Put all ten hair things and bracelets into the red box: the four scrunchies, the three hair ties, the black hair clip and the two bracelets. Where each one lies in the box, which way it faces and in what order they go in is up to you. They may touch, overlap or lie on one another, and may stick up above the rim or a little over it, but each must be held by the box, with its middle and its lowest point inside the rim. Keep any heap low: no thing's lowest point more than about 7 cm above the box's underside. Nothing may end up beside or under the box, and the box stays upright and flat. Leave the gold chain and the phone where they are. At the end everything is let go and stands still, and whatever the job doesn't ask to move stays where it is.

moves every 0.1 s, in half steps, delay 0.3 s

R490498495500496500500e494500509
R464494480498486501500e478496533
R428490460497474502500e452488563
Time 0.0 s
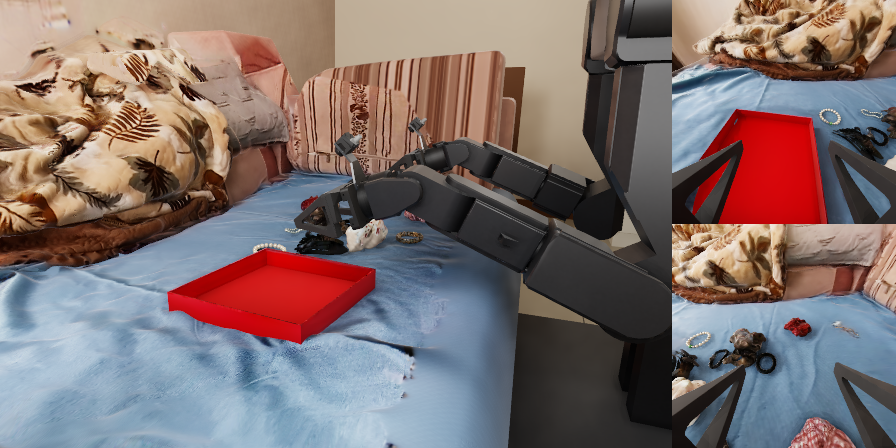C516 R533555551412535533536500593099e646566520 L491553446413533536538499592099e595567391

R401486446500462500500e429476598
R392490445503456493500e415460621
R398506450506454487500e408440633
R410520469509456480500e408420635
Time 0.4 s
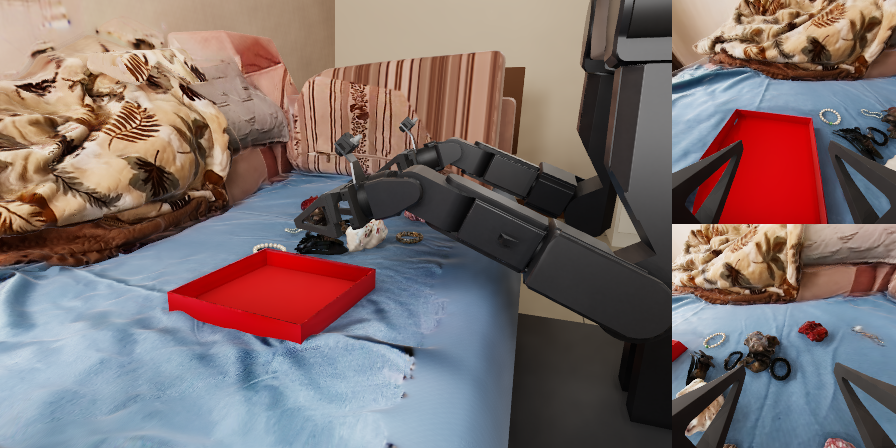C516 R524553545408534521524504597099e640564527 L491553446413533536538499592099e595567391

R429536504513464471500e415400636
R447542547517476466500e425382629
R464542590518488465500e441372617
R483538628518498465500e459368601
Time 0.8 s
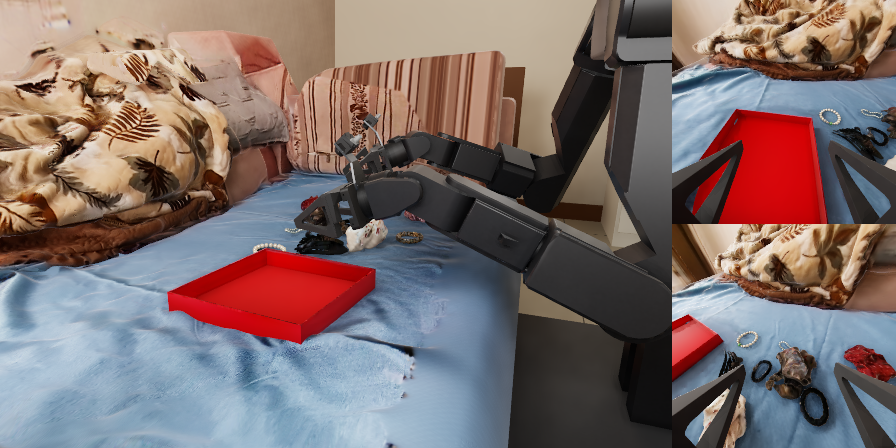C516 R503554534411544488488503599099e621549555 L491553446413533536538499592099e595567391

R501530653517508466500e476372586
R514516663514516470500e488384568
R520504653514518477500e500402552
R521498621510516482500e503428536
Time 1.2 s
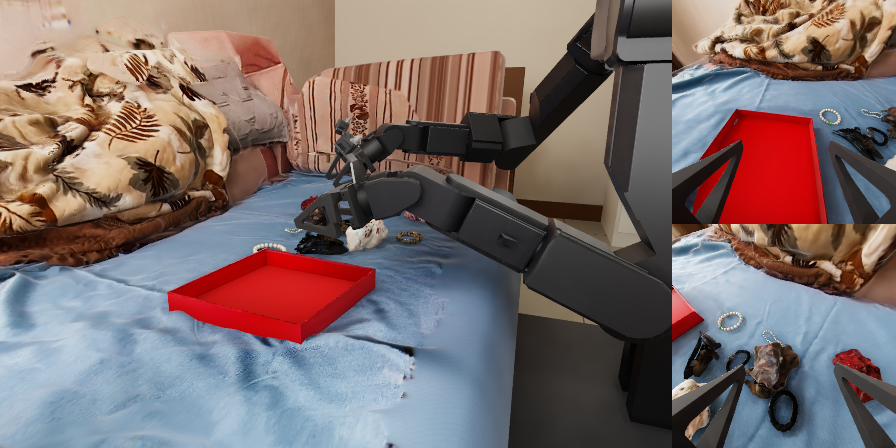C516 R498560553424563487482499598099e611526575 L491553446413533536538499592099e595567391

R517500577505512490500e504456521
R509500534502506496500e504480510
R508504509
R506500506
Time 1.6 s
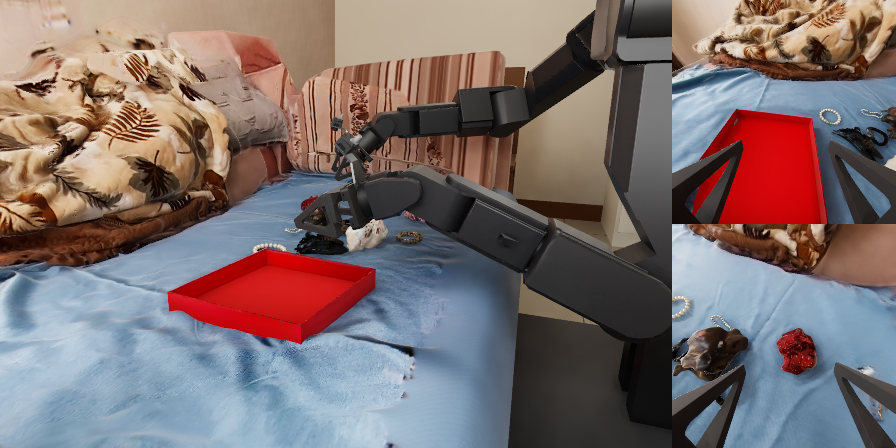C516 R500559574430572498491495600099e610512583 L491553446413533536538499592099e595567391

R506500506
R504500507
R506500506
R504498507
R501496506
R499496503
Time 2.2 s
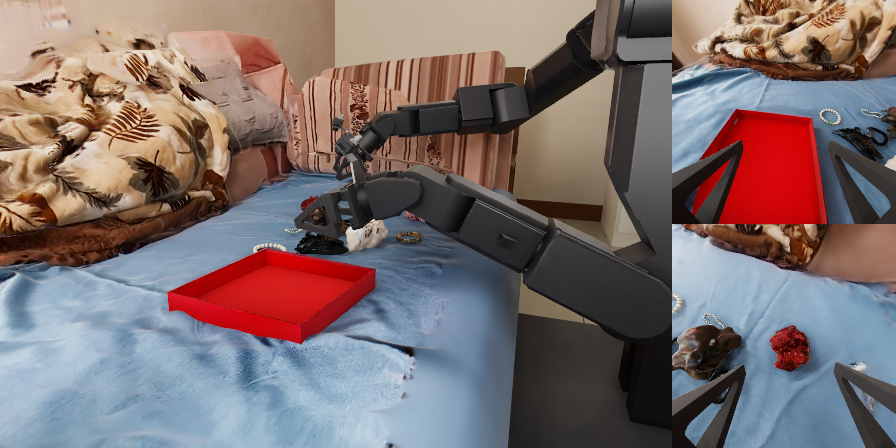C516 R501560576431573499492495600099e610510584 L491553446413533536538499592099e595567391

hold
hold
hold
R507514500
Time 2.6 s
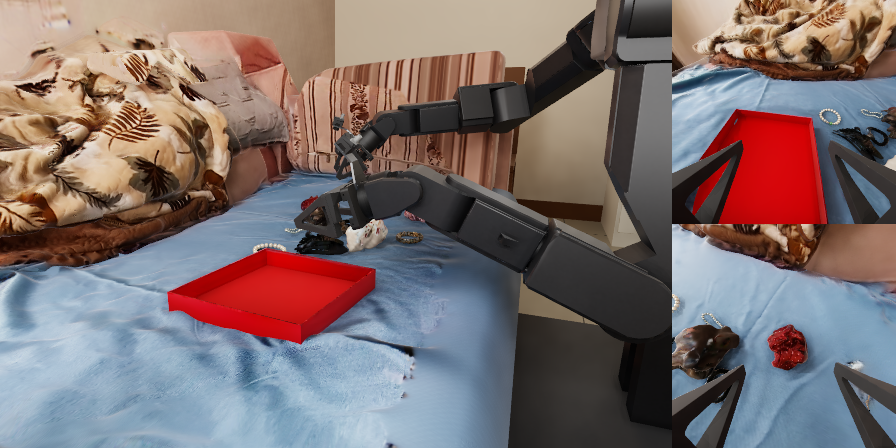C516 R501560577431573499493494600099e610509584 L491553446413533536538499592099e595567391

R514528503501500497500
R508548505
R499564506
R479578501
R458578489
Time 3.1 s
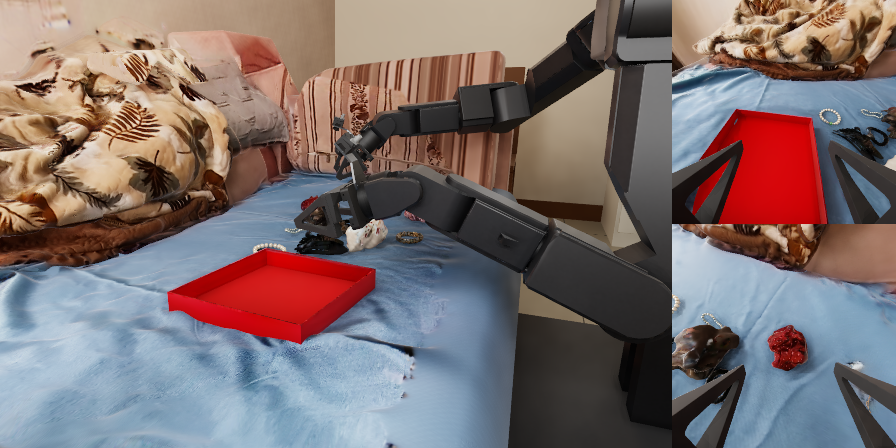C516 R501561578430572499493494600099e609510584 L491553446413533536538499592099e595567391

R458562479
R461550491
R457542503
R464538506
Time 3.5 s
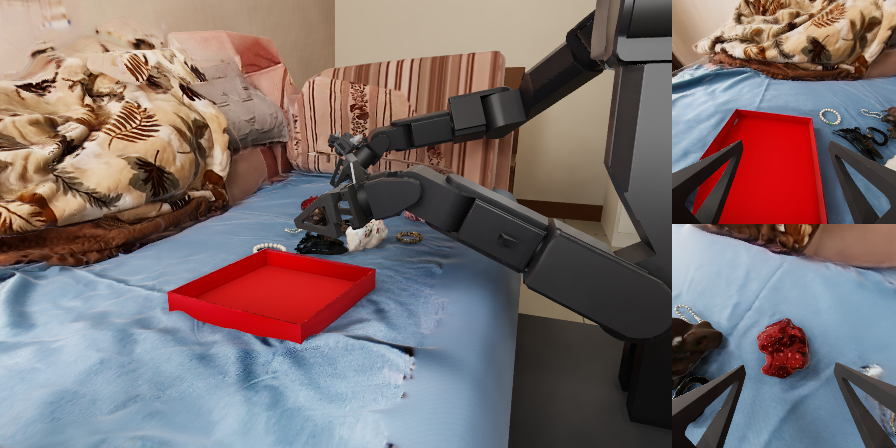C516 R497573578432573499493495600099e604513581 L491553446413533536538499592099e595567391

R471534492
R483524492
R487516498
R491508494502498499460
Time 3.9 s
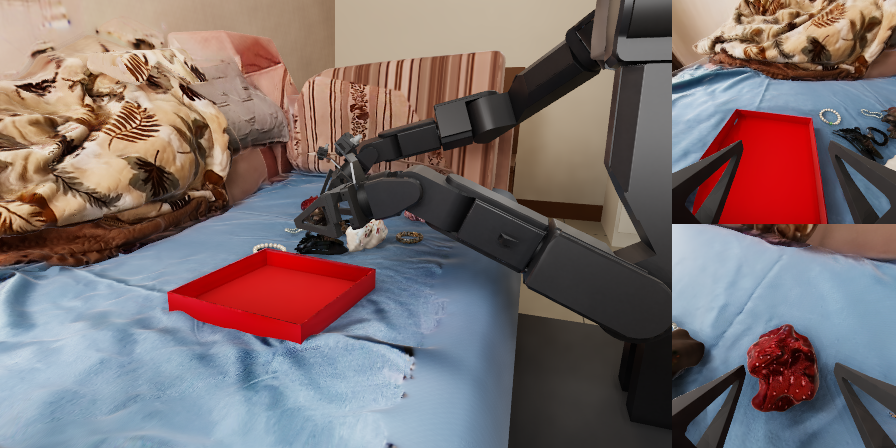C516 R490580579432573499494495600099e595515575 L491553446413533536538499592099e595567391

R491506489500498500460
R490504485501496502460
R492504484500496500460
R493504485500496500460
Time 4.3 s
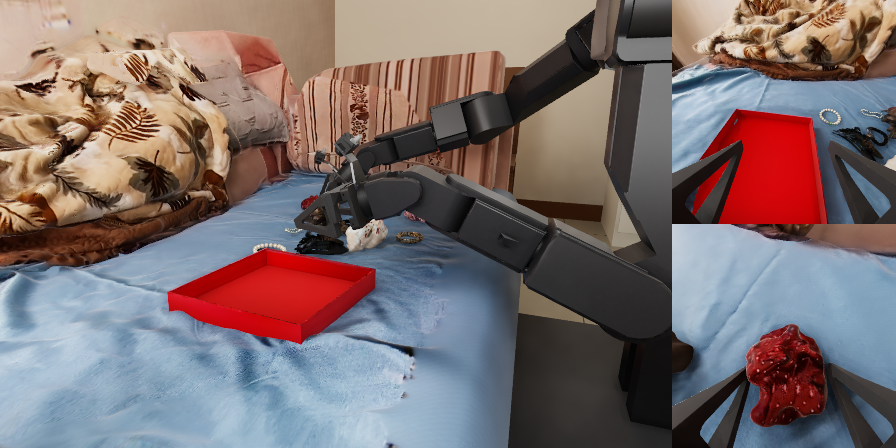C516 R490582580432574500495495600077e593515574 L491553446413533536538499592099e595567391

R492502486500498500460
R494484487
R496462490
R497420495
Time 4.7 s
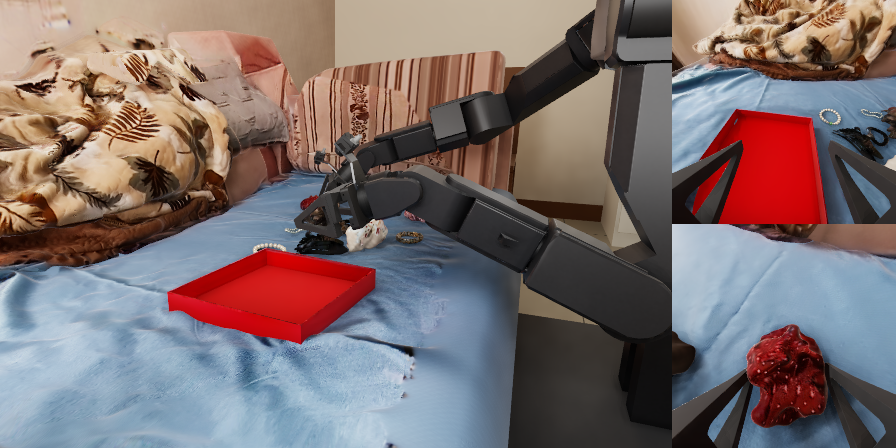C516 R489582579432573500494495600077e593515574 L491553446413533536538499592099e595567391

R495382503
R496404519501502509490
R497448514501500509490
R506494501
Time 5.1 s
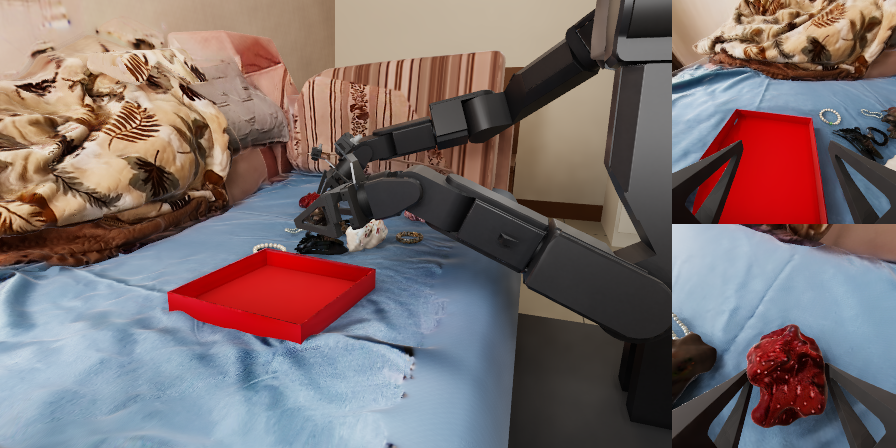C516 R489576575435576499492495600077e593514575 L491553446413533536538499592099e595567391

R507504500
R508506502
R508506502
R508506502
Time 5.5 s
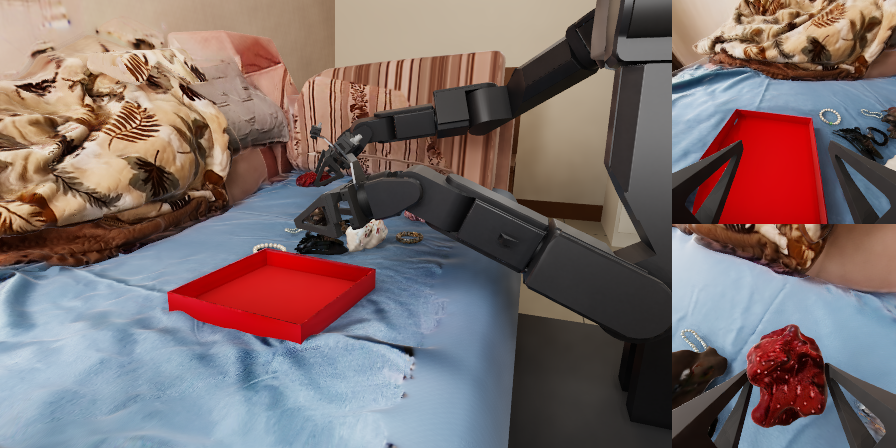C516 R487565577432573500492493599077e595510578 L491553446413533536538499592099e595567391

R506502506
R504498507
R503498505
hold
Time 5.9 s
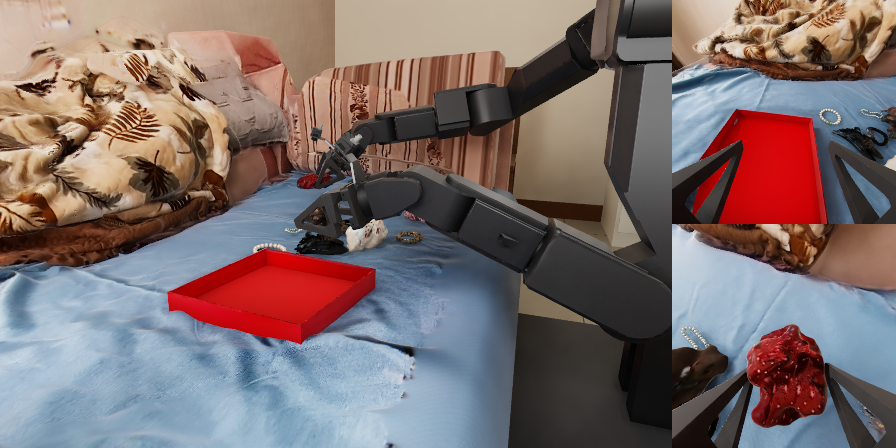C516 R488566577432574499492493599077e595510578 L491553446413533536538499592099e595567391

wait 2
R500490469500498500490 L490496476496506498500
R503482441499496498490 L479492454495514496500
R502476393497486499490 L456484407485522495500
R502474367500480500490 L444482387480530491500
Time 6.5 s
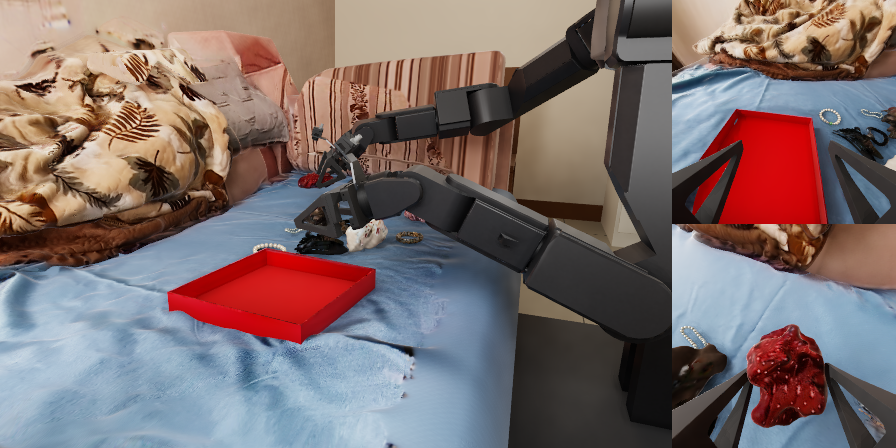C516 R489566577433574501494493600077e596511578 L491553446415535540542497591099e592565387

R502480352500476500490 L434480376476534491500
R504484347499474498490 L439488383476536489500
R503496338500472496490 L439494387475536487500
R502498334501470497490 L439496387478536483500
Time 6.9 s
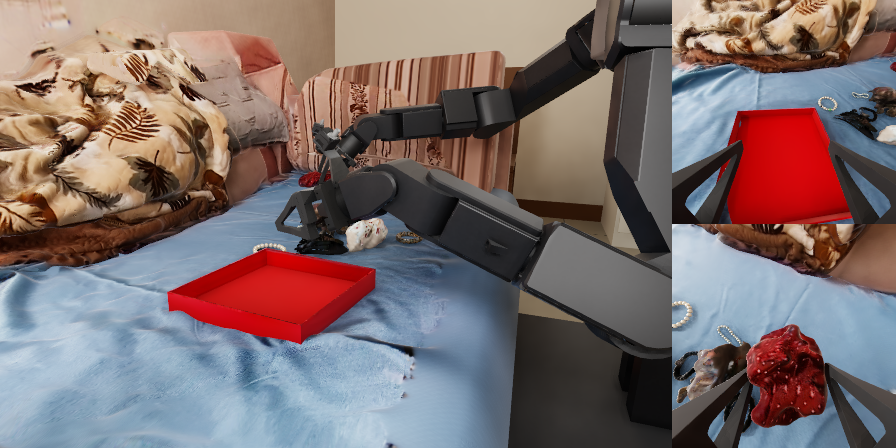C516 R490561561434575496488495599077e597512577 L486550432428543555561500580099e583556369

R504498340502470496490 L434498383476534484500
R505498346501470494490 L434502383477534482500
R502498348500470496490 L435506385481528481500
R500496349501472497490 L431506382483522485500
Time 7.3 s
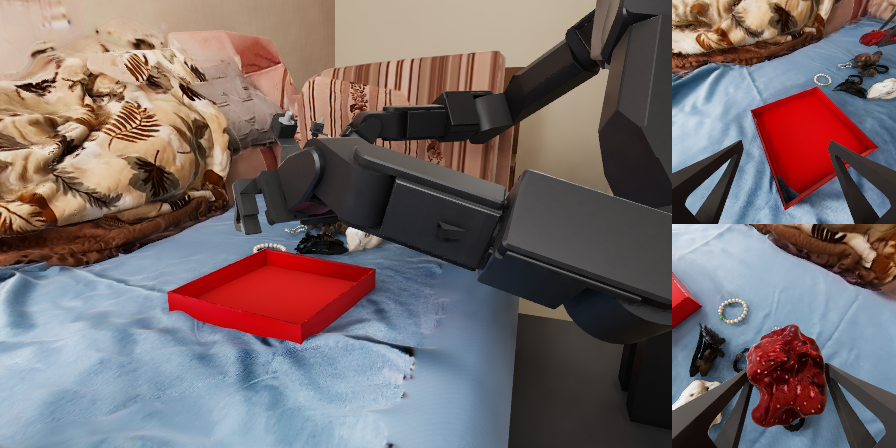C516 R491560534438577485472496596077e592516573 L477547413453556568584505554099e566534347

R500498352503472498490 L445512412489510486500
R500496352503472498490 L451512436495498489500
R498496353503474498490 L481514465497500492500
R496500357502474499490 L489510490503494493500
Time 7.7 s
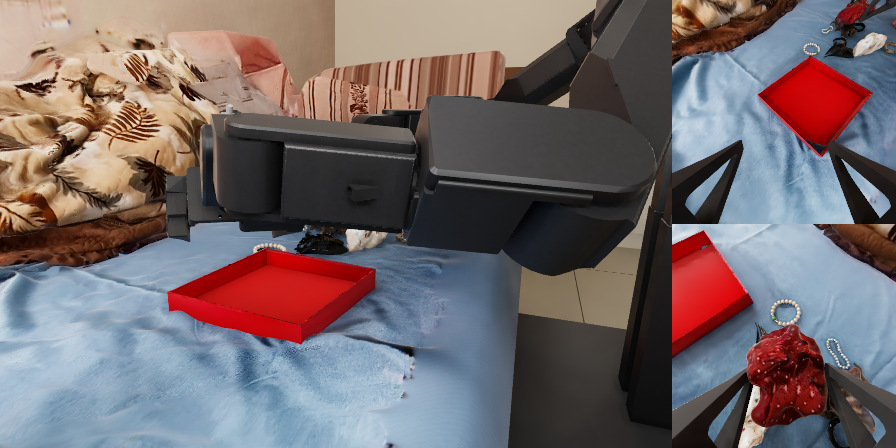C516 R493561506446580474456499590077e583519564 L468545394476569569596503529099e549515344

R493510360502476499490 L497506507
R492518370505480497490 L500504507e497486495
R491528372506484499490 L500504507e497482495
R488534371504484500490 L502504492493502500500
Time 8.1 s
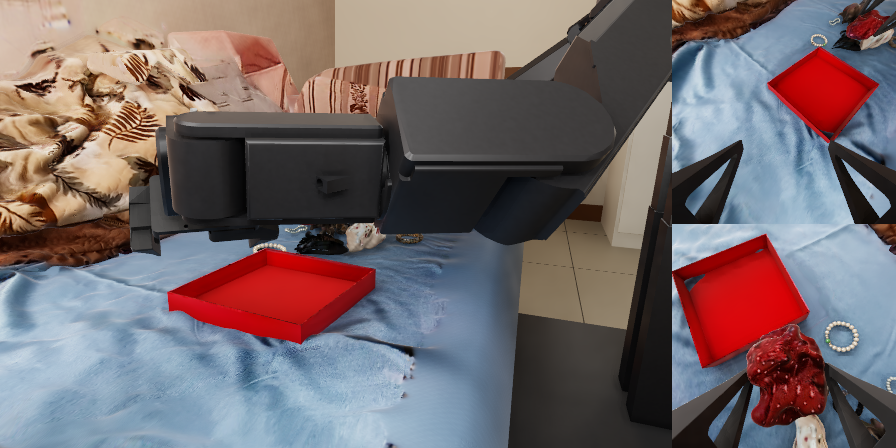C516 R495562478453581464440501580077e572521550 L464547387479571567595500530099e543510346

R487556395504490500490 L496488493
R483574423506496499490 L496490500
R492576468507500496490 L498496501
R497566495508502497490
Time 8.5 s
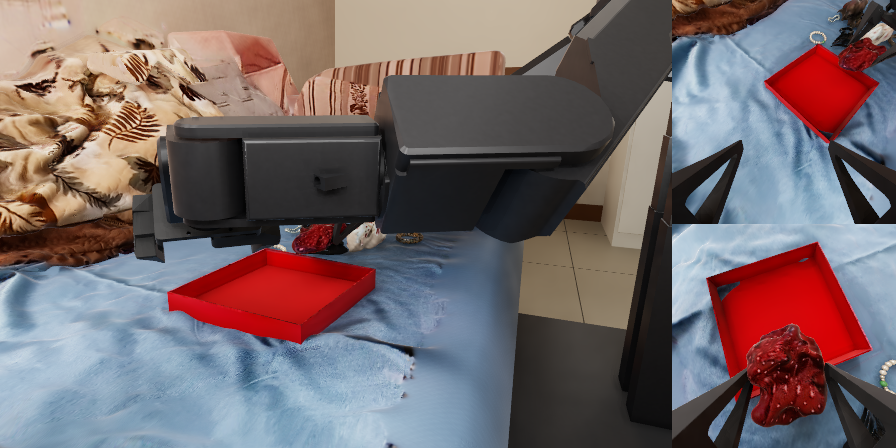C516 R493567449458581459431501572077e563523532 L464548388480572567596499530099e542509346

R498534501504500500520 Le499482494
R499516503504500500520 Le499484494
R500504496503498501518 L502502496
R501504494
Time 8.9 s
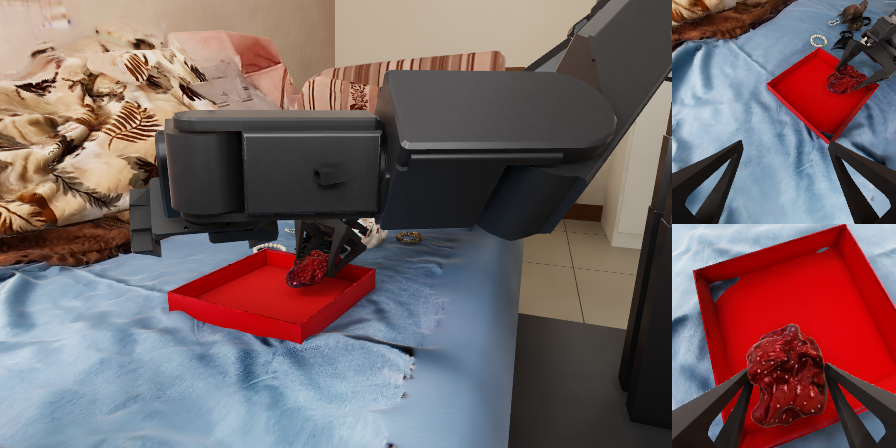C516 R492578446459582460431502573077e561525524 L463547388479570568595500530099e542508346

R501504494 L499498506
R500504496 L499500506
R500504496
R499500494
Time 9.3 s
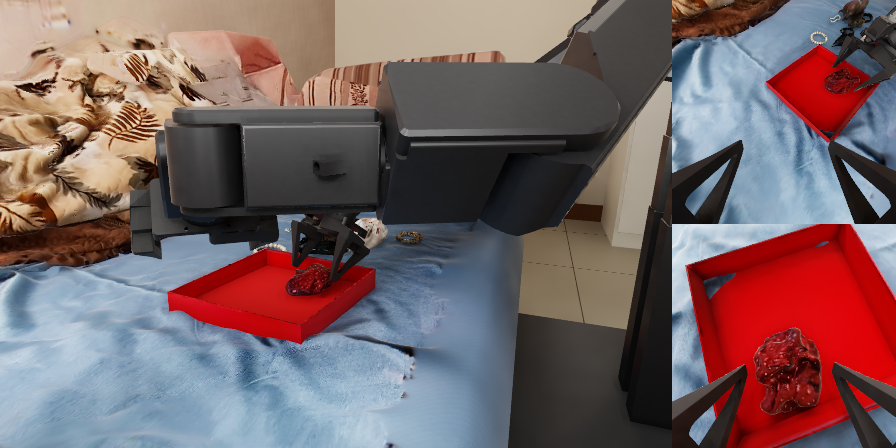C516 R492578446460582460431502573095e561525524 L464547388480571567596500529099e542506345

R500498493
R500498496
hold
hold
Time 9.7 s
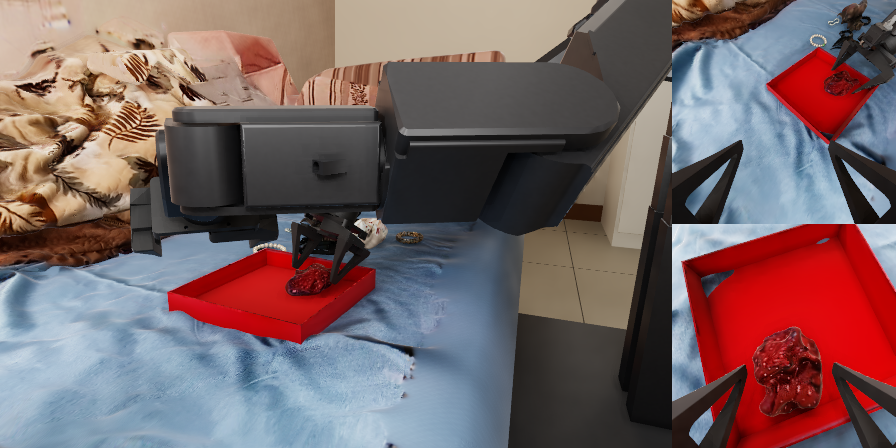C516 R492579446460583461431501573095e561525523 L464547388480571567596500529099e542506345

hold
R513474513
R525446525
R533418553496500505500
R529410592497506507500
R525426623495508508500
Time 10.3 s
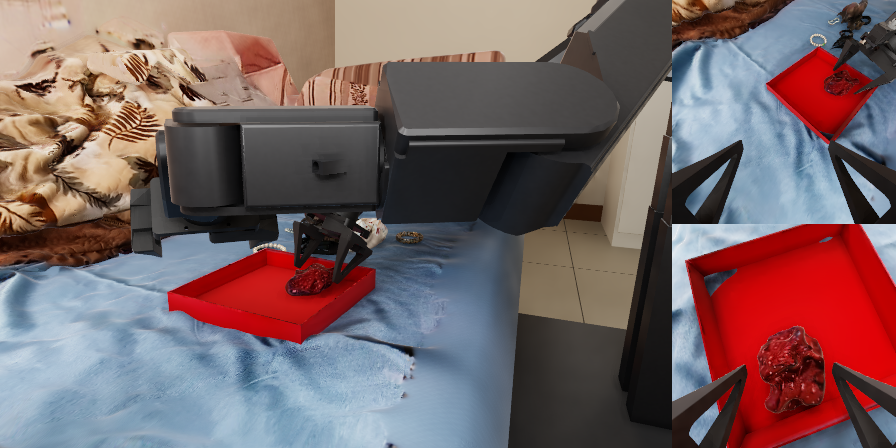C516 R495576445461584461430501571095e562525527 L464547388480571567596500529099e542506345

R531446625493506507500
R536470630496510505500
R538478632496510505500
R540488628493510504495
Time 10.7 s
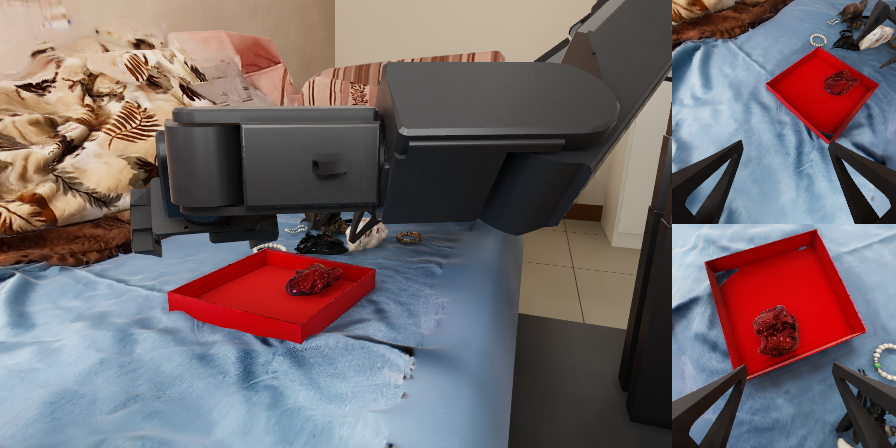C516 R500565463457582462433499574095e569524543 L464547388480571567596500529099e542506345

R541496630495512503495
R540498633495512503491
R539498634495512503494
R536502638498514504492
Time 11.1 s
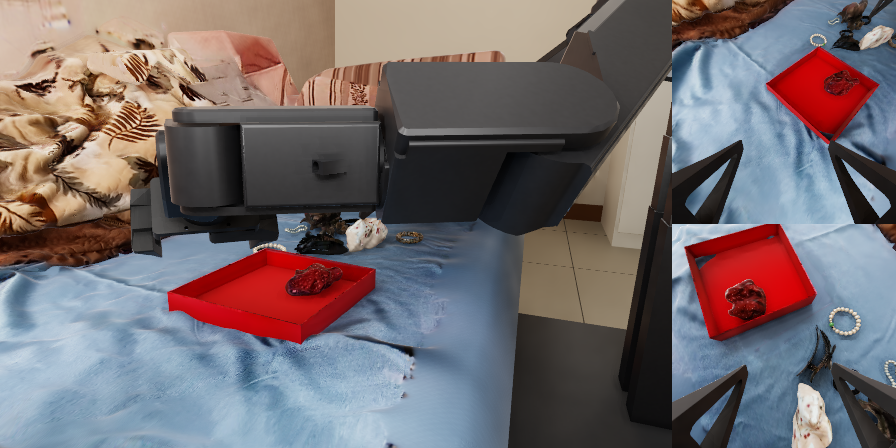C516 R507562492451580464438497579091e585521564 L464547388480571567596500529099e542506345

R536504638498514504495
R537508635497514502495
R535510639497514502500
R531516641498514501500
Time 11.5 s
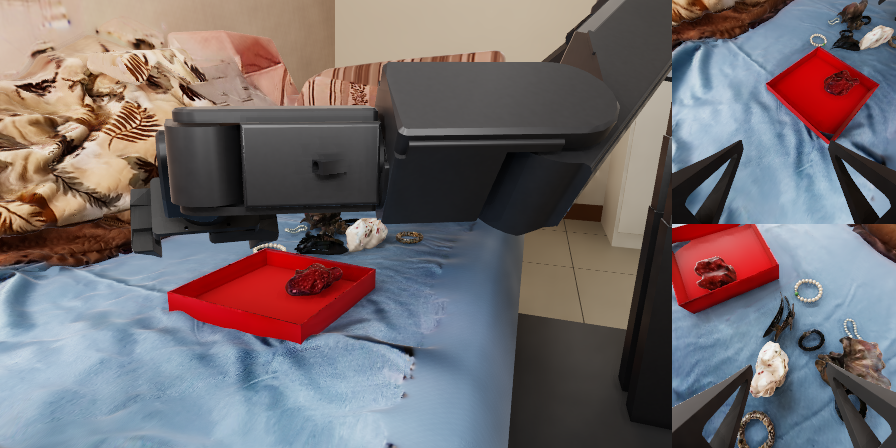C516 R513563514446577466443497582081e600517577 L464547388480571567596500529099e542506345

R528520643500516500500
R519520613499512498500
R511520585499510498500
R502508546500508500500
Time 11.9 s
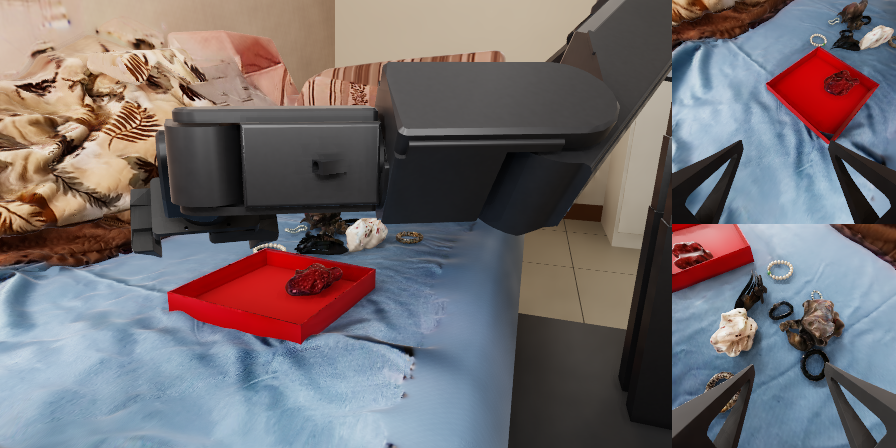C516 R520566540442574467447497585078e615511585 L464547388480571567596500529099e542506345

R503500524500506500500
R504496514
R504496514
R504496514
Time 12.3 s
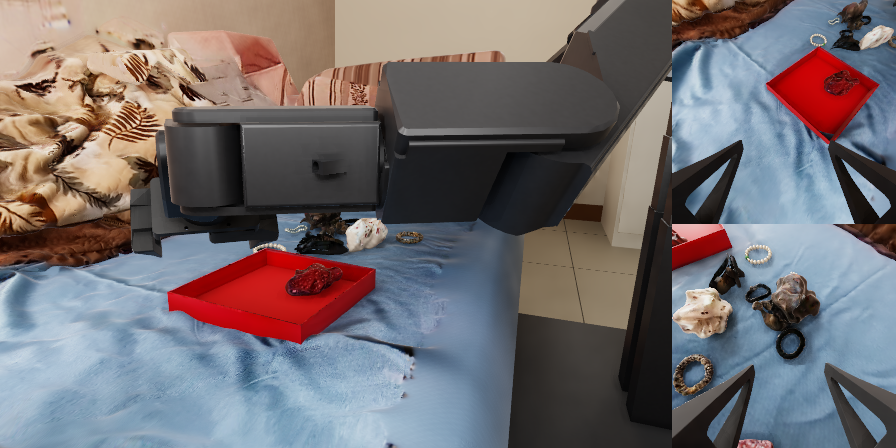C516 R520569549442575468450497586078e619508587 L464547388480571567596500529099e542506345

R505496516
R506498513
R503498508
hold
hold
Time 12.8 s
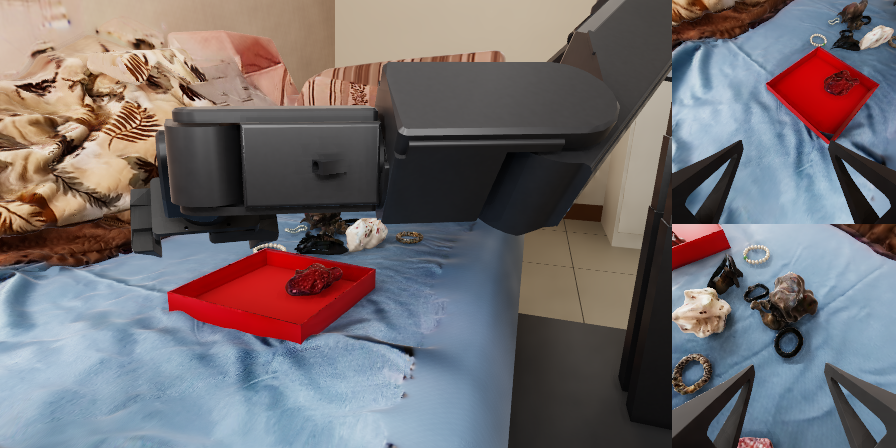C516 R521569551441575469451497587078e619508587 L464547388480571567596500529099e542506345

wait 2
R491514494
R481528488499500498500
R469548481
R459558464
R463562459
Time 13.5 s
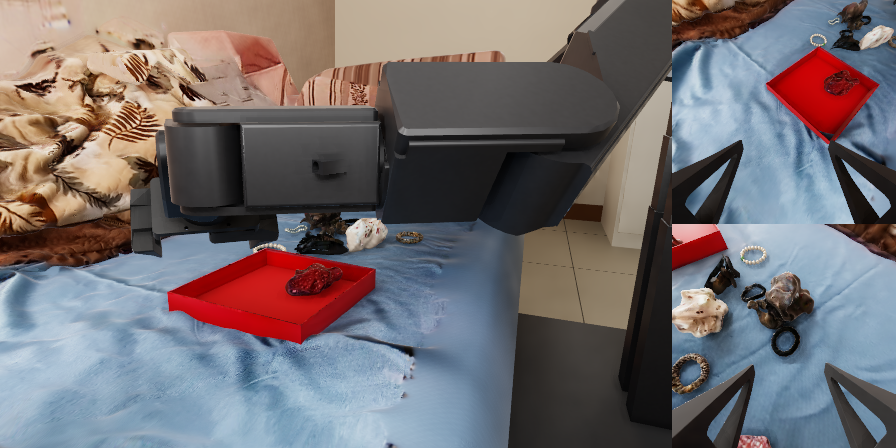C516 R520569552441575470452497588078e619509587 L464547388480571567596500529099e542506345

R469560470
R478548480
R484538482
R490528485
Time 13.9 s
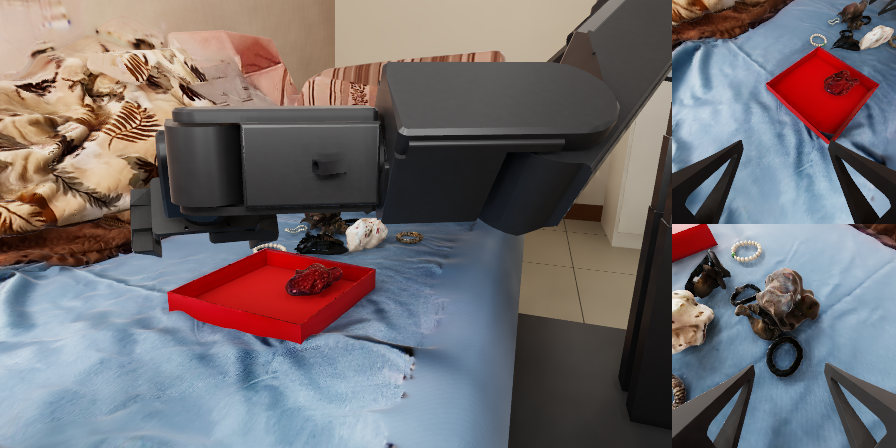C516 R513577548440574469452498588078e612514583 L464547388480571567596500529099e542506345

R492526484
R495520484501498497460
R499514484501498497460
R499510484501496497460
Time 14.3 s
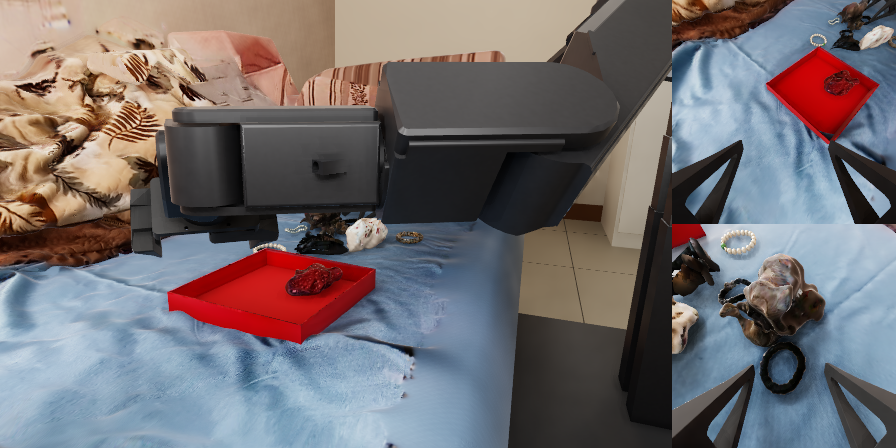C516 R510583547440574469453499588078e607517580 L464547388480571567596500529099e542506345

R501510483502496499460
R500510486502496499473
R501510483501496497492
R502510485
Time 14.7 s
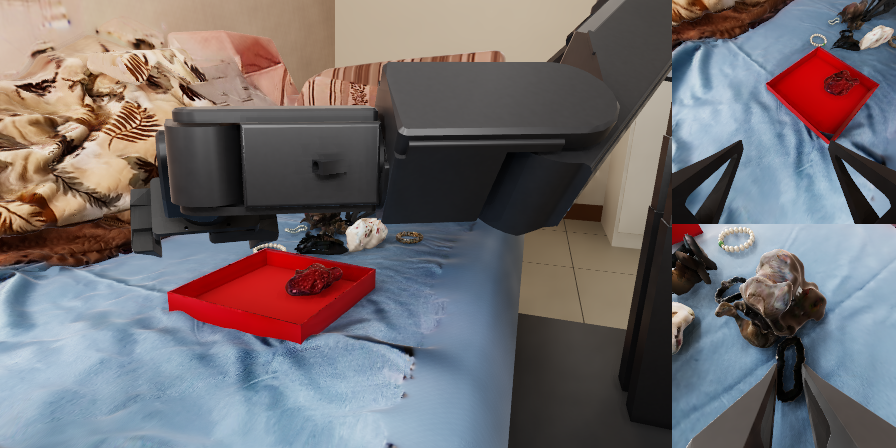C516 R509584547440574469453499588009e607517579 L464547388480571567596500529099e542506345

R501508490
hold
R498478504
R498458504
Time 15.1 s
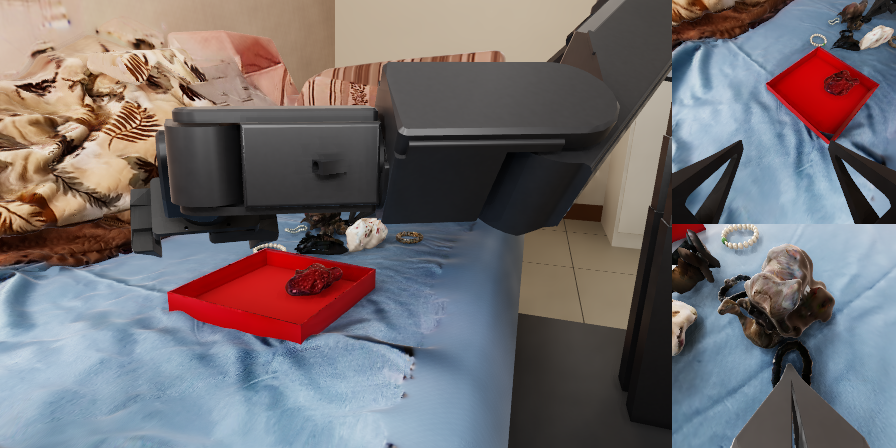C516 R510585545442575468452499587000e606518579 L464547388480571567596500529099e542506345

R497414502
R493376507499500506500
R485394517500502512500
R485440514499502510500
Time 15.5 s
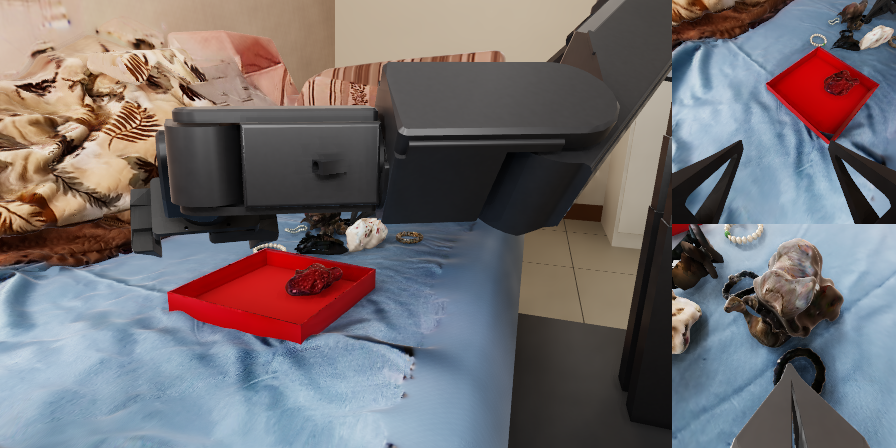C516 R512583542446578468451501587000e606516580 L464547388480571567596500529099e542506345

R498484501
R502490499
R501490502
R501490502
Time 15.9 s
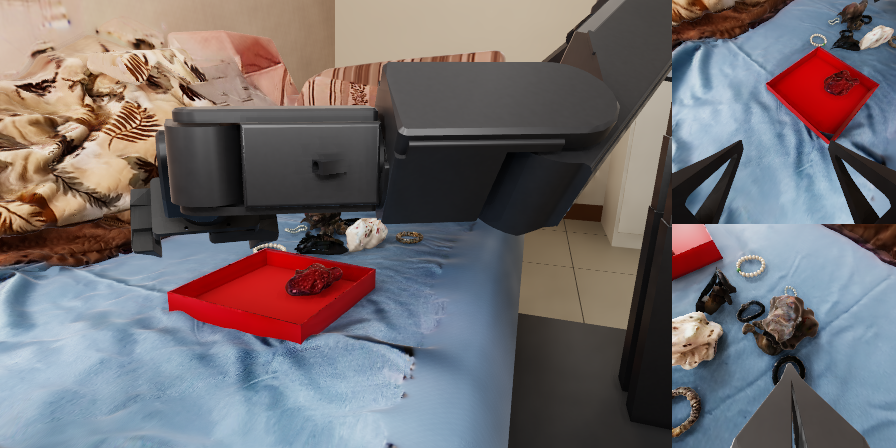C516 R509570545442575469452498587000e608512582 L464547388480571567596500529099e542506345

R499492503
R500494504
R500496504
R500496504
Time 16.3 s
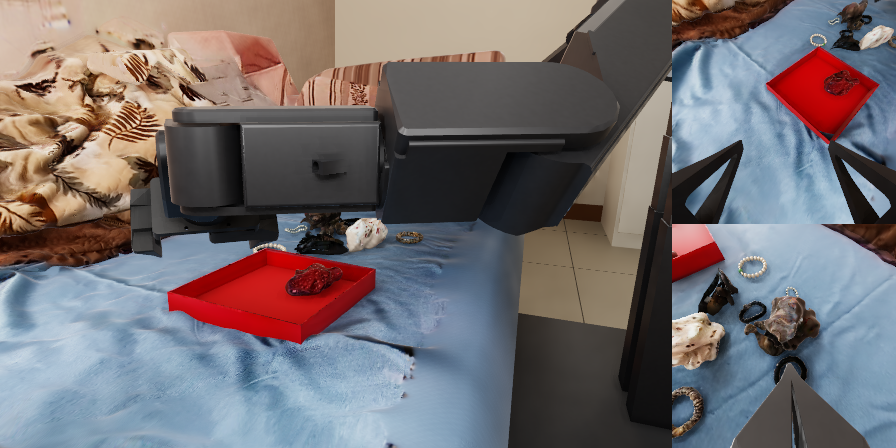C516 R509570544442575468451499587000e608512582 L464547388480571567596500529099e542506345

hold
hold
hold
R512470509501498502514
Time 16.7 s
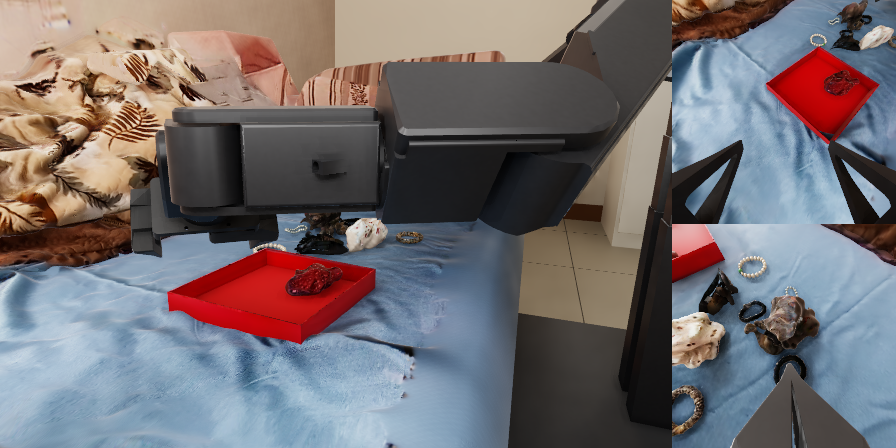C516 R509569544442575469451499587000e610511583 L464547388480571567596500529099e542506345

R527440516501494502505
R542454545502476503540
R548482566501460506540
R525536567504476500540
R502568553507492493540
R496548517501496494530
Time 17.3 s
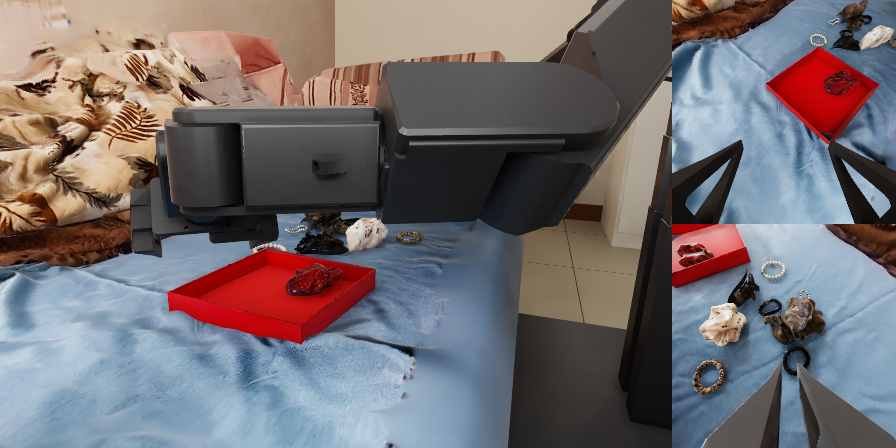C516 R519561547449572454433500574037e613506586 L464547388480571567596500529099e542506345

R487520494500498500514
R489504490
R493504493
R493504493
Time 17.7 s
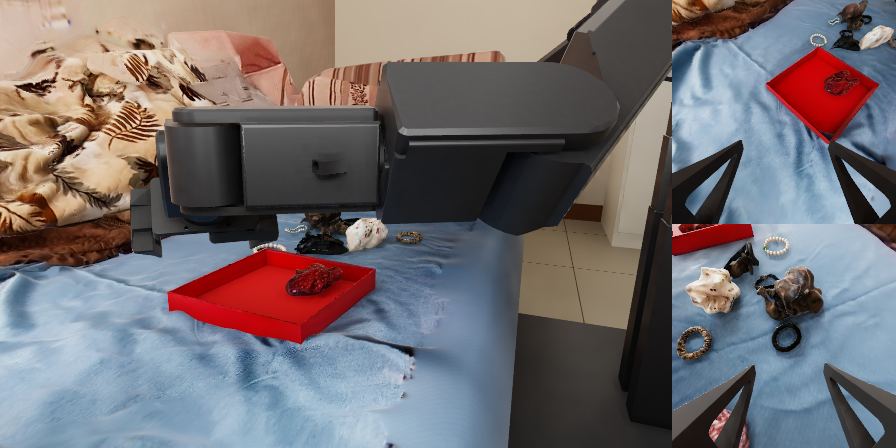C516 R521569555452575455432499573077e613505587 L464547388480571567596500529099e542506345

R493502493
R493502493
R495502496
hold
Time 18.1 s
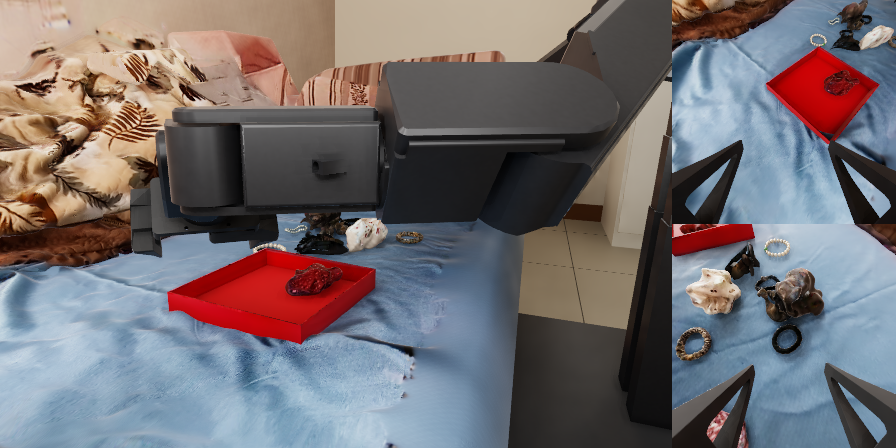C516 R520569555452575455431499572078e613505587 L464547388480571567596500529099e542506345

hold
hold
hold
hold
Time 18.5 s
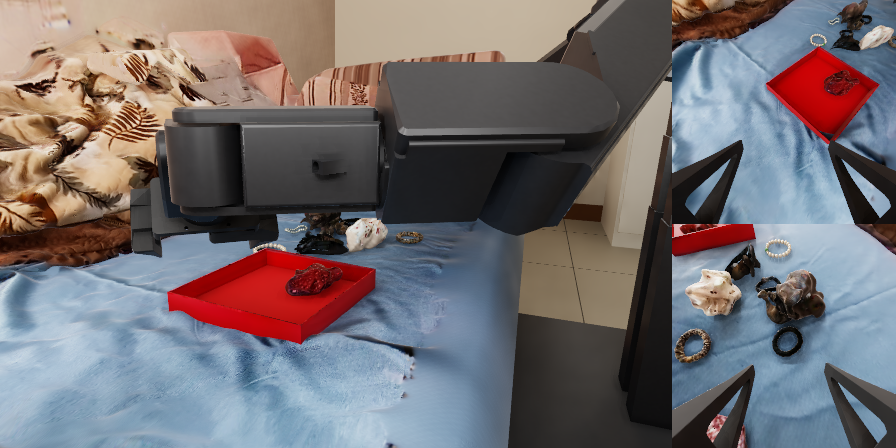C516 R520569554452575455431499572078e611506586 L464547388480571567596500529099e542506345

R493514493
R484526486501500497500
R477542474
R473550472
R476552473
R479552478
R489544483
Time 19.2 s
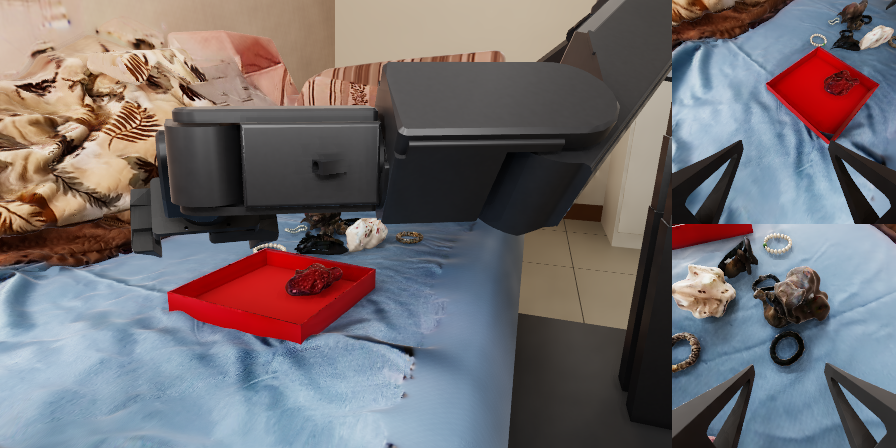C516 R514575550452575455430498571078e606509583 L464547388480571567596500529099e542506345

R497540488
R503532493
R505528497
R507526496
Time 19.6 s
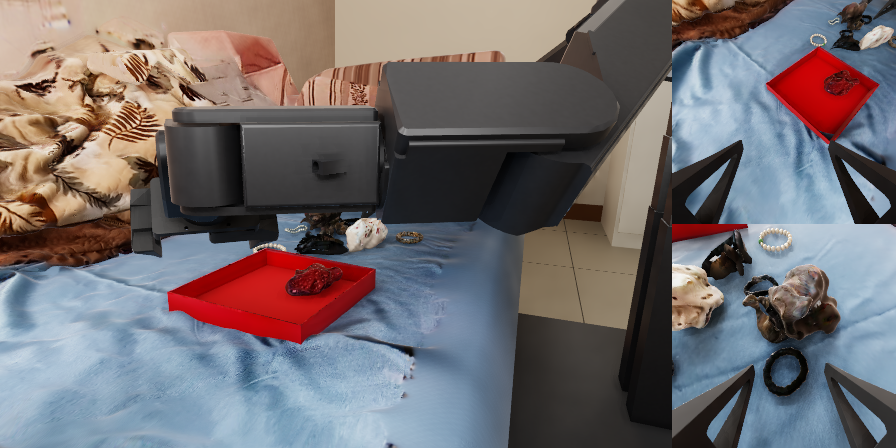C516 R510581546452575455430498571078e600512579 L464547388480571567596500529099e542506345

R510526496
R511522495498500497460
R512518497498500497460
R511514498500500496460
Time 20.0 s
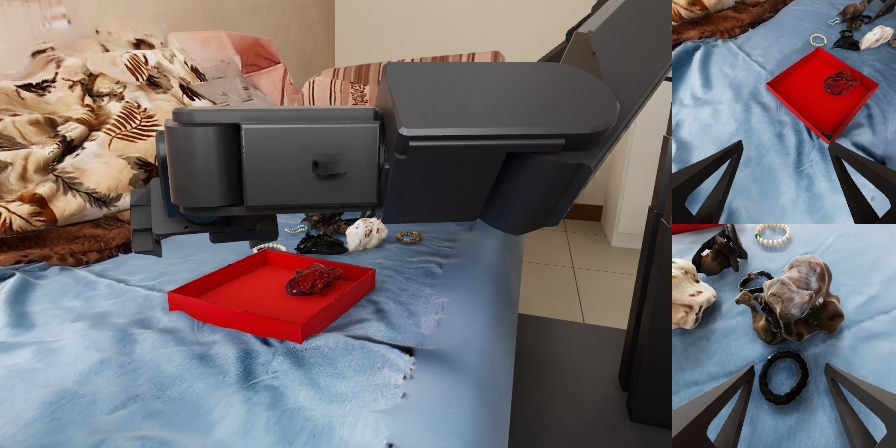C516 R509583546451575455431498572078e599513578 L464547388480571567596500529099e542506345

R510514496500500496460
R508512495499500498473
R510512496499500498489
R512512497498500497489
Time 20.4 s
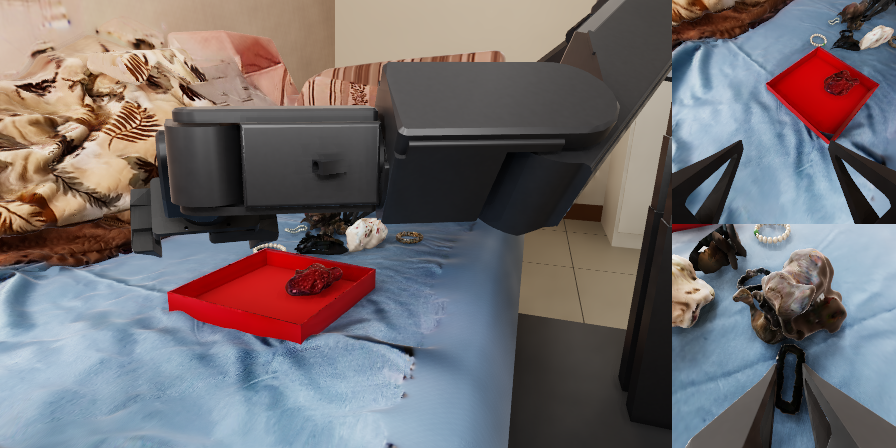C516 R509584546452575455431498572020e599514578 L464547388480571567596500529099e542506345

R509510499499500498489
R506488499
R506466499
R503424498
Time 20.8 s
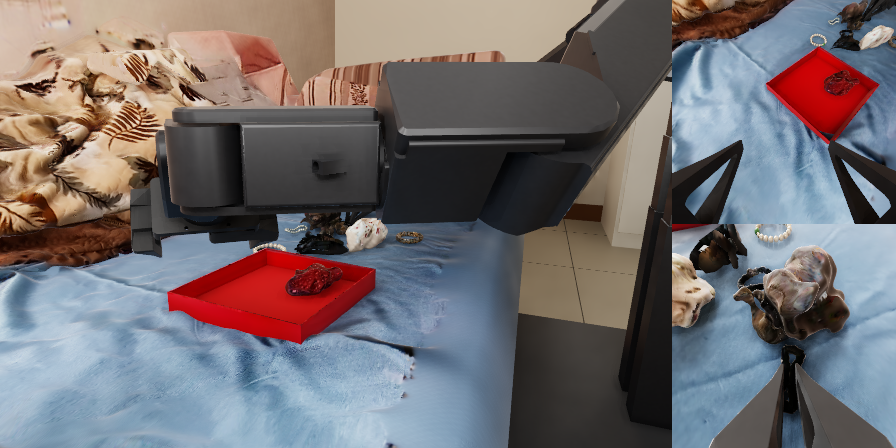C516 R509585546452575455431499572012e599514578 L464547388480571567596500529099e542506345

R498386508
R487404517501502509490
R476434515500502512490
R489470505499500506490
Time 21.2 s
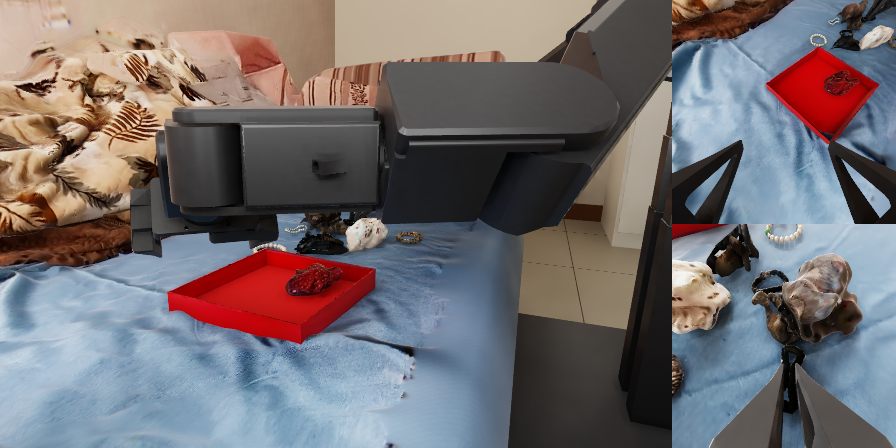C516 R513579543458578454430503571012e600512579 L464547388480571567596500529099e542506345

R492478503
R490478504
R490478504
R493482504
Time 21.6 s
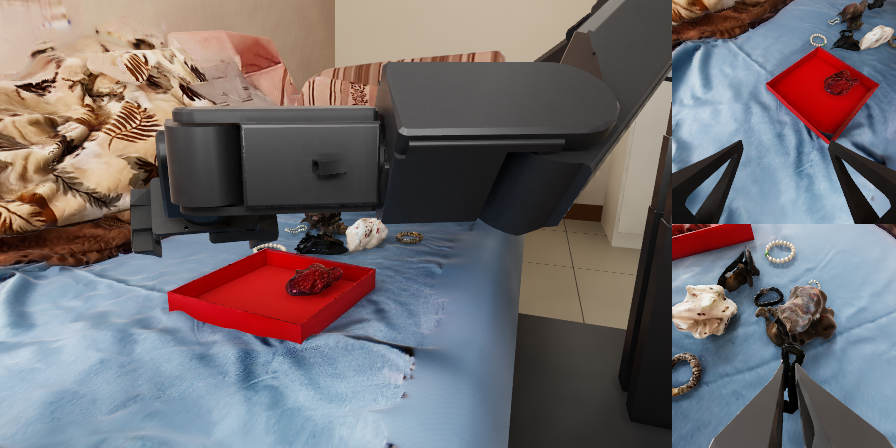C516 R511573545455577455430500571012e602509581 L464547388480571567596500529099e542506345

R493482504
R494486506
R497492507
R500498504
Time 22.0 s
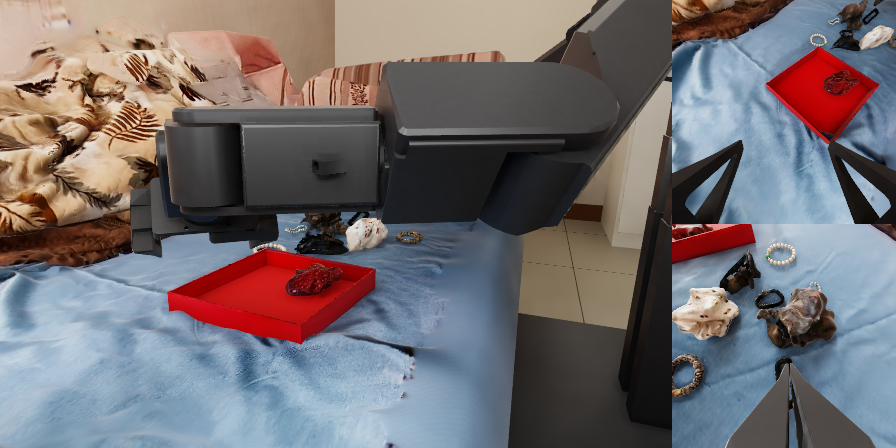C516 R510571544454576454430500571000e602509581 L464547388480571567596500529099e542506345

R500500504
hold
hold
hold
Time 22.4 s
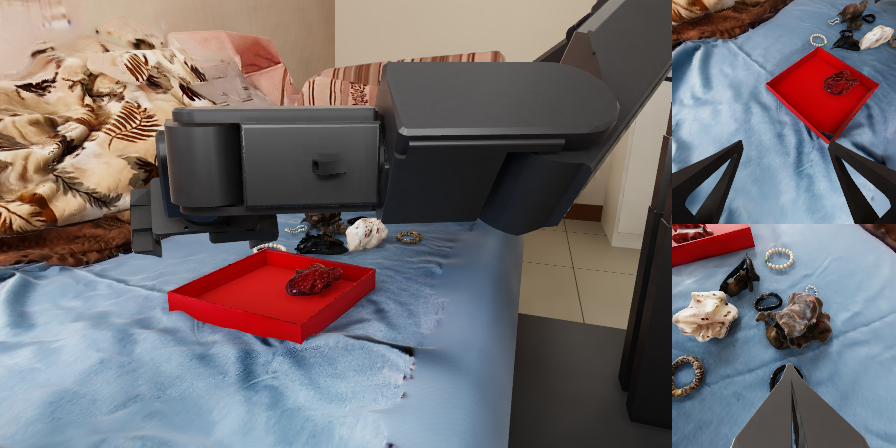C516 R510571545453576455430500571000e603509582 L464547388480571567596500529099e542506345

R517500515503504498540
R533500527505506497540
R530502521503504498540
R529510513506506491540
R530514503508508486536
R531510497507504489521
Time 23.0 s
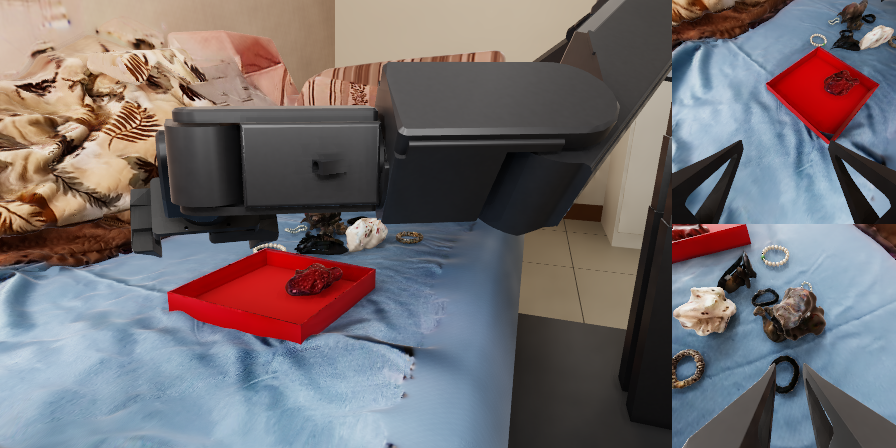C516 R513568550452577459433497574043e606507584 L464547388480571567596500529099e542506345

R525514503506504491507
R524516501501502494500
R524516497
R526518500
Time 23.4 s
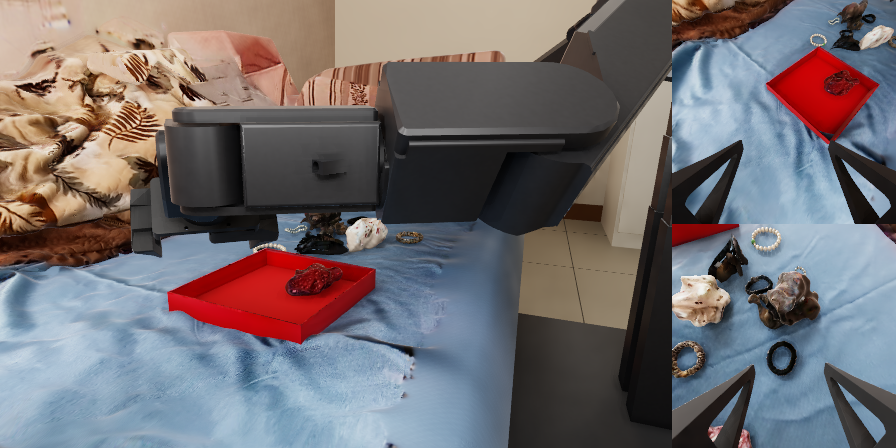C516 R516568552454582466437497577077e609506585 L464547388480571567596500529099e542506345

R524516504501500494500
R523516502
R520516497
R517518497
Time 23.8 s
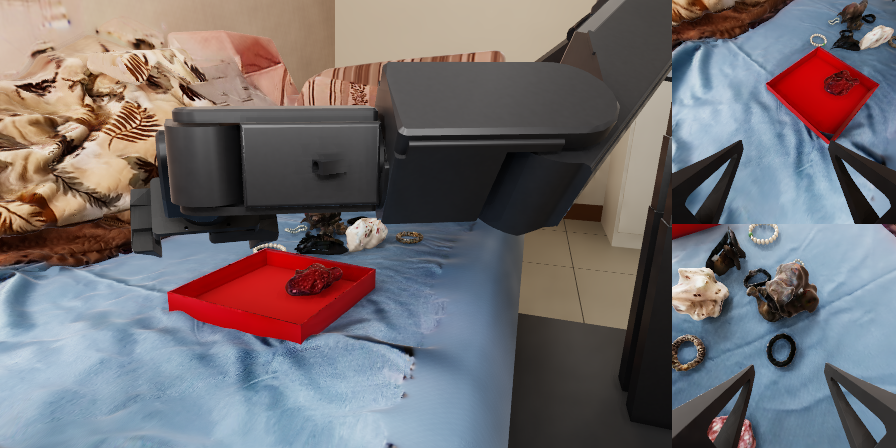C516 R519568554455583467438497578078e611505586 L464547388480571567596500529099e542506345

R515518493
R514516492
R511516491
R512516493
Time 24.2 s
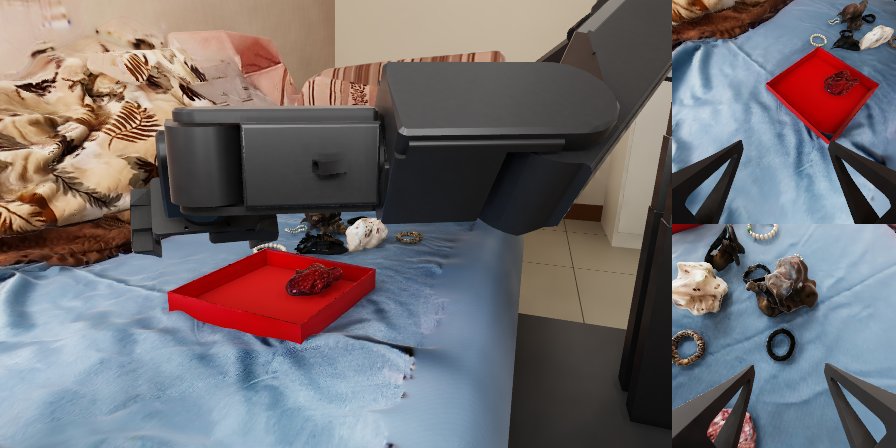C516 R520568555455583468438497578078e612504587 L464547388480571567596500529099e542506345

R512518493
R508512495
R505506497
hold
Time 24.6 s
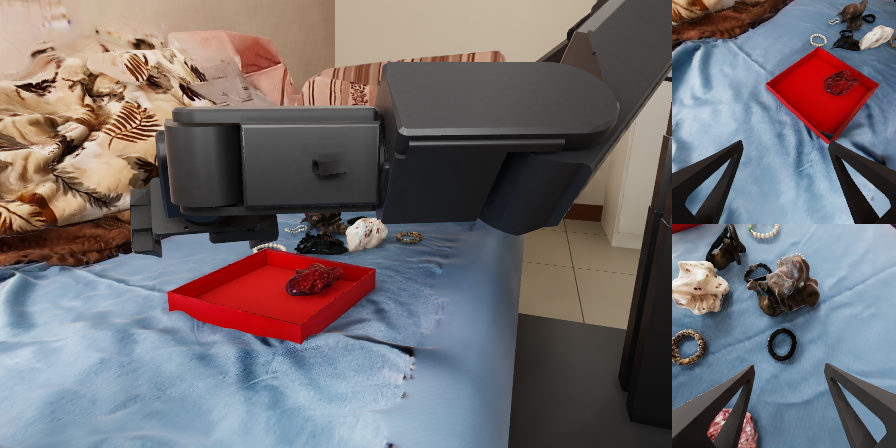C516 R521569555456584467437498578078e613505587 L464547388480571567596500529099e542506345

hold
R502504499
R502504499
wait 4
R499506498
R497512495
R496514493
R493516493
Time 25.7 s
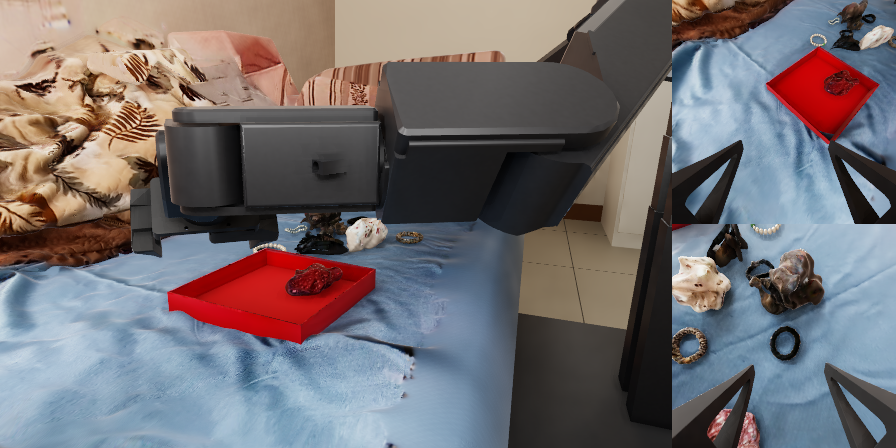C516 R521570554456584466437498578078e613505587 L464547388480571567596500529099e542506345

R491516496
R489518490
R489518486
R489520486
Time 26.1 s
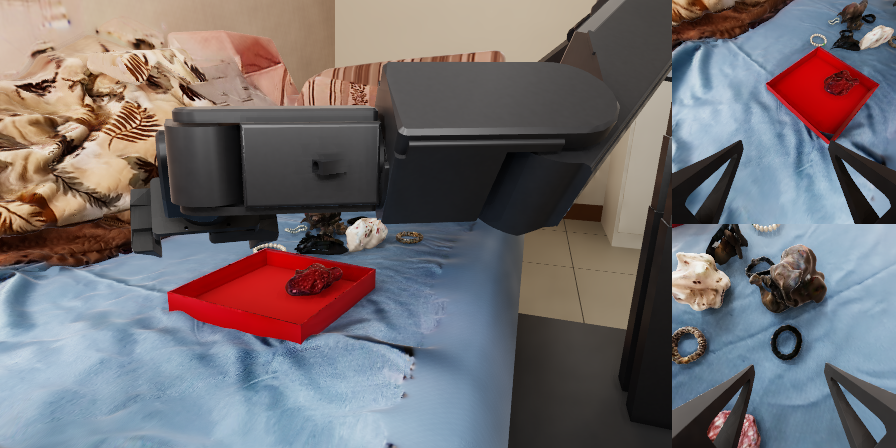C516 R522572554456584467438499578078e613506586 L464547388480571567596500529099e542506345

R488520489501500497500
R490512492
R488510489
R486512490
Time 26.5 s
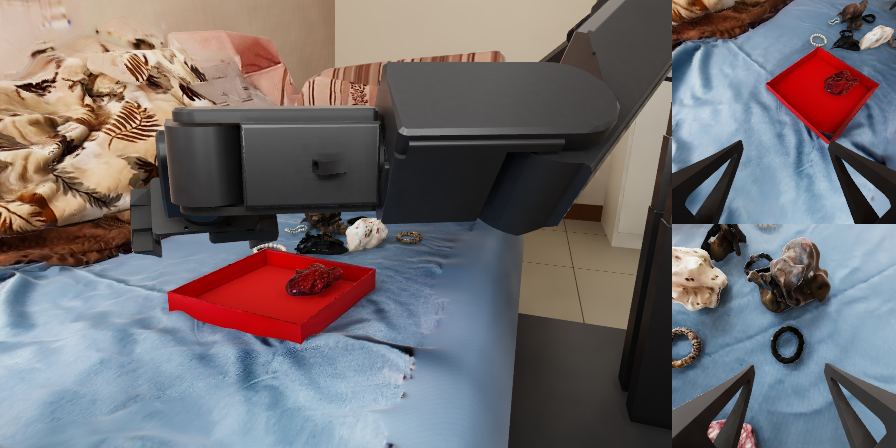C516 R521575553457584467438499578078e611507586 L464547388480571567596500529099e542506345

R485518488
R485520488
R486518490
R488518491
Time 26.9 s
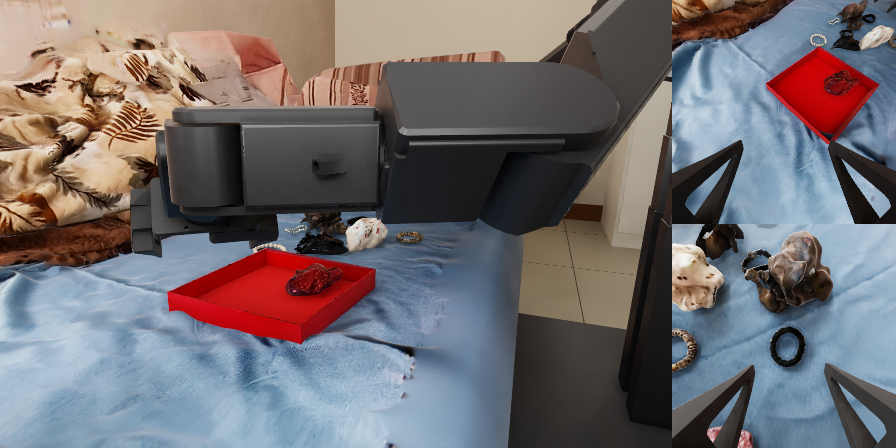C516 R520576552457584467438499578078e610508585 L464547388480571567596500529099e542506345

R486518490
R488518489
R487518487
R488516489
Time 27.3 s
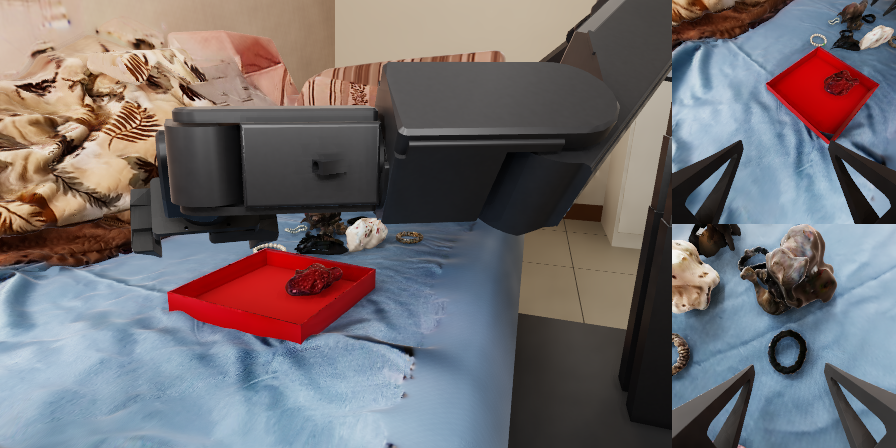C516 R518579551457584467438499578078e608510584 L464547388480571567596500529099e542506345

R488518489
R488518489
R486518490
R485518488
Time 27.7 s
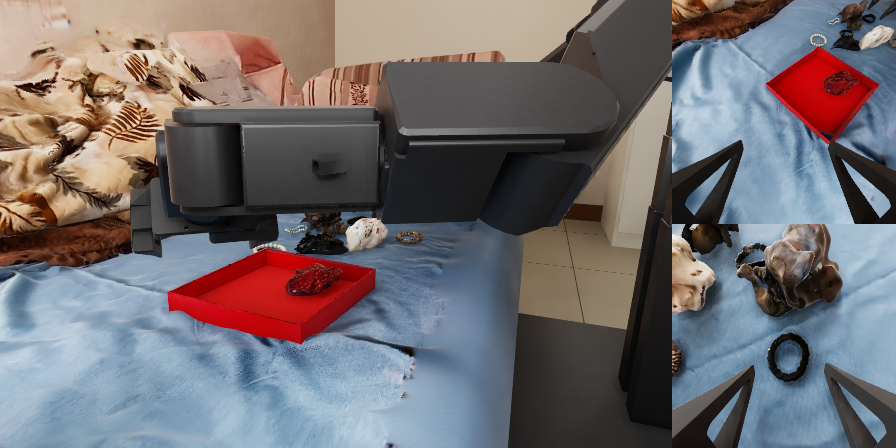C516 R517581550457584467438499578078e606511582 L464547388480571567596500529099e542506345

R489516490
R492514491
R494512494
R493510493
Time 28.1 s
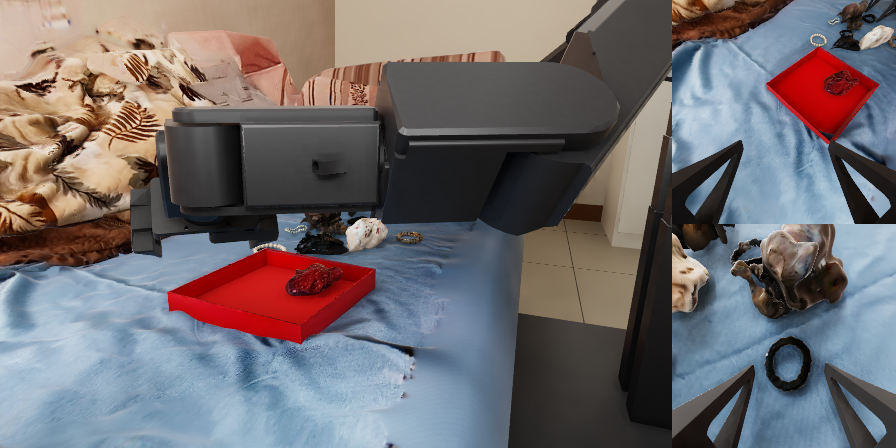C516 R516584549457584467438499578078e605512581 L464547388480571567596500529099e542506345

R493510493
R492510491
R493512493
R500500500
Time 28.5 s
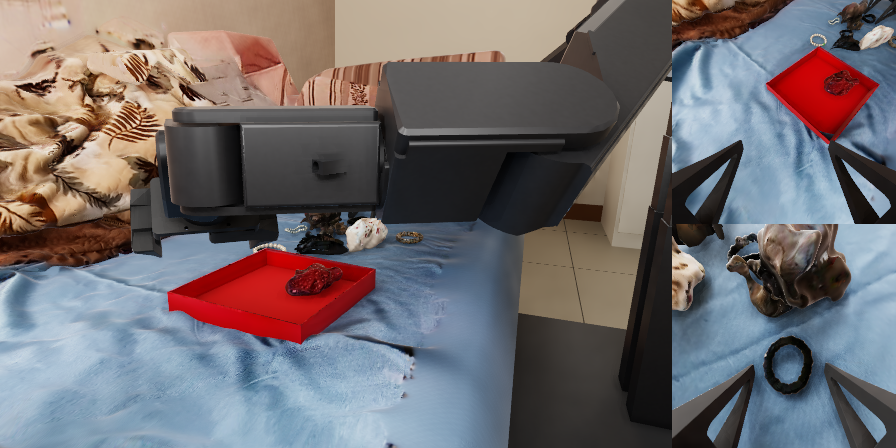C516 R516585550457584467438499578078e605513581 L464547388480571567596500529099e542506345

R500500500500500500500
R500498500
R498496497
R497498495
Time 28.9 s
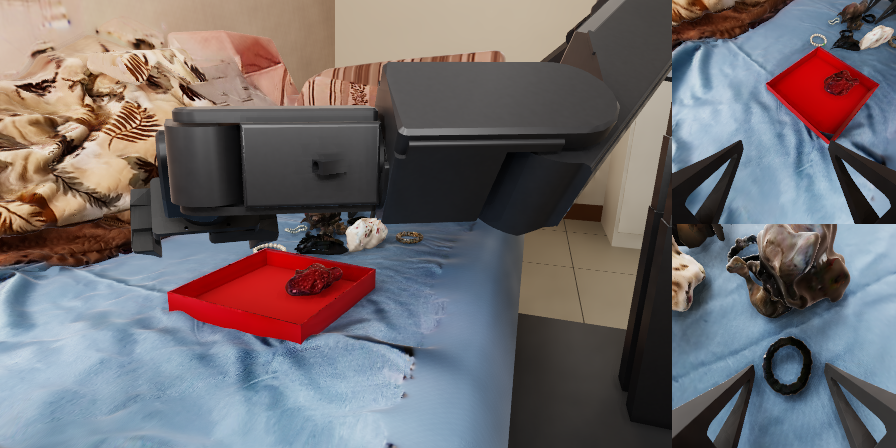C516 R516585549457584467438499578078e604513581 L464547388480571567596500529099e542506345

R498498497
R498498497
R492498491
R484498486501498502500
R488502489
R488504491
R488502491500498500460
R489504490500498500460
R490502495500500500460
R493502493500498500460
R493502493500500500472
R492502495500500500480
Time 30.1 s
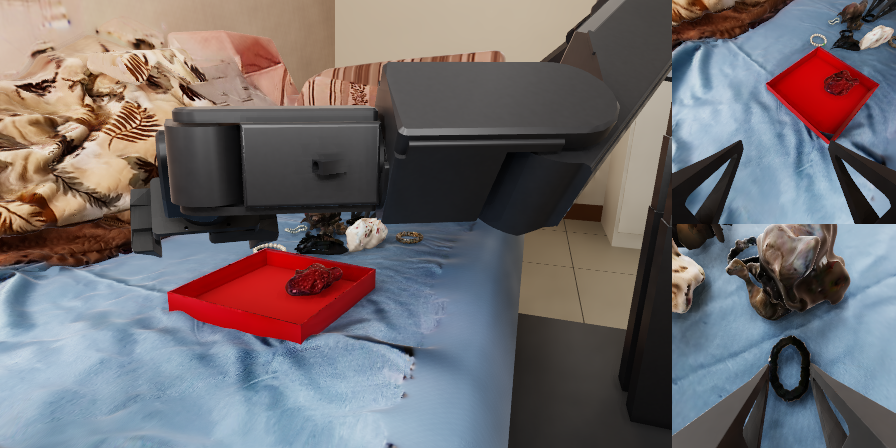C516 R515585549457584466438499578028e604513581 L464547388480571567596500529099e542506345

R493502493500498500480
R493502493500500500480
R491482494
R493462493
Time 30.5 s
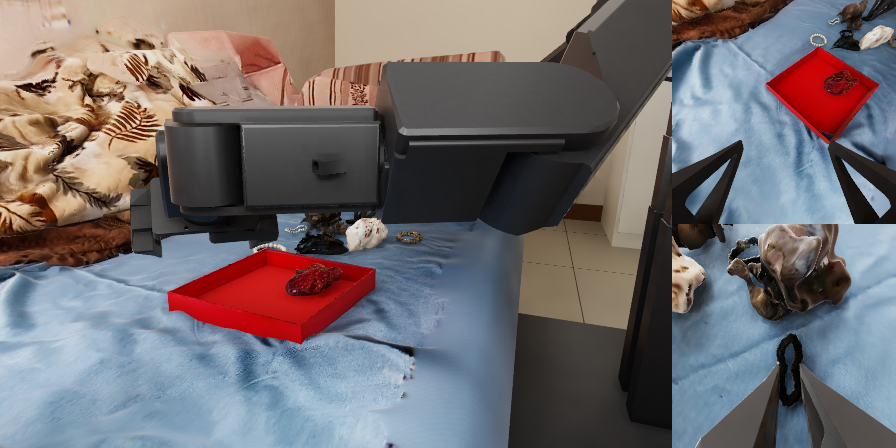C516 R515585549457584466437499578021e604513581 L464547388480571567596500529099e542506345

R492420495
R489382497499498506490
R482400513502500511490
R483446515502502511490
R495488503
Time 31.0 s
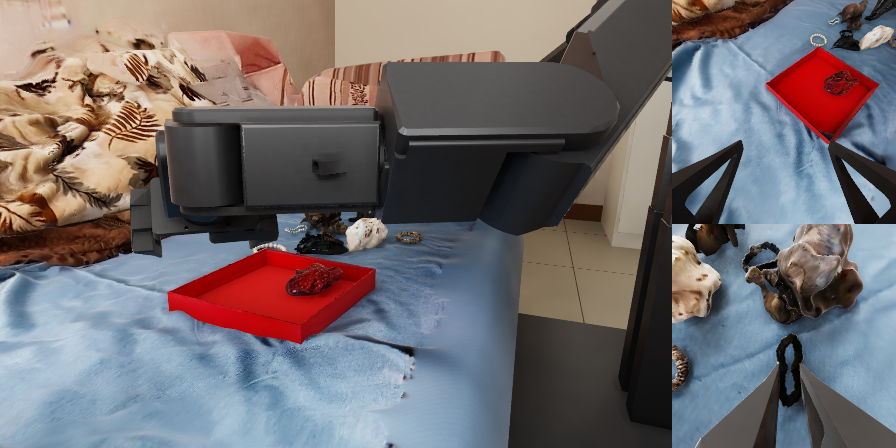C516 R517580546461586465436502577021e604512581 L464547388480571567596500529099e542506345

R500494500
R501494502
R499496503
R500496504
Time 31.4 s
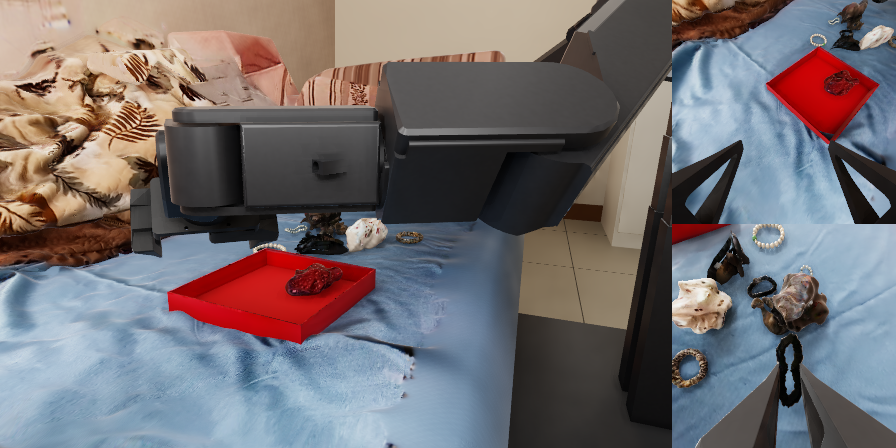C516 R514570547457584466437499577021e606507584 L464547388480571567596500529099e542506345

R500498504
R500498504
hold
hold
hold
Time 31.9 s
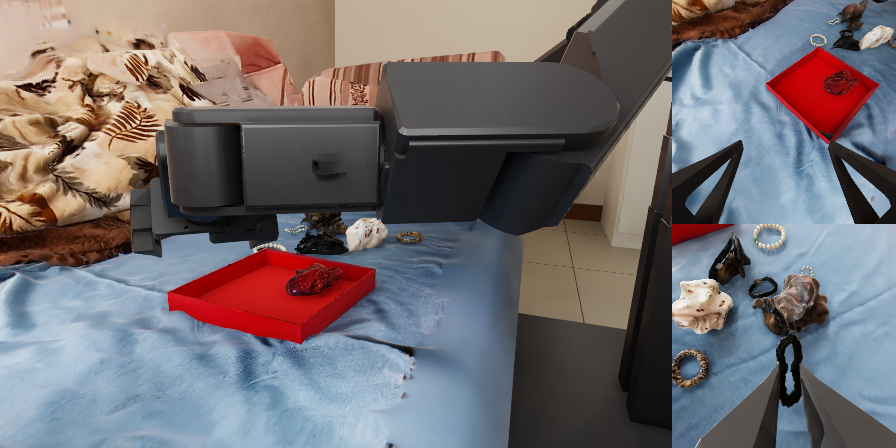C516 R514570547457584466437499577021e606507584 L464547388480571567596500529099e542506345

hold
R492476484
R483456466498500501490
R464444419494496506490
R443440389495496510490
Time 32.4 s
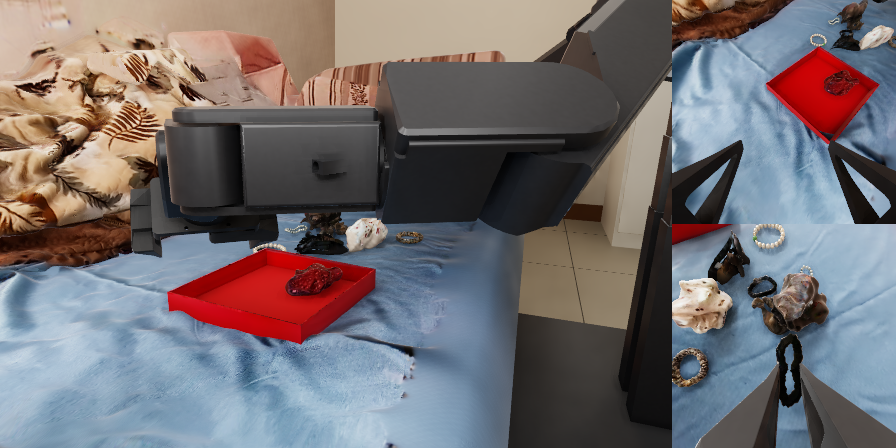C516 R515570548458585468438499578021e605507583 L464547388480571567596500529099e542506345

R434450353491492512490
R436460340490490511490
R440472354492492510490
R439478368492494510490
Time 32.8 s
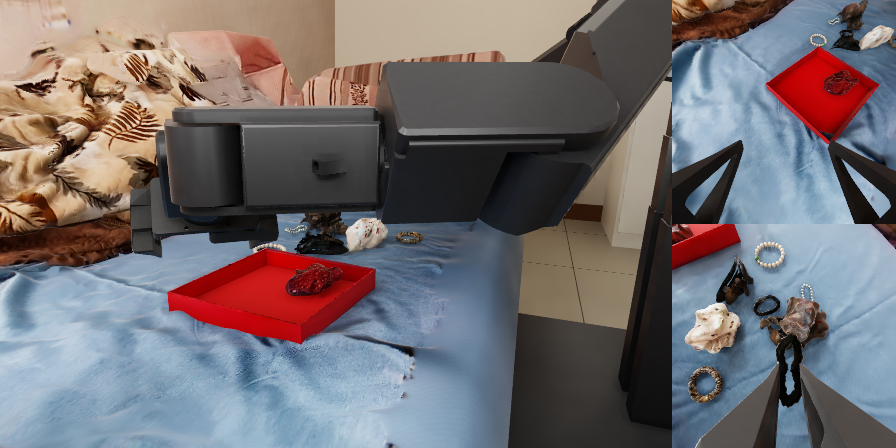C516 R509563537455584468440498580021e601508581 L464547388480571567596500529099e542506345

R440488370494496509490
R438496371495498508490
R440506370494496506490
R440512373494496506490
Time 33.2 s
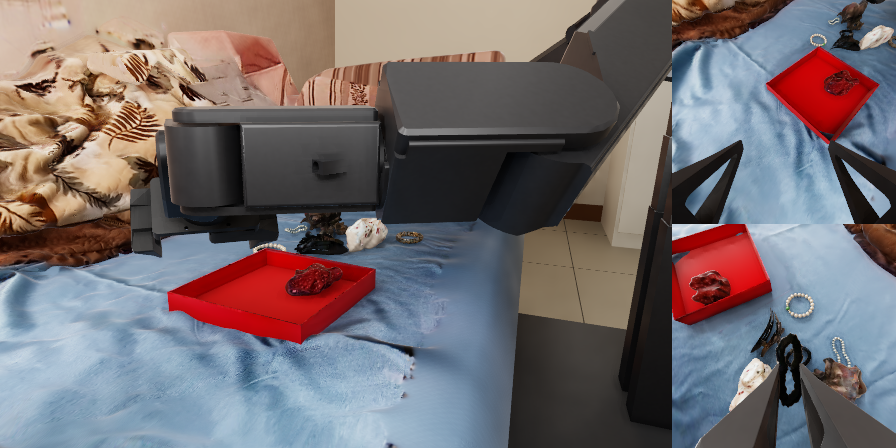C516 R496559507451578462438500579021e585515568 L464547388480571567596500529099e542506345

R439520380496498505490
R439526383499500506490
R439538387499500503490
R440548389499498503490
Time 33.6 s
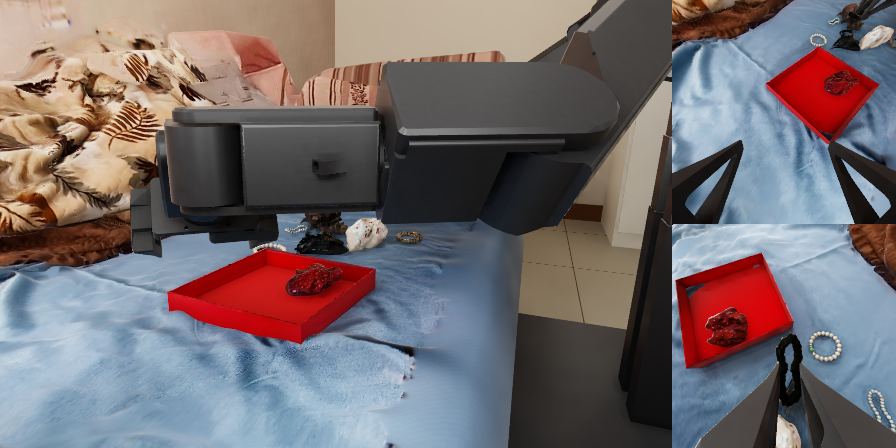C516 R485561482448573457437501578021e572520551 L464547388480571567596500529099e542506345

R445566416
R454578441
R471568483507504496490
R487554506507504496490
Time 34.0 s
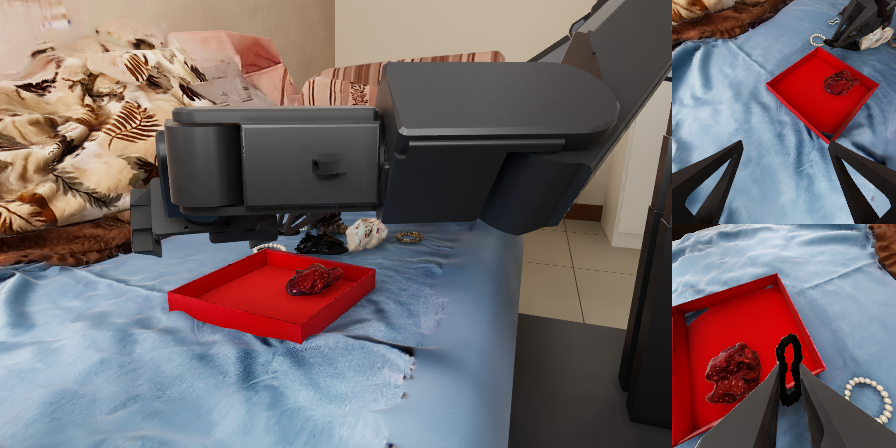C516 R475569459446570453436501577021e561521532 L464547388480571567596500529099e542506345

R495526503503500501540
R498514504503500498540
R501506494502498499534
R500502493503500501514
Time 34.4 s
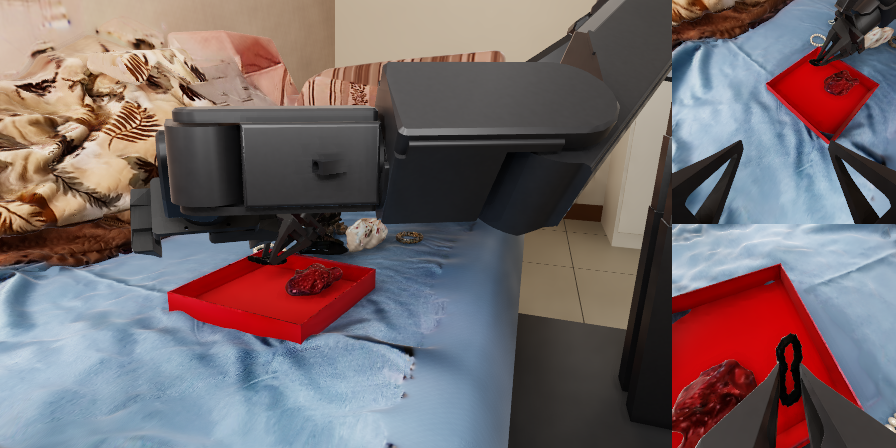C516 R471578458445571456438501578027e558521522 L464547388480571567596500529099e542506345

R500502493
R504502491
R503502489
R503500489
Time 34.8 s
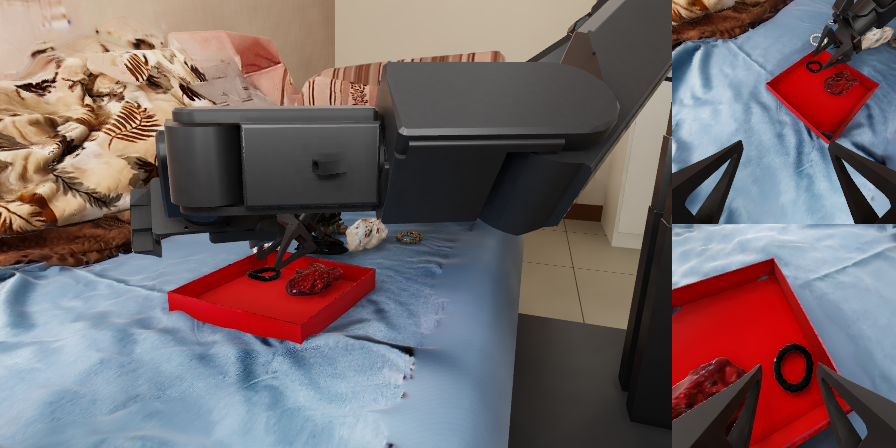C516 R471579459445571456438500579061e558521522 L464547388480571567596500529099e542506345

R502500492
R500500496
hold
hold
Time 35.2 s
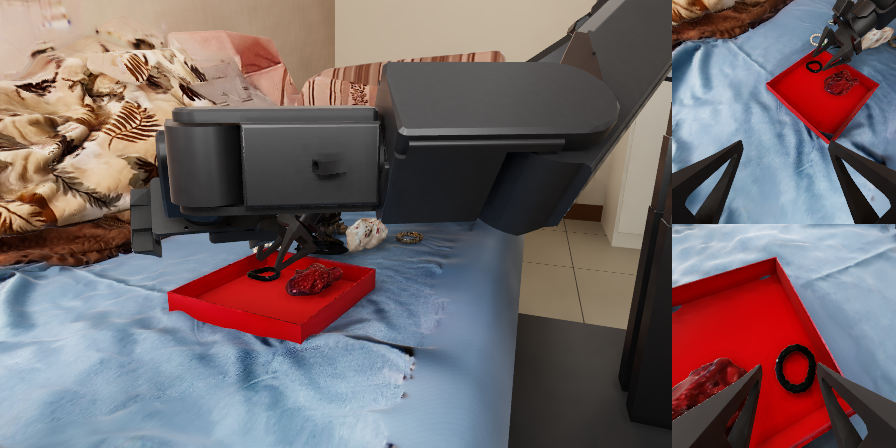C516 R471579457445571456437500578061e558521521 L464547388480571567596500529099e542506345

hold
hold
hold
hold
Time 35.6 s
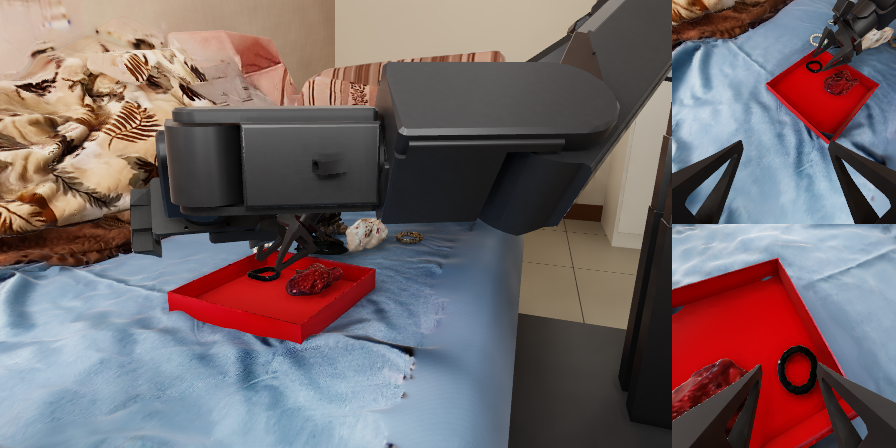C516 R471579457446572456437500578061e558521522 L464547388480571567596500529099e542506345

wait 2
R506472506
R512442511
R540424538495496503500
R561432587
R576450618497504502500
R590468607
R597470583493500500500
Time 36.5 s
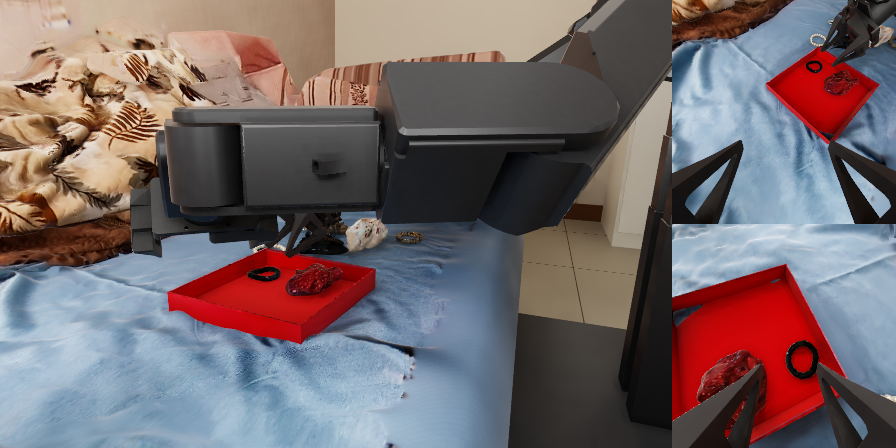C516 R477571460447573457436499577061e561521530 L464547388480571567596500529099e542506345

R594466583496500500500
R590470595497502499507
R590476602497504499507
R591482604498504501512
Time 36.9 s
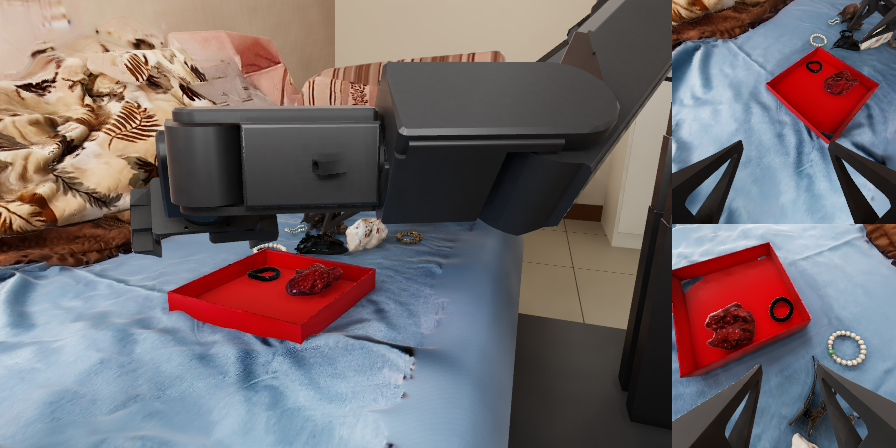C516 R496566484447574459438499578061e579524556 L464547388480571567596500529099e542506345

R593484600497502499510
R593484600499502498514
R590484602500504500510
R591486601500504500514
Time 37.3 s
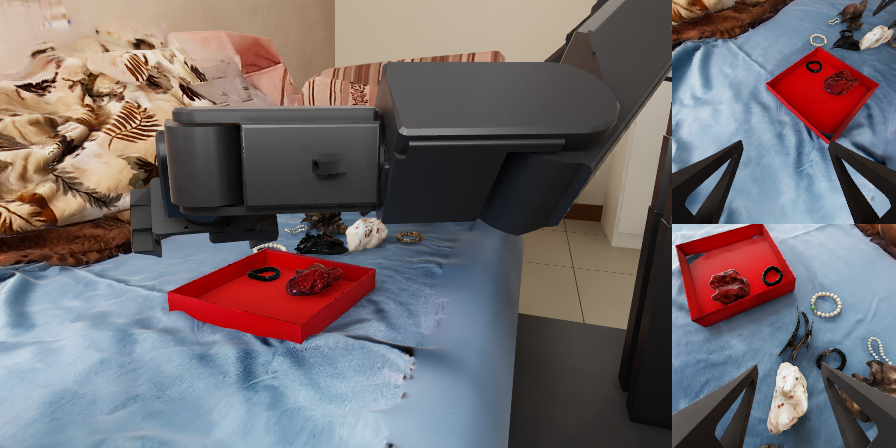C516 R513565504448575460440500580074e598521573 L464547388480571567596500529099e542506345

R592490603502504499510
R591490604502504499512
R589490605501506497508
R589494605501506497505
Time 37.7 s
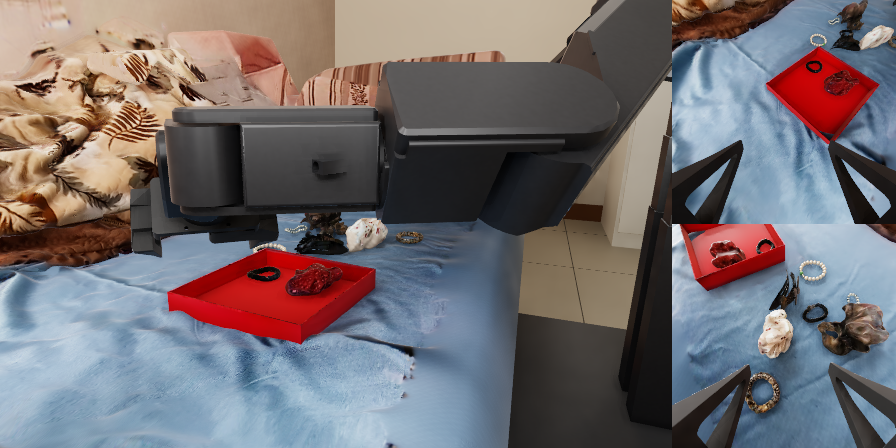C516 R531565524448576461441500580091e619513585 L464547388480571567596500529099e542506345

R589496605
R586500604503506498500
R581502607503508498500
R559506588503506498500
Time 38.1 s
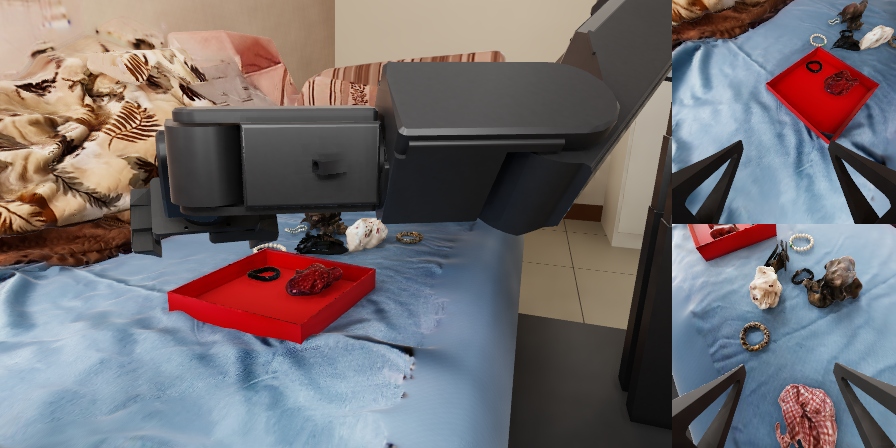C516 R549565542448576461441501580098e638500591 L464547388480571567596500529099e542506345

R542510571505506497500
R517502539
R509498518
R505494511
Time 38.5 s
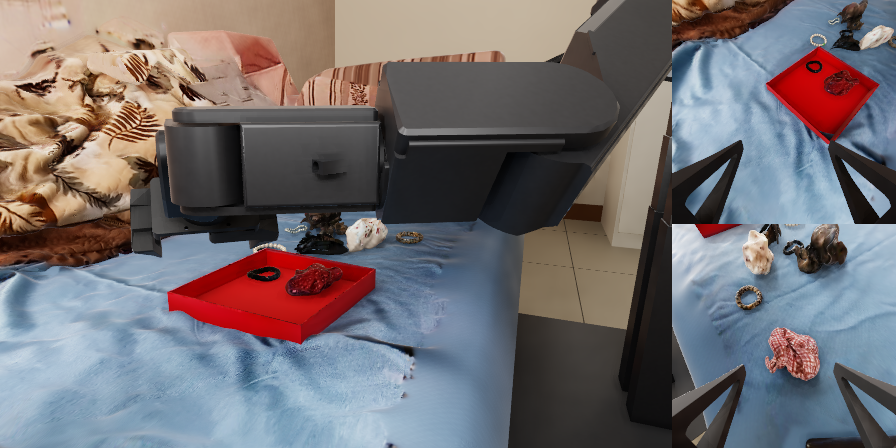C516 R561567556448577462443502582098e649490592 L464547388480571567596500529099e542506345

R505494511
R505494511
R505494511
R504494510
R500494504
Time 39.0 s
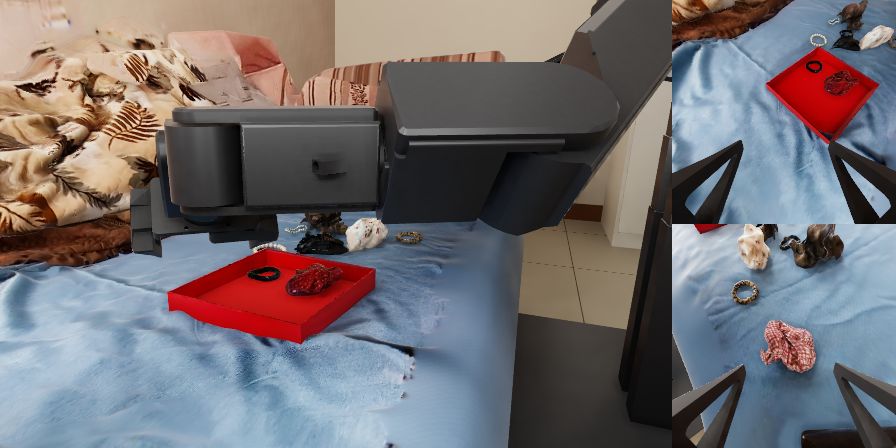C516 R562568558448577463443502582098e650489592 L464547388480571567596500529099e542506345

R498496501
hold
hold
hold
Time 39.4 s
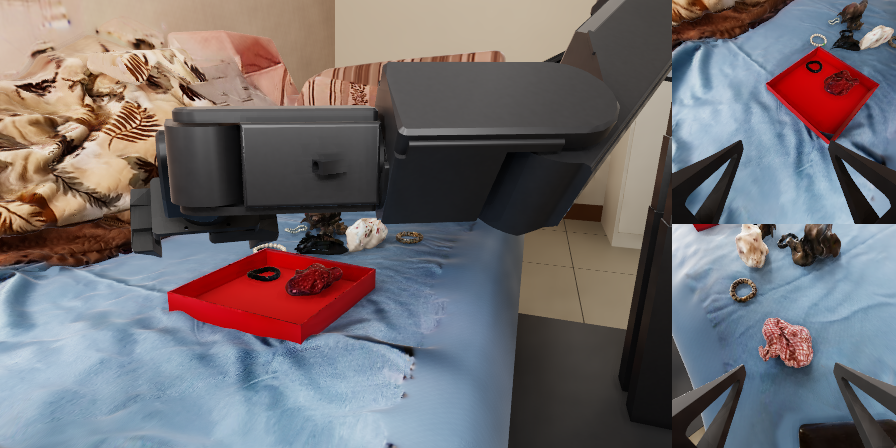C516 R563567559448577464444501583098e650489592 L464547388480571567596500529099e542506345

R498502497
R494508494
R481530484
R464552473
R467548466
R473548465
R475554475
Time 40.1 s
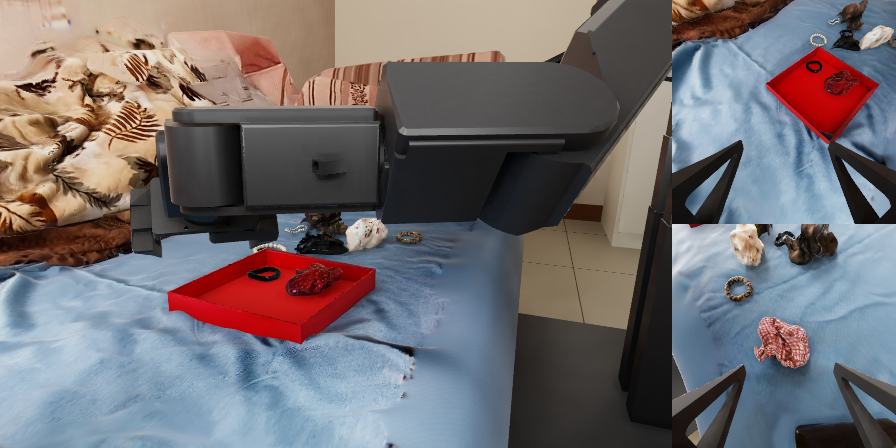C516 R561569560447578466444499583098e649490592 L464547388480571567596500529099e542506345

R479550482
R483540473
R492530484
R495524489
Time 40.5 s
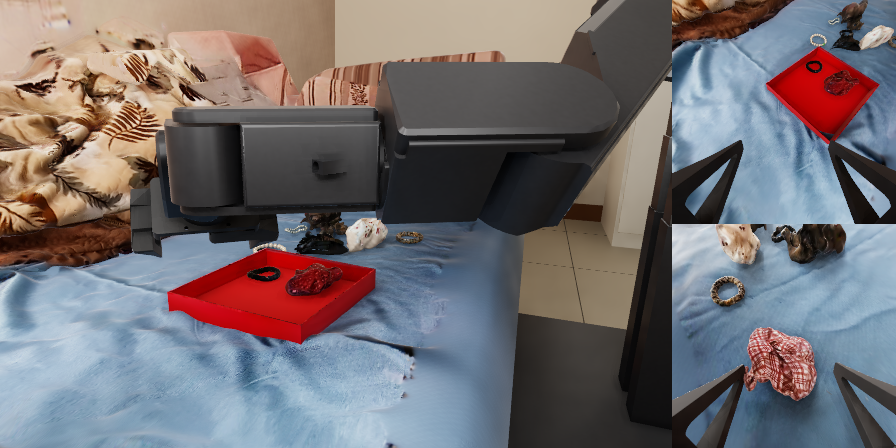C516 R554577555447577464444500583098e643499591 L464547388480571567596500529099e542506345

R497518488499500498460
R499514487499500498460
R500514486499498498460
R503514486499498498460
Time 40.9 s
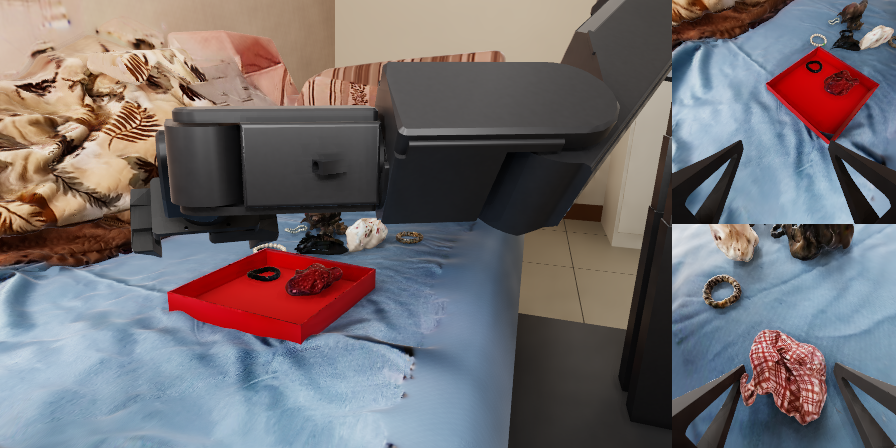C516 R552580555447577465445499583085e641502591 L464547388480571567596500529099e542506345

R503514486498498497460
R503514486498498497460
R503512489498500497460
R505490490
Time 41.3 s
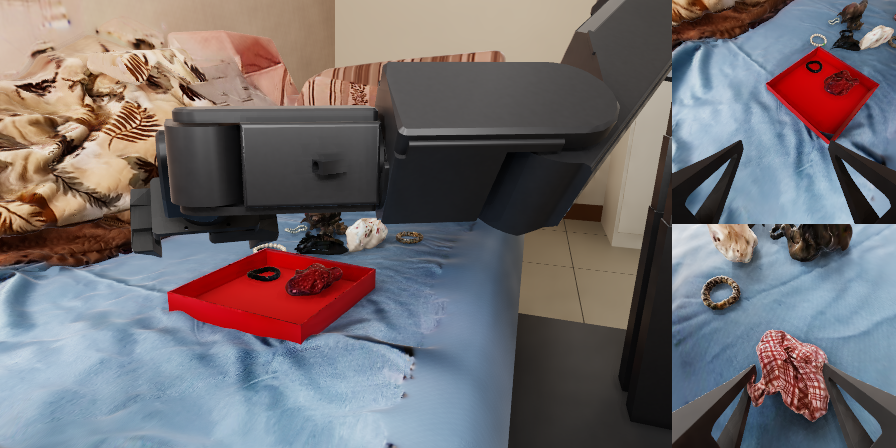C516 R552580554446577465445499583074e641502590 L464547388480571567596500529099e542506345

R506470491
R506426494
R500388500499498503460
R497414511504498507460
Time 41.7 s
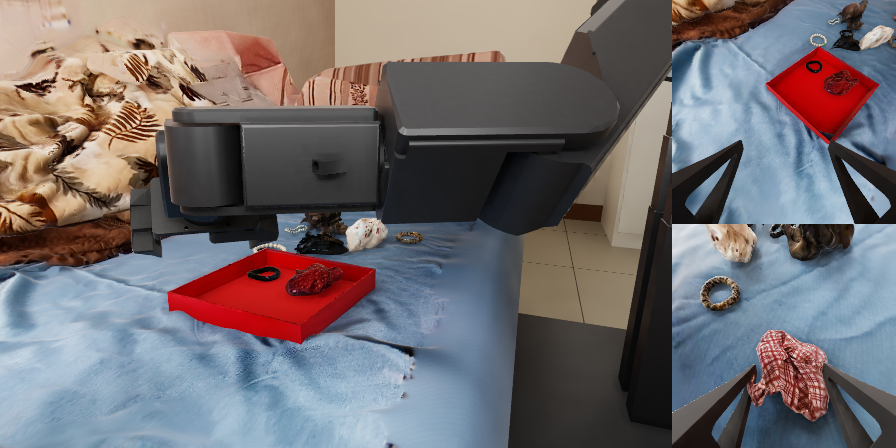C516 R552580553447577465445500584073e641502591 L464547388480571567596500529099e542506345

R491454512504500507460
R493480504500500504464
R493482504500500504464
R493484504500500504464
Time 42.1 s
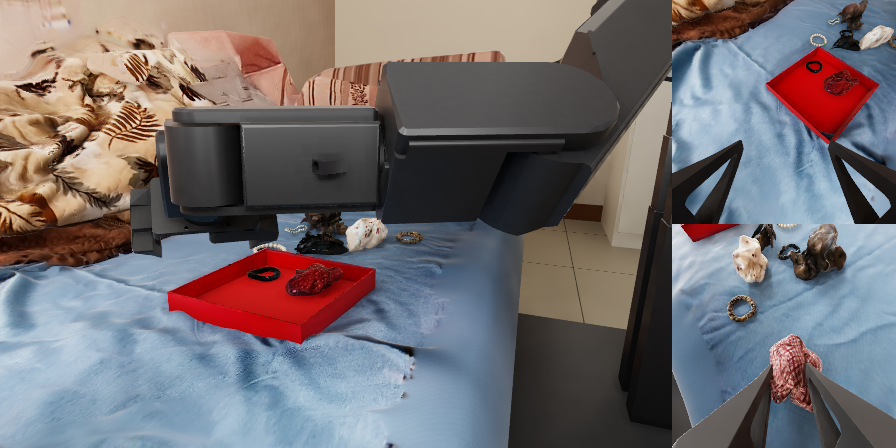C516 R553568552449578465444501583037e643496592 L464547388480571567596500529099e542506345

R492484503
R496486500
R495488503
R494490506
R497492507
R500496504
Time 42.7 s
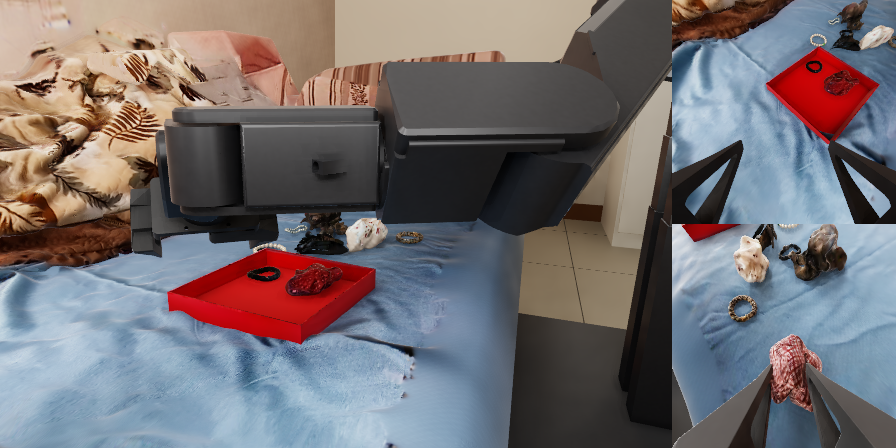C516 R553567552449578464444501583036e643496592 L464547388480571567596500529099e542506345

R499498503
hold
hold
hold
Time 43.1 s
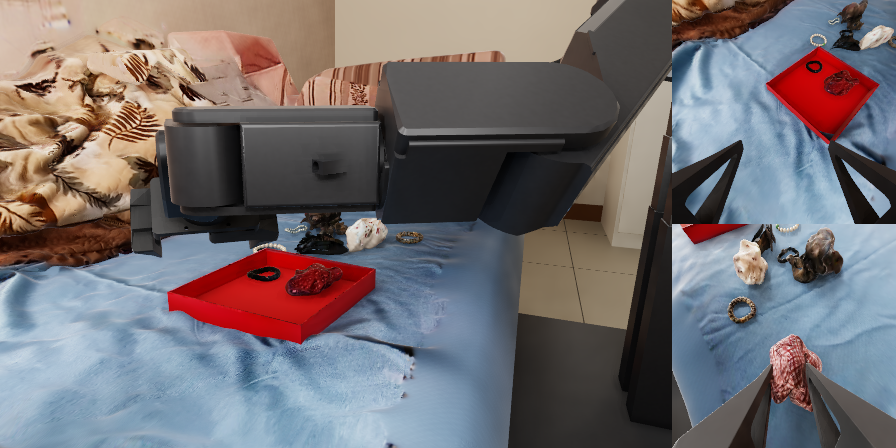C516 R553566552448577464444500583036e644495592 L464547388480571567596500529099e542506345

hold
R496470493
R492442486
R467418459497496507490
R453418435497494507490
R440434408494492506490
R430448381491490508490
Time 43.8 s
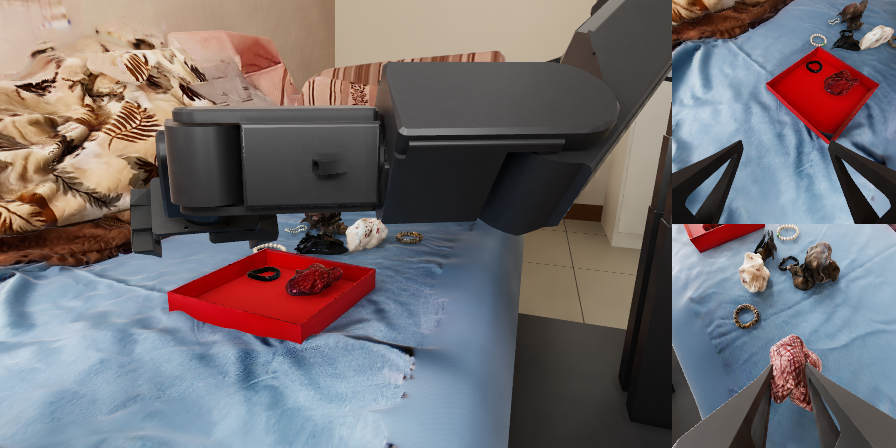C516 R551557551448578465445500583036e642495592 L464547388480571567596500529099e542506345

R432466375490488506490
R432474380491488508490
R431484385493490507490
R433492384494490506490
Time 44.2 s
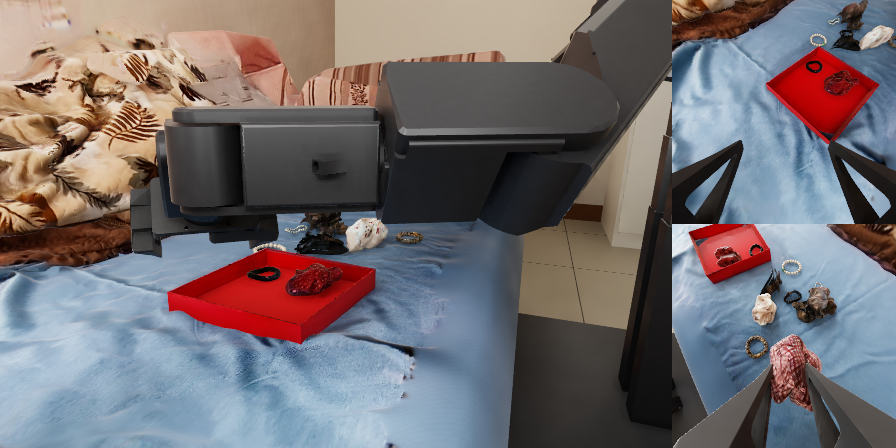C516 R538546534446575462442500582036e630500590 L464547388480571567596500529099e542506345

R434502386493490504490
R433510389494492501490
R430518395497494502490
R429520393497492502490
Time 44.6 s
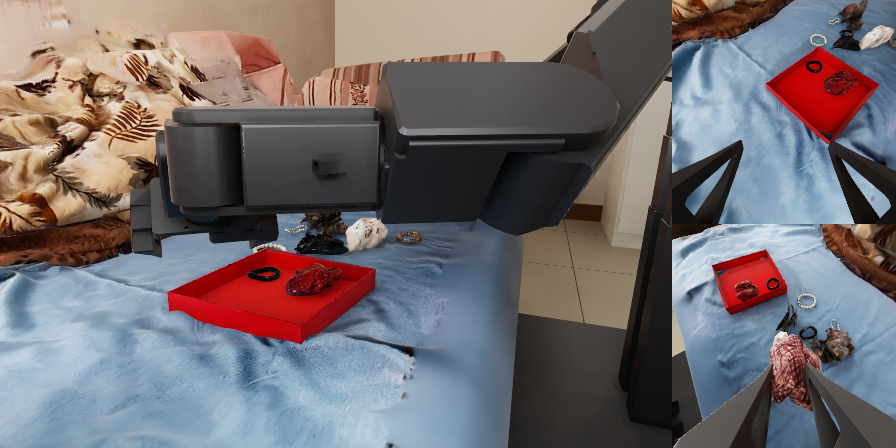C516 R524541512443569455438500579036e611510583 L464547388480571567596500529099e542506345

R430524395496492500490
R428526396497494502490
R429532398497496502490
R431536397497496499490
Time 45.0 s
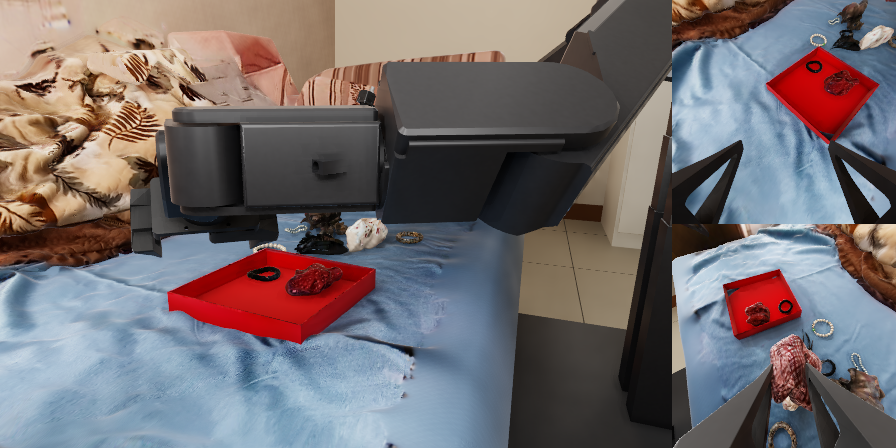C516 R510542492443566450434500576036e591517571 L464547388480571567596500529099e542506345

R430542400500496500490
R429544401500496500490
R433554403499496498490
R432562406502498499490
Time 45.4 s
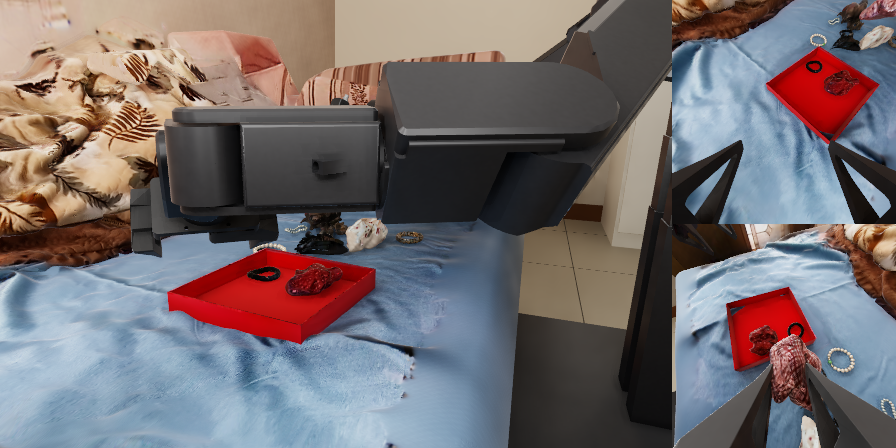C516 R495546472442562447432500574035e576521555 L464547388480571567596500529099e542506345

R442576426
R453580440
R474574474505500497490
R492564495505502497490
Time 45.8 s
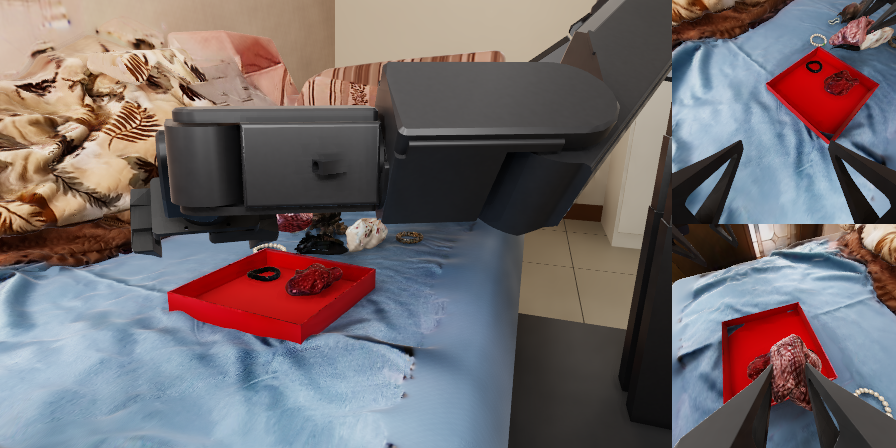C516 R484553455443559444431501572035e565522540 L464547388480571567596500529099e542506345

R503542501504502495540
R510530496504500495540
R512524493502498496535
R511524491502498496514
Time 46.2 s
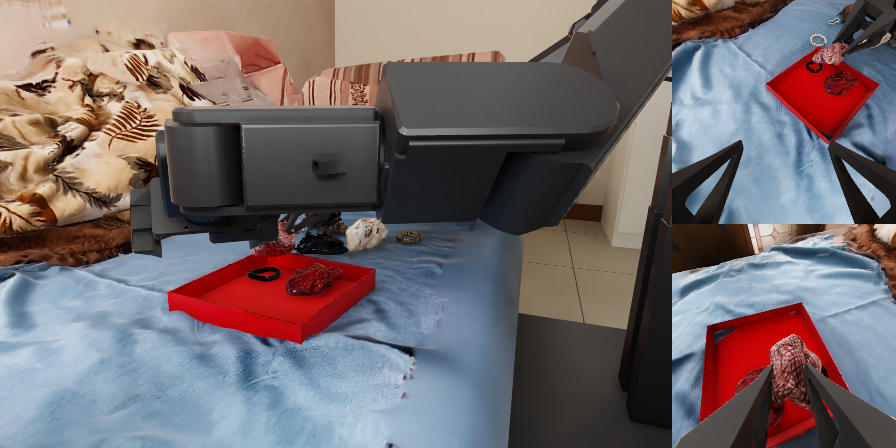C516 R477561451442560445431500572040e561522531 L464547388480571567596500529099e542506345

R511524491
R512524493
R500500500500500500500
R500500500
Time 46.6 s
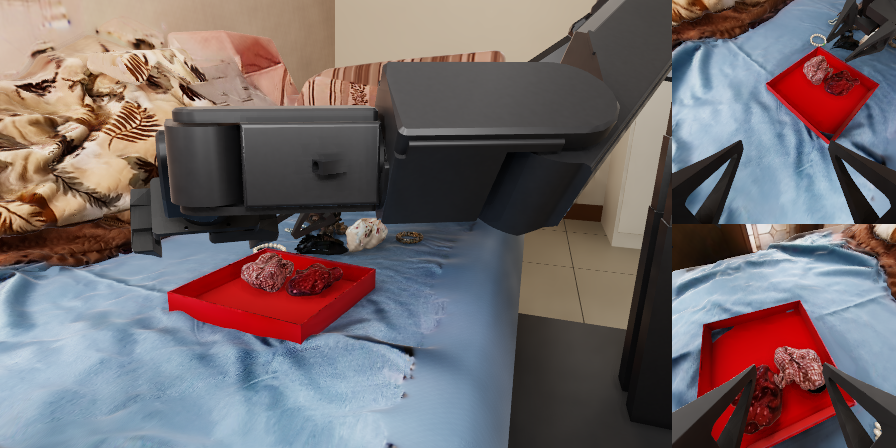C516 R478562451442560445431500572074e561522531 L464547388480571567596500529099e542506345

hold
hold
R516478518
R532458537500502500500
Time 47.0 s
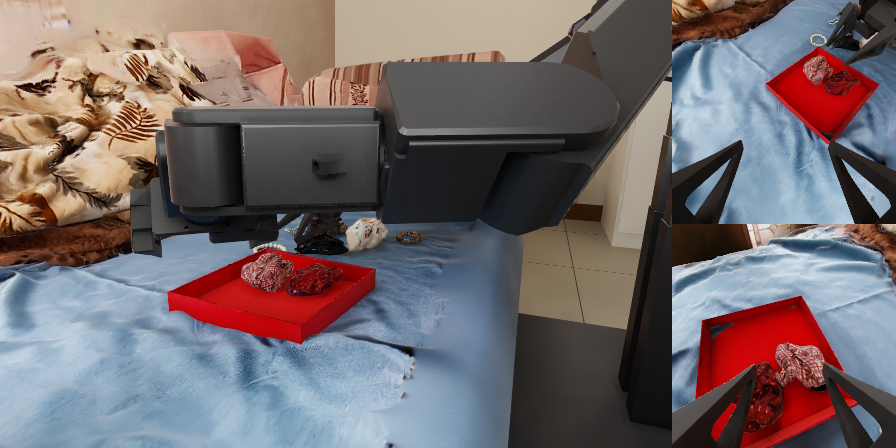C516 R478564451443561445431500572074e562523532 L464547388480571567596500529099e542506345

R549448575499506498500
R551450612499512498500
R557458625497514499500 L503504531499498498500
R561464617496516498500 L506508562496496498500e507502496
R563468609498518497500 L523522608491500496500e506516501
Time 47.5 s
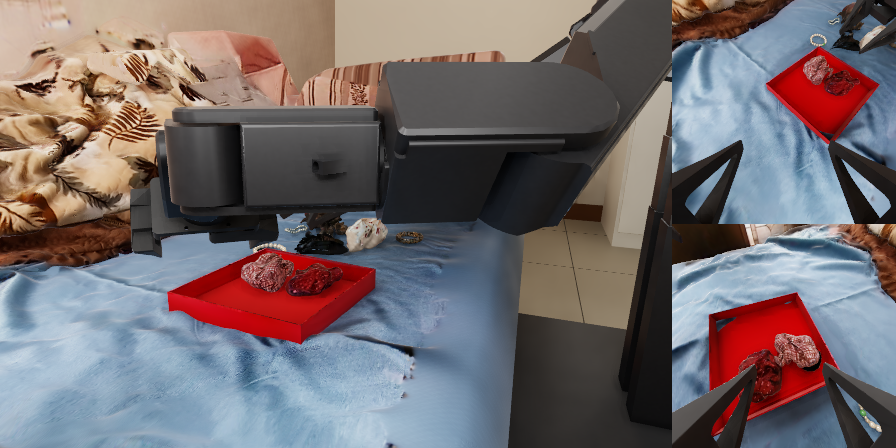C516 R485558460442563449433499575074e567523541 L464547388480571567596500529099e542506345

R562470610498518497500 L532536631488496491500
R559470614498520497500 L536530652489498493500
R557474622500522496500 L536528668491500494500
R559476621500522496500 L535528666491496494500
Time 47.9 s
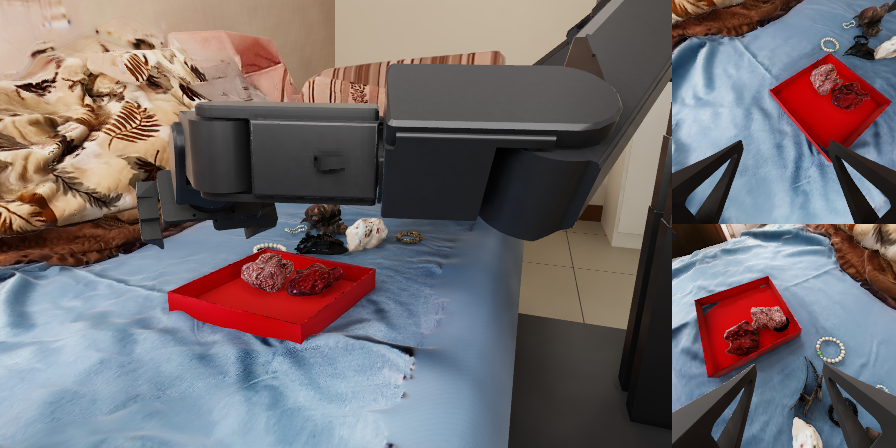C516 R497553488437566459445500584074e584523562 L461549401473576559591500542099e542509347

R559478621501524497500 L533528656490492492500
R559480621501524494500 L533524659490492492500
R558482619501524494500 L530520658489492493500
R555480622502526496500 L525510661491492494494
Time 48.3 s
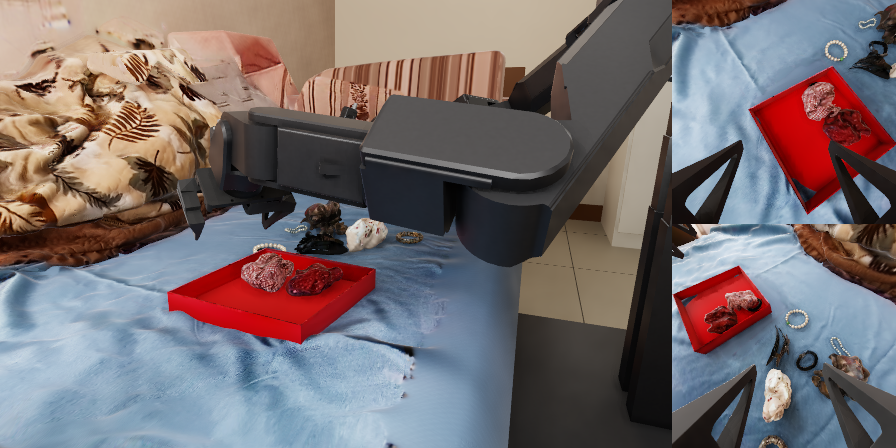C516 R506550510434568469459501591074e598520574 L464554426472582550586499550099e539517355

R557484622501526494500 L522510656491490494494
R558484624501524494500 L522518653490490492500
R558484627502522496500 L520524650492490491500
R554486629502522496500 L516530639492492491500
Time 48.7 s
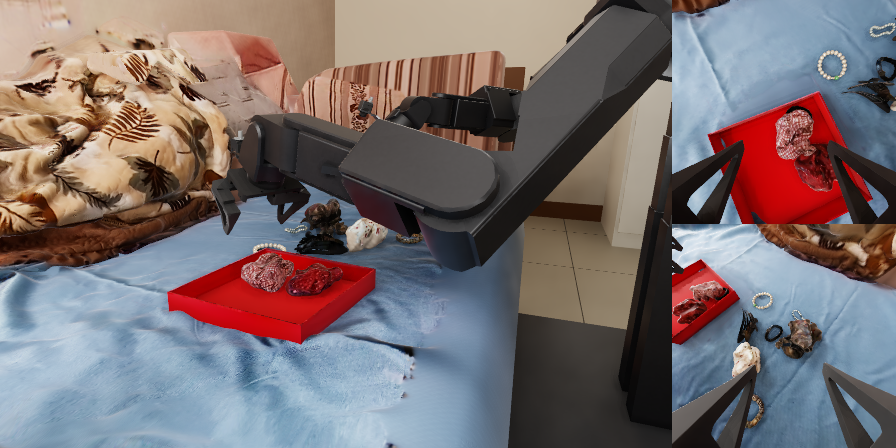C516 R519548538433572484478501598074e618513584 L468559456472589536578500562093e531527379

R554490629501522494500 L515534630489492490500e474486625
R550494629502520496500 L508534596493492493500e479480595
R548496633504520495500 L504530571495498496500
R535502610502516496500 L503526527495498496500
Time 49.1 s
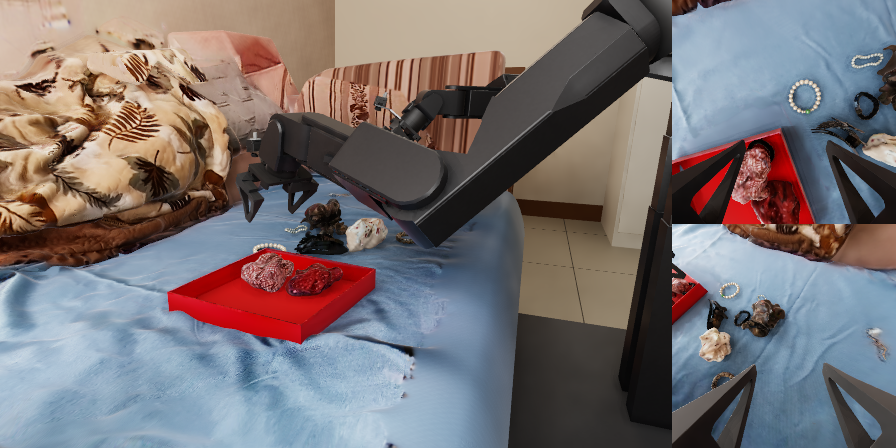C516 R530546561434575493491502600074e634503590 L471564484474592528573500569094e525529401

R520504582502512499500 L500516507
R512504542499506498500 L501506506
R507498519 L503502508
R504492510 L504502510
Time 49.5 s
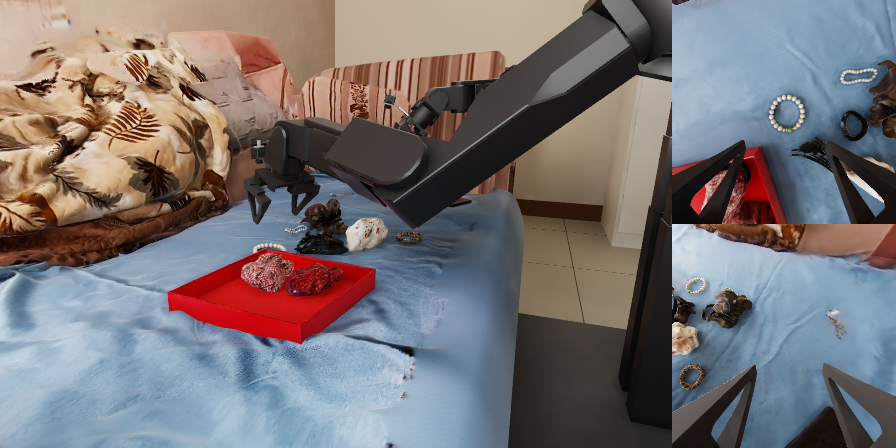C516 R536547581435576500500499600074e643496592 L471567491475593525572500569094e523527412

R504494510 L504502510
R502492511 L505500508
R504494510 L503500505
R503496508
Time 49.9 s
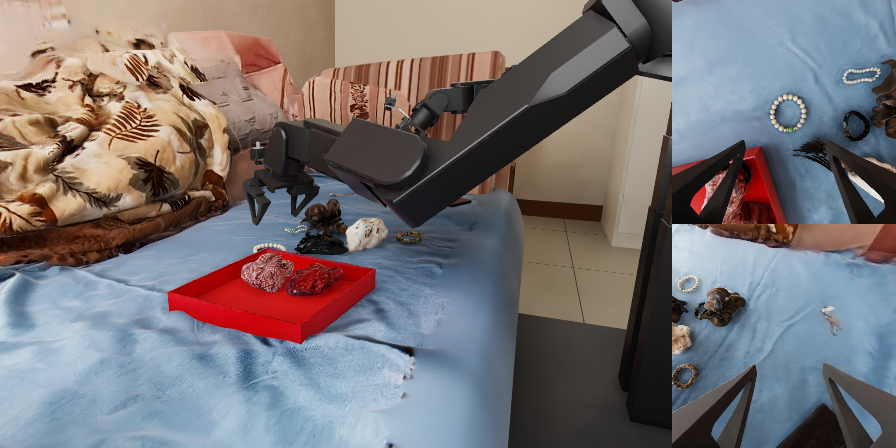C516 R537548582436577500500500600074e644496592 L471567491475594525572501570094e523527412

R502498503
hold
hold
L495520508
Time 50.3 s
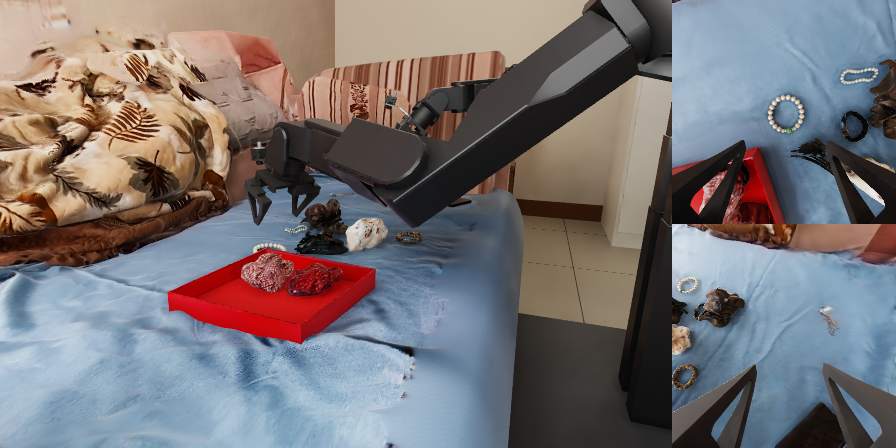C516 R537547583435576501501500600074e644495592 L471568492475594525572501569093e523527413

L491540515
L491562515
L487572513495498496500
L489552502495496496500
L489540497496496498500
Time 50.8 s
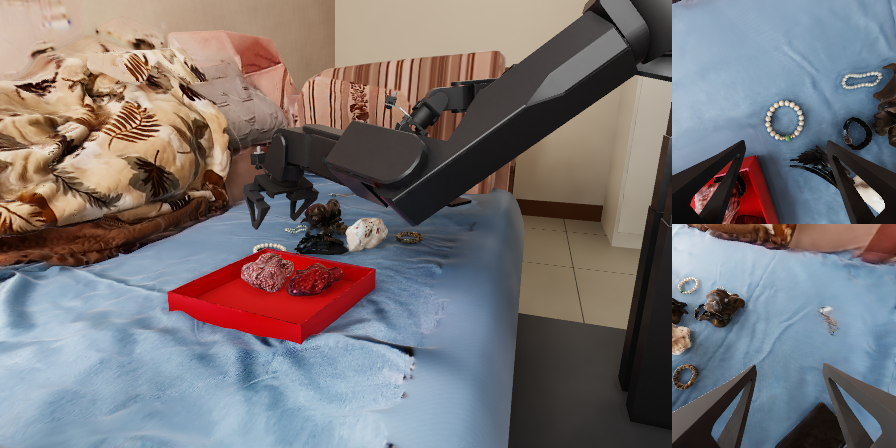C516 R537547583435576501501500600074e644495592 L470572495474593527572501569093e524527415

L487538501
L492538503
L496530500
L494522499
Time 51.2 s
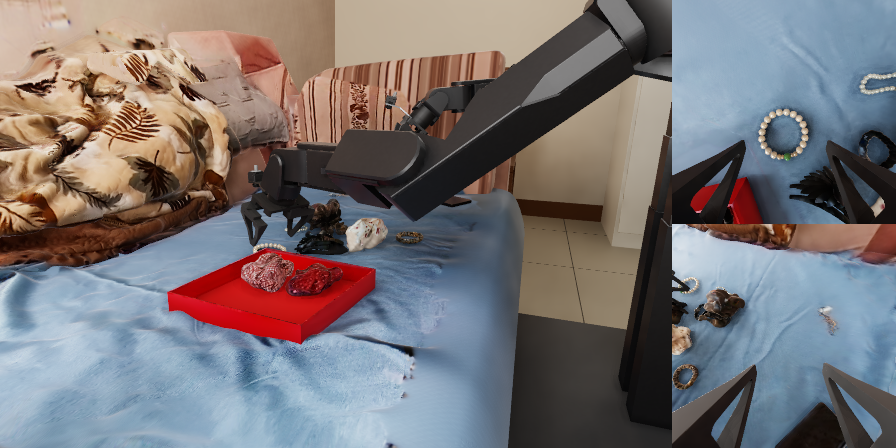C516 R537547583435576501501500600074e644495592 L467582497474593526572501570093e524527421

L493518497
L498512497499500498460
L501506497499500498460
L500506496499498498460
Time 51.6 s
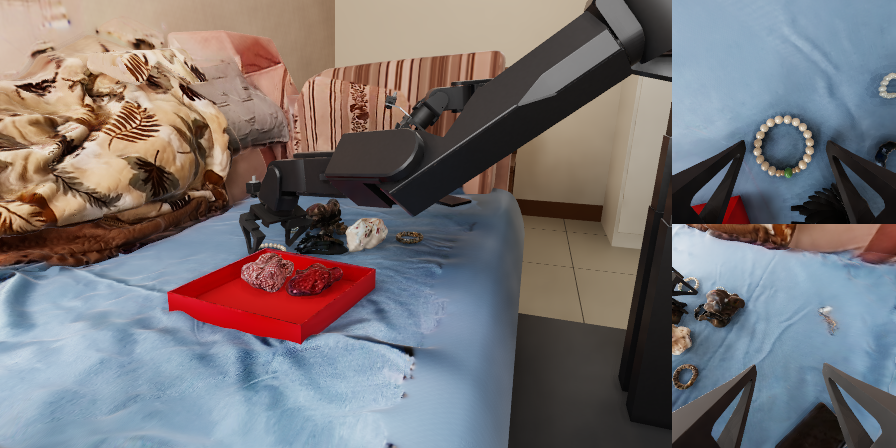C516 R537547583435576501501500600074e644495592 L466587498475593525572501570093e524526424

L500506493499498498460
L499506491499498498460
L499506491499498498469
L499506491499498498469
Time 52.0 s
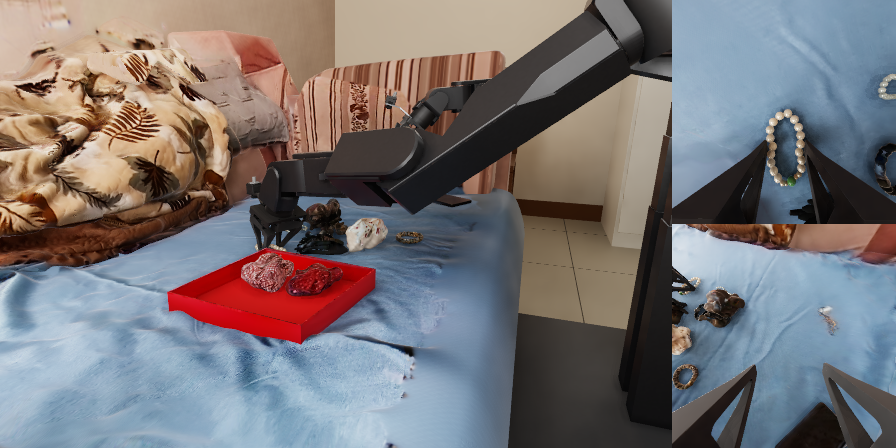C516 R537547583435576501501500600074e644495592 L466587499475593525572501569037e524526425

L500506493499500498469
L499486494
L499466494
L496422498
L494384506505502504490
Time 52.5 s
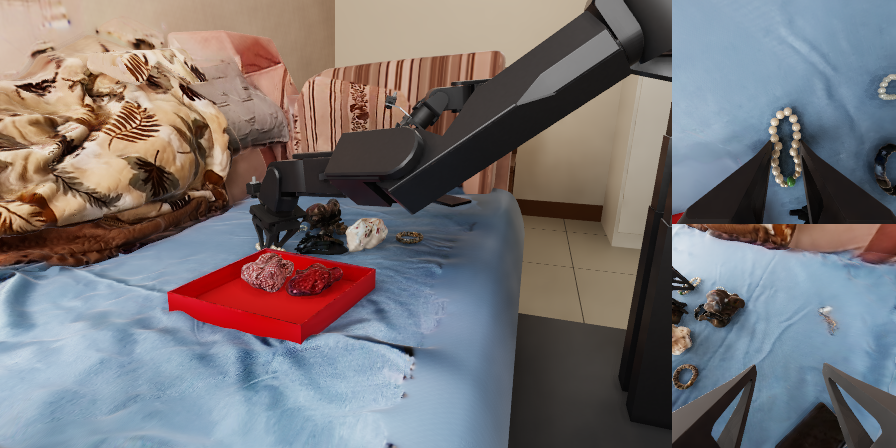C516 R537547583435576501501500600074e644495592 L467586499476594524572501569031e524526425

L490404518510504508490
L489442521510504508490
L501484509
L502492503
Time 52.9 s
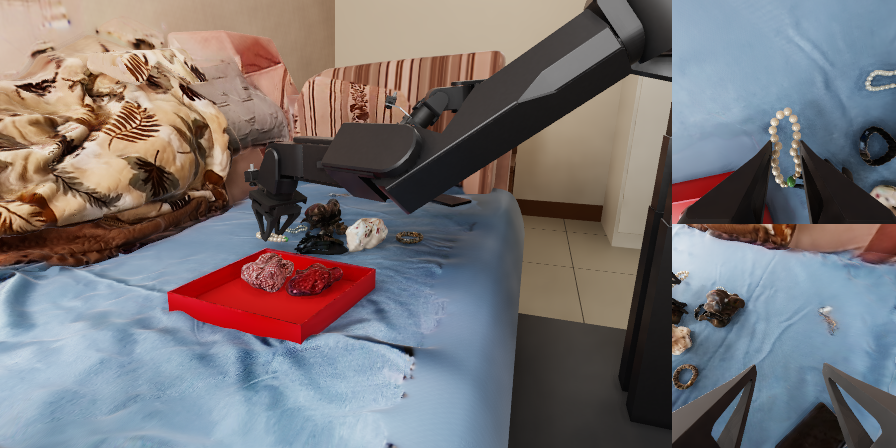C516 R537547583435576501501500600074e644495592 L467576496477595521571502570031e523525422

L502492503
L502492503
L501494502
hold
hold
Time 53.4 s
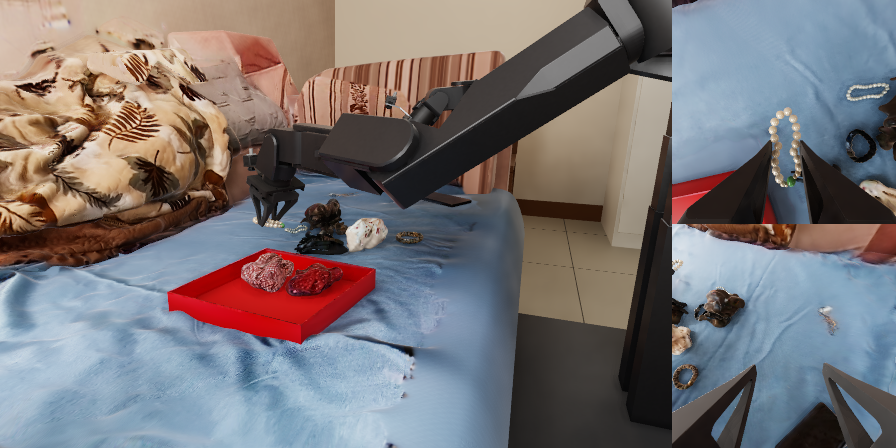C516 R537547583435576501501500600074e644495592 L466571498475594523572502570031e522523422

hold
hold
hold
L503484475
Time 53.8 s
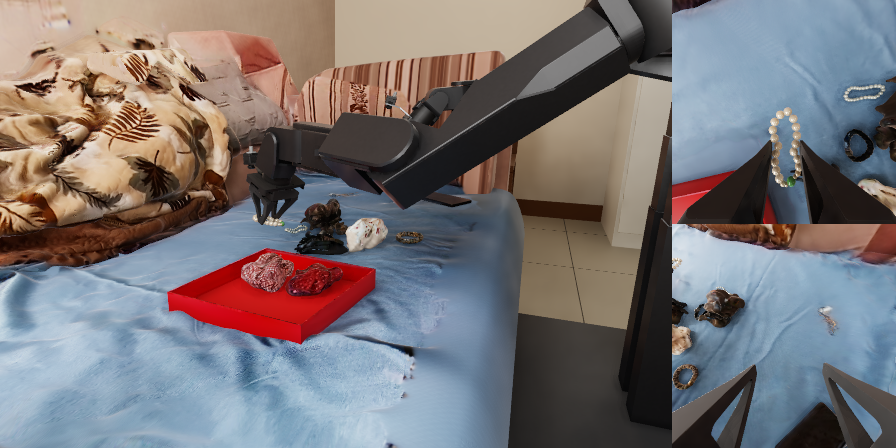C516 R537547583435576501501500600074e644495592 L466571498475594524572501569031e522523420

L504468450
L499454411
L502452390
L505458379
L506462381e509484379
L509472382e515476380
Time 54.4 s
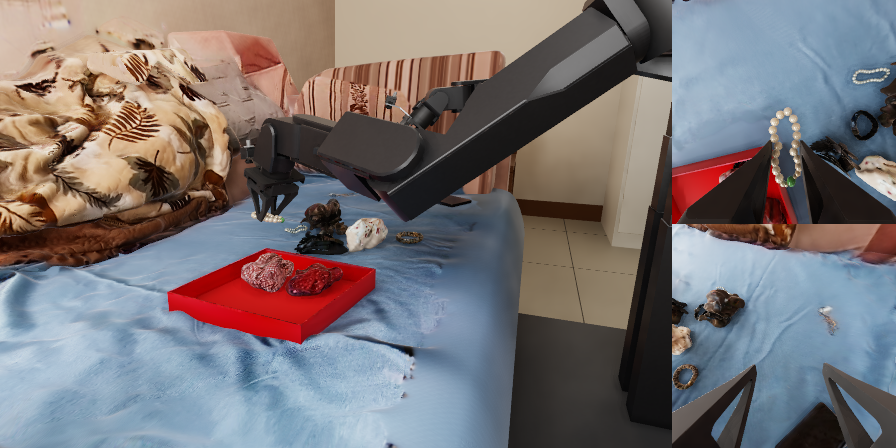C516 R537547583435576501501500600074e644495592 L467564482476594523571501570031e522524405

L504480375496502505490
L513506377
L512518379
L507546387e538478410
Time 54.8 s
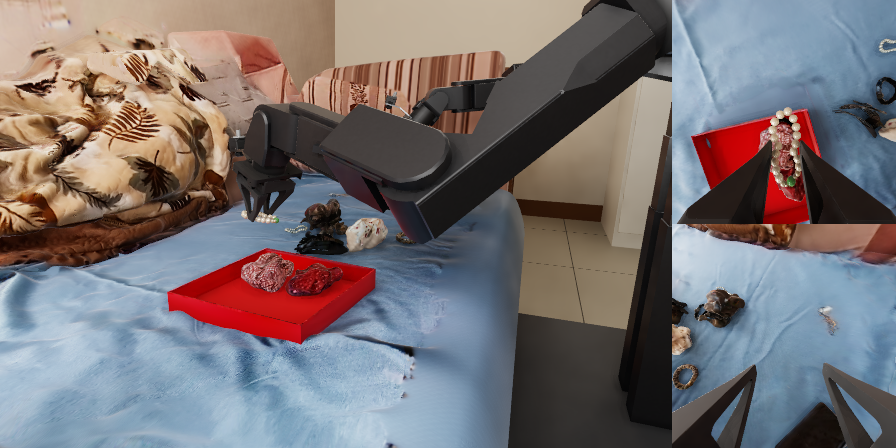C516 R537547583435576501501500600074e644495592 L467559459476594524571500570031e525522383

L505570398e536482428
L506596430
L508614460496498493490
L505592485497498495490
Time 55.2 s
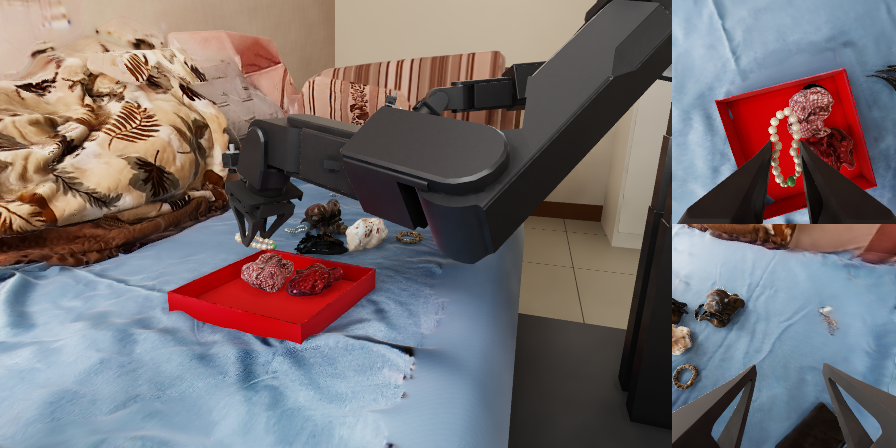C516 R537547583435576501501500600074e644495592 L469563436474593526572500570031e533520365

L502564496
L501532506499500498540
L501518506498500497540
L502512503499500498540
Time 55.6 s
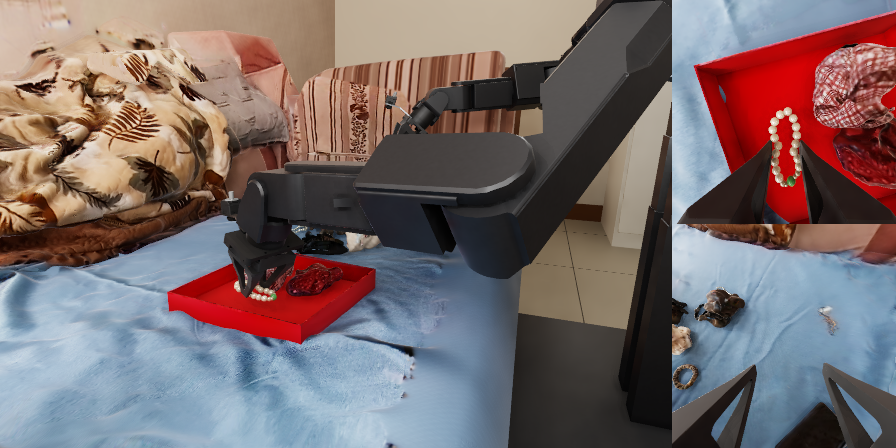C516 R537547583435576501501500600074e644495592 L470580428475593525571500570031e536521361

L501512506499500498521
L501512506499500498507
L501512506
L500508504
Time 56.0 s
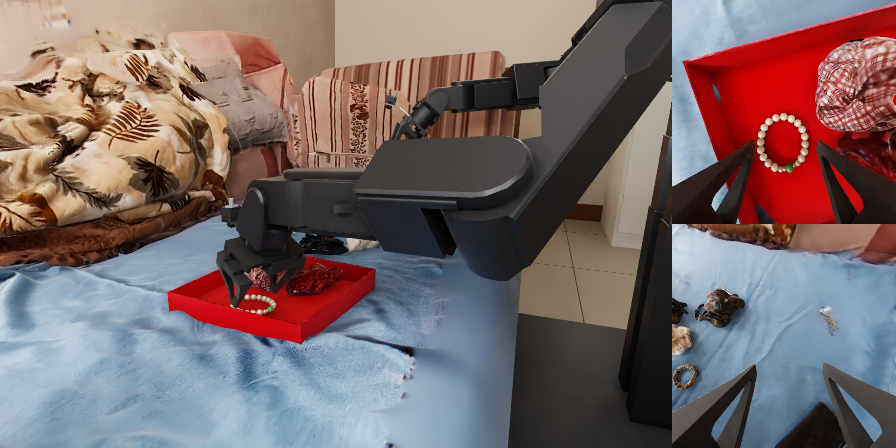C516 R537547583435576501501500600074e644495592 L470581428475594525571500570076e536522361

L501504502
hold
hold
hold
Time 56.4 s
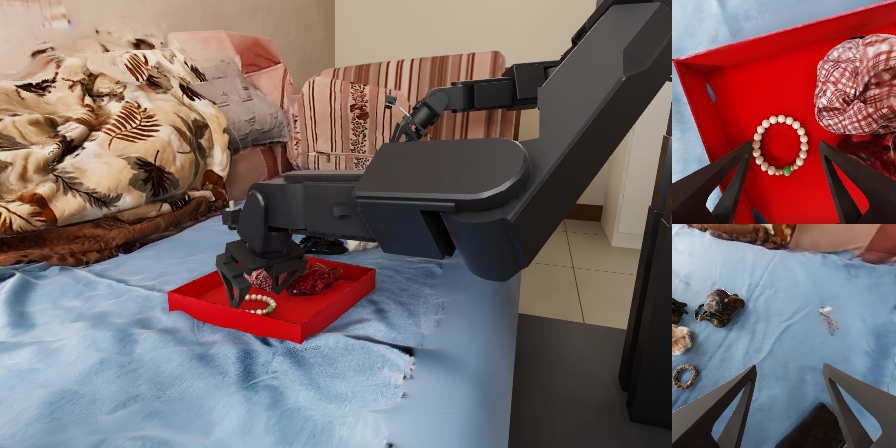C516 R537547583435576501501500600074e644495592 L470583428476594525571500570077e536522362

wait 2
L501472502
L503444505
L527414535505504504500
L544394555504504507500
L566404576507508507500
L579422592510510508500
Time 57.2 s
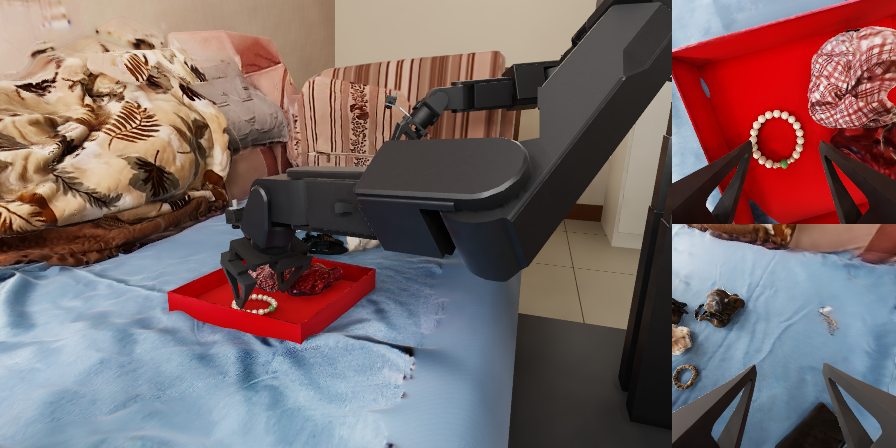C516 R537547583435576501501500600074e644495592 L474579430479595522570499571077e536522362

L589442598509510506500
L601458605509512504500
L606472601508514502500e481512542
L606478599508512502500e474506549
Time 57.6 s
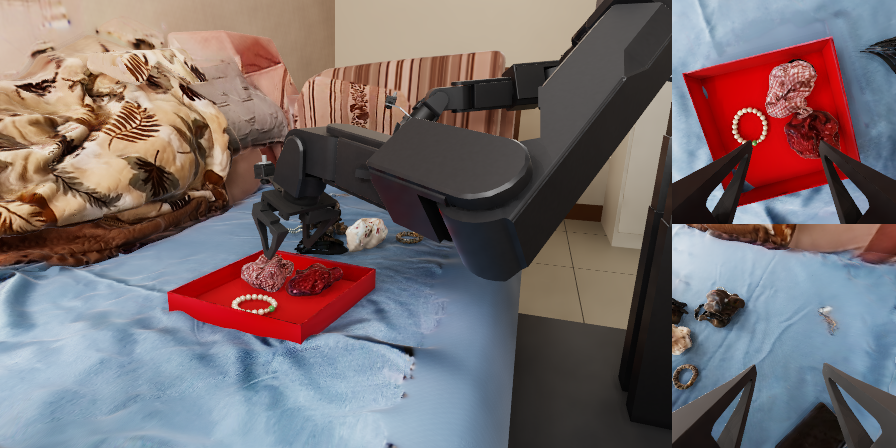C516 R537547583435576501501500600074e644495592 L485563444475594524570500571077e536523364

L599472594505512504505
L593464604508512505505
L598476604508512502505
L597482600508512502500e471506593
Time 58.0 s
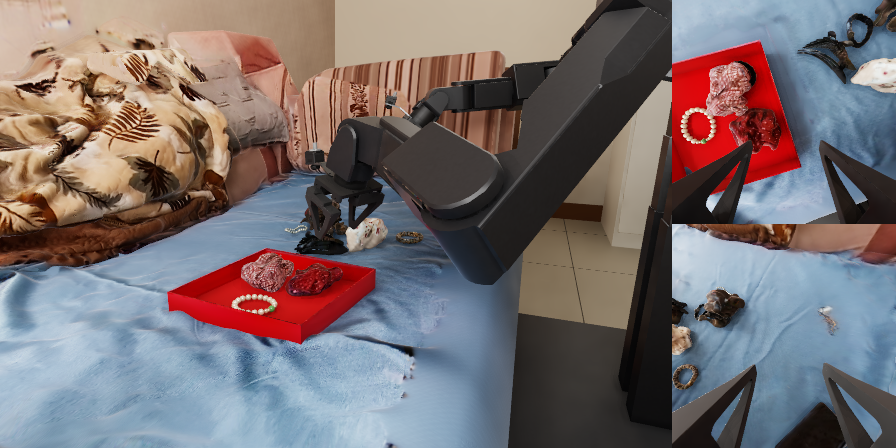C516 R537547583435576501501500600074e644495592 L505562461476593526572499569079e533528375

L594486594508510502500e470496599
L589486593506510506500
L594496597506510501500
L595506596503510498500
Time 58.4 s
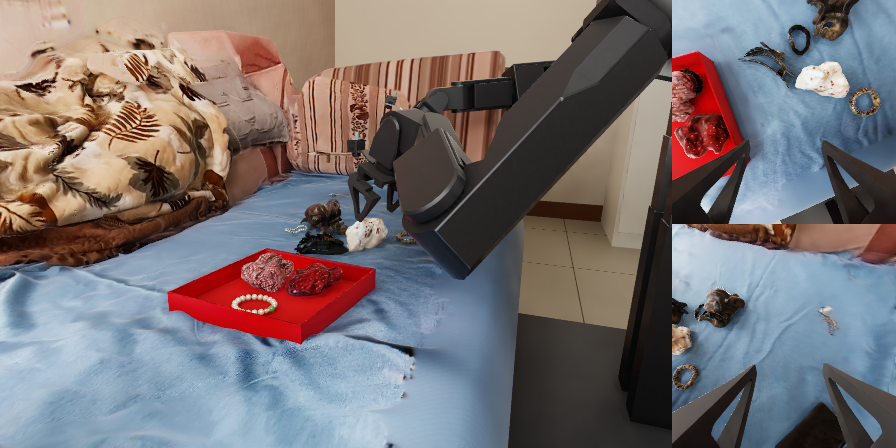C516 R537547583435576501501500600074e644495592 L523561480475592530574498567083e530533394

L573514587501506502500e494486615
L559522583500504504500
L535532560
L516536542
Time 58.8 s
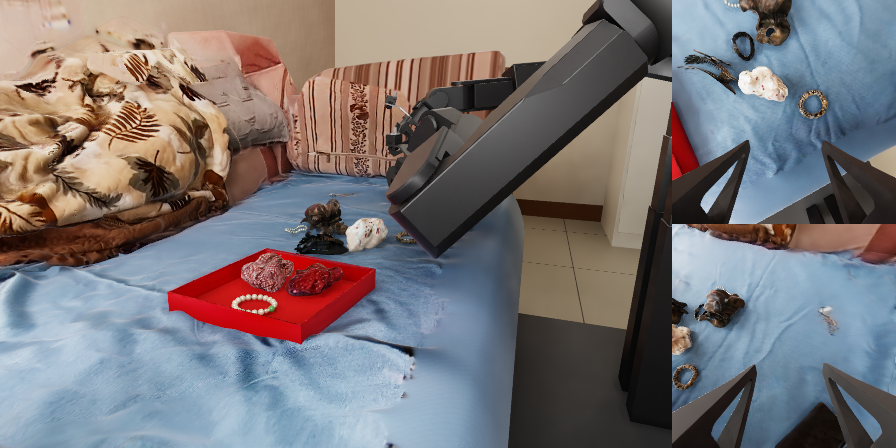C516 R537547583435576501501500600074e644495592 L542562499477591535577495564083e529534415

L501530509e497492514
L501518497e489486505
L494494501
L489488505
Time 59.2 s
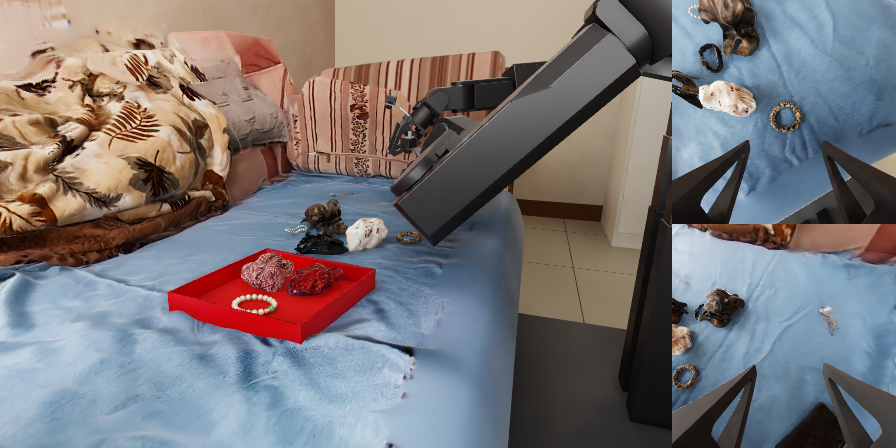C516 R537547583435576501501500600074e644495592 L547568508477591535577495564083e531534427

L492490503
L492490503
L494492501
L496496500
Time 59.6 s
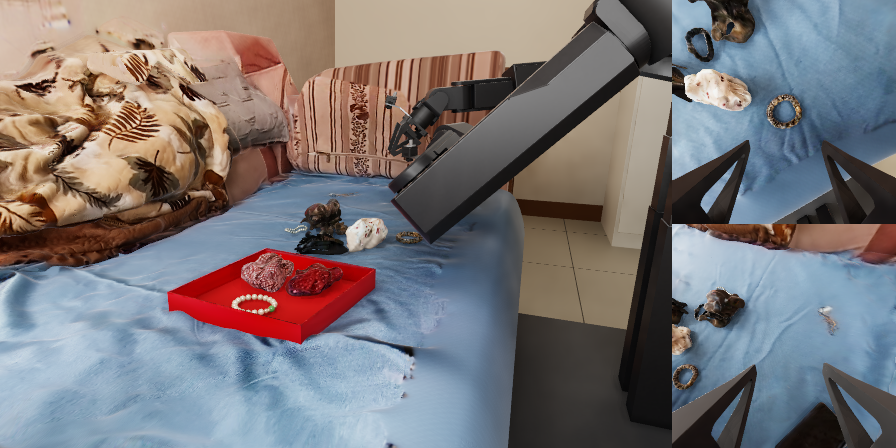C516 R537547583435576501501500600074e644495592 L548568508477591534578497563083e530534428

hold
hold
hold
L494516506502500499500
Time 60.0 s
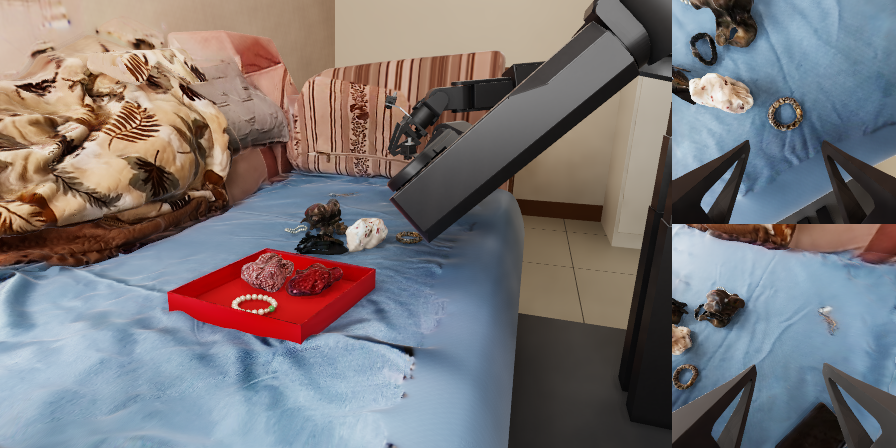C516 R537547583435576501501500600074e644495592 L547568509476591534577497563083e530534428

L489534516
L486560516
L492578517495498496500e520524502
L496570517e518518506
L491556512
L501548509
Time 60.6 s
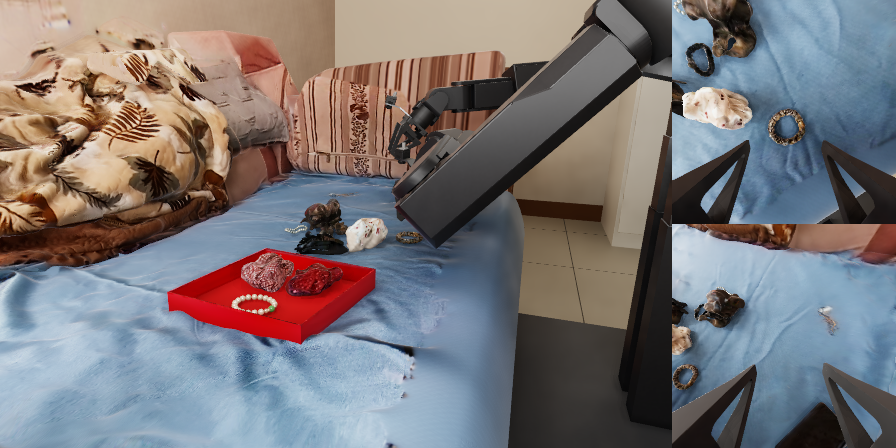C516 R537547583435576501501500600074e644495592 L543575513476590537578495563083e532536427

L507544503497498495500
L505530504
L507528500
L509524499
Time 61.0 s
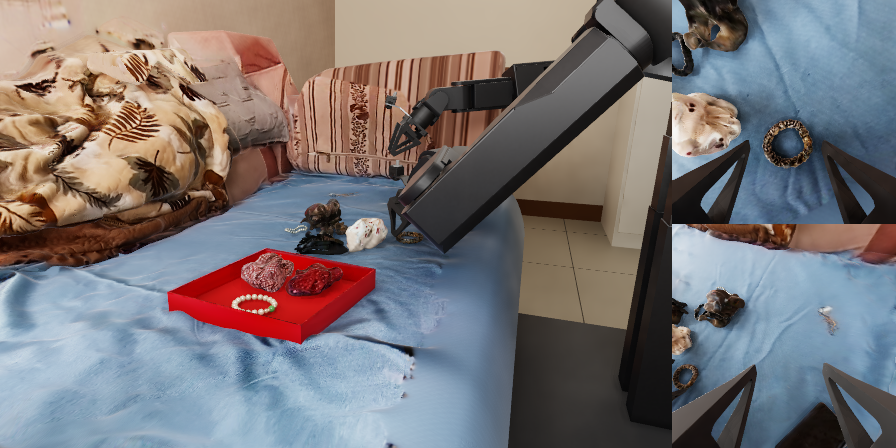C516 R537547583435576501501500600074e644495592 L540582516474589537578497562083e534538428

L511522498
L512518497498500497460
L513516499498500497460
L513514499498500497460
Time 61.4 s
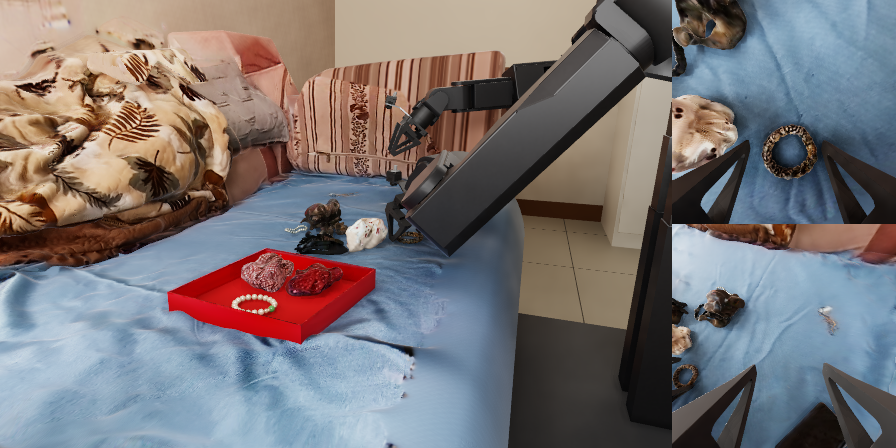C516 R537547583435576501501500600074e644495592 L540584516474589537578497563083e535539428

L513514499498500497460
L512514497498500497467
L512514497498500497484
L511514495498500497486
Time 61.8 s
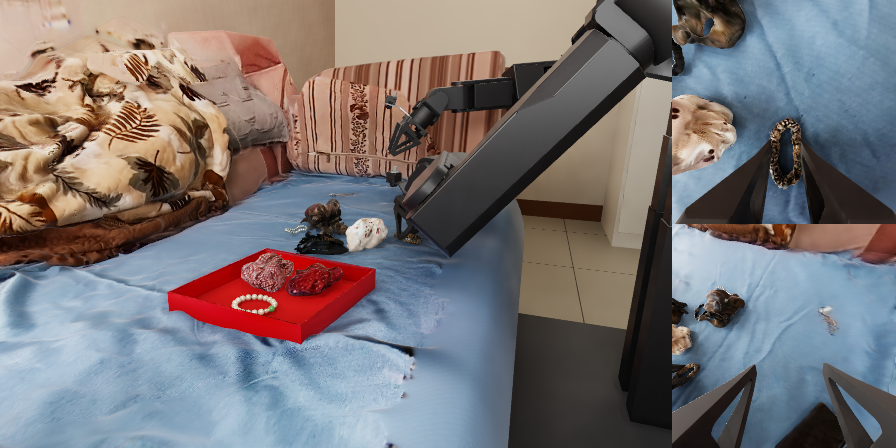C516 R537547583435576501501500600074e644495592 L540584516474589537578497563024e536540428

L510510496498500497486
L508508497498500497486
L507488496
L505468497
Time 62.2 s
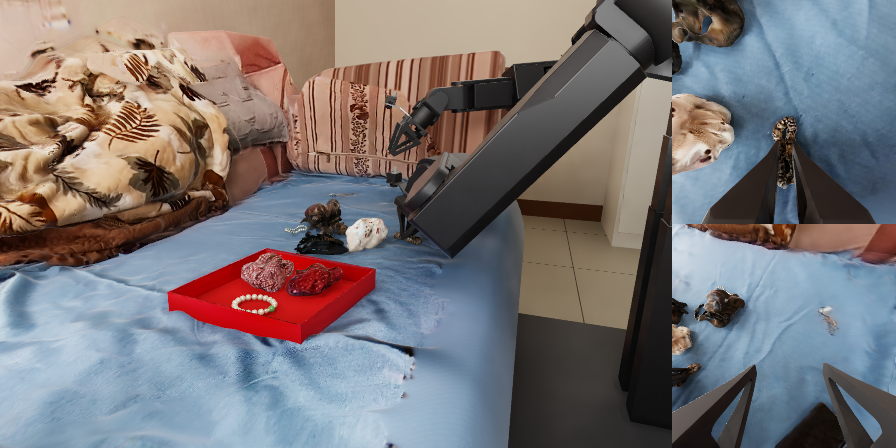C516 R537547583435576501501500600074e644495592 L540585517474589537577496563015e536540428

L502424499
L498386504503504505490
L487402517509506511490
L492446517510506508490
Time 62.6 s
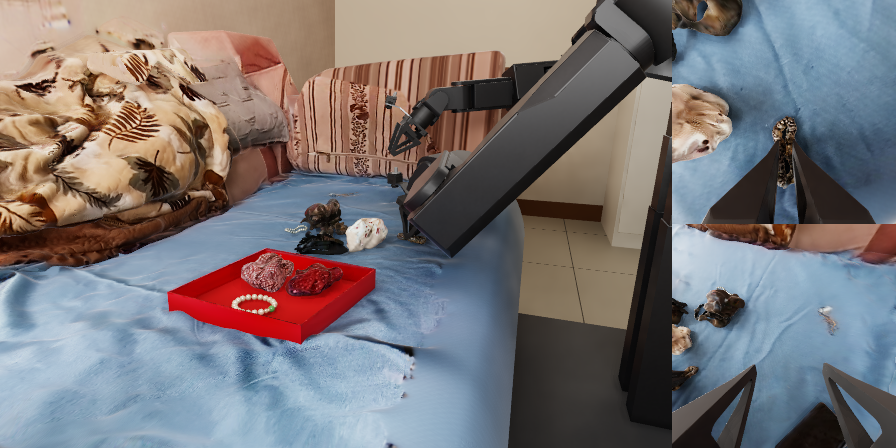C516 R537547583435576501501500600074e644495592 L543583515478592533576495565015e535539429

L503484505
L502488503
L502488503
L502488503
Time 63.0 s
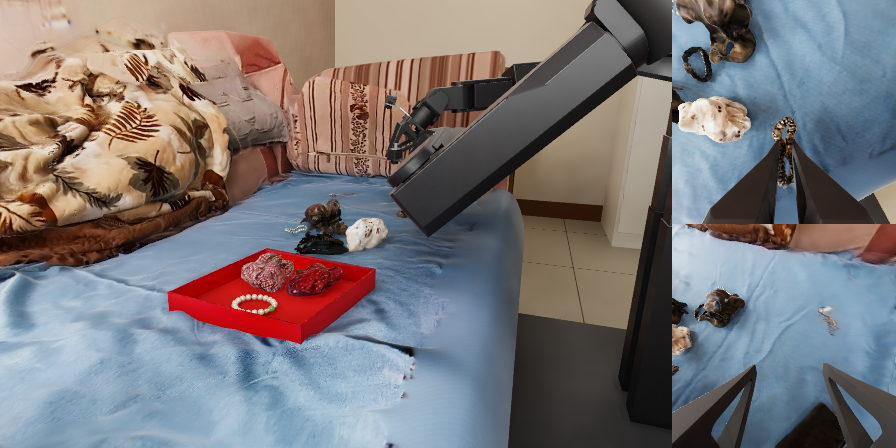C516 R537547583435576501501500600074e644495592 L541571516476591534577496564014e530532431

L501490502
L498492501
L496494500
L496496500
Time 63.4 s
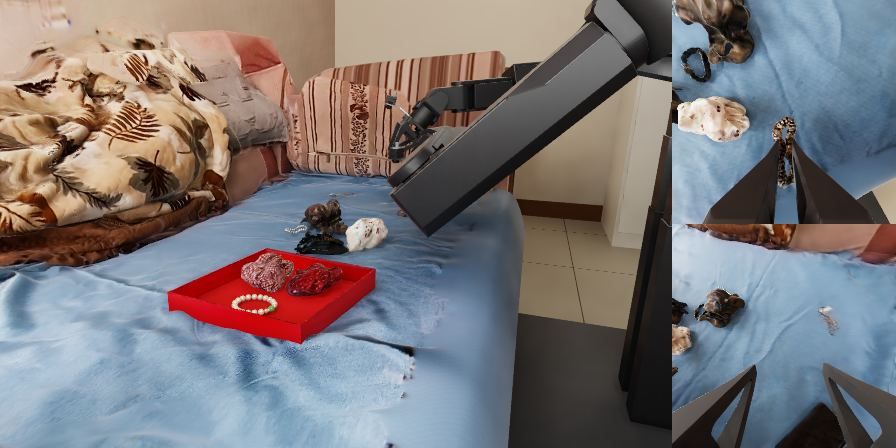C516 R537547583435576501501500600074e644495592 L542570516477591535577496563014e530532431

hold
L488478484
L479458466
L448450431
L430454407501500506490e443442401
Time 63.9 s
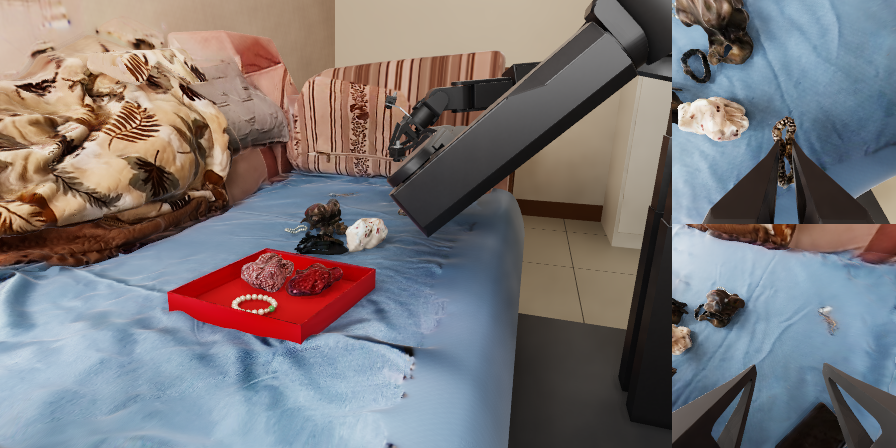C516 R537547583435576501501500600074e644495592 L542570516477591535578495563014e530532430

L424468389e451444380
L423468392501500509490
L435482392
L434486390
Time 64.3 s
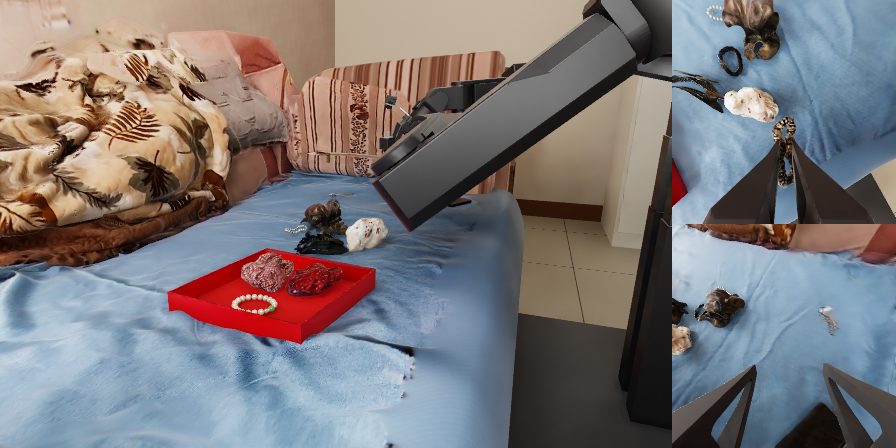C516 R537547583435576501501500600074e644495592 L533563502477591535578496562014e523525416

L432492387
L434502386498494501490
L433508384498494501490
L434510386498496501490
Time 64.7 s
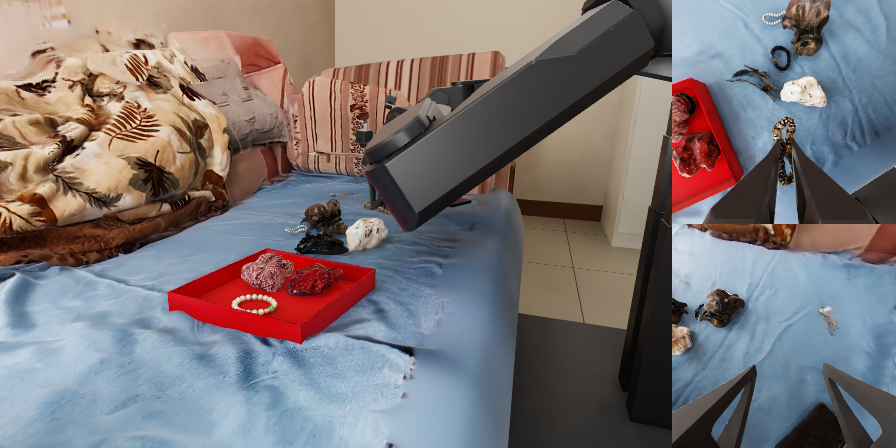C516 R537547583435576501501500600074e644495592 L519558481474590536579498561014e521517390

L426514381497494502490
L423522381496492500490
L418532377497488502490
L420538375496490500490
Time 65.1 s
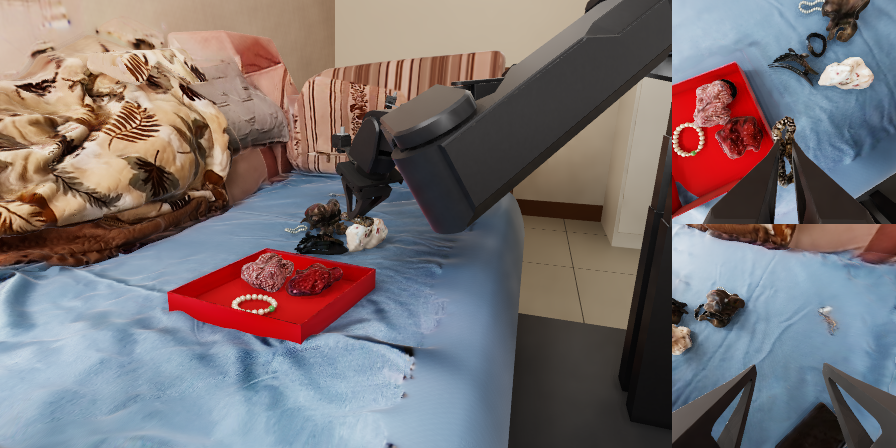C516 R537547583435576501501500600074e644495592 L507559458474589538581498559014e528509364

L426554377493490500490
L422560379494488501490e536490459
L444580403493490497490e525512480
L456590426496488498490
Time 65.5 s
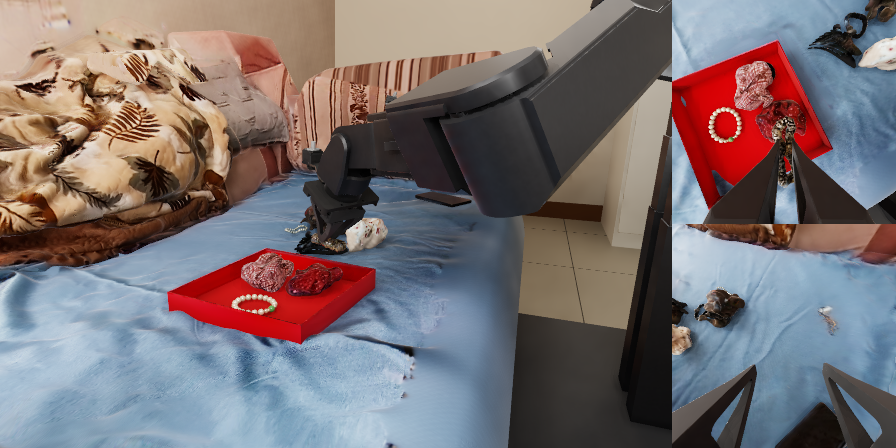C516 R537547583435576501501500600074e644495592 L493564437471588538580500559014e535502351

L475572459496492498490
L491558478495494496490
L501534497500498496540
L502520496498498497540
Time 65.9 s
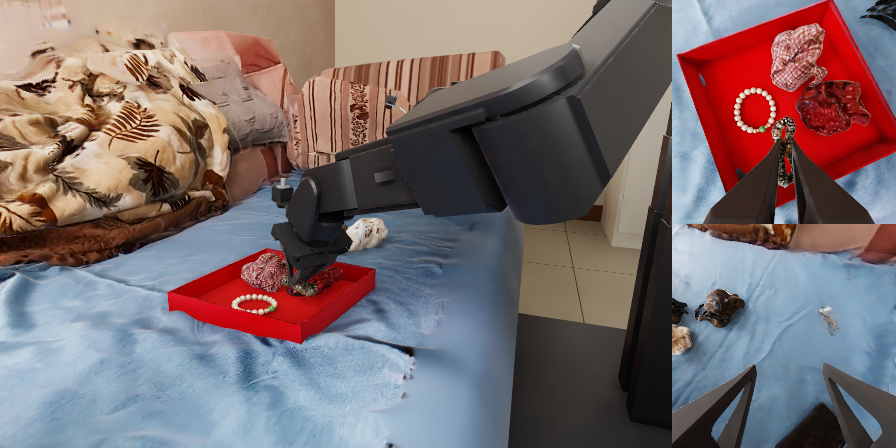C516 R537547583435576501501500600074e644495592 L485577423470588535578501563014e539503347

L497512492497498499540
L499510494499498498530
L500510496499498498516
L499510494499498498507
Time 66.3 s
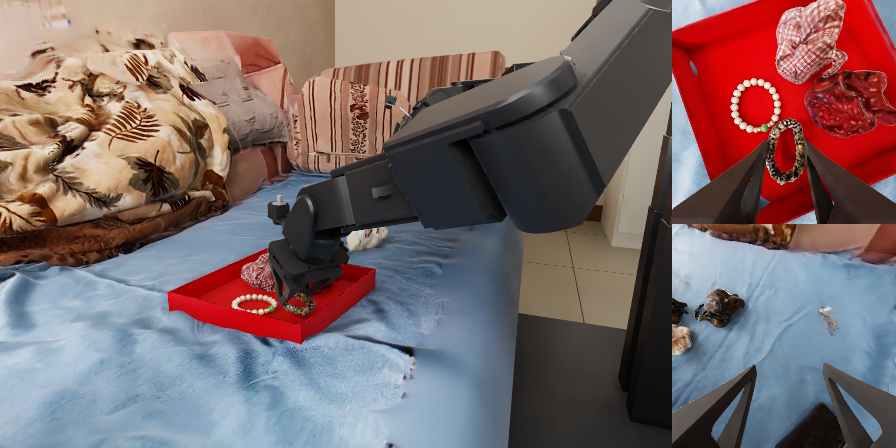C516 R537547583435576501501500600074e644495592 L485580424471589536578500562049e538505348

L502510496
L501506497
hold
hold
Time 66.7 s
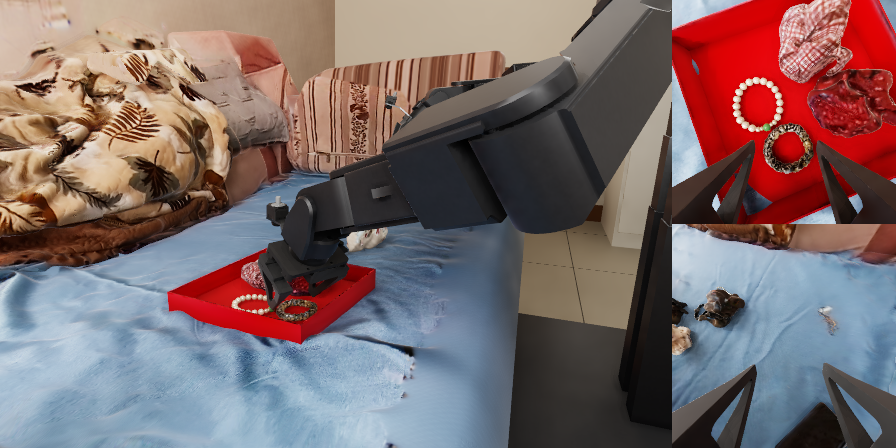C516 R537547583435576501501500600074e644495592 L485581423470589535578501563071e538505348

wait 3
L501472502
L500444504500496500500
L505412542501488502500
L503388573502482503500
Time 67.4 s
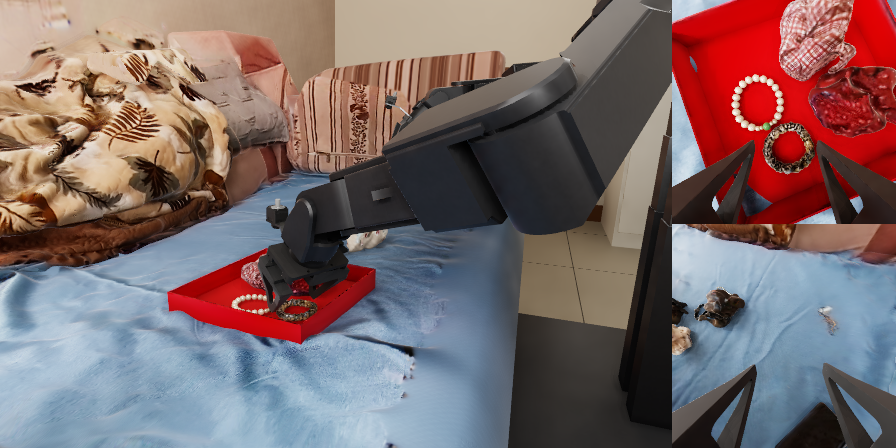C516 R537547583435576501501500600074e644495592 L485581423472590534577500564071e538505348

L515400623507484503500
L529428649507482500500
L535454655506480499496
L533464644503478498500e445554631
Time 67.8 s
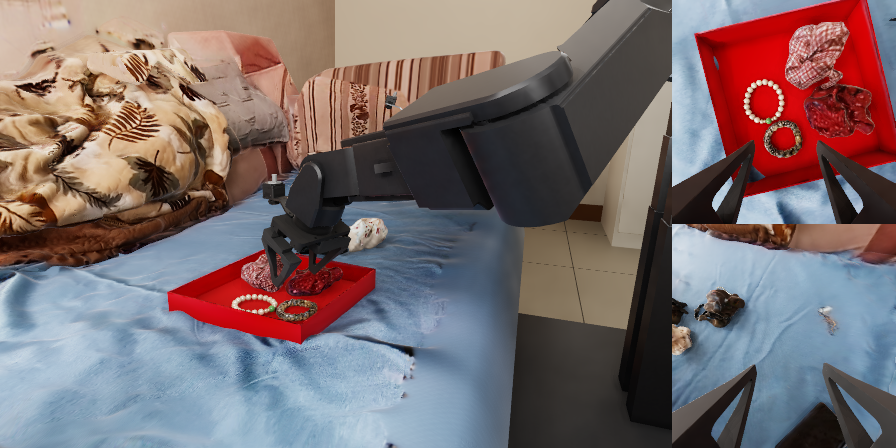C516 R537547583435576501501500600074e644495592 L486568430469592524564501577071e534506354

L529474637502476499493e449540645
L527484638502474496500
L518492630498474497495
L510498626497472499500
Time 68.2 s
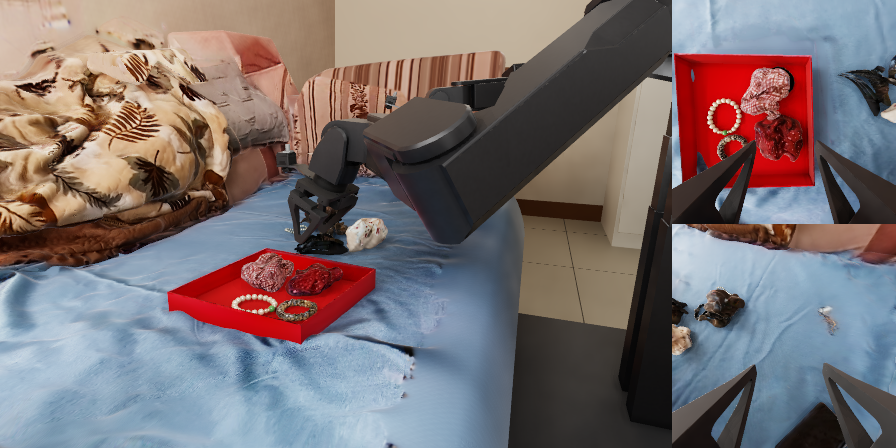C516 R537547583435576501501500600074e644495592 L493563458467593518545499589066e524515378

L506506616496476500500
L507512609496480498500e492478639
L495512576497482499500e500480599
L484506550496490505500
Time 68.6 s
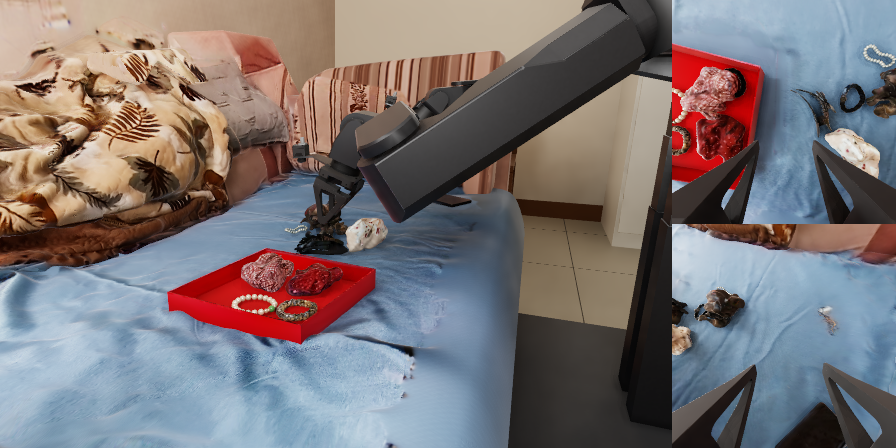C516 R537547583435576501501500600074e644495592 L499564484468594510528499596062e519518408

L483504518498492504500
L486498500
L492494498
L493492500
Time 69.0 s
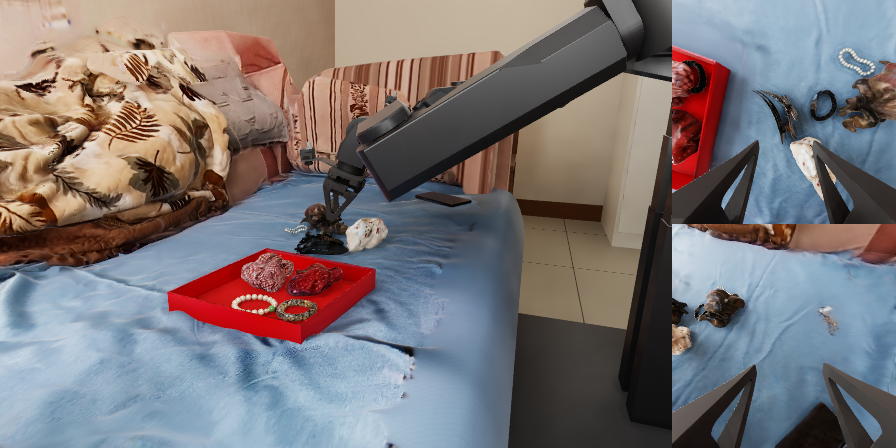C516 R537547583435576501501500600074e644495592 L499568496468595506520501598062e519517425

L493492500
L492492498
L493492500
L494494499
L494494499
L494496499
L497498499
hold
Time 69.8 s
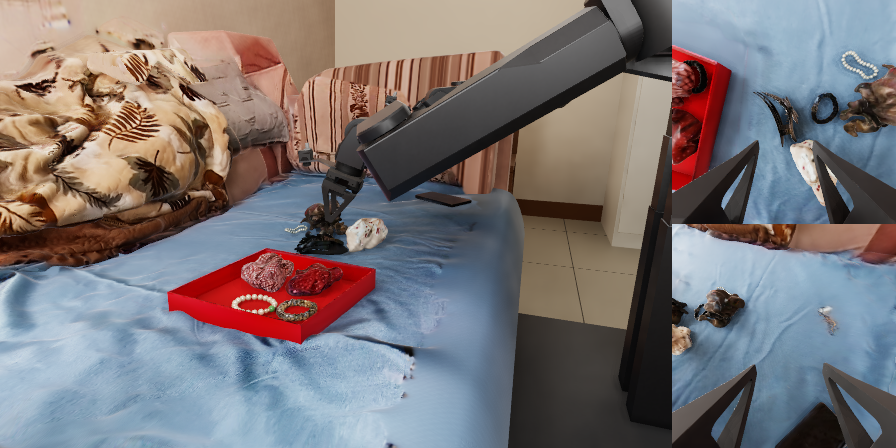C516 R537547583435576501501500600074e644495592 L499567496468595505519501598062e519517426

hold
L485518498502500499505
L473536498502502499505
L476564491500496496500
L489586490497496492500
L498580497497496492500
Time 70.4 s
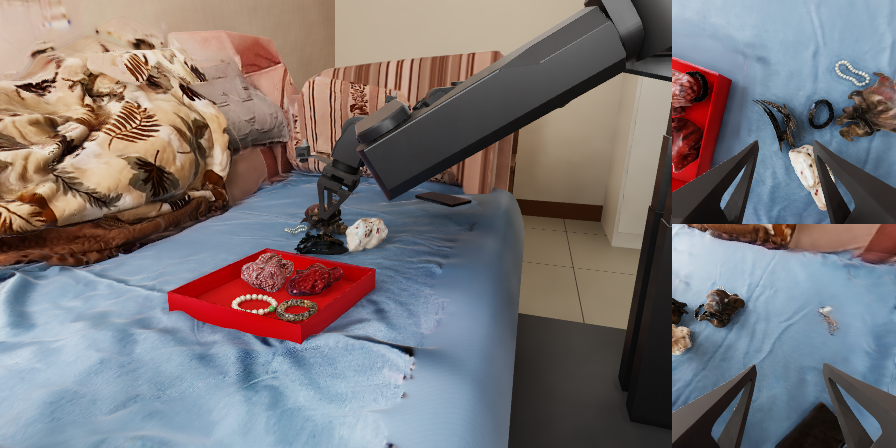C516 R537547583435576501501500600074e644495592 L495566497465593508521500598064e520518426

L500566504499496494500
L504548507500498493500
L508542502500498493500
L508532502
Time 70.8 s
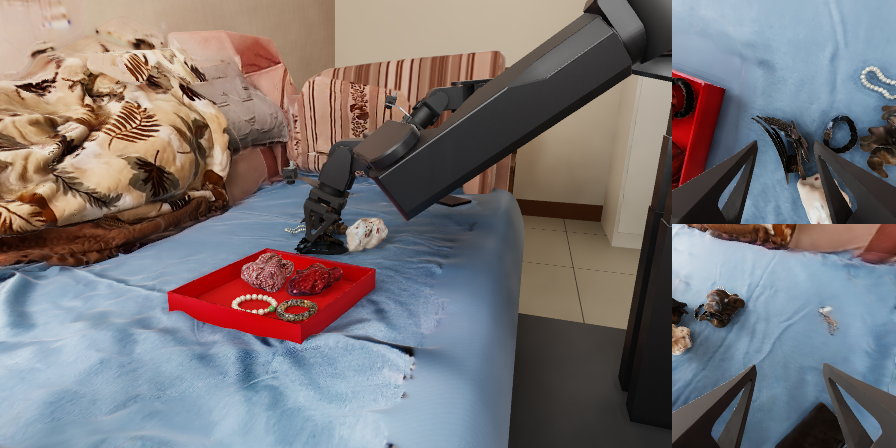C516 R537547583435576501501500600074e644495592 L489579496464593507520501598065e524525425

L514526503499500494500
L517518504499500494460
L517516504500500496460
L515514505500502496460
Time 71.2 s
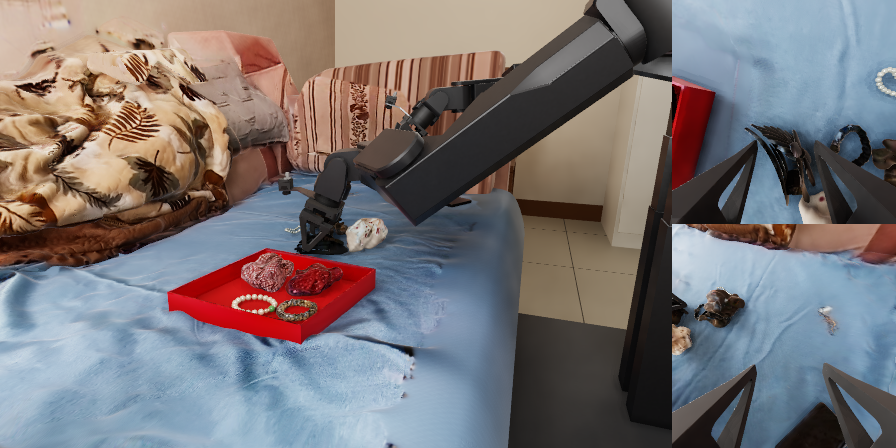C516 R537547583435576501501500600074e644495592 L488583496465593506519501598065e525527426

L517514504501502494467
L517514504501500494467
L517512504500500496467
L514492503
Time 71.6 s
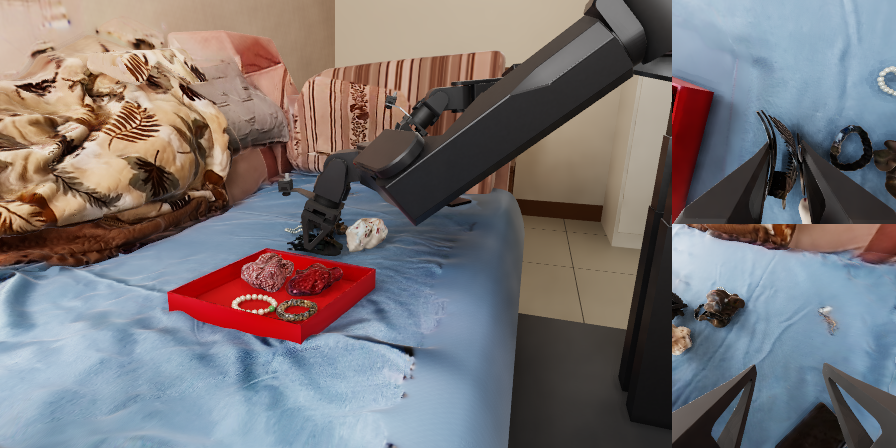C516 R537547583435576501501500600074e644495592 L488583496465593506519501598034e525527426

L510470501
L503428501
L491388501501504506490
L471400502505504511490
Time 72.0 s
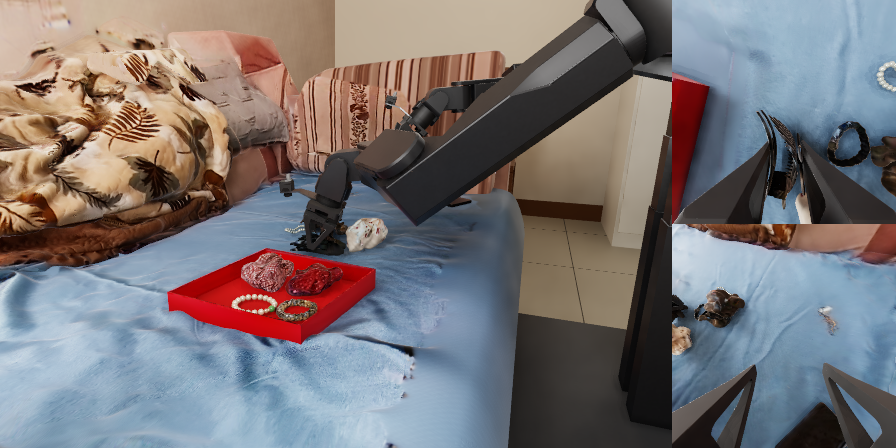C516 R537547583435576501501500600074e644495592 L491583496469595505518500598034e524525427

L472446501505502511490
L490490495
L495496492
L493494493
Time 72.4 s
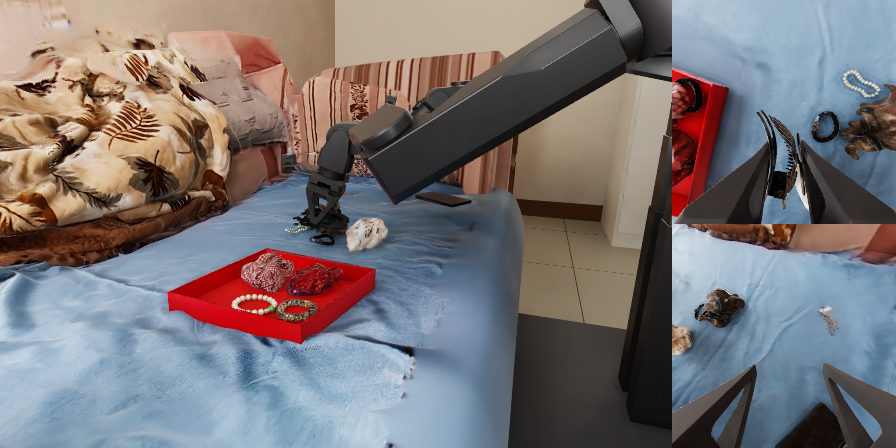C516 R537547583435576501501500600074e644495592 L490569498468595507519499598034e520519426

L491492494
L492494495
L495494496
L497494499
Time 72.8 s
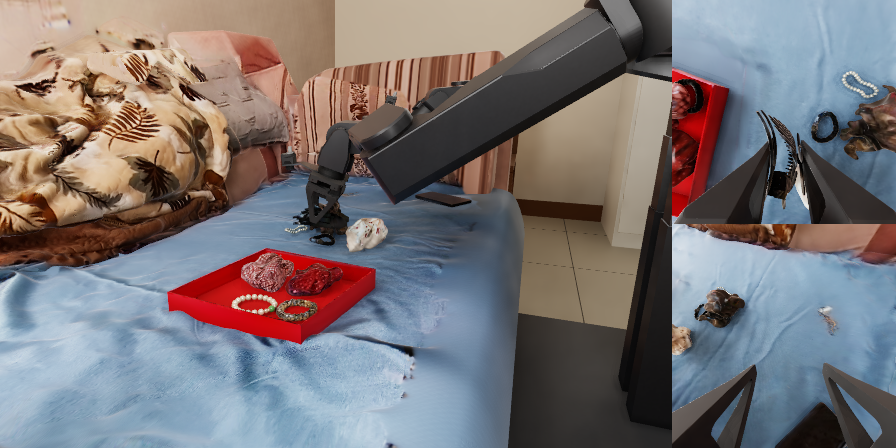C516 R537547583435576501501500600074e644495592 L490569497468595507519499598034e520519426

L497496499
hold
hold
L498484478501510502490
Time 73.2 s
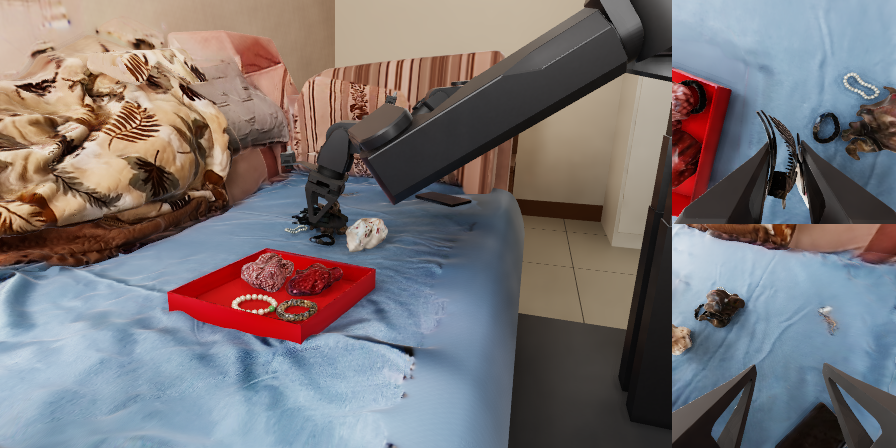C516 R537547583435576501501500600074e644495592 L490569497468594507519499598034e520518424

L496468455502522503490
L487460423503536508490
L488454413506548510490
L493460413508550509490
L496466418510550508490e511468359
L503482418508550505490
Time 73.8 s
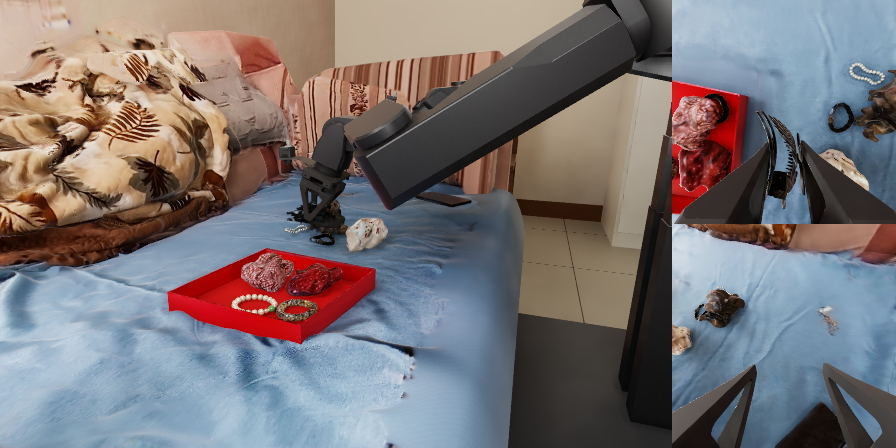C516 R537547583435576501501500600074e644495592 L488564483467593516544501590034e518515405

L498486409505548508490
L492496397506544506490
L490508386506542506490
L488540401501520502490
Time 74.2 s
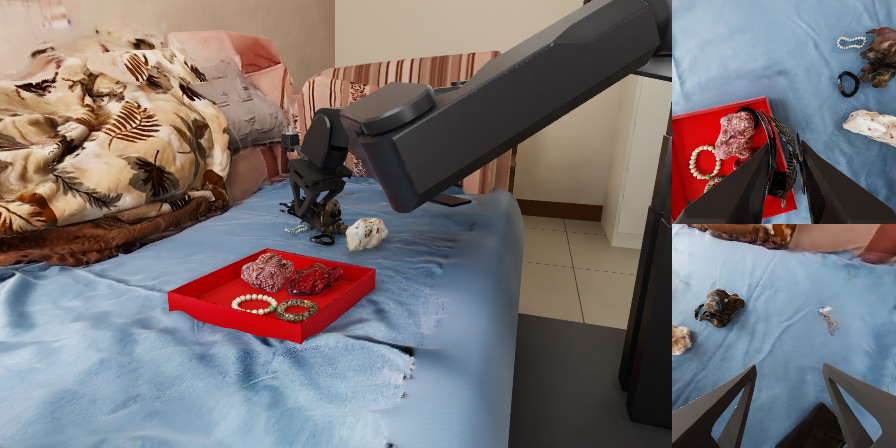C516 R537547583435576501501500600074e644495592 L487558467471589534576500565034e521508377

L483566423496500498490
L494564471e515530493
L497552488e509530504
L494528499501494497525
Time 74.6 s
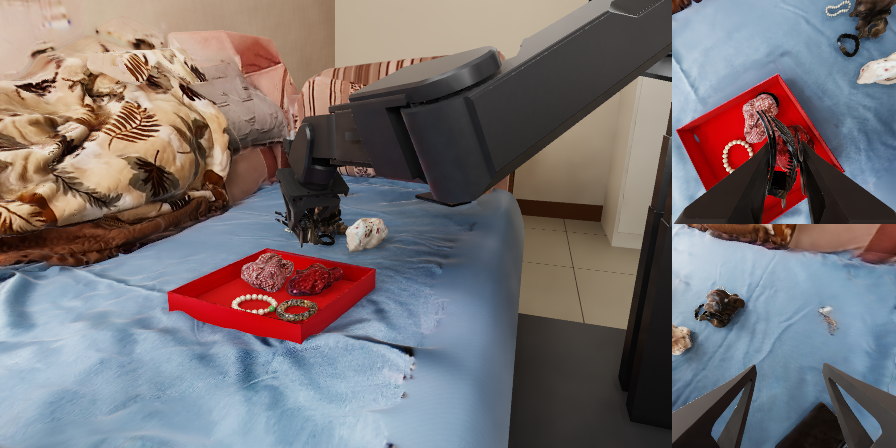C516 R537547583435576501501500600074e644495592 L486562450475587543588501547034e528502360

L496508509502498499525
L497504511502500499522
L498504508
L497504507
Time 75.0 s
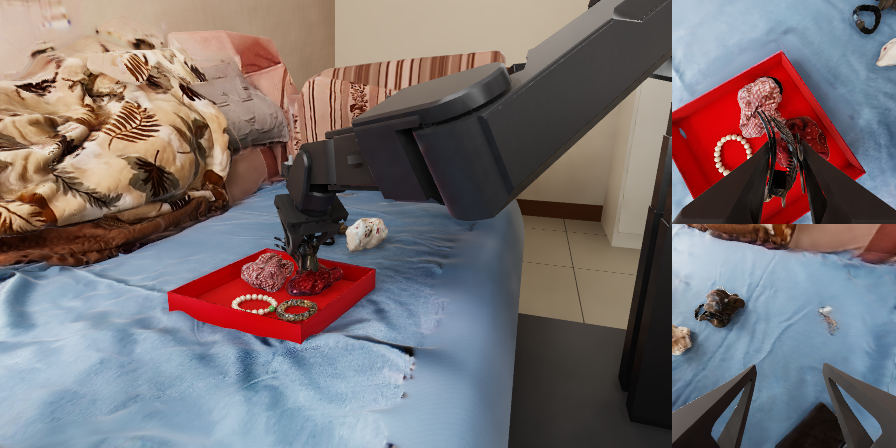C516 R537547583435576501501500600074e644495592 L486569447476588541588501548053e529505359

L497504507
L499504506
L499504503
hold
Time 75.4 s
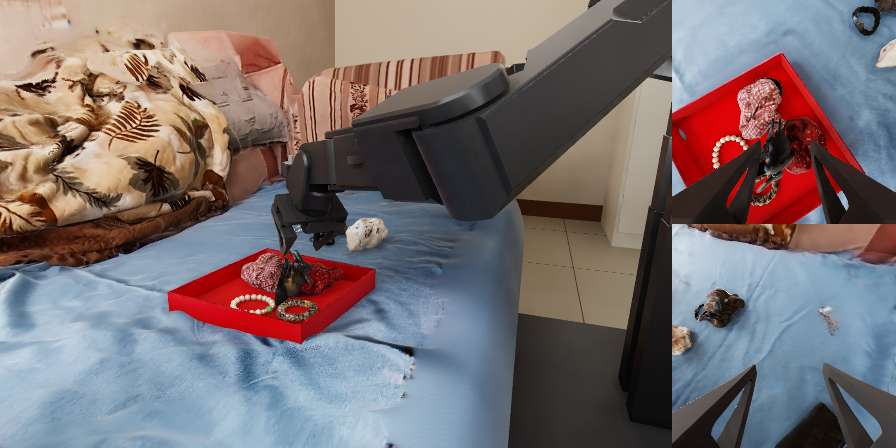C516 R537547583435576501501500600074e644495592 L486569447476588541588501548057e529505359

hold
hold
hold
L500472504
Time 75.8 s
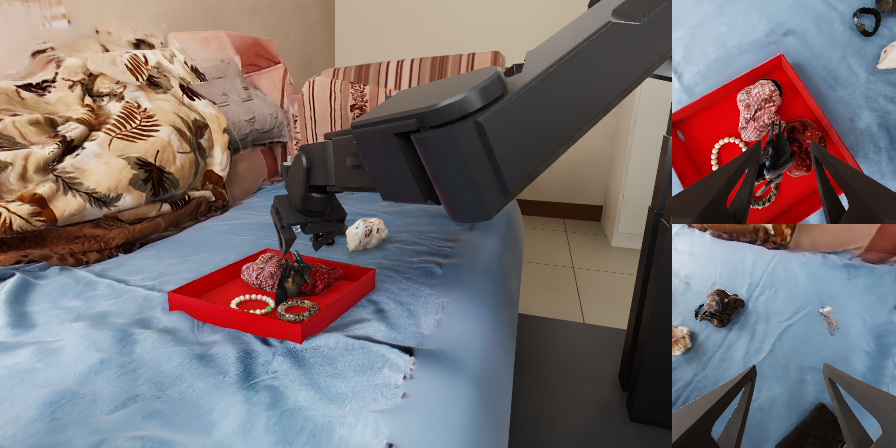C516 R537547583435576501501500600074e644495592 L486569448476588541587501548057e529506360

L501442506
L509432556504504502500
L511430604506508506500
L522452642507514503500
L531468648506516501500
L523482632503512501515e468532604
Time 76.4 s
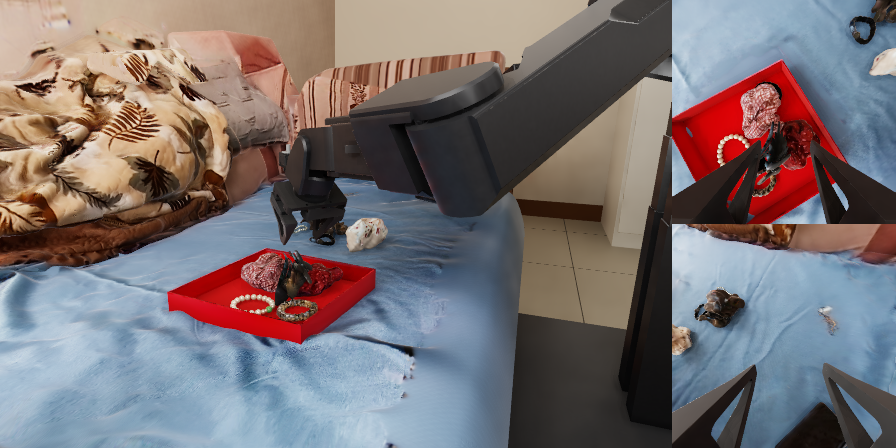C516 R537547583435576501501500600074e644495592 L486562454477589539586500550057e526506365

L512490622498510501515e475530607
L511494623502506499524
L509496624501508502517
L505496622499508503520
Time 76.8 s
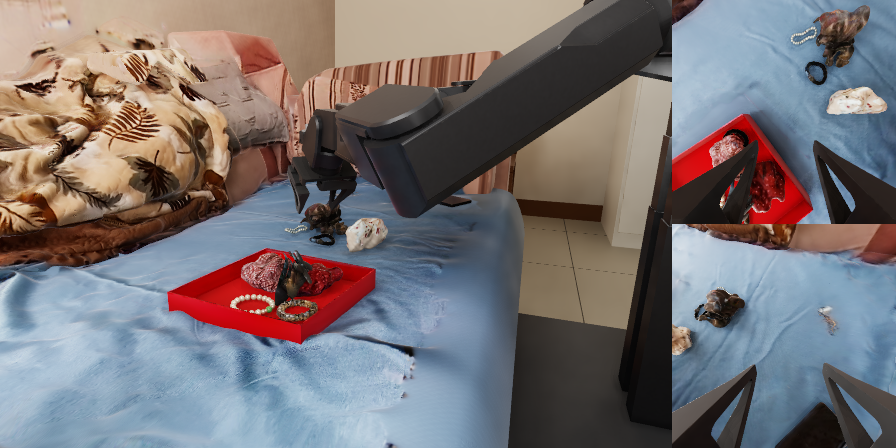C516 R537547583435576501501500600074e644495592 L492558480481588543591500541067e520511383

L505500622498506501513
L508506615498506501508
L504508608498506501500e509498610
L495512579e511500582
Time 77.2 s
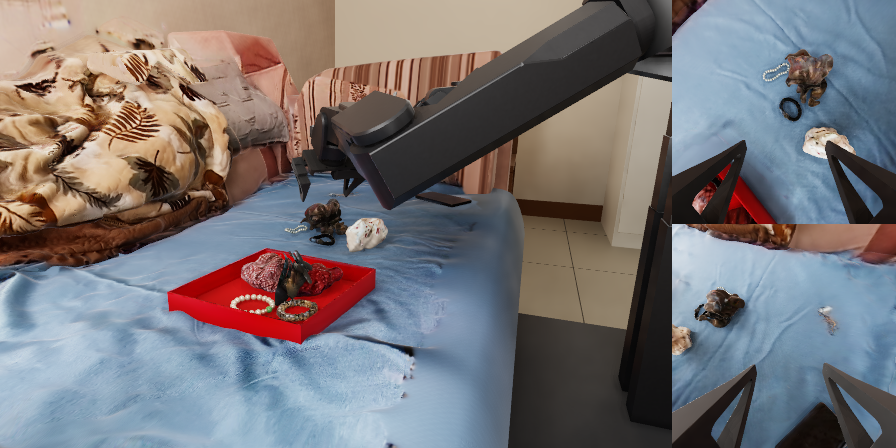C516 R537547583435576501501500600074e644495592 L496559505484588545593498537094e517515406

L489514554
L483508518
L483500499
L487492498
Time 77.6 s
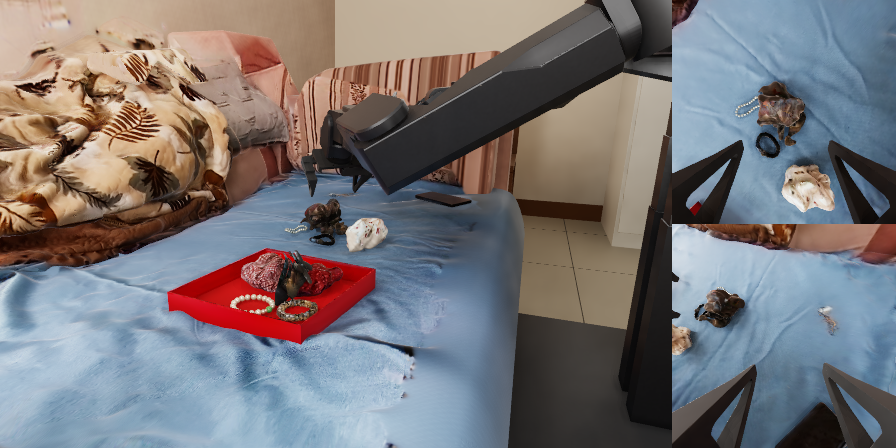C516 R537547583435576501501500600074e644495592 L500562527487588546595497532098e519515426

L490490499
L490490499
L490488499
L492490498
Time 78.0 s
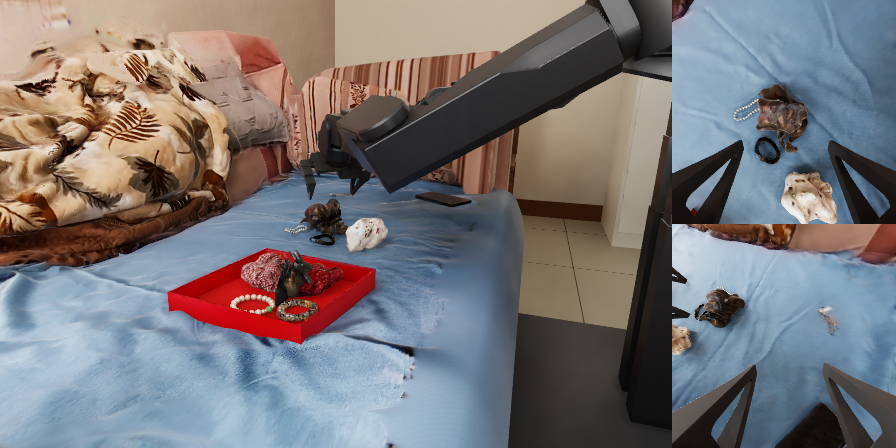C516 R537547583435576501501500600074e644495592 L498563527487588545594497533098e519515429

L493494497
hold
hold
L496514505
L493530511498502501500
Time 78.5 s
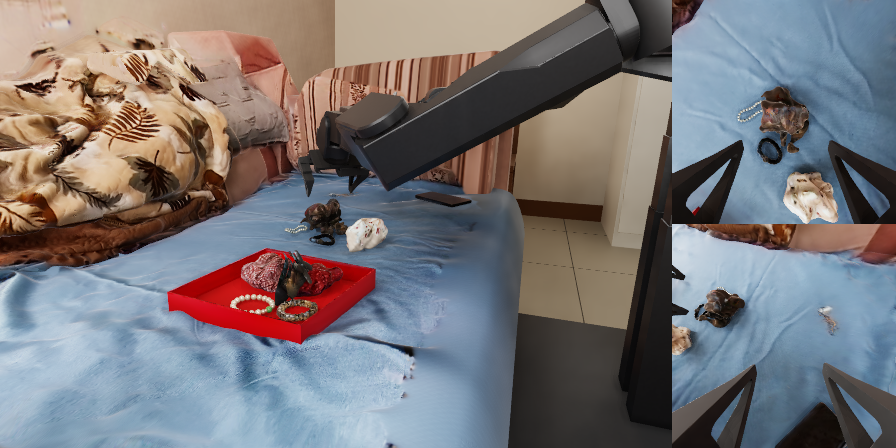C516 R537547583435576501501500600074e644495592 L497562527486588545594498533098e519515429

L489556521
L495568534
L497568530
L497564521
L495552510496496498500
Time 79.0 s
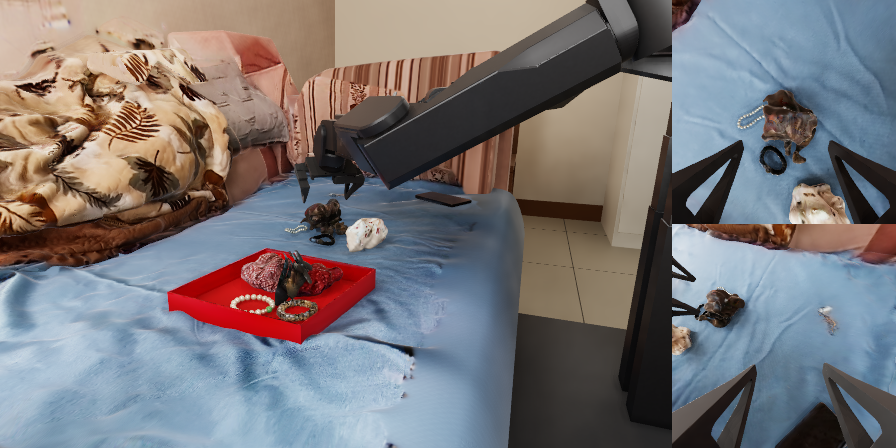C516 R537547583435576501501500600074e644495592 L495567531485587546595499532098e520515432

L500542507
L508532505
L509526504
L511520503498500497460
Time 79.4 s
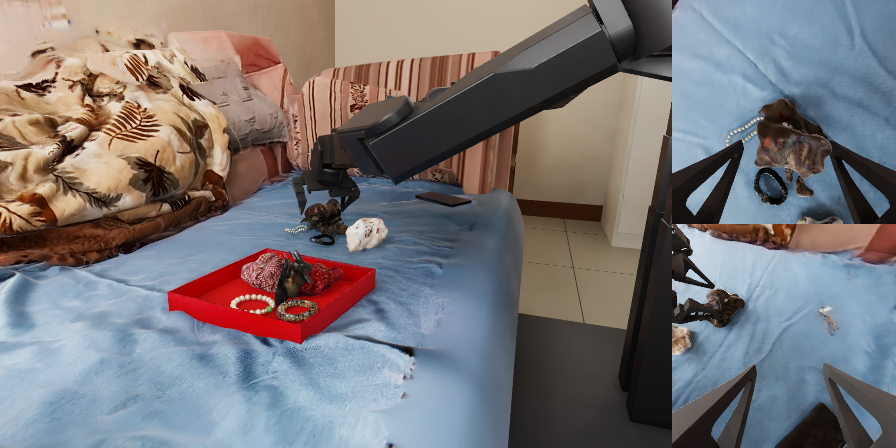C516 R537547583435576501501500600074e644495592 L492576535484587546594500533098e523515441

L513518502498500497460
L513514502499502498460
L514514500499502498460
L513514502499500498460
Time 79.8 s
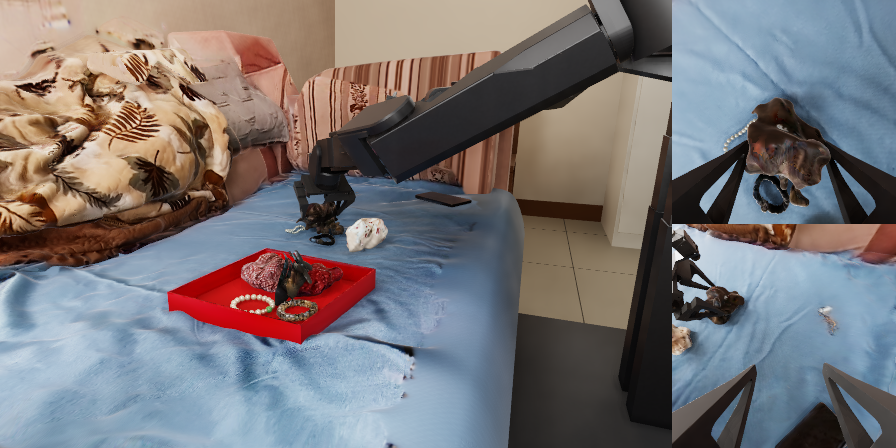C516 R537547583435576501501500600074e644495592 L492577536484588545594500534082e523515442

L513512502499502498460
L513490502
L509470499
L506426501
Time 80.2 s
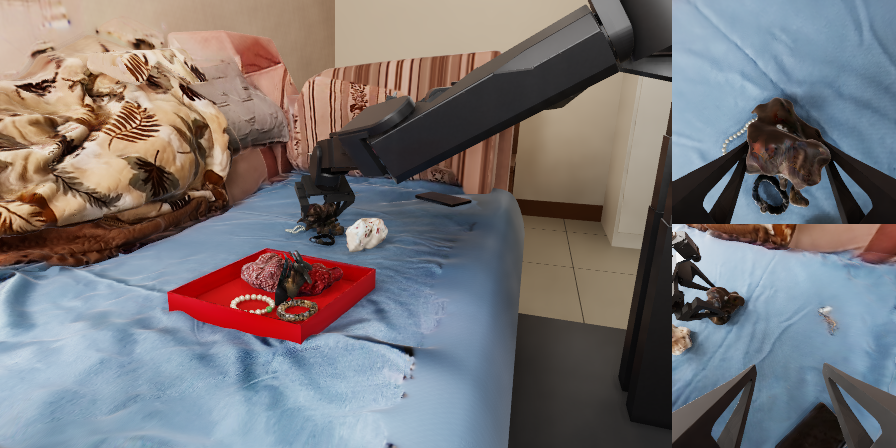C516 R537547583435576501501500600074e644495592 L492578536484588545594500533081e523515442

L496388500
L483406503507500503490
L479438508508500505490
L491478501
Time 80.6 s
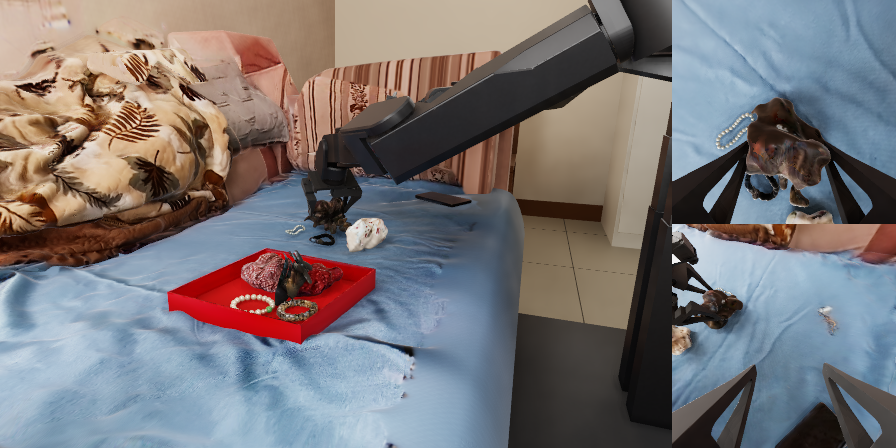C516 R537547583435576501501500600074e644495592 L497572535487590541595499532081e523514441

L494488499
L494488499
L494488499
L494488499
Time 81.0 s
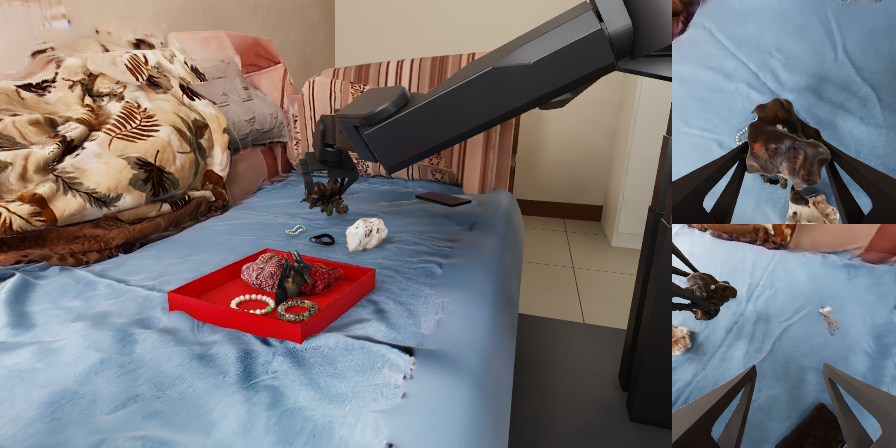C516 R537547583435576501501500600074e644495592 L494565536485589543595500532081e521511440

L493492497
L495496496
L496496498
hold
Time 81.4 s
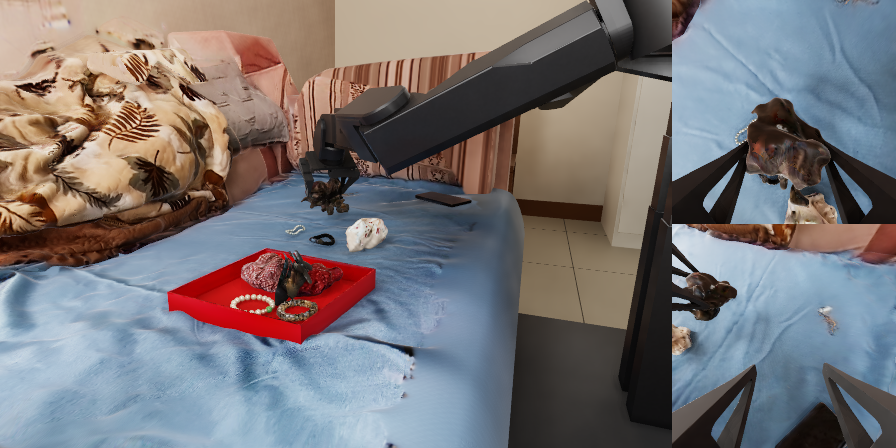C516 R537547583435576501501500600074e644495592 L494564536486589544595499532081e521511440

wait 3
L491486478
L484476451
L468472414498496501490
L462474394497494499490
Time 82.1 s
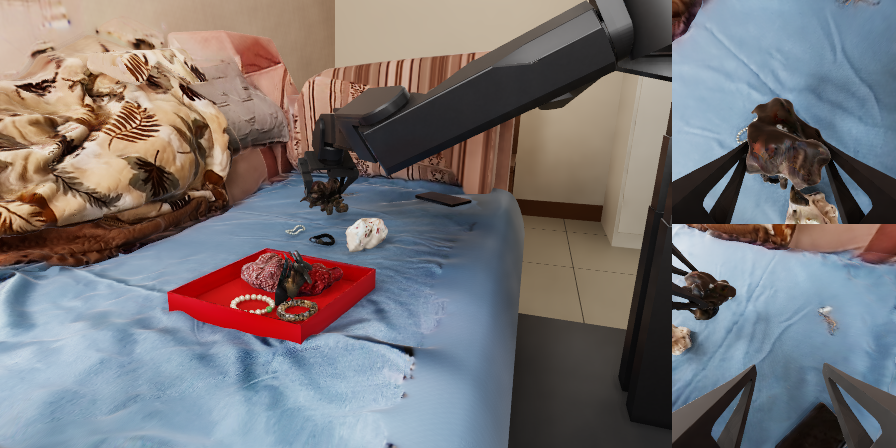C516 R537547583435576501501500600074e644495592 L494564535486589544595499532081e520511437

L465476387497496499490
L470482387497496499490
L471486389497496499490e500508401
L472492388496496498490e505506405
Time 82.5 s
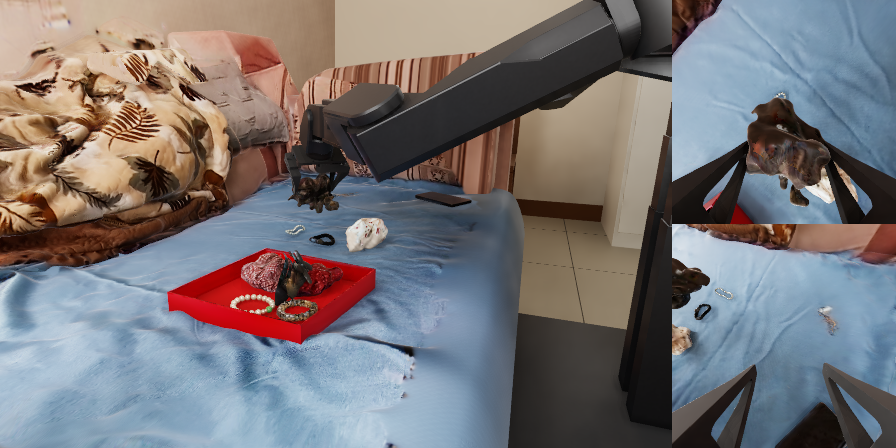C516 R537547583435576501501500600074e644495592 L487558517485590541594499535081e516510422

L474502387495494496490
L472504383492492495490
L469504383493492497490
L469506383493494497490
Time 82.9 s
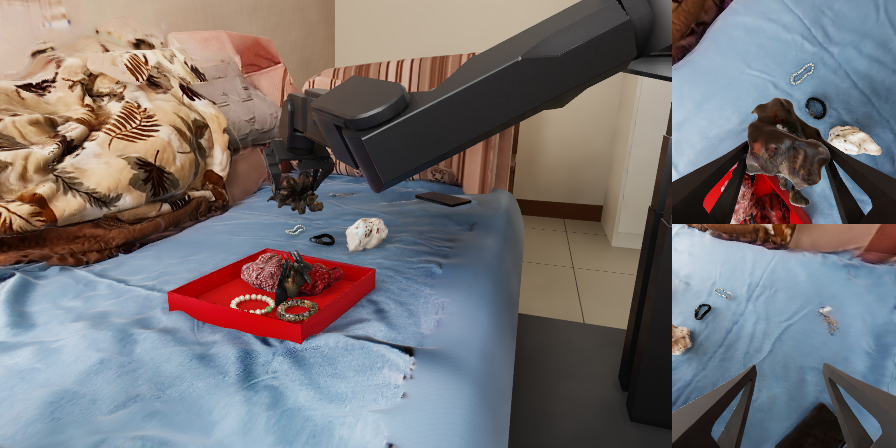C516 R537547583435576501501500600074e644495592 L479554491484591538592499540081e515509400

L470514380491494496490
L467518379492492498490
L468524381493492497490
L466532377494492494490
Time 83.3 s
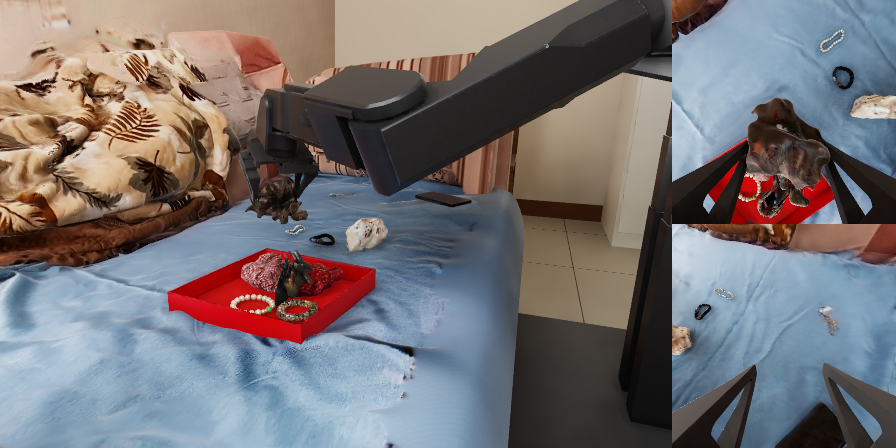C516 R537547583435576501501500600074e644495592 L473552470484593533590500543080e517506385

L461546376494490494490
L459558374492488495490
L472580402492490495490
L483594431495492496490
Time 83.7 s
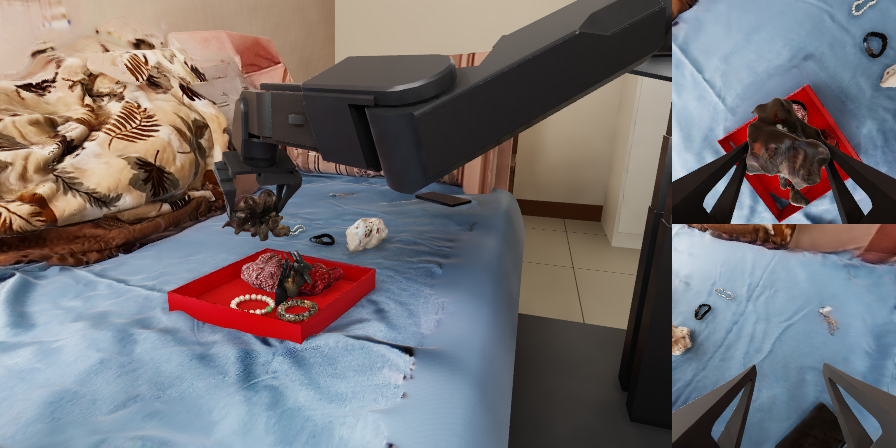C516 R537547583435576501501500600074e644495592 L465555445484594531589501545080e521502371

L497584464496496493490
L504570481494496494490
L504542500496498498520
L510528505497502495520
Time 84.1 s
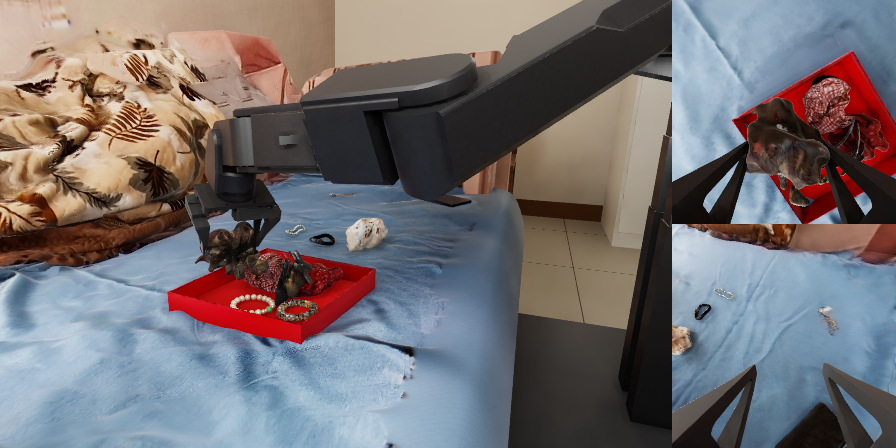C516 R537547583435576501501500600074e644495592 L460566431483594529587500549080e524503366

L508522502498502497517
L504520500
L506520501
L506520501
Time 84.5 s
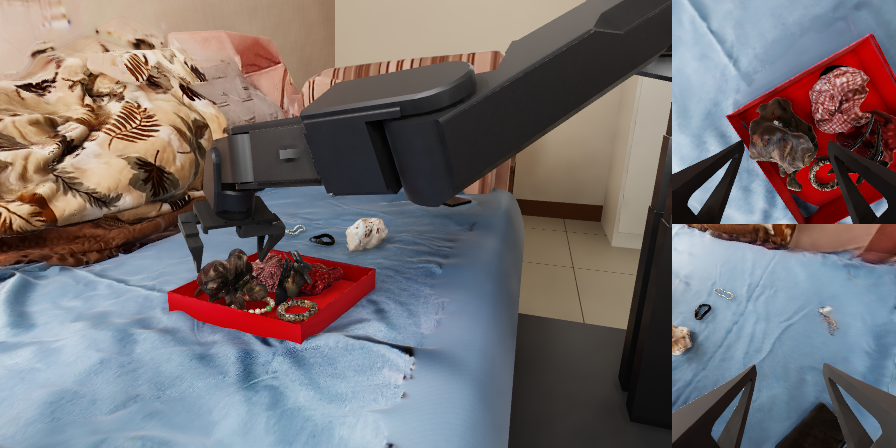C516 R537547583435576501501500600074e644495592 L460569431483594528587501549098e524504367

L506518501
L506512501
L503508498
L502504499
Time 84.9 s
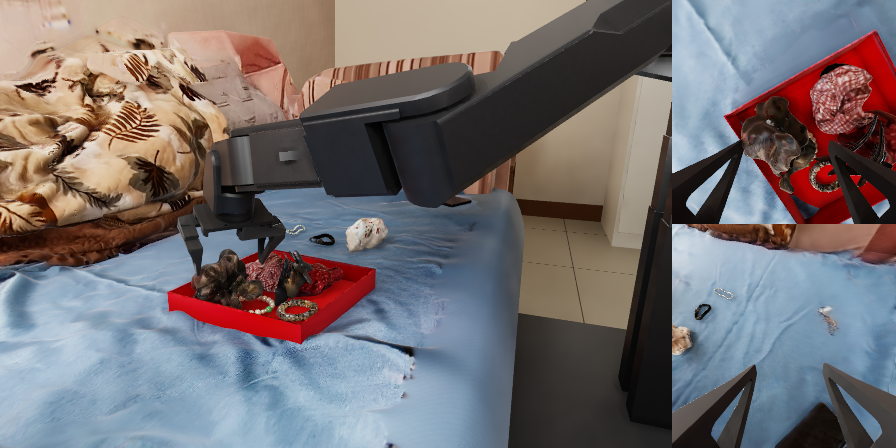C516 R537547583435576501501500600074e644495592 L460571431484595528587500549098e524504367

hold
hold
hold
L506470491
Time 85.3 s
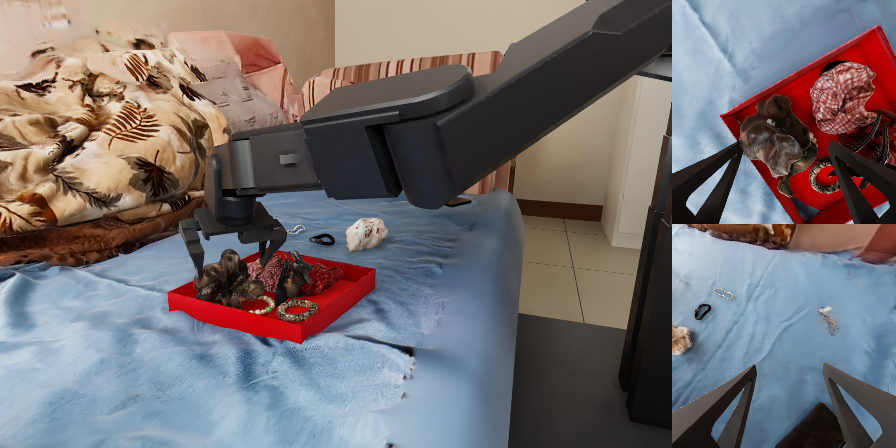C516 R537547583435576501501500600074e644495592 L461571431484595528587500549098e524505367

L511440484
L517424532505500504500
L517426577508498509500
L530444635515504509500
L536462659518506510500
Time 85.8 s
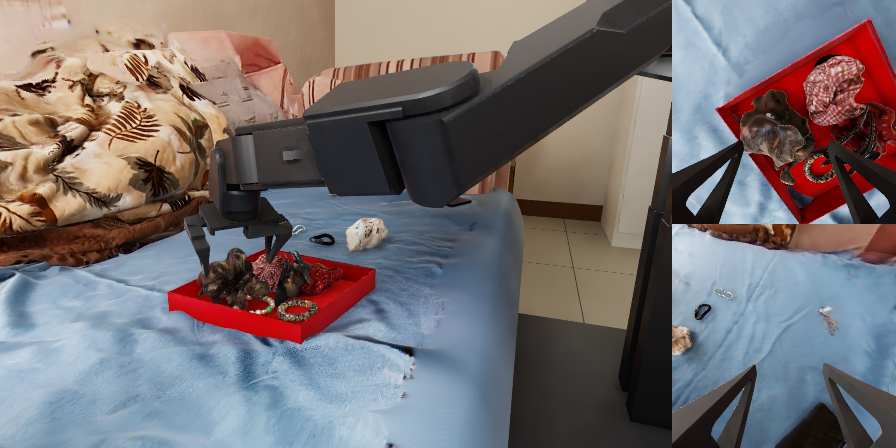C516 R537547583435576501501500600074e644495592 L463568429486596524586500552098e524505367

L538478655515506509500
L537484642515504509500e489548573
L535494636515502509495e494552577
L542502639519500504495
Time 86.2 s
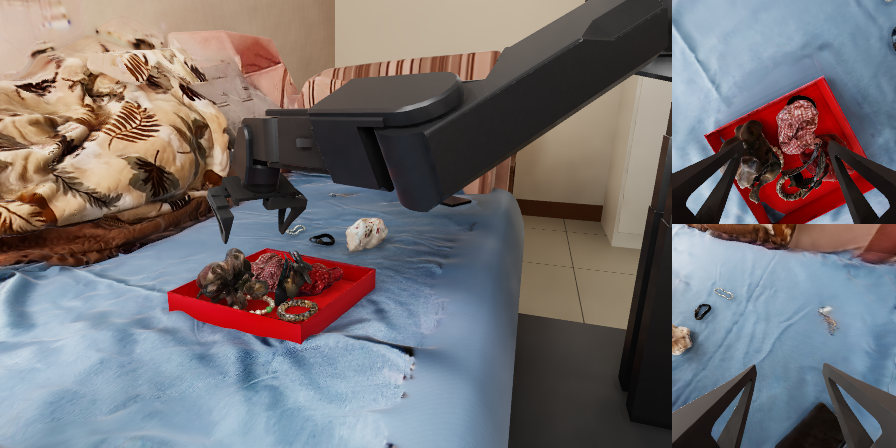C516 R537547583435576501501500600074e644495592 L468562455480593531585501553098e522509375

L538502637516500507492
L536502633514500508495
L535512631512500504494
L531520625511498503500
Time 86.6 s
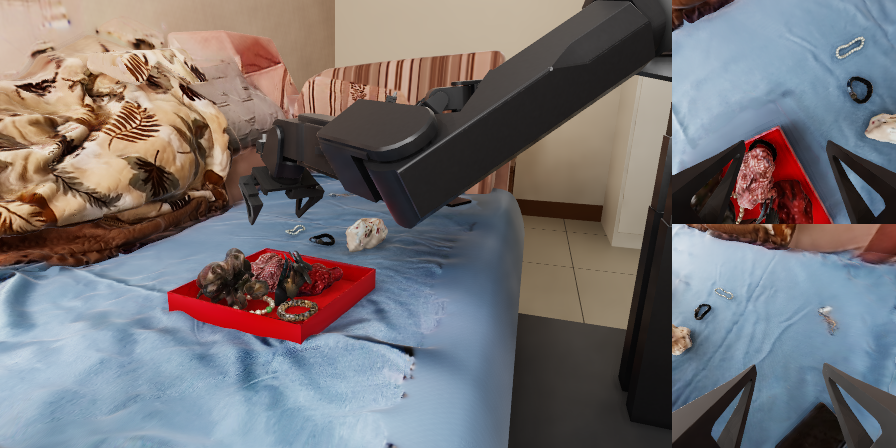C516 R537547583435576501501500600074e644495592 L474562482473587540584501555091e520518392

L524524617509496504500e518532604
L522526611507496503500e522526604
L515526585505496497500
L500520557502496499500
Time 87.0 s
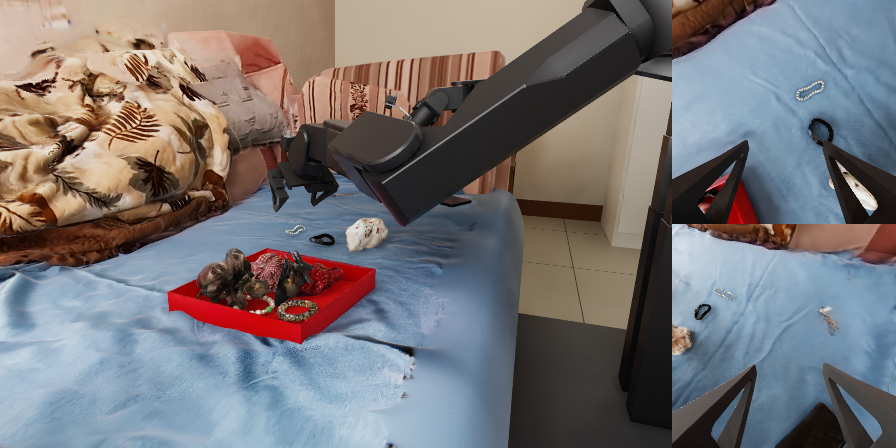C516 R537547583435576501501500600074e644495592 L480564506469583547584501554086e521523410

L482510516
L483504496
L488492496
L489488497
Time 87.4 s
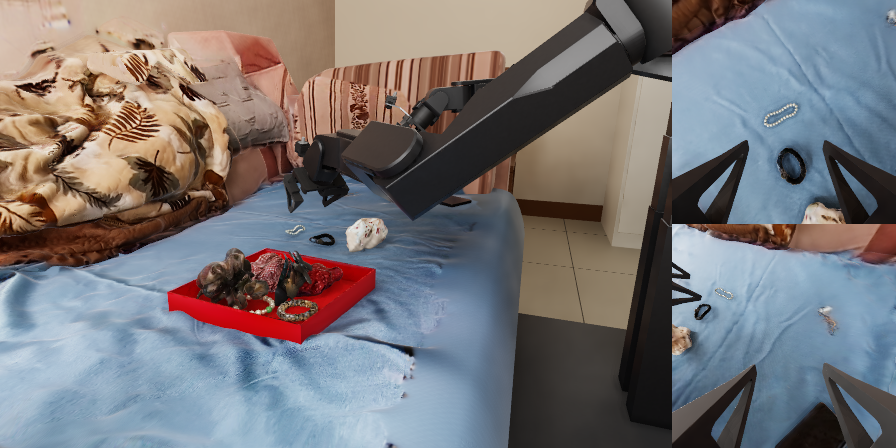C516 R537547583435576501501500600074e644495592 L485570523469581550583498555086e524526425

L489490497
L490490499
L490490499
L492492498
L496498498
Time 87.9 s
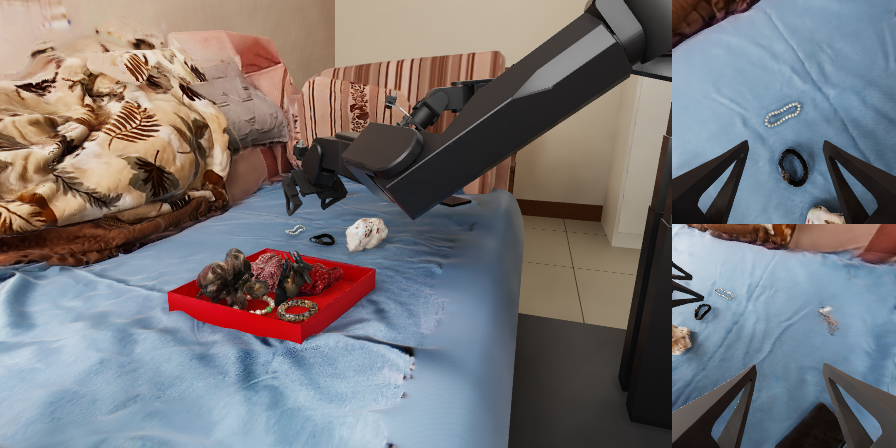C516 R537547583435576501501500600074e644495592 L484571523468581549583499556086e525526426

hold
hold
L492516505
L485530514
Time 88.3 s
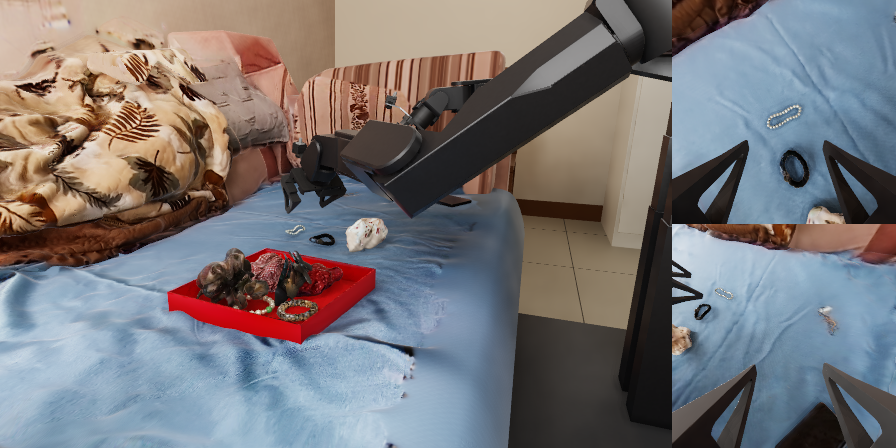C516 R537547583435576501501500600074e644495592 L483570523468581549583499556086e524525426

L482546523
L487550536500502500500
L489550535
L485552526
L487540517
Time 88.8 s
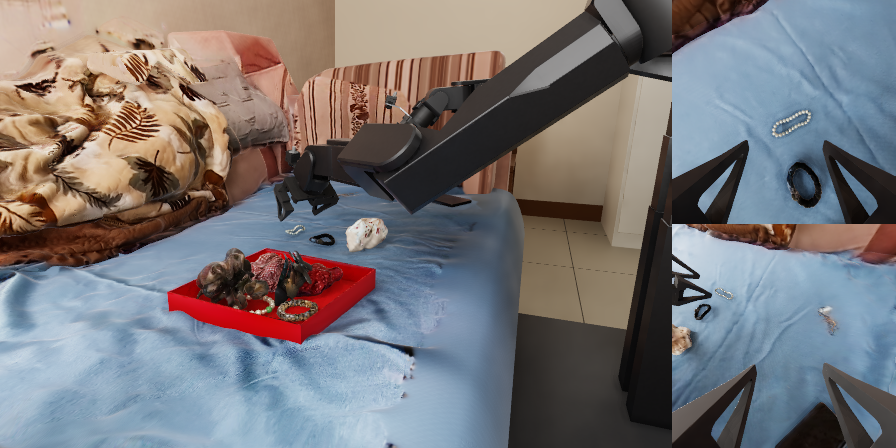C516 R537547583435576501501500600074e644495592 L479577527466580550583500556086e525524432

L494530513
L497520511
L502516511
L506508510499500498460
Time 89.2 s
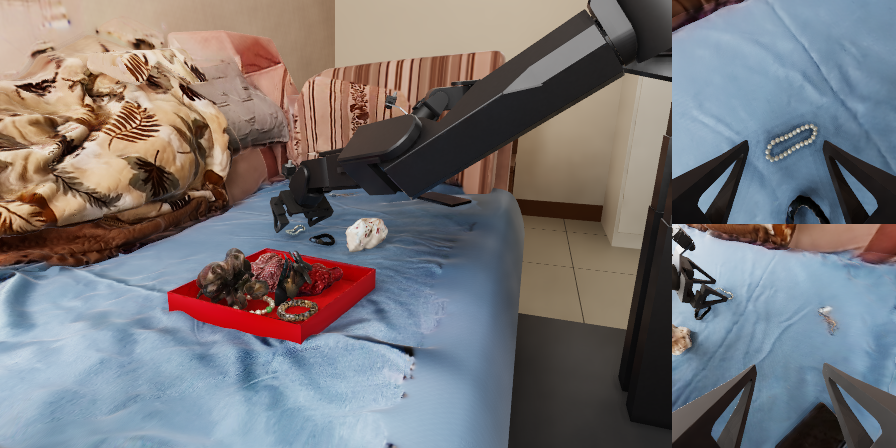C516 R537547583435576501501500600074e644495592 L475584530466580549583500556086e527522441

L508502509499502498460
L510502508500502500460
L505502504500500500460
L509504506499502498465
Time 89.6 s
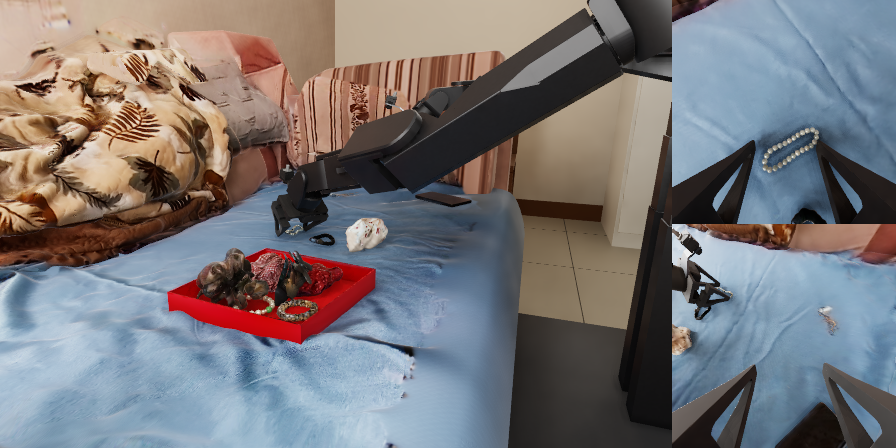C516 R537547583435576501501500600074e644495592 L475586531467580549583500556060e527521444

L509504506499502498481
L508504505500500500481
L507504503500500500481
L506480506
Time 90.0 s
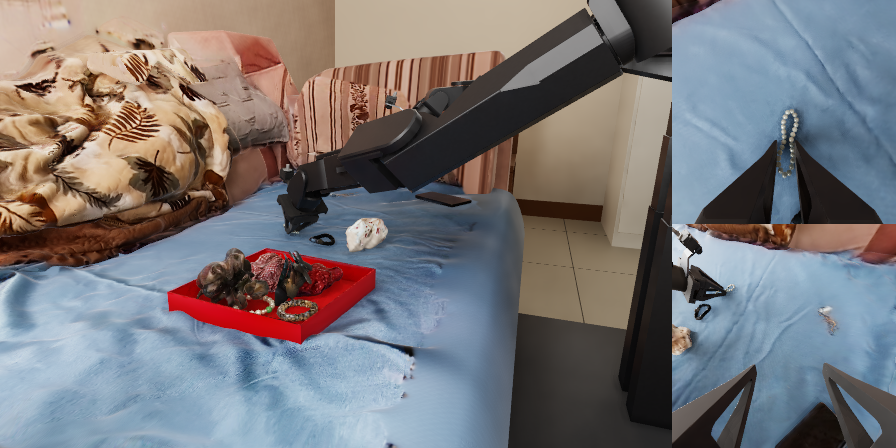C516 R537547583435576501501500600074e644495592 L475586531466581549583500556020e527520444

L505458504
L503418508
L494392499
L489416502507502503490
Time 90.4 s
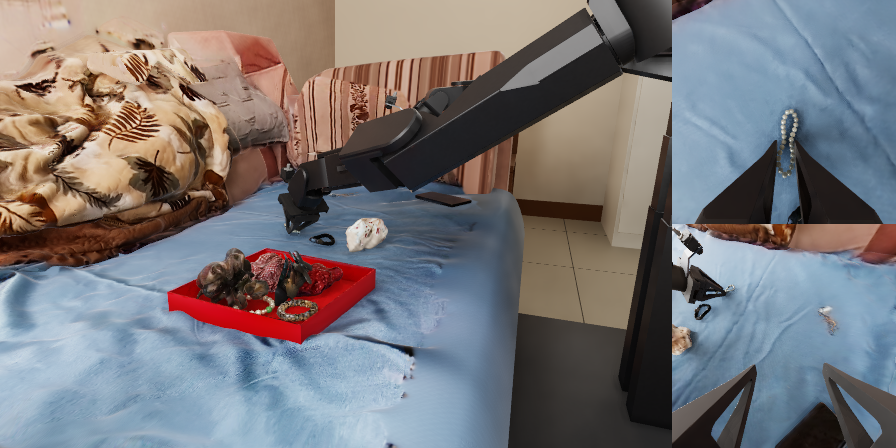C516 R537547583435576501501500600074e644495592 L476583532467582547583500556019e526520443

L489448509509502504490
L494484501
L496492498
L495494496
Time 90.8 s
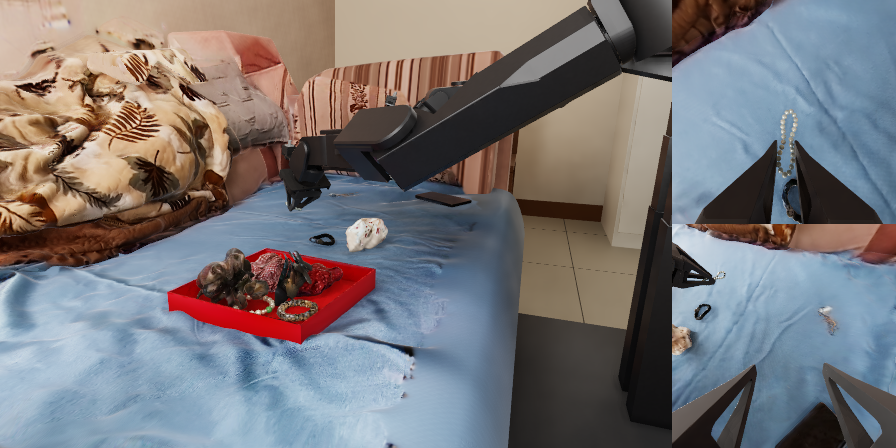C516 R537547583435576501501500600074e644495592 L476571532467582548583500556019e524519439

L496494498
L495496496
L497498495
L497498495
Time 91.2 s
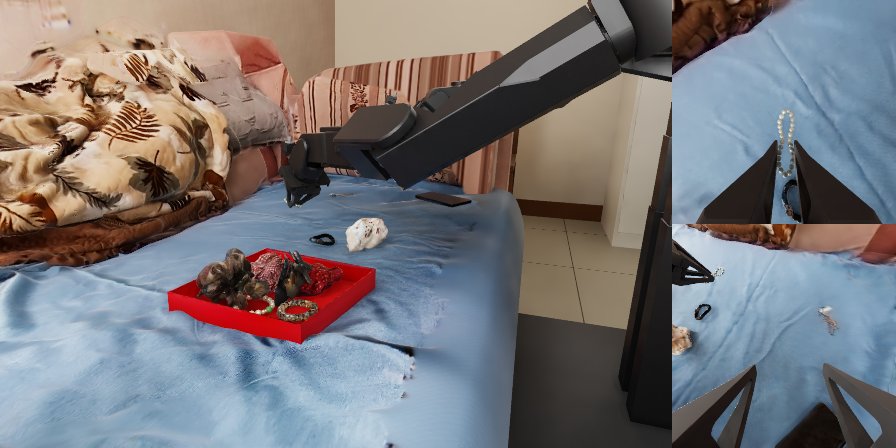C516 R537547583435576501501500600074e644495592 L476570532467581549583500556019e524518439

L499500498
hold
hold
hold
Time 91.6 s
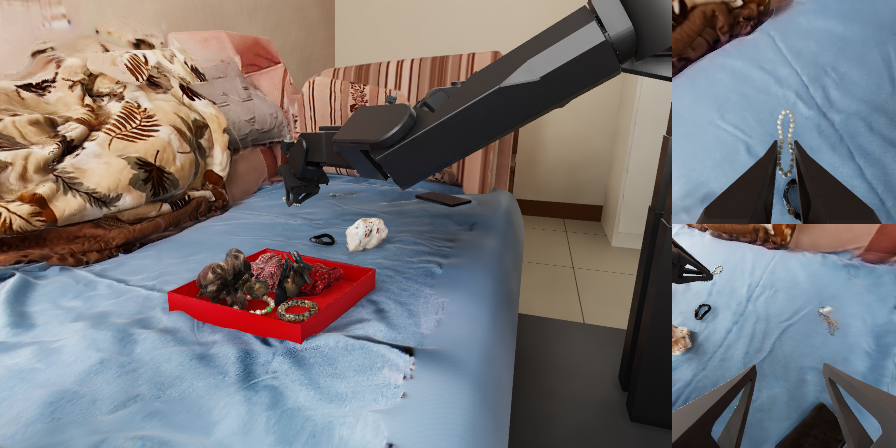C516 R537547583435576501501500600074e644495592 L476569532467581549583500556019e523519437

L502490473
L504478446
L505476405498498501490
L511478385497496499490
L519476382499498498490
L521474386499500498490
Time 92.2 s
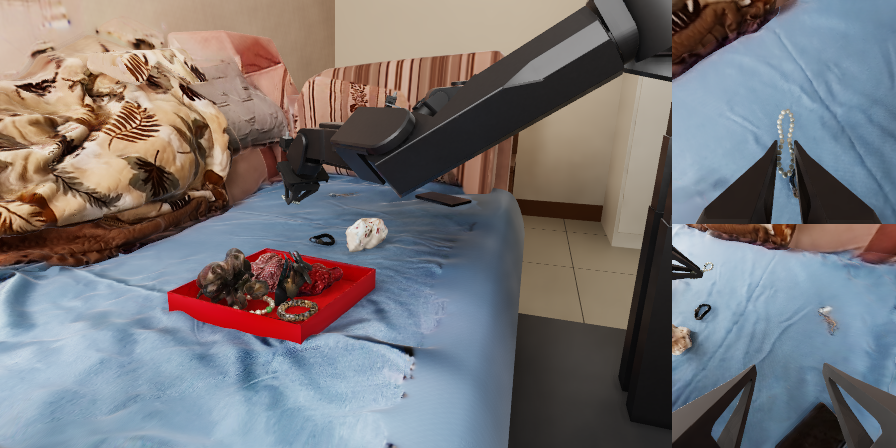C516 R537547583435576501501500600074e644495592 L475567524467582547582500557019e522520429

L519476387499498498490
L517480383499496498490e524518391
L518488381496496498490e529516392
L518490381496496498490
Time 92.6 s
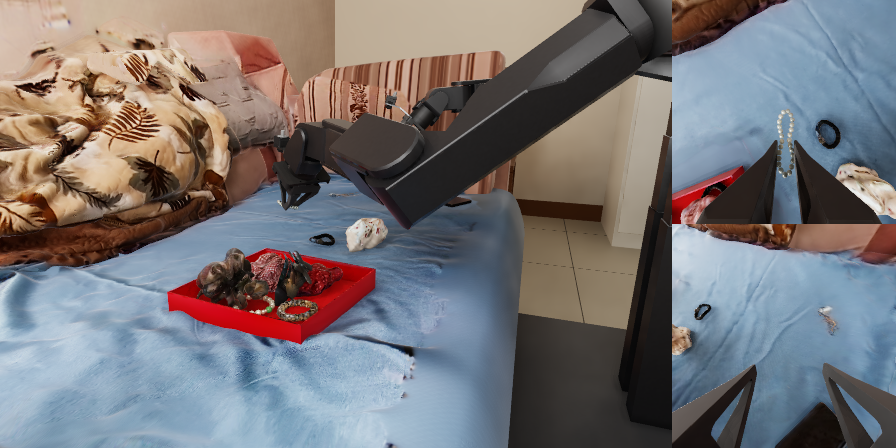C516 R537547583435576501501500600074e644495592 L477563498467584543580500560019e522524405

L514490378496496498490
L512492375494494499490
L513500374493494497490
L515504377495496496490
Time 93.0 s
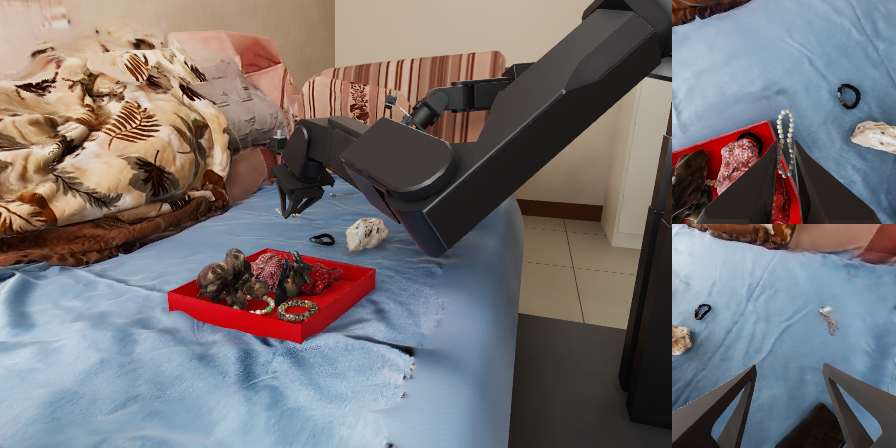C516 R537547583435576501501500600074e644495592 L479561473468586539577499564019e527525383

L512510375494496499490
L512514372494494499490
L513528374495494496490
L511538378493496497490
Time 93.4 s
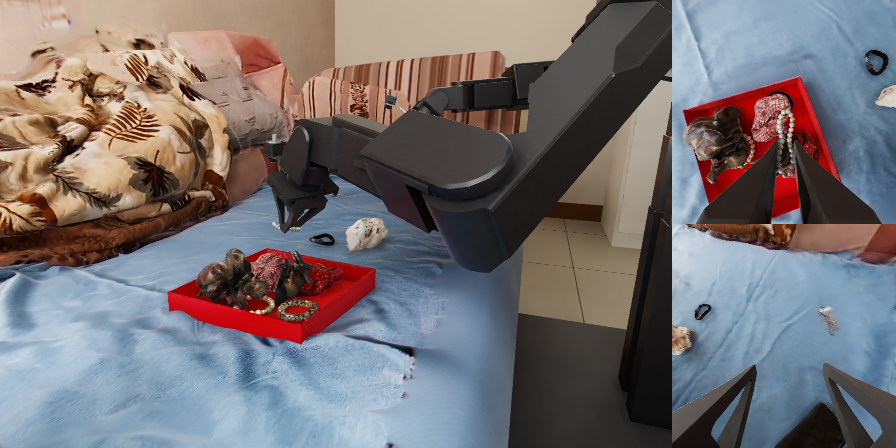C516 R537547583435576501501500600074e644495592 L481561444469588535574500567019e536519360

L506562404494496499490
L503582430496496498490e535510476
L503578460497496495490e520526497
L501560483497494495490
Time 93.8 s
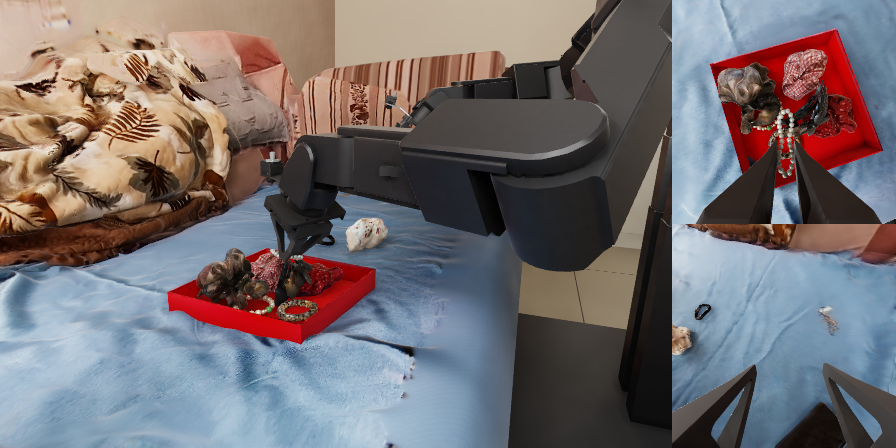C516 R537547583435576501501500600074e644495592 L483565424468589533573501568019e544513346

L498530501499498498540
L500518504501500497540
L500514500499500498540
L500512500499498498524
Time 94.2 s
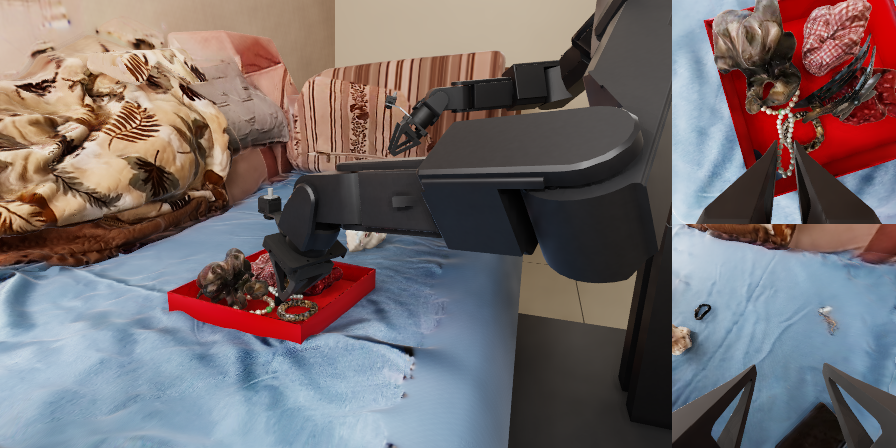C516 R537547583435576501501500600074e644495592 L484576417469590531572501569022e548514344

L501512502499498498510
L501512502
L501510502
L502506499
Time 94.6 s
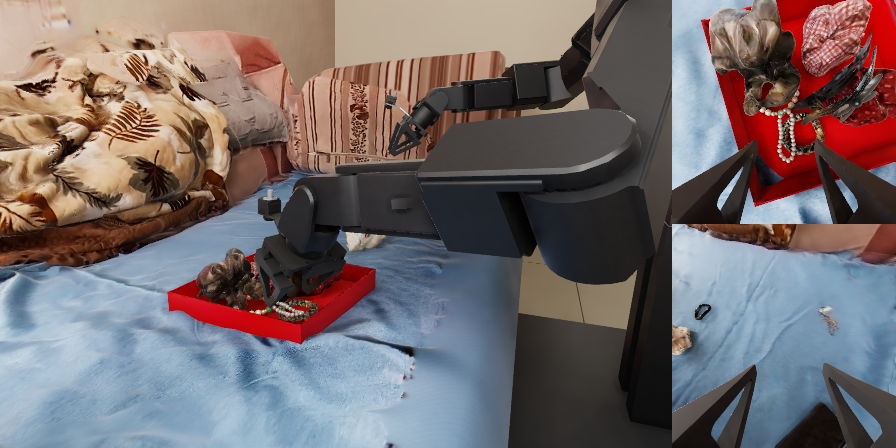C516 R537547583435576501501500600074e644495592 L484576417469590532572501569067e548514344

L503504501
L502504499
L503504501
hold
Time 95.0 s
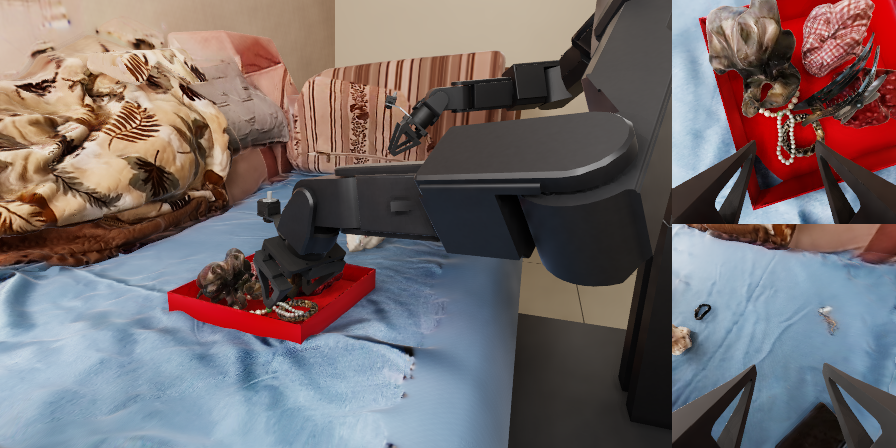C516 R537547583435576501501500600074e644495592 L484577417469590531572501570069e548515345

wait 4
L500468504
L500438507
L504410556504500502500
L501394592503498508500
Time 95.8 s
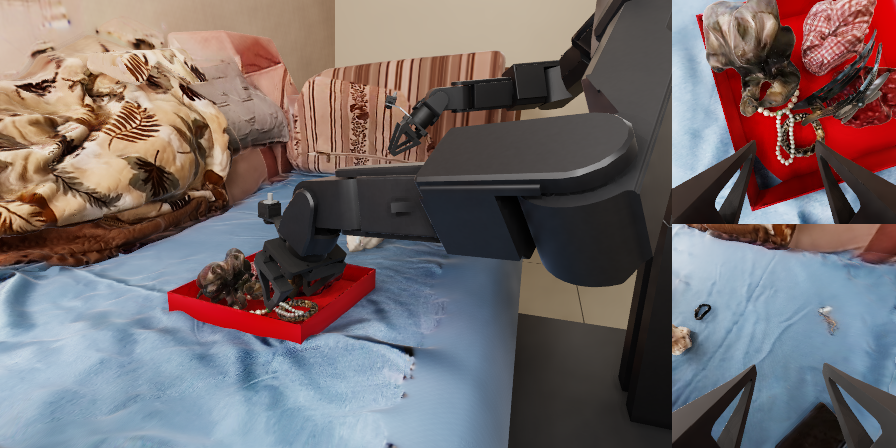C516 R537547583435576501501500600074e644495592 L484578416471591529571501570069e547515345

L510410637507502507500
L523440658508504502500
L528464655504502500500
L523470646503500501500
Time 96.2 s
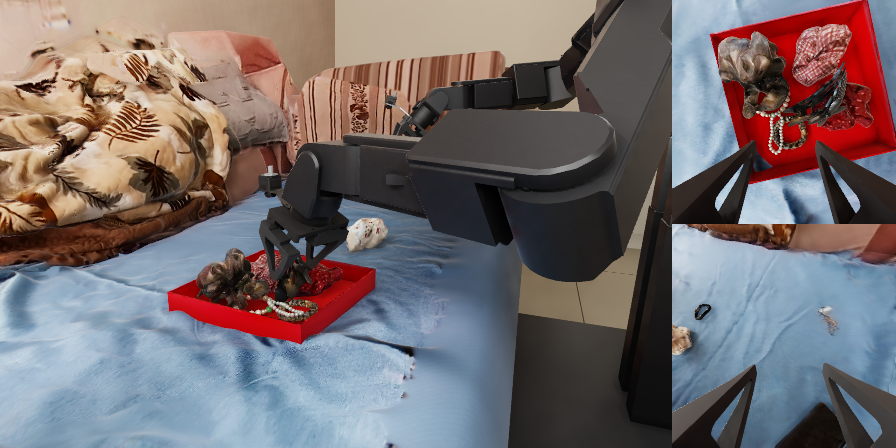C516 R537547583435576501501500600074e644495592 L486564429470592525567501574069e543518352

L524476645504500500500
L521484640504498500500
L518496635501496497500e447494623
L514500633498496497500e447478627
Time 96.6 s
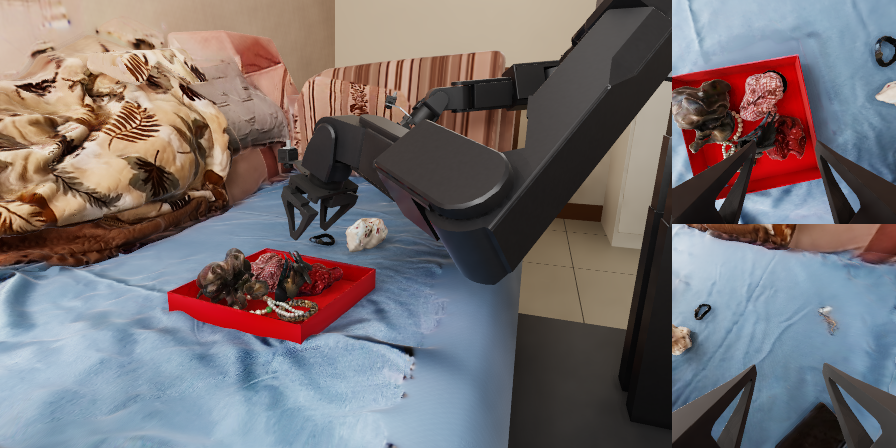C516 R537547583435576501501500600074e644495592 L491561454471593525565500576069e534526371

L508500630496498500500
L510506630497494499500
L513518624498494497500
L506518616497494499500e491474621
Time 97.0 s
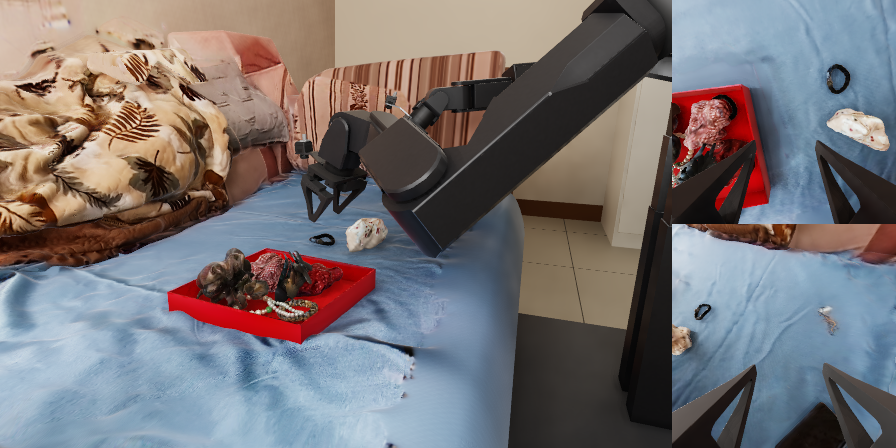C516 R537547583435576501501500600074e644495592 L496562485472593524562499578069e525528400

L495516583497494499500e489466589
L486510556
L482506521
L487500501
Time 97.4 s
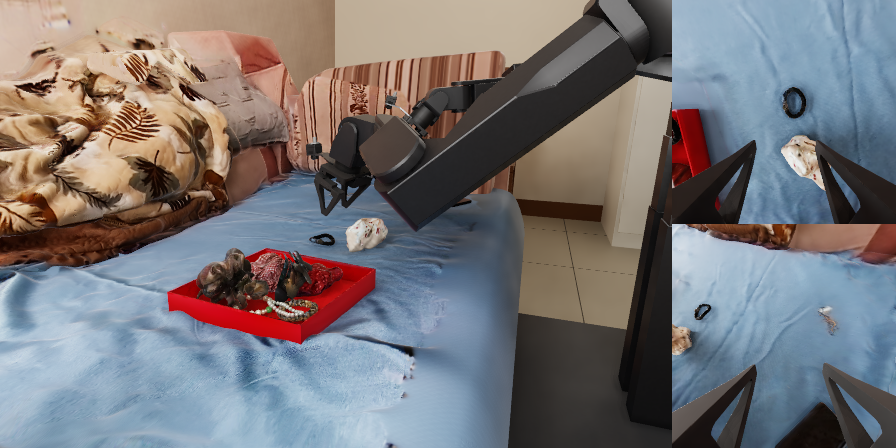C516 R537547583435576501501500600074e644495592 L501567509474594522561498580069e524527422

L490492499
L490490499
L490490499
L490490499
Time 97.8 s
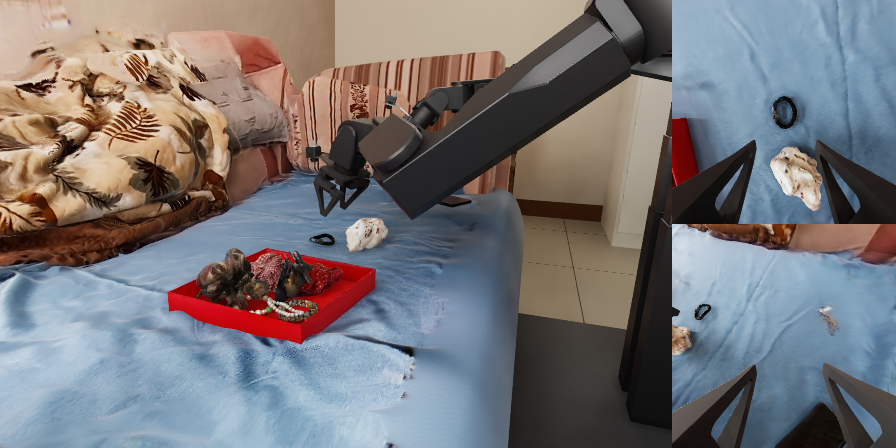C516 R537547583435576501501500600074e644495592 L500569511473594521559499581069e524525428

L490490499
L494494499
hold
hold
hold
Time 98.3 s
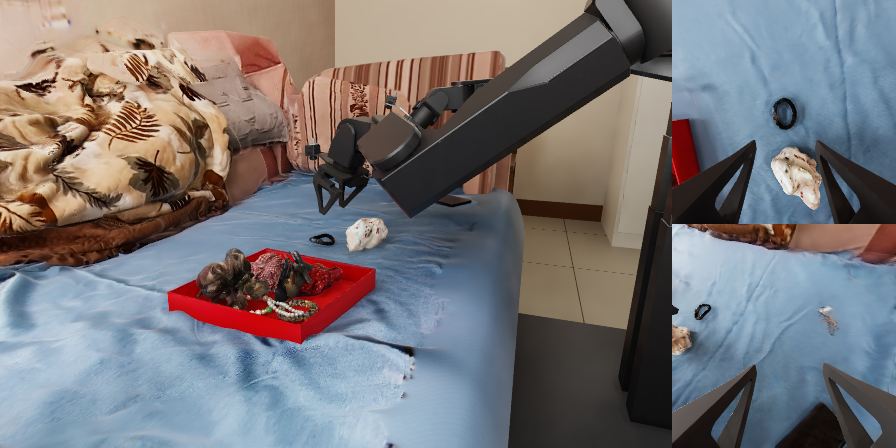C516 R537547583435576501501500600074e644495592 L499567511473594521559499581069e524525428

L492520503
L485538507
L484564508
L489576516
L506562510496498493500
L506550501496496493500
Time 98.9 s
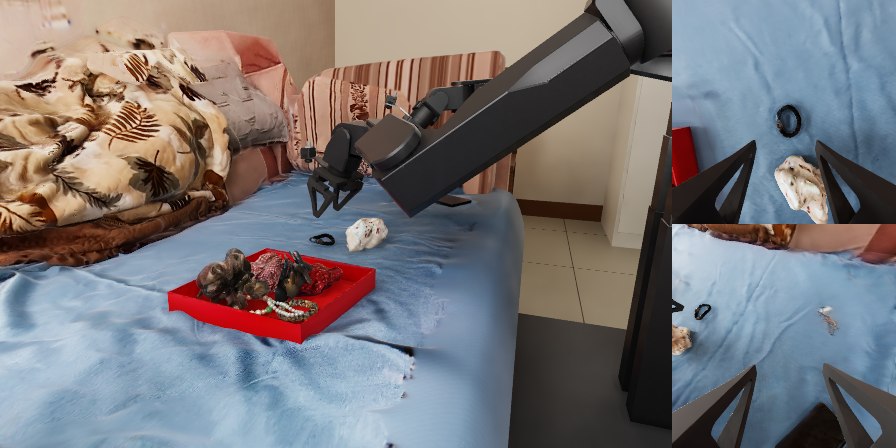C516 R537547583435576501501500600074e644495592 L494571513470593522559500581069e525525429

L498544508
L504544510
L510540505
L512532504
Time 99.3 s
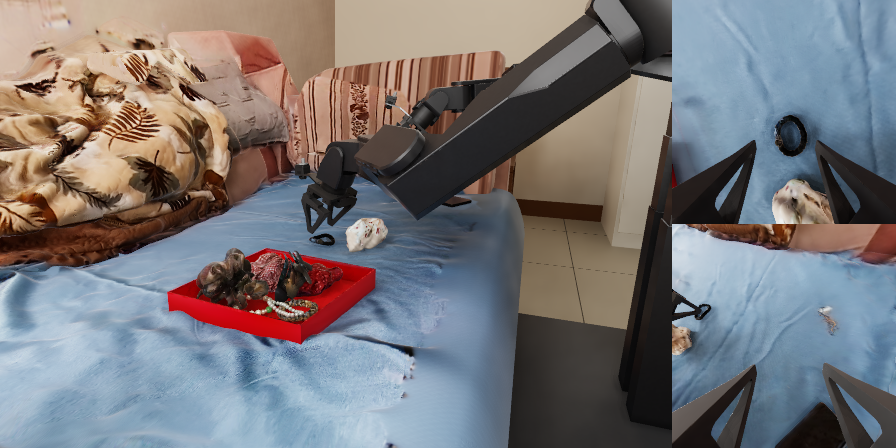C516 R537547583435576501501500600074e644495592 L492579514471593521559500581069e527527432

L510528505
L515522505500500496460
L517516504500500496460
L515512505501500497460
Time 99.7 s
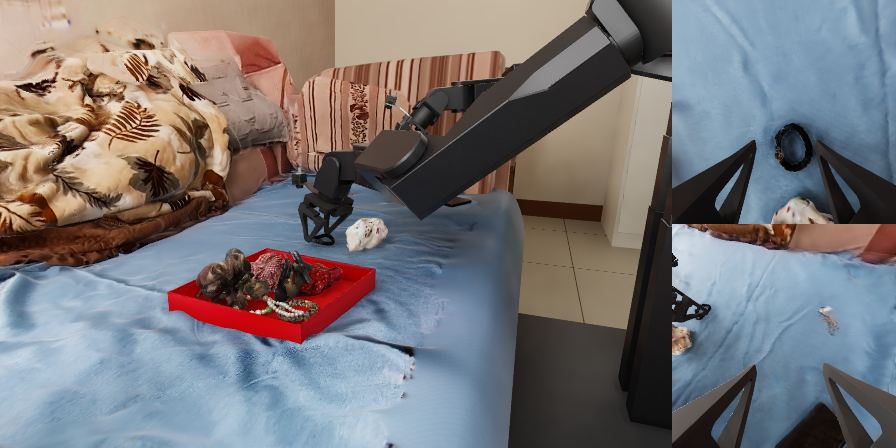C516 R537547583435576501501500600074e644495592 L490585515471593521558500581069e528528434

L515510505501500497466
L517512504501502497482
L517512504498502497494
L514512500e501500502
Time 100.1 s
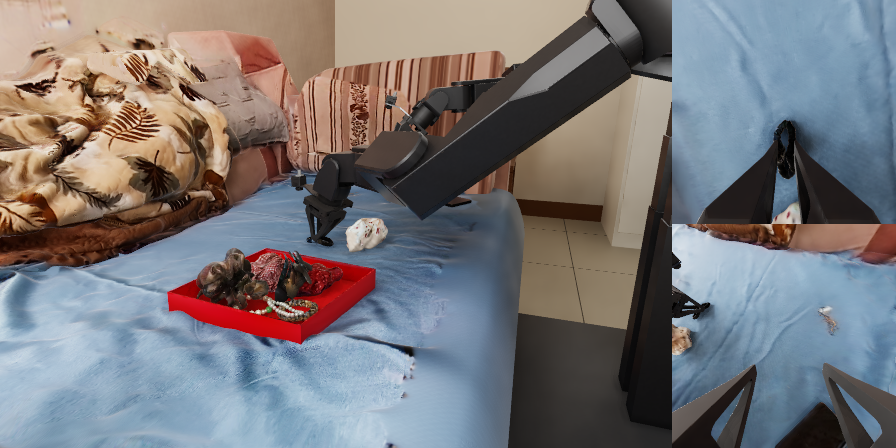C516 R537547583435576501501500600074e644495592 L490585515471593521558500581006e528528434

L513510502
L510510501
L510490501
L510470501
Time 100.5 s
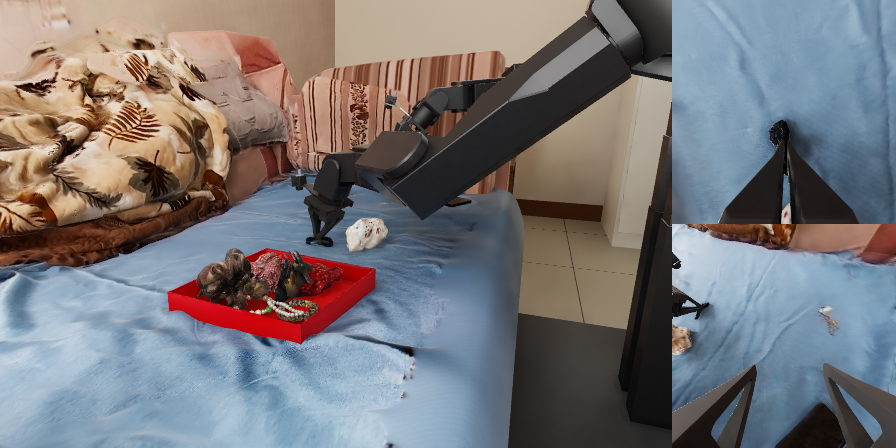C516 R537547583435576501501500600074e644495592 L491585515471593521557499582003e528528434

L506426501
L496388505503504505497
L481406507506504510497
L480446505506504510497
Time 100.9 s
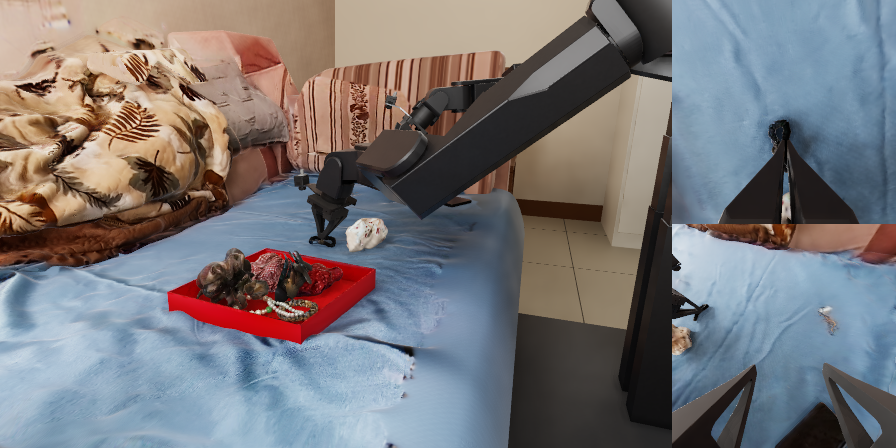C516 R537547583435576501501500600074e644495592 L494584515475595518557499582003e528527434

L490484499
L491494494
L491494494
L491494494
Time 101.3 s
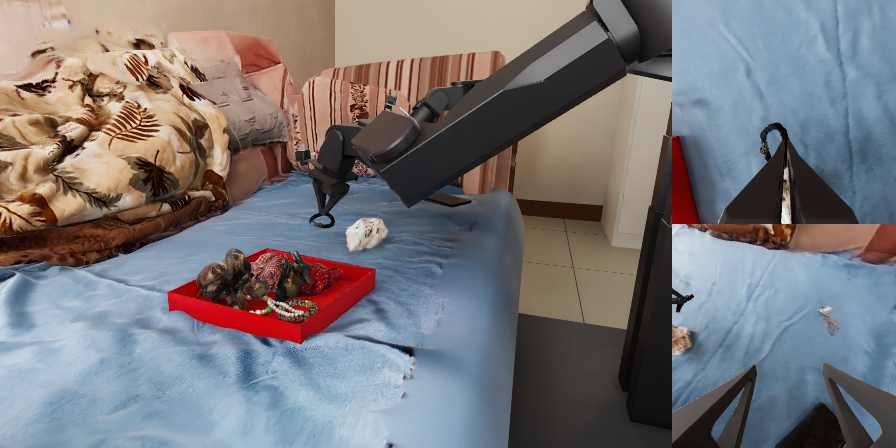C516 R537547583435576501501500600074e644495592 L494571516474594521559498581003e524523433

L492494495
L496494498
L498494501
L498496501
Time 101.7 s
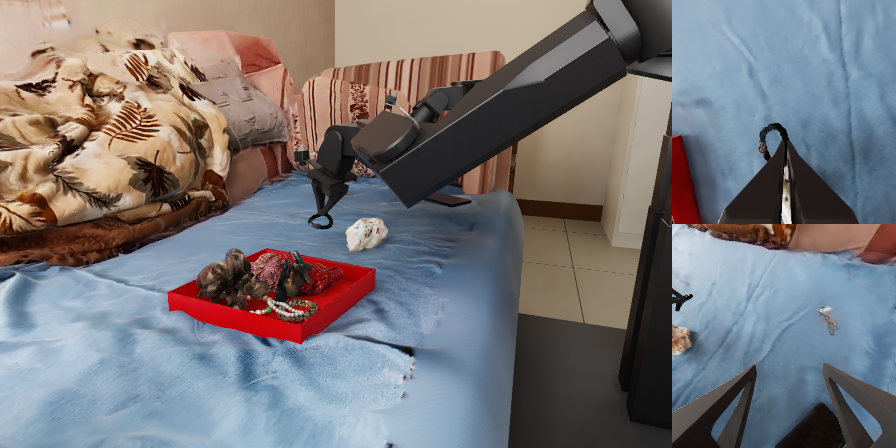C516 R537547583435576501501500600074e644495592 L493571516473594521558499581003e524523433

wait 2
L497484473
L495468447
L488458406
L487456385
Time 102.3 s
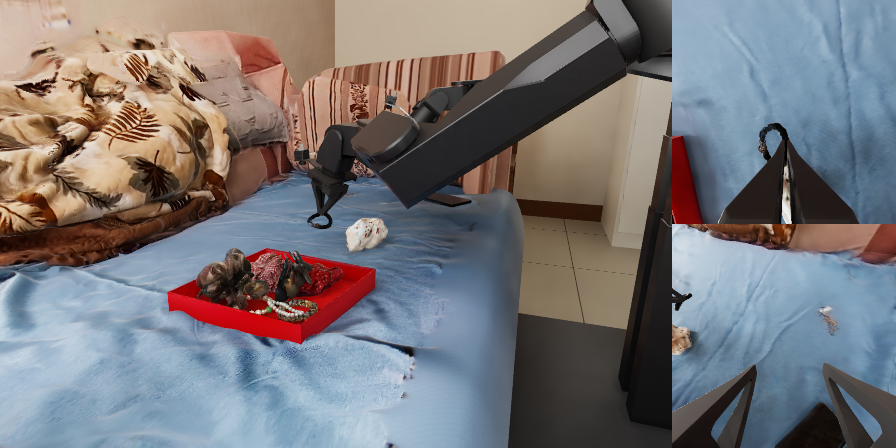C516 R537547583435576501501500600074e644495592 L493570515473594521559499581003e524523430

L490456379501502502497e477468376
L495460378e482460377
L493462379
L490458381
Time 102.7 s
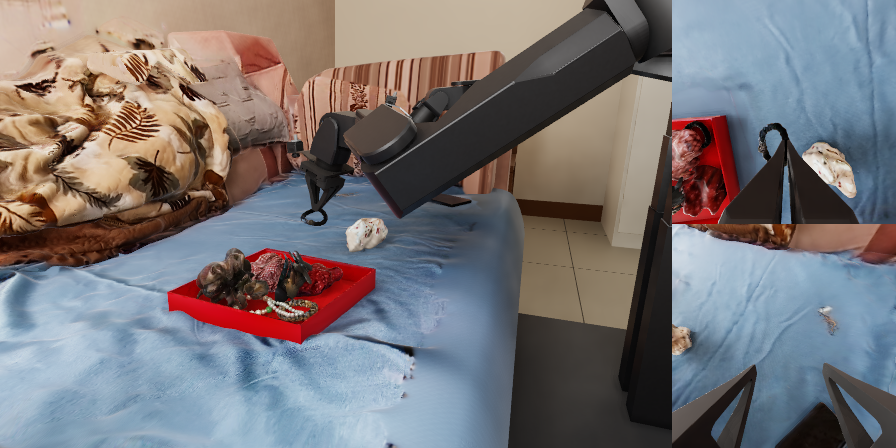C516 R537547583435576501501500600074e644495592 L491564495473594520558499582003e520520412

L491466380
L493476375500500500497e523456377
L494494369e534456380
L490494367
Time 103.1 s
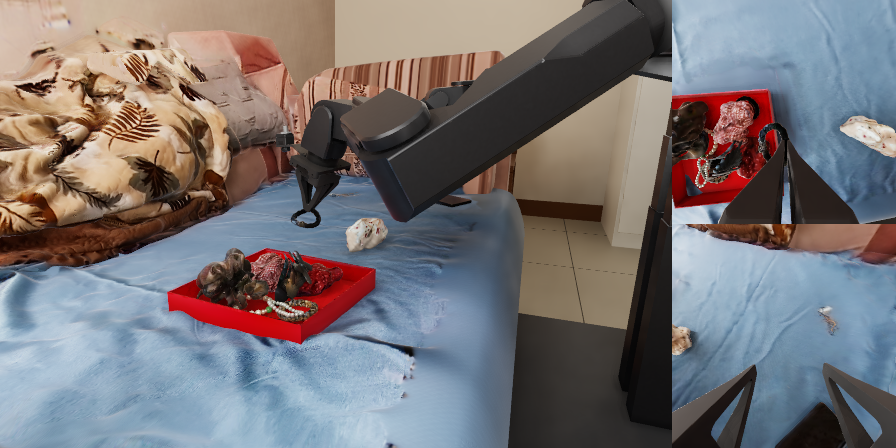C516 R537547583435576501501500600074e644495592 L487555466472594520559500581003e521512384

L490504370
L487516369
L483542374
L477560380497494499497
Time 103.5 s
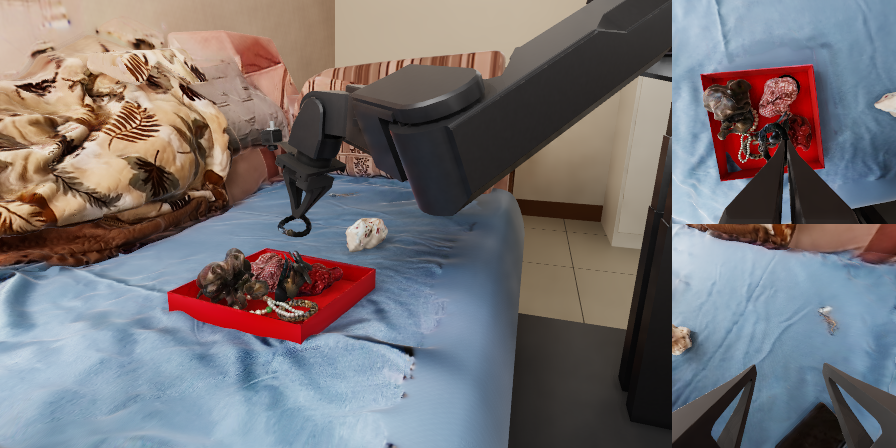C516 R537547583435576501501500600074e644495592 L485554440472594520560500580003e528504361

L478590412495492496497
L480606444497492495497
L489588479499496494497
L502570492497496492497
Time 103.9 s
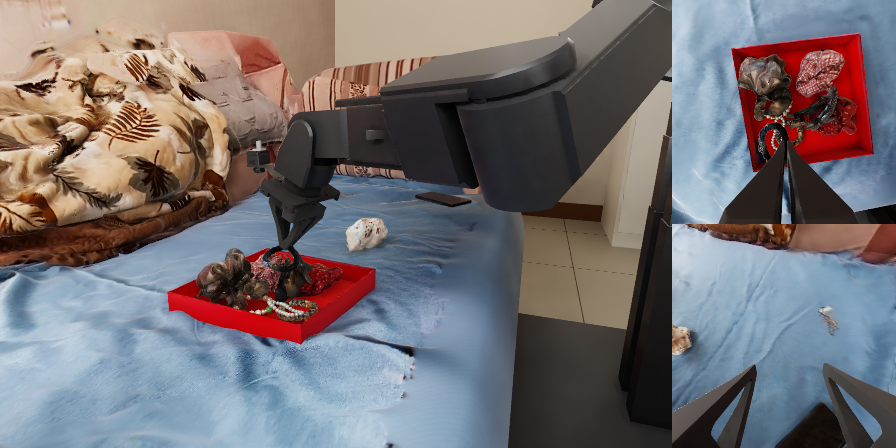C516 R537547583435576501501500600074e644495592 L481563419470593520560502580003e537501348

L501536502499498498523
L503520501499498498523
L504514502500500496516
L505514504
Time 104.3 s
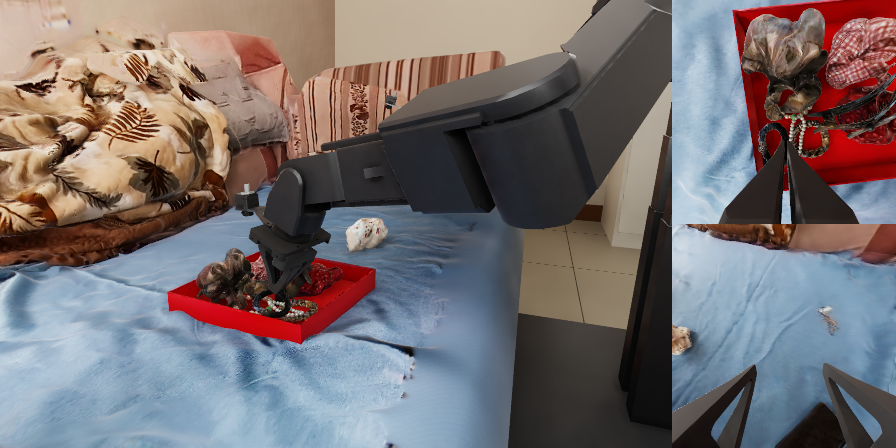C516 R537547583435576501501500600074e644495592 L479573416471594520558501581006e538504348

L501514502
L502514503
L504510502
L504508502
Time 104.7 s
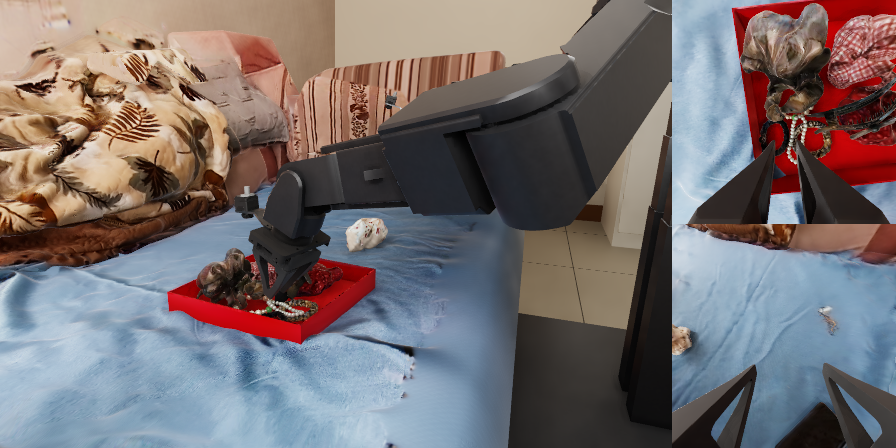C516 R537547583435576501501500600074e644495592 L479574416471594519558501581024e538504348

L503504501
hold
hold
hold
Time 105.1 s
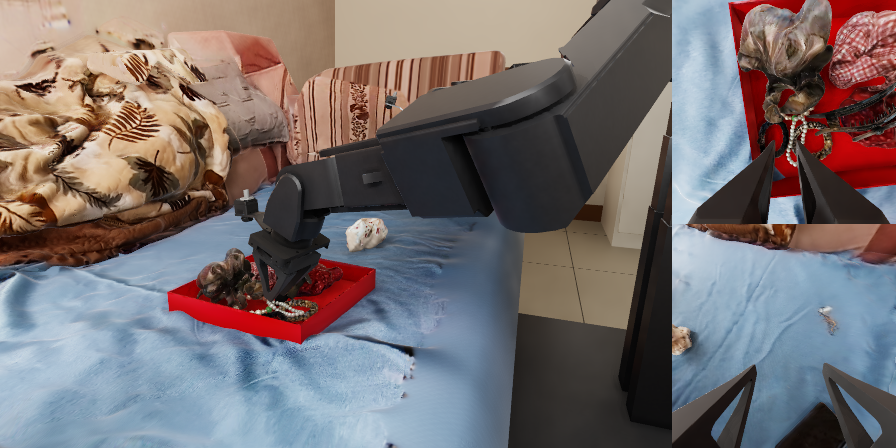C516 R537547583435576501501500600074e644495592 L479575416472594519558501581024e538505348

L504474510500504500500
L507446519501508502500
L521432567507526503500
L528424605509542506500
L532438624510552508500
L541456634510560505500
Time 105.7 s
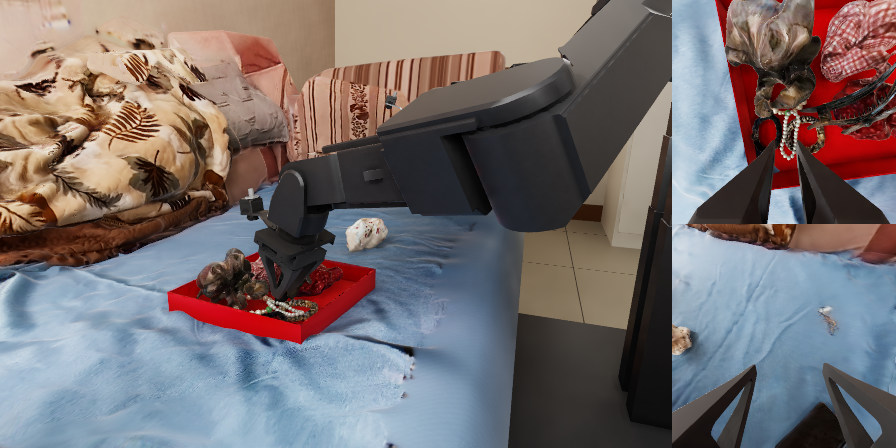C516 R537547583435576501501500600074e644495592 L482573418476595519562500578024e537505349

L539466619509560504517e467520553
L529468607508558505517e467520556
L520474601509552504528
L514472598509550506521
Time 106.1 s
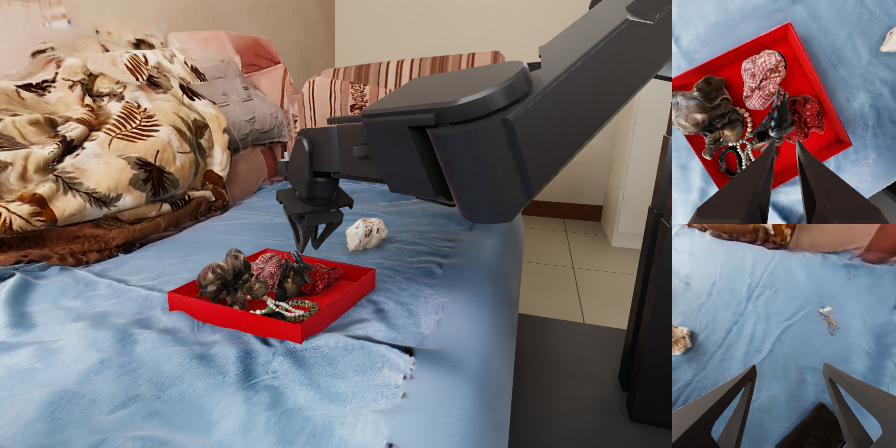C516 R537547583435576501501500600074e644495592 L492565442486594533587496549028e531505356

L517480595508552505530
L521488598507554503520
L521492605507550503524
L522494611508550505515
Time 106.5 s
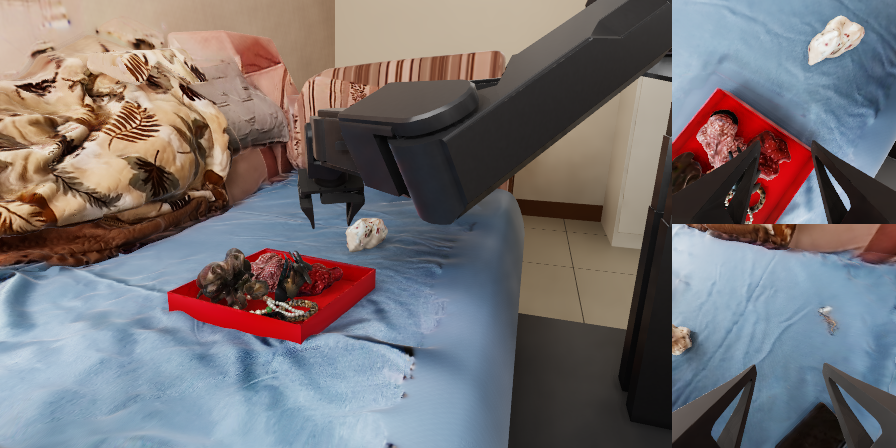C516 R537547583435576501501500600074e644495592 L501561465505591542600494501069e523509372

L524506610505546504508
L523514608502540503500e483512624
L513522577502526503500e496516592
L506524555504512500500
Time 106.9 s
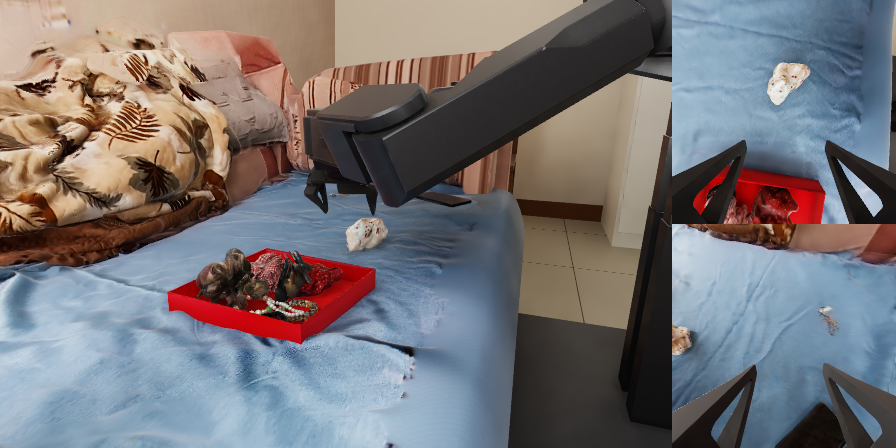C516 R537547583435576501501500600074e644495592 L510562487522588542592496462091e517510393

L488514515
L484504501
L492496498
L494494499
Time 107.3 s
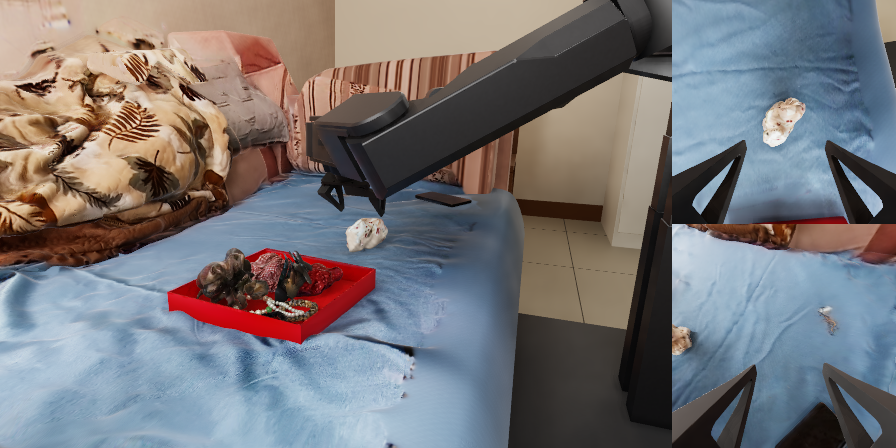C516 R537547583435576501501500600074e644495592 L514567499526588539586497448091e516512408

L493494500
L493496500
L494494499
L494496499
L494496499
L497498499
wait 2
L499512506498498501500
L501526509
L511546521
L526566531
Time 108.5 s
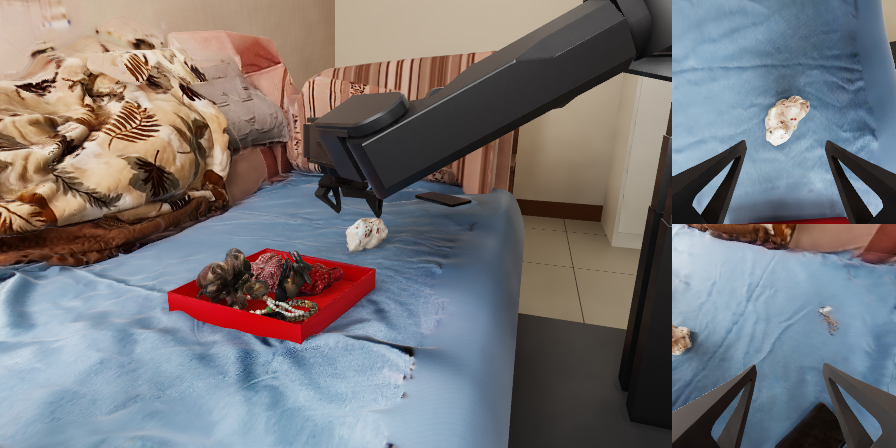C516 R537547583435576501501500600074e644495592 L513567499525589539586498449091e516513409

L533568531
L526558524
L514542515
L514534510
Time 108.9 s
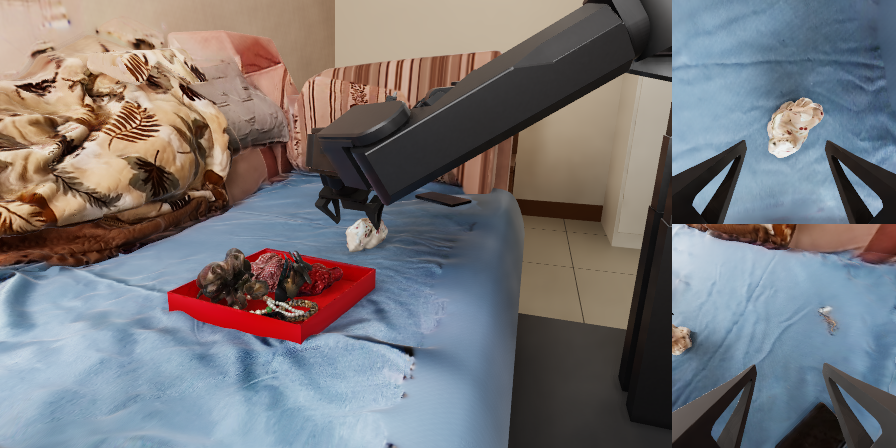C516 R537547583435576501501500600074e644495592 L515576504524589539586499449091e517516413

L514526508
L515520505
L514514503499502498460
L511512503497502499460
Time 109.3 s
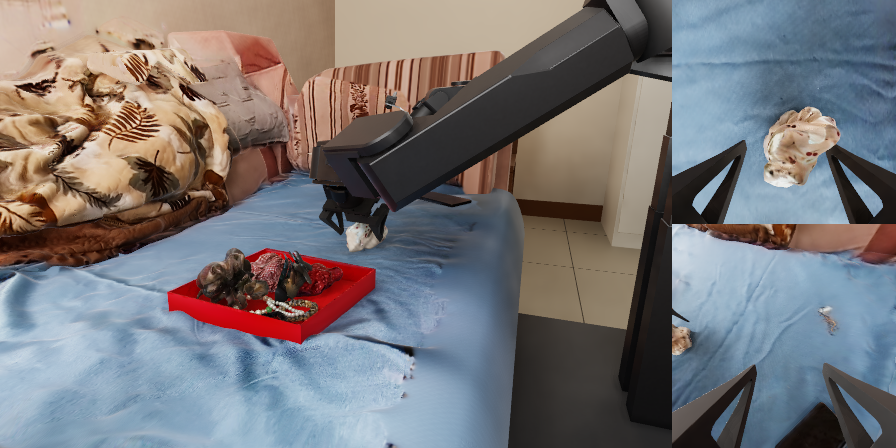C516 R537547583435576501501500600074e644495592 L515581506524589540586499450091e519519417

L513512502497502499460
L513510502499502498460
L511510503499502498460
L510510501499500498460
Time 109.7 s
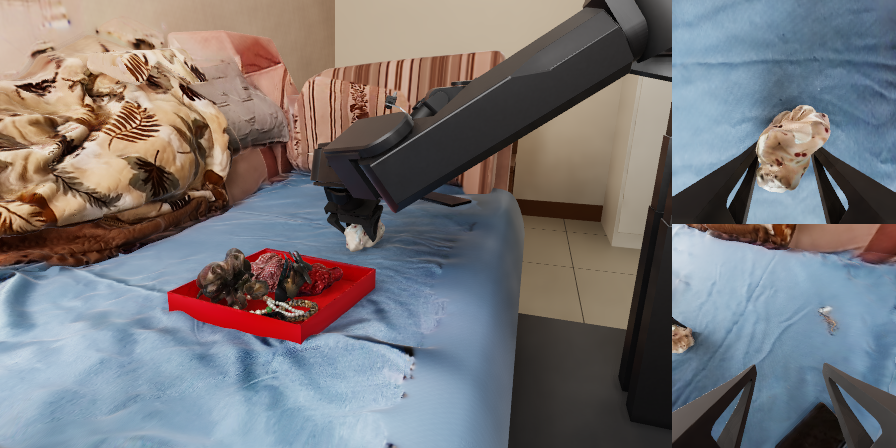C516 R537547583435576501501500600074e644495592 L515582507524589540586499449047e519519417

L509508499499500498460
L508486497
L506466499
L503424501
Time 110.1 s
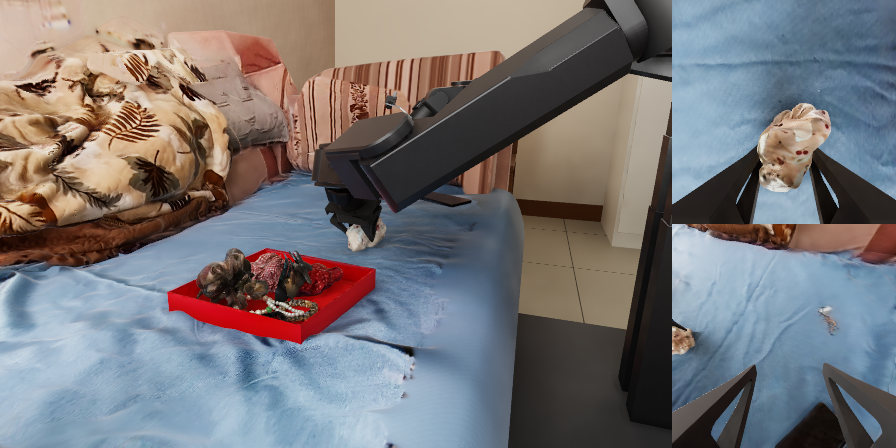C516 R537547583435576501501500600074e644495592 L516582507524589540586499450047e519520418

L496386500
L481412500505502508490
L476448503508502509490e491484489
L486480500e500500493
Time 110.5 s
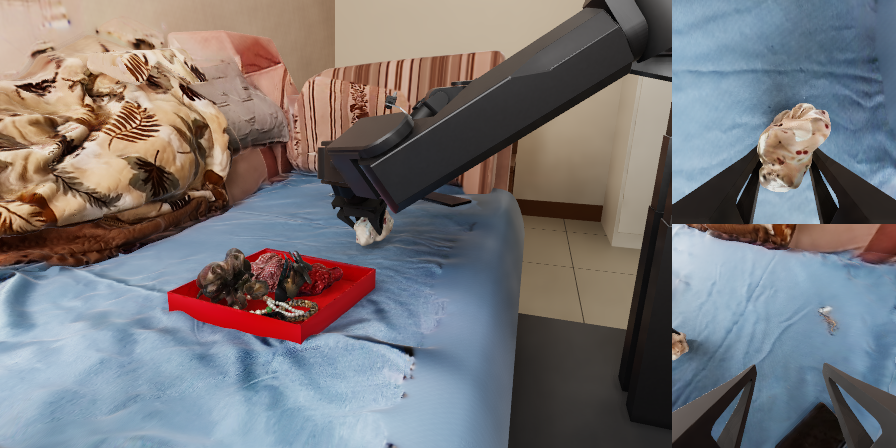C516 R537547583435576501501500600074e644495592 L520574506528589536586493449047e519519417

L493486500
L494488499
L493486500
L493488500
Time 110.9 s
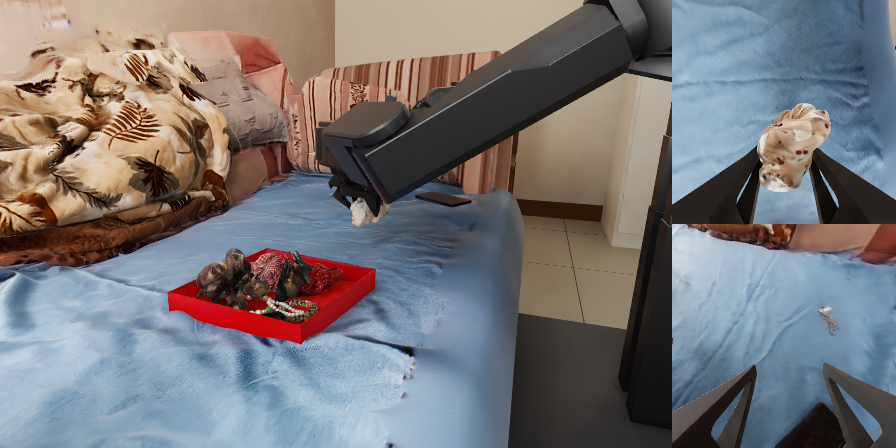C516 R537547583435576501501500600074e644495592 L518569507526589538586497449047e517516415

L492492498
L493494497
L496496498
hold
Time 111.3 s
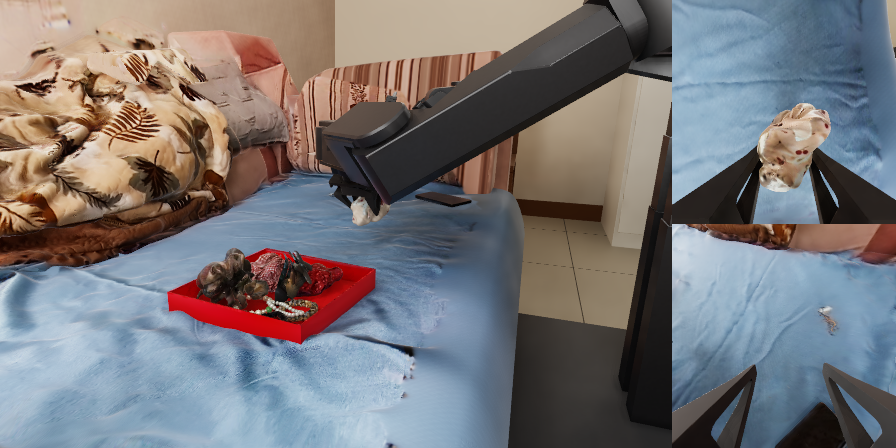C516 R537547583435576501501500600074e644495592 L518568507526589539586498449046e517516415

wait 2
L489488474500494500490
L479478447502488499490
L462476406504478500490
L460480383504472500490
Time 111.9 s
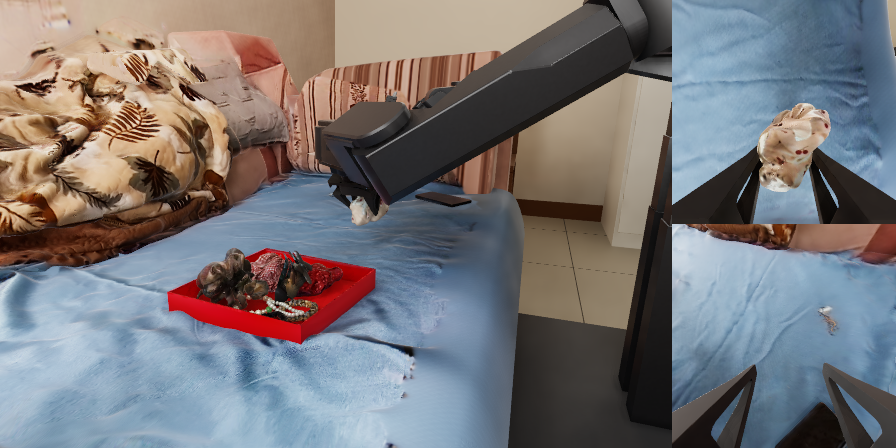C516 R537547583435576501501500600074e644495592 L517567506525589539586498450046e518516410

L466490373504468500490
L469490378507466500490
L471488381509464499490
L467492379507462500490
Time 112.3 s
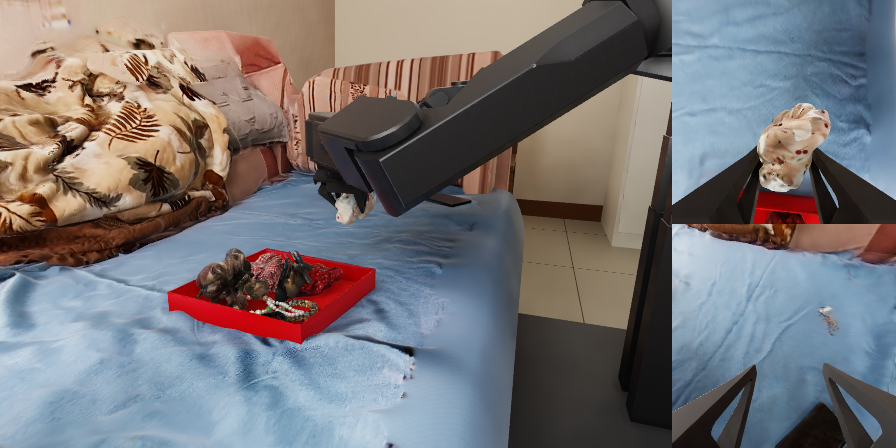C516 R537547583435576501501500600074e644495592 L507562484515588545595500470046e520514389

L466496377506460499490e563498390
L466500377506460499490e566494398
L465504380509462499490
L462508375506464499490
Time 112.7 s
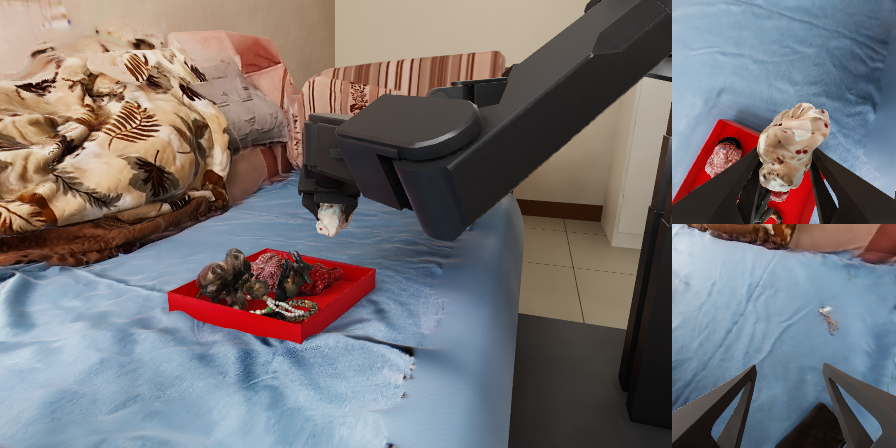C516 R537547583435576501501500600074e644495592 L498560458499585553600502499046e530512364

L459516374503468498490
L458526375502472499490
L460552391500478496490
L466572403497486495490
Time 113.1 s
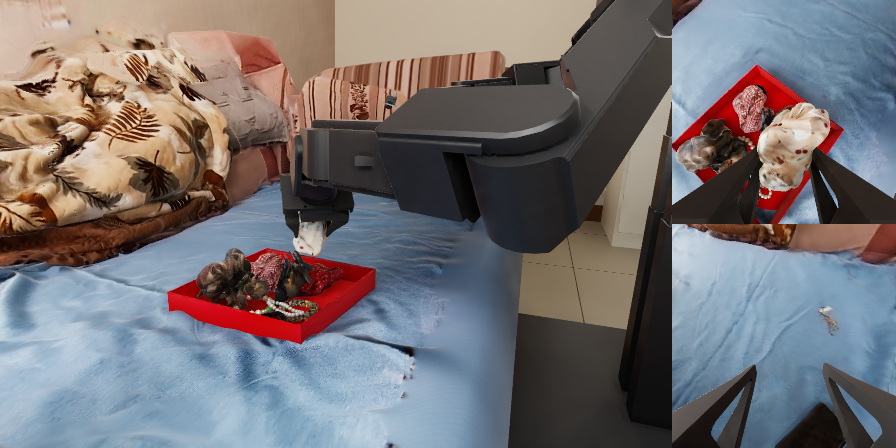C516 R537547583435576501501500600074e644495592 L491559438487581556598501521046e540509348

L480572444495492496490
L493562474495494496490e505528508
L502536496500498496530e504526507
L505522508504498495530
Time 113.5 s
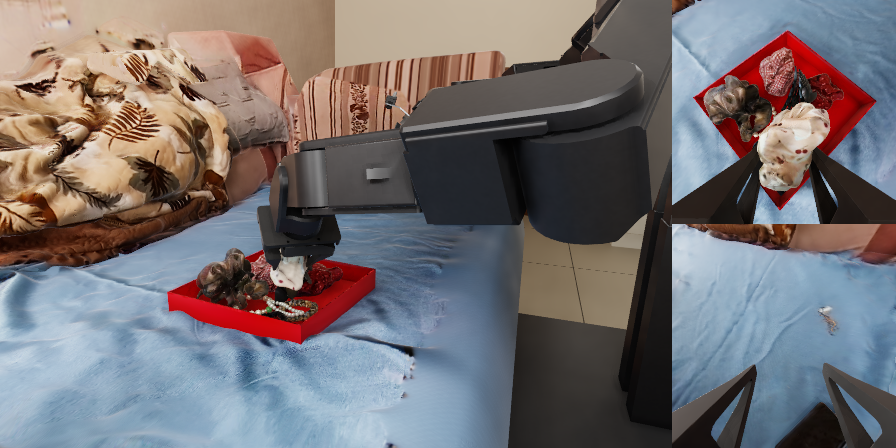C516 R537547583435576501501500600074e644495592 L483568418480581555595502532046e546506342

L499510503502498499525
L500512500501498497506
L503514501
L502514499
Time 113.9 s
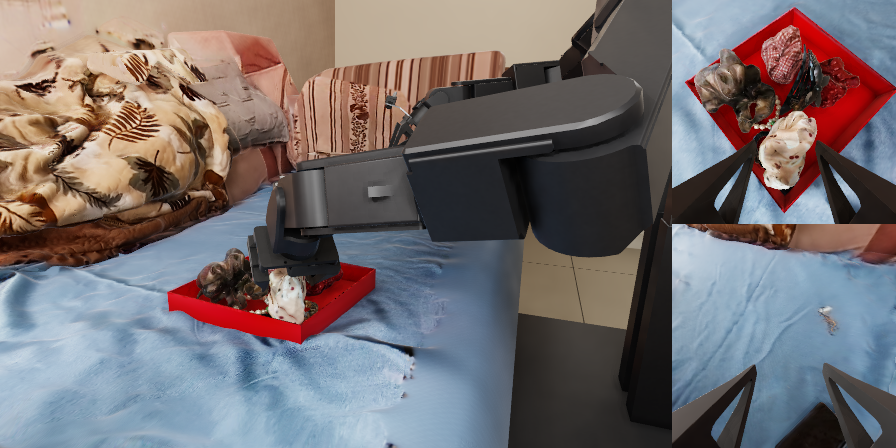C516 R537547583435576501501500600074e644495592 L483571417480581555595501532071e546508342

L504512502
L504508502
L501504502
hold
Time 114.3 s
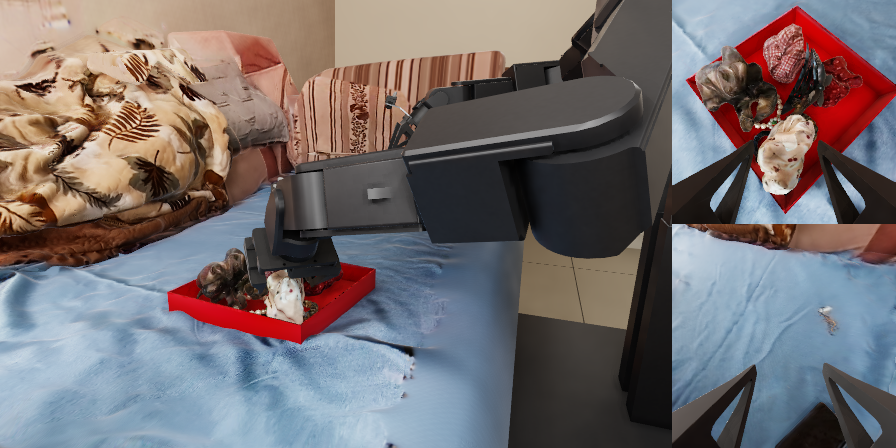C516 R537547583435576501501500600074e644495592 L483572417480581555594501533074e546508342

hold
hold
hold
L505478485
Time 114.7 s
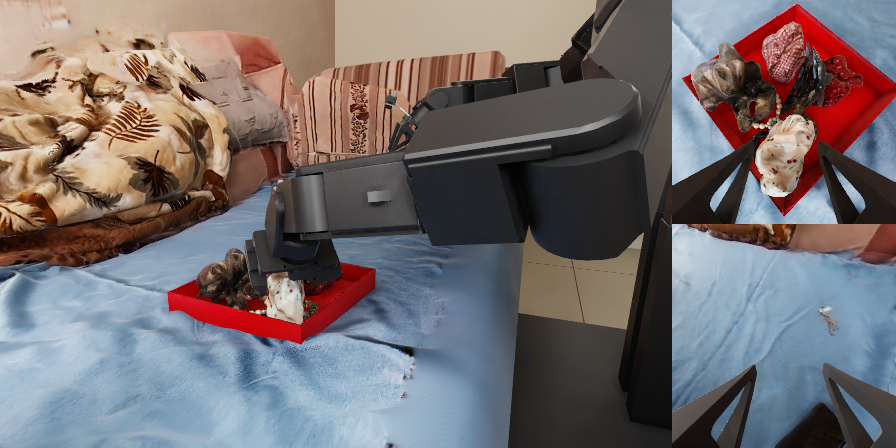C516 R537547583435576501501500600074e644495592 L483573417481581555594500533074e547507342

L509458473
L513428449
L516404438
L520400433497502507510
L524406433496502505510
L529424430497502502522
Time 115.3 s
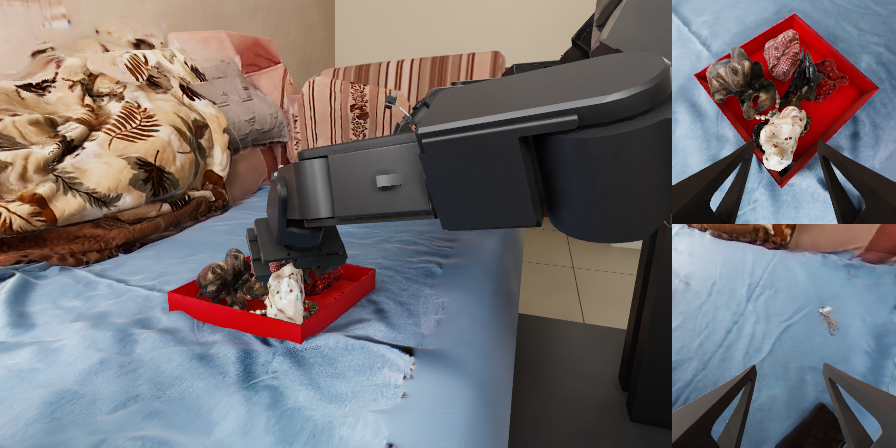C516 R537547583435576501501500600074e644495592 L486562410482581556594498534074e550499337

L529436425498502504518
L524468440497502502509
L517486459
L510496486
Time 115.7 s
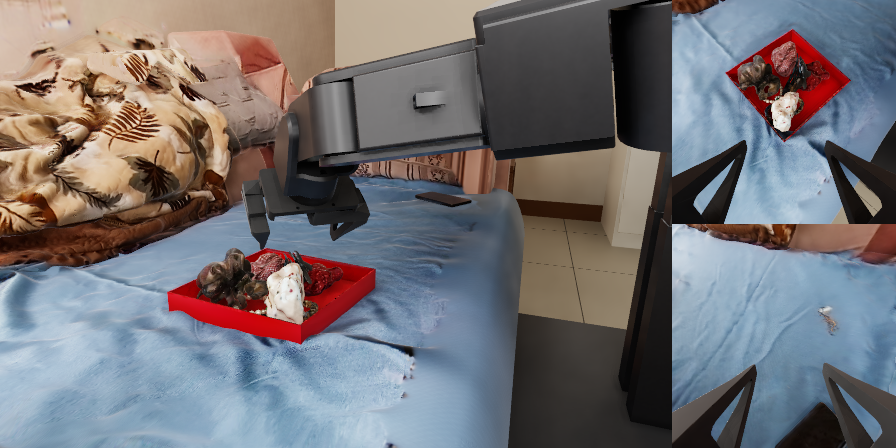C516 R537547583435576501501500600074e644495592 L490548398481580556594499534094e557486330

L505498490
L502494492
L501494494
L501494494
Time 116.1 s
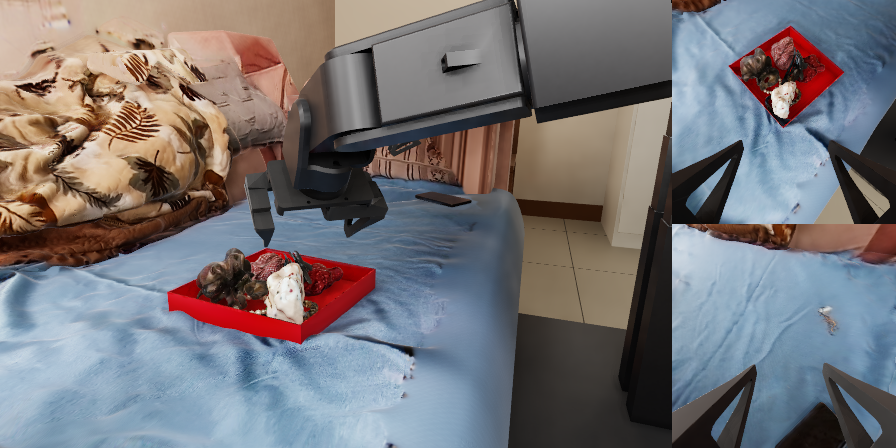C516 R537547583435576501501500600074e644495592 L493545392481580556594499533098e560478327

L501494494
L502496496
hold
hold
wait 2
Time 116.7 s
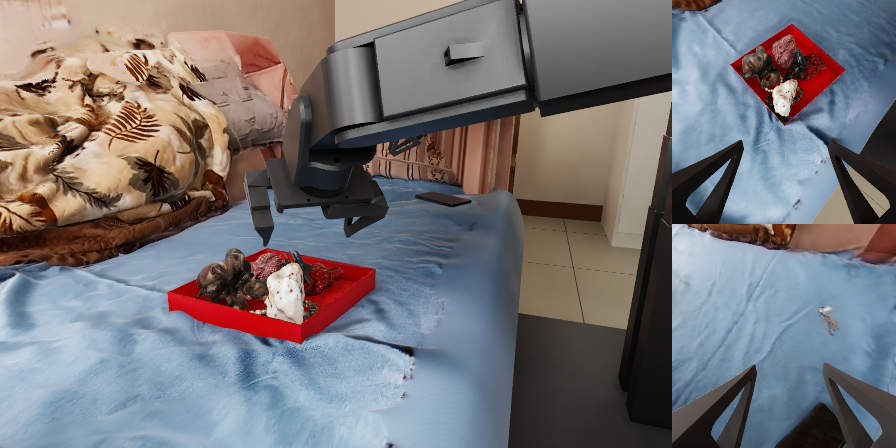C516 R537547583435576501501500600074e644495592 L493545391481581555594500533098e561477327

hold
hold
hold
hold
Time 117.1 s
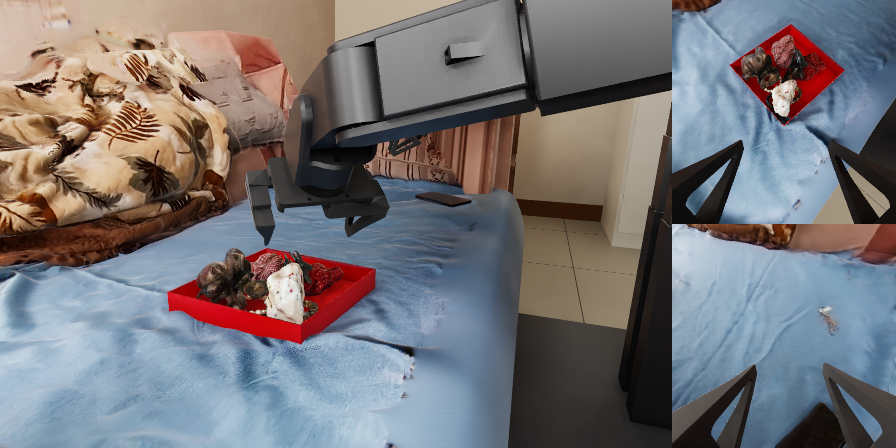C516 R537547583435576501501500600074e644495592 L493545391481581555594500533098e561477327

hold
hold
hold
hold
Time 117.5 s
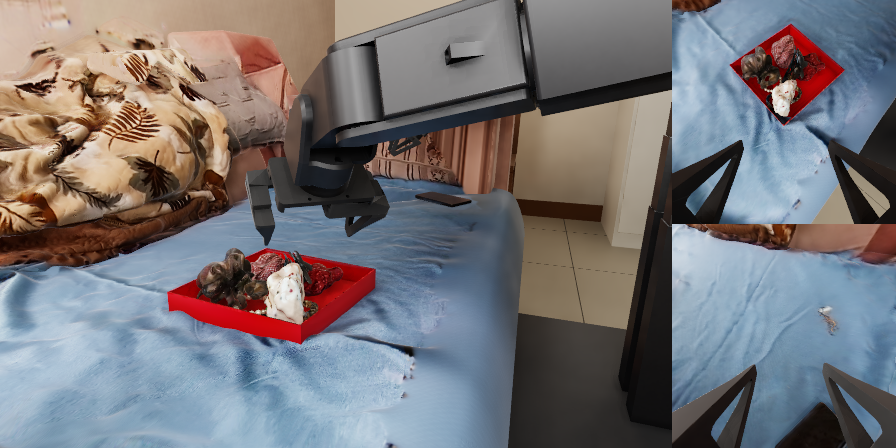C516 R537547583435576501501500600074e644495592 L493545391481581555594500533098e561477327

hold
hold
hold
hold
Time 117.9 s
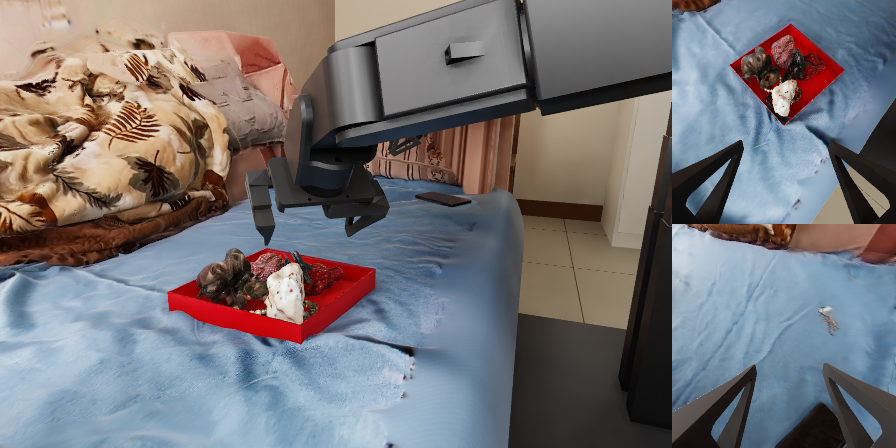C516 R537547583435576501501500600074e644495592 L493545391481581555594500533098e561477327

done
